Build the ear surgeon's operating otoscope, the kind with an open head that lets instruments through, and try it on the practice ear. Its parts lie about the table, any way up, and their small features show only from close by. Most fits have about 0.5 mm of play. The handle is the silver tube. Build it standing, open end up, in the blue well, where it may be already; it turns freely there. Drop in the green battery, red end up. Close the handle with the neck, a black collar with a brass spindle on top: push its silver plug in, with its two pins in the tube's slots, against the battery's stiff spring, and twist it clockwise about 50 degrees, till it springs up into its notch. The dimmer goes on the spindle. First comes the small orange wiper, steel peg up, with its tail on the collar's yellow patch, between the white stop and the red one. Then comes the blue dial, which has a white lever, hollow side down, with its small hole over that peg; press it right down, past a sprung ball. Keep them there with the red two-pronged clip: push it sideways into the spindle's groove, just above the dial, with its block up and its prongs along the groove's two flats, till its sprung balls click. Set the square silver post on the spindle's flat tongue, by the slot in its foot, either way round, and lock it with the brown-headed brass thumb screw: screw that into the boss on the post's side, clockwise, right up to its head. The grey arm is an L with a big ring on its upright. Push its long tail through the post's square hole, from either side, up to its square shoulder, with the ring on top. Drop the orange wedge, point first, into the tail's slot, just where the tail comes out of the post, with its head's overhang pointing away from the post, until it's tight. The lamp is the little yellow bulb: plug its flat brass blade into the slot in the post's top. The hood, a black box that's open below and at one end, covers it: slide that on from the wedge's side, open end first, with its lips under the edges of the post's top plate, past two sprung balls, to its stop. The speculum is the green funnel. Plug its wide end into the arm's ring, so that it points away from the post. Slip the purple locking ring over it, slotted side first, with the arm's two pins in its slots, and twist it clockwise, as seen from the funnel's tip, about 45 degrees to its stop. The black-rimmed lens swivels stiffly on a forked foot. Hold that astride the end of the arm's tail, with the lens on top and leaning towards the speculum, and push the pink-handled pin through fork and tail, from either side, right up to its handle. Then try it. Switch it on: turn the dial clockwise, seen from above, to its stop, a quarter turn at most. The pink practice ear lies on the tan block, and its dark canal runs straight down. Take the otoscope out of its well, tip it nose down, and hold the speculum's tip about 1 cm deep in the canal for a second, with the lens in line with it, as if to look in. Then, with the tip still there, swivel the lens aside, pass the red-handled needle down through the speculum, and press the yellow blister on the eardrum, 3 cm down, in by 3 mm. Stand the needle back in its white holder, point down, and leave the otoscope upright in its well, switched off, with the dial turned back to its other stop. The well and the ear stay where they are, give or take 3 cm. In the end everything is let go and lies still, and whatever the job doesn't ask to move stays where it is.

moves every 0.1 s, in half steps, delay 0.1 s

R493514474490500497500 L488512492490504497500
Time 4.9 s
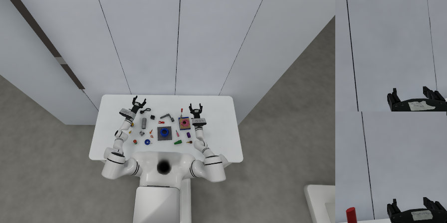C561 R548803431496504600600506504062e566770304 L441797441536501593593506464062e413766320

R485530448478502496500 L475526483480510495500
R484528446478504500500 L466526483481510497500
R484520446475504501500 L467524481477510498500
R486524438468502498500 L469524478471512495500
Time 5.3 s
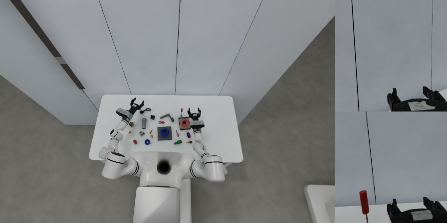C561 R543811418497524597600500504062e561772291 L436803437544515588590492457062e405762319

R494508462479504506500e447502449 L474514485484508501500
R498500468479506503500 L478506485483508503500
R486506455465502499500 L486508478472514498500
R470528434447496494500e666456566 L477502475469514500500
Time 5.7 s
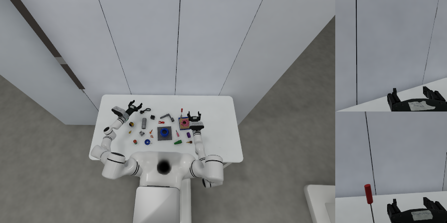C561 R546806416501527596600502498062e561771287 L432805434550527582587484453062e395756320

R453552415432488493500e643450581 L478496476469512505500
R443554407429484490500e603454590 L491488473470512507500
R445532417439484492500e560462592 L494488471469510509500
R457496448460488496500 L498488463470508512500
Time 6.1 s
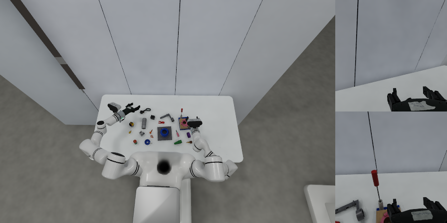C561 R538814401498563577600499504062e578765301 L430805427555547569584473452062e384741323

R471486464467494495500 L501490461469506514500
R467486459468496498500 L509496451470502516500
R463488457468496498500 L510498447472500520500
R461490452467496499500 L516504436474498521500
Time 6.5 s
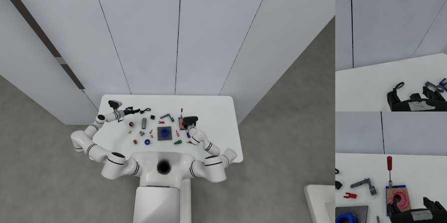C561 R531813390497583556600498508062e576761317 L432806415548569554587470461062e379719329

R462488450467498499500 L517502437476496522500
R475492470480498499500 L515498461488500516500
R477492469483498498500 L518494464490500515500
R475496450474500498500 L521506448483494516500e541432538
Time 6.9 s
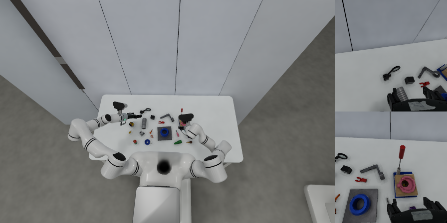C561 R526812383498590543600498509062e570759326 L434808406538580547591475467062e382704335

R472494457478500500500 L528500451486500515500
R476492457479500498500 L526498455490498520500
R475492446474500498500e478476540 L526504437486496524500
R474490449478498500500e485470539 L527504435487494527500
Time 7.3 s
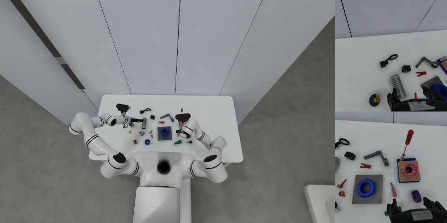C561 R520810372497597525600501510062e565757332 L438810394532588536593477472062e386698339

R493494479490498497500 L533494441490492529500e500536509
R500500496 L540490442491494527500e504548515
L534496443489496517500
Re517480515 L517506461491498509500
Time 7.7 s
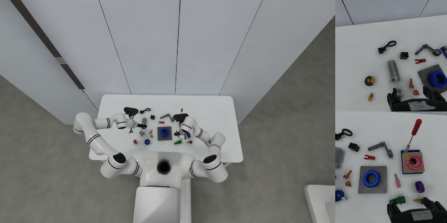C561 R518810369497598521599500510062e564754337 L444810382514595529597492479062e389702343

Re521476517 L519500474495498506500
R504500502 L516500472494498508500
R502500501 L520498472492500507500e520518519
L516498477493498505500e515520514
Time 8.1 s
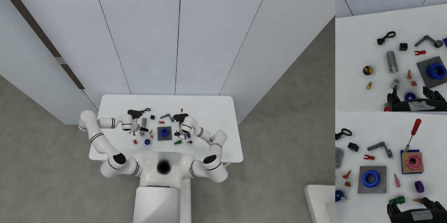C561 R519810369498598521599500510062e566751338 L447809377508597525598496481062e393704346

L512500479496498505500
Re513482511 L509502482496500505500
Re514478513 L512500486496500503500
R504500502 L509500487496498503500
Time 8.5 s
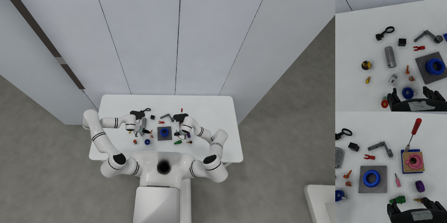C561 R519809369498598521599500510062e567750339 L448810373505597522598499482062e395705349

L509500487496498505500
L508498488
L504498495
Re505492504
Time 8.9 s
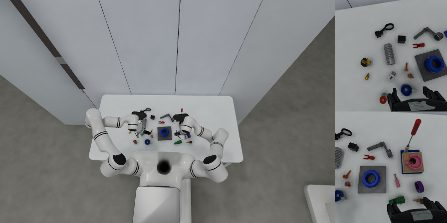C561 R519810369498598521599500510062e568749340 L449810372504598520598500482062e397705350

Re505492504
hold
hold
hold
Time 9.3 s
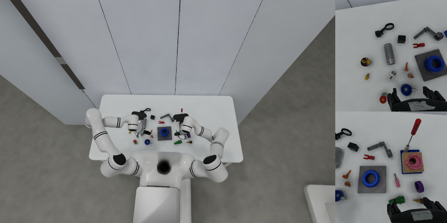C561 R519810369498598521599500510062e568748340 L449810373504597522599500483062e397708350

L497526516510498498500
L491552531519494498500
L489554517513494500500
L490548524514494498500e483572480
L483548543520492496500e476582468
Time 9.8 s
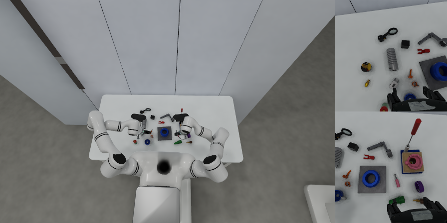C561 R519810369498598521599500510062e568748340 L448819381504593536599500487062e396718348

L481542529515492496500
L484532528512492497500
L487524536512494497500
L485522535511494496500
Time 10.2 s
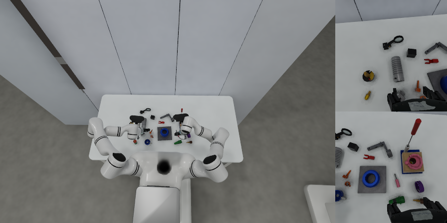C561 R519810369498598521599500510062e568748340 L445825388505589546600499492062e393728343

L489516522506496496500e487534476
L490516515504496497489e489532477
L492516516504494497489
L493516514504496497493
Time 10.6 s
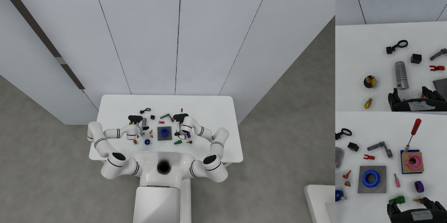C561 R519810369498598521599500510062e568748340 L443827392505587549600497495052e391732340

L496512513
L495510511502496496500
L496508513
L497510512502498496500
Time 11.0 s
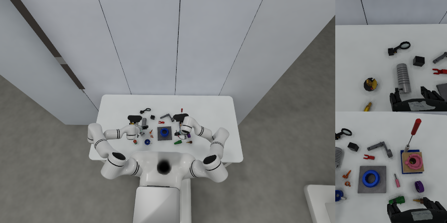C561 R519810369498598521599500510062e568748340 L443829394506587550600495496052e391733339

L497508512
L496506505
L497502501e501510494
hold
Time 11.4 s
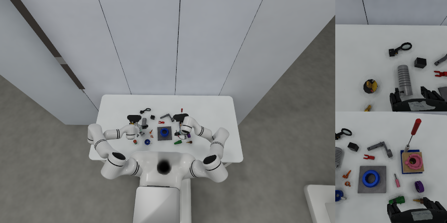C561 R519810369498598521599500510062e568748340 L443830395507586550600493497052e391734338

hold
hold
hold
L498520508502498501493
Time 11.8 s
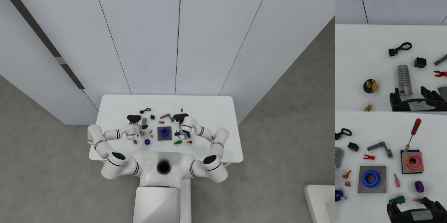C561 R519810369498598521599500510062e568748340 L443830395507586550600494497052e391736338

L500536513501498498493
L502538510
L499530506
L501524507
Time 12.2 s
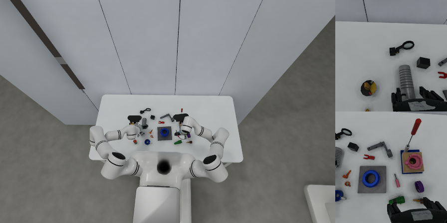C561 R519810369498598521599500510062e568748340 L443837398507586551600493498045e393739337

L500522504
L500518504e506518492
L501516503e506518492
L500516504
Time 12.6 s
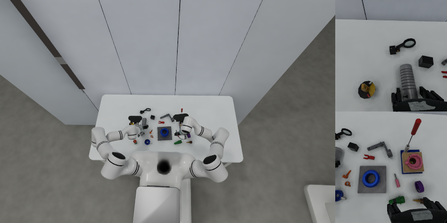C561 R519810369498598521599500510062e568748340 L443840399507586551600493498045e394742337

L502516505
L500512504
L501508503500500500460
L500504500500500500460
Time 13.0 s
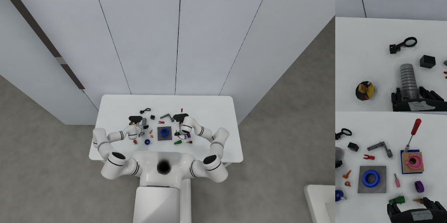C561 R519810369498598521599500510062e568748340 L443842400507586551600493498036e395743336

L500502500500500500465
L498502499500500500465
L499502497500500500465
hold
hold
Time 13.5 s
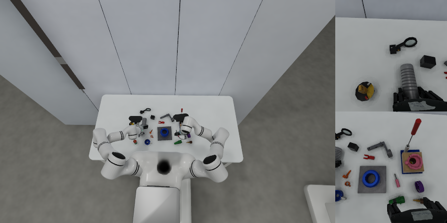C561 R519810369498598521599500510062e568748340 L443842400507586551600493498036e395743337

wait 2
L504480497496498498490
L509460495494496495490
L520454501490490488490
L529460501486484484490
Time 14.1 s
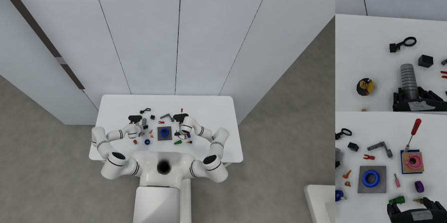C561 R519810369498598521599500510062e568748340 L445837397509589545599487506036e394739339

L535464497482482482490
L537466498481480480490
L537468498481480480490e504486511
L533470501481480480490e505492509
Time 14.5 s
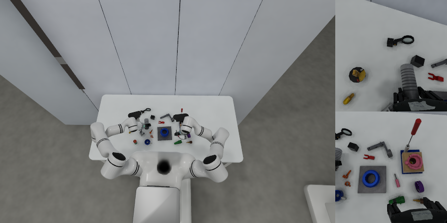C561 R519810369498598521599500510062e568748340 L453831395517593532594475523036e395734342

L537472498479480479490
L537472498479480479490
L536472500482478478490
L534472499482478478490
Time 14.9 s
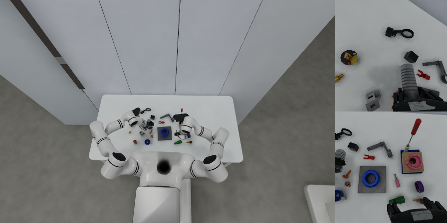C561 R519810369498598521599500510062e568748340 L460827393527594522585466540036e396733344

L533474496479480479490
L535474497479480479490
L535474497479478479490
L534474494479478479490
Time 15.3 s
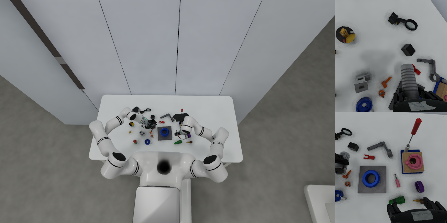C561 R519810369498598521599500510062e568748340 L467822391539591512572462558036e397734344

L531474495481480480490
L531474495479478479490
L528478494479478479490
L528480494479476479490
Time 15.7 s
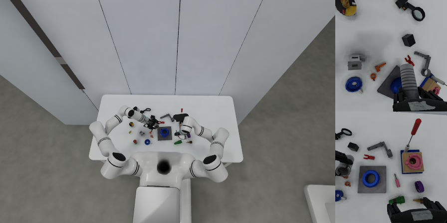C561 R519810369498598521599500510062e568748340 L473817389551586505557462573036e397735343

L526480493477476478490
L525480494477476478490
L522484495477476478490
L522486495477476478490
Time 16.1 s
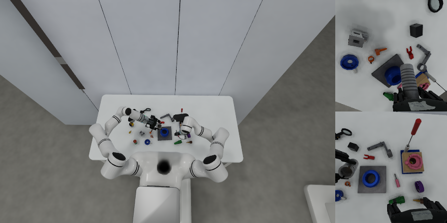C561 R519810369498598521599500510062e568748340 L478814387563578501538468587036e397739341

L521488494477476480490
L521488494477476480490
L521492494479476479490
L521496494479476479490
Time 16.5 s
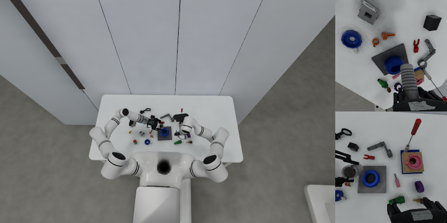C561 R519810369498598521599500510062e568748340 L482812385573568501519479596036e397743338

L520498496477476478490
L519500498477478478490
L518506495477478478490
L518510495481482480490
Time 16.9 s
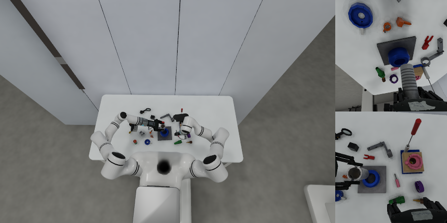C561 R519810369498598521599500510062e568748340 L486813384584555504499495600036e399749334

L512506497490490488490
L506506501495494496490
L503508504
L503512504497498496490
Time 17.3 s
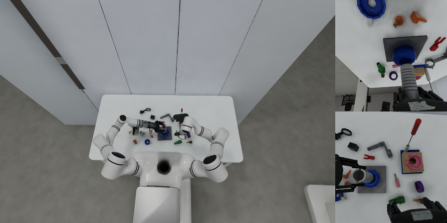C561 R519810369498598521599500510062e568748340 L487816383585552505495499600036e401753332

L503510504
L505508503499498497490
L505504504
L503502504
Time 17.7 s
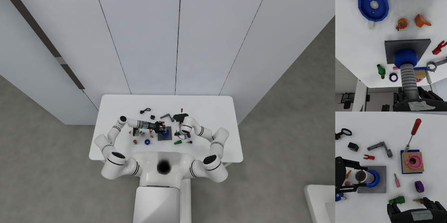C561 R519810369498598521599500510062e568748340 L487818383586551505494500600036e402754332

L500498504
L503496504
L503496504
L501496503
L500496504
L500494504
L500494504
L503496504
L503496504
L501496503
L501496503
L502496505
L502494505
L501494503
L503494504
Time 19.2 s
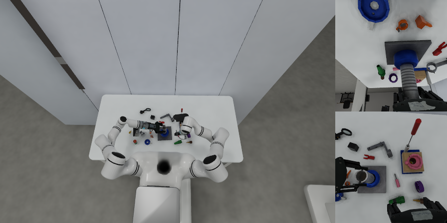C561 R519810369498598521599500510062e568748340 L488818383586551505494500600036e402754332

L500496504
L500496504
L500496504
L500496504
L500496504
L500496504
L500498504
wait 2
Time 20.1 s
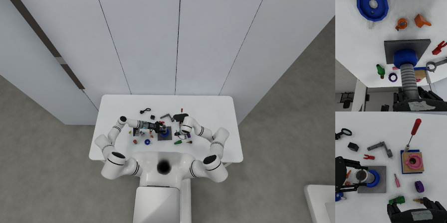C561 R519810369498598521599500510062e568748340 L487818384586551505494500600036e402754332

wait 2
L503500499499500497490
hold
L501508498
L500512500
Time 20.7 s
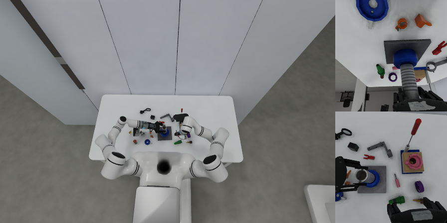C561 R519810369498598521599500510062e568748340 L488818384586550505494500600036e403754332

L501510498
L503510499
L500514500
L502512501
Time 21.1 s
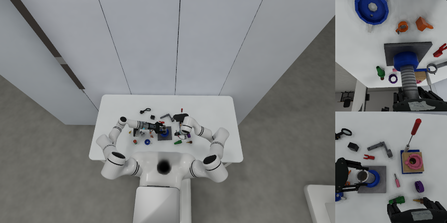C561 R519810369498598521599500510062e568748340 L487821384586550505494500600036e405755332

L502510501
L500512500
L500510500
L502510501
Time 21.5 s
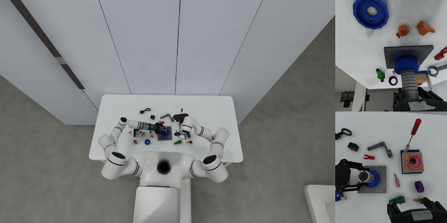C561 R519810369498598521599500510062e568748340 L487823384586550505494500600036e407755333

L502512501
L500510500
L500510500
L500514500
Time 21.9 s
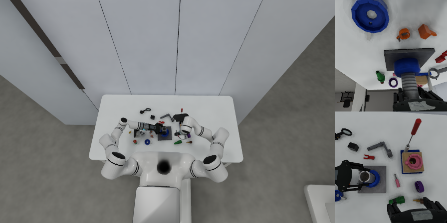C561 R519810369498598521599500510062e568748340 L488825384586550505494500600036e409756334

L502512501
L502506501
hold
hold
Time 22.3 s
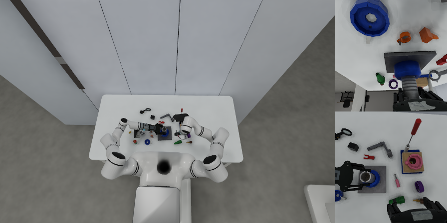C561 R519810369498598521599500510062e570748339 L488827384586550505494501600036e410756334

hold
R498502504503488508500 L500500500498500499514
R497506505504476515500 L500500500498500499513
R500508504507472517500 L483490498500500500511
R499506506509472518500 L464482496
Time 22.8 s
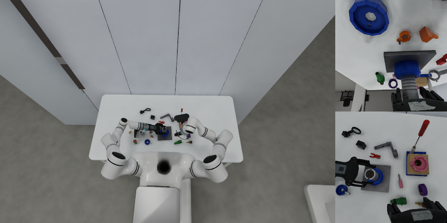C561 R518811370487596523596507526062e576748335 L487825384587549505494500600047e408755334

R499506502509472518500 L447484494497498505500
R500506504509474518500 L444488492496496509500
R500506504509474518500 L435500486495494520500
R501506507512476517500 L428510483492492530500
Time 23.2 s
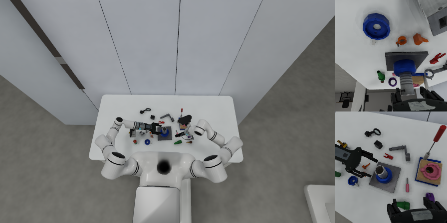C561 R517812371467591525585517551062e588749323 L475822382582557506490504599047e398751330

R503506508512478517500 L428510478492492534500
R502508505512476517500 L429508476491492536500
R505508509514478516500 L429506472491492536500
R505508507516480517500 L429504472493492537500
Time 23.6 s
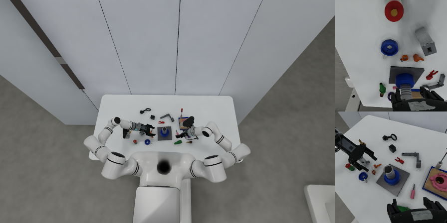C561 R516813371453585526572520567062e594748315 L464823378568573507482507598047e388744327

R505508507516480517500 L430502470493492537496
R505508507514480516500 L433500469493492537500
R505508509516480517500 L437500474495492538495
R505510512518482518500 L441500475496492536500e490438524
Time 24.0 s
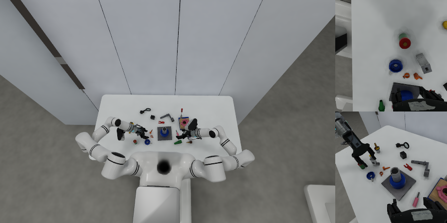C561 R515814372436573526553517583062e596749306 L449824372543590506471508595043e382731329

R506510510519482516500 L444498477494492535500e500446531
R503510508519482516500 L444500482493492537500
R501508507516484517500 L448500483492494534500
R502508505514488516500 L455500482494494530500
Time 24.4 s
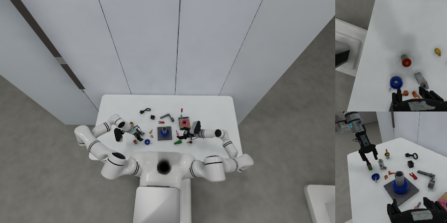C561 R515815374425561526538508592062e594753303 L438824368520598503463505593042e383723335

R505506504511492510500 L466500488496494522500
R504506502507496508500 L475502488497498516500
R500504504508496506500 L474502489498496513500
R499504502506496505500 L477502489499496511500
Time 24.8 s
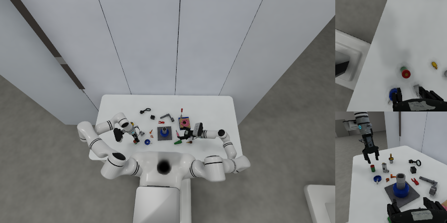C561 R516816374421555526533503594062e591756303 L433824365509600501460503592042e385722338

R499502502505496504500 L478502491497498510500
R499500502505496504500 L481502493497498510500
R499500502505496504500 L483502494498496508500
R499502502505498504500 L483502494498498508500
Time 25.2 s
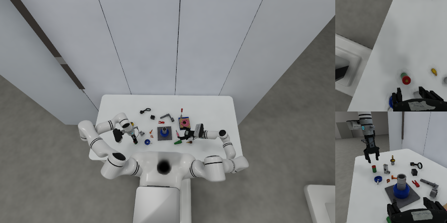C561 R516816374418552526530500595062e589757303 L430824364503600500458502591042e386721339

R499500502505498504500 L484502492500498509500
R499500502 L489502495500498504500
L495502496
L496502500
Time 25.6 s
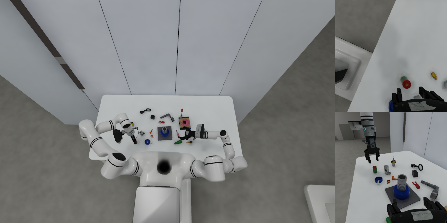C561 R516816374417550526530500596062e588758303 L429824363501600499458501591042e386721340

L496502500
L496502500
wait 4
L496520498499498502493
L498536499501498503493
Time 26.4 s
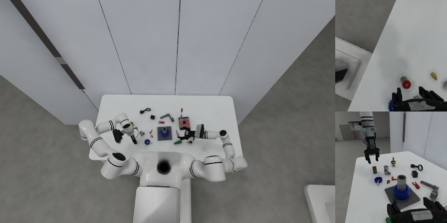C561 R515816375417550526530500596062e588758304 L428827364500600500457500591038e387723339

L501538498500498500495
L502532496
L498526499
L501520498
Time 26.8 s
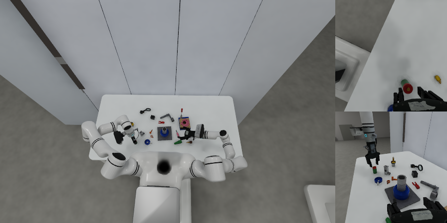C561 R515816375417550526530500596062e588758304 L428832364500600500456500590035e387726339

L500516500
L499516497
L499516497
L501516498
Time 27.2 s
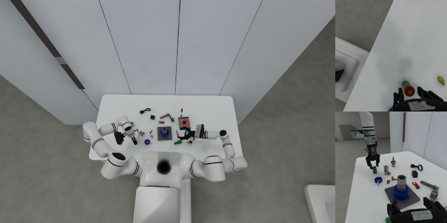C561 R515816375417550526530500596062e588758304 L428836364500600500456500590035e388728339

L500514500
L500508500500500500465
L498502499500500500465
L500500500500500500475
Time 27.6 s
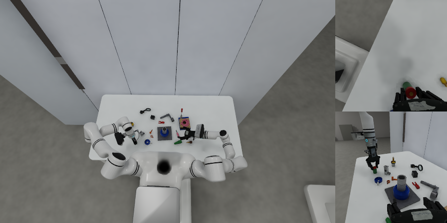C561 R515816375417550526530500596062e588758304 L428837364500600500456501590025e389729339

L501502498500500500476
L500502500500500500476
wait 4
L510478503
L522456506498502499490
L543450517496504498490
L556458523495506497490
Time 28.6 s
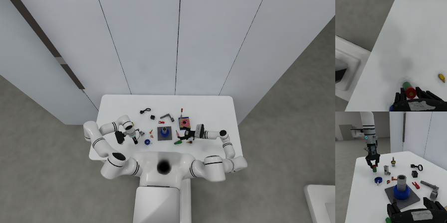C561 R515816375417550526530500596062e588758304 L433830365501600497458504591025e392726343

L556466523495506496490
L556468523496506498490
L559468520496506498490
L567468522495506496490
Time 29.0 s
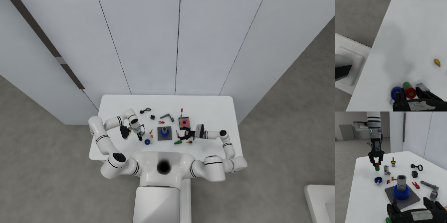C561 R515816375417550526530500596062e588758304 L443824368503600494461507592025e399724349

L563468522495506497490
L565468523496506500490
L565470523496506500490
L565468523
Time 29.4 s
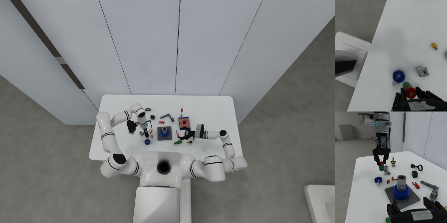C561 R515816375417550526530500596062e588758304 L456818372503599489465511593025e410723355

L565468523500504500490
L564468520502506501490
L565470521504506502490
L567468522505508503490
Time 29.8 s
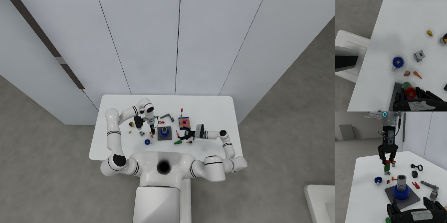C561 R515816375417550526530500596062e588758304 L469811378502600491468509594025e424719359

L565470521507508504490
L558480517508506502490
L548490515508504502490
L538494514506502501490
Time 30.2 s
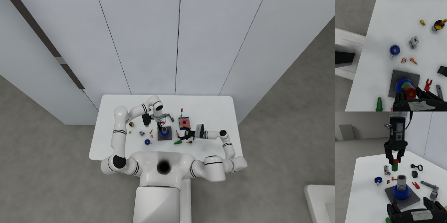C561 R515816375417550526530500596062e588758304 L479808381500600495471505596025e433717360

L532496511504502500490
L526498511504502502490
L515498505
L510504503
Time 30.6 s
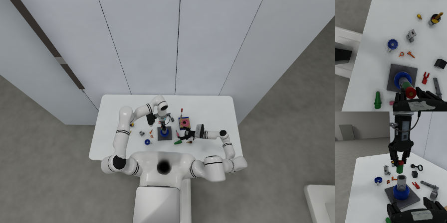C561 R515816375417550526530500596062e588758304 L484807383500600497472502596025e439717360

L507510504502502501490
L510512503
L507512504
L507514504502500501490
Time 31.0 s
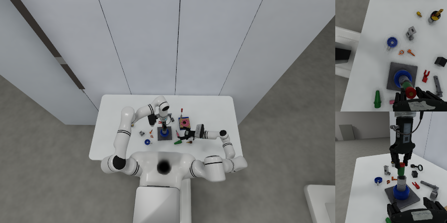C561 R515816375417550526530500596062e588758304 L486810383499600498473502596025e441718359

L505512503
L504506502
hold
hold
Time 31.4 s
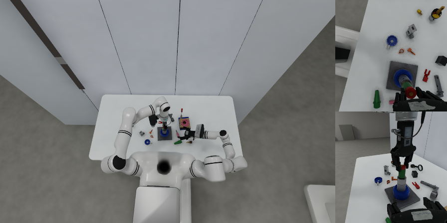C561 R515816375417550526530500596062e588758304 L486811384499600498473502596025e442719359

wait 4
L498502499
L496504498
L498508499
L498512499
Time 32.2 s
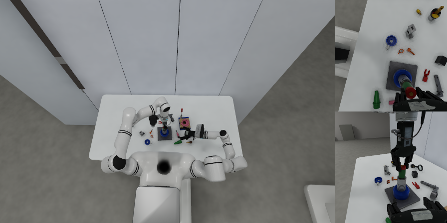C561 R515816375417550526530500596062e588758304 L486812384499600499473501596025e443719359

L498512499
L499514497
L498514499
L499512497
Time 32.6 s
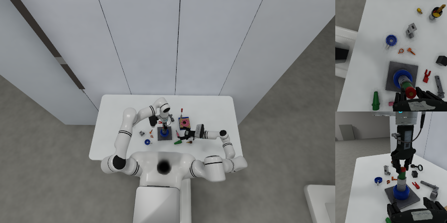C561 R515816375417550526530500596062e588758304 L486814384499600499473501596025e443720359

L498512499
L500514500
L498512499
L499514497
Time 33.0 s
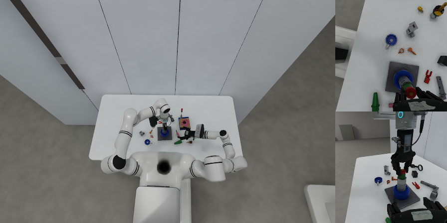C561 R515816375417550526530500596062e588758304 L486816384499600499473501596025e443722359

L498516499
L499512497
L498506499
hold
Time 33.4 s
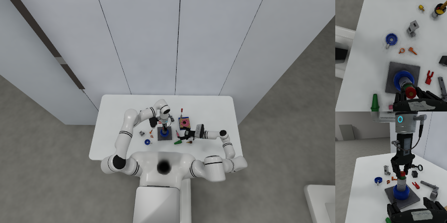C561 R515816375417550526530500596062e588758304 L486818384499600499473501596025e443723358

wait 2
L500502500502498501514
L500500500502500501513
L501500498500500500511
hold
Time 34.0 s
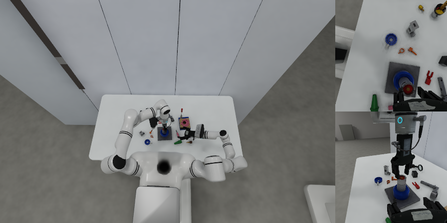C561 R515816375417550526530500596062e588758304 L486818384499600499473500596037e443723358

hold
hold
hold
L501478498
L501458498
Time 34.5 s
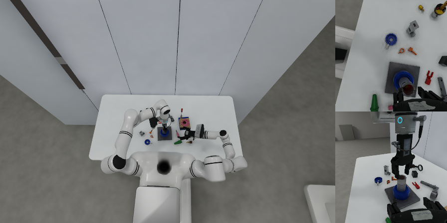C561 R515816375417550526530500596062e588758304 L486817383499600499473501596037e443722359

L498452504500504500500
L494458504500508500500
L481476506502520501500
L472488506502530501500
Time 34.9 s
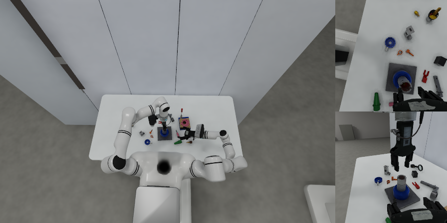C561 R515816375417550526530500596062e588758304 L485810384498600499481500598037e440718360

L464498509502532501500
L459504511501534503500
L456506512503536504500
L457506510504534502500
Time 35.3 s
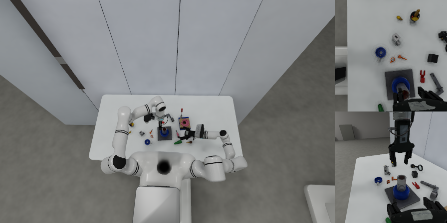C561 R515816375417550526530500596062e588758304 L477810386497600501507499600037e434717360

L456506512502534501500
L454506513501536503500
L451504514501534503495
L449506513501534503495
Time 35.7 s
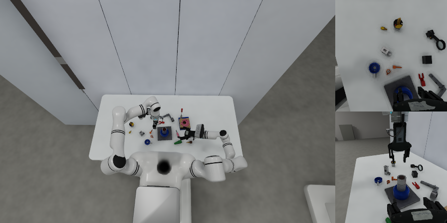C561 R515816375417550526530500596062e588758304 L467811388496600503536499593034e425717360

L445506513503534504494
L445506513504534502500
L440506513502534501495
L435506515501534503500
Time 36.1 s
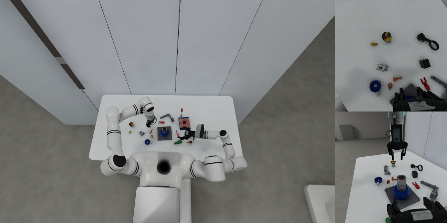C561 R515816375417550526530500596062e588758304 L458812391496600505557498582029e417717358

L433508514503534504494
L433508514504534502500
L433508514501534503495
L430508515501534503500
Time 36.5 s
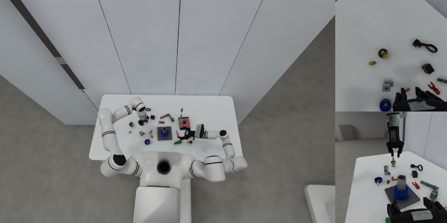C561 R515816375417550526530500596062e588758304 L444814394496600508577498563022e408717355

L435508515502532501500
L434508512502532501500
L441508511502534501500
L445508513501530503500
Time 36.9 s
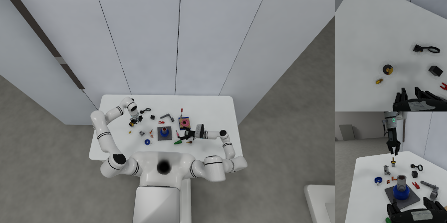C561 R515816375417550526530500596062e588758304 L430816397497599510593499538021e399716351

L466504510502516501500
L471504508502516501500
L472504506502522501500
L470504507500518500500
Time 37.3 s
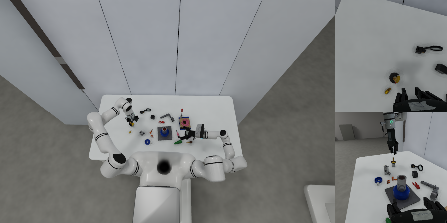C561 R515816375417550526530500596062e588758304 L424817398497599511597500523021e396716349

L479502506500510500500
L484500506502508501500
L487500505502512501500
L485500504500512500500
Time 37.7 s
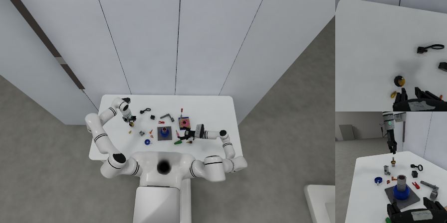C561 R515816375417550526530500596062e588758304 L421817399498599511599501516021e394717348

L485500504500510500500
L484500506500508500500
L487500505500510500500
L491500505502506501500
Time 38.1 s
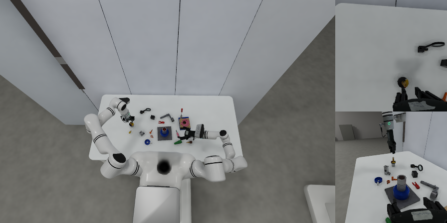C561 R515816375417550526530500596062e588758304 L418818400498599511600501508021e393717347

L496500503
hold
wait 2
L500520500500500500493
L499536502500498500493
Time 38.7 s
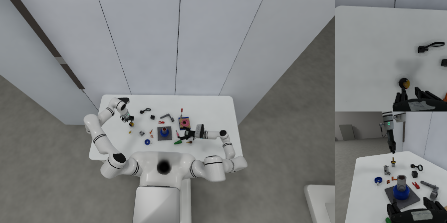C561 R515816375417550526530500596062e588758304 L418819401498599513600501508019e393718347

L499538497
L500530500
L499526502
L500522500
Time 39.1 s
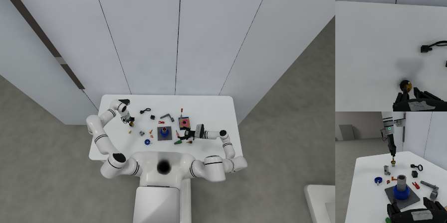C561 R515816375417550526530500596062e588758304 L418825401498599512600501509015e395721347

L500518500
L500516500
L498516499
L498516499
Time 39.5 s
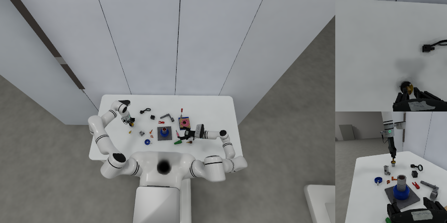C561 R515816375417550526530500596062e588758304 L418829401498599512600501509015e396724347

L500514500
L500508500500500500486
L500504500500500500486
L498502499500502500494
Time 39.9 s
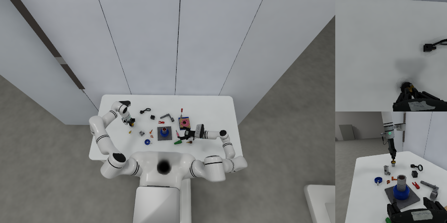C561 R515816375417550526530500596062e588758304 L418830401498599512600501509006e396725347

L498500499500502500495
L498502499500500500495
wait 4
R474510507501502503500 L504482497500496500495
R446522514502506505500 L511464496500492500495
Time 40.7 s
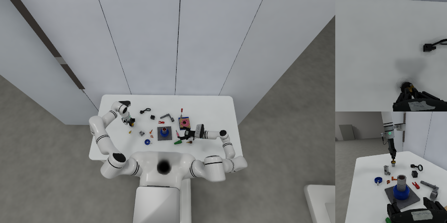C561 R514817375417549527530499595062e587759304 L418829400498599512600500510006e396724348

R455516509500504504500 L509470500
R455516509500504504493 L525474499500486500495
R445524517502506505493 L538474490500474500495
R455518509502504505500 L536480495500486500495
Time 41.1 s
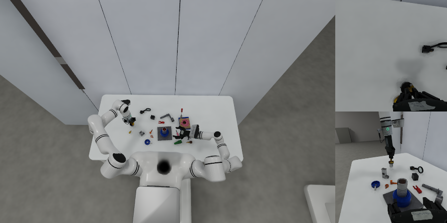C561 R503821378416546530534499594057e581763304 L423823399497599512597500522006e397721349

R457518510502506505500 L537482492500484500495
R446524516502508505500 L549478486500470500495
R455516509500504504500 L545482491500484500495
R483506503 L546480492502484501495
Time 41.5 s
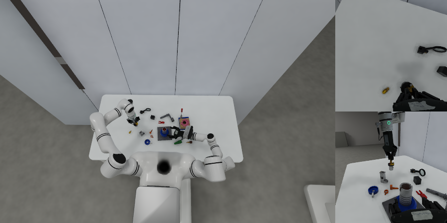C561 R494824380416542534537500593056e574767305 L431819397495599511592500539006e401718352

L554474486501472503495
L550480489500484500495
L548480492500484500495
L555474487500474500495
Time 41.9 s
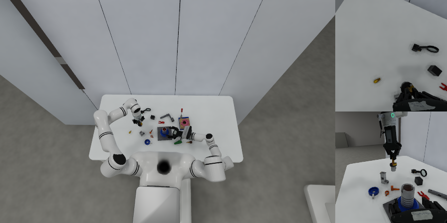C561 R494824380416543534537500593056e573767305 L440815395492599510584501555006e407717355

L555476491503482499495
L554478489500482500495
L559474484499474502495
L556476490500480500495
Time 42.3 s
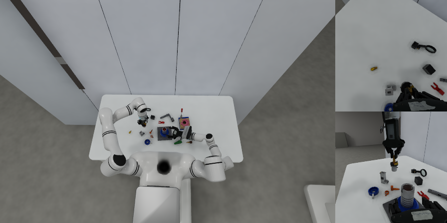C561 R494825380416543534537500593056e573767305 L450811393490599509574501567006e413715357

L554478489502480501495
L558474486502472501495
L551480487501482498495
Re511494505 L548480488500480500495
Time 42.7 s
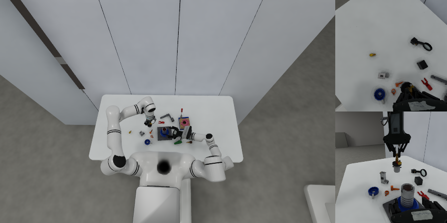C561 R494824381416542534538500593056e573767305 L461806390489599508561500579006e425713360

Re511494505 L550476484499468502495
R502504496 L563474484501466498495
L555476487500466500495
L548480488500466500495
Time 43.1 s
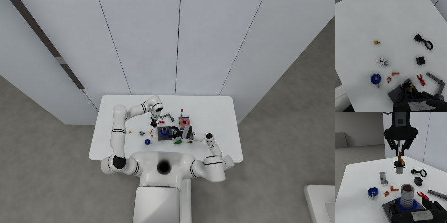C561 R494824381416542534537500593056e574766306 L471802387487599505539500592006e435712360

L547482490500466500495
L546486489500466500495
L547488490500466500495
L531494491500480500495
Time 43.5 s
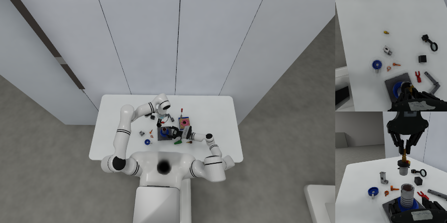C561 R494824380416543534537500593056e574766306 L479799386486599502516500599006e444711360

L526500493500486500495
L526504493498482499495
L529502490498484499495
L520502492500488500495
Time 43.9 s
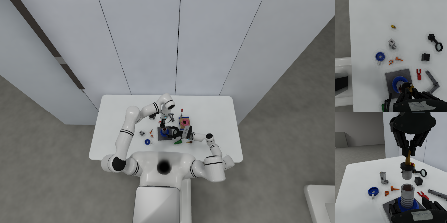C561 R494824380416543534537500593056e574766306 L483800385486599501506500600006e449712358

L512506493500494500495
L508510497
L507514499500496500495
L505514498
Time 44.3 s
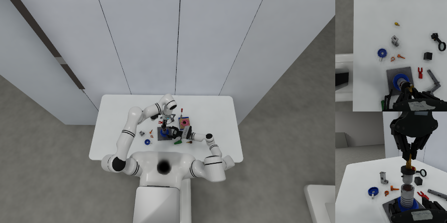C561 R494824380416543534537500593056e574766306 L486802384486599500503500600006e452713357

L505514498500496500495
Re509494504 L503510499
Re509494504 L500504500
hold
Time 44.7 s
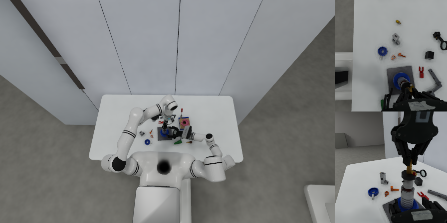C561 R494824380416542534537500593056e575766306 L486803384487599500502501600006e453714357

hold
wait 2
R486508506
R474514512
R472512511
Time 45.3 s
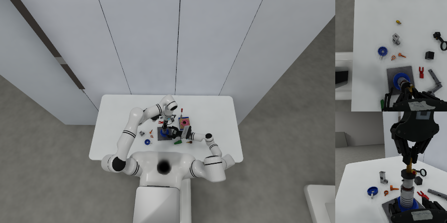C561 R491826382416543534537499593056e573766308 L486804384486599500501500600006e453714357

R478510509
R482508509
R483506507
R488506507
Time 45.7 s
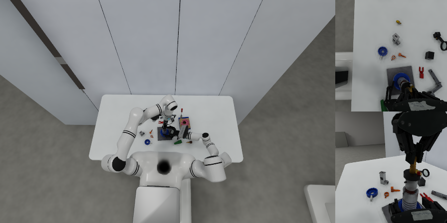C561 R488828383416543534537500593056e570767310 L486804384486599500501500600006e453714357

R488506507
R488504507
R486504506
R490502506
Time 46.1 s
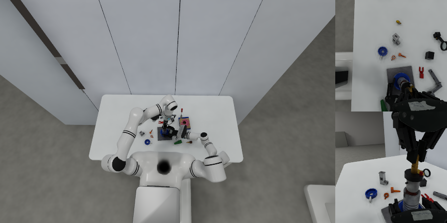C561 R485829384416543534537499593056e568767312 L486804384486599500501500600006e453714357

R496500505499502502460
R499500502499502502460
R499500502500500500460
R500500500500500500465e507496504
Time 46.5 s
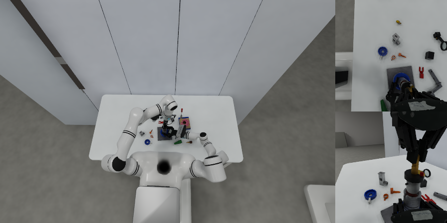C561 R485829384416543534537500593036e567767312 L486804384486599500501500600006e453714357

R500500500500500500465
R500500500500500500465
hold
hold
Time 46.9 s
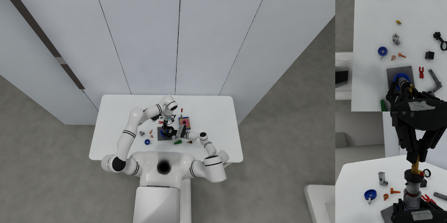C561 R485830384416543534537500593036e568767313 L486804384486599500502500600006e453714357

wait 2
L500502500500504500495
L500504500500510500495
L500510500500510500495
L500514500
L501518498
L501518498
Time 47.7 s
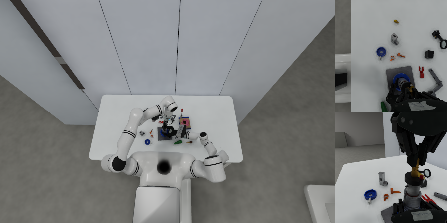C561 R485830384416543534537500593036e568767313 L486807384486599501505500600006e453716357

L500518500
L500518500
L500516500
L500516500
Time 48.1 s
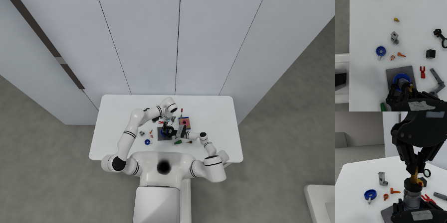C561 R485830384416543534537500593036e568767313 L486809384486599501505500600006e453717357

L500512500
L500512500
L500514500
L500512500
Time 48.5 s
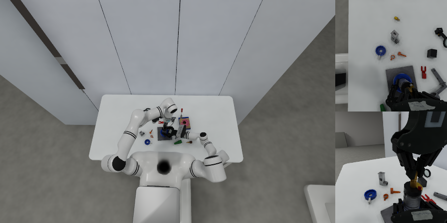C561 R485830384416543534537500593036e568767313 L486812384486599501505500600006e454718356

L500506500
hold
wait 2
L500502500500516500495
L500502500500530500495
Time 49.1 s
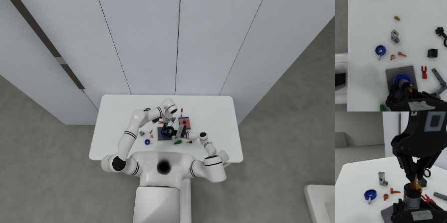C561 R485830384416543534537500593036e568767313 L486812384486599501509500600006e453719356

L500502500500536500495
L500502500498536499495
L500502500498534499495
L500502500501534498495
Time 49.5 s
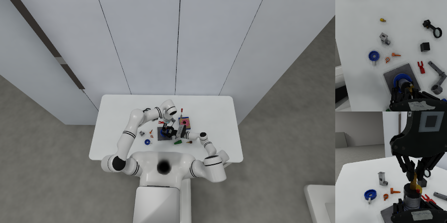C561 R485830384416543534537500593036e568767313 L486812384487599504533501594006e451718357

L500502500501536498495
L500502500500536500495
L500502500500536500495
L499502502498536499495
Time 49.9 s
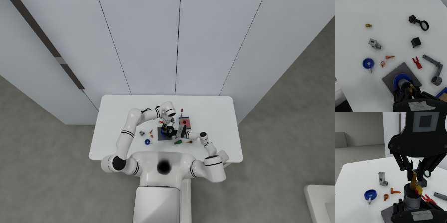C561 R485830384416543534537500593036e568767313 L486812384489599508559500581006e448718358

L499502502498536499495
L500502500500534500495
L500502500500534500495
L500502500500536500495
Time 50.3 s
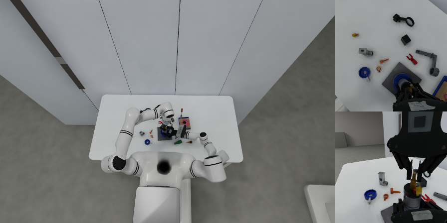C561 R485830384416543534537500593036e568767313 L486812384491599509575501566006e445718359

L500502500501536498495
L500502500499536497495
L500500500500500500494
L500500500500500500494
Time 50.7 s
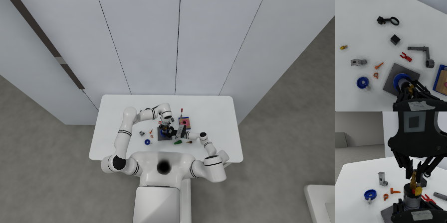C561 R485830384416543534537500593036e568767313 L486812384493599511584500554007e443717359

L501500498500510500494
L501500498500508500494
hold
hold
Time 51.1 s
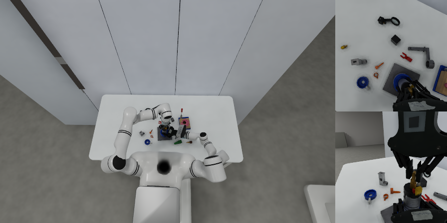C561 R485830384416543534537500593036e568767313 L486812384493599511586500552007e443717359

R500500500500500500517
R500500500500500500517
R500500500500500500515
hold
hold
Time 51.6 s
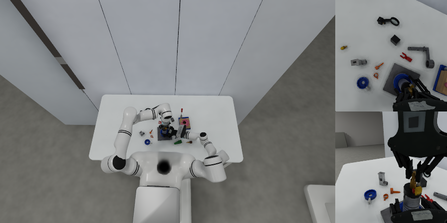C561 R485829384416543534537500593052e569767312 L486812384493599511586500550007e442717359

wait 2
R512492493 L500500500498514499494
R528486489 L500498500498530499494
R534486485 L500498500501530498494
R527488486 L500498500501526498494
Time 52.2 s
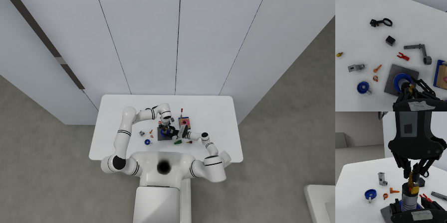C561 R490827383416542534538500593052e572766310 L486812384495599512595500532007e441717360

R520490487 L501498503500522500494
R511494492 L501498503500510500494
R510496494 L501498503500506500494
R511494492 L499498502500510500494
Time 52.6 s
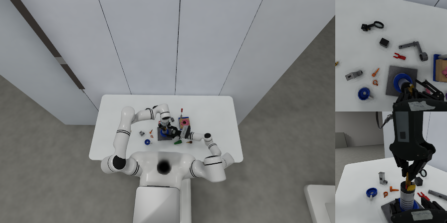C561 R492826382416542534538500593052e575766308 L487812384496599512597501524007e439717360

R512494493 L499498502499512497494
R512494493 L499498502499512497494
R512494493 L499498502500510500494
R510496494 L502498501500508500494
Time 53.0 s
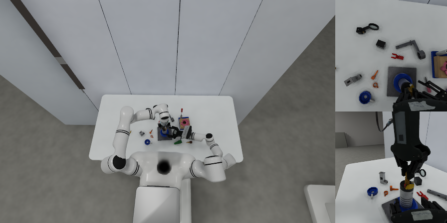C561 R495824381416543534538500593052e576765307 L486812384498599512599500514007e438717360

R504498495 L502498501501518498494
L502498501501530498494
L501498503500534500494
L501498503500534500494
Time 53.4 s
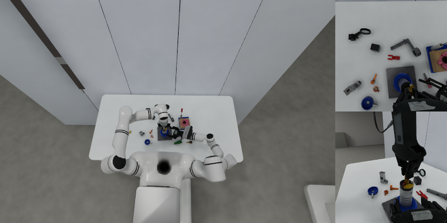C561 R495824380416543534538500593052e577765306 L487812384500599513600501490007e436717360

L501498503499534497494
L501498503499532497494
L499498502501532498494
L502498501501532498494
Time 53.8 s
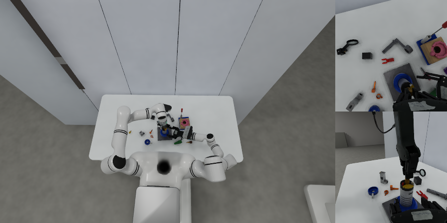C561 R495824380416542534538500593052e577765306 L487812384504599512594500465007e433716360

L501498503501534498494
L501498503498534499494
L501498503498532499494
L501498503499530497494
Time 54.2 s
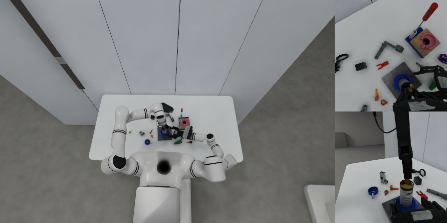C561 R495824380416542534538500593052e577765306 L487812384507599510582500443007e431716360

L501498503501516498494
hold
hold
hold
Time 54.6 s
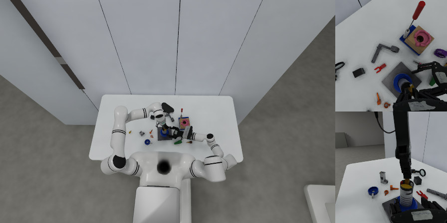C561 R495824380416542534538500593052e579764306 L487812384508599510578500437007e430716360

hold
R526488493499496497500 L502498501500498500514
R554478486498494495500 L500498500500500500513
R570476485500494491500 L499498502500500500510
R542484492501496494500 L499500502
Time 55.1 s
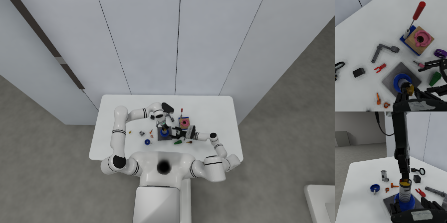C561 R505821377417546530534500594052e584761306 L487812384508599510578500437018e430716360

R539484493500494496500 L500486500
R554478486498492495500 L499474497
R569474487497494492500 L499466497
R539482493498496495500e516488494 L498478499
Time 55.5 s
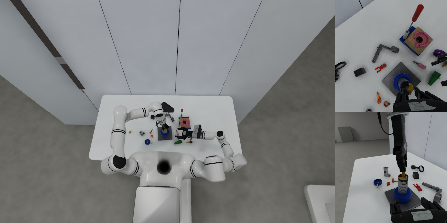C561 R514817375417549526530500595052e589757305 L487808383508599510578500437018e429714360

R513494500e497502496 L496476498500504500500
R499496502 L492470494500506500500
L489476495499518502500
L486490493501528503500
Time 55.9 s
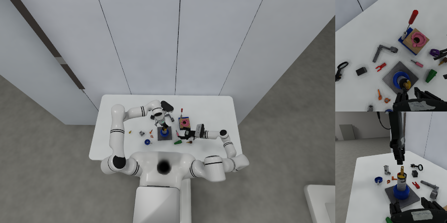C561 R516816374417550525529500596052e590756305 L485803382508599509572501430018e427712360

L484502492501532503500
L482508491500534504500
L481512493498534504500
L480516495498534504500
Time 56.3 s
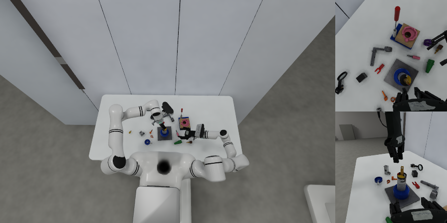C561 R516816375417550525529500596052e590756305 L482805380508599507551502414018e424712360

L477524498499532502506
L474528498499532502506
L470530498498532504509
L470532497498534504506
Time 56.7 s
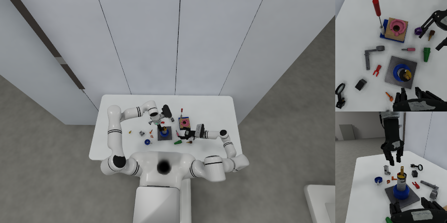C561 R516816375417550525529500596052e590756305 L478809380508600505531502405025e422714360

L472530498500532504507
L476526495500532504500
L481522497500534504500
L481522497500534504500
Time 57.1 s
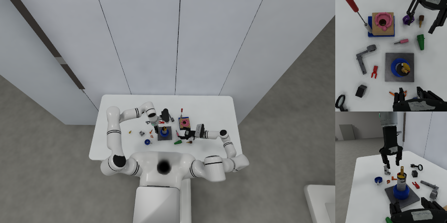C561 R516816375417550525529500596052e590756305 L473815379506600503503503400032e420717359

L483524498500534504500
L481524497498534504500
L480526499498534504500
L479528498500532504500
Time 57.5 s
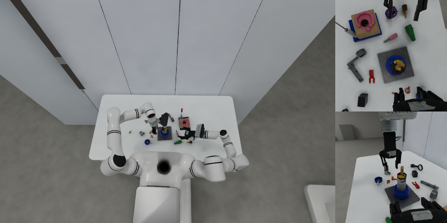C561 R516816375417550525529500596052e590756305 L469820379504600502477502403032e420719359

L478530496500532504500
L476530495498534504500
L475532497498532504500
L477530498498526504500
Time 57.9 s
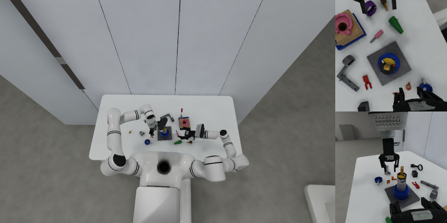C561 R516816375417550525529500596052e590756305 L465826378501600500454501411032e419722358

L481524497499520502500
L486518497499516502500
L486516497499512502500
L487514498499512502500
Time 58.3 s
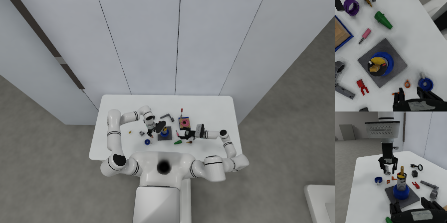C561 R516816375417550525529500596052e590756305 L462829377501600500445500416032e418723358

L487514498499512502500
L489514499500510500500
L489514499500510500500
L491510500499508502500
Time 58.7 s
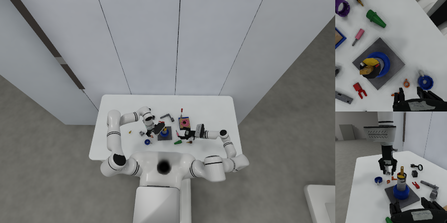C561 R516816375417550525529500596052e590756305 L460831377500600500438500421032e418725357

L496504500
hold
hold
hold
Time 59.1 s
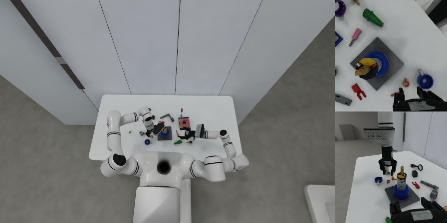C561 R516816375417550525529500596052e590756305 L460832377500600500438500422031e418726357

L496520498500500500494
L496536498500500500494
L496538498
L499532497
L498526499
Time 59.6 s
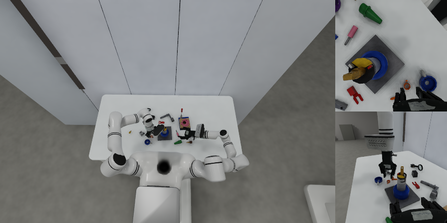C561 R516816375417550525529500596052e590756305 L460839377500600500438500422027e419729356

L498522499
L500518500
L500516500
L498516499
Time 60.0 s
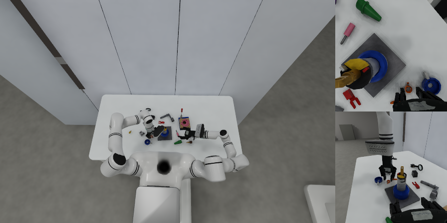C561 R516816375417550525529500596052e590756305 L460842377500600499438499422027e420731356

L497516501
L498514499
L497508501500498500473e501516494
L497504501500498500473e498512495
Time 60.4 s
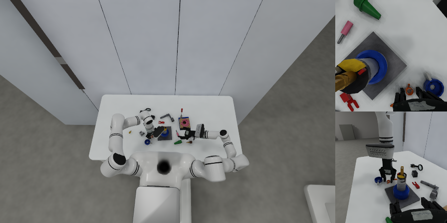C561 R516816375417550525529500596052e590756305 L460844377500600500438500422016e421733355

L500502500500500500484
L500500500500500500484
L500500500500500500484
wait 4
L503476499
L506450501500504500490
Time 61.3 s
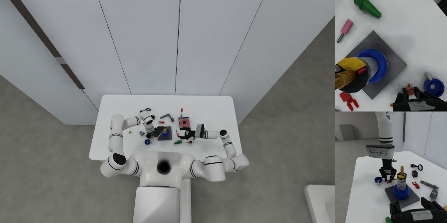C561 R516816375417550525529500596052e590756305 L460841376499600499438499422016e420731355

L520428510501510498490
L530420512501514498490
L539416515501520498490
L544416515498522499490
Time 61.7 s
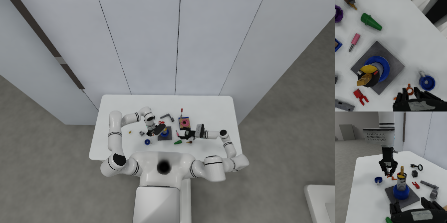C561 R516816375417550525529500596052e590756305 L466826378500600498429499430016e422723358

L546416516498524499490
L547414518497524501490
L551418518499524502490
L558422517500524500490
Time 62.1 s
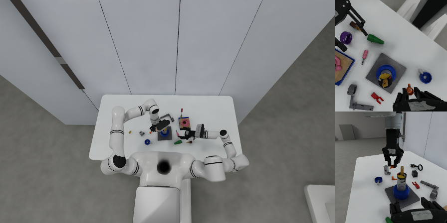C561 R516816375417550525529500596052e590756305 L475809381499600497418497443016e430716360

L553448510501518498490
L542472509503512499490
L530486506503510499490
L527488504503506499490
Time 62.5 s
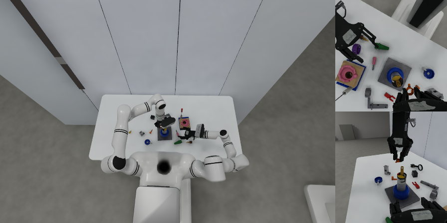C561 R516816375417550525529500596052e590756305 L482804383499600498413498451016e437712360

L519492503503504499490
L515500501
L510508503500504500490
L510512503
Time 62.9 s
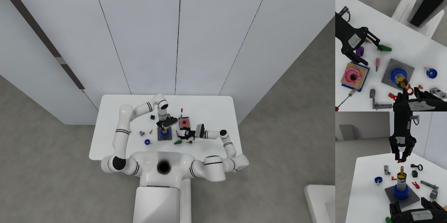C561 R516816375417550525529500596052e590756305 L485804383499600499412499453016e440712360

L510512503
L510512503
L505508503
hold
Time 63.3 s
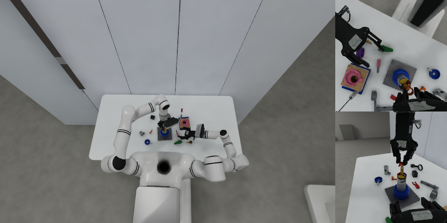C561 R516816375417550525529500596052e590756305 L486806383499600499412499453016e442713360

hold
hold
L500502504499502497490
L500504504495502496490
L499508502
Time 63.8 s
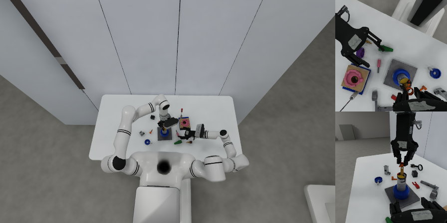C561 R516816375417550525529500596052e590756305 L486807384500600498411499454016e442714360

L501512498
L502510496
L501512498
L500514500
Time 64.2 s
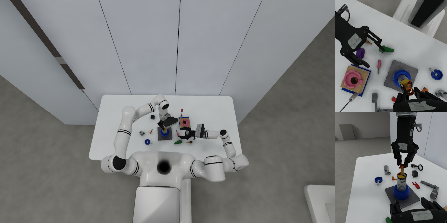C561 R516816375417550525529500596052e590756305 L486809384501600497411499454016e442715360

L498510499
L498510499
L500514500
L500512500
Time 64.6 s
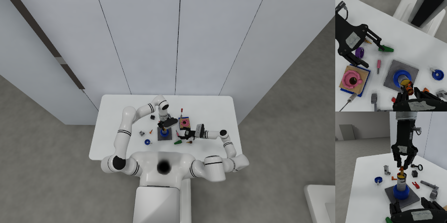C561 R516816375417550525529500596052e590756305 L486811384501600497411499454016e442717360

L498510499
L498512499
L500510500
L500512500
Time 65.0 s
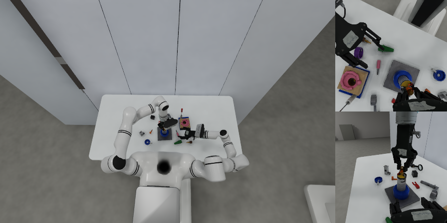C561 R516816375417550525529500596052e590756305 L486813383501600497411499454016e442718359

L500514500
L498512499
L498506499
hold
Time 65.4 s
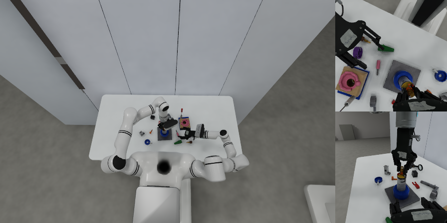C561 R516816375417550525529500596052e590756305 L486815383501600497411500454016e443719359

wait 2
L500500500500500500514
L500500500500500500513
L500500500500502500510
hold
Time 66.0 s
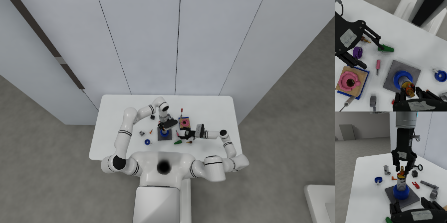C561 R516816375417550525529500596052e590756305 L486815383501600497411500454028e443719359

hold
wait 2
L499480502
L499460502
L496450500
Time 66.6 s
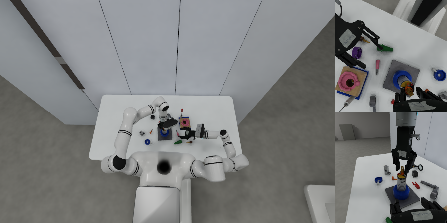C561 R516816375417550525529500596052e590756305 L486812384500600497411499455028e441717360

L489450495498502499500
L464468482495508496500
L446486474495514493500
L458498482496508498500
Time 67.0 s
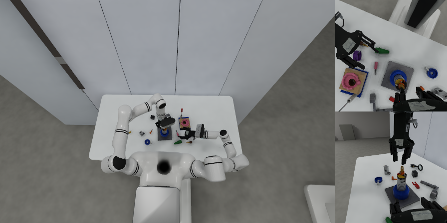C561 R516816375417550525529500596052e590756305 L479805380502600495408500460028e434713360

L466516483498506499511
L460534476501508498511
L448540475500508500507
L454540475502506501514
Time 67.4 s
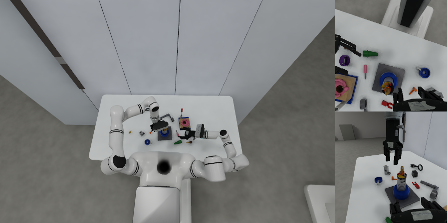C561 R516816375417550525529500596052e590756305 L471811376503600494406500466038e424715360

L456546476506506501513
L462540477504504502508
L460540474504504502509
L460542476505504503508
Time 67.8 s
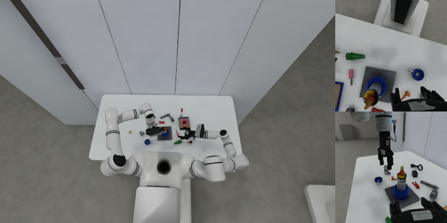C561 R516816375417550525529500596052e590756305 L462820372501600499404500471055e415719357

L460540474503504504505
L469532481502504501500
L475526483
L478520485500502500500
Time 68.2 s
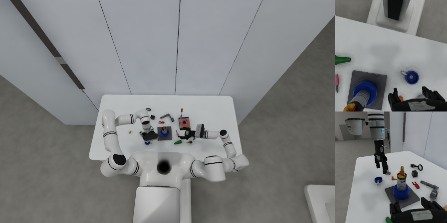C561 R516816375417550525529500596052e590756305 L456827368500600500403500474058e410722355

L484516488
L487512491
L488510492498500499500
L489510495
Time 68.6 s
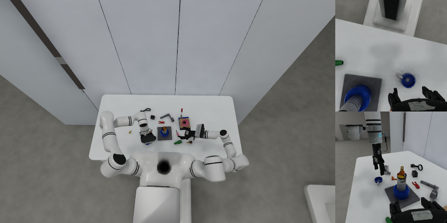C561 R516816375417550525529500596052e590756305 L454829367500600500403500475058e408723354

L489510495
L489510495499502502500
L491508496
L497504496
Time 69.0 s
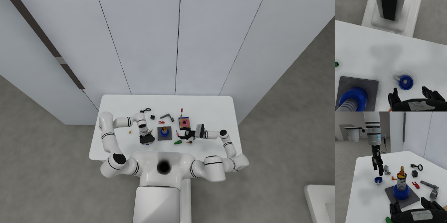C561 R516816375417550525529500596052e590756305 L452831365499600499403499476058e407724354

hold
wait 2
L500520500501498498495
L500536500501500498495
L499536497
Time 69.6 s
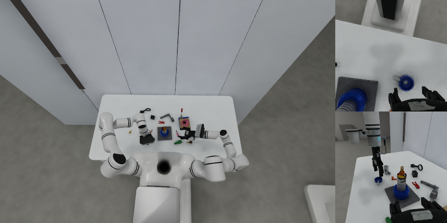C561 R516816375417550525529500596052e590756305 L451835366500600500403500476055e407726353

L501528498
L501524498
L501520498e502526492
L501518498e500526491
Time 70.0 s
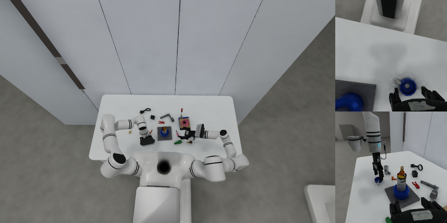C561 R516816375417550525529500596052e590756305 L451840365500600500403500477054e408730352

L501516498
L500514500
L501514503
L500512500
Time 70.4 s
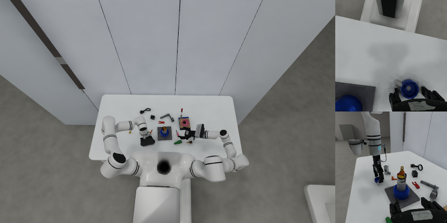C561 R516816375417550525529500596052e590756305 L452843365500600500403500476054e409733351

L498508499500500500460
L500502500500500500460
L500500500500500500460
L500500500500500500460
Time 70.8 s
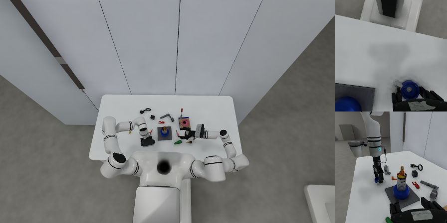C561 R516816375417550525529500596052e590756305 L452844365500600500403500476043e409734351

L500500500500500500460
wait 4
R488480488497494510500 L502478501499500497490
R479460474494486522500 L504454500501500494490
R476452471494484526506 L514452503502500483490
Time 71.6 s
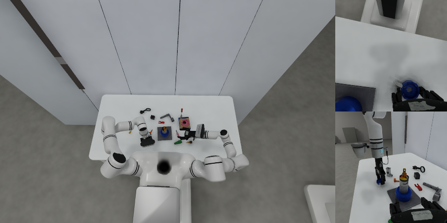C561 R513811371411542519523505597053e589756307 L453839365504600500403504477044e404732349

R478454472492486525506 L522460500501500471490
R476454471492484525505 L523468498501500467490
R476452472492484525500 L525472499500498464490
R476452472490484524500 L530472499501498462490
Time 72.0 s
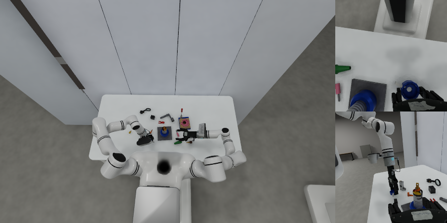C561 R508801364404526506509514599058e586757312 L459832364528596500406527479044e394729343

R476452471492484525500 L529470501501498462490
R486472484495490515500 L532468498500498464490
R497492496 L532468502500496464490
L535466501500498464490
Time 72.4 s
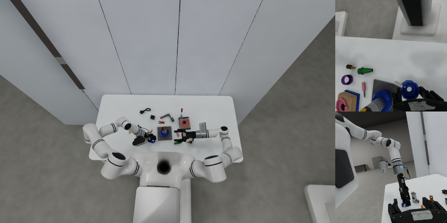C561 R505796361402517499502517598058e584757316 L466826364550587499415549481043e387732336

Re494506499 L533466501500498464490
Re492506498 L541462498498498463490
L542462496498498463490
L544460497498498463490
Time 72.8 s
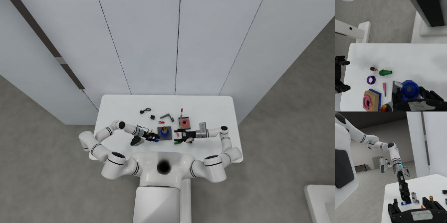C561 R505796361402517499502517599058e583758316 L475817363573568499433572482043e385740327

L542462496498498463490
L541462498499500462490
L541462498497500461490
L543462499496498462490
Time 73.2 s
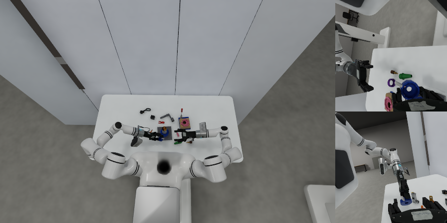C561 R506796361402517499502517599058e583758316 L483810363587549498451586483043e388748322

L543462499498500463490
L538464499499500466490
L530470502499500470490
L524474501499500475490
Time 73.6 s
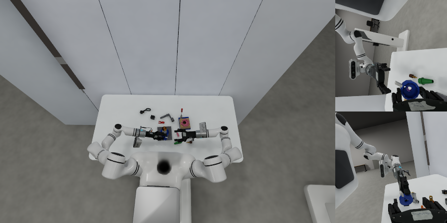C561 R506796361402517499502517599058e583758316 L491803362597526497474595483043e395756320

L514486503498500486490
L513486502499500488490
L514484503502500487490
L514484503500500487490
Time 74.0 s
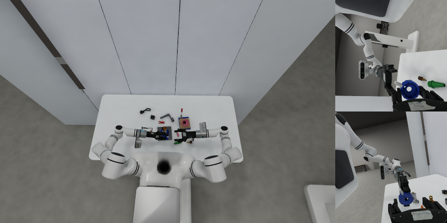C561 R506796361402517499502517599058e583758316 L493801362598517497482597483043e400759321

L513484502499500488490
L513486502501500489490
L513486502501500489490
L510486503500500491490
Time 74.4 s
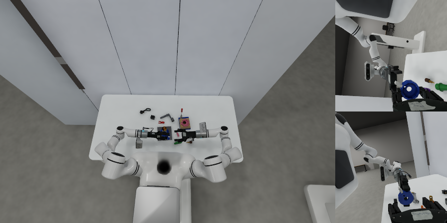C561 R506796361402517499502517599058e583758316 L496799361599510497489598483043e403760322

L505490503
L503494504
L500496504
L500496504
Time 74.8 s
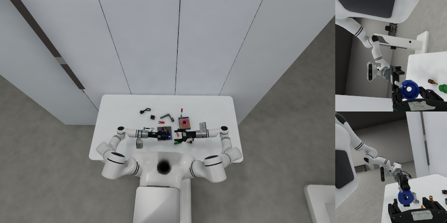C561 R506796361402517499502517599058e583758316 L496798361600509496490598483043e404761322

L501496503
L501496503
L501496503
L501496503
L501496503
L498496504
L498496504
L499496502
L501496503
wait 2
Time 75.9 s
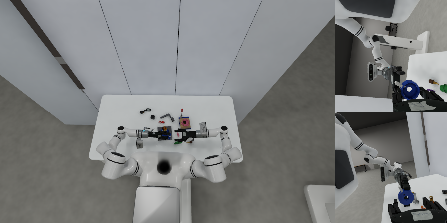C561 R505796361402517499502517598058e582758316 L496798362600509497491598483043e404761322

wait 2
R480504499500498500495
R468508498502496501495
R470504498
R476504499
R477504498
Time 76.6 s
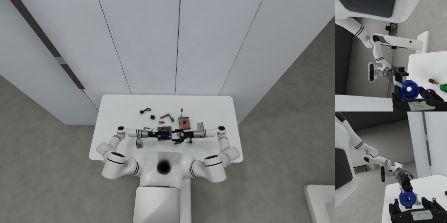C561 R501797361401517498501517599054e581759317 L496798362600509497491598483043e404761322

R478502496
R486502497
R487502498
R485502499
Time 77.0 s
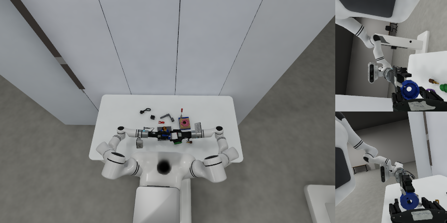C561 R497797361401517498501517599054e579760316 L496798362600509497491598483043e404761322

R483502498
R484504497
R490502497
R495500497501498498460
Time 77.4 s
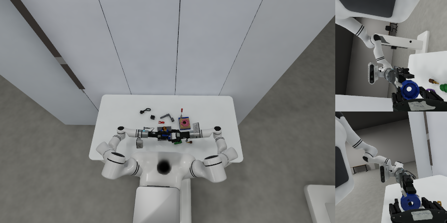C561 R495798361401517498501516599054e579761316 L496798362600509497491598483043e404761322

R498500499501498498460
R498500499500500500460
R498500499500500500460
R500500500500500500460
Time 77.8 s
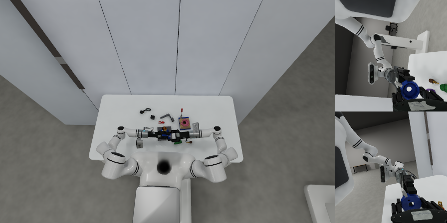C561 R494798361401517498501517599044e578761316 L496798362600509497491598483043e404761322

hold
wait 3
L500502500500500500514
L500502500500500500511
L500500500500500500509
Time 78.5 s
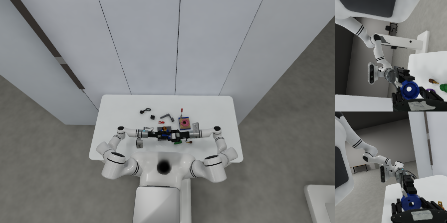C561 R494798361401517498501517599044e578761316 L496798362600509497491598483052e404761322

hold
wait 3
L480498499
L460498500
L448498506497500501500
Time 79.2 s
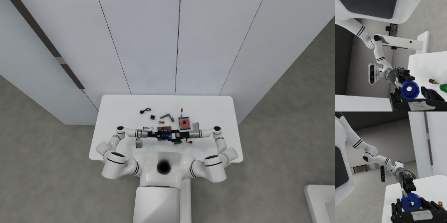C561 R494798361401517498501517599044e579761316 L493797362600508496491598483053e403760323

L450498507496500505500
R497502505513498491490 L462496515488500512500
R495504511527498482490 L468496520480498517500
R494500513532498480490 L473496523479500521500
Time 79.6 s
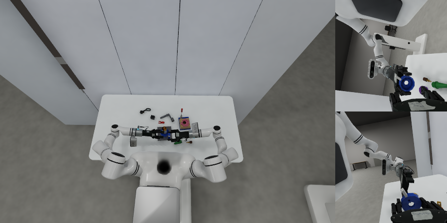C561 R494799363403525499501505600044e581760315 L484796365599517496483594471053e397755325

R495500511531498477490 L474498521477500524500
R497498512531496477490 L475498523477498524500
R495498511533494478490 L473498523477498524500
R494500513530492479490 L475498523477496524500
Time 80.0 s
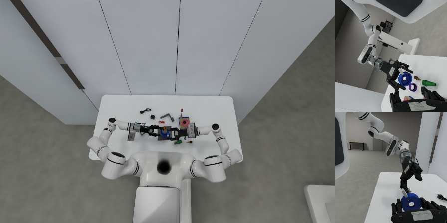C561 R493799365409541504497483598044e585758313 L479796370595532493469583453053e392747329

R495500511528492478490 L474496525477496524500
R494498513529490476490e504492511 L475498523478494527500
R492496512529488476490e502492514 L474498525478494527500
R490494515528488478490 L475496523479494525500
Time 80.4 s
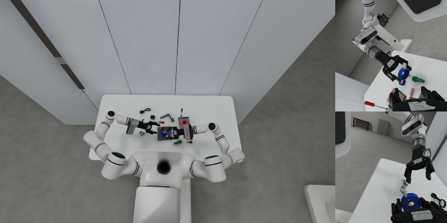C561 R492800368417555508486465593044e586755316 L474795375588547491458566438053e390738335

R493496514528488478490 L474498525479492525500
R494498513528486476490 L474498525481490526500
R492498512526486475490 L473498527481488526500
R492498512525484477490 L474496525481488526500
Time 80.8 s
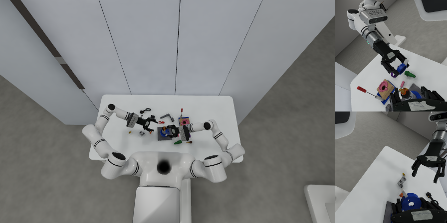C561 R491801371426566512473454585044e586752321 L470794379580559489454549426053e391731340

R493498510525482477490 L474496525481488526500
R494500513524482474490 L472496526481488526500
R493498510522482473490 L473496527482486527500
R493498510521480475490 L473496527482484527500
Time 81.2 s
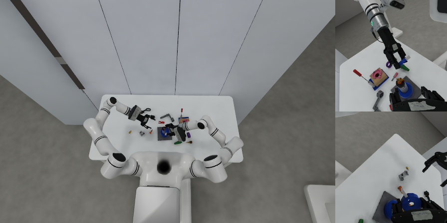C561 R490801374437576516455448572044e584747330 L465794384569571487455528415053e394723346

R493500510519478474490 L474496525483484525500
R494502513518480473490 L473496527485484526500
R494500513518480473490 L476494526487484527500
R494502513518480473490 L476494526487482527500
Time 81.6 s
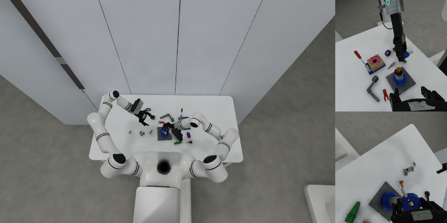C561 R489801376450585518435450557044e577741340 L460793389557581486463510407053e400716351

R494502513516478472490 L474494525487482527500
R494502513514478471490 L486498515492490516500
R495500515514478471490 L497498505
R496500513511478472490
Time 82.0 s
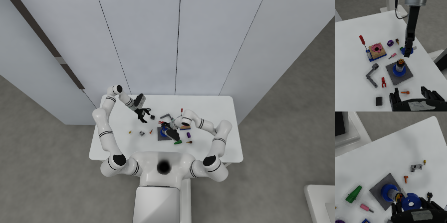C561 R488801379467592521416461538044e566733349 L457792393548586485470501405053e406713355

R496502513511478472490
R496502513510478471490
R496502513508476470490
R496500513508476470490
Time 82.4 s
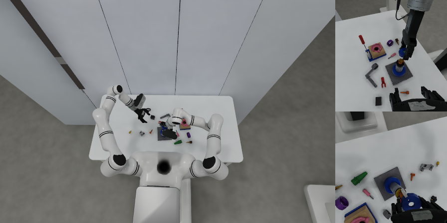C561 R488802381481595523406475523044e555728354 L457792393548586485470500405053e406713355

R496502513505478471490
R496504513504480473490
R497506514504480473490
R499510506502488483490
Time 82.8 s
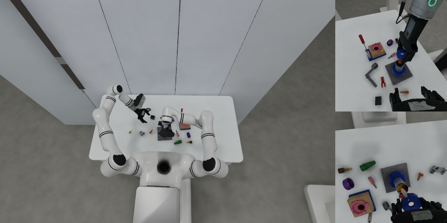C561 R487803384496597525400494506044e544723356 L456792393548586485470500405053e406713355

R499514502501498494490
R500516500499498497490
R499516502499498497490
R499514502501498498490
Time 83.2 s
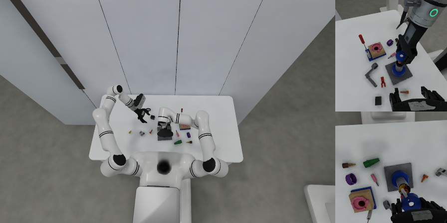C561 R487806384499597524400498504044e539723355 L456792393548586485470500405053e406713355

R499510502
R500504500
hold
hold
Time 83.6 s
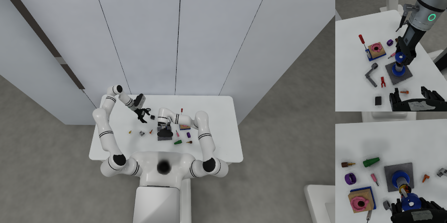C561 R487807385499597525400498503044e539724355 L456792393548586485470500405053e406713355

hold
R501502498499496497490
R502504496499492497490
R501508498
R500512500
R500512500
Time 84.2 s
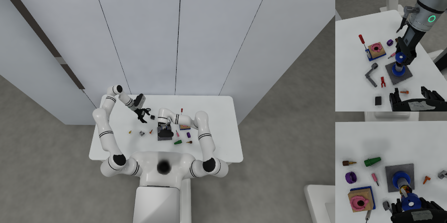C561 R487808384499597525400499500044e539724355 L456792393548586485470500405053e406713355

R502512501
R502514501
R502512501
R500512500
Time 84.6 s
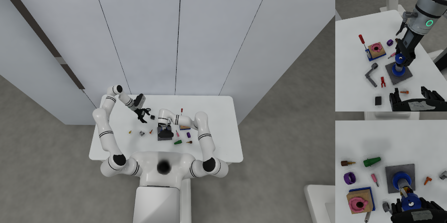C561 R487810384499597525400499500044e539725355 L456792393548586485470500405053e406713355

R500514500
R501512498
R502512501
R502514501
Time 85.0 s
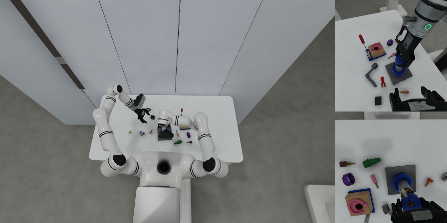C561 R487813384499597525400499500044e539727354 L456792393548586485470500405053e406713355

R500512500
R500512500
R500514500
R502512501
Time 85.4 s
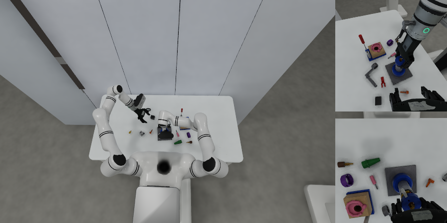C561 R487815384499597525400499500044e538728354 L456792393548586485470500405053e406713355

R502512501
R502514501
R500512500
R500506500
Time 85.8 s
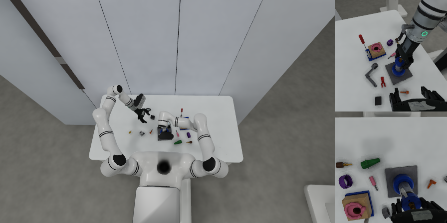C561 R487817384499597525400499500044e538729354 L456792393548586485470500405053e406713355

hold
hold
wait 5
R500502500498500499514 L504504502494486499500
R500502500498500499513 L507508504486472497500
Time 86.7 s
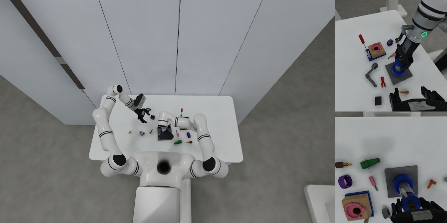C561 R487817384499597524400500500049e538729354 L457792393549586486477497403053e405713355

R501482494500500500511 L508512502484466497500
R500460491 L507512504483466498500
R497454492498502504500 L507510504485468499500
R497458492499506506500 L511510505484466497500
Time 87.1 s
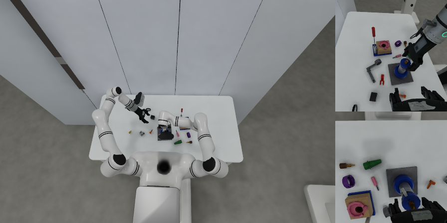C561 R487812383499597524400499500055e540727354 L458795394552584488499486401053e404715354

R498472495496514513500 L508510502484468497500
R499484497491520518500 L507510504483468498500
R504492502488526521500 L509510504483468498500
R502494501487526522500 L507512504485468499500
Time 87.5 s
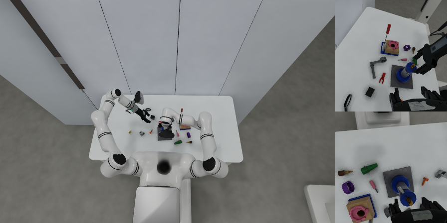C561 R488808382490598518402487516055e547727355 L460797395556582491526472407053e401717352

R503494504487526522500 L508512502486468497500
R503494504487526522500 L507510504484468497500
R504494502487528522500 L505510504483468498500
R505494503487528522500 L507510504485468499500
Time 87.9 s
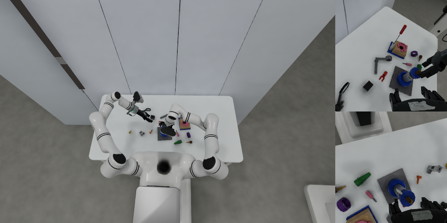C561 R488808382479597512409476534055e555730353 L461799396559581495544462419053e399718351

R505494503485526522500 L507510504485468499500
R507496504485526522500 L505510503484468497500
R509496504485528522500 L505508503484468497495
R512496503483528521500 L505508503483466498495
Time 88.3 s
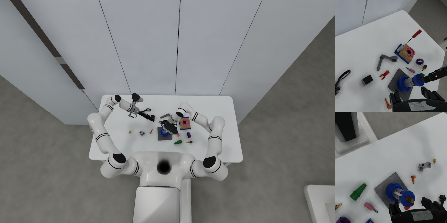C561 R490807382466594507422468553055e563734350 L463801396560580499562453437052e397719349

R508496502483528521500 L505508503485468499495
R510498503484528519500 L505508503485468499500
R511500501484526519500 L504508502485468499500
R511500501485528522500 L504506502486468497500
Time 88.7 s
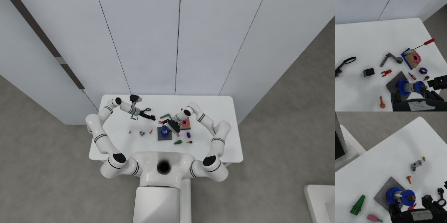C561 R491807382454589504438465570055e570739346 L464803397560580504574446460047e394718347

R513500500483528521500 L504506502484468497500
R512500497483526521500 L504506502483468498500
R514502498485528522500 L505506503485468499500
R520506496483528521500 L505506503486468497500
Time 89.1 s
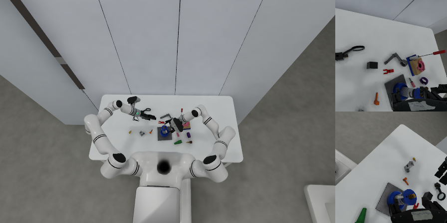C561 R494807381442581504458466584055e576744339 L465804398560580509580442487047e392717346

R519504494483526521500 L505504503486468497500
R520504496485528522500 L504506502485468499500
R525508494486528520500e519538443 L505506503485470499494
R528510494485526522500 L507504504486470497494
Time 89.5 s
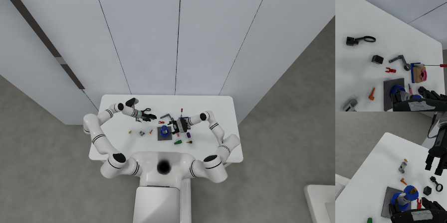C561 R498809379432573507480472594055e582750328 L466806398557581514579441514045e392714346

R530510493485526522500 L507506504486468497500
R536514495483530521500 L507506504485468499500
R538514496485528522500 L509506504485470499500
R540516495484528519500 L509506504486470497500
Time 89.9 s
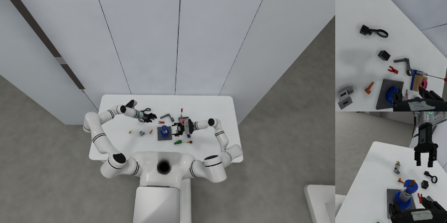C561 R504811377423562513501480598055e584756317 L467808399554582518572443540042e394711348

R543518494482530518500 L510508503484468497500
R544518492483528521500 L510510503483468498500
R542522492483528521500 L513510506485470499500
R541524489481528520500 L515512505486470497500e515504510
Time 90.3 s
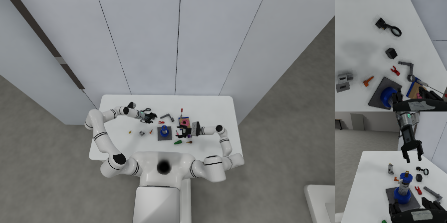C561 R514815375418552523524496597055e585760307 L468811400550584521556450566042e398709351

R524514492489516513500 L515514505486470497500e515508510
R510506498496506505500 L516516503484470497500
L518518504483470498500
L518518509485470499500
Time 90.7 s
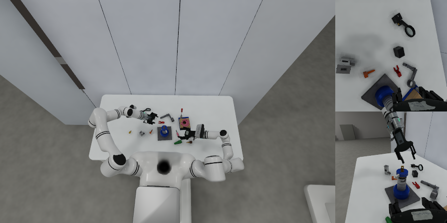C561 R516817374417550525529500596055e585761303 L470814401547586521540458582042e402709353

L518520509486470497500e531508515
L518520509486468497500e527514513
L520524510485468499500
L522526509485470499500
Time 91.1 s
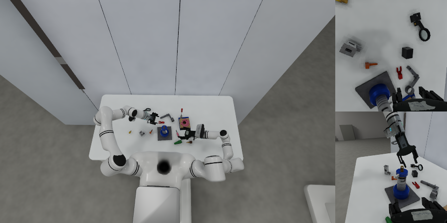C561 R516816375417550525529500596055e585761303 L474819403542588522514469594042e410710357

L522526511485470499500
L521530508483470498500
L522530509485472499500
L522526506487476498500
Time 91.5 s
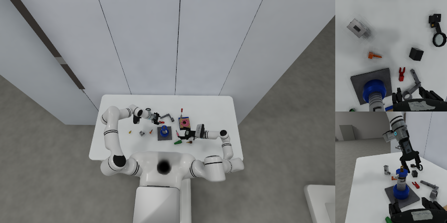C561 R516816375417550525529500596055e585761303 L478825405538590521492480598042e417714359

L518520504491482500500
L512518503491484500500
L509514504494488499500e508530497
L511512505494488499500e502532496
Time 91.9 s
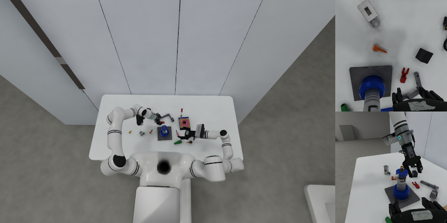C561 R516816375417550525529500596055e585761303 L480828406536591520483485597042e422718359

L508514502494490499500
L509514500494490499500
L508512502494488499500
L508506502496494498500
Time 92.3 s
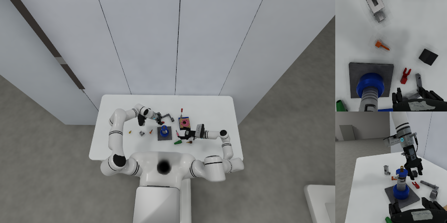C561 R516816375417550525529500596055e585761303 L481831407534592519475490596042e423723359

L506500501e497512496
Le493510496
hold
hold
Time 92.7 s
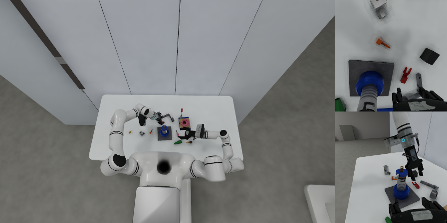C561 R516816375417550525529500596055e585761303 L481831407535592519475490596042e423724358

hold
hold
L506522501500500500489
L510540503500500500489
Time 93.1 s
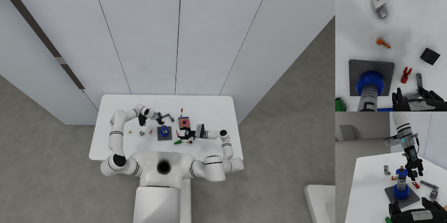C561 R516816375417550525529500596055e585761303 L482832408535592519474490596038e424726358

L513546500500500500493
L509526500
L507520499e510534489
L505520504e512536486
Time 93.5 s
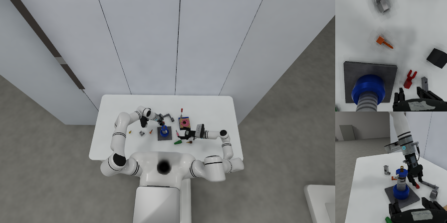C561 R516816375417550525529500596055e585761303 L484838408535592520474489596031e428732356

L505524498
L504516500
L503510504500502500494
L501510507500502500494
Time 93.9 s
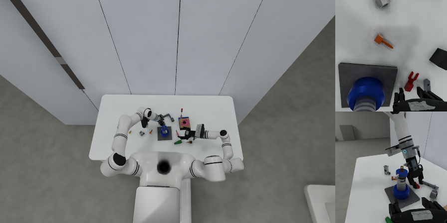C561 R516816375417550525529500596055e585761303 L484842408535592519475490596029e431737355

L501508507
L500504509
L500500513
L499500511
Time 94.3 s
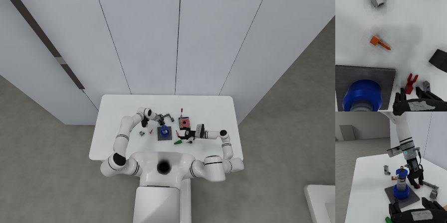C561 R516816375417550525529500596055e585761303 L483843410534592519475490596026e434738354

L503500504500500500474
L502498501500500500474
L504498502500502500487
L502498501500502500487
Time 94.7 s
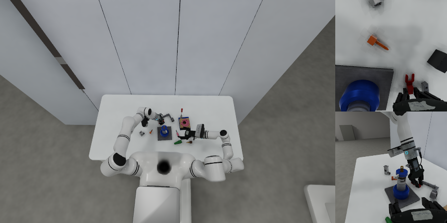C561 R516816375417550525529500596055e585761303 L483844410534592519474490596014e435739353

L502498501501500498487
hold
hold
hold
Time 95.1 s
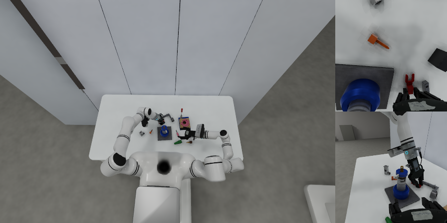C561 R516816375417550525529500596055e585761302 L484843410535592519474490596014e434738354

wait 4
R485502504493510492500 L502478501499498502490
R471502510486520482500 L504456500499494502490
R448510501494522484500 L510448503501488503490
R438524494503524486500 L513454500503482504490
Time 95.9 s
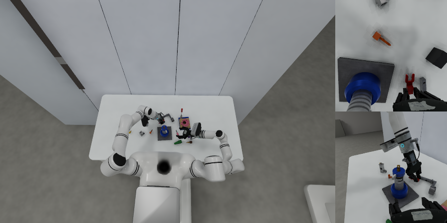C561 R511818377426559532543504590055e583762299 L484837410533592520467492594013e432733356

R452520488501514494500 L514470498503490504490
R451512496508514502500 L515470496500486504490
R449526504513524502500 L517464497500472504490e513472509
R441522498516522512500 L528456494502472505490e519472507
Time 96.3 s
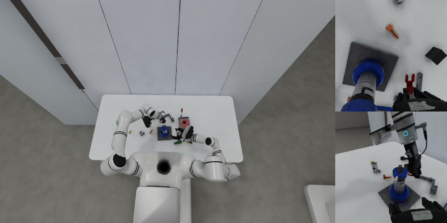C561 R502824376434560545555498583055e576766290 L487831410526593525451490587013e432725359

R451514505521520521500 L528458489500472504490
R475520506517518524500 L530456484501472507490
R483518503514514527500e455510482 L528452480501470507490
R496514505512512530500e445514495 L531450477501472507490e538480499
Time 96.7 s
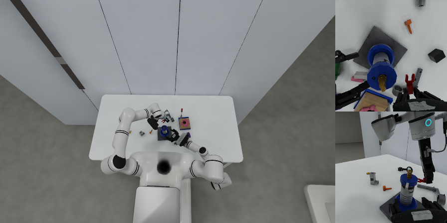C561 R493825378430536561564495577055e563770282 L492821406514594530429488570013e439718360

R499512502510508529500 L527454477501474507490e535492497
R502508501506506521500 L520472481501484503490
R500504500500504509500 L512480479501488503490
Re519498503 L504480478500484504490
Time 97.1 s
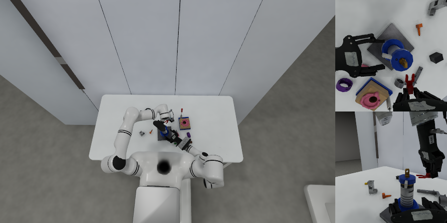C561 R493826378428525565567500574055e558772283 L495815402507594532420486558013e444715359

Re525496503 L509480478498488504490
R500504496 L508488484499492502490
L502494487
L498496486e493508501
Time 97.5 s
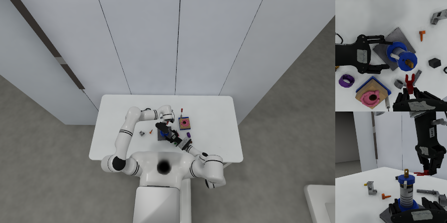C561 R493826378428526565567501574055e560772284 L495813399504595532417485554013e445714359

L494496486500498500490e490508502
Re520496505 L494498484
Re523496507 L495498487499498502490
R497504496 L494496490
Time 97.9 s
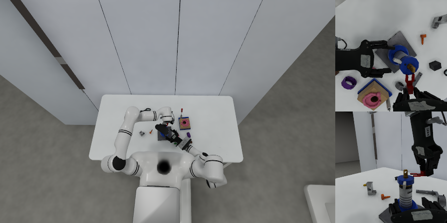C561 R493826378429526565567500574055e561771284 L494813396503595532416485552013e444714359

L499496493
L501498498
hold
hold
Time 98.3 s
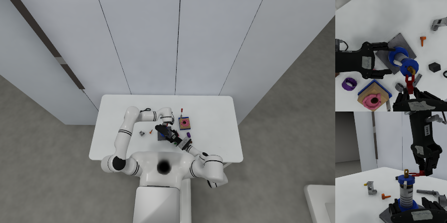C561 R493826378428526565567500574055e562771285 L494812396503595532416485552013e444714359

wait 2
R486504511
R477508520
R479504521
R487506518
R488506516
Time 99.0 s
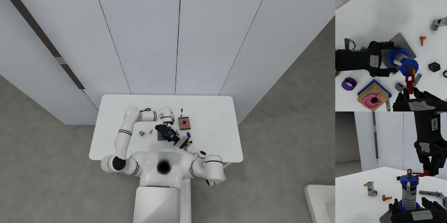C561 R489828381428526564567500575055e560772289 L494812396503595532416485552013e444713359

R488504514e502500519
R489502513e506500519
R488506505
R490506506
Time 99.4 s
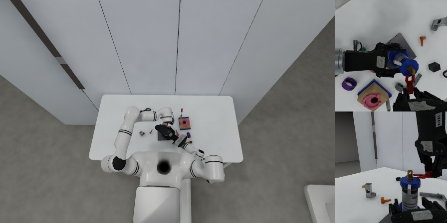C561 R486829384428526565567500574055e559772292 L494812396503595532416485552013e444713359

R490506511
R493502510
R497500505500500500460
R501500503500500500460e508498506
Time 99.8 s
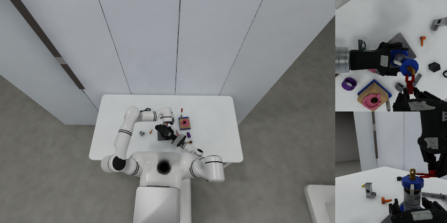C561 R485829385428526565567500574039e559773294 L494812396503595532416485552013e444713359

R503500504500500500460
R500500500500500500465
R502500501500500500465
R502502501500500500465
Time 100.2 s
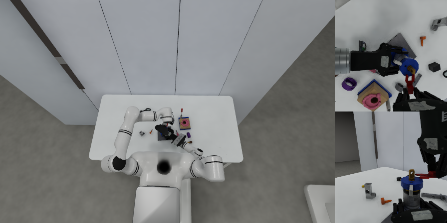C561 R485829385428525564567500575036e559772295 L494812396503595532416485552013e444713359

hold
hold
hold
hold
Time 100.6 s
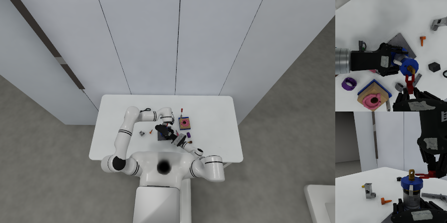C561 R485829385428525564567500575036e559772295 L495812396505594533416486552013e441713360

L497500496506502487490
L496500494514504476490
L486504487508502484490
L486504482
L494500490e485514499
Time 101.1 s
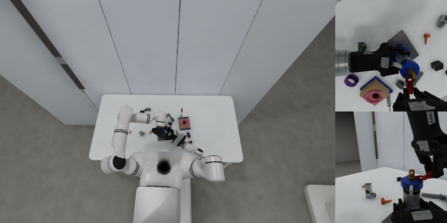C561 R485829385428525564567500575036e559772295 L493812394513591538416491553013e435714361

L492502489e485516499
Re515496505 L494504486
Re517496506 L495502487
R502500501 L495500488
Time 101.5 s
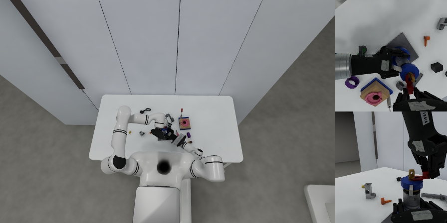C561 R485829385428525565567500574036e560772295 L492812393513592538416490553013e433715360

L493500488
L494500490
R503500504 L493502488
R503500504 L493500488
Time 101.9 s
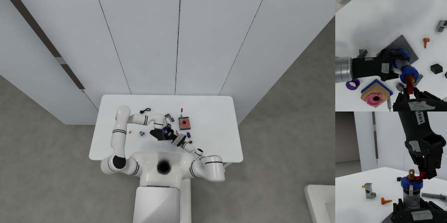C561 R485829385428525564566500575036e561772296 L491812391514591538415491553013e432715360

R503500504 L495500488e489512499
L496500494e492512498
Re509498504 L498502495
Re509498504 L498502495
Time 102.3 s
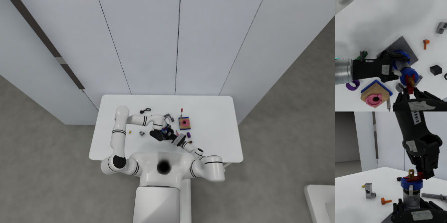C561 R485829385428525564566500575036e562772296 L490812390514591538415491552013e430716360

L498502495
L498502495
L498502495
L498502495
L500502496
R504500502500502500514 L500500496497502501514
R504500502500502500509 L500500496497502501513
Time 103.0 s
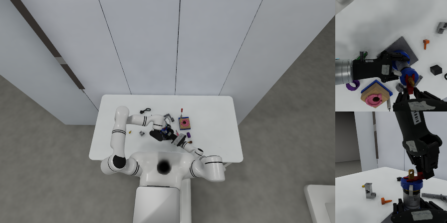C561 R485829385428525564566500575036e562772297 L490812390514591538416491553015e430717360

R502500501500502500507 L499502497500498500510
R496496498
R496494498
R495494497
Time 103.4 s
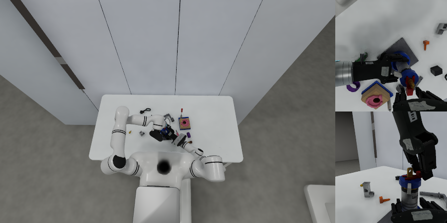C561 R486830386429526565567500574044e562772296 L490812390513592538416491553025e430716360

R495494497
R510488485 L497480492
R523484471 L494462484
R537484465500496500500 L486454484497504501500
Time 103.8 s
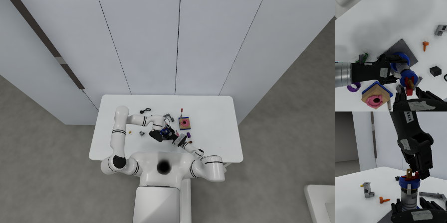C561 R490828383429526565567500574045e567770293 L489808387513592537416491553025e428714360

R544484466 L476456486496506500500
R551480469499492497500 L453476491491510500500
R557478470497490496500 L438496490488514501500
R551482478499490497500 L439504492488508501500
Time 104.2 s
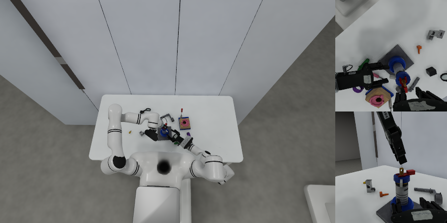C561 R502826378427529562565500576045e577766290 L480805384515594530421494560025e419710359

R547482476497488496500 L443514494489508504506e445510484
R551476474494484495500 L439526497488512505506e450518484
R550474475496484494500e552462499 L436532495486508506500
R532472476495484491500e545464500 L436532500486506506505
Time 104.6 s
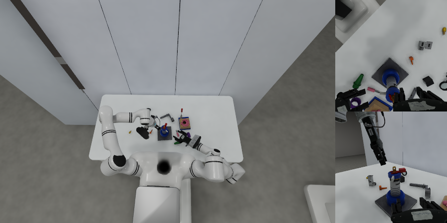C561 R512823374424534555559501581045e588759291 L470809383514597521426496567030e410711357

R520470477492486489500 L434534499487508509505
R515470478492486489500 L434532499488508510500
R495478473495490487500 L436532498487508509500
R482484473496496485500 L436532500487506509500
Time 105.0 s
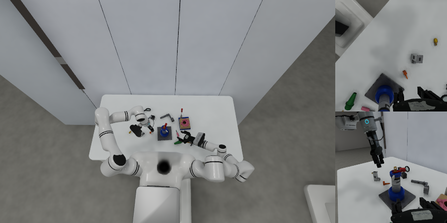C561 R516818371425546548554501584045e597749293 L455816382508599510433498574035e405713355

R471484473495496487500 L437530501489504508500
R480490481498496490500 L461520499493502505500
R486494487 L468516498496502505500
R491498491 L470516497496504505500
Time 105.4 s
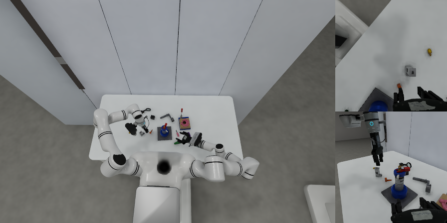C561 R513817369428550547554499584045e601744295 L448820382504600505434499576035e403714354

R493498492 L469516496494502504500
R493498492 L476512499495502502500
R493498492 L479510498
R495498493 L483508498496500503500
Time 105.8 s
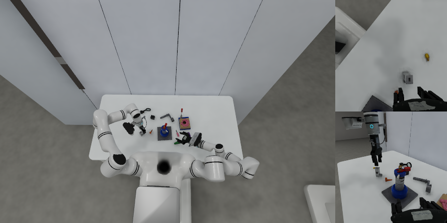C561 R513817368427550547554499584045e601744295 L442823381502600502436500576035e402715353

R495498493 L485508499
R495498496 L487508500497502501500
R495498496 L486508497
R495498496 L487506498497502501500
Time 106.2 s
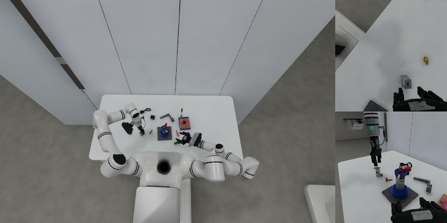C561 R513816368427550547554499584045e601744295 L440824381501600500436501577035e402716353

R495498496 L491504500
R495500496
R495500496
R495500496
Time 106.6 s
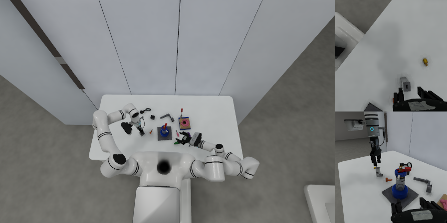C561 R513816368427550547554499584045e601744295 L439824381501600500437501577035e402716353

R497498496
R497500496
R497498496
R497498496
R496500498
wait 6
L502520501500498500494
L503536499500498500494
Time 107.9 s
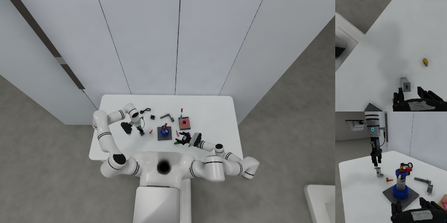C561 R513816368427550546553500585045e601744295 L439827381501600499436501577032e402718353

L501536498
L500530500
L499524502
L500520500
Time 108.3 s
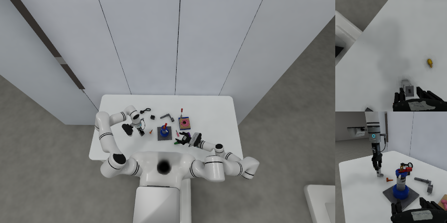C561 R513816368427550546553500585045e601744295 L439833380501600499436501577029e404722353

L500516500
L500514500
L500514500
L501516503
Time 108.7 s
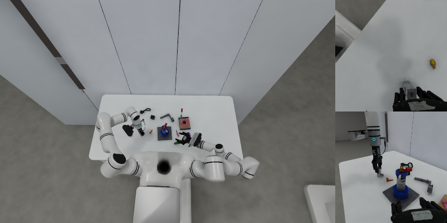C561 R513816368427550546553500585045e601744295 L439836380501600499436501577029e404724352

L499514502e502520496
L499506502502500501471
L502500501500500500471
L504498502500500500481
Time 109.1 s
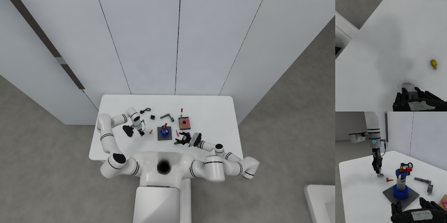C561 R513816368427550546553500585045e601744295 L439837380501600499436501577020e404726352

L502498501500500500481
L502498501500500500481
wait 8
L506478501500504500490
L511456501500508500490
L524446505500518500490
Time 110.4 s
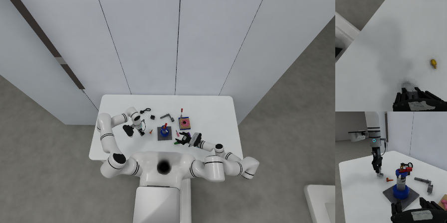C561 R513816368427550546553500585045e601744295 L440833380501600499439501579020e405724353

L535450506500528500490
L546450507501534498490
L546450507500534500490
L546452507502534501490
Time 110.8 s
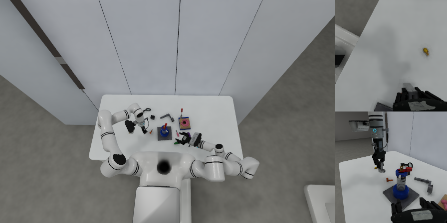C561 R513816368427550546553500585045e601744295 L448823381500600498457502590020e408718355

L547452508501536498490
L547454505500538500490
L546454507500534500490
L548456506500534500490
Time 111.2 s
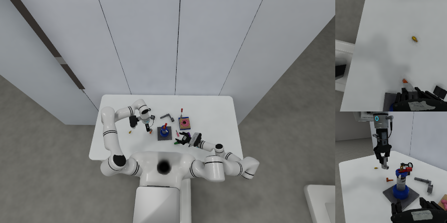C561 R513816368427550546553500585045e601744295 L458813382500600498482502598020e415713358

L545456509501534498490
L546456507501536498490
L545454504502534501490
L550454502502534501490
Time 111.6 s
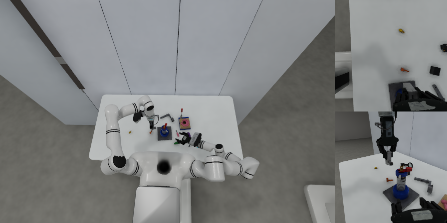C561 R513816368427550546553500585045e601744295 L466804383500600498508502600020e422709360

L552454503500536500490
L554460504501534498490
L551466505503530499490
L537478502500520500490
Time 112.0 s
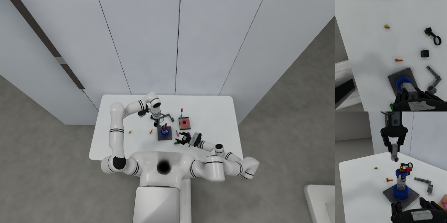C561 R513816368427550546553500585045e601744295 L477796384500600499532501595020e430706361

L532492502500516500490
L530500502502516501490
L530500502502516501490
L523500502500514500490
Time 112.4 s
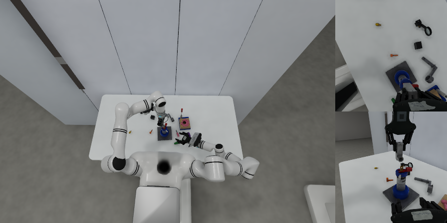C561 R513816368427550546553500585045e601744295 L484795384500600499544501590020e437705360

L513506502500508500490
L506512501
L505514503
L503516504502504501490
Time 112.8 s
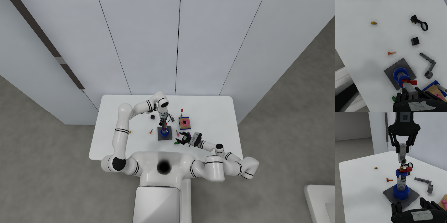C561 R513816368427550546553500585045e601744295 L486797384500600499546501589020e440707360

L503516504
L501512503
L499508502
L496504503
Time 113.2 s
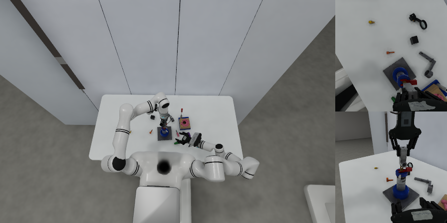C561 R513816368427550546553500585045e601744295 L487798384500600499547501588020e440707360

L496502503
L496502503
L496502503
L496502503
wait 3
L498502499
L499504497501498498490
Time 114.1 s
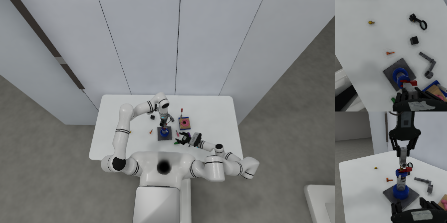C561 R513816368427550546553500585045e601744295 L486799384500600500548500588020e440708360

L499508497
L498512499
L500510500
L501510498
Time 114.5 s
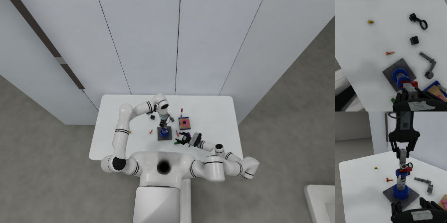C561 R513816368427550546553500585045e601744295 L486801384500600500548500588020e439709360

L501514498
L500512500
L500510500
L500512500
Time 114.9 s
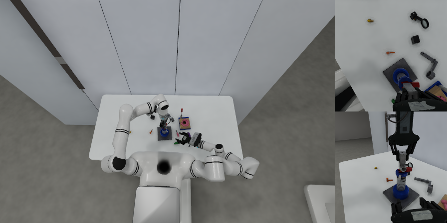C561 R513816368427550546553500585045e601744295 L486803384500600500547500588020e439710360

L500512500
L500506500
hold
hold
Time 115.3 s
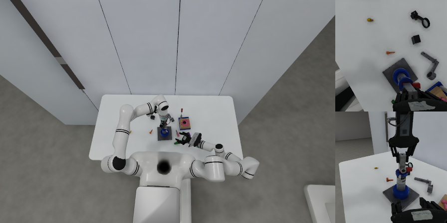C561 R513817367426551544551499586045e602742298 L486804384500600500547500588020e439710360

hold
R526512497498488490500 L500500500500498500514
R552524494494478479500 L500500500500498500513
R568530498494474475495 L500480500500500500511
R565530494494472475495 L500460500
R567530495494472477493 L496446500503502499500
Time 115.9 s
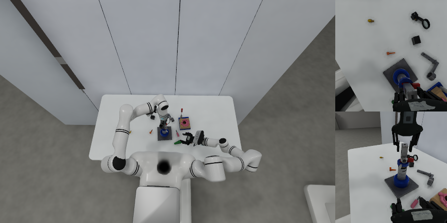C561 R523822366428563531537496593040e604736305 L486801384500600500547500588031e438709360

R567528495494472477500e496482540 L491446500504506500500
R568530498494472477500e490492538 L472458502510514503500
R564526502494472479500 L461470503516522503500
R562526501494470481500 L454492507521526502500
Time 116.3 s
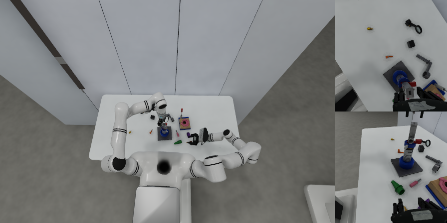C561 R538828365436576510512497599036e603733316 L480792385499600510558493581032e431703360

R564528496491470482500 L455510509522528500500
R538516499494484490500 L457528506521528499500
R513504502 L462536506520528496500
L468542502520528496500
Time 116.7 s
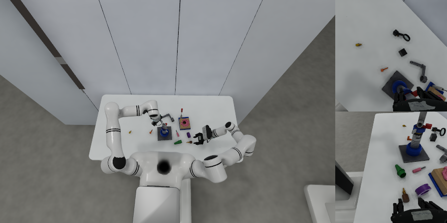C561 R545831364440580501502500600036e600732322 L472798388505597526573479565032e419703359

L470542501520526496500
L475544497521528497500
L475546497521526497500
L480546490521526499500
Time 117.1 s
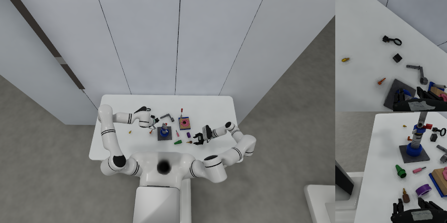C561 R545831364440580501502500600036e600732322 L468806389513591540584468544032e408710356

L480546490520526501500
L485546486520526501500e450580466
L485544486522524500500e445594453
L487544480521522502500
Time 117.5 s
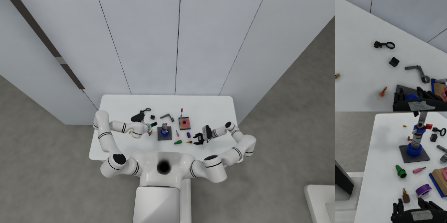C561 R545831364440580501502500600036e600732322 L465814389521582553590463521032e399723349

L487544480521524503500
L491540482522526504500e456580427
L488538483524524505500e455582414
L489536481522518504500
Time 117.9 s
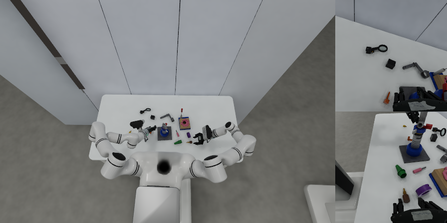C561 R545831364440580501502500600036e600732322 L464820387529572563593464497032e391737336

L491534482523520507500
L495528482525522508500e477552411
L494526481524522510500e478552400
L493522479521520508500
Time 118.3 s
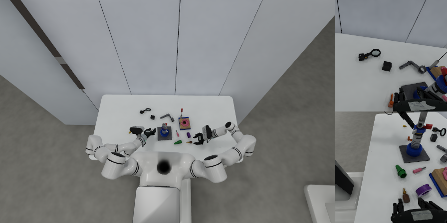C561 R545831364440580501502500600036e600732322 L464825384537561570593473474032e387747320

L494518479522520509500
L497510479522522509500e493524419
L500508473522524511500e495520415
L496498471519524511500
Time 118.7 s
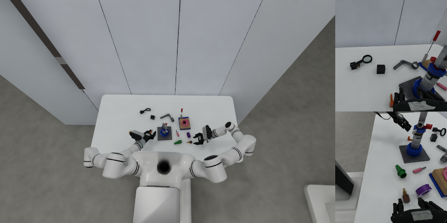C561 R545831364440580501502500600036e600732322 L464825380545552572588484456032e384750308

L499494466517524511500
L497480461515528510500e479476465
L496480454508528511500e474468472
L492484471505516507500
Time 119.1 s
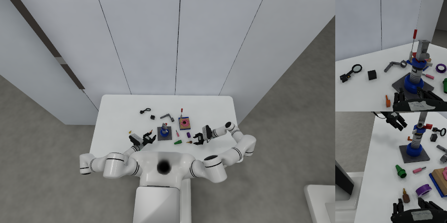C561 R545831364440580501502500600036e600732322 L465822372556549567578496438032e381748300

L497482479503512504500
L500482478501512503500
L499482479501510503500
L499486484501508503500e491486487
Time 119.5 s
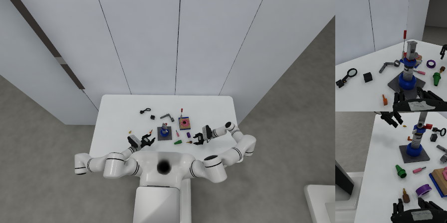C561 R545831364440580501502500600036e600732322 L464819367560549563573498432032e378743299

L500490487499508502500e493490483
L498490490500506500500
L498490490502504501500
L499490488501506503500
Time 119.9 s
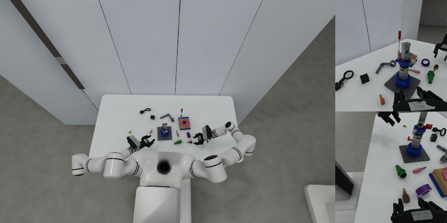C561 R545831364440580501502500600036e600732322 L464817364562550560570499429032e376740298

L500490491
L500494496
L501496498
hold
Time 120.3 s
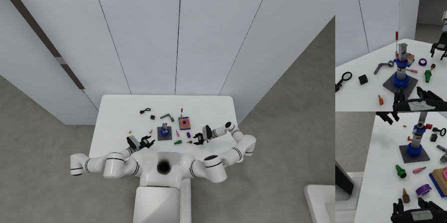C561 R545831364440580501502500600036e599733322 L464816363563550559568500427032e375738298

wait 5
R491518500500498500492
R484534501500498500492
R484532501499500502495
R489526504
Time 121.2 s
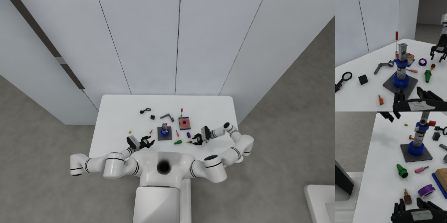C561 R542837364439579501502500600029e597736323 L464816363563550559568500427032e375738298

R492522503
R490518502
R493516501
R494514504
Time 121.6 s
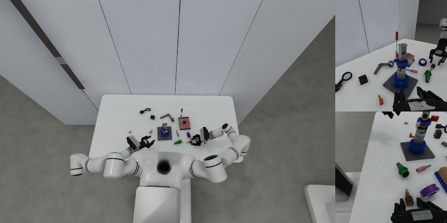C561 R541840364439579501502501600029e595740324 L464816363563550559568500427032e375738298

R495514502
R495514502
R495512502
R496508503500500500472
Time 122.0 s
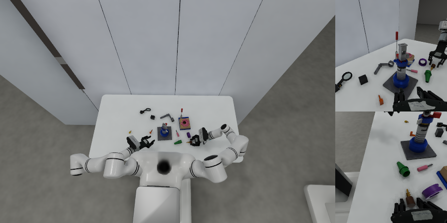C561 R540842364439579501502501600024e594741324 L464816363563550559568500427032e375738298

R499504502500500500472
R500500500501500498483
R500500500501500498483
R500500500502500501483
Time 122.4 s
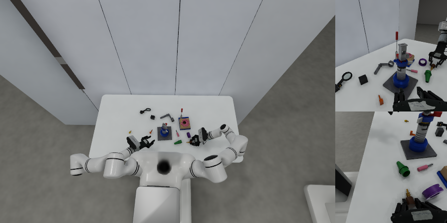C561 R539842364439579501501500600018e593741324 L464816363563550559568500427032e375738298

hold
hold
hold
hold
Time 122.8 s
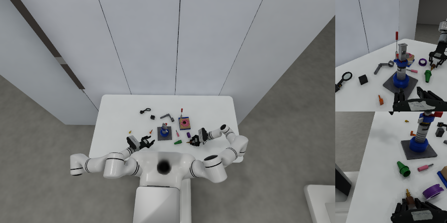C561 R539842364439579502503500600018e595740323 L464816363563550559568500427032e375738298

R491474505500504500490
R483448507501506503490
R457436510505514509490
R438438514505522512490
R423434516506526514490
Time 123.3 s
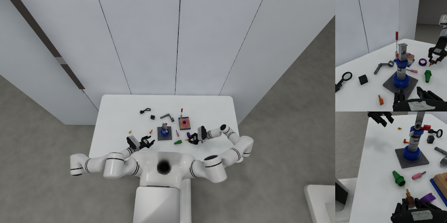C561 R532832367436576510514499599018e599736320 L464816363563550559568500427032e375738298

R420436519506526516490e518494469
R420438514505526518490e511502472
R414432520508526520490
R418438518506524519490
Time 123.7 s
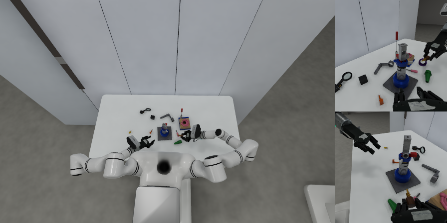C561 R514817373431566529538499593018e602732318 L464816363563550559568500427032e375738298

R422446513504522515490
R446464511505512509490
R468482502e492494521
R484498501e494500513
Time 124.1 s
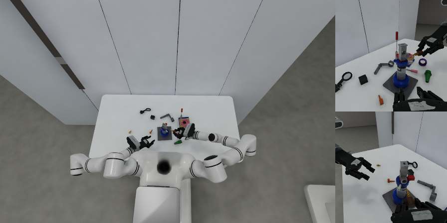C561 R505812375430562536546499589018e601730322 L464816363563550559568500427032e375738298

R480492504501498503490
R482494505
R484494506499502502490e490482531
R486496506e488478534
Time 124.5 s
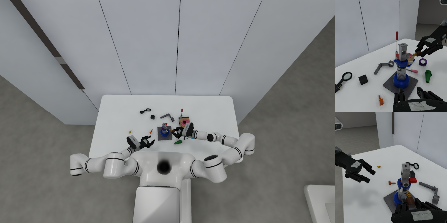C561 R502811376429561536546501589018e600729324 L464816363563550559568500427032e375738298

R494498499
hold
hold
hold
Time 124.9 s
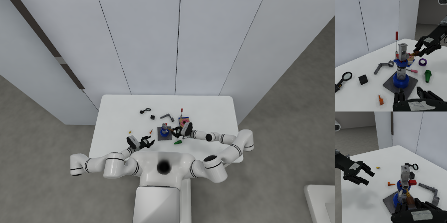C561 R501810376430561536547501589019e597725330 L464816363563550559568500427032e375738298

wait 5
R494500504499502497490
R488500505
R487498505e476474540
R489502504e482490523
R486500506
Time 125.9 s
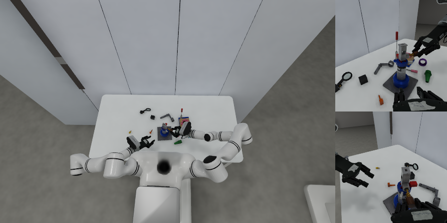C561 R499810377431562536547500588019e594722335 L464816363563550559568500427032e375738298

R488502507
R490502506
R493502505
R493498505e498506499
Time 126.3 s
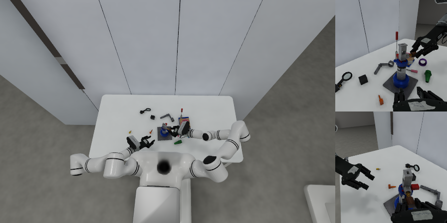C561 R497810378430562536547501588019e592721338 L464816363563550559568500427032e375738298

R495496506e501506498
R493494505
R494494504
R494496504
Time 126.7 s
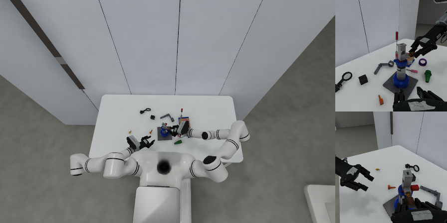C561 R496810379431562536547500588019e592721338 L464816363563550559568500427032e375738298

R495500502
R494502504
R493504505
R496502505
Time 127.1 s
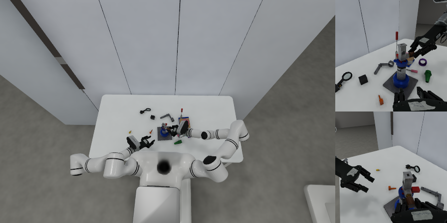C561 R495810379430562536547501588019e591721339 L464816363563550559568500427032e375738298

Re503508495
Re505508494
hold
hold
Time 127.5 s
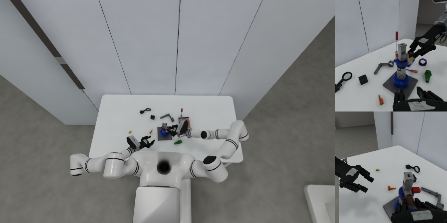C561 R495810379431562536547500589019e591722339 L464816363563550559568500427032e375738298

hold
R499500502500500500514e495494506
R499500502499500497513e495494506
R502502501502500496511
hold
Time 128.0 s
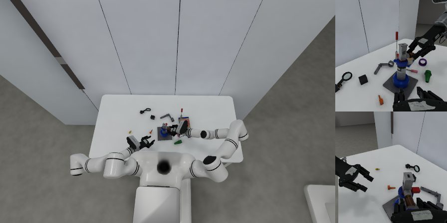C561 R495810379432563536547500588030e590721339 L464816363563550559568500427032e375738298

hold
hold
hold
R514488494
R527476486
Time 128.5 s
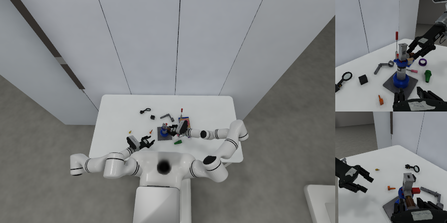C561 R496809379431563537547500588030e592721337 L464816363563550559568500427032e375738298

R531474486501498503500
R529478485504498506500
R526494493507496512500
R518508495511492519500
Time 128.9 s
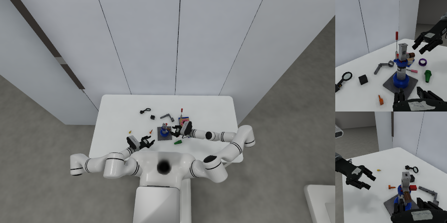C561 R501806375426557535542498591030e598731322 L464816363563550559568500427032e375738298

R517514506510496525500
R513512511508496529500
R510510512507496532500e435600437
R509510509507498532500e432580467
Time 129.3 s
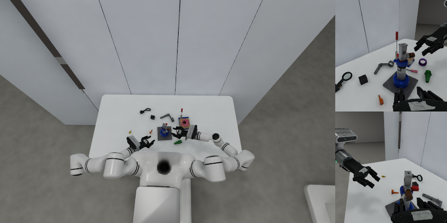C561 R502808375414538534536497593030e593753304 L464816363563550559568500427032e375738298

R505512507507502532500
R504512506505504531500
R500512504506508529500
R496510505508510529500
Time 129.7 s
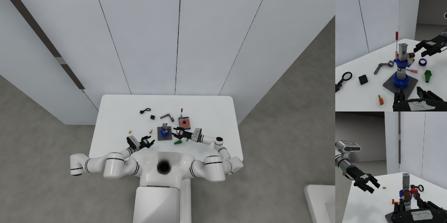C561 R503810376409516539539499592030e579764303 L464816363563550559568500427032e375738298

R493506501511514528500
R493502501511516528500
R496502500503508517500
R497502501497502505500
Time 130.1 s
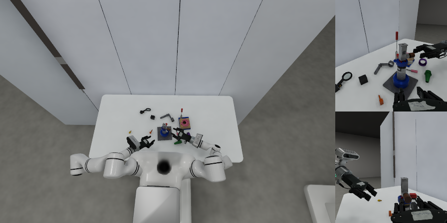C561 R501810376411500546546499589030e571768306 L464816363563550559568500427032e375738298

hold
hold
hold
hold
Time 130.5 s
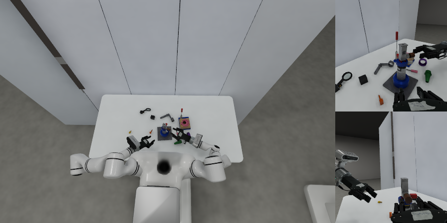C561 R501810376411500546546499589030e569768308 L464816363563550559568500427032e375738298

R502502501491500505500
R502502501485500508500
R488500507492500507500
R477500511
R474502512501500503500
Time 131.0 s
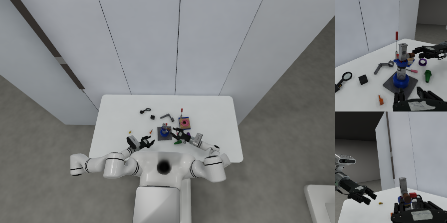C561 R499810378411499546546506589030e567768310 L464816363563550559568500427032e375738298

R484502510
R486500506
R488498507e486498515
R485498508e485498517
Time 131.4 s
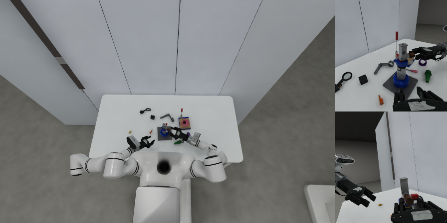C561 R497811379411499546546506589030e565768312 L464816363563550559568500427032e375738298

R483498507e484498519
R487500505e487498518
R492500503501500503470e489498517
R496500500502500501470e490496515
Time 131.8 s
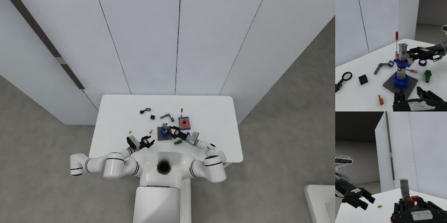C561 R495810380412497547547506588020e564768314 L464816363563550559568500427032e375738298

R496502498498498499481e499500502
R499502497498498499481
R500502500500500500481
R499500497
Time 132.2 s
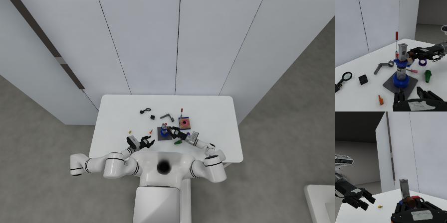C561 R495810380411497546546506589019e563768314 L464816363563550559568500427032e375738298

hold
hold
hold
hold
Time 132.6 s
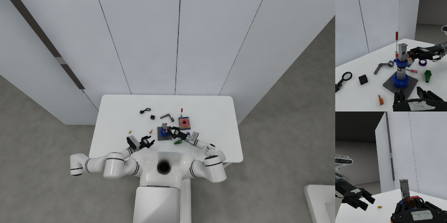C561 R494810380411497546546506589019e563768314 L464816363563550559568500427032e375738298

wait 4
R500500500458498522490
R497500501416498544490
R494500504405498549490
R491498505407498548490
R494498504407498548490
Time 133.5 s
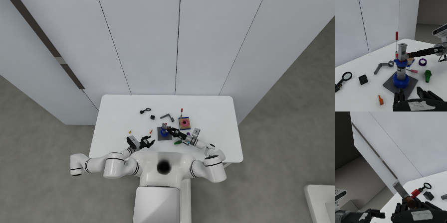C561 R494810380411498546529574560019e563768314 L464816363563550559568500427032e375738298

R497500501407498548490e493502501
R502500501407498548490e493502501
R504500502407498548490
R504500502407498548490
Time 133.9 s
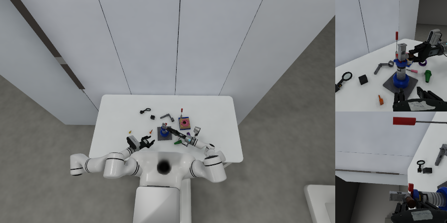C561 R494810380411498546489598484019e563768313 L464816363563550559568500427032e375738298

R501502503407498548490
R499500502407498548490
R499500502406498547490e503504486
R502502501406498547490
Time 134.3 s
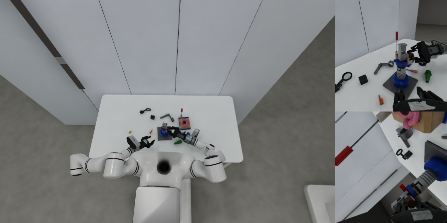C561 R493810380411497545463561430019e563768313 L464816363563550559568500427032e375738298

R505502504408500546490
R503502504407500548490
R501502503407498548490
R502502501406498547490
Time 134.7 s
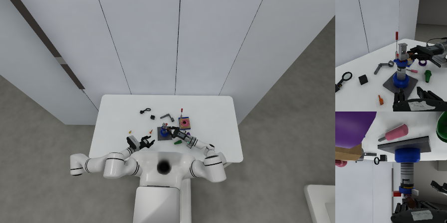C561 R494810380411497546455484412019e564769311 L464816363563550559568500427032e375738298

R498502504406496547490
R496502505408498546490
R493502505406498547490e493502501
R494502504406498547490
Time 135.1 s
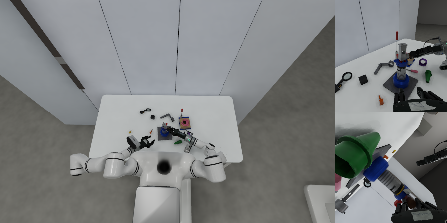C561 R493810380411497545477416450019e564769311 L464816363563550559568500427032e375738298

R497502505408498546490
R500500500500500500490
R500500500500500500490
R504500506471502515490
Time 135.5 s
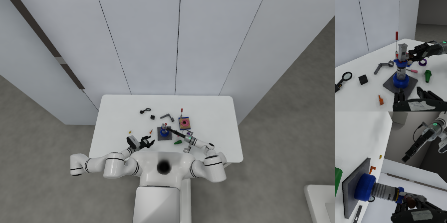C561 R493810381412498547493402481019e564769312 L464816363563550559568500427032e375738298

R501500503490500506490
hold
hold
hold
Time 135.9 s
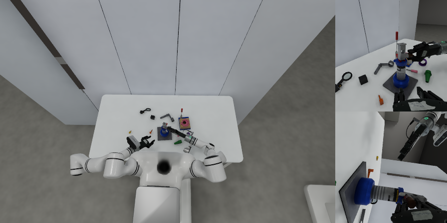C561 R493810381412497547494402483019e564768312 L464816363563550559568500427032e375738298

hold
R498500499500500500514
R498500499500500500514
R499500502500500500512
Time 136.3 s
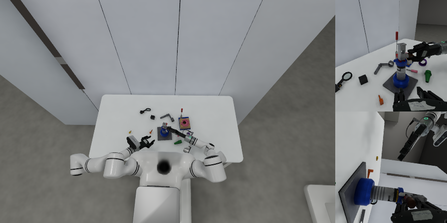C561 R493810381411497546494402483030e564768312 L464816363563550559568500427032e375738298

hold
hold
hold
hold
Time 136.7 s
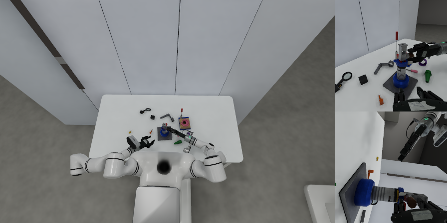C561 R493810381411497546494402483032e564768312 L464816363563550559568500427032e375738298

R513500495
R521500488
R526502488e518500482
R515500492
R512500495
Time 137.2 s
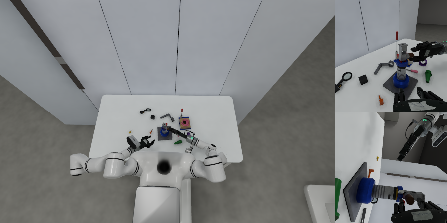C561 R497809380411497546494402483032e566768311 L464816363563550559568500427032e375738298

R512500493
R515504492
R515504492
R515504492
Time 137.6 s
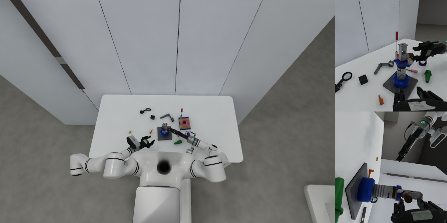C561 R498809378411497546495402483032e567768310 L464816363563550559568500427032e375738298

R514502494
R508502497540502477500
R503502499582504455500
R504500502593504452500
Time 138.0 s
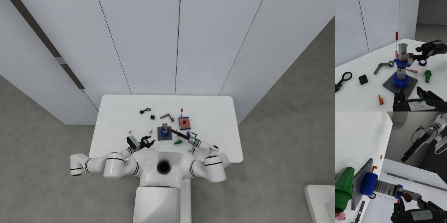C561 R500810377411498546478414454032e567768310 L464816363563550559568500427032e375738298

R502500501593504452500
R502500501590504453500
R502498501590504453500
R502498501593504452500
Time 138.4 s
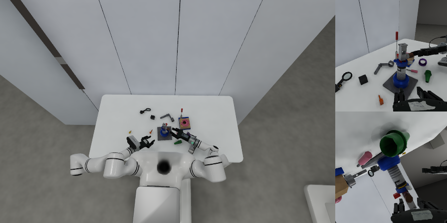C561 R500810377411498546455477414032e567769309 L464816363563550559568500427032e375738298

R502498501593502452500
R502500501590502453500
R501500503590504453500
R499500502590504453500
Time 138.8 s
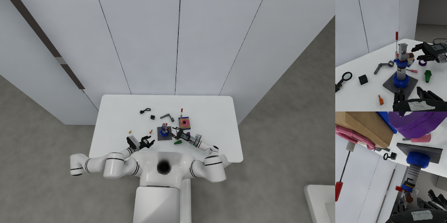C561 R500810377411498546460555426032e566769310 L464816363563550559568500427032e375738298

R500498500592502454500
R502500501592502454500
R501500503590504453500e489502504
R500500500590504453500e492504494
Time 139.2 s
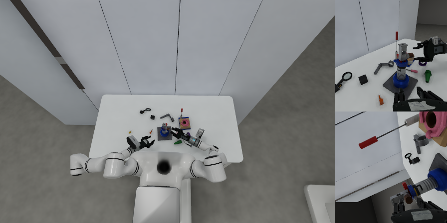C561 R500810377411498546494600493032e564768312 L464816363563550559568500427032e375738298

R505496507592506454500
R505498504593504452500
R502500501593502452500
R502500501549502473500
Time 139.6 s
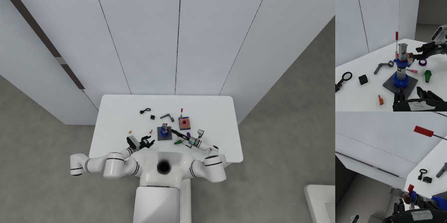C561 R500810377411497546526580554032e564769312 L464816363563550559568500427032e375738298

R502502501509502495500e499502493
Re497500501
hold
hold
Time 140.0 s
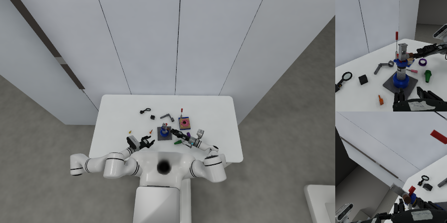C561 R500810377412497547527579555032e564769312 L464816363563550559568500427032e375739298

hold
hold
R504502497505500489500 L508508529496500503500
R508504493511500478500 L515516556493500505500
R511502492515502478500 L518510560492500503500
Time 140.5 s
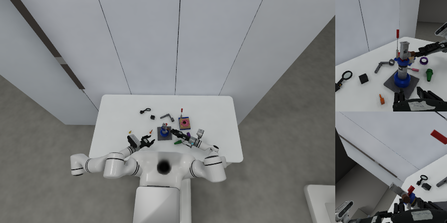C561 R501811377412503547534574559032e565770305 L466818370561554558569500427032e377739304

R511502492514500480500 L519512556489500504500e509490600
R512504490513500478500 L519516565492502507500
R511504492512500479500 L516512563495500506500
R511504492512500479500 L517512562496502509500
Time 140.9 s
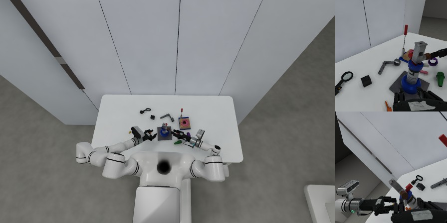C561 R503811375413512548544562565032e567770295 L468822381559560554570497428032e381738320

R512506490513498478500 L520516563494502508500
R511504492511498481500e524492469 L518510562496502507500e535488566
R511504492511498481500e525490472 L519512561493502505500
R511508487511496477500 L520516563490500506500
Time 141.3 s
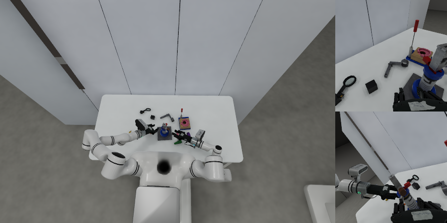C561 R505812374414519548550551570032e569770290 L471825391556565551569496428032e387735334

R508504488511498478500 L518512562495500506500
R509502491512498479500 L521512557495502506500
R510504489513496478500 L518518562490500506500
R511504492511496481500 L519512561492500507500
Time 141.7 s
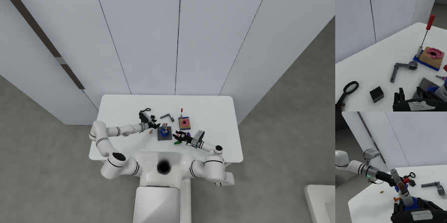C561 R507814372417529548556535575032e572768285 L474829406552572547570496429032e398731346

R508502493509496482500 L518510554495500506500
R508504493508496484500e521488488 L517510542496502505500
R506500492509496487500e520490490 L513510537496500505500
R504504491505496489500 L512510530496500505500
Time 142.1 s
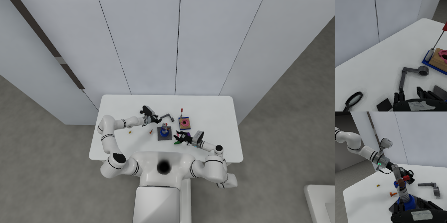C561 R509814371419535548557524578032e575766282 L477831414549575544570496429032e408730352

R503502495504498491500 L510506525
R502502496503498495500 L507504517497500501500
R506502492506496487500 L504502506e516496508
R510506489511494478500 L504500502
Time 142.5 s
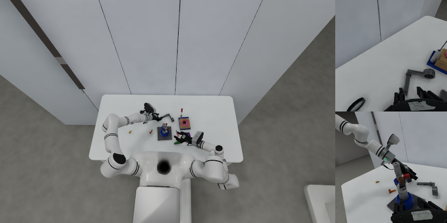C561 R510815370422540547557516581032e576765281 L478832417549576543570495429032e412729354

R509502491510494480500
R507502490509492482500
R510504489511492478500
R509504491510492480500
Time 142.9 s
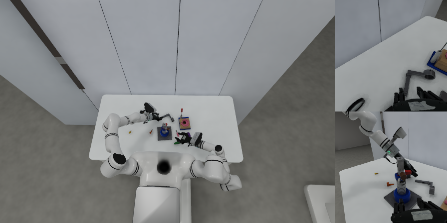C561 R512816368426548546554502584032e579764279 L478832417549576543570495429032e412729354

R503500495504496491500
hold
hold
hold
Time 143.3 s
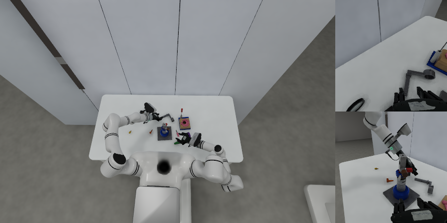C561 R512816368426549546553500585032e580763278 L478832417549576543570495429032e413731354

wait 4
L509522509
L515540514
L514534507
L512530503
L511528510
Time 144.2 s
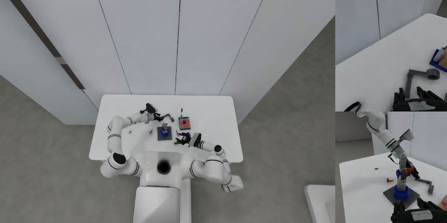C561 R512816368426549546553500585032e580763278 L480838420549576543570496429032e418736353

L509520504
L508516502500500500495
L507516504500500500495
L507514499
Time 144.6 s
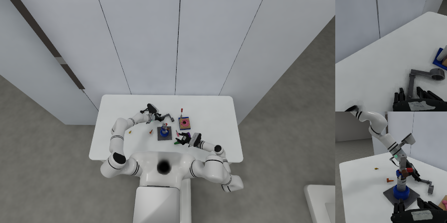C561 R512816368426549546553500585032e580763278 L482842421549576543570495429028e422741351

L507506495500500500495e498516490
L508502493e491510491
L510500494
L509502491
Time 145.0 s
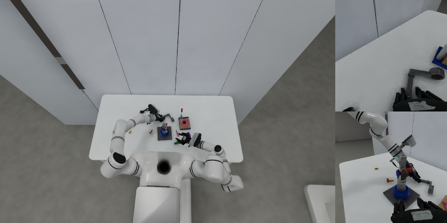C561 R512816368426549546553500585032e580763278 L483843420548576543569496428023e422743350

L511502487
L508502488
L503500495500500500477
L499498502500498500477
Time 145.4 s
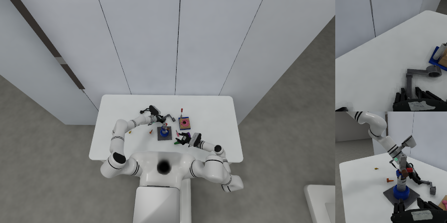C561 R512816368426549546553500585032e580763278 L485843418549576543569496428013e422743350

L499498502500498500488
L499500502500498500488
L499500502498498499488
hold
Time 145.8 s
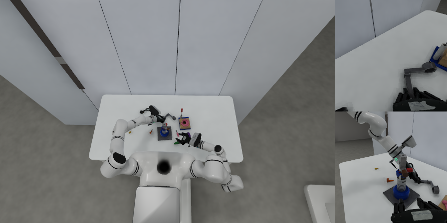C561 R512816368426549546553500585032e580763278 L485843418548576543570496428012e422742351

hold
hold
hold
hold
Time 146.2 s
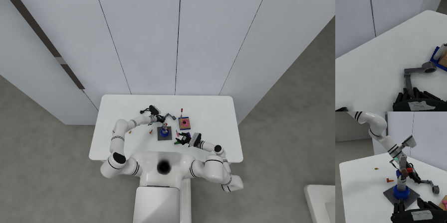C561 R512816368426549546553500585032e580763279 L485843418548576543570496429012e422742351

hold
hold
R492470534504498502500 L498474499500498496490
R484440568507496504500 L499448497499498493490
R478420590512494503500 L491436496495494487490
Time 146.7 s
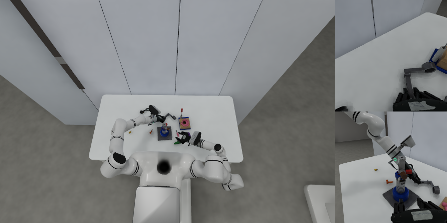C561 R511811374425548546552499585032e581763284 L485839417550575542571493430012e418740351

R477424587510494503500 L490434493491490478490
R480426586510494503500 L486438488487488471490
R481428584511496501500 L485442486485488471490
R482426587510496503500e493490583 L485442486483488472490
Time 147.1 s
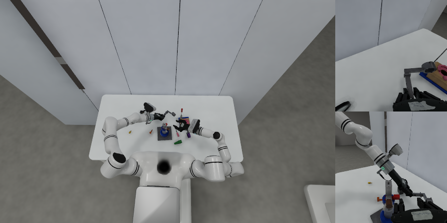C561 R506796391423543546549495587032e584761301 L484826415560569541573473437012e407734350

R480426586512496503500e487486585 L485440486481488471490
R479426588509498504500 L486438487482488469490
R478426585509496504500 L486440484481490471490
R490456553505498503500 L487446485482492473490
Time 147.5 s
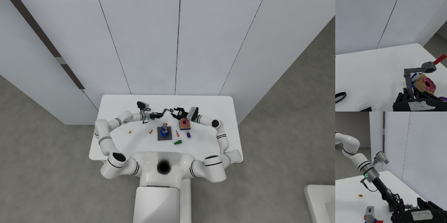C561 R502780409420537547547490588032e582758317 L481812412572559536568448449012e397733345

R497486519 L489452490485492477490
L492462489486494482490
L496478494494498490490
L497482496495498491490
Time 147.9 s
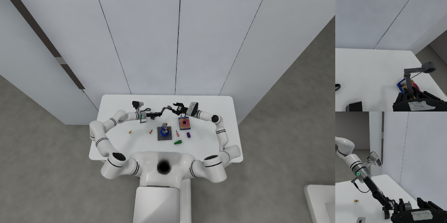C561 R501779411420537547547490588032e582756321 L480806411577554535564438455012e394732343

L498480495494498490490
L495480496493498492490e493486501
L495482497495498493490e495486502
L495486497496498494490
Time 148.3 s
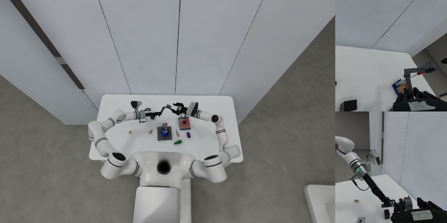C561 R501779411420537547547490588032e581756321 L479802410580550534560431460012e392731342

L497486496496498494490
L495486496495500493490
L500486496496500494490
L497492501
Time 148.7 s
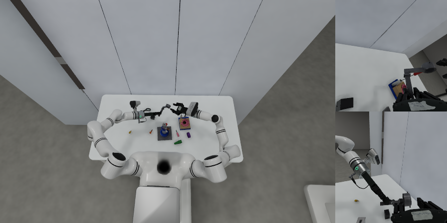C561 R501779411420537547547490588032e581756321 L479800409581548533558428462012e392730342

L500496500
hold
hold
R488508507502498501494
R477516515502498501494
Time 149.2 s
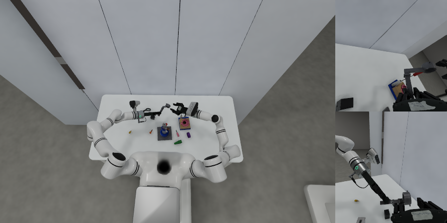C561 R500780412420537547547489588029e580756322 L479799409581548533558428462012e391730341

R479514512
R480510508
R480510508
R480508508
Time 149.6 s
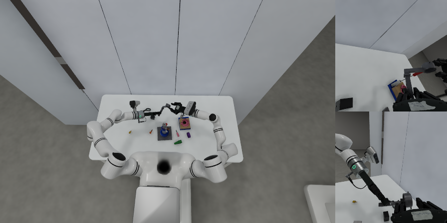C561 R497782414420537547547489588027e578757324 L479799409581548533558428462012e391730341

R487506505
R489506504
R487508505
R485508504
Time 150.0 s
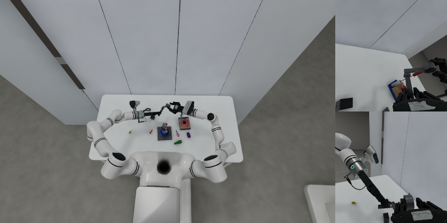C561 R495783415420537547547489588027e576757326 L479799409581548533558428462012e391730341

R485508504
R489506504
R495504502502498501474
R496502498503500499474
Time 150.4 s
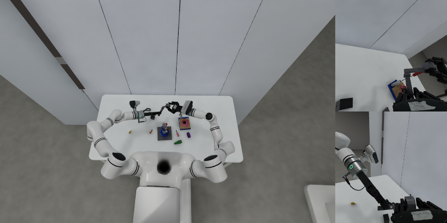C561 R493784416419536547546489588019e575757326 L479799409581548533558428462012e391730341

R498500499500500500482
R498500499500500500482
R498500499500500500482
hold
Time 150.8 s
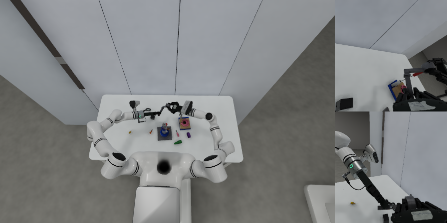C561 R493784416420536547546489588019e574757326 L479799409581548533558428462012e391730341

hold
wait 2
L500500500500500500514
L500500500500500500511
L500500500500500500509
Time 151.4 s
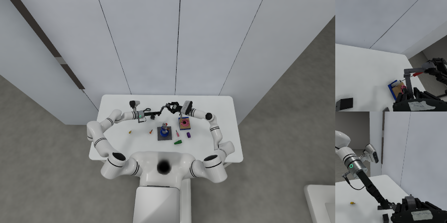C561 R493784416420537547546488588019e574757326 L479799409581548533558428462022e391730341

hold
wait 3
L483490494
L466480488
L455482482503500504500
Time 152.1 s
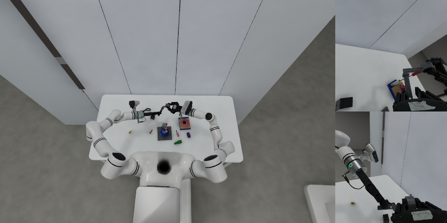C561 R493784416420536547546488588019e575757326 L476797408582548533557427462022e389728340

L458486477505502504500
R507504495490500488490 L468504466514508507500
R512508490480500477490 L474520458523510511500
R511502492483498472490 L480530450525512512500
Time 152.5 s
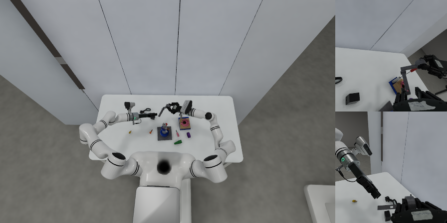C561 R495785415423546545547493588019e576753329 L470797401581548534559435452022e383727334

R510504489484498470490 L480530450527512513500
R512506490482500469490 L480534450527512513500
R512504490482500469490 L482534446527512513500
R513504491482500469490 L483534449527512513500e484514456
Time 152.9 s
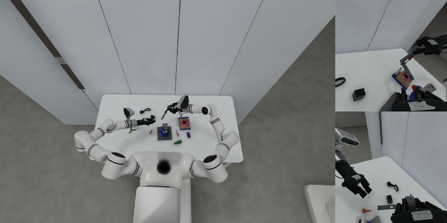C561 R497786413435567537547497588019e578742339 L466803391580549536559453434022e379731324

R515506492481500471490 L483532447526514515500e485512457
R515506492483502472490 L482534446526512515500
R513506491483502472490 L483532449529512514500
R503502484489500481490 L486532451522512513500
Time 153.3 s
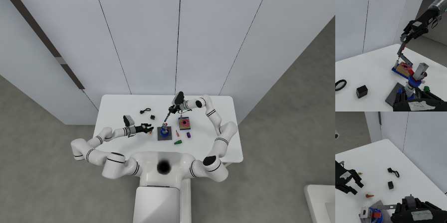C561 R499788410451583526547500588019e574732347 L463810380578549538554477419022e376735314

R496500480495502491490 L486526460519510511500e495510464
R495502478498500495490 L489520468516508508500
R497500488 L494514479507504504500
L495510482506504505500
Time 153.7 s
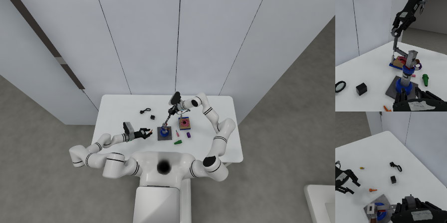C561 R498788406454585525547500588019e572730349 L461813374578550539551487415022e376737307

L494510486510504507500
L493512483509504504500
L495510487507504504500
L495510487506504505500
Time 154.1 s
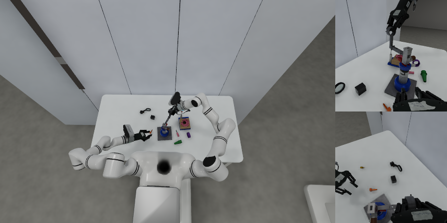C561 R498788406454585525547500588019e572730349 L461814372577550540549495413022e376738304

L495510487506502505500
L495510487507502504500
L496508489
L498504495
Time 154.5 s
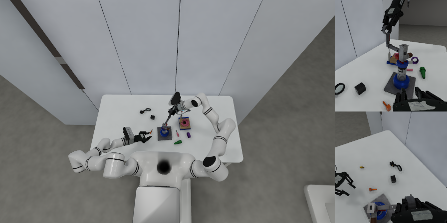C561 R498788406454585525547500588019e572730349 L460816369577550541548499412022e376739302

hold
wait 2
R497496496504500497490
R495492493507500495490
R493492492508498497490
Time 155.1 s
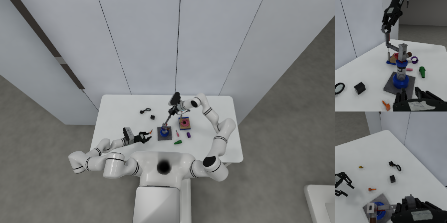C561 R498787406456586528548496588019e572730349 L460816369577550541547499412022e376739301

R495492491508500497490
R497492492509502495490
R495492491509498495490
R495498488
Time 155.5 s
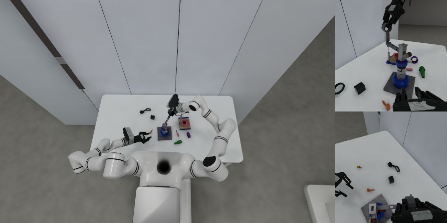C561 R497785404458585533548490587019e573730348 L460816369576550541547500412022e376739301

R495502488
R495502488
R493502488
R492502485
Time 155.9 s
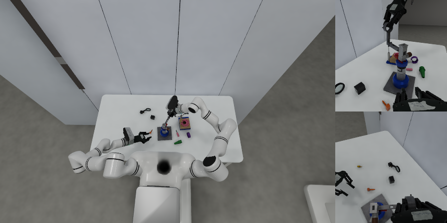C561 R496786402459585533548489587019e573730348 L460816369576550541547500412022e376739301

R491502487
R491502487
R491502487
R491502487
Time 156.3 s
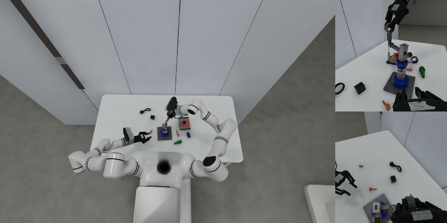C561 R495786400459585533548489587019e573731348 L460816369576550541547500412022e376739301

R491502487
R491502487
R491502487
R492502485
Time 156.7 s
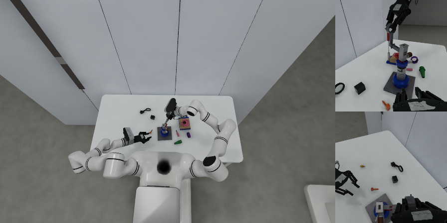C561 R494786398459585533548489587019e573731348 L460816369576550541547500412022e376739301

R492502485
R491502487
R491502487
R492502485
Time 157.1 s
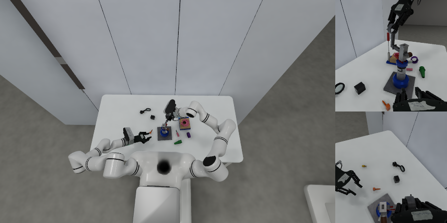C561 R493786396459585533548489587019e573732348 L460816369576550541547500412022e376739301

R491502487
R491502487
R492502485
R491502487
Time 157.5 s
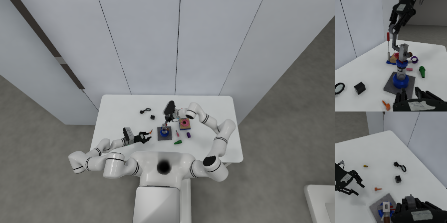C561 R491787394459585533548489587019e573732348 L460816369576550541547500412022e376739301

R491502487
R492502485
R492500485
R491502487
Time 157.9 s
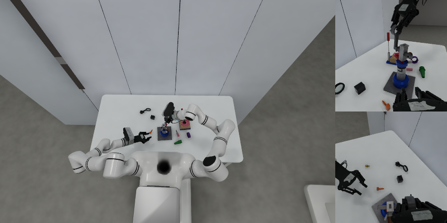C561 R491787392459585533548489587019e572733348 L460816369576550541547500412022e376739301

R489502486
R491502487
R491500487
R492500485
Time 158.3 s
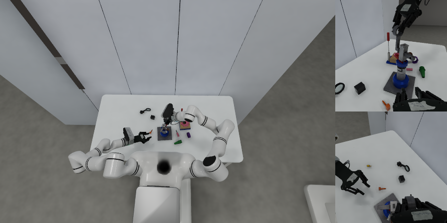C561 R489787389459585533548489587019e572733348 L460816369576550541547500412022e376739301

R491502487
R493500492
R495500496
R497500496
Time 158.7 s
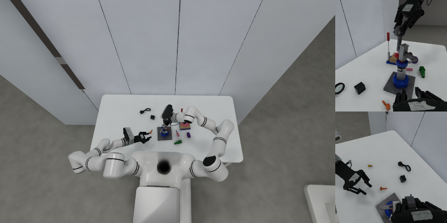C561 R489787388459585533548489587019e571733348 L460816369576550541547500412022e375737304

R497500496
R497500496
R496500498
R496500498
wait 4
R499500497500500500514 L499508506487496509500
R499500497500500500513 L498514513476492517500
R506484492500500500511 L500510518474492521500
R515468487 L498510517473490523500
R522466491502500501500 L500510518476490522500
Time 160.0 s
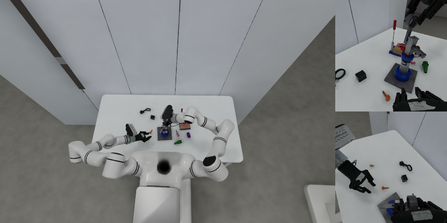C561 R489785386459585532548490587031e573733347 L459820371565567535556489418022e376727318

R527474491501498503500 L502508519478490523500
R540506486501494507500 L499510520477488524500
R553532483501492512500 L501508521478488523500
R556550481498492513500 L503506521481488522500
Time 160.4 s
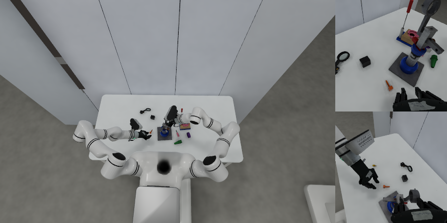C561 R496785382453583530543492590031e581735341 L458823375551581529564486425022e384714338

R552550485499492515500 L502514510474484521500e548480548
R544542488498496513500 L503514504472484520500e545484544
R548544492497498510500 L502514501472484520500e550486544
R548548488500492513500 L507512504475484519500e551492541
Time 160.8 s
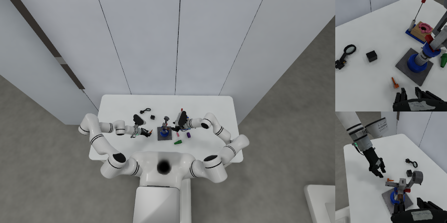C561 R503794378442578525535496593031e592742326 L457826377537590521574485434022e392711346

R549548491499496511500 L508506511483488516500
R544542492497500510500 L504506511488490514500
R537534493498498508500 L502506510491492513500e519518511
R536534495496498507500 L502506505492492512500e509528504
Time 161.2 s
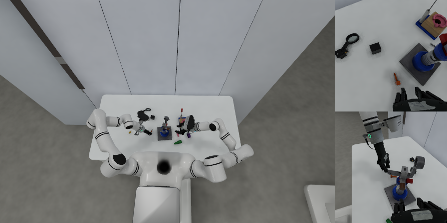C561 R512803375435573521530499595031e595746314 L458827380524596514580488442022e400711352

R527526495499498506500 L501506503492492507500
R524524496500500504500 L498506499492492507500
R516514499 L501502503497496505500
R510506503 L504504506493492510500e515530505
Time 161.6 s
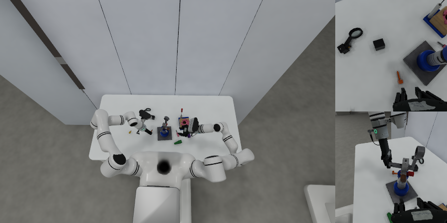C561 R515806374432571520529500596031e596748311 L457828380520597511583489445022e403715353

R505502503 L498510508488488516500e529538510
R504502502 L501512507488488514500
R505502503 L502510505490488515500
R505502503 L504508511489486517500
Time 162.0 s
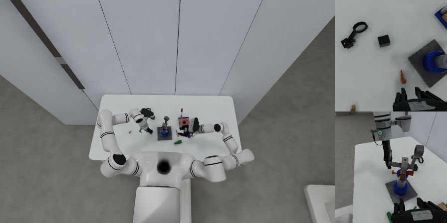C561 R515806374432571520529500596031e596748310 L456831382506600504589496455022e410720356

R505502503 L504508511489486519500e558528513
R504502502 L504504506495492511500e533524505
R504502502 L507502499
R504502502
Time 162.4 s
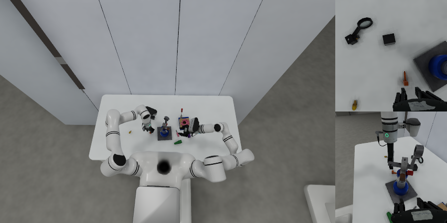C561 R515806374432571521529500596031e596748310 L457832383500600501591500459022e416723357

R504502500
R504502500
hold
hold
hold
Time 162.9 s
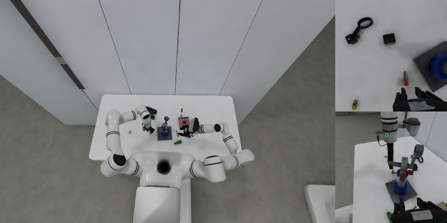C561 R516807374432571521529500596031e596748310 L457832383500600501591500459022e417723357

L498520499
L498536499
L499536497
L501530498
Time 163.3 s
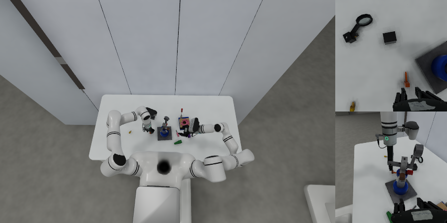C561 R516807374432571521529500596031e596748310 L457836383500600501592501460022e418726357

L500526500
L498522499e502528492
L497518501e500526491
L499516497
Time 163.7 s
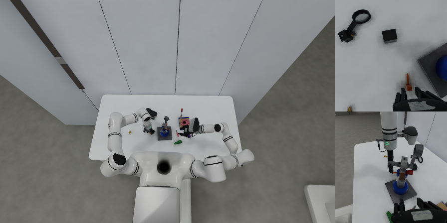C561 R516807374432571521529500596031e596748310 L457841383500600501592501460022e419730356

L500516500
L502516501
L500514500
L498508499500502500477
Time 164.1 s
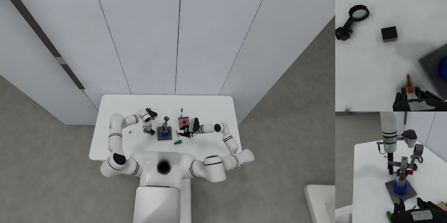C561 R516807374432571521529500596031e596748310 L457844383500600501592500460017e419732355

L497502501500502500477
L499500502500502500489
L499502502500502500490
L500502500500502500490
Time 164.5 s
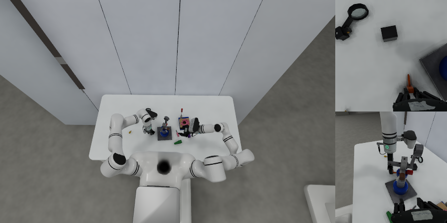C561 R516807374432571521529500596031e596748310 L457844383500600501591501459011e419732355

L500500500500500500490
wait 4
L504470502499498497490
L508440506500496496490
L520420519501488485490
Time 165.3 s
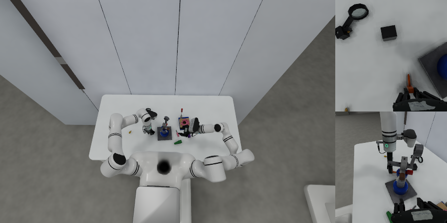C561 R516807374432571521529500596031e596748310 L458837383503600500592497462011e416729355

L531414522500482478490
L530416521498476472490
L531422515496476471490
L524430510494476471490
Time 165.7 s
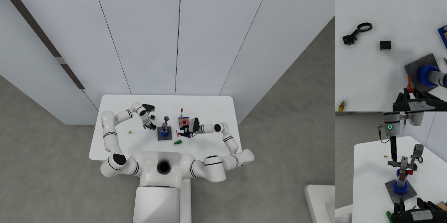C561 R516807374432571521529500596031e596748310 L466820386522597499595478477011e407723354

L525436503495478469490
L521446499493478470490
L520450496493480470490
L516456494493480468490
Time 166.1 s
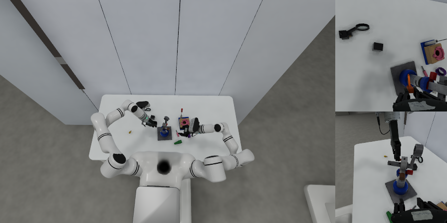C561 R516807374432571521529500596031e596748310 L471809385544590499590456493011e397722348

L513462491495478469490
L510472489494478471490
L511476487495476469490
L506480492497474470490
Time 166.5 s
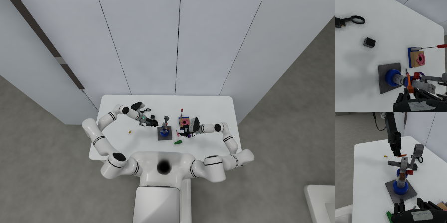C561 R516807374432571521529500596031e596748310 L474803383562578505577437509011e388726339

L504482491498474472490
L505484494497472474490
L505484494496472476490
L504486497495470478490
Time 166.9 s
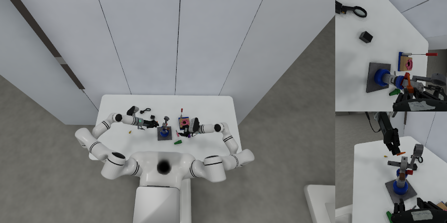C561 R516807374432571521529500596031e596748310 L475800382572567516564426522011e382731329

L505486498494468477490
L504486497494470477490
L504486497494470477490
L504486500491468478490
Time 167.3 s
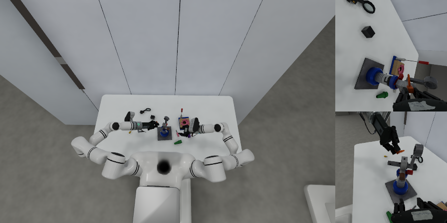C561 R516807374432571521529500596031e596748310 L476796383578555532541418540011e378736317

L505486498491470478490
L506488496491472478490
L504490495489470477490
L506488496487472476490
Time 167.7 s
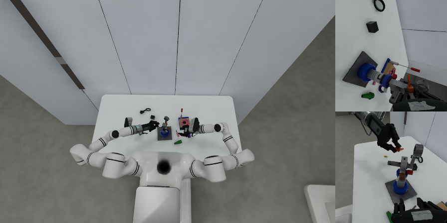C561 R516807374432571521529500596031e596748310 L477794383578546543521417551011e377739309

L506488496487474476490
L505488498487472476490
L506490496485472475490
L506490496485474475490
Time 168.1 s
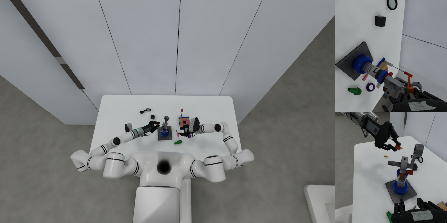C561 R516807374432571521529500596031e596748310 L478792382575537554496420560011e379744301

L506490496486476473490
L508492497486476473490
L507492499486474473490e531536451
L507490499485476471490
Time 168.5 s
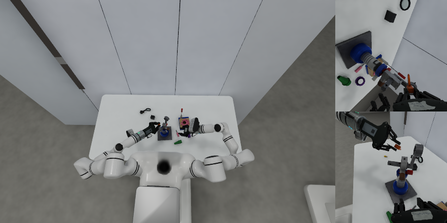C561 R516807374432571521529500596031e596748310 L479790382571529564470430565011e384751292

L508492497485478471490
L504494500485476471490
L504496500485478471490
L504496500486478469490
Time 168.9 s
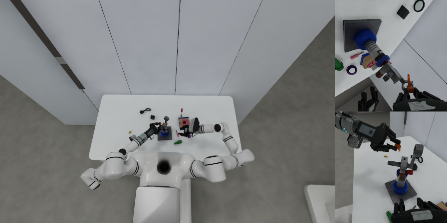C561 R516807374432571521529500596031e596748310 L482788381566521573445448565011e398759278

L502498501488478470490
L504500502486478469490e583516445
L504500502486478469490e575508456
L507502499487482467490
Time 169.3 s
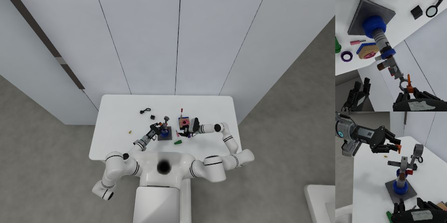C561 R516807374432571521529500596031e596748310 L483788381559515579428465560011e413762267

L505502498487482467490
L502504501489482468490
L506506501489482468490
L504512502492488476490e539498493
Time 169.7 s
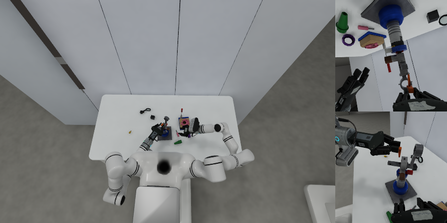C561 R516807374432571521529500596031e596748310 L484789381552508585415490552011e427763262

L502514501495492487490e513502502
L503518499495496491490
L503514499497498492490
L500508500
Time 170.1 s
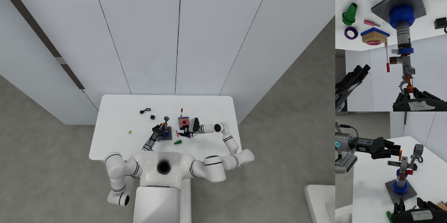C561 R516807374432571521529500596031e596748310 L485791381550506586414498550011e431763261

L497504501
hold
hold
hold
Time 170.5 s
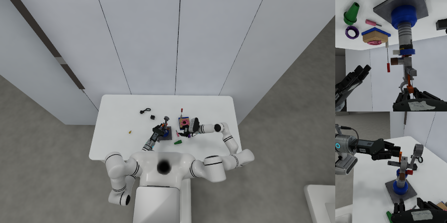C561 R516807374432571521529500596031e596748310 L485791381550506587413498550011e432763261

hold
L499502502499500502490
L499508502
L500512500e485504508
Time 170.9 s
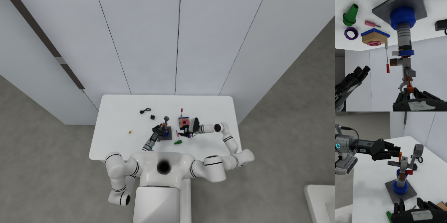C561 R516807374432571521529500596031e596748310 L485792381549507587413497550011e432763262

L500514500e483504507
L505516498
L504518497
L501522498
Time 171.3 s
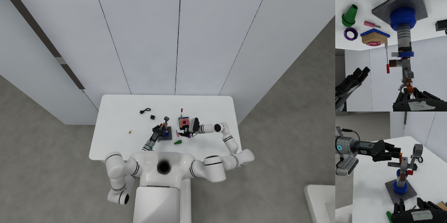C561 R516807374432571521529500596031e596748310 L485793381550505587413497550011e430764263

L499526497
L500500500500500500490
hold
hold
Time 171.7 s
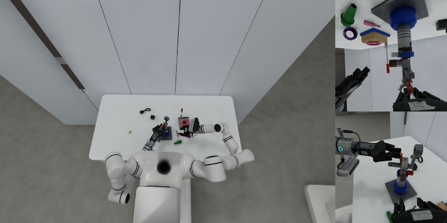C561 R516807374432571521529500596031e596748310 L485793382550504587413497550011e431764263

L501504498
L501504498
L501502498
L501498498
hold
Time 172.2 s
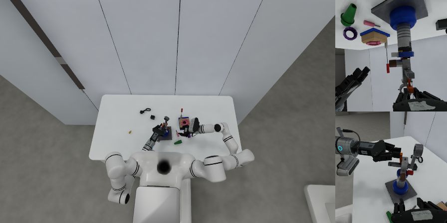C561 R516807374432571521529500596031e596748310 L485793381550505587413497550011e431764263

hold
hold
hold
L504502497
L505506494500498500490
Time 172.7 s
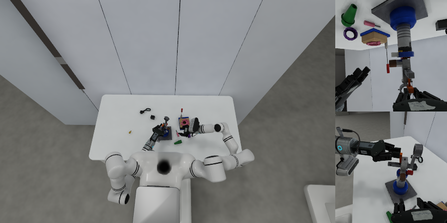C561 R516807374432571521529500596031e596748310 L485793381550505587413497550011e431764263

L505510494
L502516496
L499510502e485506508
L498508504e481506511
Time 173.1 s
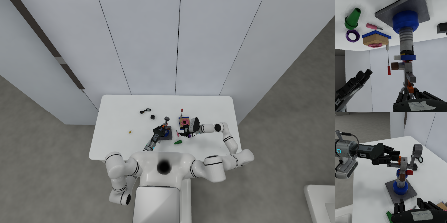C561 R516807374432571521529500596031e596748310 L485795381548505587413497548011e432764263

L504510500
L503510499
L501508503
L501512503
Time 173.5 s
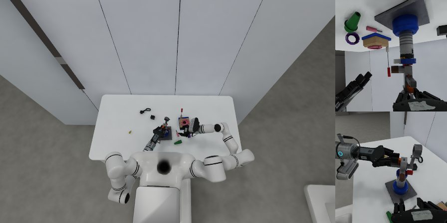C561 R516807374432571521529500596031e596748310 L486798380549505587413498549011e430765265

L499510502e486506511
L499512502e484506510
L503514499
L502512501
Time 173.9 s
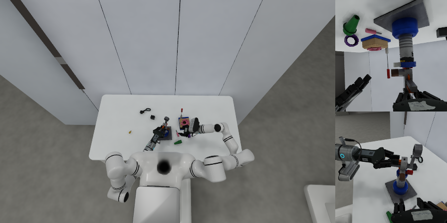C561 R516807374432571521529500596031e596748310 L486799380549504587413498549011e429765266

L499508502
L499508502
L497508501
L498508499
L498506499
L498506499
L497506501
L497506501
L497506501
L498506499
L498508499
L497506501
L500506500
L498506499
L497506501
L497506501
L498506499
L498506499
L500506500
L497506501
L497506501
L500506500
L498506499
L498506499
L497506501
L497508501
L500512500
L498512499
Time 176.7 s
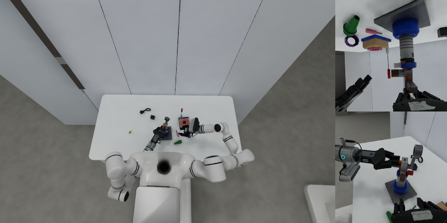C561 R516807374432571521529500596031e596748310 L486800381549504587413497549011e429766267

L498510499
L498510499
L498510499
L500510500
L498510499
L498510499
L498510499
L498510499497500501514
L498510499497500501513
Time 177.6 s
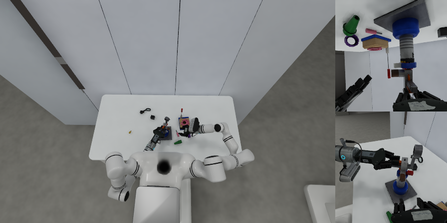C561 R516807374432571521529500596031e596748310 L486800381549504587413497549012e430766267

L500510500499500502510
L501496503
L501494503
L499492502
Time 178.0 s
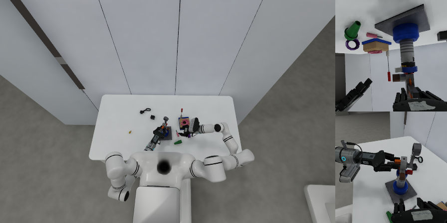C561 R516807374432571521529500596031e596748310 L485802380549506587413498549022e429765266

L499492502
L490492484
L481492466
L472498457496500503500
L467500459494500504500
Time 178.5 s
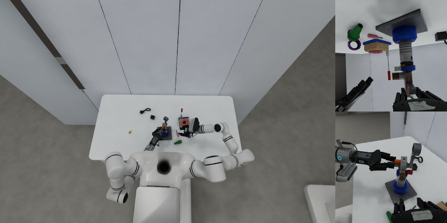C561 R516807374432571521529500596031e596748310 L482802375549507587413497550022e426763263

L455510465487502505500
L444522468479504507500
L457516479486504506500
L458514482488506505500
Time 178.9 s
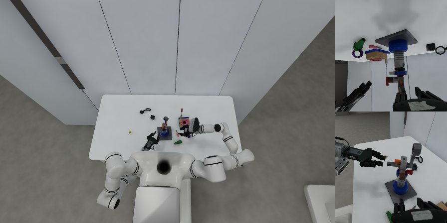C561 R516807374432571521529500596031e596748310 L473806368550519584414499551022e416757258

L445518484485506504500
L439522484486506506500
L440520486487506505500e445474507
L436520489488506503500e446474511
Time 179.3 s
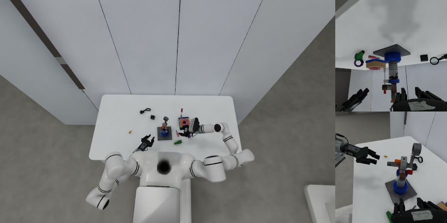C561 R516807374432571521529500596031e596748310 L461812365553530579416504554022e404752259

L437518492488506505500
L438522494488506503500
L436524498488508501500
L437522501490508502500
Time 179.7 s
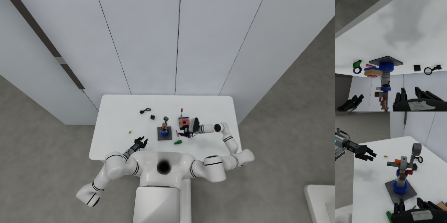C561 R516807374432571521529500596031e596748310 L447817363555540573418508557022e392747264

L437522505490508502500e463486535
L437522511488508501500e465490539
L439524515491508505500
L445522522489508504500
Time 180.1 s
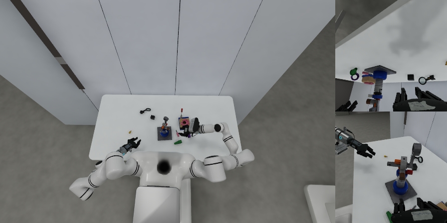C561 R516807374432571521529500596031e596748310 L435822364558546568421511560022e385744272

L446524529487508505500
L449520531488508505500
L455520538485508508500
L458522544479508512500
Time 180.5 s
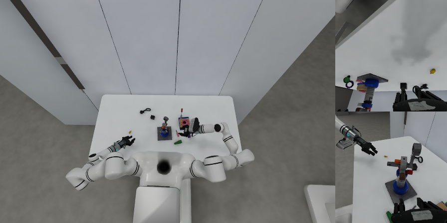C561 R516807374432571521529500596031e596748310 L423829371558557558423516561022e378740286

L469514541486508511500
L477510538486506515500e483472563
L482512531480504517500
L491500531488506514500
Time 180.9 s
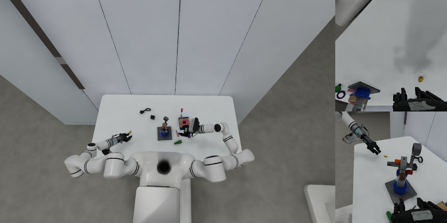C561 R516807374432571521529500596031e596748310 L417832378552570549422515561022e374733301

L494502526488506516500
L497504521482504518500
L498496521488504516500
L500496518488504516500
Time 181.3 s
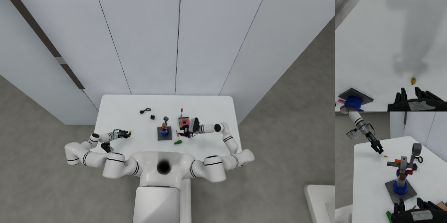C561 R516807374432571521529500596031e596748310 L415833381544580541421513560022e373725313

L500500513484504519500
L503494517488506516500
L504492515486504520500
L503496508480502523500
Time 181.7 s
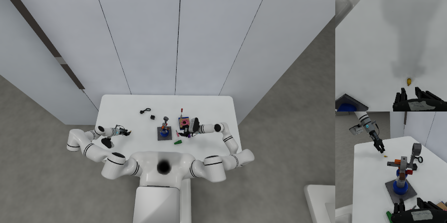C561 R516807374432571521529500596031e596748310 L413834382531591529418510556022e378714330

L506490514481506526500
L505492512481508529500
L506496496479508530500
L506494496478506527500
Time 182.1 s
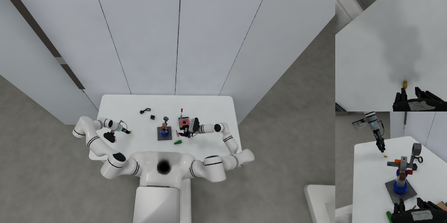C561 R516807374432571521529500596031e596748310 L412833383512598514417502556022e386709341

L507496499488504516500
L506498501497502505500
L501502494
L501502494
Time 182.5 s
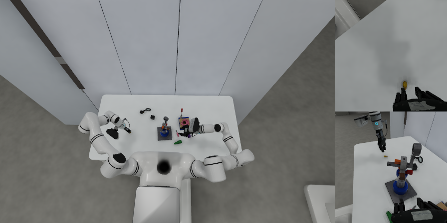C561 R516807374432571521529500596031e596748310 L413832384507599512418499557022e390709345

L501502494
L501502494
L503502495
L503502495
L503502495
L501502494
L501502494
L500500496
L500500496
L500502496
L502502496
L502500496
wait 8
L502520501
L502536501
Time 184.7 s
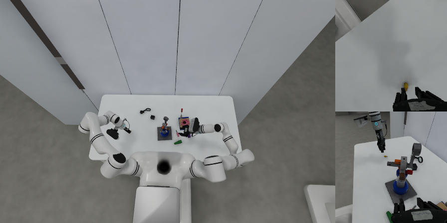C561 R516807374432571521529500596031e596748310 L413835384507599511418500557022e390711345

L501536498
L498530499e495542491
L499526502e493542488
L498524499
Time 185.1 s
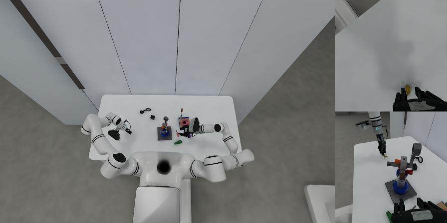C561 R516807374432571521529500596031e596748310 L414840384507599511418500557022e391716345

L499518497
L499514502
L499516502e494534486
L499516502e493540483
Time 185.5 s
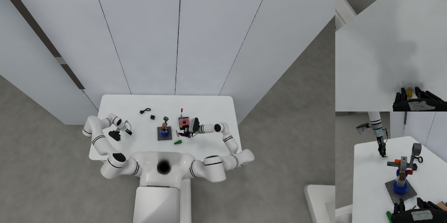C561 R516807374432571521529500596031e596748310 L414843384507599511418500557022e390720344

L497516496
L497510496497502501477
L499502502499502502477
L499500502500500500489
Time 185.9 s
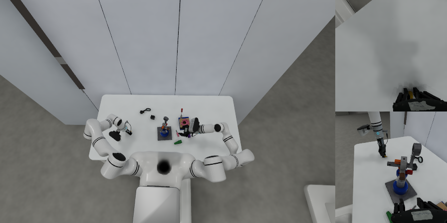C561 R516807374432571521529500596031e596748310 L414845384507599510418500557011e390725342

L499500502500500500490e496508494
L500502500500502500490
L498502499500502500490
hold
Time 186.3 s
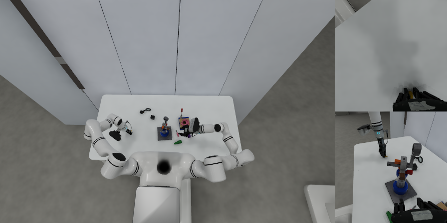C561 R516807374432571521529500596031e596748310 L414845384507599510418500557011e389725342

hold
hold
hold
hold
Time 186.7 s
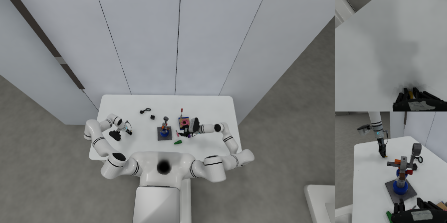C561 R516807374432571521529500596031e596748310 L414845384507599510418500557011e389725341

hold
hold
L500478500502502501490
L501456498505504503490
L501460498513510504490
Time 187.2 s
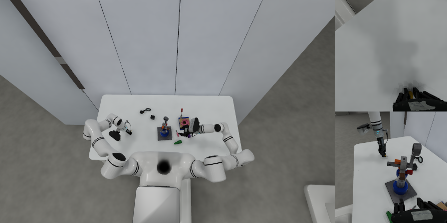C561 R516807374432571521529500596031e596748310 L414840384506599513419497559011e387723339

L504476495522518506490e468488469
L507490490525522508490e464510456
L508496484526522506490
L511498483525524508490
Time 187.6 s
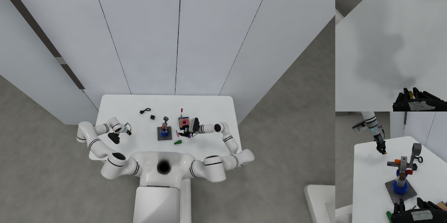C561 R516807374432571521529500596031e596748310 L414837384504596529428482567011e382722334

L512496486525524508490
L512496488524524510490
L511498487524522510490e484552432
L514498489524522510490e489556428
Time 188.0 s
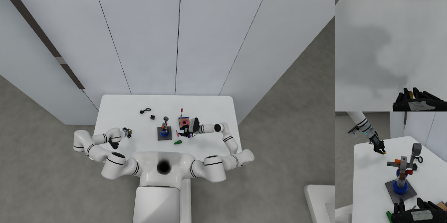C561 R516807374432571521529500596031e596748310 L415835383503587549446460574011e377730321

L512500486523522511490
L512498490523522511490
L512496493522522513490
L513496495524524514490
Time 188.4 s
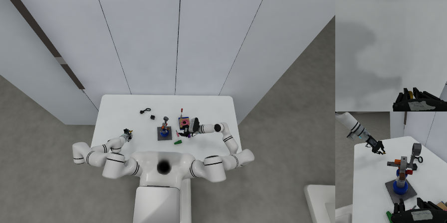C561 R516807374432571521529500596031e596748310 L416834383503579562461444573011e377738310

L514496494524524514490
L511498492522522515490
L510498494521522517490
L512496497521522517490e520530436
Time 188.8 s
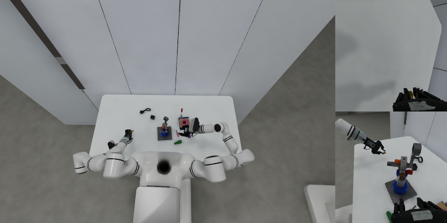C561 R516807374432571521529500596031e596748310 L419831384507565575485426566011e379745297

L511496496521522517490e523528435
L510494498521520517490
L509496500521520517490
L513494504522522519490
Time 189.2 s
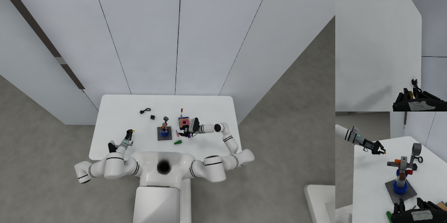C561 R516807374432571521529500596031e596748310 L421829385512555583503416555011e382748289

L512494503521522521490
L513492504520522519490
L513492504521522521490
L516488508523522522490
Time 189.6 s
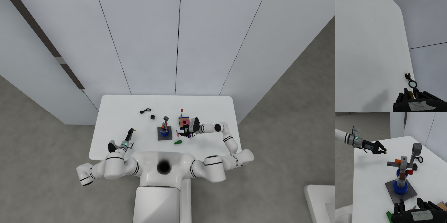C561 R516807374432571521529500596031e596748310 L423827386518542589527411537011e384751289

L519486507521522521490
L518486509521522521490
L518486509521522521490
L521486508521522521490
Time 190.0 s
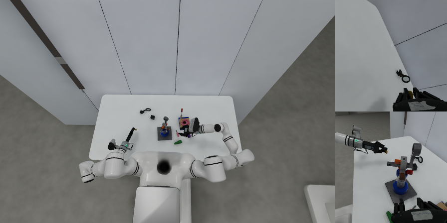C561 R516807374432571521529500596031e596748310 L426824387525533591544412520011e385752292

L521484508519522520490
L523482507519522520490
L524480505521524521490
L527480504520524523490
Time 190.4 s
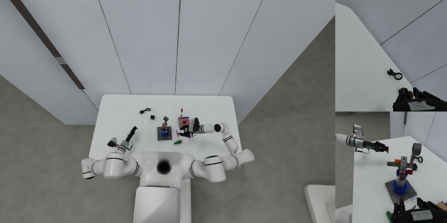C561 R516807374432571521529500596031e596748310 L430820389535524590559419499011e385753296

L527480504520524523490
L529476501519526520490
L530476499518526522490
L532472498519528520490e495492511
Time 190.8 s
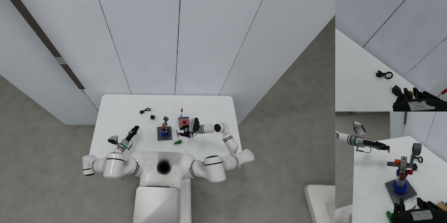C561 R516807374432571521529500596031e596748310 L435816389547519586569431477011e385752300

L536470495518528518490e494492513
L536466495519526516490
L544462492519530516490
L551458492518532513490
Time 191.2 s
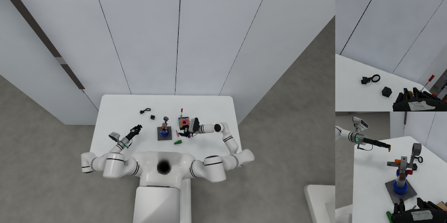C561 R516807374432571521529500596031e596748310 L444808387564514576569446452011e383748305

L555454491518532513490
L564450491521532512490
L568450493521532512490
L572452495519532511490
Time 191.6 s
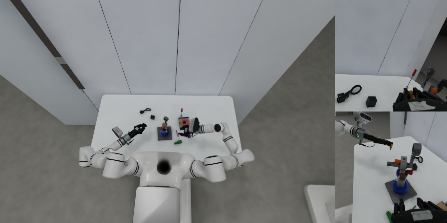C561 R516807374432571521529500596031e596748310 L457798386578510562560461431011e381743313

L574452498521532512490
L574458498520530514490
L572464499520526514490e505482536
L550476498513518509490e504492520
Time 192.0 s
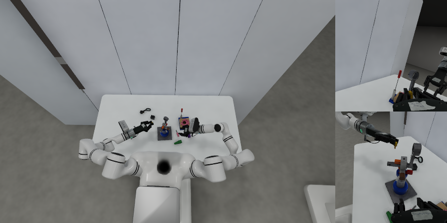C561 R516807374432571521529500596031e596748310 L470792385587511548549475417011e381740320

L547478499513518509490
L555484496514520512490
L550480498513518509490
L540490495512514508490
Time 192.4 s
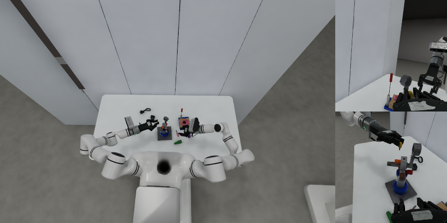C561 R516807374432571521529500596031e596748310 L480788385592513538540488409011e383737326

L536496495511514510490
L534496494510512507490
L529496494508510506490
L521498494505508504490
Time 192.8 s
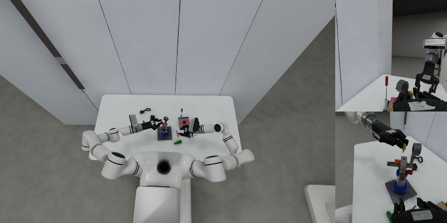C561 R516807374432571521529500596031e596748310 L485787385593515533534495406011e384736330

L513504495504506502490
L509512495
L507516495501502503490
L509516495
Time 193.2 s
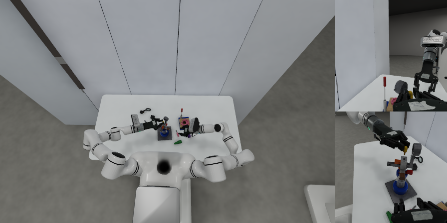C561 R516807374432571521529500596031e596748310 L487789385594515531532497405011e386737331

L509516495501504503490
L507512495
L504504497
L502502496
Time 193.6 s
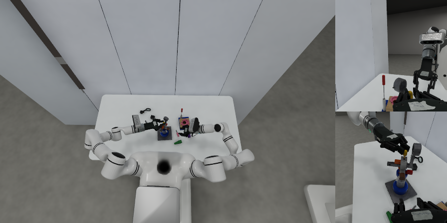C561 R516807374432571521529500596031e596748310 L487790384594516530531498405011e387738332

L502502496
L504502497
L502502496
L502502496
L502502496
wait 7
L498500499502500496490
L498500499504498493490
L497508501503498495490
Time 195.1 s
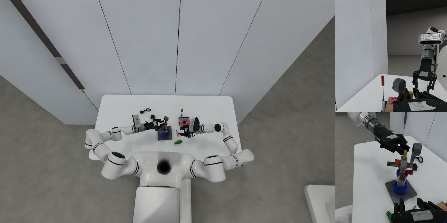C561 R516807374432571521529500596031e596748310 L488790384594514530530498405011e388739332

L497514501
L496512503
L498512499
L500514500
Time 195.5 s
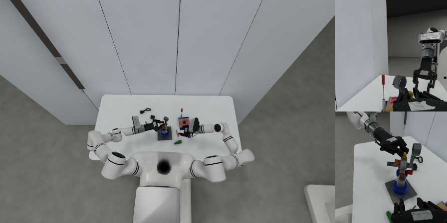C561 R516807374432571521529500596031e596748310 L487792384594513530531498405011e389742331

L500512500
L498506499
L498504499
L497504501
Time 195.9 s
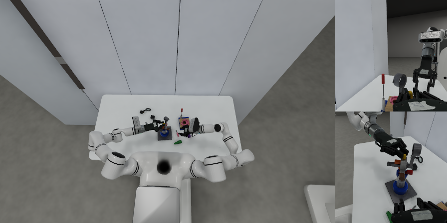C561 R516807374432571521529500596031e596748310 L488793384595512530531498405011e390743331

L497504501
L498504499
L498504499
L498504499
L498504499
L498504499
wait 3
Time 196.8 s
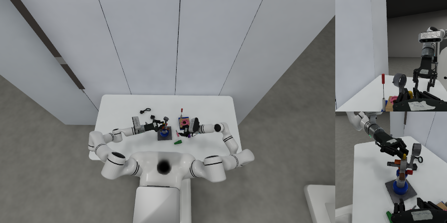C561 R516807374432571521529500596031e596748310 L487794384595512530531499405011e390743331

L500502500500500500514
L500502500500500500513
L500502500500500500510
hold
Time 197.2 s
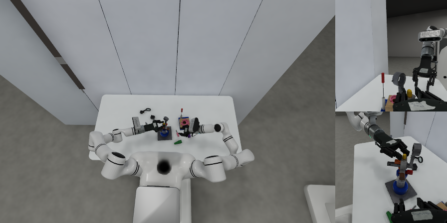C561 R516807374432571521529500596031e596748310 L487794384594513530531499405022e390743331

L501496503
L501496503
L502496501
L483492494
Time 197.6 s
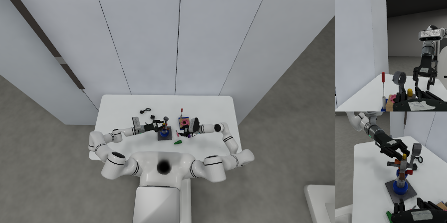C561 R516807374432571521529500596031e596748310 L487795384594513530531499405022e389743330

L463490489
L455492491497496501500
L458494495496496505500
L466500506488490510500
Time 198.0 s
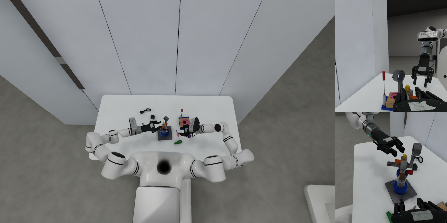C561 R516807374432571521529500596031e596748310 L479795382593516532533498406022e385739328

L473508518482484514500
L479516525480482514500
L480520532480480517500
L482526538480478519508
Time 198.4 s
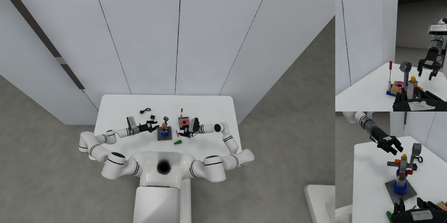C561 R516807374432571521529500596031e596748310 L474801387585534541546490412024e381733328

L484526541480478517508
L483532548480478517510
L483534549480478514506
L483536552481480515509
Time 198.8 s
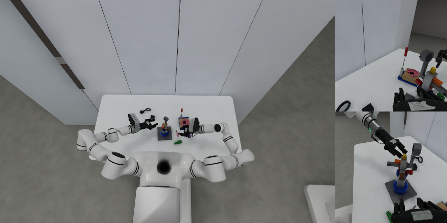C561 R516807374432571521529500596031e596748310 L469809396572551547561485422035e382729331

L484538550480480517507
L485538548480480517509
L484538546480480517506
L486536542480480517505
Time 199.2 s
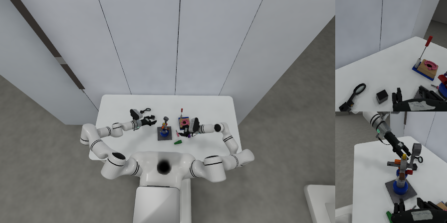C561 R516807374432571521529500596031e596748310 L464818404559565548573484433045e387726338

L490532538480480517500
L501514525490488511500
L503512521490490511500
L497520521485484513500
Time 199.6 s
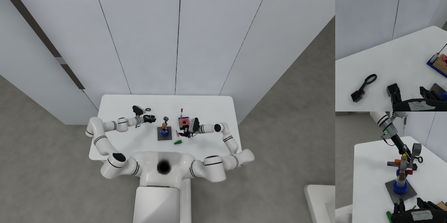C561 R516807374432571521529500596031e596748310 L461825410543578546583486446047e395723347

L501510521491488509500e531494524
L507506517491488509500e522508513
L501514512487482509500
L505510513488486510500
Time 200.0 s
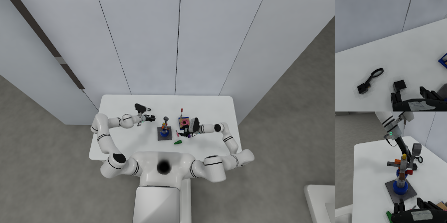C561 R516807374432571521529500596031e596748310 L460828412533584543588489454047e400722350

L508500511496494505500
L506500510495492506500e511522501
L501508507490486511500e519530503
L505510504488482510500
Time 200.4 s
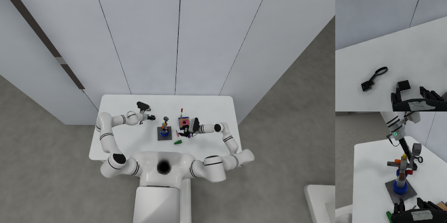C561 R516807374432571521529500596031e596748310 L459830414524588541592494461047e406724353

L505508504488480514500
L510502507488478516500
L515498505491488509500e541512511
L515496505e513512500
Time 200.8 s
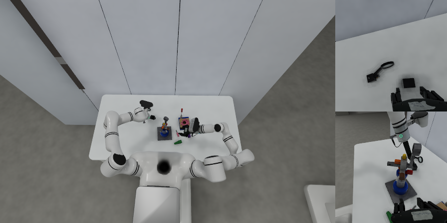C561 R516807374432571521529500596031e596748310 L459831415509593536596501473047e414726356

L506500501
hold
L504498500
L504498500
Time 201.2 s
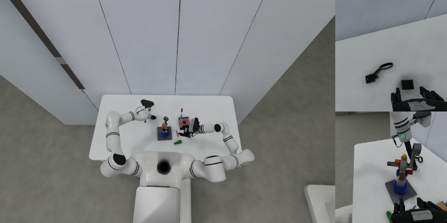C561 R516807374432571521529500596031e596748310 L460832416510593536596501473046e416728356

L504498500
L504498500
L504498500
L504498500
hold
L504518506501500498495
L506532510503500499495
L504536506
L505530504
L502526505
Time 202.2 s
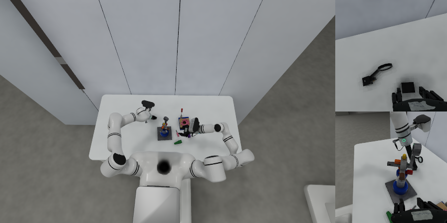C561 R516807374432571521529500596031e596748310 L460837417510593537596501473043e418731355

L503522504
L501518503
L501516503e506520492
L502516501e506520492
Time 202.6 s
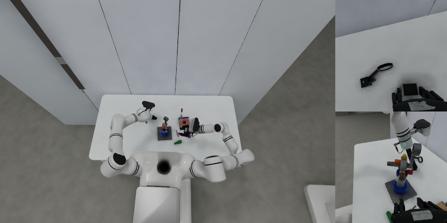C561 R516807374432571521529500596031e596748310 L461840418510592537596501473043e421734355

L500516500
L501514503
L504506502500500500460
L503502499500500500460
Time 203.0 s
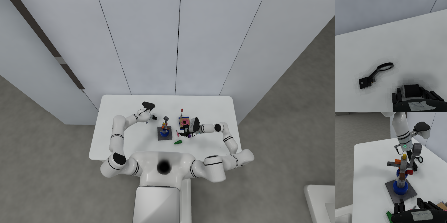C561 R516807374432571521529500596031e596748310 L460843418509593536596501473032e422736354

L502500501500500500468
L502500501500500500468
L503500499500500500468
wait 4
R493492505488510503500 L504474493498500499490
R487484509478522505500 L504450487496502498490
R486480511479522503500 L503438475494506499490
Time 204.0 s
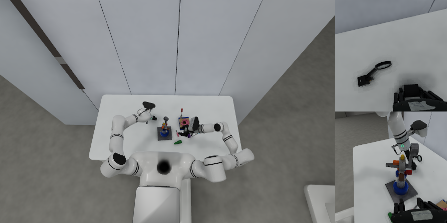C561 R514805376433571520539511591031e595747312 L462837416510593534596500472033e419733355

R487482509481518502500 L505440462489506499490
R488486505486514502500 L508454466490506497490
R488488505488514503500 L508456466490506497490
R488486505485516504500 L509454455487508500490
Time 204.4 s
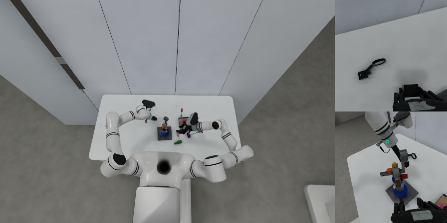C561 R512802377434572520551523583031e595746316 L463828407513596525595496468033e414725356

R488486505486514502500 L512454457489510499490
R490486506486514502505 L511452459492510498490
R489486508483516503505 L509450453491510500490
R489486508486516502500 L510452461494508499490
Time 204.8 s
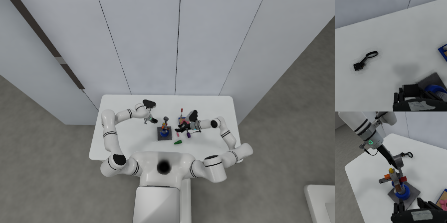C561 R510800378435574519560534573035e594745319 L466818397515597517592493462033e410718356

R489486508486516502500 L510450461496508498490
R488484507484516501500 L509448455498506499490
R489486508486514502500 L510450461498506499490
R491486509486516502506 L509452460502506501490
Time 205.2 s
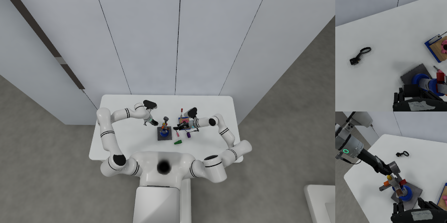C561 R507797379436575518567543560037e593743323 L468809388516598515591492459033e407711355

R491486509483520503506 L509448455504504500490
R489486508488516503500 L509454458504508500490
R489486508486516502500 L517458461508506502490e504456500
R488484507481518502500 L526458455513504502490e516456503
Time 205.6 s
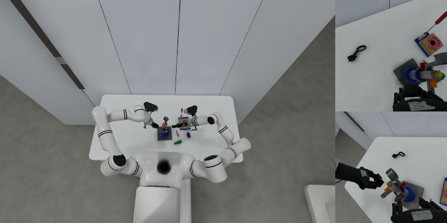C561 R505794381437576517574551544041e592742326 L471800379516597519590494457033e407705355

R489486508486516502500 L526466461511506501490
R488484510486518502505 L536484473513506502490
R486482511481524502505 L553494483517504502490
R483478512479526503505 L556502494513508502490
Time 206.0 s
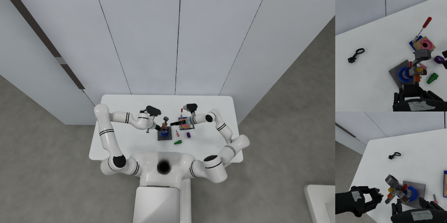C561 R503791383439577517578557523046e589740331 L479796375516595528589499454033e413702357

R484480510479524503500 L541508516506504501490
R483480512479526503500e479496525 L520506519
R483480512479526503500e477496524 L506502505
R483478512479526503500
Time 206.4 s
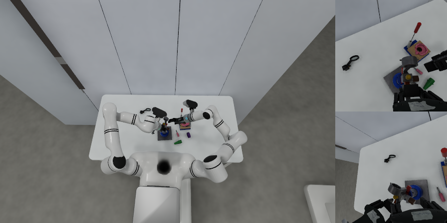C561 R500787385440579516579561497047e586738336 L483797377516594530588500453033e419703359

R483478512479526503500
R484482510480524504500
R487484509483520503500
R489486508487516500500
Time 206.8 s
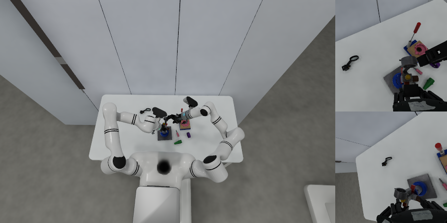C561 R497784387441580515576560475047e583736339 L483797377516594530589500453033e419703359

R493492505493508501500
R494494504493508501500
R494492504490514502500
R488488505488516501500
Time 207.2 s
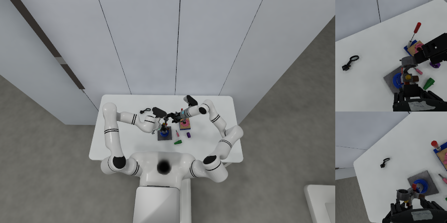C561 R496783387442580515573559466047e581735341 L483797377516594530589500454033e419703359

R491490505491512500500
R494492504496506500500
hold
hold
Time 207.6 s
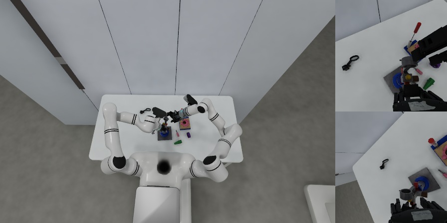C561 R495781388443581514571558460047e580734343 L483797377516594530589500454033e419703359

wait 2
R492512503
R485520504
R487518500
R488514501
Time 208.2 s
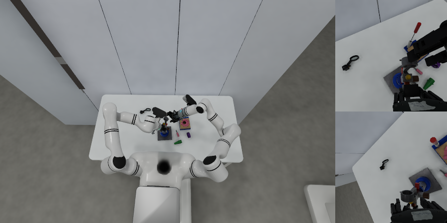C561 R493784388443581515571558459047e579735343 L483797377516594530589500454033e419703359

R490514502
R489516499
R494510499
R494510499
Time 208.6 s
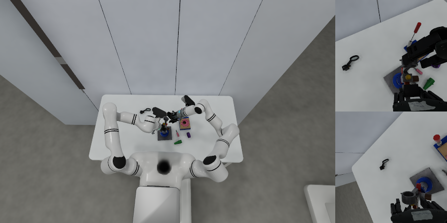C561 R491786389443581515571558459047e577736343 L483797377516594530589500454033e419703359

R493512501
R491514500
R493510501
R496506500500498500460
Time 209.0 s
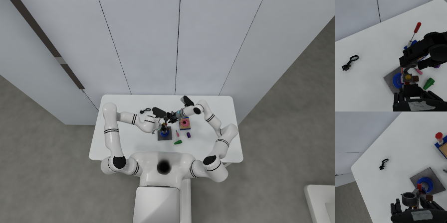C561 R490788389443581515571558459047e576737344 L483797377516594530589500454033e419703359

R498502499500498500460
R499500497500500500465
R499500497500500500465
R499502497500498500465
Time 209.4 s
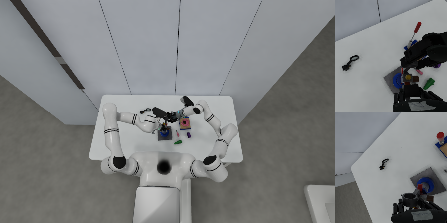C561 R490788389443581514571558460036e576737344 L483797377516594530589500454033e419703359

hold
hold
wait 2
L502500505
L503500508
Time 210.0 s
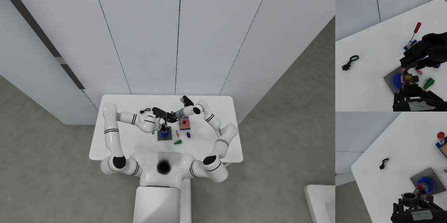C561 R490788389442581514571558460036e576737344 L483797377515594530589500454033e419703359

L507500512
L509500513
L510500516
L510500516
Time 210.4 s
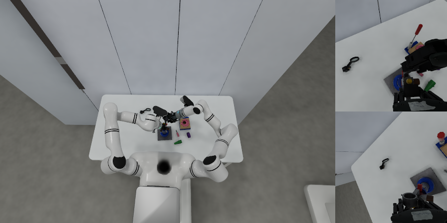C561 R490788390443581515571558460036e576737344 L484797379515594529589500454033e420703359

R497498496 L511498519
R500500500 L500500500500500500490
R500500500500500500490 L500500500
hold
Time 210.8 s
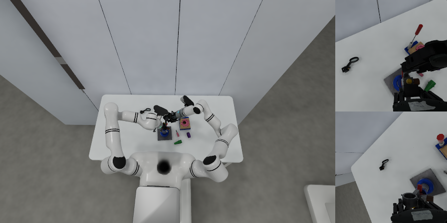C561 R490788390443581515571558460036e576737344 L484797380515595529589500454033e421703359

hold
hold
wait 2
L502498501505498498490
L503498504
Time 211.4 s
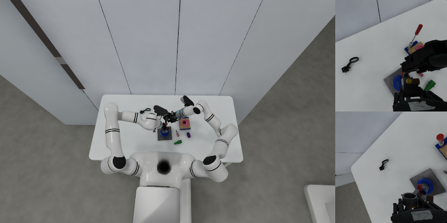C561 R490788390443581515571558460036e576737344 L485797380515594531589500455033e421703359

hold
L502498501
hold
L503500504
L505500504
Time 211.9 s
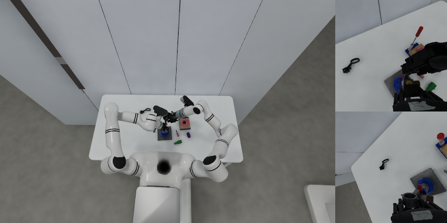C561 R490788390443581515571558460036e576737344 L485797381515594531589500455033e421703359

L503500504
hold
hold
hold
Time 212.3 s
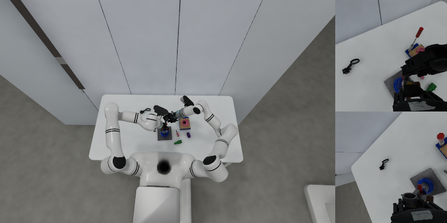C561 R490788390443581515571558460036e576737344 L485797381515594531589500455033e421704359

L502500501501502498490
L503500504
R499500497 L505500509
L507500512
R497500496 L505500512
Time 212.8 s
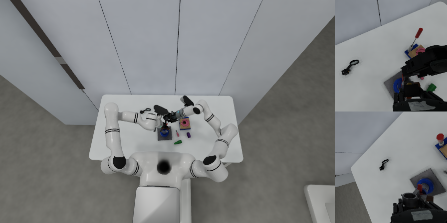C561 R490788390443581515571558460036e576737344 L486797382516594531589500454033e421704359

R496500494 L505500512
R496500494 L506500514
R495498493 L506500514
R496498494 L503498508
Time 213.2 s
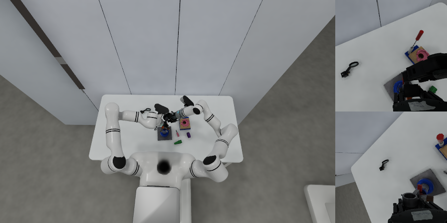C561 R490788390444581516571558460036e576737344 L487798384516594531589500454033e422704360

R495498491 L504498506
R495498491 L502498505
R495498491 L502500505
R495498491 L502498505
R495498491 L504498506
R495498491 L502498505
R495500493 L502498505
R495500493497498501514 L499498502
R495498493497498501509 L495496496
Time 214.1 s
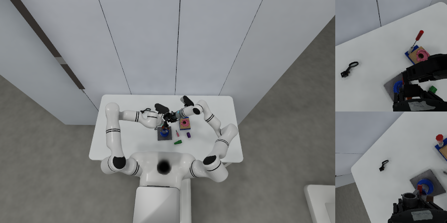C561 R491788390444581516571558460036e577737343 L487798384516594531589500454033e422704360

R507484490499500502507 L495496497
R520466496 L496498498
R528462494500502500500
R530466493498504499500
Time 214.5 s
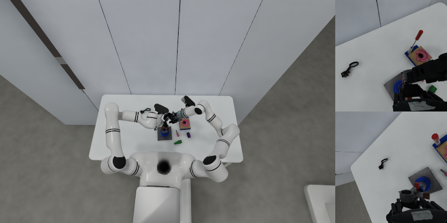C561 R494784387444582514572556459044e580735342 L486797384516594531589500454033e421704359

R535490484495514496500
R540510477495522491500
R537534469495524488500
R536546468493526488500
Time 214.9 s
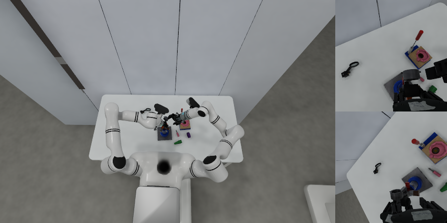C561 R502786383451585519567551446044e583735340 L486797384516594531589500454033e421704359

R528556465491524487500
R520560468492524489500
R510542476495516493500
R508546475495514493495
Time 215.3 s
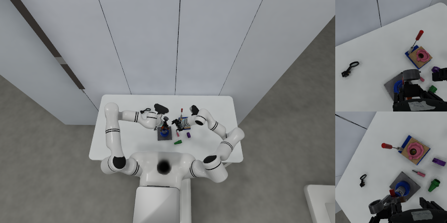C561 R508798377463590522560541431043e584739337 L486797384516594531589500454033e421704359

R507556477493520492495
R508554470493516492500
R507552472495516493500
R508560470493520492500
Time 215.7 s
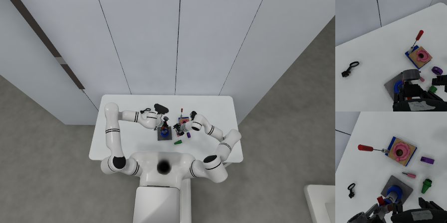C561 R510810372472593522551534421040e581745335 L486797384516594531589500454033e421704359

R503554470493518492500
R505550471493518492500
R509550473493518492500
R508546475493516492500
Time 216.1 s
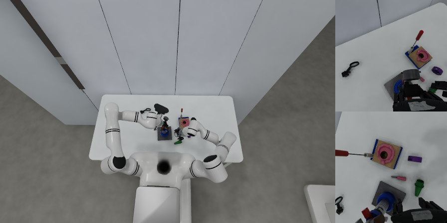C561 R512820367481596521542527414040e577750333 L486797384516594531589500454033e421704359

R503528484495510496500
R502522487495508497500
R503522488495510496500
R503522488495510496500
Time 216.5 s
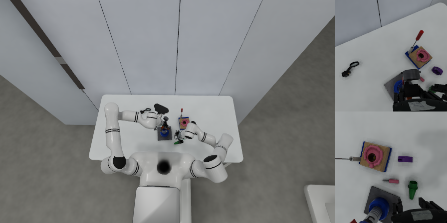C561 R513824365485597520537524410040e575753332 L486797384516594531589500454033e421704359

R501518489496508498500
R504516493497506496500
R502514492497506496500
R501514494498506499500e489514490
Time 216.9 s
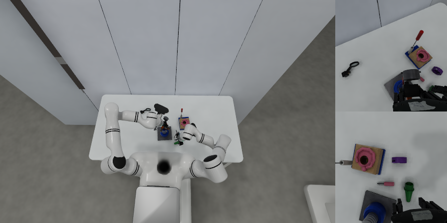C561 R514828363489598518533521408040e572755331 L486797384516594531589500454033e421704359

R500512496498506499500
R501510494
R498504499
hold
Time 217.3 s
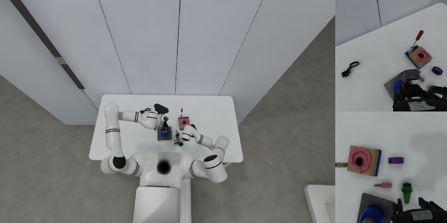C561 R514829362490598518531520407040e571757329 L486797384516594531589500454033e421704359

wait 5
R498520504500500500493
R496536505500500500493
R497536501498500499495
R497528501
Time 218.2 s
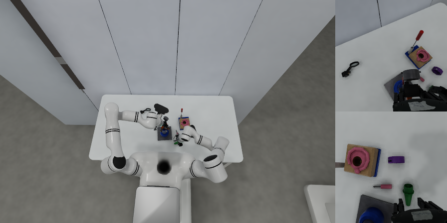C561 R513835363490598517531520407033e570758328 L486797384516594531589500454033e421704359

R499524502
R500520500
R500516500
R499516502
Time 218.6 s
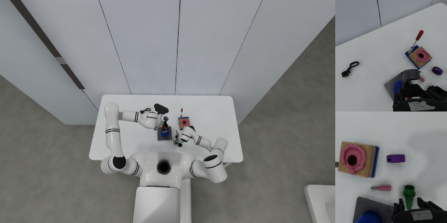C561 R513839363490598517531520407033e570759327 L486797384516594531589500454033e421704359

R499516502
R500514500
R500512500
R500508500500500500468
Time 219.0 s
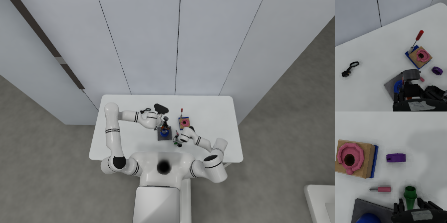C561 R513841363490598517531520407033e569759327 L486797384516594531589500454033e421704359

R500504500500500500468
R500500500500500500479
R500500500500500500479
R500500500500500500479
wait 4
R501480503499502502490
R500460504498506504490
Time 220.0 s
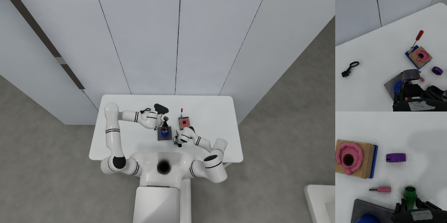C561 R513840363489598516529519406022e570759327 L486797384516594531589500454033e421704359

R497458516497516512490
R493464523494522517490
R496472527493528519490
R497476525491530518490
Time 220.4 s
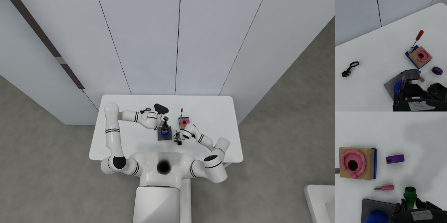C561 R511833367480597514511516402022e572758327 L486797384516594531589500454033e421704359

R498480521490530520490
R498480521490530520490
R501482521489532519490
R498482521489530519490
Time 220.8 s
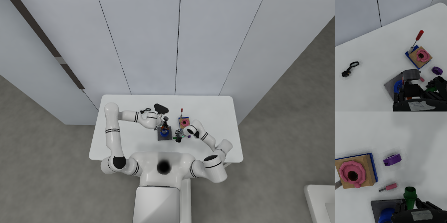C561 R510829370469594511488508401022e574759325 L486797384516594531589500454033e421704359

R499482520489530519490
R500482518489530519490
R500484518489530519490
R500484518489530519490
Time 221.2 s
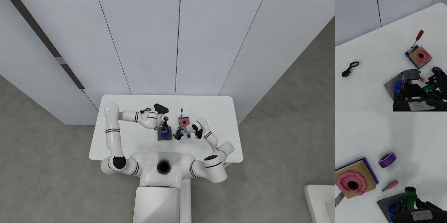C561 R510826373459590511467496406022e575759323 L486797384516594531589500454033e421704359

R497482519489530519490
R497482519489530519490
R495480520488530521490
R495480520488528521490
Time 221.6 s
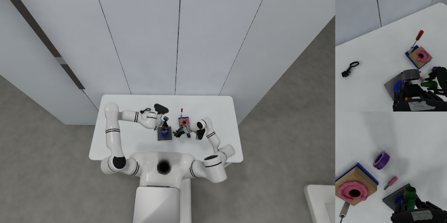C561 R509822377449585513449482416022e575760320 L486797384516594531589500454033e421704359

R496478522489528519490
R496476522489530519490
R494472526490530520490e489512486
R493472528490530520490
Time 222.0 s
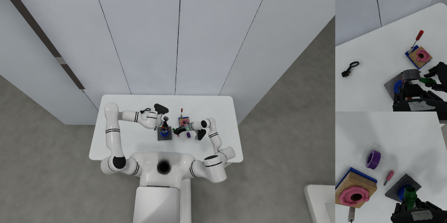C561 R508818381441579517437469428022e575762318 L486797384516594531589500454033e421704359

R492470530490530520490
R494470530490528520490
R492468534490528520490
R491468536490530520490
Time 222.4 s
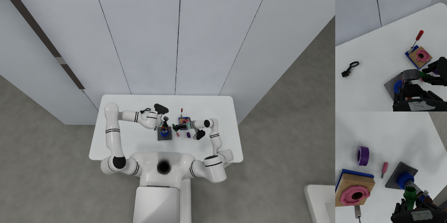C561 R506812387435572524429454446022e573764317 L486797384516594531589500454033e421704359

R491466536490530520490
R491464536490530520490
R490462538493528519490
R490464538493528519490
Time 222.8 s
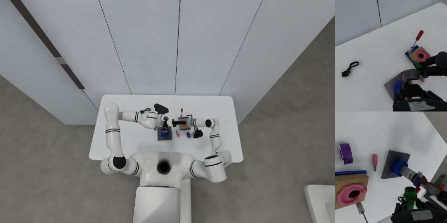C561 R504805394432565534427441467022e570765316 L486797384516594531589500454033e421704359

R491466536490530520490e497502496
R490466533490530520490e500502496
R489468526491526518490
R488468525491526518490
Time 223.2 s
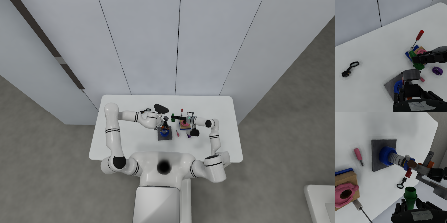C561 R503799401432559543431428488022e569766315 L486797384516594531589500454033e421704359

R488466525490528520490
R489466522490528520490e495504491
R489468517490528520490e502504487
R488472512492526516490
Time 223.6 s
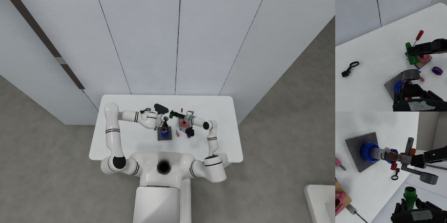C561 R501793405434553553442419509022e565768313 L486797384516594531589500454033e421704359

R484474506492524516490
R480474499493520519490e493508483
R486482493497512512490e513500486
R492492489
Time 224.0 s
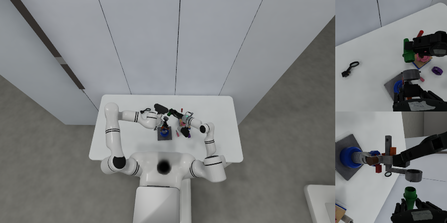C561 R498789406437549560455414522022e564769309 L486797384516594531589500454033e421704359

R491496487500500500490
R491496487499502502490
R489496486e528494494
R492496489e538488501
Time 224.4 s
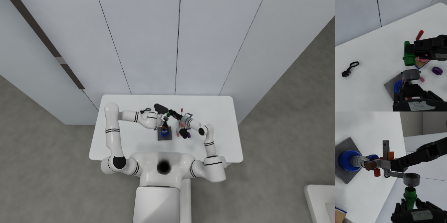C561 R496789403437549561456413524022e565769308 L486797384516594531589500454033e421704359

R498498495
hold
hold
hold
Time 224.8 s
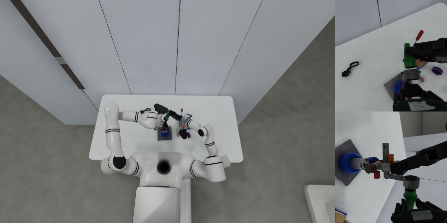C561 R496788402437549561456413523022e569768308 L486797384516594531589500454033e421704359

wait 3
R495500496499500502490
R494500490496500503490
R494502490
R493502488e521492502
R494502486e525490499
R496502489
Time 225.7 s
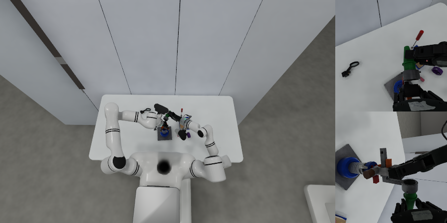C561 R494789400437549560456413525022e570768307 L486797384516594531589500454033e421704359

R495500491
R495498488
R494500490
R494500490e515494501
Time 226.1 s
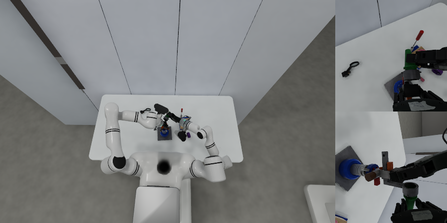C561 R494789398437549560457413525022e572767306 L486797384516594531589500454033e421704359

R495500488e518492500
R495500491
R496500494
R497500496
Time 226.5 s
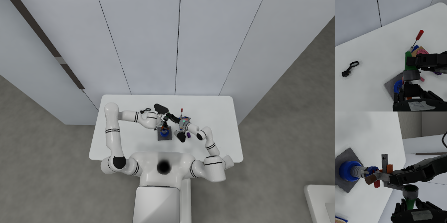C561 R493788397437549561456413524022e573767306 L486797384516594531589500454033e421704359

R497500496
R497500496
R497500496
R497500496
R497500496
R497500496
R496500498
R496500498500498500514 L500500500500502500514
R496500498500498500513 L500500500500502500509
R498502499500500500511 L500500500500500500507
R506502505 L499502497
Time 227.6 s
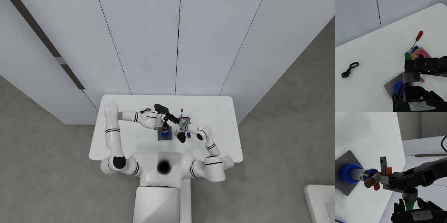C561 R492788396436549559456413524034e573767306 L486797384517593531589500454041e421704359

R505500504
R505500504 L498502495
R505502504 L498504495
R519492494 L495484488
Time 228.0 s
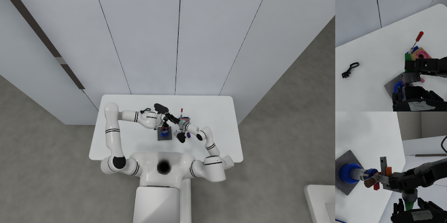C561 R492788396436549560456413524034e574766305 L486797385517593532589500454041e420703359

R531480482 L493466483
R545484477499504502500 L487458485501500498500
R551494478497506505500 L481458489503500495500
R559516480494514513500 L467468504505504489500
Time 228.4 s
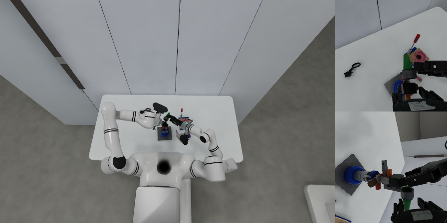C561 R498786390435548559459413526034e578765299 L484789383519593533588499453041e415699357

R564532482489520519500 L458476517507506481500
R562542483484522523500 L455488525511512478500
R555542487484522523500 L459496524513516478500
R547538490484524523500 L464508514513516478500
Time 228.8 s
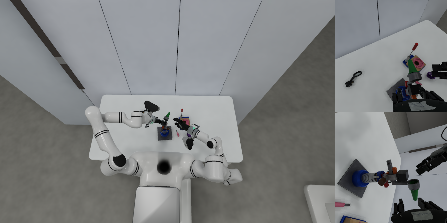C561 R508791385435542563479410539034e580764285 L478784388536585538582490444041e397699349

R543534490483524525500 L468514507511516477500
R536530491483524525500 L470524494513516478500
R535530493482524523500 L464530491514512476500
R529530492484522523500 L460540474516510477504
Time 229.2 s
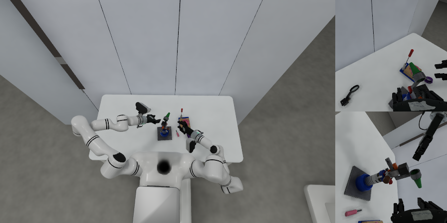C561 R514796383438537569506415552034e577763274 L473787389557570543570485431042e380708332

R528530494485522526500 L453542473518506477500
R529534492483524525500 L454544462518500477500
R530534493484524523500 L455538460518494477500
R529534492484524523500 L466530461519484480500
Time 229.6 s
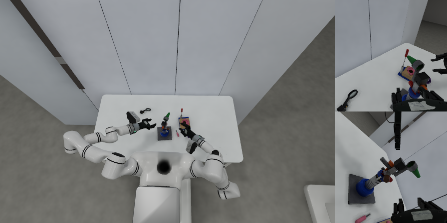C561 R518801381442533574531424558034e571763267 L464793383566553553568488427044e374723310

R529536490483524525500 L476524466521478484500
R529538490483524525500 L508510470519474485500
R530540488483524525500 L527502477518472486500
R530540488484524523500 L554488486519472489500
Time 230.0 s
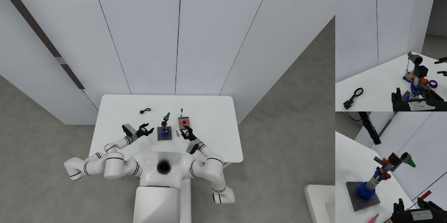C561 R522806379447530579551437559034e565763263 L465795378561540568576493436044e381742286

R530542488484524523500e481496484 L566486492517470493500
R522530491491514513500e500496491 L547484499510478494500e620564414
R519530489491512509500 L548486501505482494500e624542434
R521530488490514515500 L561486503508482497500
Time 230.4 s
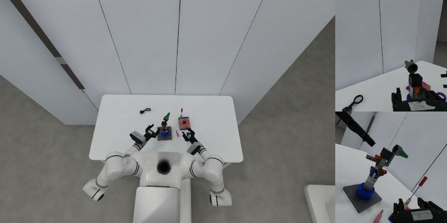C561 R526810377453529583566450555034e561763261 L475794377550532580585501447044e404757266

R519532489490514515500 L565484503508480493500
R526536488487518518500 L534490503504488495500
R529538485487522522500e488496492 L510496503500494496500
R533542483486524524500e490496493
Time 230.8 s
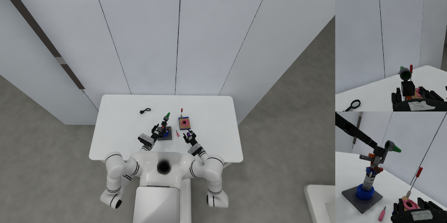C561 R530815376459528587580465549034e557763259 L483792378544528586589500454044e422760259

R528546480483522525500
R524540483486520524500
R520534486489516519500
R520530487490514515500
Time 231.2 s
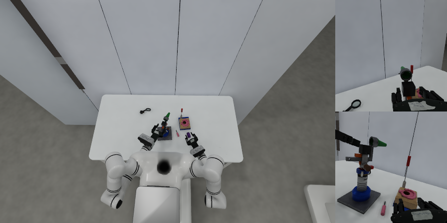C561 R535822372466529590591486539034e554763258 L483792378544528586589500455044e423760259

R516524490492512512500e510498498
R513522491493510510500e516498499
R507526490491506509500
R508524493492504507500
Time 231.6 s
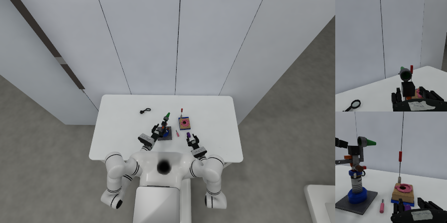C561 R537824371470530591594495533034e555763258 L483792378544528586589500455044e423760259

R508522493494506508500
R508518493495506506500
R506512496
R506510496e509498500
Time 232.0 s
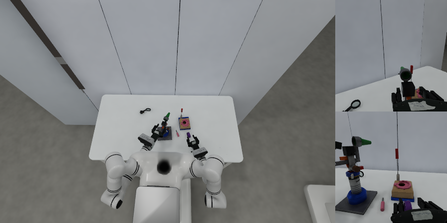C561 R538826371472530591596501529034e555763259 L483792378544528586589500455044e423760259

R504510495e511498501
R500510496
R499508497
R501508498
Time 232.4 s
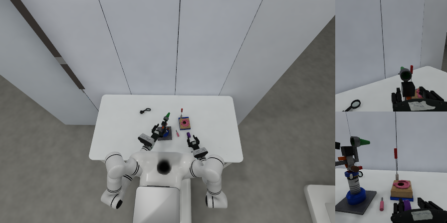C561 R538826371472531591596501529034e556763260 L483792378544528586589500455044e423760259

R501506498
R501506498
R502508496
R502506496
R504508497
R503508499
R501506498
R502506496
R504506497
R502508496
R502508496
R504508497
R504508497
R502508496
R502506496
R504506497
R503506499
R502508496
R502508496
R499522511497498496492
R496534522498498495492
R498534523498498495494
R498530517
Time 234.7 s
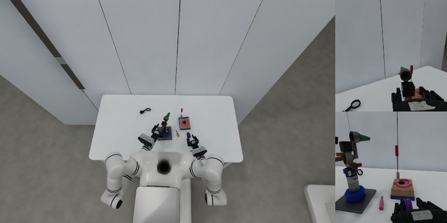C561 R537831375471532590595500530027e556765263 L483792378544528586589500455044e423760259

R499524515
R498520513e514508520
R500518509e518506518
R496522505
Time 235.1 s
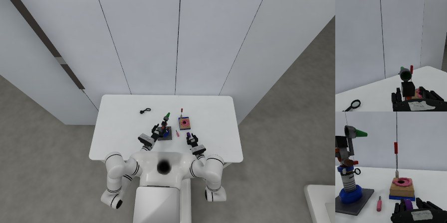C561 R536833377471531591595500530026e557767267 L483792378544528586589500455044e423760259

R496520507
R498516508
R500514509
R501512503497500496474
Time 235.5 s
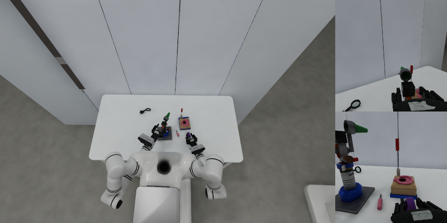C561 R535836379471532590595500530022e558768269 L483792378544528586589500455044e423760259

R502508501499498497474
R503506499499498497484e510500503
R504506497499500497484
R500506496499500497484
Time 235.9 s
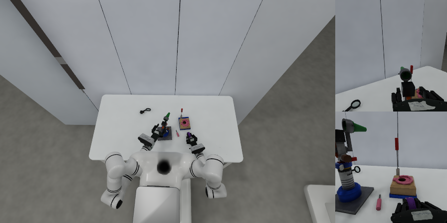C561 R536836379471532590595500530017e558768270 L483792378544528586589500455044e423760259

R499506497
R501506498
R502506496
R502506496
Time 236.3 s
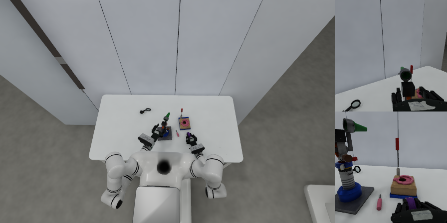C561 R535836379471532590595500530017e559768269 L483792378544528586589500455044e423760259

R504506497
R504506497
R501506498
R501506498
R504506497
R502506496
R501506498
R503506499
R504506497
R502506496
R501506498
R503506499
R502506496
R502506496
R504506497
R504506497
R501506498
R501506498
R504506497
R504506497
R501506498
R504488497496498494490
R507468495495496491490
R514468494496492480490
R519484489494488471490
R521494488492488467490
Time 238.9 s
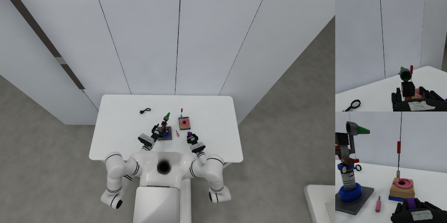C561 R538830378472540587593487536017e566763265 L483792378544528586589500455044e423760259

R520498487491488464490
R517502488489486463490
R514506489489486463490
R512506490488488465490
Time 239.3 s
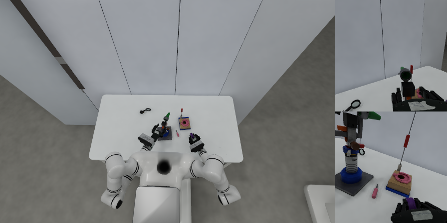C561 R541831376476553581584469545017e577759266 L483792378544528586589500455044e423760259

R510508489488488465490
R510508489485488466490
R510508489485490466490
R507506490483490467490
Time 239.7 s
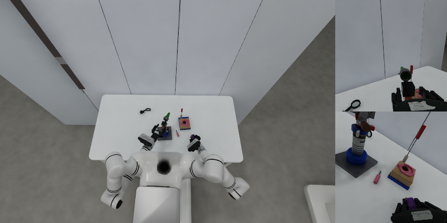C561 R543833373483565574573458553017e587756274 L483792378544528586589500455044e423760259

R507506490482492469490
R510502494480492468490
R509500495478492472490e511502597
R507496499477492473490e502502601
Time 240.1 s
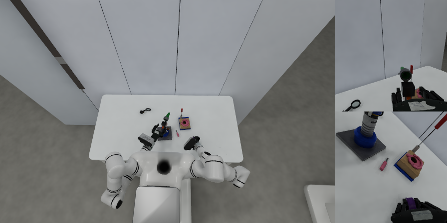C561 R544835369496581559560455566017e589758290 L483792378544528586589500455044e423760259

R511496501478494472490
R510494503477494473490
R510492507476496477490
R523502494467508481490e335582477
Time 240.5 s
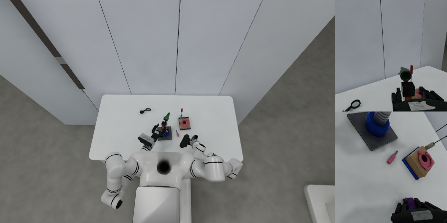C561 R543833370506587548545454577017e579764298 L483792378544528586589500455044e423760259

R520506490464510482490e386538547
R513502500467504481490
R513498509469500482490
R513500509468498484490
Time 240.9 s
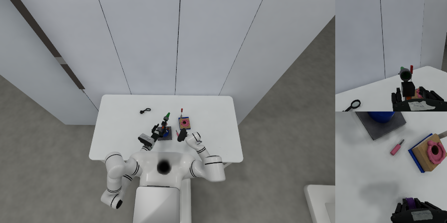C561 R546834369518595525542469586017e558771306 L483792378544528586589500455044e423760259

R512500508467498486490
R511502510465498485490
R511502514464500487490
R509506513467500490490
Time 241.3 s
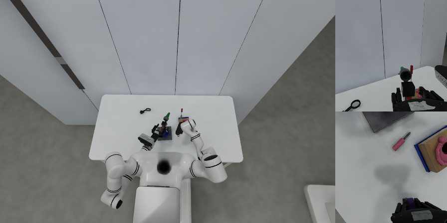C561 R548835372527596500537489592017e548765325 L483792378544528586589500455044e423760259

R508510511470500492490
R508506506481500493490
R506506501491500496490
R508512497e478498500
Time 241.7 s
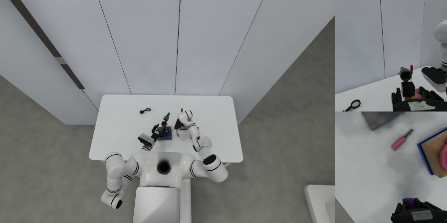C561 R548836373530595490536498593017e542759333 L483792378544528586589500455044e423760259

R507514499e475500497
R498516495496502500490
R502516496
R505510498
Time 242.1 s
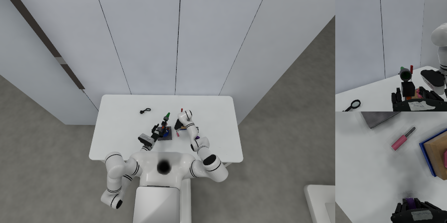C561 R548839373530595489536500593017e540759334 L483792378544528586589500455044e423760259

R506502496
R505498498
R505498498
R505500498
R505500498
R505500498
R505498498
R505498498
R505498498
R505498498
R505500498
R505500498
R505498498
R505498498
R505500498
R505500498
R505498498
R505498498
R505500498
R505500498
R505498498
R505498498
R505500498
R505500498
R505498498
R505500498
R505504498
R504502497
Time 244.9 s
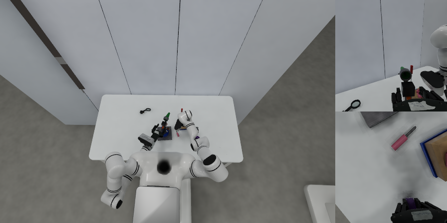C561 R548840374530595489536500593017e539758334 L483792378544528586589500455045e423760259

R500500500
hold
hold
hold
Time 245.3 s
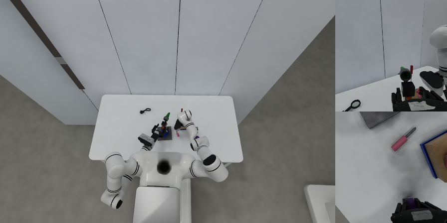C561 R548840374530595489536500593017e539758334 L483792378544528586589500455045e423760259

hold
R504500497500500500514
R504500497500500500513
R503500499500500500511
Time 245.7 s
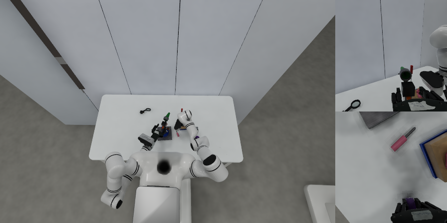C561 R548840374530595489537499593027e539758334 L483792378544528586589500455045e423760259

hold
hold
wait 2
R495482502
R489466504
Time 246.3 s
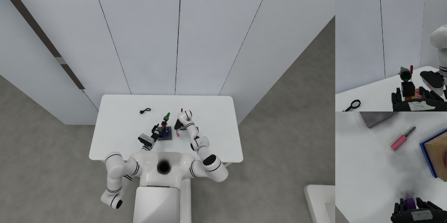C561 R548838373530594488537500593028e539758334 L483792378544528586589500455045e423760259

R488460507
R489462508503500504500
R502472505505500512500
R512482503508500520500
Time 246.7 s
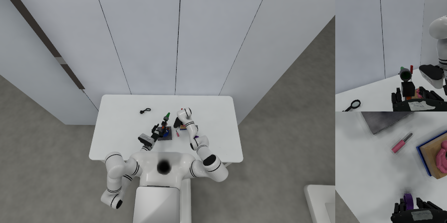C561 R547831374525596490535500593028e540759333 L483792378544528586589500455045e423760259

R521492497509502522500e516526468
R520496501510502520500e508522470
R513500495508504520500
R507498499504502511500
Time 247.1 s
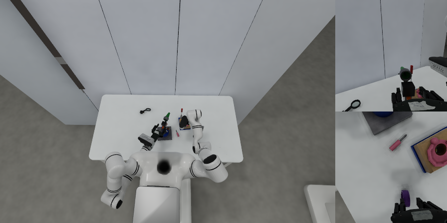C561 R550831374511599496536500593028e544763329 L483792378544528586589500455045e423760259

R512498499505502509500
R511498501505500513500
R519498498506504514500e499506488
R518498500506502514500e491506491
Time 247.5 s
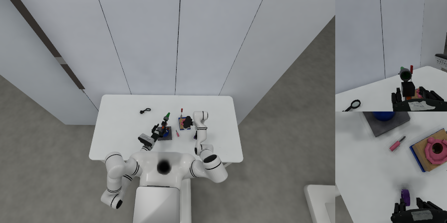C561 R552830374504600499535500594028e546764327 L483792378544528586589500455045e423760259

R505500498502458510532
R502500501501414503532
R503500499501400498520
R505500498501400498500e500500500
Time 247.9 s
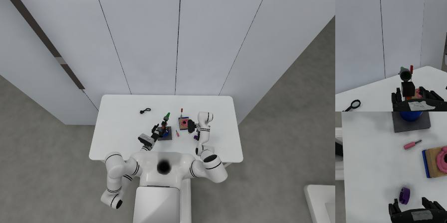C561 R553830374500600500484500599059e547765326 L483792378544528586589500455045e423760259

R502500501500400500500e495500502
R497500501500400500500
R497500501500400500500
R503500499501398498500
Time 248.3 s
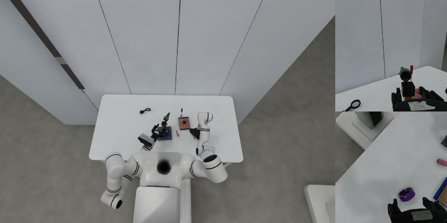C561 R553830374499600500414500550059e548765326 L483792378544528586589500455045e423760259

R502500501501444498500
R501500503500490500500
hold
hold
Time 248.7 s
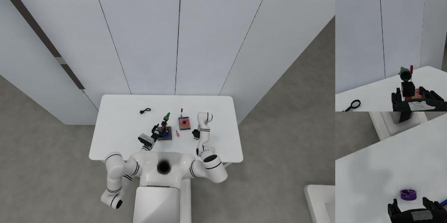C561 R553830374500600500407500537059e548765326 L483792378544528586589500455045e423760259

hold
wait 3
R497516501500500500494
R496530500502500501494
R495532496
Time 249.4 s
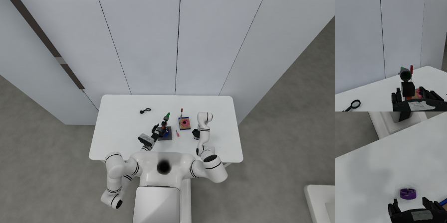C561 R553833375499600501407499537055e548765325 L483792378544528586589500455045e423760259

R498528495e486504493
R497524496e489502495
R495520497
R496514498
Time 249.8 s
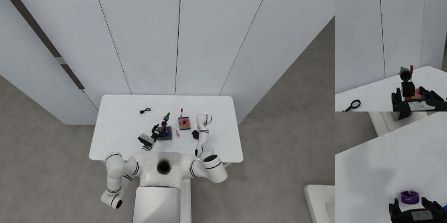C561 R552838375499600501407499537054e547766324 L483792378544528586589500455045e423760259

R499514497
R499516497
R500518496
R498514495
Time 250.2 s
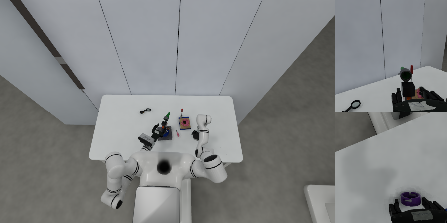C561 R553840375499600501407499537054e547766323 L483792378544528586589500455045e423760259

R498508495499500502460
R499502497499500502460
R499502497500500500460
R499502497498500499460
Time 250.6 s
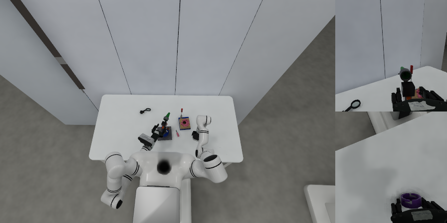C561 R552841375499600501407498537045e547766323 L483792378544528586589500455045e423760259

R501502498498500499460
R500502496
R500502496
hold
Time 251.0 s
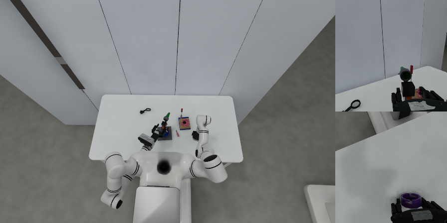C561 R552841375499600501407499537045e547766324 L483792378544528586589500455045e423760259

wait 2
R505478504503502499490
R509452513
R511448541512502495490
R511454563520504490490e480492513
R507462563522504491490e479494507
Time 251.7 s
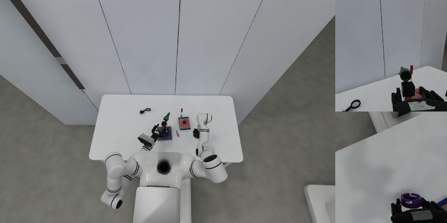C561 R555833380504600507408501539045e547765325 L483792378544528586589500455045e423760259

R498464564523504494490
R501460565524504492490
R500458569524502492490
R496456567526504493490
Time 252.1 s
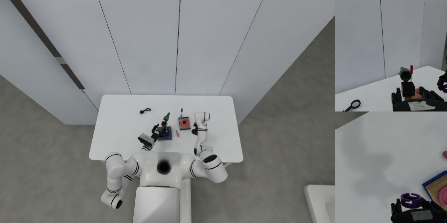C561 R555824395510596525410498543045e545764326 L483792378544528586589500455045e423760259

R490454566528504494490
R488456561525504494490
R485458557524504496490
R478454558528504498490
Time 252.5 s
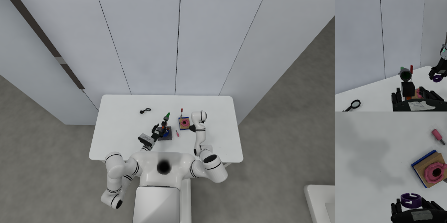C561 R553816407514590541412493546045e545765326 L483792378544528586589500455045e423760259

R478456554527502500490
R474458548526502502490
R469456549527506504490
R471464541523504502490
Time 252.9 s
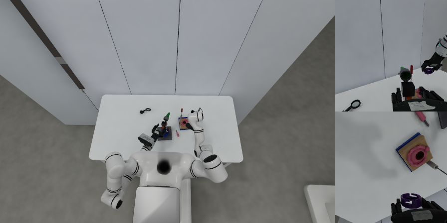C561 R548808416515582555414484547045e546765325 L483792378544528586589500455045e423760259

R467466540526502506490 L505504512
R457462542531504510490 L514510522499498502500
R469472527521502508490 L515506519e541510507
R500500500500500500490 L500500500
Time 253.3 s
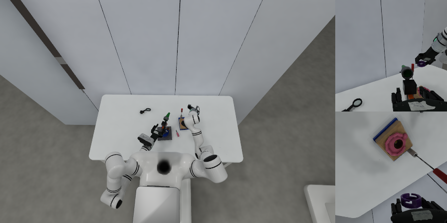C561 R542802423512572568416471546045e547766323 L481795379542530586589505455045e423760259

R500500500500500500490 L500500500500500500500
R496494505 L503482488
R493494505 L500488491
L493496488
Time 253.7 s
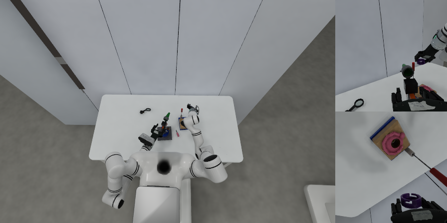C561 R542802423513572568416471546045e547766323 L481794378542530586589505455045e424760258

L495496491
L498498495
hold
hold
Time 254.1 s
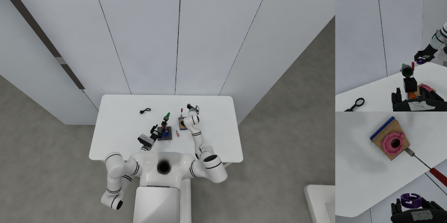C561 R542802423512572568416471546045e547767322 L481794377542530586589505455045e423759258

R480488514513500509490
R459476529529500519490
R458480526531498524490
R466486519526494524490e537514460
R478488514521490526490e557508466
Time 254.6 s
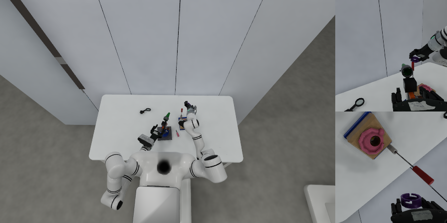C561 R533798429500558581423449537045e553768317 L481793377542530586589505455045e423759258

R486486511520486523490
R492480507517482524490
R489478504512478526490e749332586
R489478495508464520490e717304588
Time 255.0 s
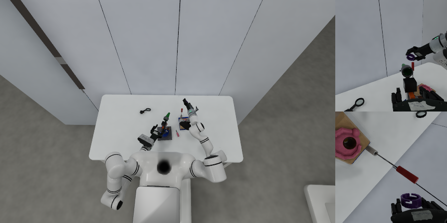C561 R527790432479543588434427520045e576757318 L481793377542530586589505455045e423759258

R498486486503462521490e650334549
R501480485498464521490e589380519
R485466490499468520490
R464452496501474525490
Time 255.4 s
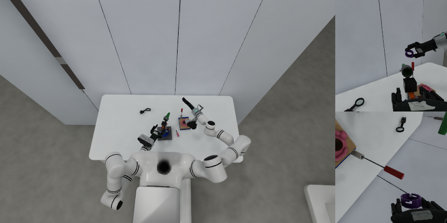C561 R524786430454537581444418506045e595739325 L481793377542530586589505455045e423759258

R466452497499478529490
R466454497497480530490
R466456497498480528490
R460472487498476523490
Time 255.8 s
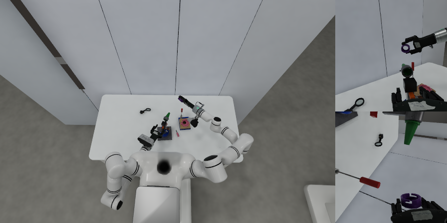C561 R515776428433526570464407500045e595736327 L481793377542530586589505455045e423759258

R455490478497472519490
R454516466493474514490e471536508
R459538462490476511490e467546504
R471532473493484510490
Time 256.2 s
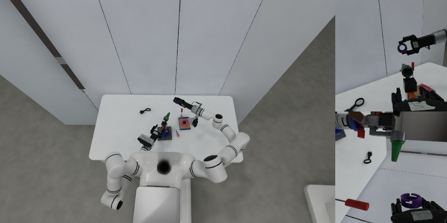C561 R506779421420522556473404499045e592739329 L481793377542530586589505455045e423759258

R477530475489490508490
R474528472488490507490
R476530472488492507490e477530498
R483526480490494506490e478530496
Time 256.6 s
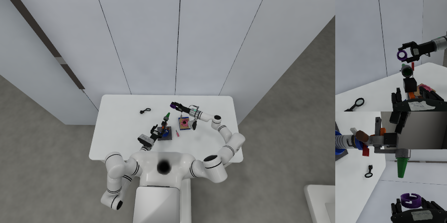C561 R500786415414522547479402506045e587745329 L481793377542530586589505455045e423759258

R488516488495496506490
R492510489
R491504487497498501490
R492504485
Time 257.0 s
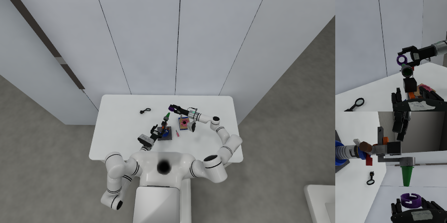C561 R498787412413521545481402508045e585747328 L481793377542530586589505455045e423759258

R493506488
R493506488498500499490
R491504487496498500490
R495504488
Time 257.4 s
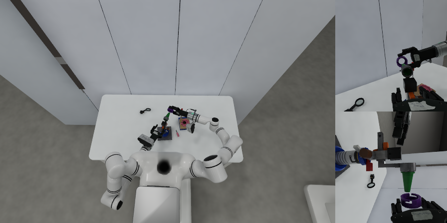C561 R497788410413522544481402510045e586748327 L481793377542530586589505455045e423759258

R498502495e499508493
Re499508493
hold
hold
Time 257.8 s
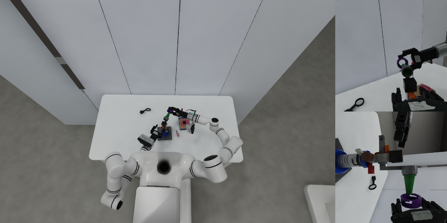C561 R497789409413522544480403510045e586748327 L481793377542530586589505455045e423759258

hold
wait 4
R498500495 L504500502501504498468
R497502488 L506500505499508497468
R496504489 L505502504500508500480
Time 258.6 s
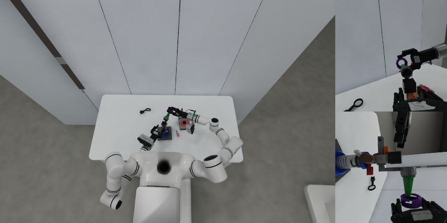C561 R496788408413521544481402510045e586749326 L482793378545529584588503452016e420760260

R498504490 L505500504500508500509
R496502489 L505500504501508498513
R496502489 L503500504500508500508
R495504488 L505502504500508500515
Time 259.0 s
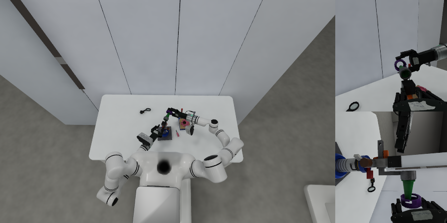C561 R495788406413521544481402510045e587749324 L483793378550528582585502447028e414761264

R495504487 L506500505499508497514
R497504488 L505502504501508498509
R496502489 L504504506500506500510
R495504487 L504504506500506500508
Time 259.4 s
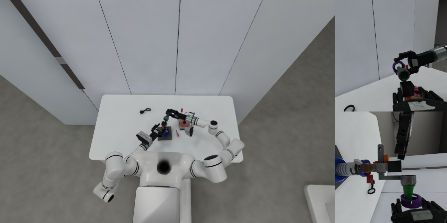C561 R494788404413521544481402510045e588750323 L484793379555528579582500443044e410762268

R495504487 L504502506500504500505
R496504489 L505506509
R496504489 L507506512
R496504489 L505506512
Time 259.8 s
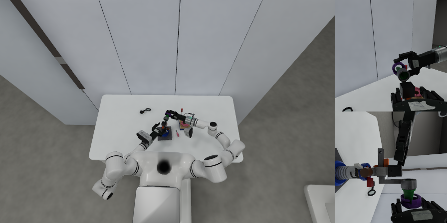C561 R493788401413521544481402510045e589750321 L485793380556528578582500442047e409763271

R497504488 L505504512
R495502487 L507506512
R495502488 L505504512
R498502495 L501504507
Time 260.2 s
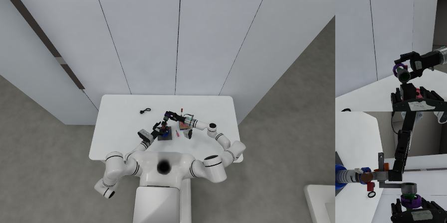C561 R492788399413521544481402510045e589750320 L486794382556527578582500442047e410764272

R501504498 L500502504
R503504499
R503504499
R503504499
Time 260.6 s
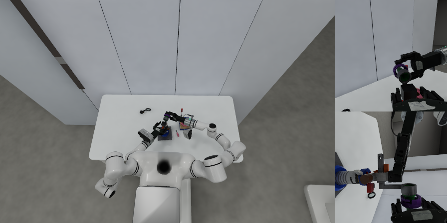C561 R492788399413521544481402510045e589750320 L486794383555528578582500442047e411765272

R501504498
R501504498
hold
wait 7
L500500500500500500460
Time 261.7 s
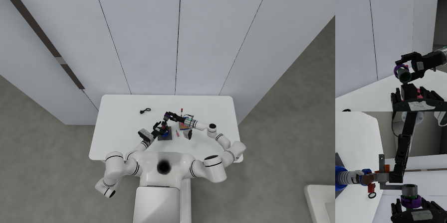C561 R492789399413522544481402510045e589750320 L486794383555528578582500442041e411765273

L500500500500500500460
L500500500500500500466
L498500499500500500467
L498500499500500500467
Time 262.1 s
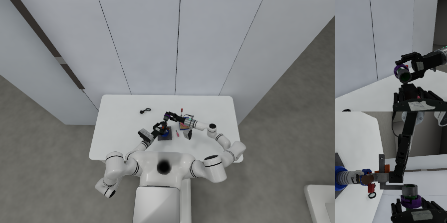C561 R492789399413522544481402510045e590750320 L486794383555528579582500442034e411765273

L500500500500500500467
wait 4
R500500500498500499490
R499502497
R495500491
R491498487
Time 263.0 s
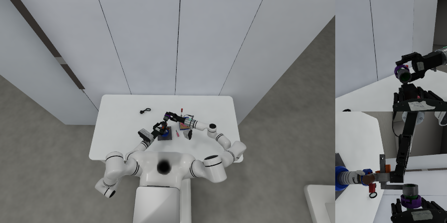C561 R491789398413523544480403511045e590750319 L486794383555528579582500442034e411765273

R494498490
R495500491
R495500488
R494500490
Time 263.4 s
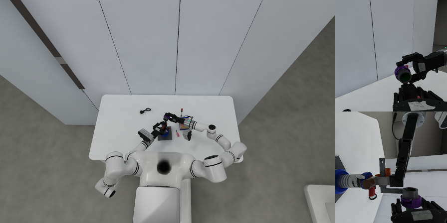C561 R491789396413523544480403511045e590750318 L486794383555528579582500442034e411765273

R494498490
R493498488
R493498488
R495500493495498496490
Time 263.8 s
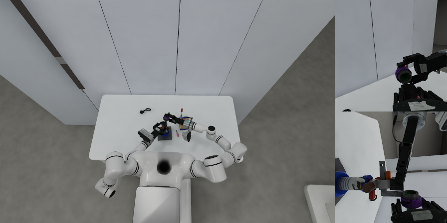C561 R490789395413523544480403511045e591749318 L486794383555528579582500442034e411765273

R496500494494498490490
R495498493495496487490
R495498493495496487490
R495498493495498488490
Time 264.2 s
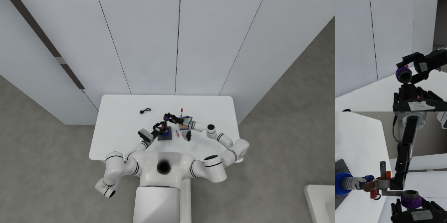C561 R491789395416533543471406516045e594742323 L486794383555528579582500442034e411765273

R495498493495498491490
R494498495498496495490
R494498495
R494500495
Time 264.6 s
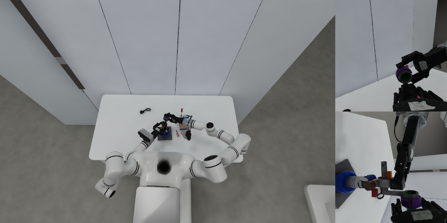C561 R491789395417536542468407517045e595736327 L486794383555528579582500442034e411765273

R494500495
R495500496
R495500496
R494498495
R494498495
R494500495
R495500496
R495498496
R494498495
R494498495
R495498496
R495498496
R495498493
R495498493
R494498495
R494498495
R495500496
R495500496
R494498495
R494498495
R495498496
R495498496
R495500493493500488490
R495500493485500475490
R494498490486496469490
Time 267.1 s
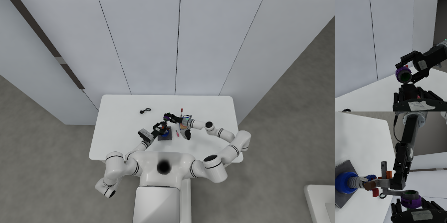C561 R491789395421546541461411523045e593726332 L486794383555528579582500442034e411765273

R496500489486494469490
R496500489486494469490
R495500491485496466490
R495502491485496466490
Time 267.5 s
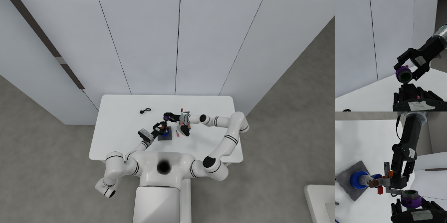C561 R491790395434567534441426533045e581700346 L486794383555528579582500442034e411765273

R496502489485496466490
R498504490484496461490e436454518
R500500500500500500490
R500500500500500500490
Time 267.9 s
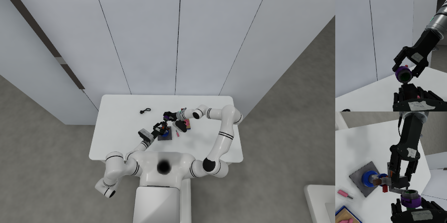C561 R491790395441575530434434536045e574692349 L486794383555528579582500442034e411765273

R505504494491506496490
R494496499498498495490
R496502498
Re492492503
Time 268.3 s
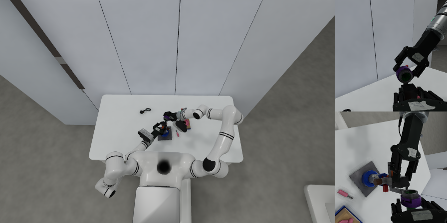C561 R492790395443577529433436538045e574692349 L486794383555528579582500442034e411765273

R496500498e493492501
R497498496
R497498496
R497500496
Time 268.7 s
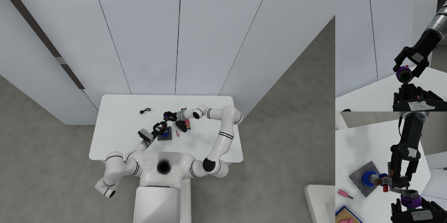C561 R492790395443577529433436538045e573691349 L486794383555528579582500442034e411765273

R495500497
R496500498
R495498496502500492490
R495498493502500483490
R493496492500496482490
R495498493493498483490
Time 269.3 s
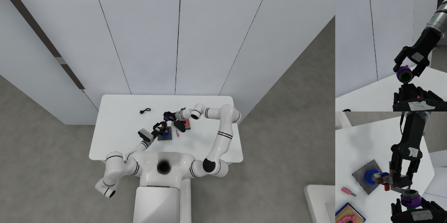C561 R492790395450582530428442539045e570690350 L486794383555528578582500442034e411765273

R494500495490500484490e486520511
R493500496490498484490e487526514
R494500495489500486490
R500500500500500500490
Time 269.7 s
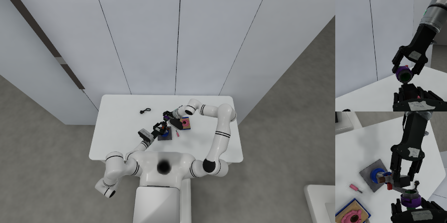C561 R491790395460588525422453542045e567691352 L486794383556528578582500442034e411765273

R500500500500500500490
hold
hold
hold
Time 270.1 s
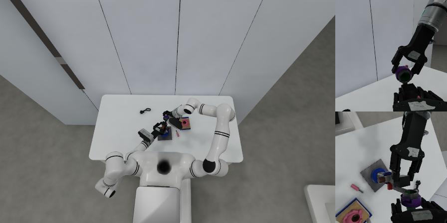C561 R492790395460588524422453542045e566691352 L486794383556528578582500442034e411765273

hold
hold
hold
hold
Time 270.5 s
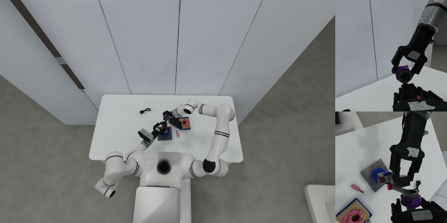C561 R492790395460588524422453542045e566691352 L486794383556528578582500442034e411765273

R501500498500500500514 L498500499500500500514
R501500498500500500513 L498500499500500500509
R498500499500500500511 L500500500500500500507
R498498504
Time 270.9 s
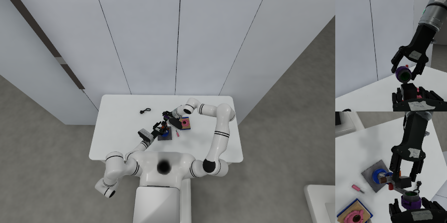C561 R492790394461589524422454542056e566691352 L486794383555528578582500442042e410764272

R498498504
R498498504
R498498504
R506482501 L491494482
R513464495 L478488467
R516454494 L466490465498498499500
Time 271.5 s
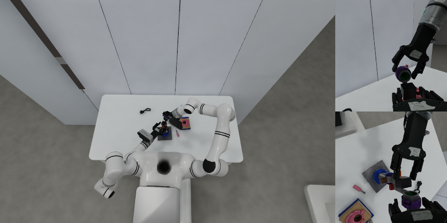C561 R493787393461589523422454543056e568690351 L484793380555528579582500442042e409763270

R515452492e537498484 L459494471496496500500
R518452491e539500484 L448508497494490499500
R518452491 L441518520492486498500
R513462495 L451518523492488498500
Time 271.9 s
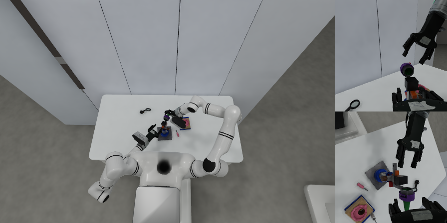C561 R497778391461589523422454542056e573688348 L474794379550530581585498448042e405759267

R506480501514472494500 L457524528492488498500
R501494503527442486500 L457532539493484496500
R501500503528438485500 L457534542491484496500e533522510
R499500502528440485500 L463534544491484496500
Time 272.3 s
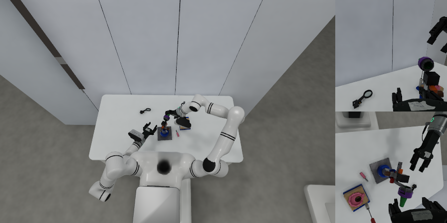C561 R498776390461589523409458507056e576687346 L465800386542535584590495456042e408761268

R498498504529438485500 L466536548489484495500
R498498504528440485500e509526504 L470538548490486497500
R498500504528440485500e509528504 L468536547491484496505
R495498502529436485500 L467538549489484495505
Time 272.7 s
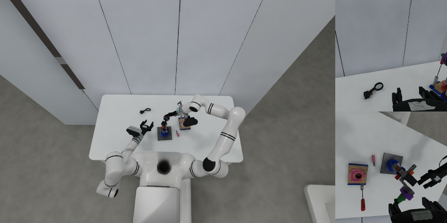C561 R498776391461589524417477450056e577691347 L456809397532541586595489469045e416767274

R498498504529438485500 L468538547489486495500
R497498501528438485500 L468534547491486496500
R497500501528438485500 L466536548493486496500
R498500504528440485500 L466536546493486496500
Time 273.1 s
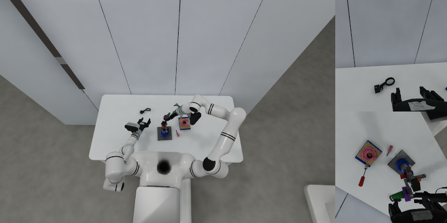C561 R498775390461589523444497417056e578693347 L449816405525545586597485479046e421770281

R500500504529440485500 L468536547495486497500
R498498504529438485500e508524502 L470536548495488497500
R497498501527444486500e507526504 L472534544495488497500e494506548
R496498500514468494500 L483520530498492499500e489502532
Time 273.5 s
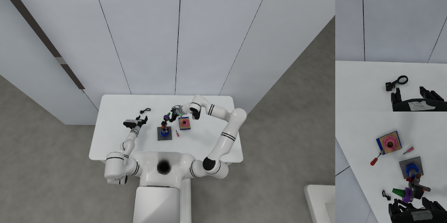C561 R498775390461589524489521403056e579696348 L441825415517549586598482491046e423772290

R497498501512474495500 L489514523501496503500
R498500504514470494500 L487518522500496500500
R499498506514472494500 L485516522498494499500
R497498505512478495500 L487512518
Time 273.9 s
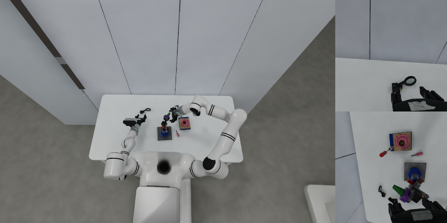C561 R498776390461589523509529405056e579697348 L438828418514549586598484493046e422773295

R497498505509484495500 L492508516501496498500
R500498504508486497500 L491508513
R499496506507486499500 L492508512499496497500
R497498505507488499500 L493506510
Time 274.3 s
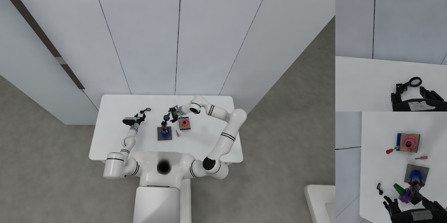C561 R498776390461589523522534409056e579697348 L436830421512549586598483496046e422773298

R499498506505490498500 L493506510500496500500
R500498504505490498500 L493506510
R497498505504496500500 L499502506
R497498505
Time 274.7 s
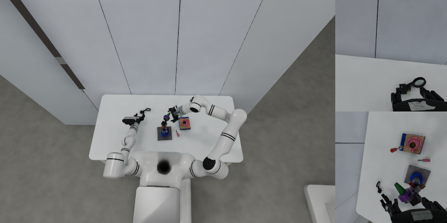C561 R498776390461589524529536411056e579698348 L436831422511550586599483497046e423773299

hold
hold
hold
hold
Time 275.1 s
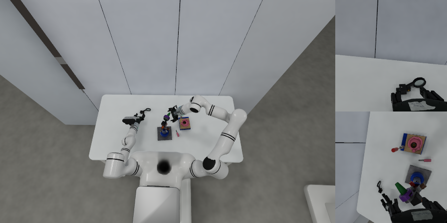C561 R498775391460589524528537411056e579698348 L436831422511549586599483497046e423773300

hold
hold
L502514514
L505526527
L507528526
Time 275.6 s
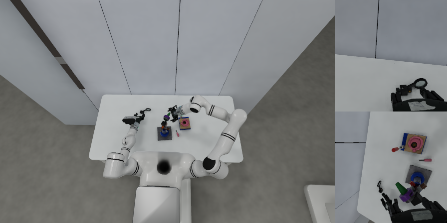C561 R498775391460589524528537411056e579698348 L436834426510549586598482498046e422772304

L509522522500502500494
L505520518500502500494
L504518515
L504514511
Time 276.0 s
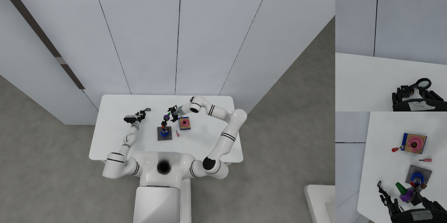C561 R498775391460589524528537411056e579698348 L436838429511549587598482498041e420771310

L504508506
L502508505
L501510507
L503512508
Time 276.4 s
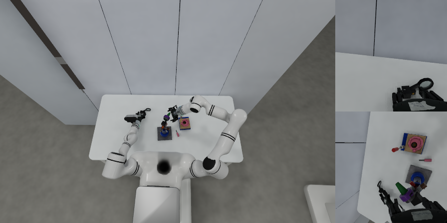C561 R498775391460589524528537411056e579698348 L437839430511549586598482498041e419770314

L503510508
L503506504500500500460
L502502501500500500460
L501502498500500500467
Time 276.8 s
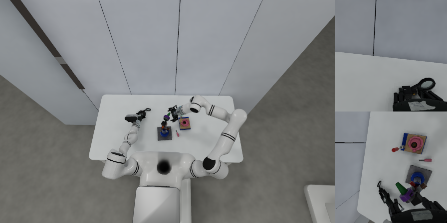C561 R498775391460589524528537411056e579698348 L437840432511549587598482498034e419769316

L503502499500502500467
L503502499500502500467
hold
hold
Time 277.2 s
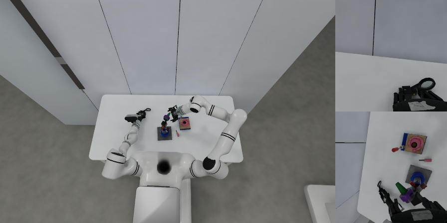C561 R498775391460589524528537411056e580698347 L437840432512549587598482497034e419769315

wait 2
R521522494507488495500 L501484489498502504490
R539544488514478489500 L500468482497504505490
R537544484512484490500 L499468484499502502490
R530544484512480490500 L498478463497512512490
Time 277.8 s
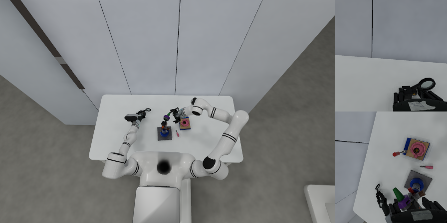C561 R504782389462588528541543420056e584700345 L437835428513550585599485494034e419771308

R533552483517474488500 L498480441495522520490
R525540485511484492500 L492486456496514513490
R518542482509482491494 L492490458496514518490e487500463
R520554486518476486494 L498484445495524524490
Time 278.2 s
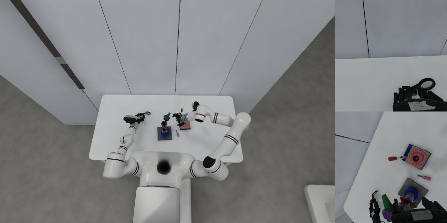C561 R509791388465588532556547432053e587704343 L438832419517555581598497481034e415771300

R517546479509484491500 L497488461497516516490
R507544477509482491495e509536495 L493492465497516516490e477492478
R511556483518476486495 L500488455494524522490
R507546477509484491500 L496490467495516515490
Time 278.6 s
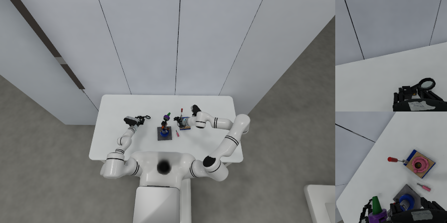C561 R512800386467587537568549445048e588710342 L438830411521560577595506469034e411770295

R507548477509484491495 L496492471496516518490
R511558483518476486500 L501490462495524524490
R508548475507484490500 L497492474497518516490
R506544478507484490495 L495492478496518518490
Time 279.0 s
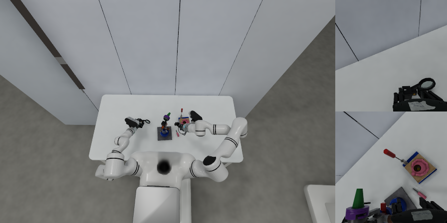C561 R513810382469586540578548459042e589720341 L437829404523566571588517456034e404767294

R505552485518476486500 L499492470493524523490
R509564473517472484494 L502488472494530526490
R508558475517472484500 L501490476493530528490
R509550482517474484495 L502492479491530527490
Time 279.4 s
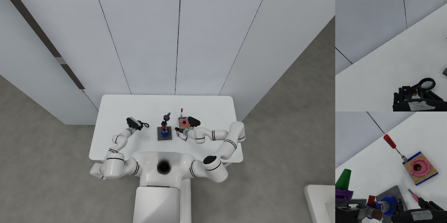C561 R515820379469583546589543483036e590730337 L437828398523574563575528439034e398763297

R511548483518474482500e505558462 L502490483492530525490
R509540487520472483500e507556459 L500492487494530526490
R508534488519476485500 L500492487493530528490
R506528492520474483500 L502494487491530527490
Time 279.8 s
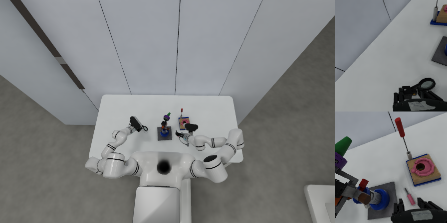C561 R516827377469579553595532508033e591739330 L437827395521582553555535424034e392758305

R505526489518472482500 L503494490492530525490
R506520492518472482500e510532456 L500494491491530527490
R506518492520474483500e512536448 L498496490491530527490
R506512496520478487500 L500496491492530525490e507488546
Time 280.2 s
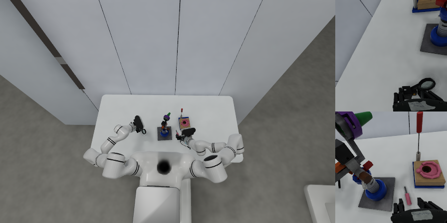C561 R516830376468576557594519528033e591743325 L437827393516588544535537414034e391755314

R504512495520474483500 L499498488491528527490e510490543
R504512493518472482500e507520463 L500500487489528526490
R503512495520472483500e509522453 L502500487492530525490
R504506500511488492500 L495500487492528525490
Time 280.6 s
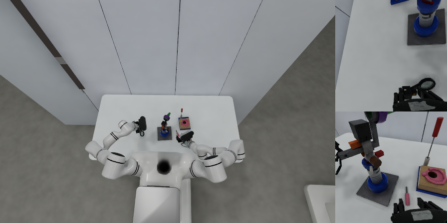C561 R517831375464571561587502549033e593747319 L437827389507593536510535407034e392751324

R503504499 L496502485491530527490
R500502500e501514476 L496502485491530527490
Re502516470 L499504484491528527490
L501504480492528525490
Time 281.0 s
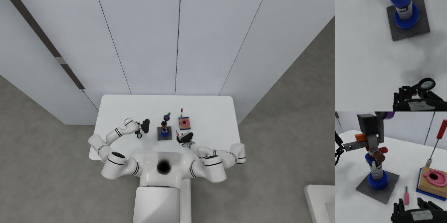C561 R517832374465571561587500550033e593749315 L436828385494596528483527405034e396748332

L503504481492530525490
L500506482492530525490
Re499510479 L500506482492530525490
Re498512477 L499508479491530527490
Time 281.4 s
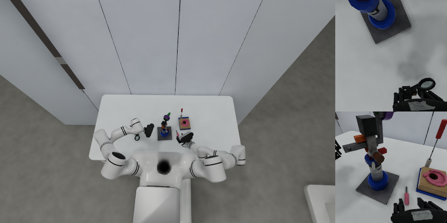C561 R517832374465571561586499551033e594750312 L435829381484595525463518409034e402747338

L501508480491530527490
L503508479492528525490
L503506479492528525490
L503508479489530526490
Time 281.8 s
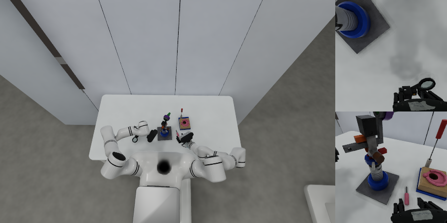C561 R517832375465571561587500550033e593751309 L435831376470592523441501419034e410747343

Re499508484 L503508481489530526490
Re498510481 L502508479489528526490
L502508479489528526490
L503512481490526524490
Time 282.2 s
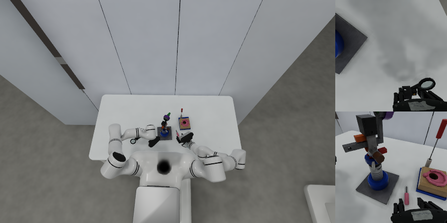C561 R517832375465571561587500550033e593752308 L435833372457587523429483432034e419749345

L503514484492522521490
L503508490496514513490
L503510495497508505490
L500512500
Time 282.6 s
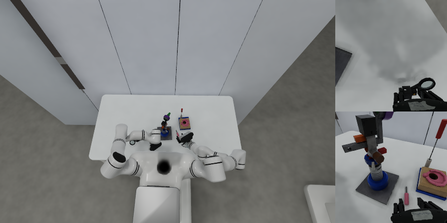C561 R517832375465571561587500550033e593752308 L435835370453585525425476438034e425750346

L503514499499504502490
Re497506488 L501516498
Re498506486 L502516496496504503490
L499512497
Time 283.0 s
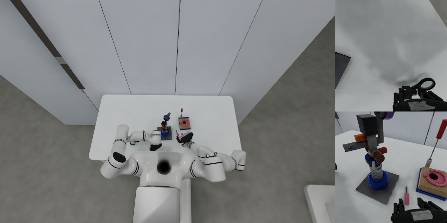C561 R517832375465571561587500550033e593752307 L435838370452584525424475439034e426751345

L501508498
hold
hold
hold
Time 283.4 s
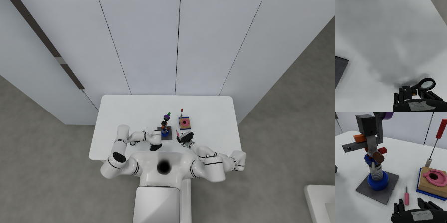C561 R517832375465571561587500550033e593753306 L435839370452584524425474440034e426751345

hold
hold
hold
L500504500
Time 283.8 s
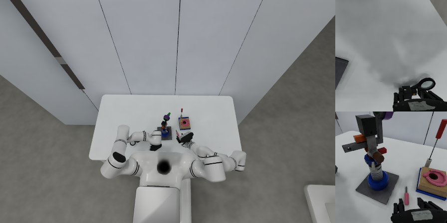C561 R517832375465571561587500550033e593753306 L435839370452584525424474440034e427752345

L500508500
L501510498
L501508498
L500506500
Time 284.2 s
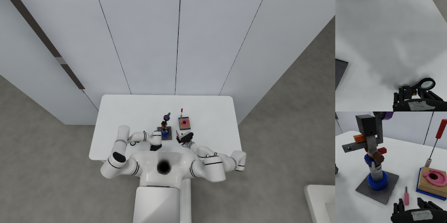C561 R517832375465571561587500550033e593753306 L435841370452584525424474440034e427752344

L500506500
L498504499
L500500500
hold
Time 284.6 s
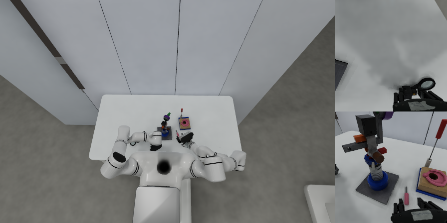C561 R517832375465571561587500550033e593753306 L435841370452584525424474441034e427752344

L501498498
hold
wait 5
R494522513500500500493 L500500500500500500514
R487544522502500501493 L500500500500500500513
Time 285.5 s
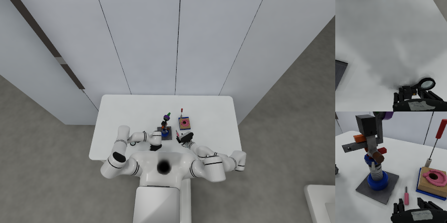C561 R516834375465571561587500550031e592754306 L435841370452584525424474441034e427752344

R488544525502500501494 L511482496500500500511
R490536520 L520466490
R494526517 L522462491502498496500
R492522516 L518466491502494492500
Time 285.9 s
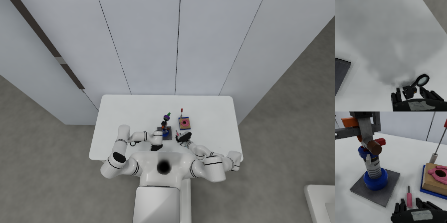C561 R514842379464570561587500550025e587758307 L438836368452584524424474440045e426751345

R496510509 L503478495502488483500
R498502504 L491490496501482476500e436480504
R500500500500502500475 L482498496500476473500e423478498
R499500502500502500475 L485498499501476471500
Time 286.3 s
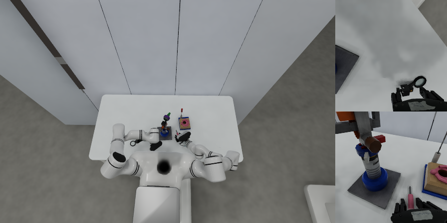C561 R514843380464570562587500550014e586759308 L438833366463591519428485432045e417748345

R499500502500500500487 L487500500502474470500
R499500502500500500489 L489500499500474469500
R502500501500500500489 L491500500499474470500
R502498501500500500489 L491502500501474471500
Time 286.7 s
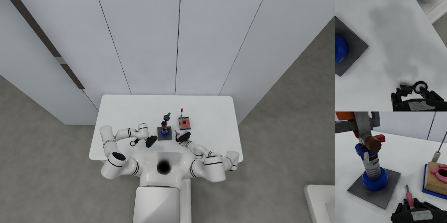C561 R514843380465570562587500549012e585759308 L436833366481597514440500420045e402746339

L492502498501476471495
L490502497499476470495
L492502498499476470494
L491502500500474473500
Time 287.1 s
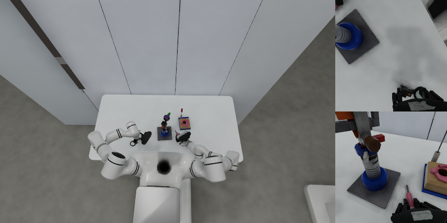C561 R514843380465570562587500549012e586759308 L436833366500599512456511411040e391745330

L492500498501474471500
L492500498501476471500
L488502497499474470500
L490502497499474470500
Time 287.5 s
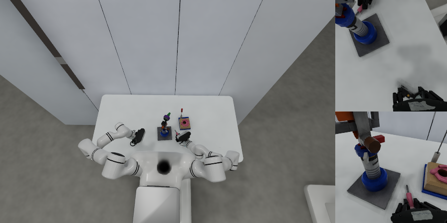C561 R514843380465570562587500549012e586759308 L436833366519597514475519405039e383744318

L487502498500474473494
L489502499501474471494
L489504499501474471494
L487504498501472471500
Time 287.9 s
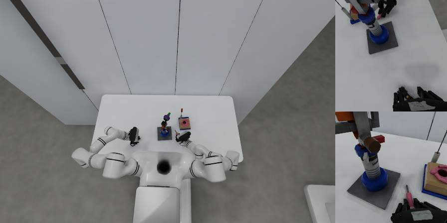C561 R514843380465570562587500549012e586759308 L435832366539590520498522403032e380744304

L491502500501472471500
L494504499499472470500
L494504499499474470500
L491504500499474470500
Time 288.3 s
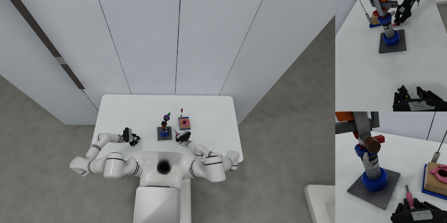C561 R514843380465570562587500549012e586759308 L434832366553580528520521404031e381747294

L491504500499472470500
L492506498499472470500
L493506496499474470500
L490504497499474470500
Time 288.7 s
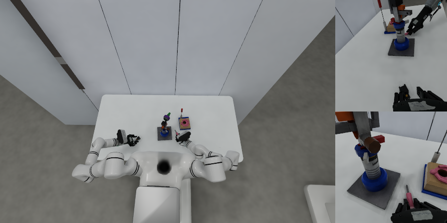C561 R514843380465570562587500549012e586759308 L433832367561569538538516409031e385751288

L485504495497474470500e520518483
L481504493498476472500e517514488
L485506495497484483500
L489506495497488488500
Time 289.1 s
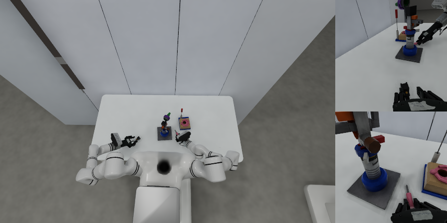C561 R514843380465570562587500549012e586759308 L430832366566558547553507416031e388754286

L490502497499490488500
L487502496500488487500
L487502496500488487500
L488502497499490488500
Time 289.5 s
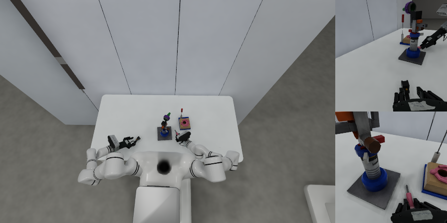C561 R514843380465570562587500549012e586759308 L427832365568552552560502420031e390756286

L496502500500496496500
hold
hold
hold
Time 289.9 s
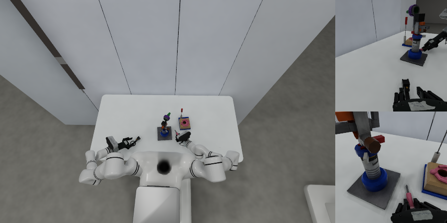C561 R514843380465570562587500549012e586759308 L426832365569549554561502421029e392758291

L510510507510502489491
L518518513517502479491
L515514510507498481494
L517508515504498487500
L516510512503496495500
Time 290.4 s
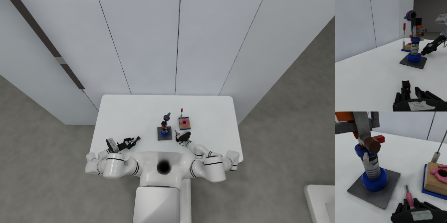C561 R514843380465570562587500549012e586759308 L428835366573539557561502421022e395761301

L513506509
L504502502e505500513
Le502498514
Le501498516
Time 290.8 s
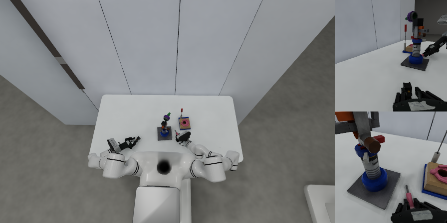C561 R514843380465570562587500549012e586759308 L430835368572538558562501421022e397762307

Le503498517
Le503498517
Le502498519
Le502498519
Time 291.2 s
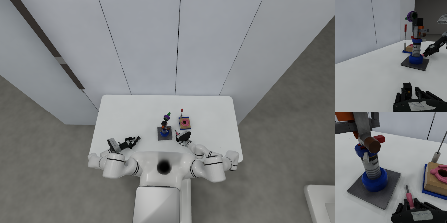C561 R514843380465570562587500549012e586759308 L431835368573538558562502421022e397762307

Le502498519
Le504498520
Le504498520
Le504498520
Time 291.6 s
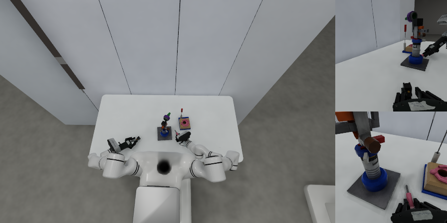C561 R514843380465570562587500549012e586759308 L431835368573538558562502421022e396762305

L496504498496500503490
L495508497493500505490
L497510496494500508504
L500510496494500508508
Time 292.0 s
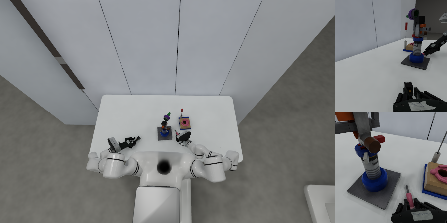C561 R514843380465570562587500549012e586759308 L430836368571542557562501421016e395761301

L505510498496500503506
L506508501
L511510505
L508504506
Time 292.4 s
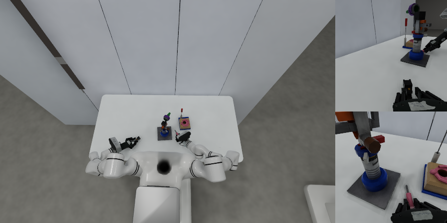C561 R514843380465570562587500549012e586759308 L432838368571544556561501421021e395761298

L503502504499500502478
L499502502499500502478
L499502497498500499488
L497502496498500499488
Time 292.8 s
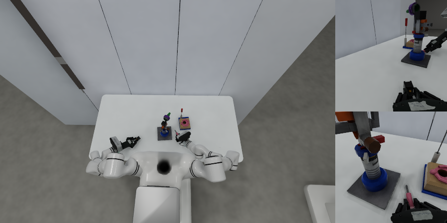C561 R514843380465570562587500549012e586759308 L432838369571544556562501421013e395762298

L499502497498500499488
hold
hold
hold
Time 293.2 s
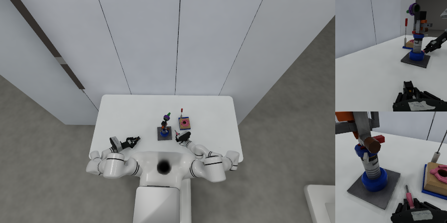C561 R514843380465570562587500549012e586759308 L432838369571544556561501421013e396762297

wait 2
L512500495
L525496490
L537496484
L536496486
L532498489
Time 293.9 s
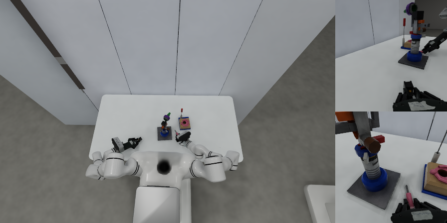C561 R514843380465570562587500549012e586759308 L438838367571544555561501421013e397762291

L527498491
L520498492
L516500494
L515502496
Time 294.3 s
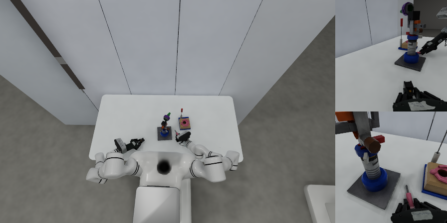C561 R514843380465570562587500549012e586759308 L441838366571544555561501421013e398763288

L518502495
L516502494
L512502495
L506502496500500500514
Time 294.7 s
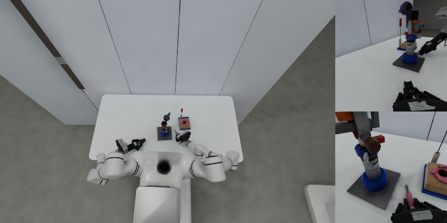C561 R514843380465570562587500549012e586759308 L444838365571544556561501421013e399763287

L504502497500500500509
L503502499500500500507
hold
hold
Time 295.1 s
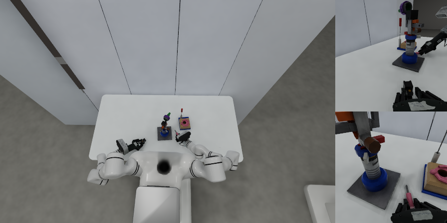C561 R514843380465570562587500549012e586759308 L444839365571544556562501421022e399764288

hold
L503498499503500495500
L501498498507500490500
L499498502509498487500
L501498503507498486500
L503498504503498490478
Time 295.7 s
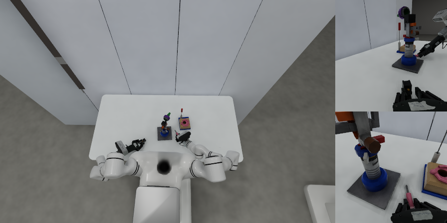C561 R514843380465570562587500549012e586759308 L444839364574535558562500421018e401765295

L504498506500500496478
L501498503501500498487
L501498503500500500487
L501498503500500500487
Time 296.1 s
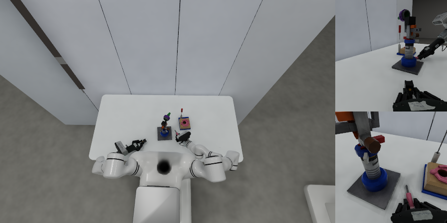C561 R514843380465570562587500549012e586759308 L444839365574534558562500421014e402766299

hold
hold
hold
hold
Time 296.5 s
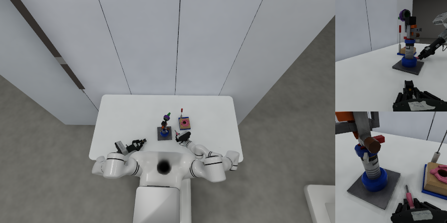C561 R514843380465570562587500549012e587757309 L444839365574534558562500421014e401765296

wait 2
R497474496498498499490 L500478500
R495448491496496498490 L500456500
R486438482491488496490 L504446502510508507490
R481442471483484494490 L510450503513514511490
R480444468481480497490 L519450507515520514490
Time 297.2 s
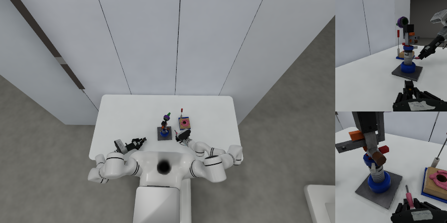C561 R512831376462577551583504555012e591746320 L446828366577534554556506417014e397762288

R479448465479476503490 L521454508518524518490
R482448464480476508490 L522456509521526517490
R483440467482478514490 L522458509521526517490
R480444463482480518490 L522460511521526517490e465474516
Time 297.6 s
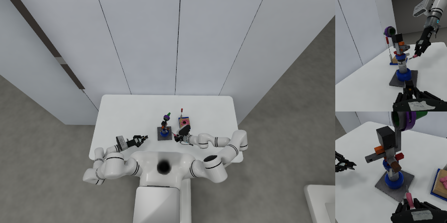C561 R508822368451580534574517565012e594730331 L450820367581537546541522411014e393759288

R477446469486480520490e506412525 L522460511521526517490e465474521
R477454473486480520490 L521462508523526518490
R480460481485484522490 L521464508523526518490
R489470490486484520490 L521468508523526518490
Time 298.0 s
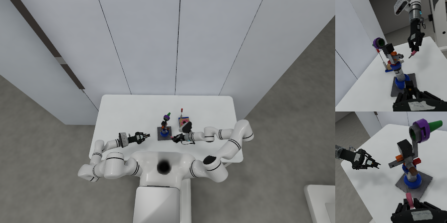C561 R502810362434573518560537571012e594714337 L455812368584541535518540410014e387755292

R495484496491488513490 L513480506515516510490
R497482496489482513490e500500500 L513480504515516510490
R500474504487478518490 L516476503518522513490
R504468515489480523490 L521468508523526516490
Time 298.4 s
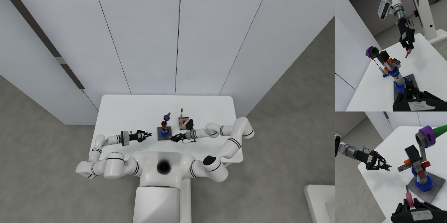C561 R500806361425566505548549573012e593711338 L458809369585544530505549413014e385752296

R504482515493492514490 L519472507523526518490e476470535
R503496508 L519472507523526518490e477468538
Re512518486 L517472506523526518490
Re515522483 L517476506523528516490
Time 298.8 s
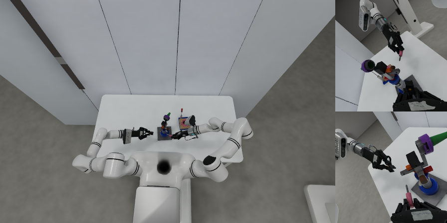C561 R501804362422562500542554573012e593713338 L461803370583551521483561423014e381747303

R497498501 L517478506523528516490
L517476506523526518490
L518476504523526518490
L515478505521526517490
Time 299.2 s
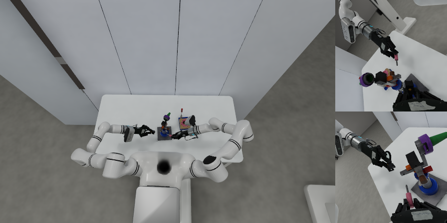C561 R501804362421562500542554573012e595716336 L464799371580559514459569440014e379741312

Re508516488 L513482504521526517490
Re509518487 L513482504521528517490e495462547
R496496503 L513482502521528517490e498460546
L511482505523526518490
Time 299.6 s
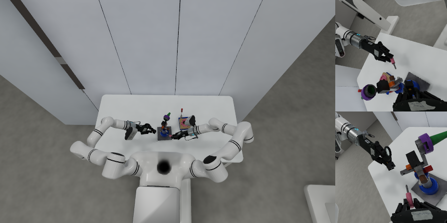C561 R501804362421562500542554573012e596718335 L466796372575566508443570456014e379736319

L510486503523526518490
L513486502521528517490
Re504512491 L513488500521528517490
Re505514489 L513488500521528517490
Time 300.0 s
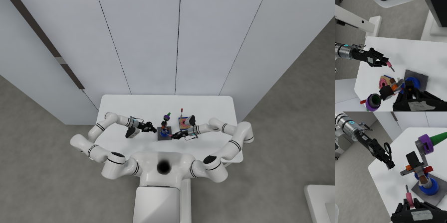C561 R501804362421562500542554573012e596718334 L468794372567574506429567478014e380730327

L513490500521528517490
L514490503523528516490
L515490501523528516490
L516492499521528517490
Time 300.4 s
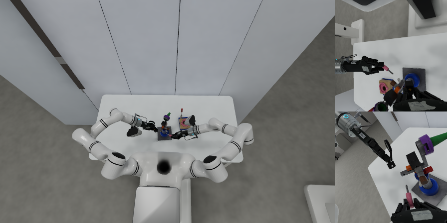C561 R501804363421562500542554573012e596719334 L471792373557582505418557505014e383725334

L520492501521526517490
L521492502522526515490
L521492502522528515490e526468537
Re504510493 L523494502521528517490e532466540
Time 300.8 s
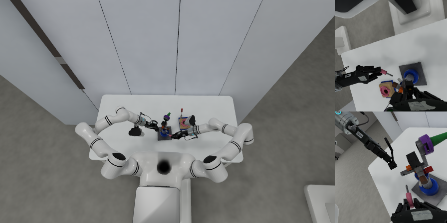C561 R501804362421562500542554573012e597720333 L474791373548587508415545528014e388721341

Re504512493 L523494507519526516490
L524498505516522512490
L518500500510514507490
L511506496505506504490
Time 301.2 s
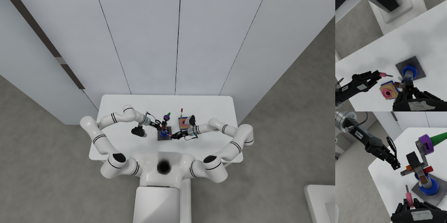C561 R501804362421562500542554573012e597721333 L477791374543590511416535542013e393717346

L505512498
L506514496502504501490
L505514498
L505514498502504501490
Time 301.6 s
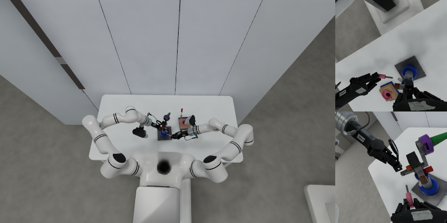C561 R501804362421562500542554573012e597721333 L478793374541590512416533543013e394718347

L504510497
L503504499
hold
hold
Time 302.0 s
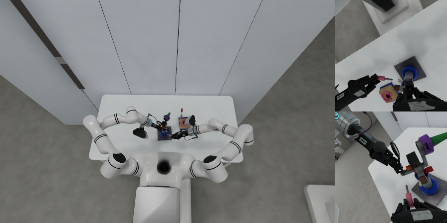C561 R501804362421562500542554573012e597721333 L478795374541591512416532544013e395719348

hold
hold
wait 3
L503504499
L504508500501500503490
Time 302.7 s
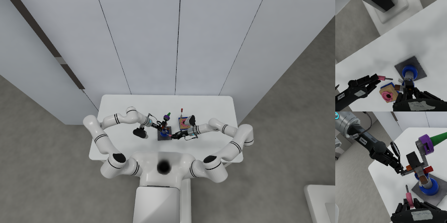C561 R501804362421562500542554573012e597721333 L478795374541590512417532545013e395719348

L504508500
L503504499
L500504500
L500506500
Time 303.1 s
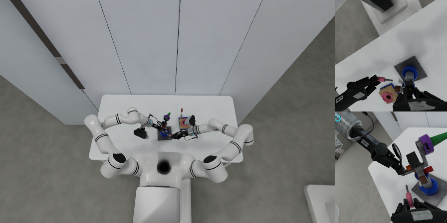C561 R501804362421562500542554573012e597721333 L479796374540591512417531546013e396720348

L501504498
L501500498500494500490
L504500497500492500490
L505500494
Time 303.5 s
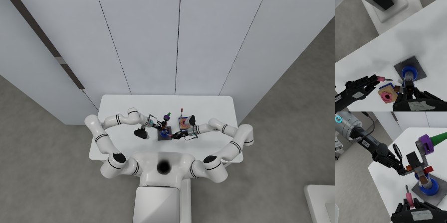C561 R501804362421562500542554573012e597721333 L479797374540591513415531543013e396720348

L504502495500496500490
L504502497
L503502495501496503490
L502502496501494503490
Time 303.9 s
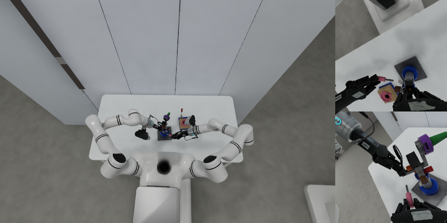C561 R501804362421562500542554573012e597721333 L480797374539591515414530541013e398720349

L504504495507498512490
L506504496511502523490
L510502494513506529490
L509502495515504529490
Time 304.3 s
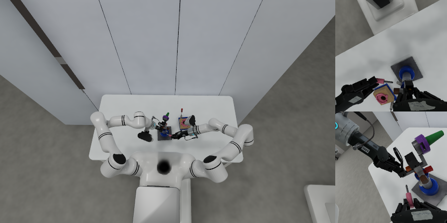C561 R501804362421562500542554573012e597721333 L480798373526594521410516541013e405718354

L506504496509508518490
L504504497502512505490
L496506505500508500490
L496506505500504500490
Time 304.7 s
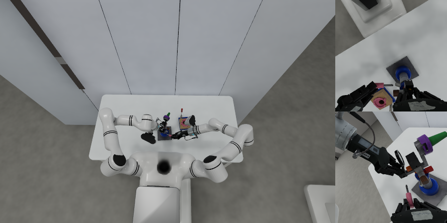C561 R501804362421562500542554573012e597721333 L481799373521595523412507548013e413717357

L497502505
L498500504
hold
hold
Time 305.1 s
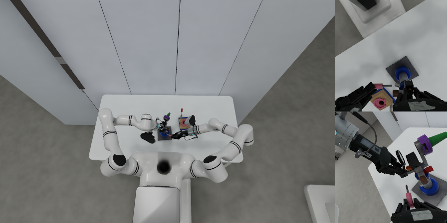C561 R500804362421561500542554573012e596722333 L481800374520595523413507548013e412717357

hold
R490502506501500503490
R484504510502500505490
R484506514 L500502500
R487506514503502504490
R493502510
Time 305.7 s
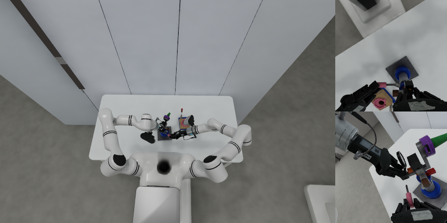C561 R497805364419559500540554574012e595724333 L481800374520595523413507548013e412717357

R494502508
R490502511
R488502510
R490502511
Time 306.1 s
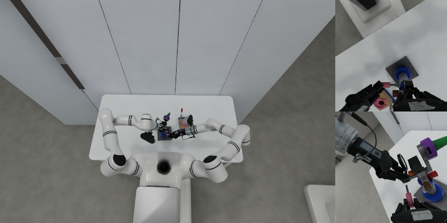C561 R495804365419558501540554574012e594725334 L481800374520595523413507548013e412717357

R496502509
R499502506
R503504504
R502504501
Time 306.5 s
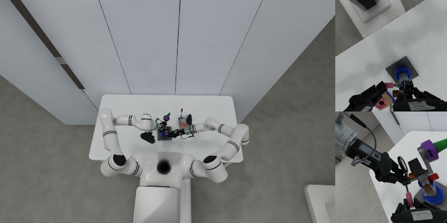C561 R494805366419558501540554574012e594725335 L481800374520595523413507548013e412717357

R502502501
R502502501
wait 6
R498500504
R496498507498500499490
R494500508
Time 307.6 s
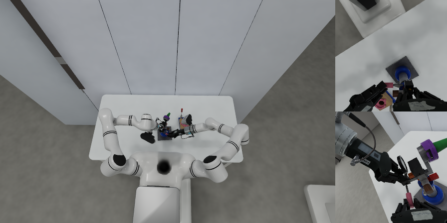C561 R494805367419559501540554574012e593725336 L481800374520595523413507548013e412717357

R488500507
R489500504
R490500506
R488500507
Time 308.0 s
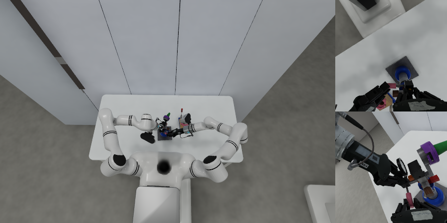C561 R492805367419559501540554574012e592725337 L480800374520595523413507548013e412717357

R490500506
R490500506
R487498509 L504498497
R488498507 L505498498
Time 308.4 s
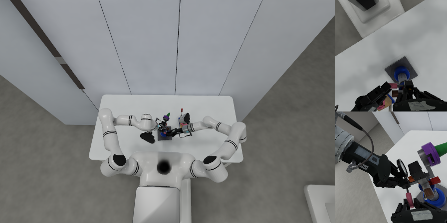C561 R491805368419559500540555574012e590725338 L479800374519595523412506548013e412717357

R487498509 L509498495
R500500500 L500500500500500500490
R500500500500500500490
hold
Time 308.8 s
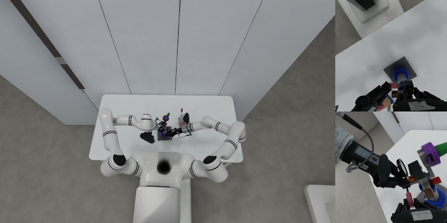C561 R491805368420559500540554574012e590725339 L479800374519595523412506548013e412717357

hold
hold
hold
R498500499506506496490 L502500496506504496490
R500500496514512494490 L503500495514510494490
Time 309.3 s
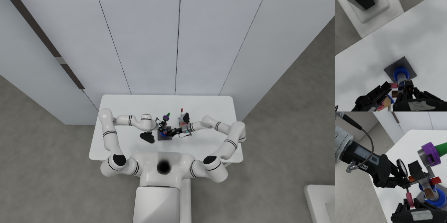C561 R490805368421561504543551574012e591724338 L479800374521594526414505550013e411717356

R500500496511508496490 L503500495510508494490
R501500494 L501500494
R496500503506502496490
R491498505513502491490
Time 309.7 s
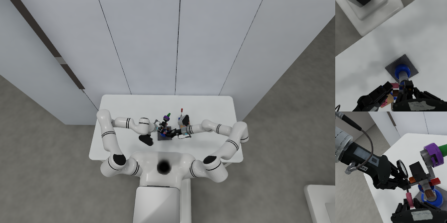C561 R490805368423563510547546576012e592723338 L480800374523593528415506552013e409718356

R490498506496500503490
R488498505477498515490
R488500510494500504490
R488500512521500488490 L500500500
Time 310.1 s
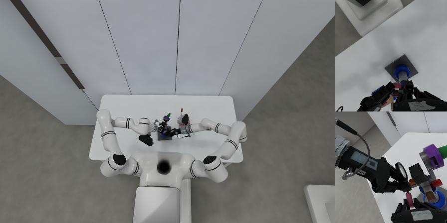C561 R488805369421561506545551573012e590725338 L480800374523593528415505552013e409718356

R488500507506500496490e496506503 L503500499
R488498507480500514490 L506500496
R488498510489502508490 L508500497
R490498511509502495490 L508498497
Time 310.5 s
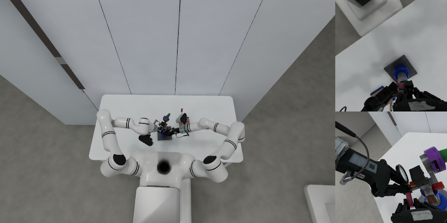C561 R486805370420560505545553572012e589726339 L479800374522593529415505552013e409718356

R493498505511500496490 L508498497
R496498505 L511498496
R497498505 L511498496
R497498505 L511498496
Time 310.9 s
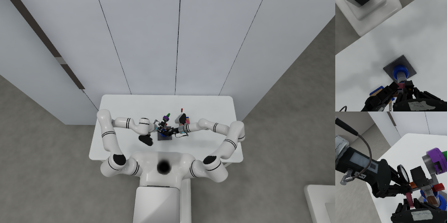C561 R486806370422562507545549574012e589725340 L479800374522593529414504551013e409718356

R497498505 L511498496
R497498505 L511498496
R497498505 L511498496
R496498505 L511498496
R496498505 L511498496
R497498505 L511498496
R497498505500502500514 L511498496499500497514
R496498505500502500513 L511498496499500497513
R497496505502500501510 L509498495498502499510
R499498497 L496500500
L494500504
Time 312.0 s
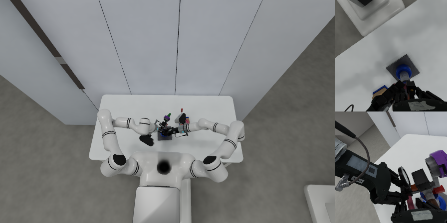C561 R485805370422562507545549575024e589725340 L481800373524593527415506552024e410718356

L494502504
L494502504
R513486500 L488482497
R530476499 L484462492
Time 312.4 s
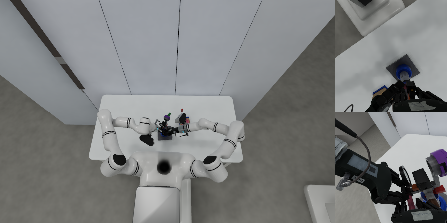C561 R486804370422562507545549575024e590725338 L481799372524593527415507552024e409717356

R537476498504502502500 L478460496500496500500
R536480495505504503500 L471466499498492499500
R533498496513506504500 L460488509490482497500
R533514501523510507500 L451504518483474494500
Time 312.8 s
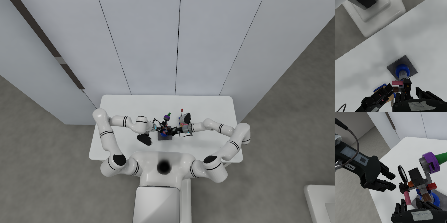C561 R493801370421559513546545577024e596726331 L477793371524594525412510547024e405714354

R529530501526512511500 L451514523481470493500
R522536504527514513500 L454518522479468492500
R516538512527516513488 L463516517479468492500
R514538516525516512488 L467514517479468492500
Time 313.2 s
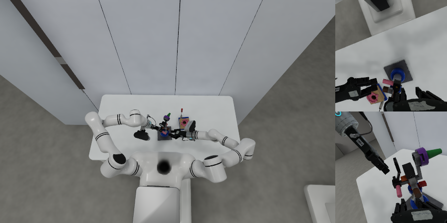C561 R498808371418549531549531582020e598741313 L469795374526595516406522525024e397715350

R509528513525514512481 L476514513479470492500
R505522512525516512487 L478514514479468492500
R503516508527516513500 L482510509479468492500
R503514508527516513500 L486510506479470492500
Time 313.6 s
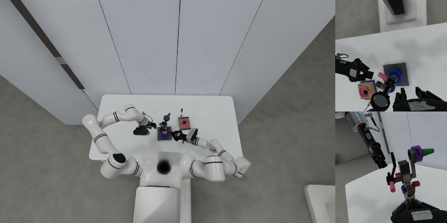C561 R499813373418531549555515582000e587759293 L466797377531595508405531497024e394718347

R504514511527516513500 L487510505478470491500
R501514512527516513500 L487510505478468491500
R497516510527516513500 L487508505478468491500
R495514506527516513500 L488508501478470491500
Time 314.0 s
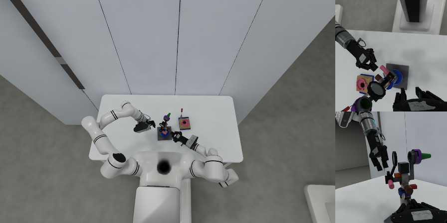C561 R499815375422512562562500578000e572768286 L465799378537593501411536472024e393720346

R496510503513510509500 L486508502478468491500
R499506502500504504500 L486508502478468491500e492502494
R500498504 L486510502478470491500e492502494
L482510505478470491500
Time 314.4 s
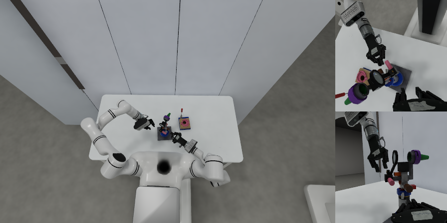C561 R498816375424508564564500577000e566770286 L464800379545589496423537449024e391722344

L480512504478468491500
Re513496506 L483510503478468491500
Re514496507 L485510504478470491500
R498504495 L485512504478470491500
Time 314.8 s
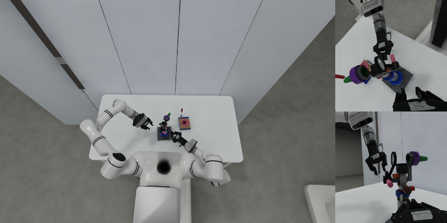C561 R498815376424508565565500576000e567770286 L462801380551586494437533430024e390724342

R499502497 L486512502478470491500
L486512502476470490500
L485512504476470490500
L487514505478470491500
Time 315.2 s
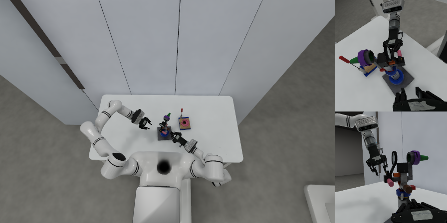C561 R498816376424508564565500576000e567770287 L459803382560580493459524412024e390728341

L488514503478470491500
L488512503478470491500
Re513496506 L491508500487482496500e495500496
Re514496507 L492506498487484494500e495498496
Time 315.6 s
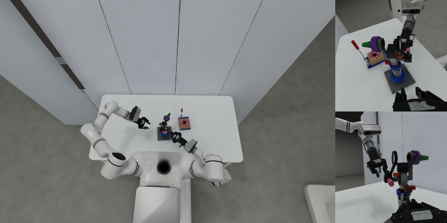C561 R499815376424508565565500576000e568770287 L458805383565576495475515404024e389730339

R497502496 L488508501481478493500
L486510502484482497500
L490510497485482495500
L492508498481476493500
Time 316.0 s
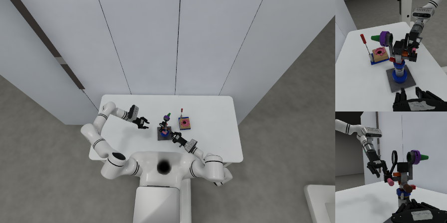C561 R498816375424508564565500576000e569769288 L457806384569572497491504400024e389731338

L489508499487482496500
L495504497495494497500
hold
L500500496
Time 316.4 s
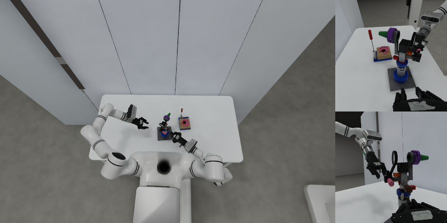C561 R498816375424508564564500576000e569769288 L456807385570571498497501400024e389732337

L498500495
L498500495
L498500495
L498500495
L500498496
L499500497
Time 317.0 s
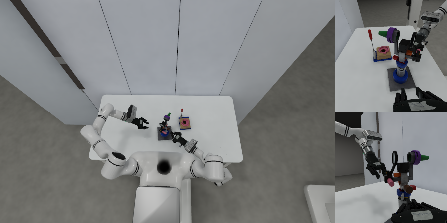C561 R498816375424508564564500576000e569770288 L456807385571571498497500400024e389732337

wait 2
R487500509
R475500519
R469498523
R471504524
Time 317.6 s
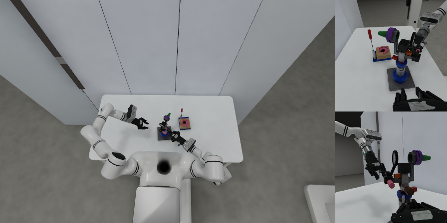C561 R494815379424508564564500577000e567770289 L456807384571571498497500400024e389732337

R476504508
R482502491
R486502487
R484500488e506498496
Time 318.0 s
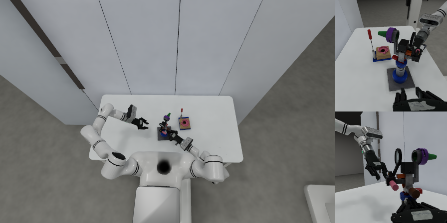C561 R490816378424508565565499576000e566771290 L456807384571571498497500400024e389732337

R484500492e507498499
R483502489
R482498491
R480498490
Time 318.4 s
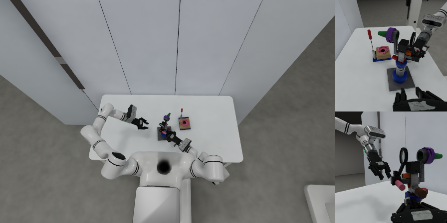C561 R487816377424508564565499576000e566771289 L456807384571571498497500400024e389732337

R500498482
R518498477
R525498481
R514498489
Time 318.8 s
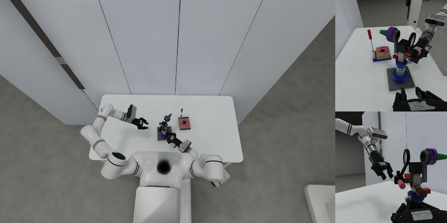C561 R490816373424508564565499576000e567770287 L456807384571571498497500400024e389732337

R512498490
R512498490e519494498
R514500489e520492496
R511500487
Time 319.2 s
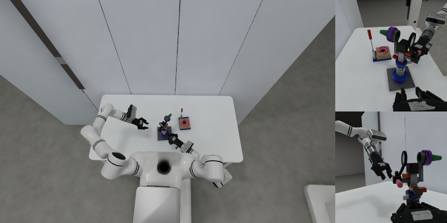C561 R492815371424508564565500576000e570769285 L456807384571571498497500400024e389732337

R509498491
R512498490
R510500494
R504500495
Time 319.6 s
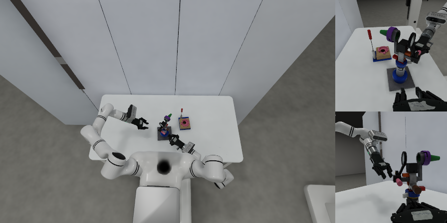C561 R494815370424508564564499577000e571768284 L456807384571571498497500400024e389732337

hold
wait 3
R499512511496504498514
R497522521493506496508
R496522522495506497505
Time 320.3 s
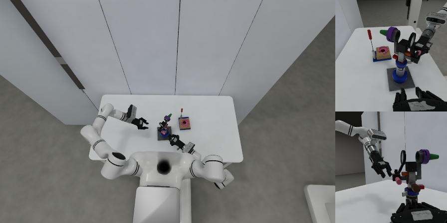C561 R494817371425511565566501575009e570769284 L456807384571571498497500400024e389732337

R498514517497504496500
R499514515495504496511
R497510514495506496512
R498504508499504497508
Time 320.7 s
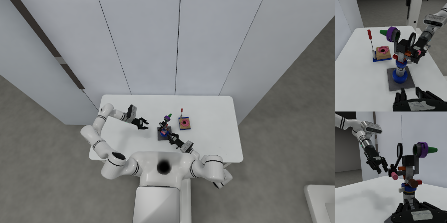C561 R494820375428515568569501573016e569769285 L456807384571571498497500400024e389732337

R497502505498504499514
R498508508496504498513
R496506509499504497521e499500502
R496504509499506497514
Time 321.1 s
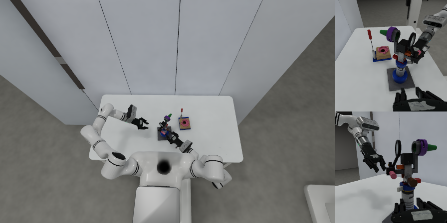C561 R494822376431517570571500570038e568770284 L456807384571571498497500400024e389732337

R492502507500506500521
R494500508500506500514
R499502506498504499508
R502500505
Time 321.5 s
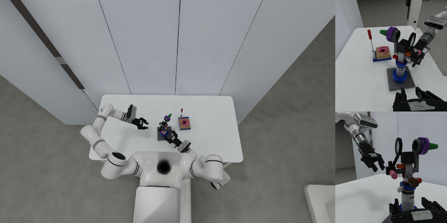C561 R492822377433518572573500568055e566770284 L456807384571571498497500400024e389732337

hold
hold
hold
R490504515
R481506526
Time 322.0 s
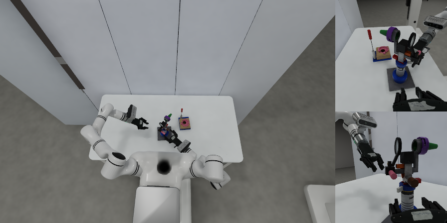C561 R491822379433518572573500568055e565770285 L456807384571571498497500400024e389732337

R480506523
R485506517
R488506516
R488504516
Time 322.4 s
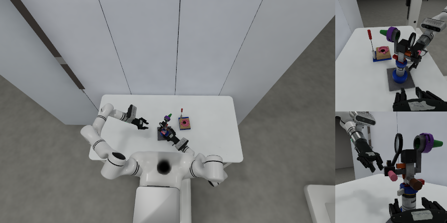C561 R488823382433518572573500568055e563771288 L456807384571571498497500400024e389732337

R489504513
R490504511
R490504511
R492504512e500500522
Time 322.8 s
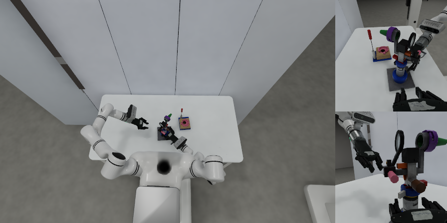C561 R486823385433517572573500568055e561772291 L456807384571571498497500400024e389732337

R493504510e503500521
R494506499500498500460
R496504498500498500460
R498502499500500500460
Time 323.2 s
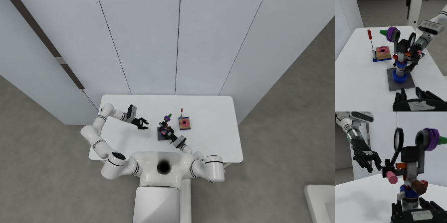C561 R485824385433517572573500568036e561772293 L456807384571571498497500400024e389732337

R500502500500500500465
R498500499500500500465
R500502500500500500465
hold
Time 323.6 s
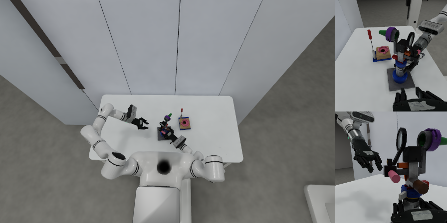C561 R485824386433517572573500568036e561772293 L456807384571571498497500400024e389732337

hold
hold
hold
R498486499
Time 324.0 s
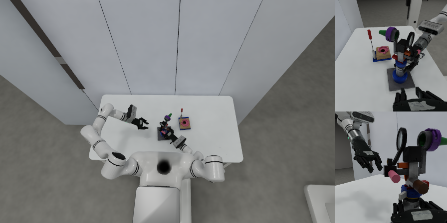C561 R485824386433518572573500568036e562772292 L456807384571571498497500400024e389732337

R500470500
R500452500
R497440501
R495436502502498505490
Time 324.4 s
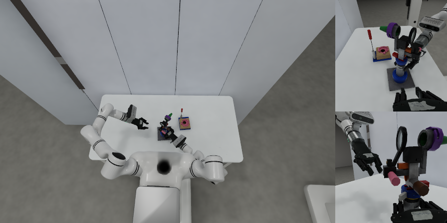C561 R486818385433520572573501568036e566771290 L456807384571571498497500400024e389732337

R493436501498498508490
R487446496490496515490
R480458490483494521490
R479470488481494522490
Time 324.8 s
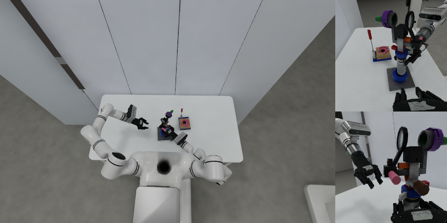C561 R485811385431521569572516568036e572768291 L456807384571571498497500400024e388732337

R481476484477494524490
R486484484481494522490 L520478510497494505500
R490488484485494517490 L539458517496490509500
R490488484485494517490 L548446519497492510500
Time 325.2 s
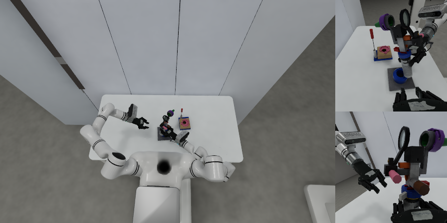C561 R483811382426522564567536565036e577766295 L461802386568573499503496400024e388728339

R493494483483496516490 L546450516498490513491
R497496483483496516490 L548448517502488514491
R497498483485496517490 L548448515502488514494
R499500484485496517490 L549452513504486515492
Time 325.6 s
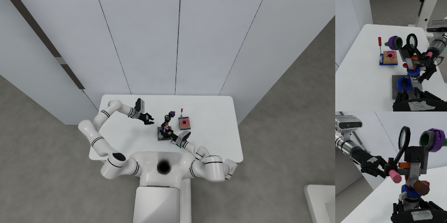C561 R483812379423523560562550560036e580765298 L469793389562579504513495401016e389719343

R502502483483498516490 L553452515505486513493e522426528
R503502484484498514490 L554452513505488512500e532426529
R505502485484498514490 L558458513505484512500
R509504487481498515490 L564464509504484511500
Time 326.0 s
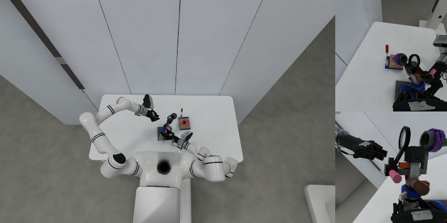C561 R485815376421523557556564552036e582763300 L480784392553584513527498404009e395706348

R510506489481498515490 L566468506504486511500
R512504493484498514490 L570478503503484508491
R514502494484498514490 L577488498501484507491
R517502497482500514490 L573494496501486507500
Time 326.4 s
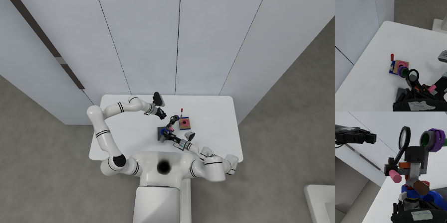C561 R489819374419525553549577540036e584761304 L495780393545587521542500409000e410697355

R521500502482500514490 L575502497501486507500e588468521
R523494502481500515490 L575512497499484506500e592474516
R525494503484500514490 L573512496500484504500
R529488505484498514490 L571518497500486504500
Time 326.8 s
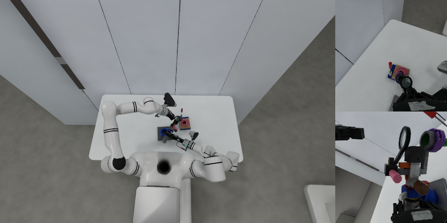C561 R494821375418525551543586528036e586759308 L507782393539589525553501415000e425694358

R532482507483498516490 L571526497498486504500
R534478508484498514490e514484512 L568530498498484504500
R529474501484498514490e516484508 L563532498498484504500
R525466503488498514490 L555532498496486503500
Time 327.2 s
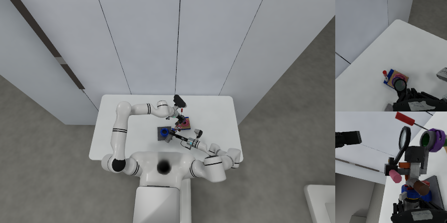C561 R502818376415524547534593514036e589755311 L522788393534590528563500422000e443697358

R520468501489496513490 L545528500496488503500
R514474498493496510490 L535524501496490503500
R509478500496498509490 L525516499499492502500
R505474498493498510490 L512508497
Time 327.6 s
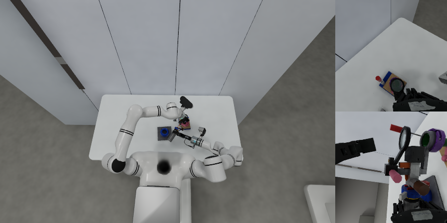C561 R505815376413522544529595509036e591753313 L528792393531591528568500427000e452700357

R504470497493496510490 L504502500
R501470498495496511490
R499472497495496511490e504498497 Le496510503
R504476497494498508490e504496495 Le494510504
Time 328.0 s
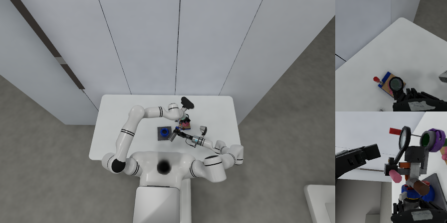C561 R506812375411521541524597503036e592751314 L529792393530591529568501426000e453701357

R505472503496498509490
R503474499496498507490
R499482497496496509490
R497486496491496513490
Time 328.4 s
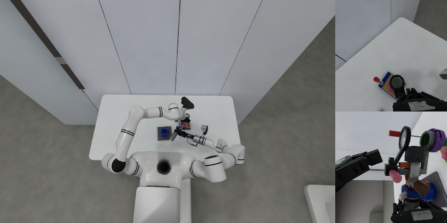C561 R508810375410518539519598498036e592750315 L529792393530591529568500427000e453701357

R495488497496496509490
R495488497
R496486498
R496486498
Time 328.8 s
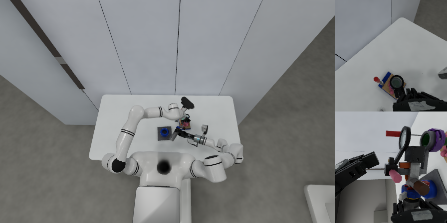C561 R508810375409518538518598496036e591751316 L529792393530591529568500427000e453702357

R495486497
R494486499
R494488499
R496488498
R496488498
R495488497
R496488498
R496488498
R495488497
R495488497
R495488497
R496488498
R496488498
R498492499
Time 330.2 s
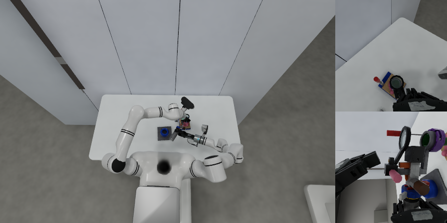C561 R508810374409517538517598497036e591751316 L529792393530591529568500427000e453702357

R496492500
R497492501
R497492501
R497492501
R497492501
R494498499499496502490
R489502495497490501490
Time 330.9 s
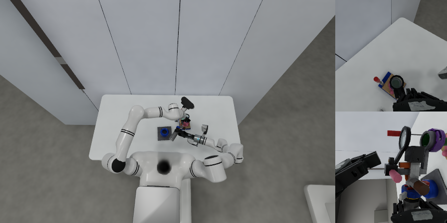C561 R507809374408517536517599496036e590751317 L529792393530591529568500427000e453702357

R493506496498492499490
R496508498
R498512499
R499512497
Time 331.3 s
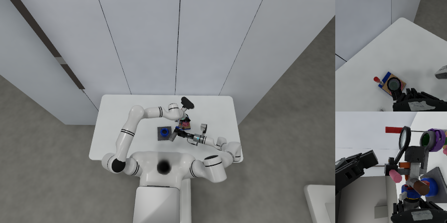C561 R506811374407518534517598496036e588752319 L529792393530591529568500427000e453702357

R500512500
R500512500e483518494
R498510499e486516493
R501502503
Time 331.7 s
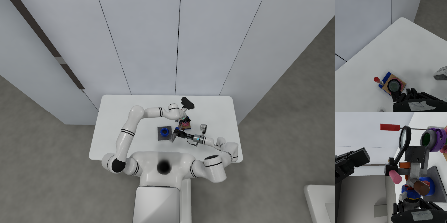C561 R506814374407518533518598496036e586754319 L529792393530591529568500427000e453702357

hold
hold
hold
hold
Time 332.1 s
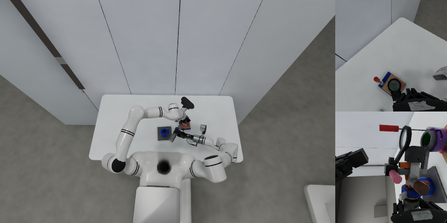C561 R506814374407517533517598496036e585755318 L529792393530591529568500427000e453702357

hold
hold
hold
hold
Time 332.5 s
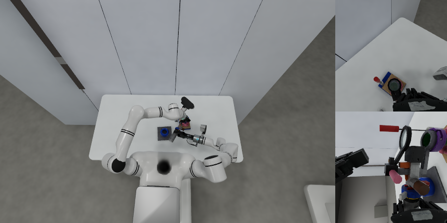C561 R506814374407517533517598496036e585755318 L529792393530591529568500427000e453702357

hold
hold
hold
hold
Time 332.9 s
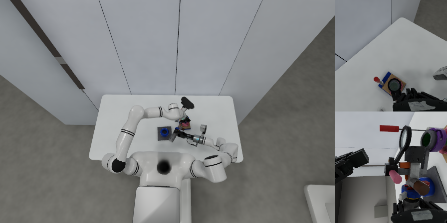C561 R506814374407517533517598496036e585755318 L529792393530591529568500427000e453702357

hold
hold
hold
hold
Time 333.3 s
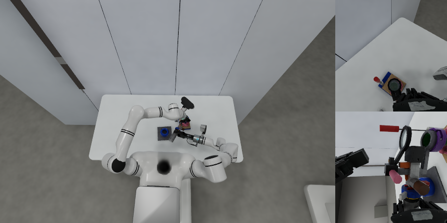C561 R506814374407517533517598496036e585755318 L529792393530591529568500427000e453702357

R502502501
R504506500501498498490
R506508501
R504506502499498497490
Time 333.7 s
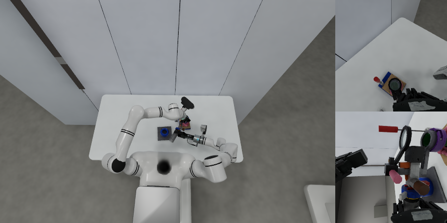C561 R507815374407518533518598497036e585755318 L529792393530591529568500427000e453702357

R500504500
hold
hold
hold
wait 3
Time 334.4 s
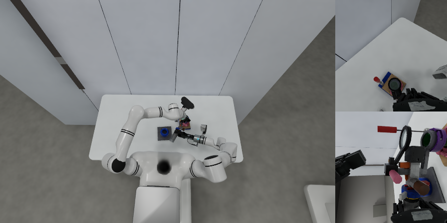C561 R507815374407519532518598496036e584755319 L529792393530591529568500427000e453702357

hold
hold
hold
hold
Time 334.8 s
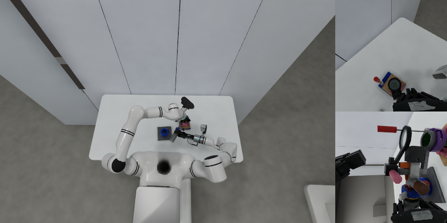C561 R507815374407519532519598496036e584755319 L529792393530591529568500427000e453702357

hold
hold
hold
hold
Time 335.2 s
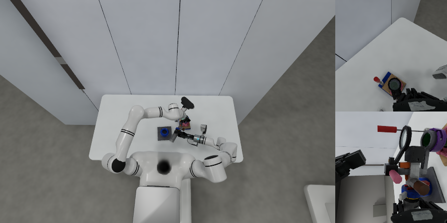C561 R507815374407519532519598496036e584755319 L529792393530591529568500427000e453702357

hold
hold
hold
hold
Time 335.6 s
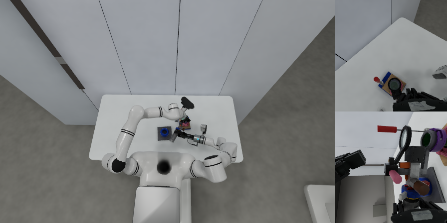C561 R507815374407519532519598496036e584755319 L529792393530591529568500427000e453703357

L506528505500504500500
L514556512500508500500
L514564512498508499500
L514560512498506499500
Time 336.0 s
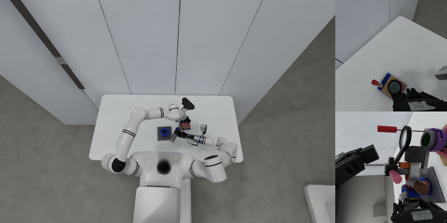C561 R507815374407519532519598496036e584755319 L531800395532591527565500424000e456708356

L514558512
L516548508
L515540505
L504520515500496500500
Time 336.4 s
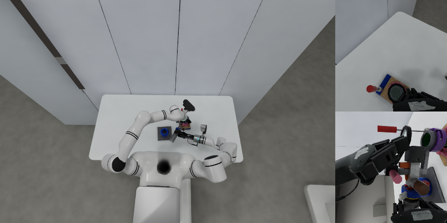C561 R507815374407519532519598496036e584755319 L534810398532591527565500424000e460716354

L494508522500490500500
L488500525500488500500
L489500519500488500500
L488498514500486500500
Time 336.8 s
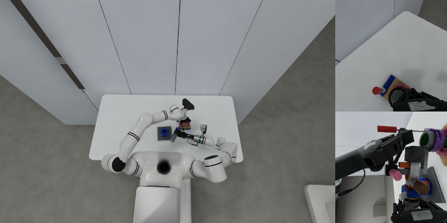C561 R507815374407519532519598496036e584755319 L532811402530591529571499430000e462718353

L488498516500488500500
L484500514502488501500
L481500515502486501500
L484500510501490503500
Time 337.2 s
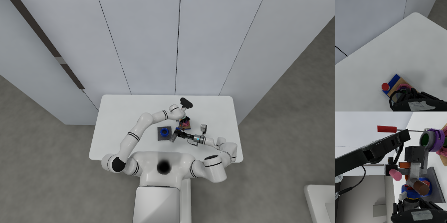C561 R507815374407519532519598496036e584755319 L528811405527591532578499437000e462718353

L486498511500490500500
L487498509500492500500
L485498508502492501500
L483500507502490501500
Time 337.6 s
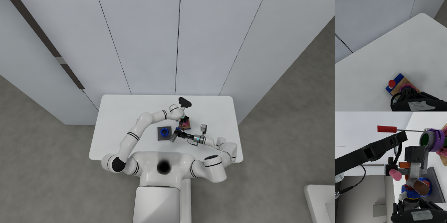C561 R507815374407519532519598496036e584755319 L526811406525591534581499442000e461717353

L486500506502492501500
L491500505
L496498503
hold
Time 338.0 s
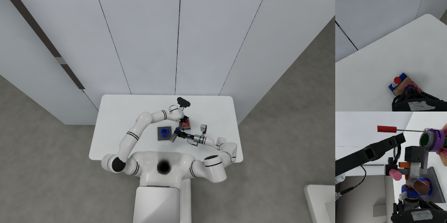C561 R507815374407519532519598496036e584755319 L525811407523591535583500445000e459715354

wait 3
L495478496
L492458489501496498500
L486444497505490498514
L479444501508486497509
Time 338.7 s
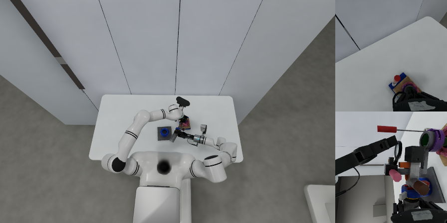C561 R507815374407519532519598496036e584755319 L522803406522590538587499451006e456710356

L480452508508488497518
L480462513508490497512e477484506
L488476516507490499514e484502506
L497490512504492497508
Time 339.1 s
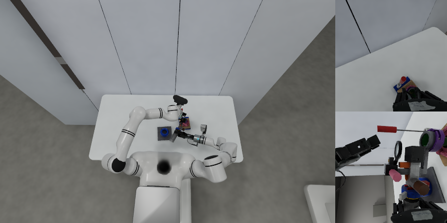C561 R507815374407519532519598496036e584755319 L519796408521587544590500457022e453705357

L501496512502494496500
L498496513503496499500
L500494513504494497500
L501494512504494497500
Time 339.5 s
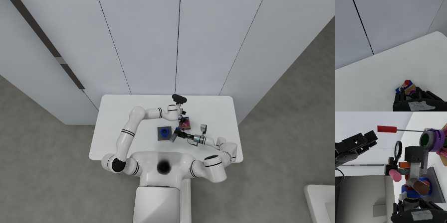C561 R507815374407519532519598496036e584755319 L518795411520586547592499462026e453705357

L501496507
hold
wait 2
L507514508
L509524513
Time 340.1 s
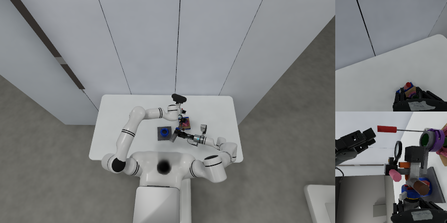C561 R507815374407519532519598496036e584755319 L519796413520585548593499463026e454707357

L505522507
L504520506
L505518509
L504518506
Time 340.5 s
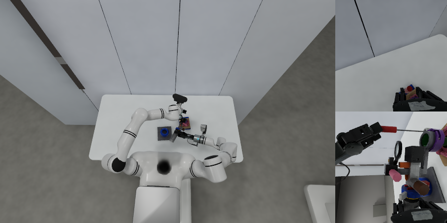C561 R507815374407519532519598496036e584755319 L520799415520585548593499463026e456710356

L501512503
L502512501
L503514504e506524496
L505516504e507526495
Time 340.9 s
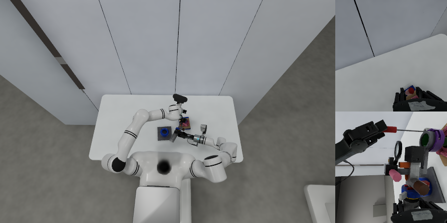C561 R507815374407519532519598496036e584755319 L521801416520585548593499462026e457712356

L503516504
L501508503499500502473
L501504498499502502473
L501500498500502500485
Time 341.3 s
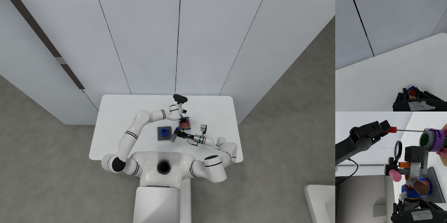C561 R507815374407519532519598496036e584755319 L521803417520586548593500463013e458715355

L501500498500500500488
L501502498500500500488
L500502500500500500488
hold
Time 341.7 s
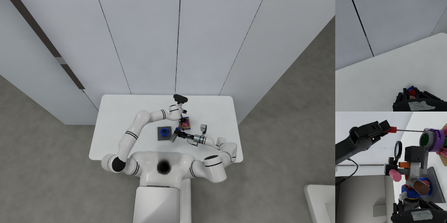C561 R507815374407519532519598496036e584755319 L521803417520585548593500462013e458713355

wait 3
L499466497
L499434497
L501418498
L504420497
L514424485504500497490
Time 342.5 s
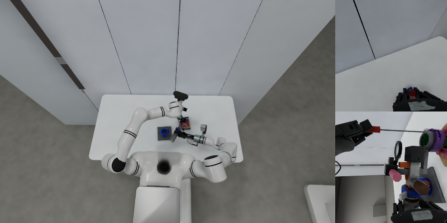C561 R507815374407519532519598496036e584755319 L521790416519586548593500463013e456706356

L526426475504502495490
L533440456500502500490
L530450448495500502490
L519478460
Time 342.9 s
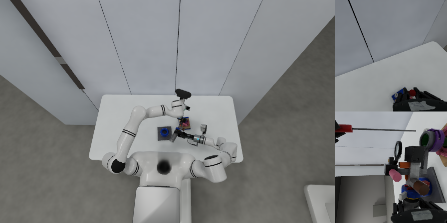C561 R507815374407519532519598496036e584755319 L527777407520586547593499462013e458699355

L508500484
L500512491498500504490e510496494
L500514491e512498493
L504510493
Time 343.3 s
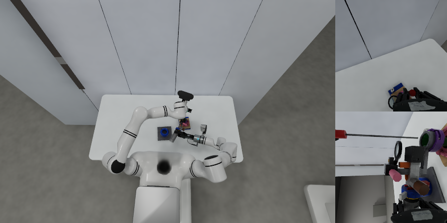C561 R507815374407519532519598496036e584755319 L527779406519587546593500463013e459697353

L501508494
L500504496
hold
hold
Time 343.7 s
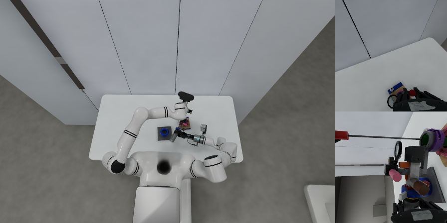C561 R507815374407519532519598496036e584755319 L527780405519587546593500462013e460698353

hold
L502522501497498501490
L502542501
L501558498
L501558498
L499548497
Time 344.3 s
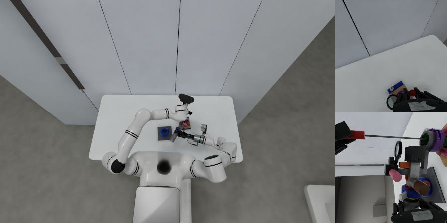C561 R507815374407519532519598496036e584755319 L528790405518587546593500463013e462703353

L498538499
L500532500
L500528500
L500522500
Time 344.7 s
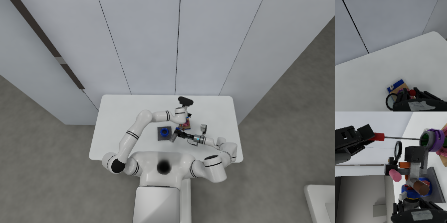C561 R507815374407519532519598496036e584755319 L528796405518587546593500463013e463707353

L497514501
L498512499
L500512500
L501516498
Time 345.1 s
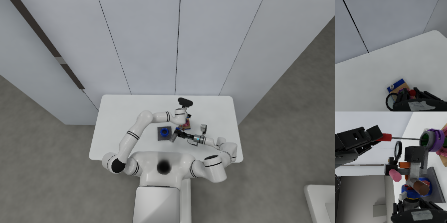C561 R507815374407519532519598496036e584755319 L528799405518587545593500463013e463709353

L499516502
L499514502
L499506502
hold
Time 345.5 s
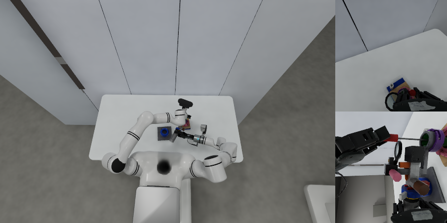C561 R507815374407519532519598496036e584755319 L528801405518587545593500463013e463710353

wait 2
L500502500
L500506500
L500508500
L500508500
L500508500
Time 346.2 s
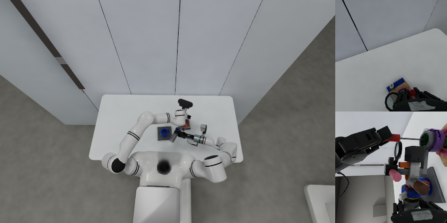C561 R507815374407519532519598496036e584755319 L528802405518587546593500463013e464711353

L500508500
L500506500
L500500500
hold
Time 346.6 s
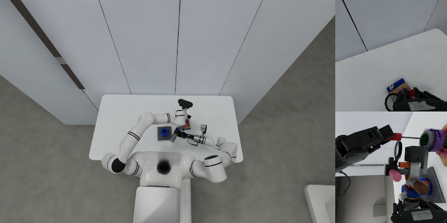C561 R507815374407519532519598496036e584755319 L528802406518587546593500463013e464712352

hold
hold
hold
L501496498
L500494500
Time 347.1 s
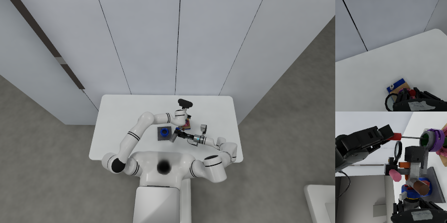C561 R507815374407519532519598496036e584755319 L528802405518587546593500463013e464711352

L500492496
L501490494
L502494496
hold
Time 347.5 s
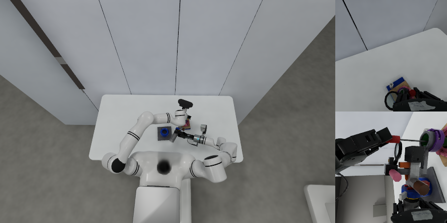C561 R507815374407519532519598496036e584755319 L528801404518587545593500463013e463711353

hold
hold
hold
hold
hold
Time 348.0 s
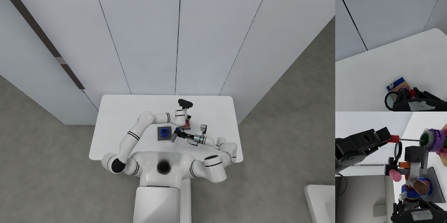C561 R507815374407519532519598496036e584755319 L528801404518587545593500463013e464711353

L500502500
L500506500
L502508501
L500510500
L500510500
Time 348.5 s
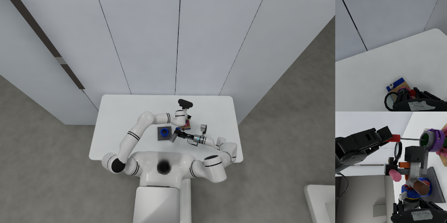C561 R507815374407519532519598496036e584755319 L528802405518587546593500463013e464711352

L500510500
L500506500
L500500500
hold
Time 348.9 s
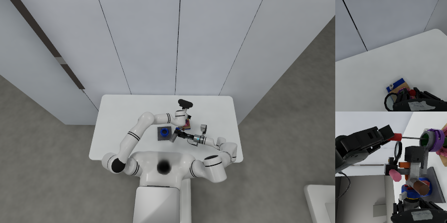C561 R507815374407519532519598496036e584755319 L528802405518587546593500463013e464712352

hold
hold
hold
L501482498
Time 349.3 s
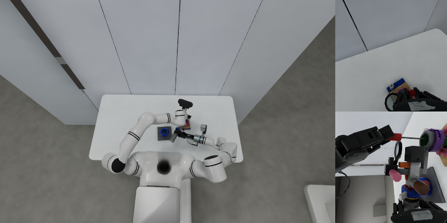C561 R507815374407519532519598496036e584755319 L528802405518587546593500463013e464710352

L501462498
L503436504
L501426503
L501420507504500497490
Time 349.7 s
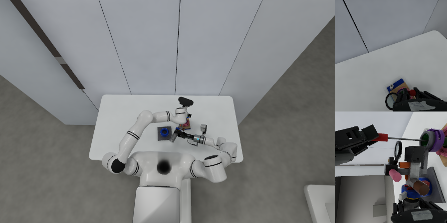C561 R507815374407519532519598496036e584755319 L528790405518587545593500463013e462704353

L500420509
L493440528504500497490
L487462545506502496490
L479494548501500498490
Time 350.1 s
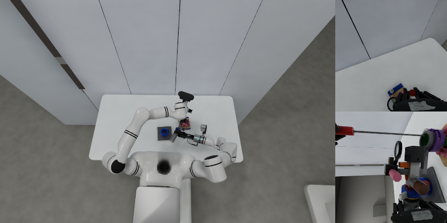C561 R507815374407519532519598496036e584755319 L526780411520586547592500462013e460700354

L479512539
L482520527
L486518520497498501490
L491512513
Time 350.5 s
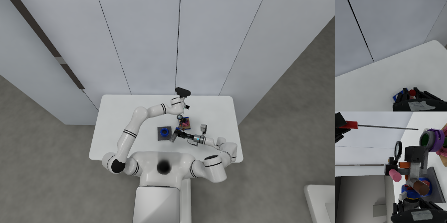C561 R507815374407519532519598496036e584755319 L523783416519586547593500462013e458702355

L495512506
L496514503
L496516505
L496516505499500502490
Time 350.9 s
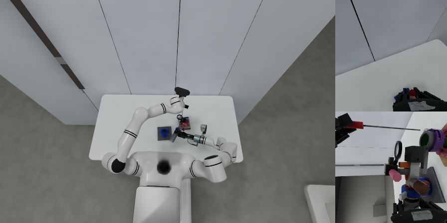C561 R507815374407519532519598496036e584755319 L522786417519587546593499463013e459704355

L495516506
L496514505
L496510503
L496504503
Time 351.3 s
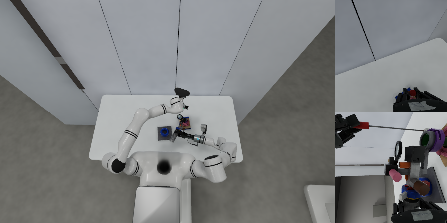C561 R507815374407519532519598496036e584755319 L522788417519587545593499463013e459706355

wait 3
L498502504
L497504505
L498508504
L499512502
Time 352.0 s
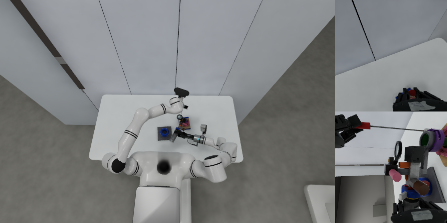C561 R507815374407519532519598496036e584755319 L521789418519587546593499463013e459706355

L500514500
L497514501
L499510502
L500504500
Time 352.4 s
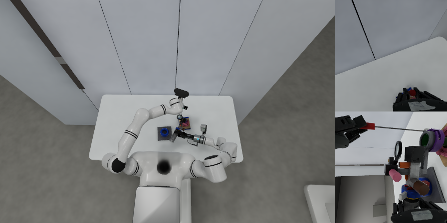C561 R507815374407519532519598496036e584755319 L521791418519587546593500463013e459707355

hold
hold
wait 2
L499518502
L499534502
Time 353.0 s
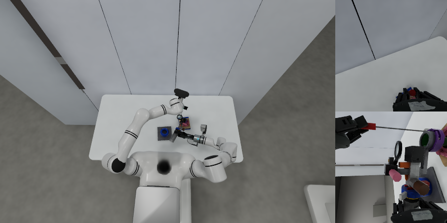C561 R507815374407519532519598496036e584755319 L521793418519587546593500463013e459709355

L500538500
L500522500
L500518500
L500520500
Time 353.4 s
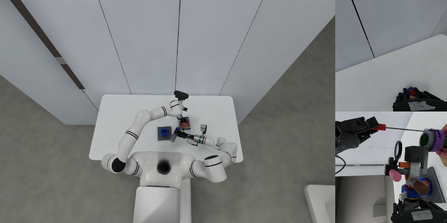C561 R507815374407519532519598496036e584755319 L521798418519587546593500463013e460712354

L498520499
L498518499
L499516502
L500516500
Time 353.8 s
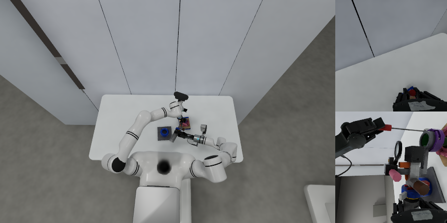C561 R507815374407519532519598496036e584755319 L521801418519587546593499463013e461714354

L500516500
L500512500
L500506500
hold
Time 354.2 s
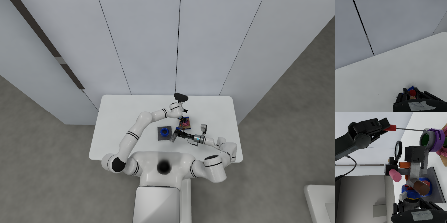C561 R507815374407519532519598496036e584755319 L521803418519587546593499464013e461715354

hold
hold
L500500500500500500514
L498500499500500500513
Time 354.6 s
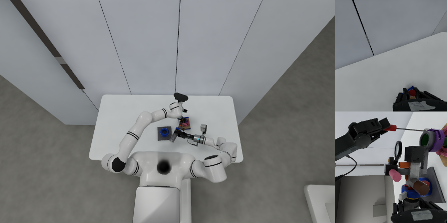C561 R507815374407519532519598496036e584755319 L521803418519587546593499463014e461715354

L498500499500500500511
hold
hold
hold
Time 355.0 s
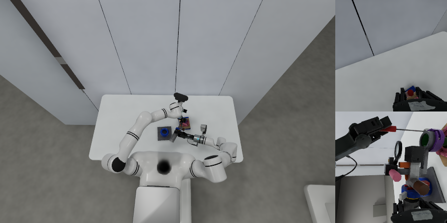C561 R507815374407519532519598496036e584755319 L521803418519587546593500463025e461715354

hold
L497482492
L494466481
L486462478498502499500
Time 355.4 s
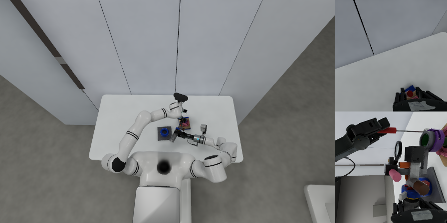C561 R507815374407519532519598496036e584755319 L520799415519587545593499463025e456712356

L484466474496506498500
L464490469494510490500
L451510465493516483500
L434526467494516481500
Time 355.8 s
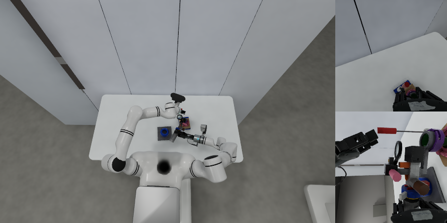C561 R507815374407519532519598496036e584755319 L514798409530587540589490455025e441708359

L434530470496514480500
L444528473497512483500
L445524471502510483500
L444522468507512481500e386548473
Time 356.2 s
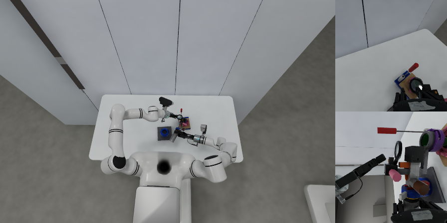C561 R507815374407519532519598496036e584755319 L505802404544582537583480448025e421712359

L442524465503510484500e395552464
R501492498 L443520461504508482500
R501482498 L447512458510510480500
R500480500 L447516458508508484500
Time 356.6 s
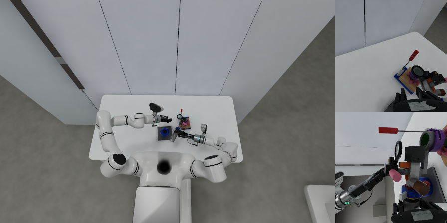C561 R507813374407519532519598497036e586754319 L494806396557573537575473440025e401721350

R500476500 L448514457512508488500
R502472501503500499490 L450510453517508488500e421560406
R502472501 L450512451513506486500e434552403
R501478503509500495490 L450516453514500489500
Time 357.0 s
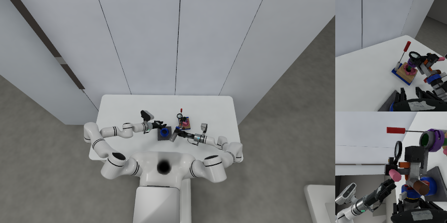C561 R507809374407519532519598498036e591750317 L484808387566564540568473432025e386731334

R499484502516500494490 L450514451519502494500
R500486500516500494490e512498479 L458516448516502494500
R501494498518500491490 L457518452518500500500
R501496503522502491490 L456520449521498503500
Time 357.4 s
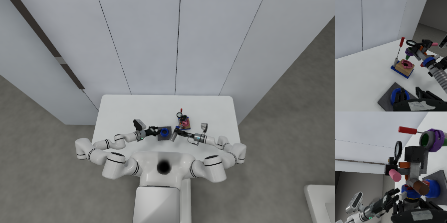C561 R507806374408520534526596512036e594749314 L474811376568555548566484427025e378739310

R499498502522502491490 L460518449519498503500
R500500500522500491490 L459520451518496504500
R500498500524500492490 L456522449520496510500
R501500503522500491490 L457526452515494510500
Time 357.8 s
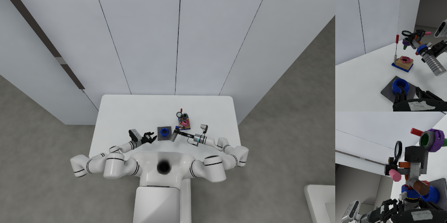C561 R507806374410520538532590528036e595749310 L466815365565551557567497426025e378742292

R497500501525500490490 L475516474507496504500
R497498501531498486490 L489506495e498496495
R496500500532498485490 Le496496509
R496498503534498485490
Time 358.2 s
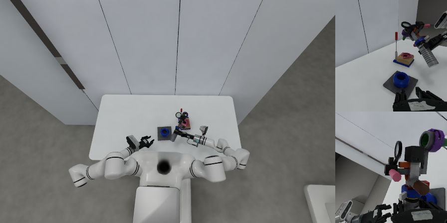C561 R507807374411521541541577549036e595751307 L464816363564550558568499427025e379743285

R495498502533498487490
R495498502531496486490
R490498502531494486490
R488496505533494487490e487518485
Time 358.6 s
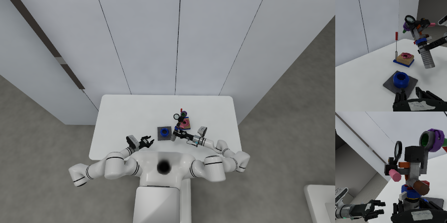C561 R506807374412520542546558567036e593753304 L464816363564550558568499427025e379743285

R480496508533494487490e482522487
R476496513533496487490
R467498517533496487490
R460498518533494487490
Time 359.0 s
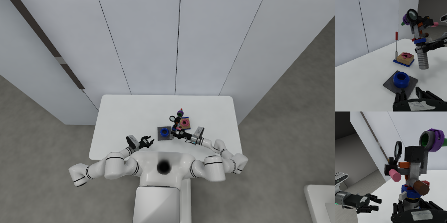C561 R501807375412519543547538580036e590756304 L464816363564550558568499427025e379743285

R452502525533494487490
R449506531533496487490
R468504520519498494490
R473506518512500495490
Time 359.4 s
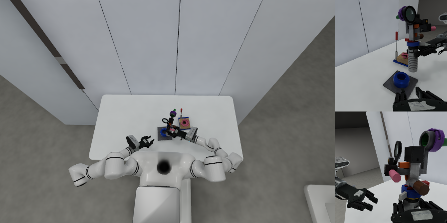C561 R492807380411517543546517587036e584760306 L464816363564550558568499427025e379743286

R474512521515500492490
R469508518517498493490
R476508517512498495490
R488504512506500496490
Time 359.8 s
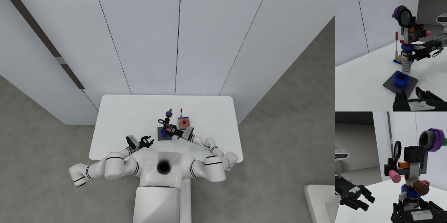C561 R487809383412517544546505589036e580763308 L464816363564550558568499426025e379743286

R492508507
R493510505503500499490
R493512505504500500490
R493510505
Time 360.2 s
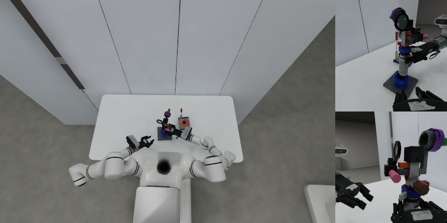C561 R486812384412517545546502589036e577764310 L464816363564550558568499426025e379743286

R493512505503500499490
R493510505
R494506504
hold
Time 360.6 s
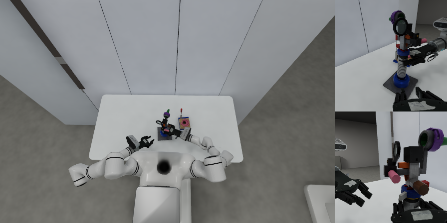C561 R485814385412517545546501589036e575765310 L464816363564550558568499426025e379743286

hold
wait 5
R501506498500500496490
R503512499500500491490
R502508496
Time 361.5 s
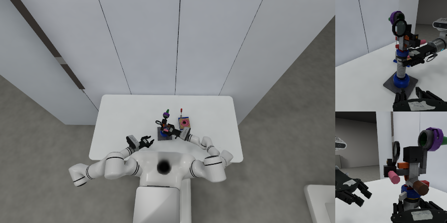C561 R485814385413519545546499589036e574765311 L464816363564550558568499426025e379743286

R502510496
R501514498
R500514500
R501512503
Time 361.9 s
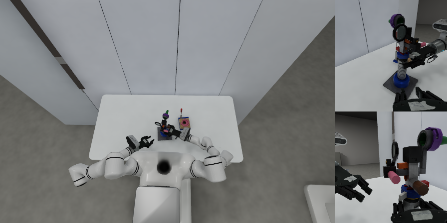C561 R485817384413520544545499589036e574765311 L464816363564550558568499426025e379743286

R502514501
R502512501
R502512501
R502514501
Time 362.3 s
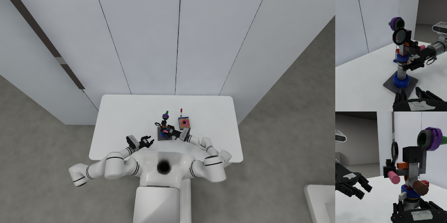C561 R485819384413520545545499589036e572766312 L464816363564550558568499426025e379743286

R502514501
R501514503
R501514503
R502510501
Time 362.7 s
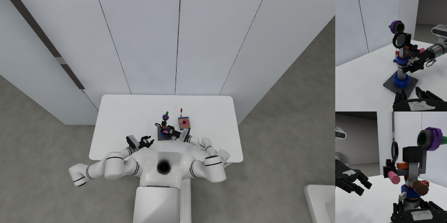C561 R485822384413520545545499589036e569766313 L464816363564550558568499426025e379743286

R502510501
R501514503
R501512503
R502506501
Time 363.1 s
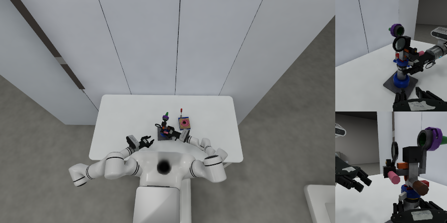C561 R485824384413520545545499589036e567767314 L464816363564550558568499426025e379743286

R502502501
hold
hold
R502502501498496499490
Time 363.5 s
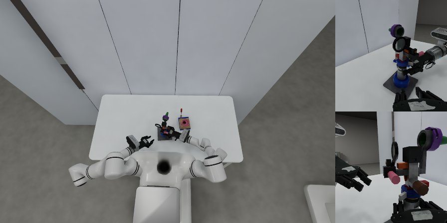C561 R485824385413520544545499589036e566766316 L464816363564550558568499426025e379743286

R502502501498492499490
R500502500500488500490
R502502501500488500490
R502502501500494500490
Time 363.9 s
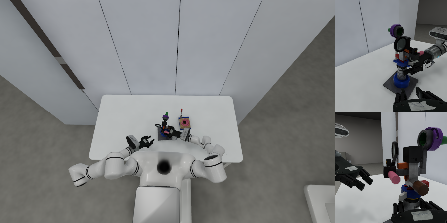C561 R485824384409520537538499592036e564765320 L464816363564550558568499426025e379743286

hold
hold
hold
hold
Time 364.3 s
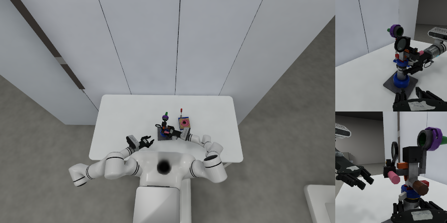C561 R485824384409520537538500593036e562765323 L464816363564550558568499426025e379743286

R502502501498500499517
R502502501498500499517
R500502500501500498515
R504508497
R504510495
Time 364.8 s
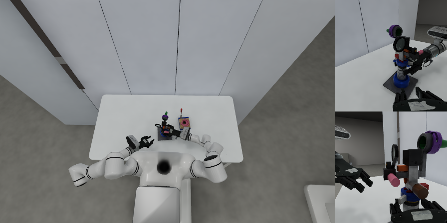C561 R484822385409519538538499592052e562765322 L464816363564550558568499426025e379743286

R506512496
R504510495
R521502488
R537494483e549496473
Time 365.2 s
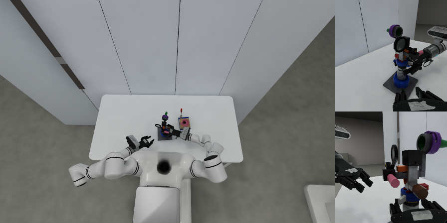C561 R486821384409519538538499592052e566764320 L464816363564550558568499426025e379743286

R548492479
R545490477
R536496476498500495500
R530500475497504492500
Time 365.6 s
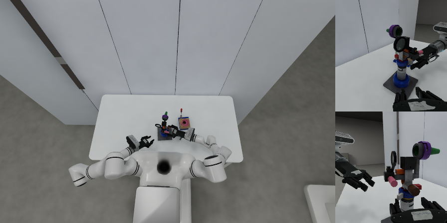C561 R494818382410520538539499592052e575763314 L464816363564550558568499426025e379743286

R519506476498506490491
R510512476498508490491
R503512479497506492482
R502510483496506494486
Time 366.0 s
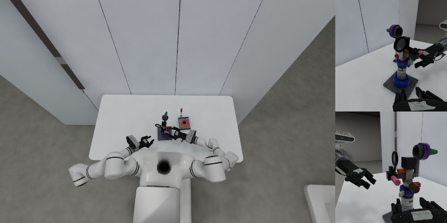C561 R495818378413525543544498590036e582762306 L464816363564550558568499426025e379743286

R503508486494506495480
R501508480494504495486
R497504479496502494482
R494500477494502495488
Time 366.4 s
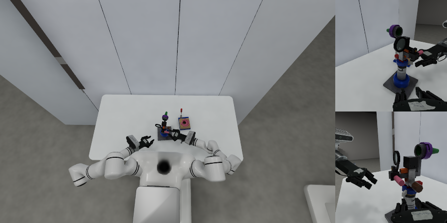C561 R495817375415528545546500589012e585760302 L464816363564550558568499426025e379743286

R485490472494502490486
R474484467495500487492
R481488475499498493500
R497502488
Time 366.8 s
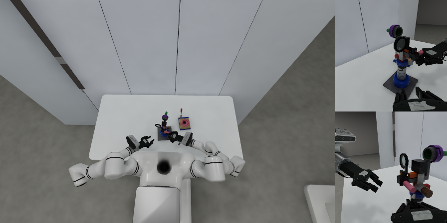C561 R490813371416532544546500589000e589758300 L464816363564550558568499426025e379743286

R506512496
R506512496
R506510496
R506510496
R505510498
R505510498
R504510497
R506510496
R506510496
R504510497
R504510497
R505510498
R505510498
R506510496
R506510496
R504510497
R504510497
R505510498
R505510498
R504510495
R504508495
R504508497
R504508497
R505508498
R503512499499514497500
R498516499498526495500
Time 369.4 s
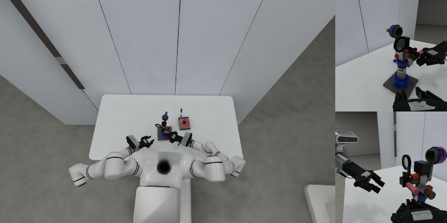C561 R491815372420534549552499585000e587760295 L464816363564550558568499426025e379743286

R493514496497530496500
R493512496498528499500
R488516503498518499500
R484516510498508499500
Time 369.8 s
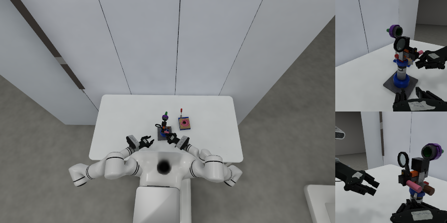C561 R488816372428534561565500576000e581764288 L464816363564550558568499426025e379743286

R484518514
R485520517
R505514513499494497500
R525510508499488497500
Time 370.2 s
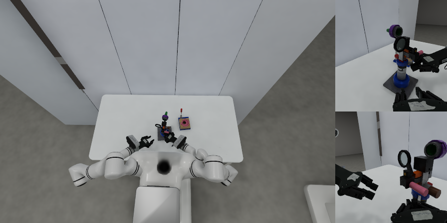C561 R485818375427533560563501577000e579765290 L464816363564550558568499426025e379743286

R534512508500486496500
R527510509500486496500
R523508511500486496500
R522510513500486496500
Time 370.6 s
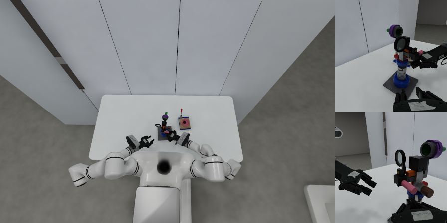C561 R490818377421534551554500584000e584761300 L464816363564550558568499426025e379743286

R520510514499484497500
R518510513499484497500
R517510515500486496500e499492538
R515510514500486496500
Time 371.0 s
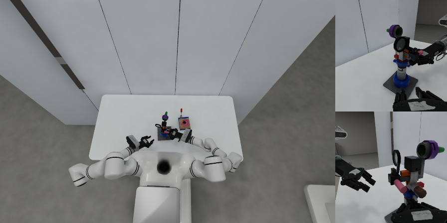C561 R492818380416534541544500590000e585759309 L464816363564550558568499426025e379743286

R515510519501486498500
R514510518499486497500
R513510520500486496500
R508508520499486497500
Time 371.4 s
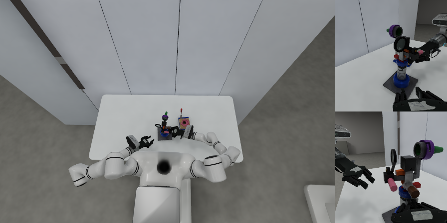C561 R493818382412534533535500594000e583757317 L464816363564550558568499426025e379743286

R507510521499486497500
R506510521499486497500
R525502508499492497500
R543496494
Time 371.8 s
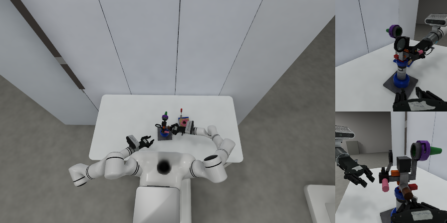C561 R494817386409534524526500597000e579755325 L464816363564550558568499426025e379743286

R550496489
R539496488
R532498489
R521502493
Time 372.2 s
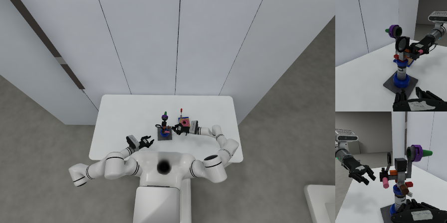C561 R502815384409534524526500597000e583753323 L464816363564550558568499426025e379743286

R519502494
R519502494
R522502495
R521504494
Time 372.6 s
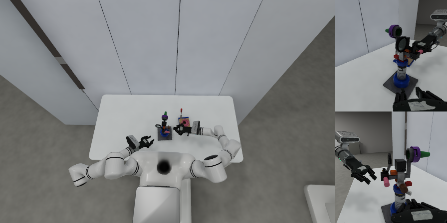C561 R504814383409534524526500597000e585752322 L464816363564550558568499426025e379743286

R519504494
R519504494
R516504494
R511506496
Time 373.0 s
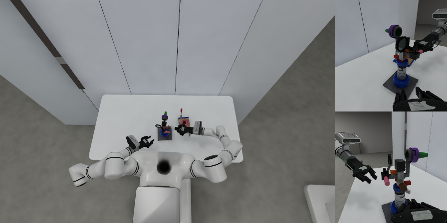C561 R507813382409534524526500597000e587752321 L464816363564550558568499426025e379743286

R508506497
R507508499
R507508499
R507508499
R505508498
R505510498
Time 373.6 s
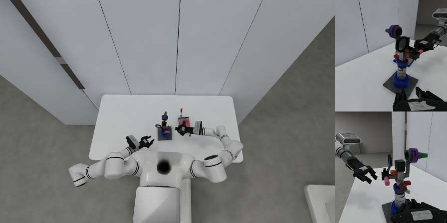C561 R507812382409534524526500597000e587751321 L464816363564550558568499426025e379743286

R507510499
R507510499
R507510499
R507510499
R507510499
R507508499
R505508498
R505508498
R507510499
R507510499
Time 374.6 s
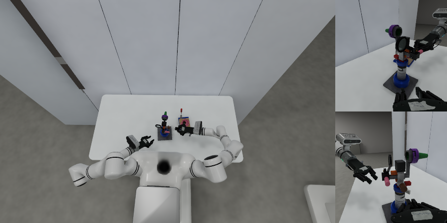C561 R507813382409534524526500597000e587751321 L464816363564550558568499426025e379743286

R507510499
R507510499
R505510498
R507510499
R505508498
R505508498
R505510498
R507510499
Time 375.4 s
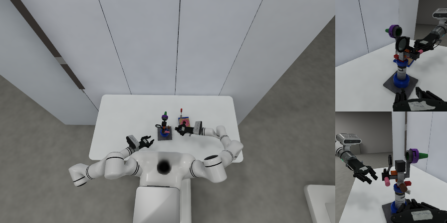C561 R507812382409534524526500597000e587751321 L464816363564550558568499426025e379743286

R509510500
R507510499
R507510499
R512502497499502497514 L500500500500500500537
R517494497499502497512 L500500500500500500537
R518486495499500497522 L500500500500500500524
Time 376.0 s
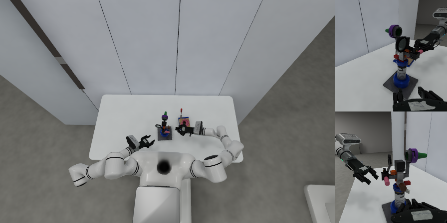C561 R508812382409534525526500597011e589750320 L464816363564550558568499426056e379743286

R516484494499500497514 L500500500500500500506
R516486494501500498521
R516486494501500498514
R517486497499502497521
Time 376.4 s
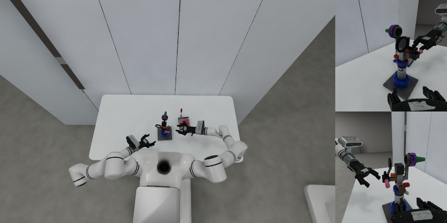C561 R511808381409535524526500597036e592748319 L464816363564550558568499426061e379743286

R514488498498502499514
R511492496500500500508
R512494495501500498514
R512494495501500498513
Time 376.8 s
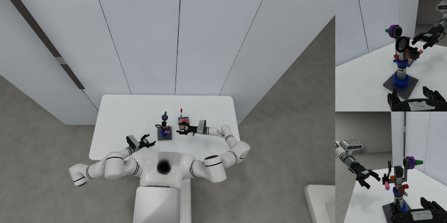C561 R513805380409534525526500597054e594746318 L464816363564550558568499426061e379743286

R512494497498500499508
R510496498
R507500499
R503502499
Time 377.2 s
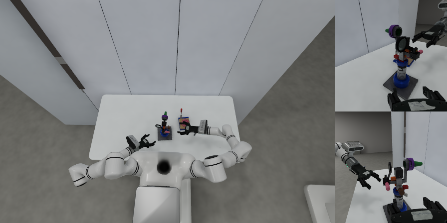C561 R514803380409534524526500597062e596745317 L464816363564550558568499426061e379743286

hold
R503504499
R504506500
R504506500
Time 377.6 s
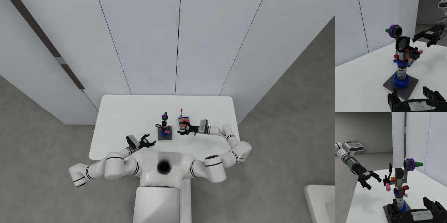C561 R514803380409534524526500597062e596744317 L464816363564550558568499426061e379743286

R504506500
R503504499
R503504499
R503504499
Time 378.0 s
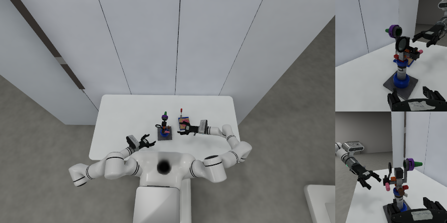C561 R514803380409534524526500597062e596744317 L464816363564550558568499426061e379743286

R503504499
R503504499
R503504499
R503504499
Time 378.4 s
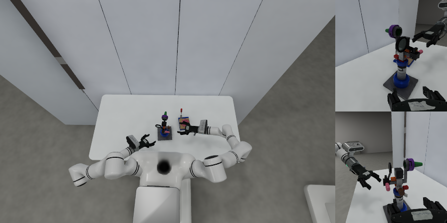C561 R514803380409534524526500597062e596744317 L464816363564550558568499426061e379743286

R503504499
R503504499
hold
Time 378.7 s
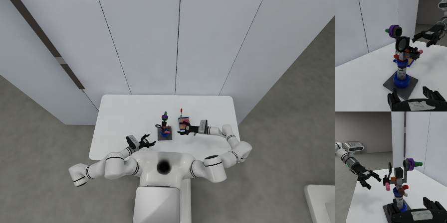C561 R514803380409535524526500597062e596744317 L464816363564550558568499426061e379743286

hold
hold
hold
hold
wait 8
done
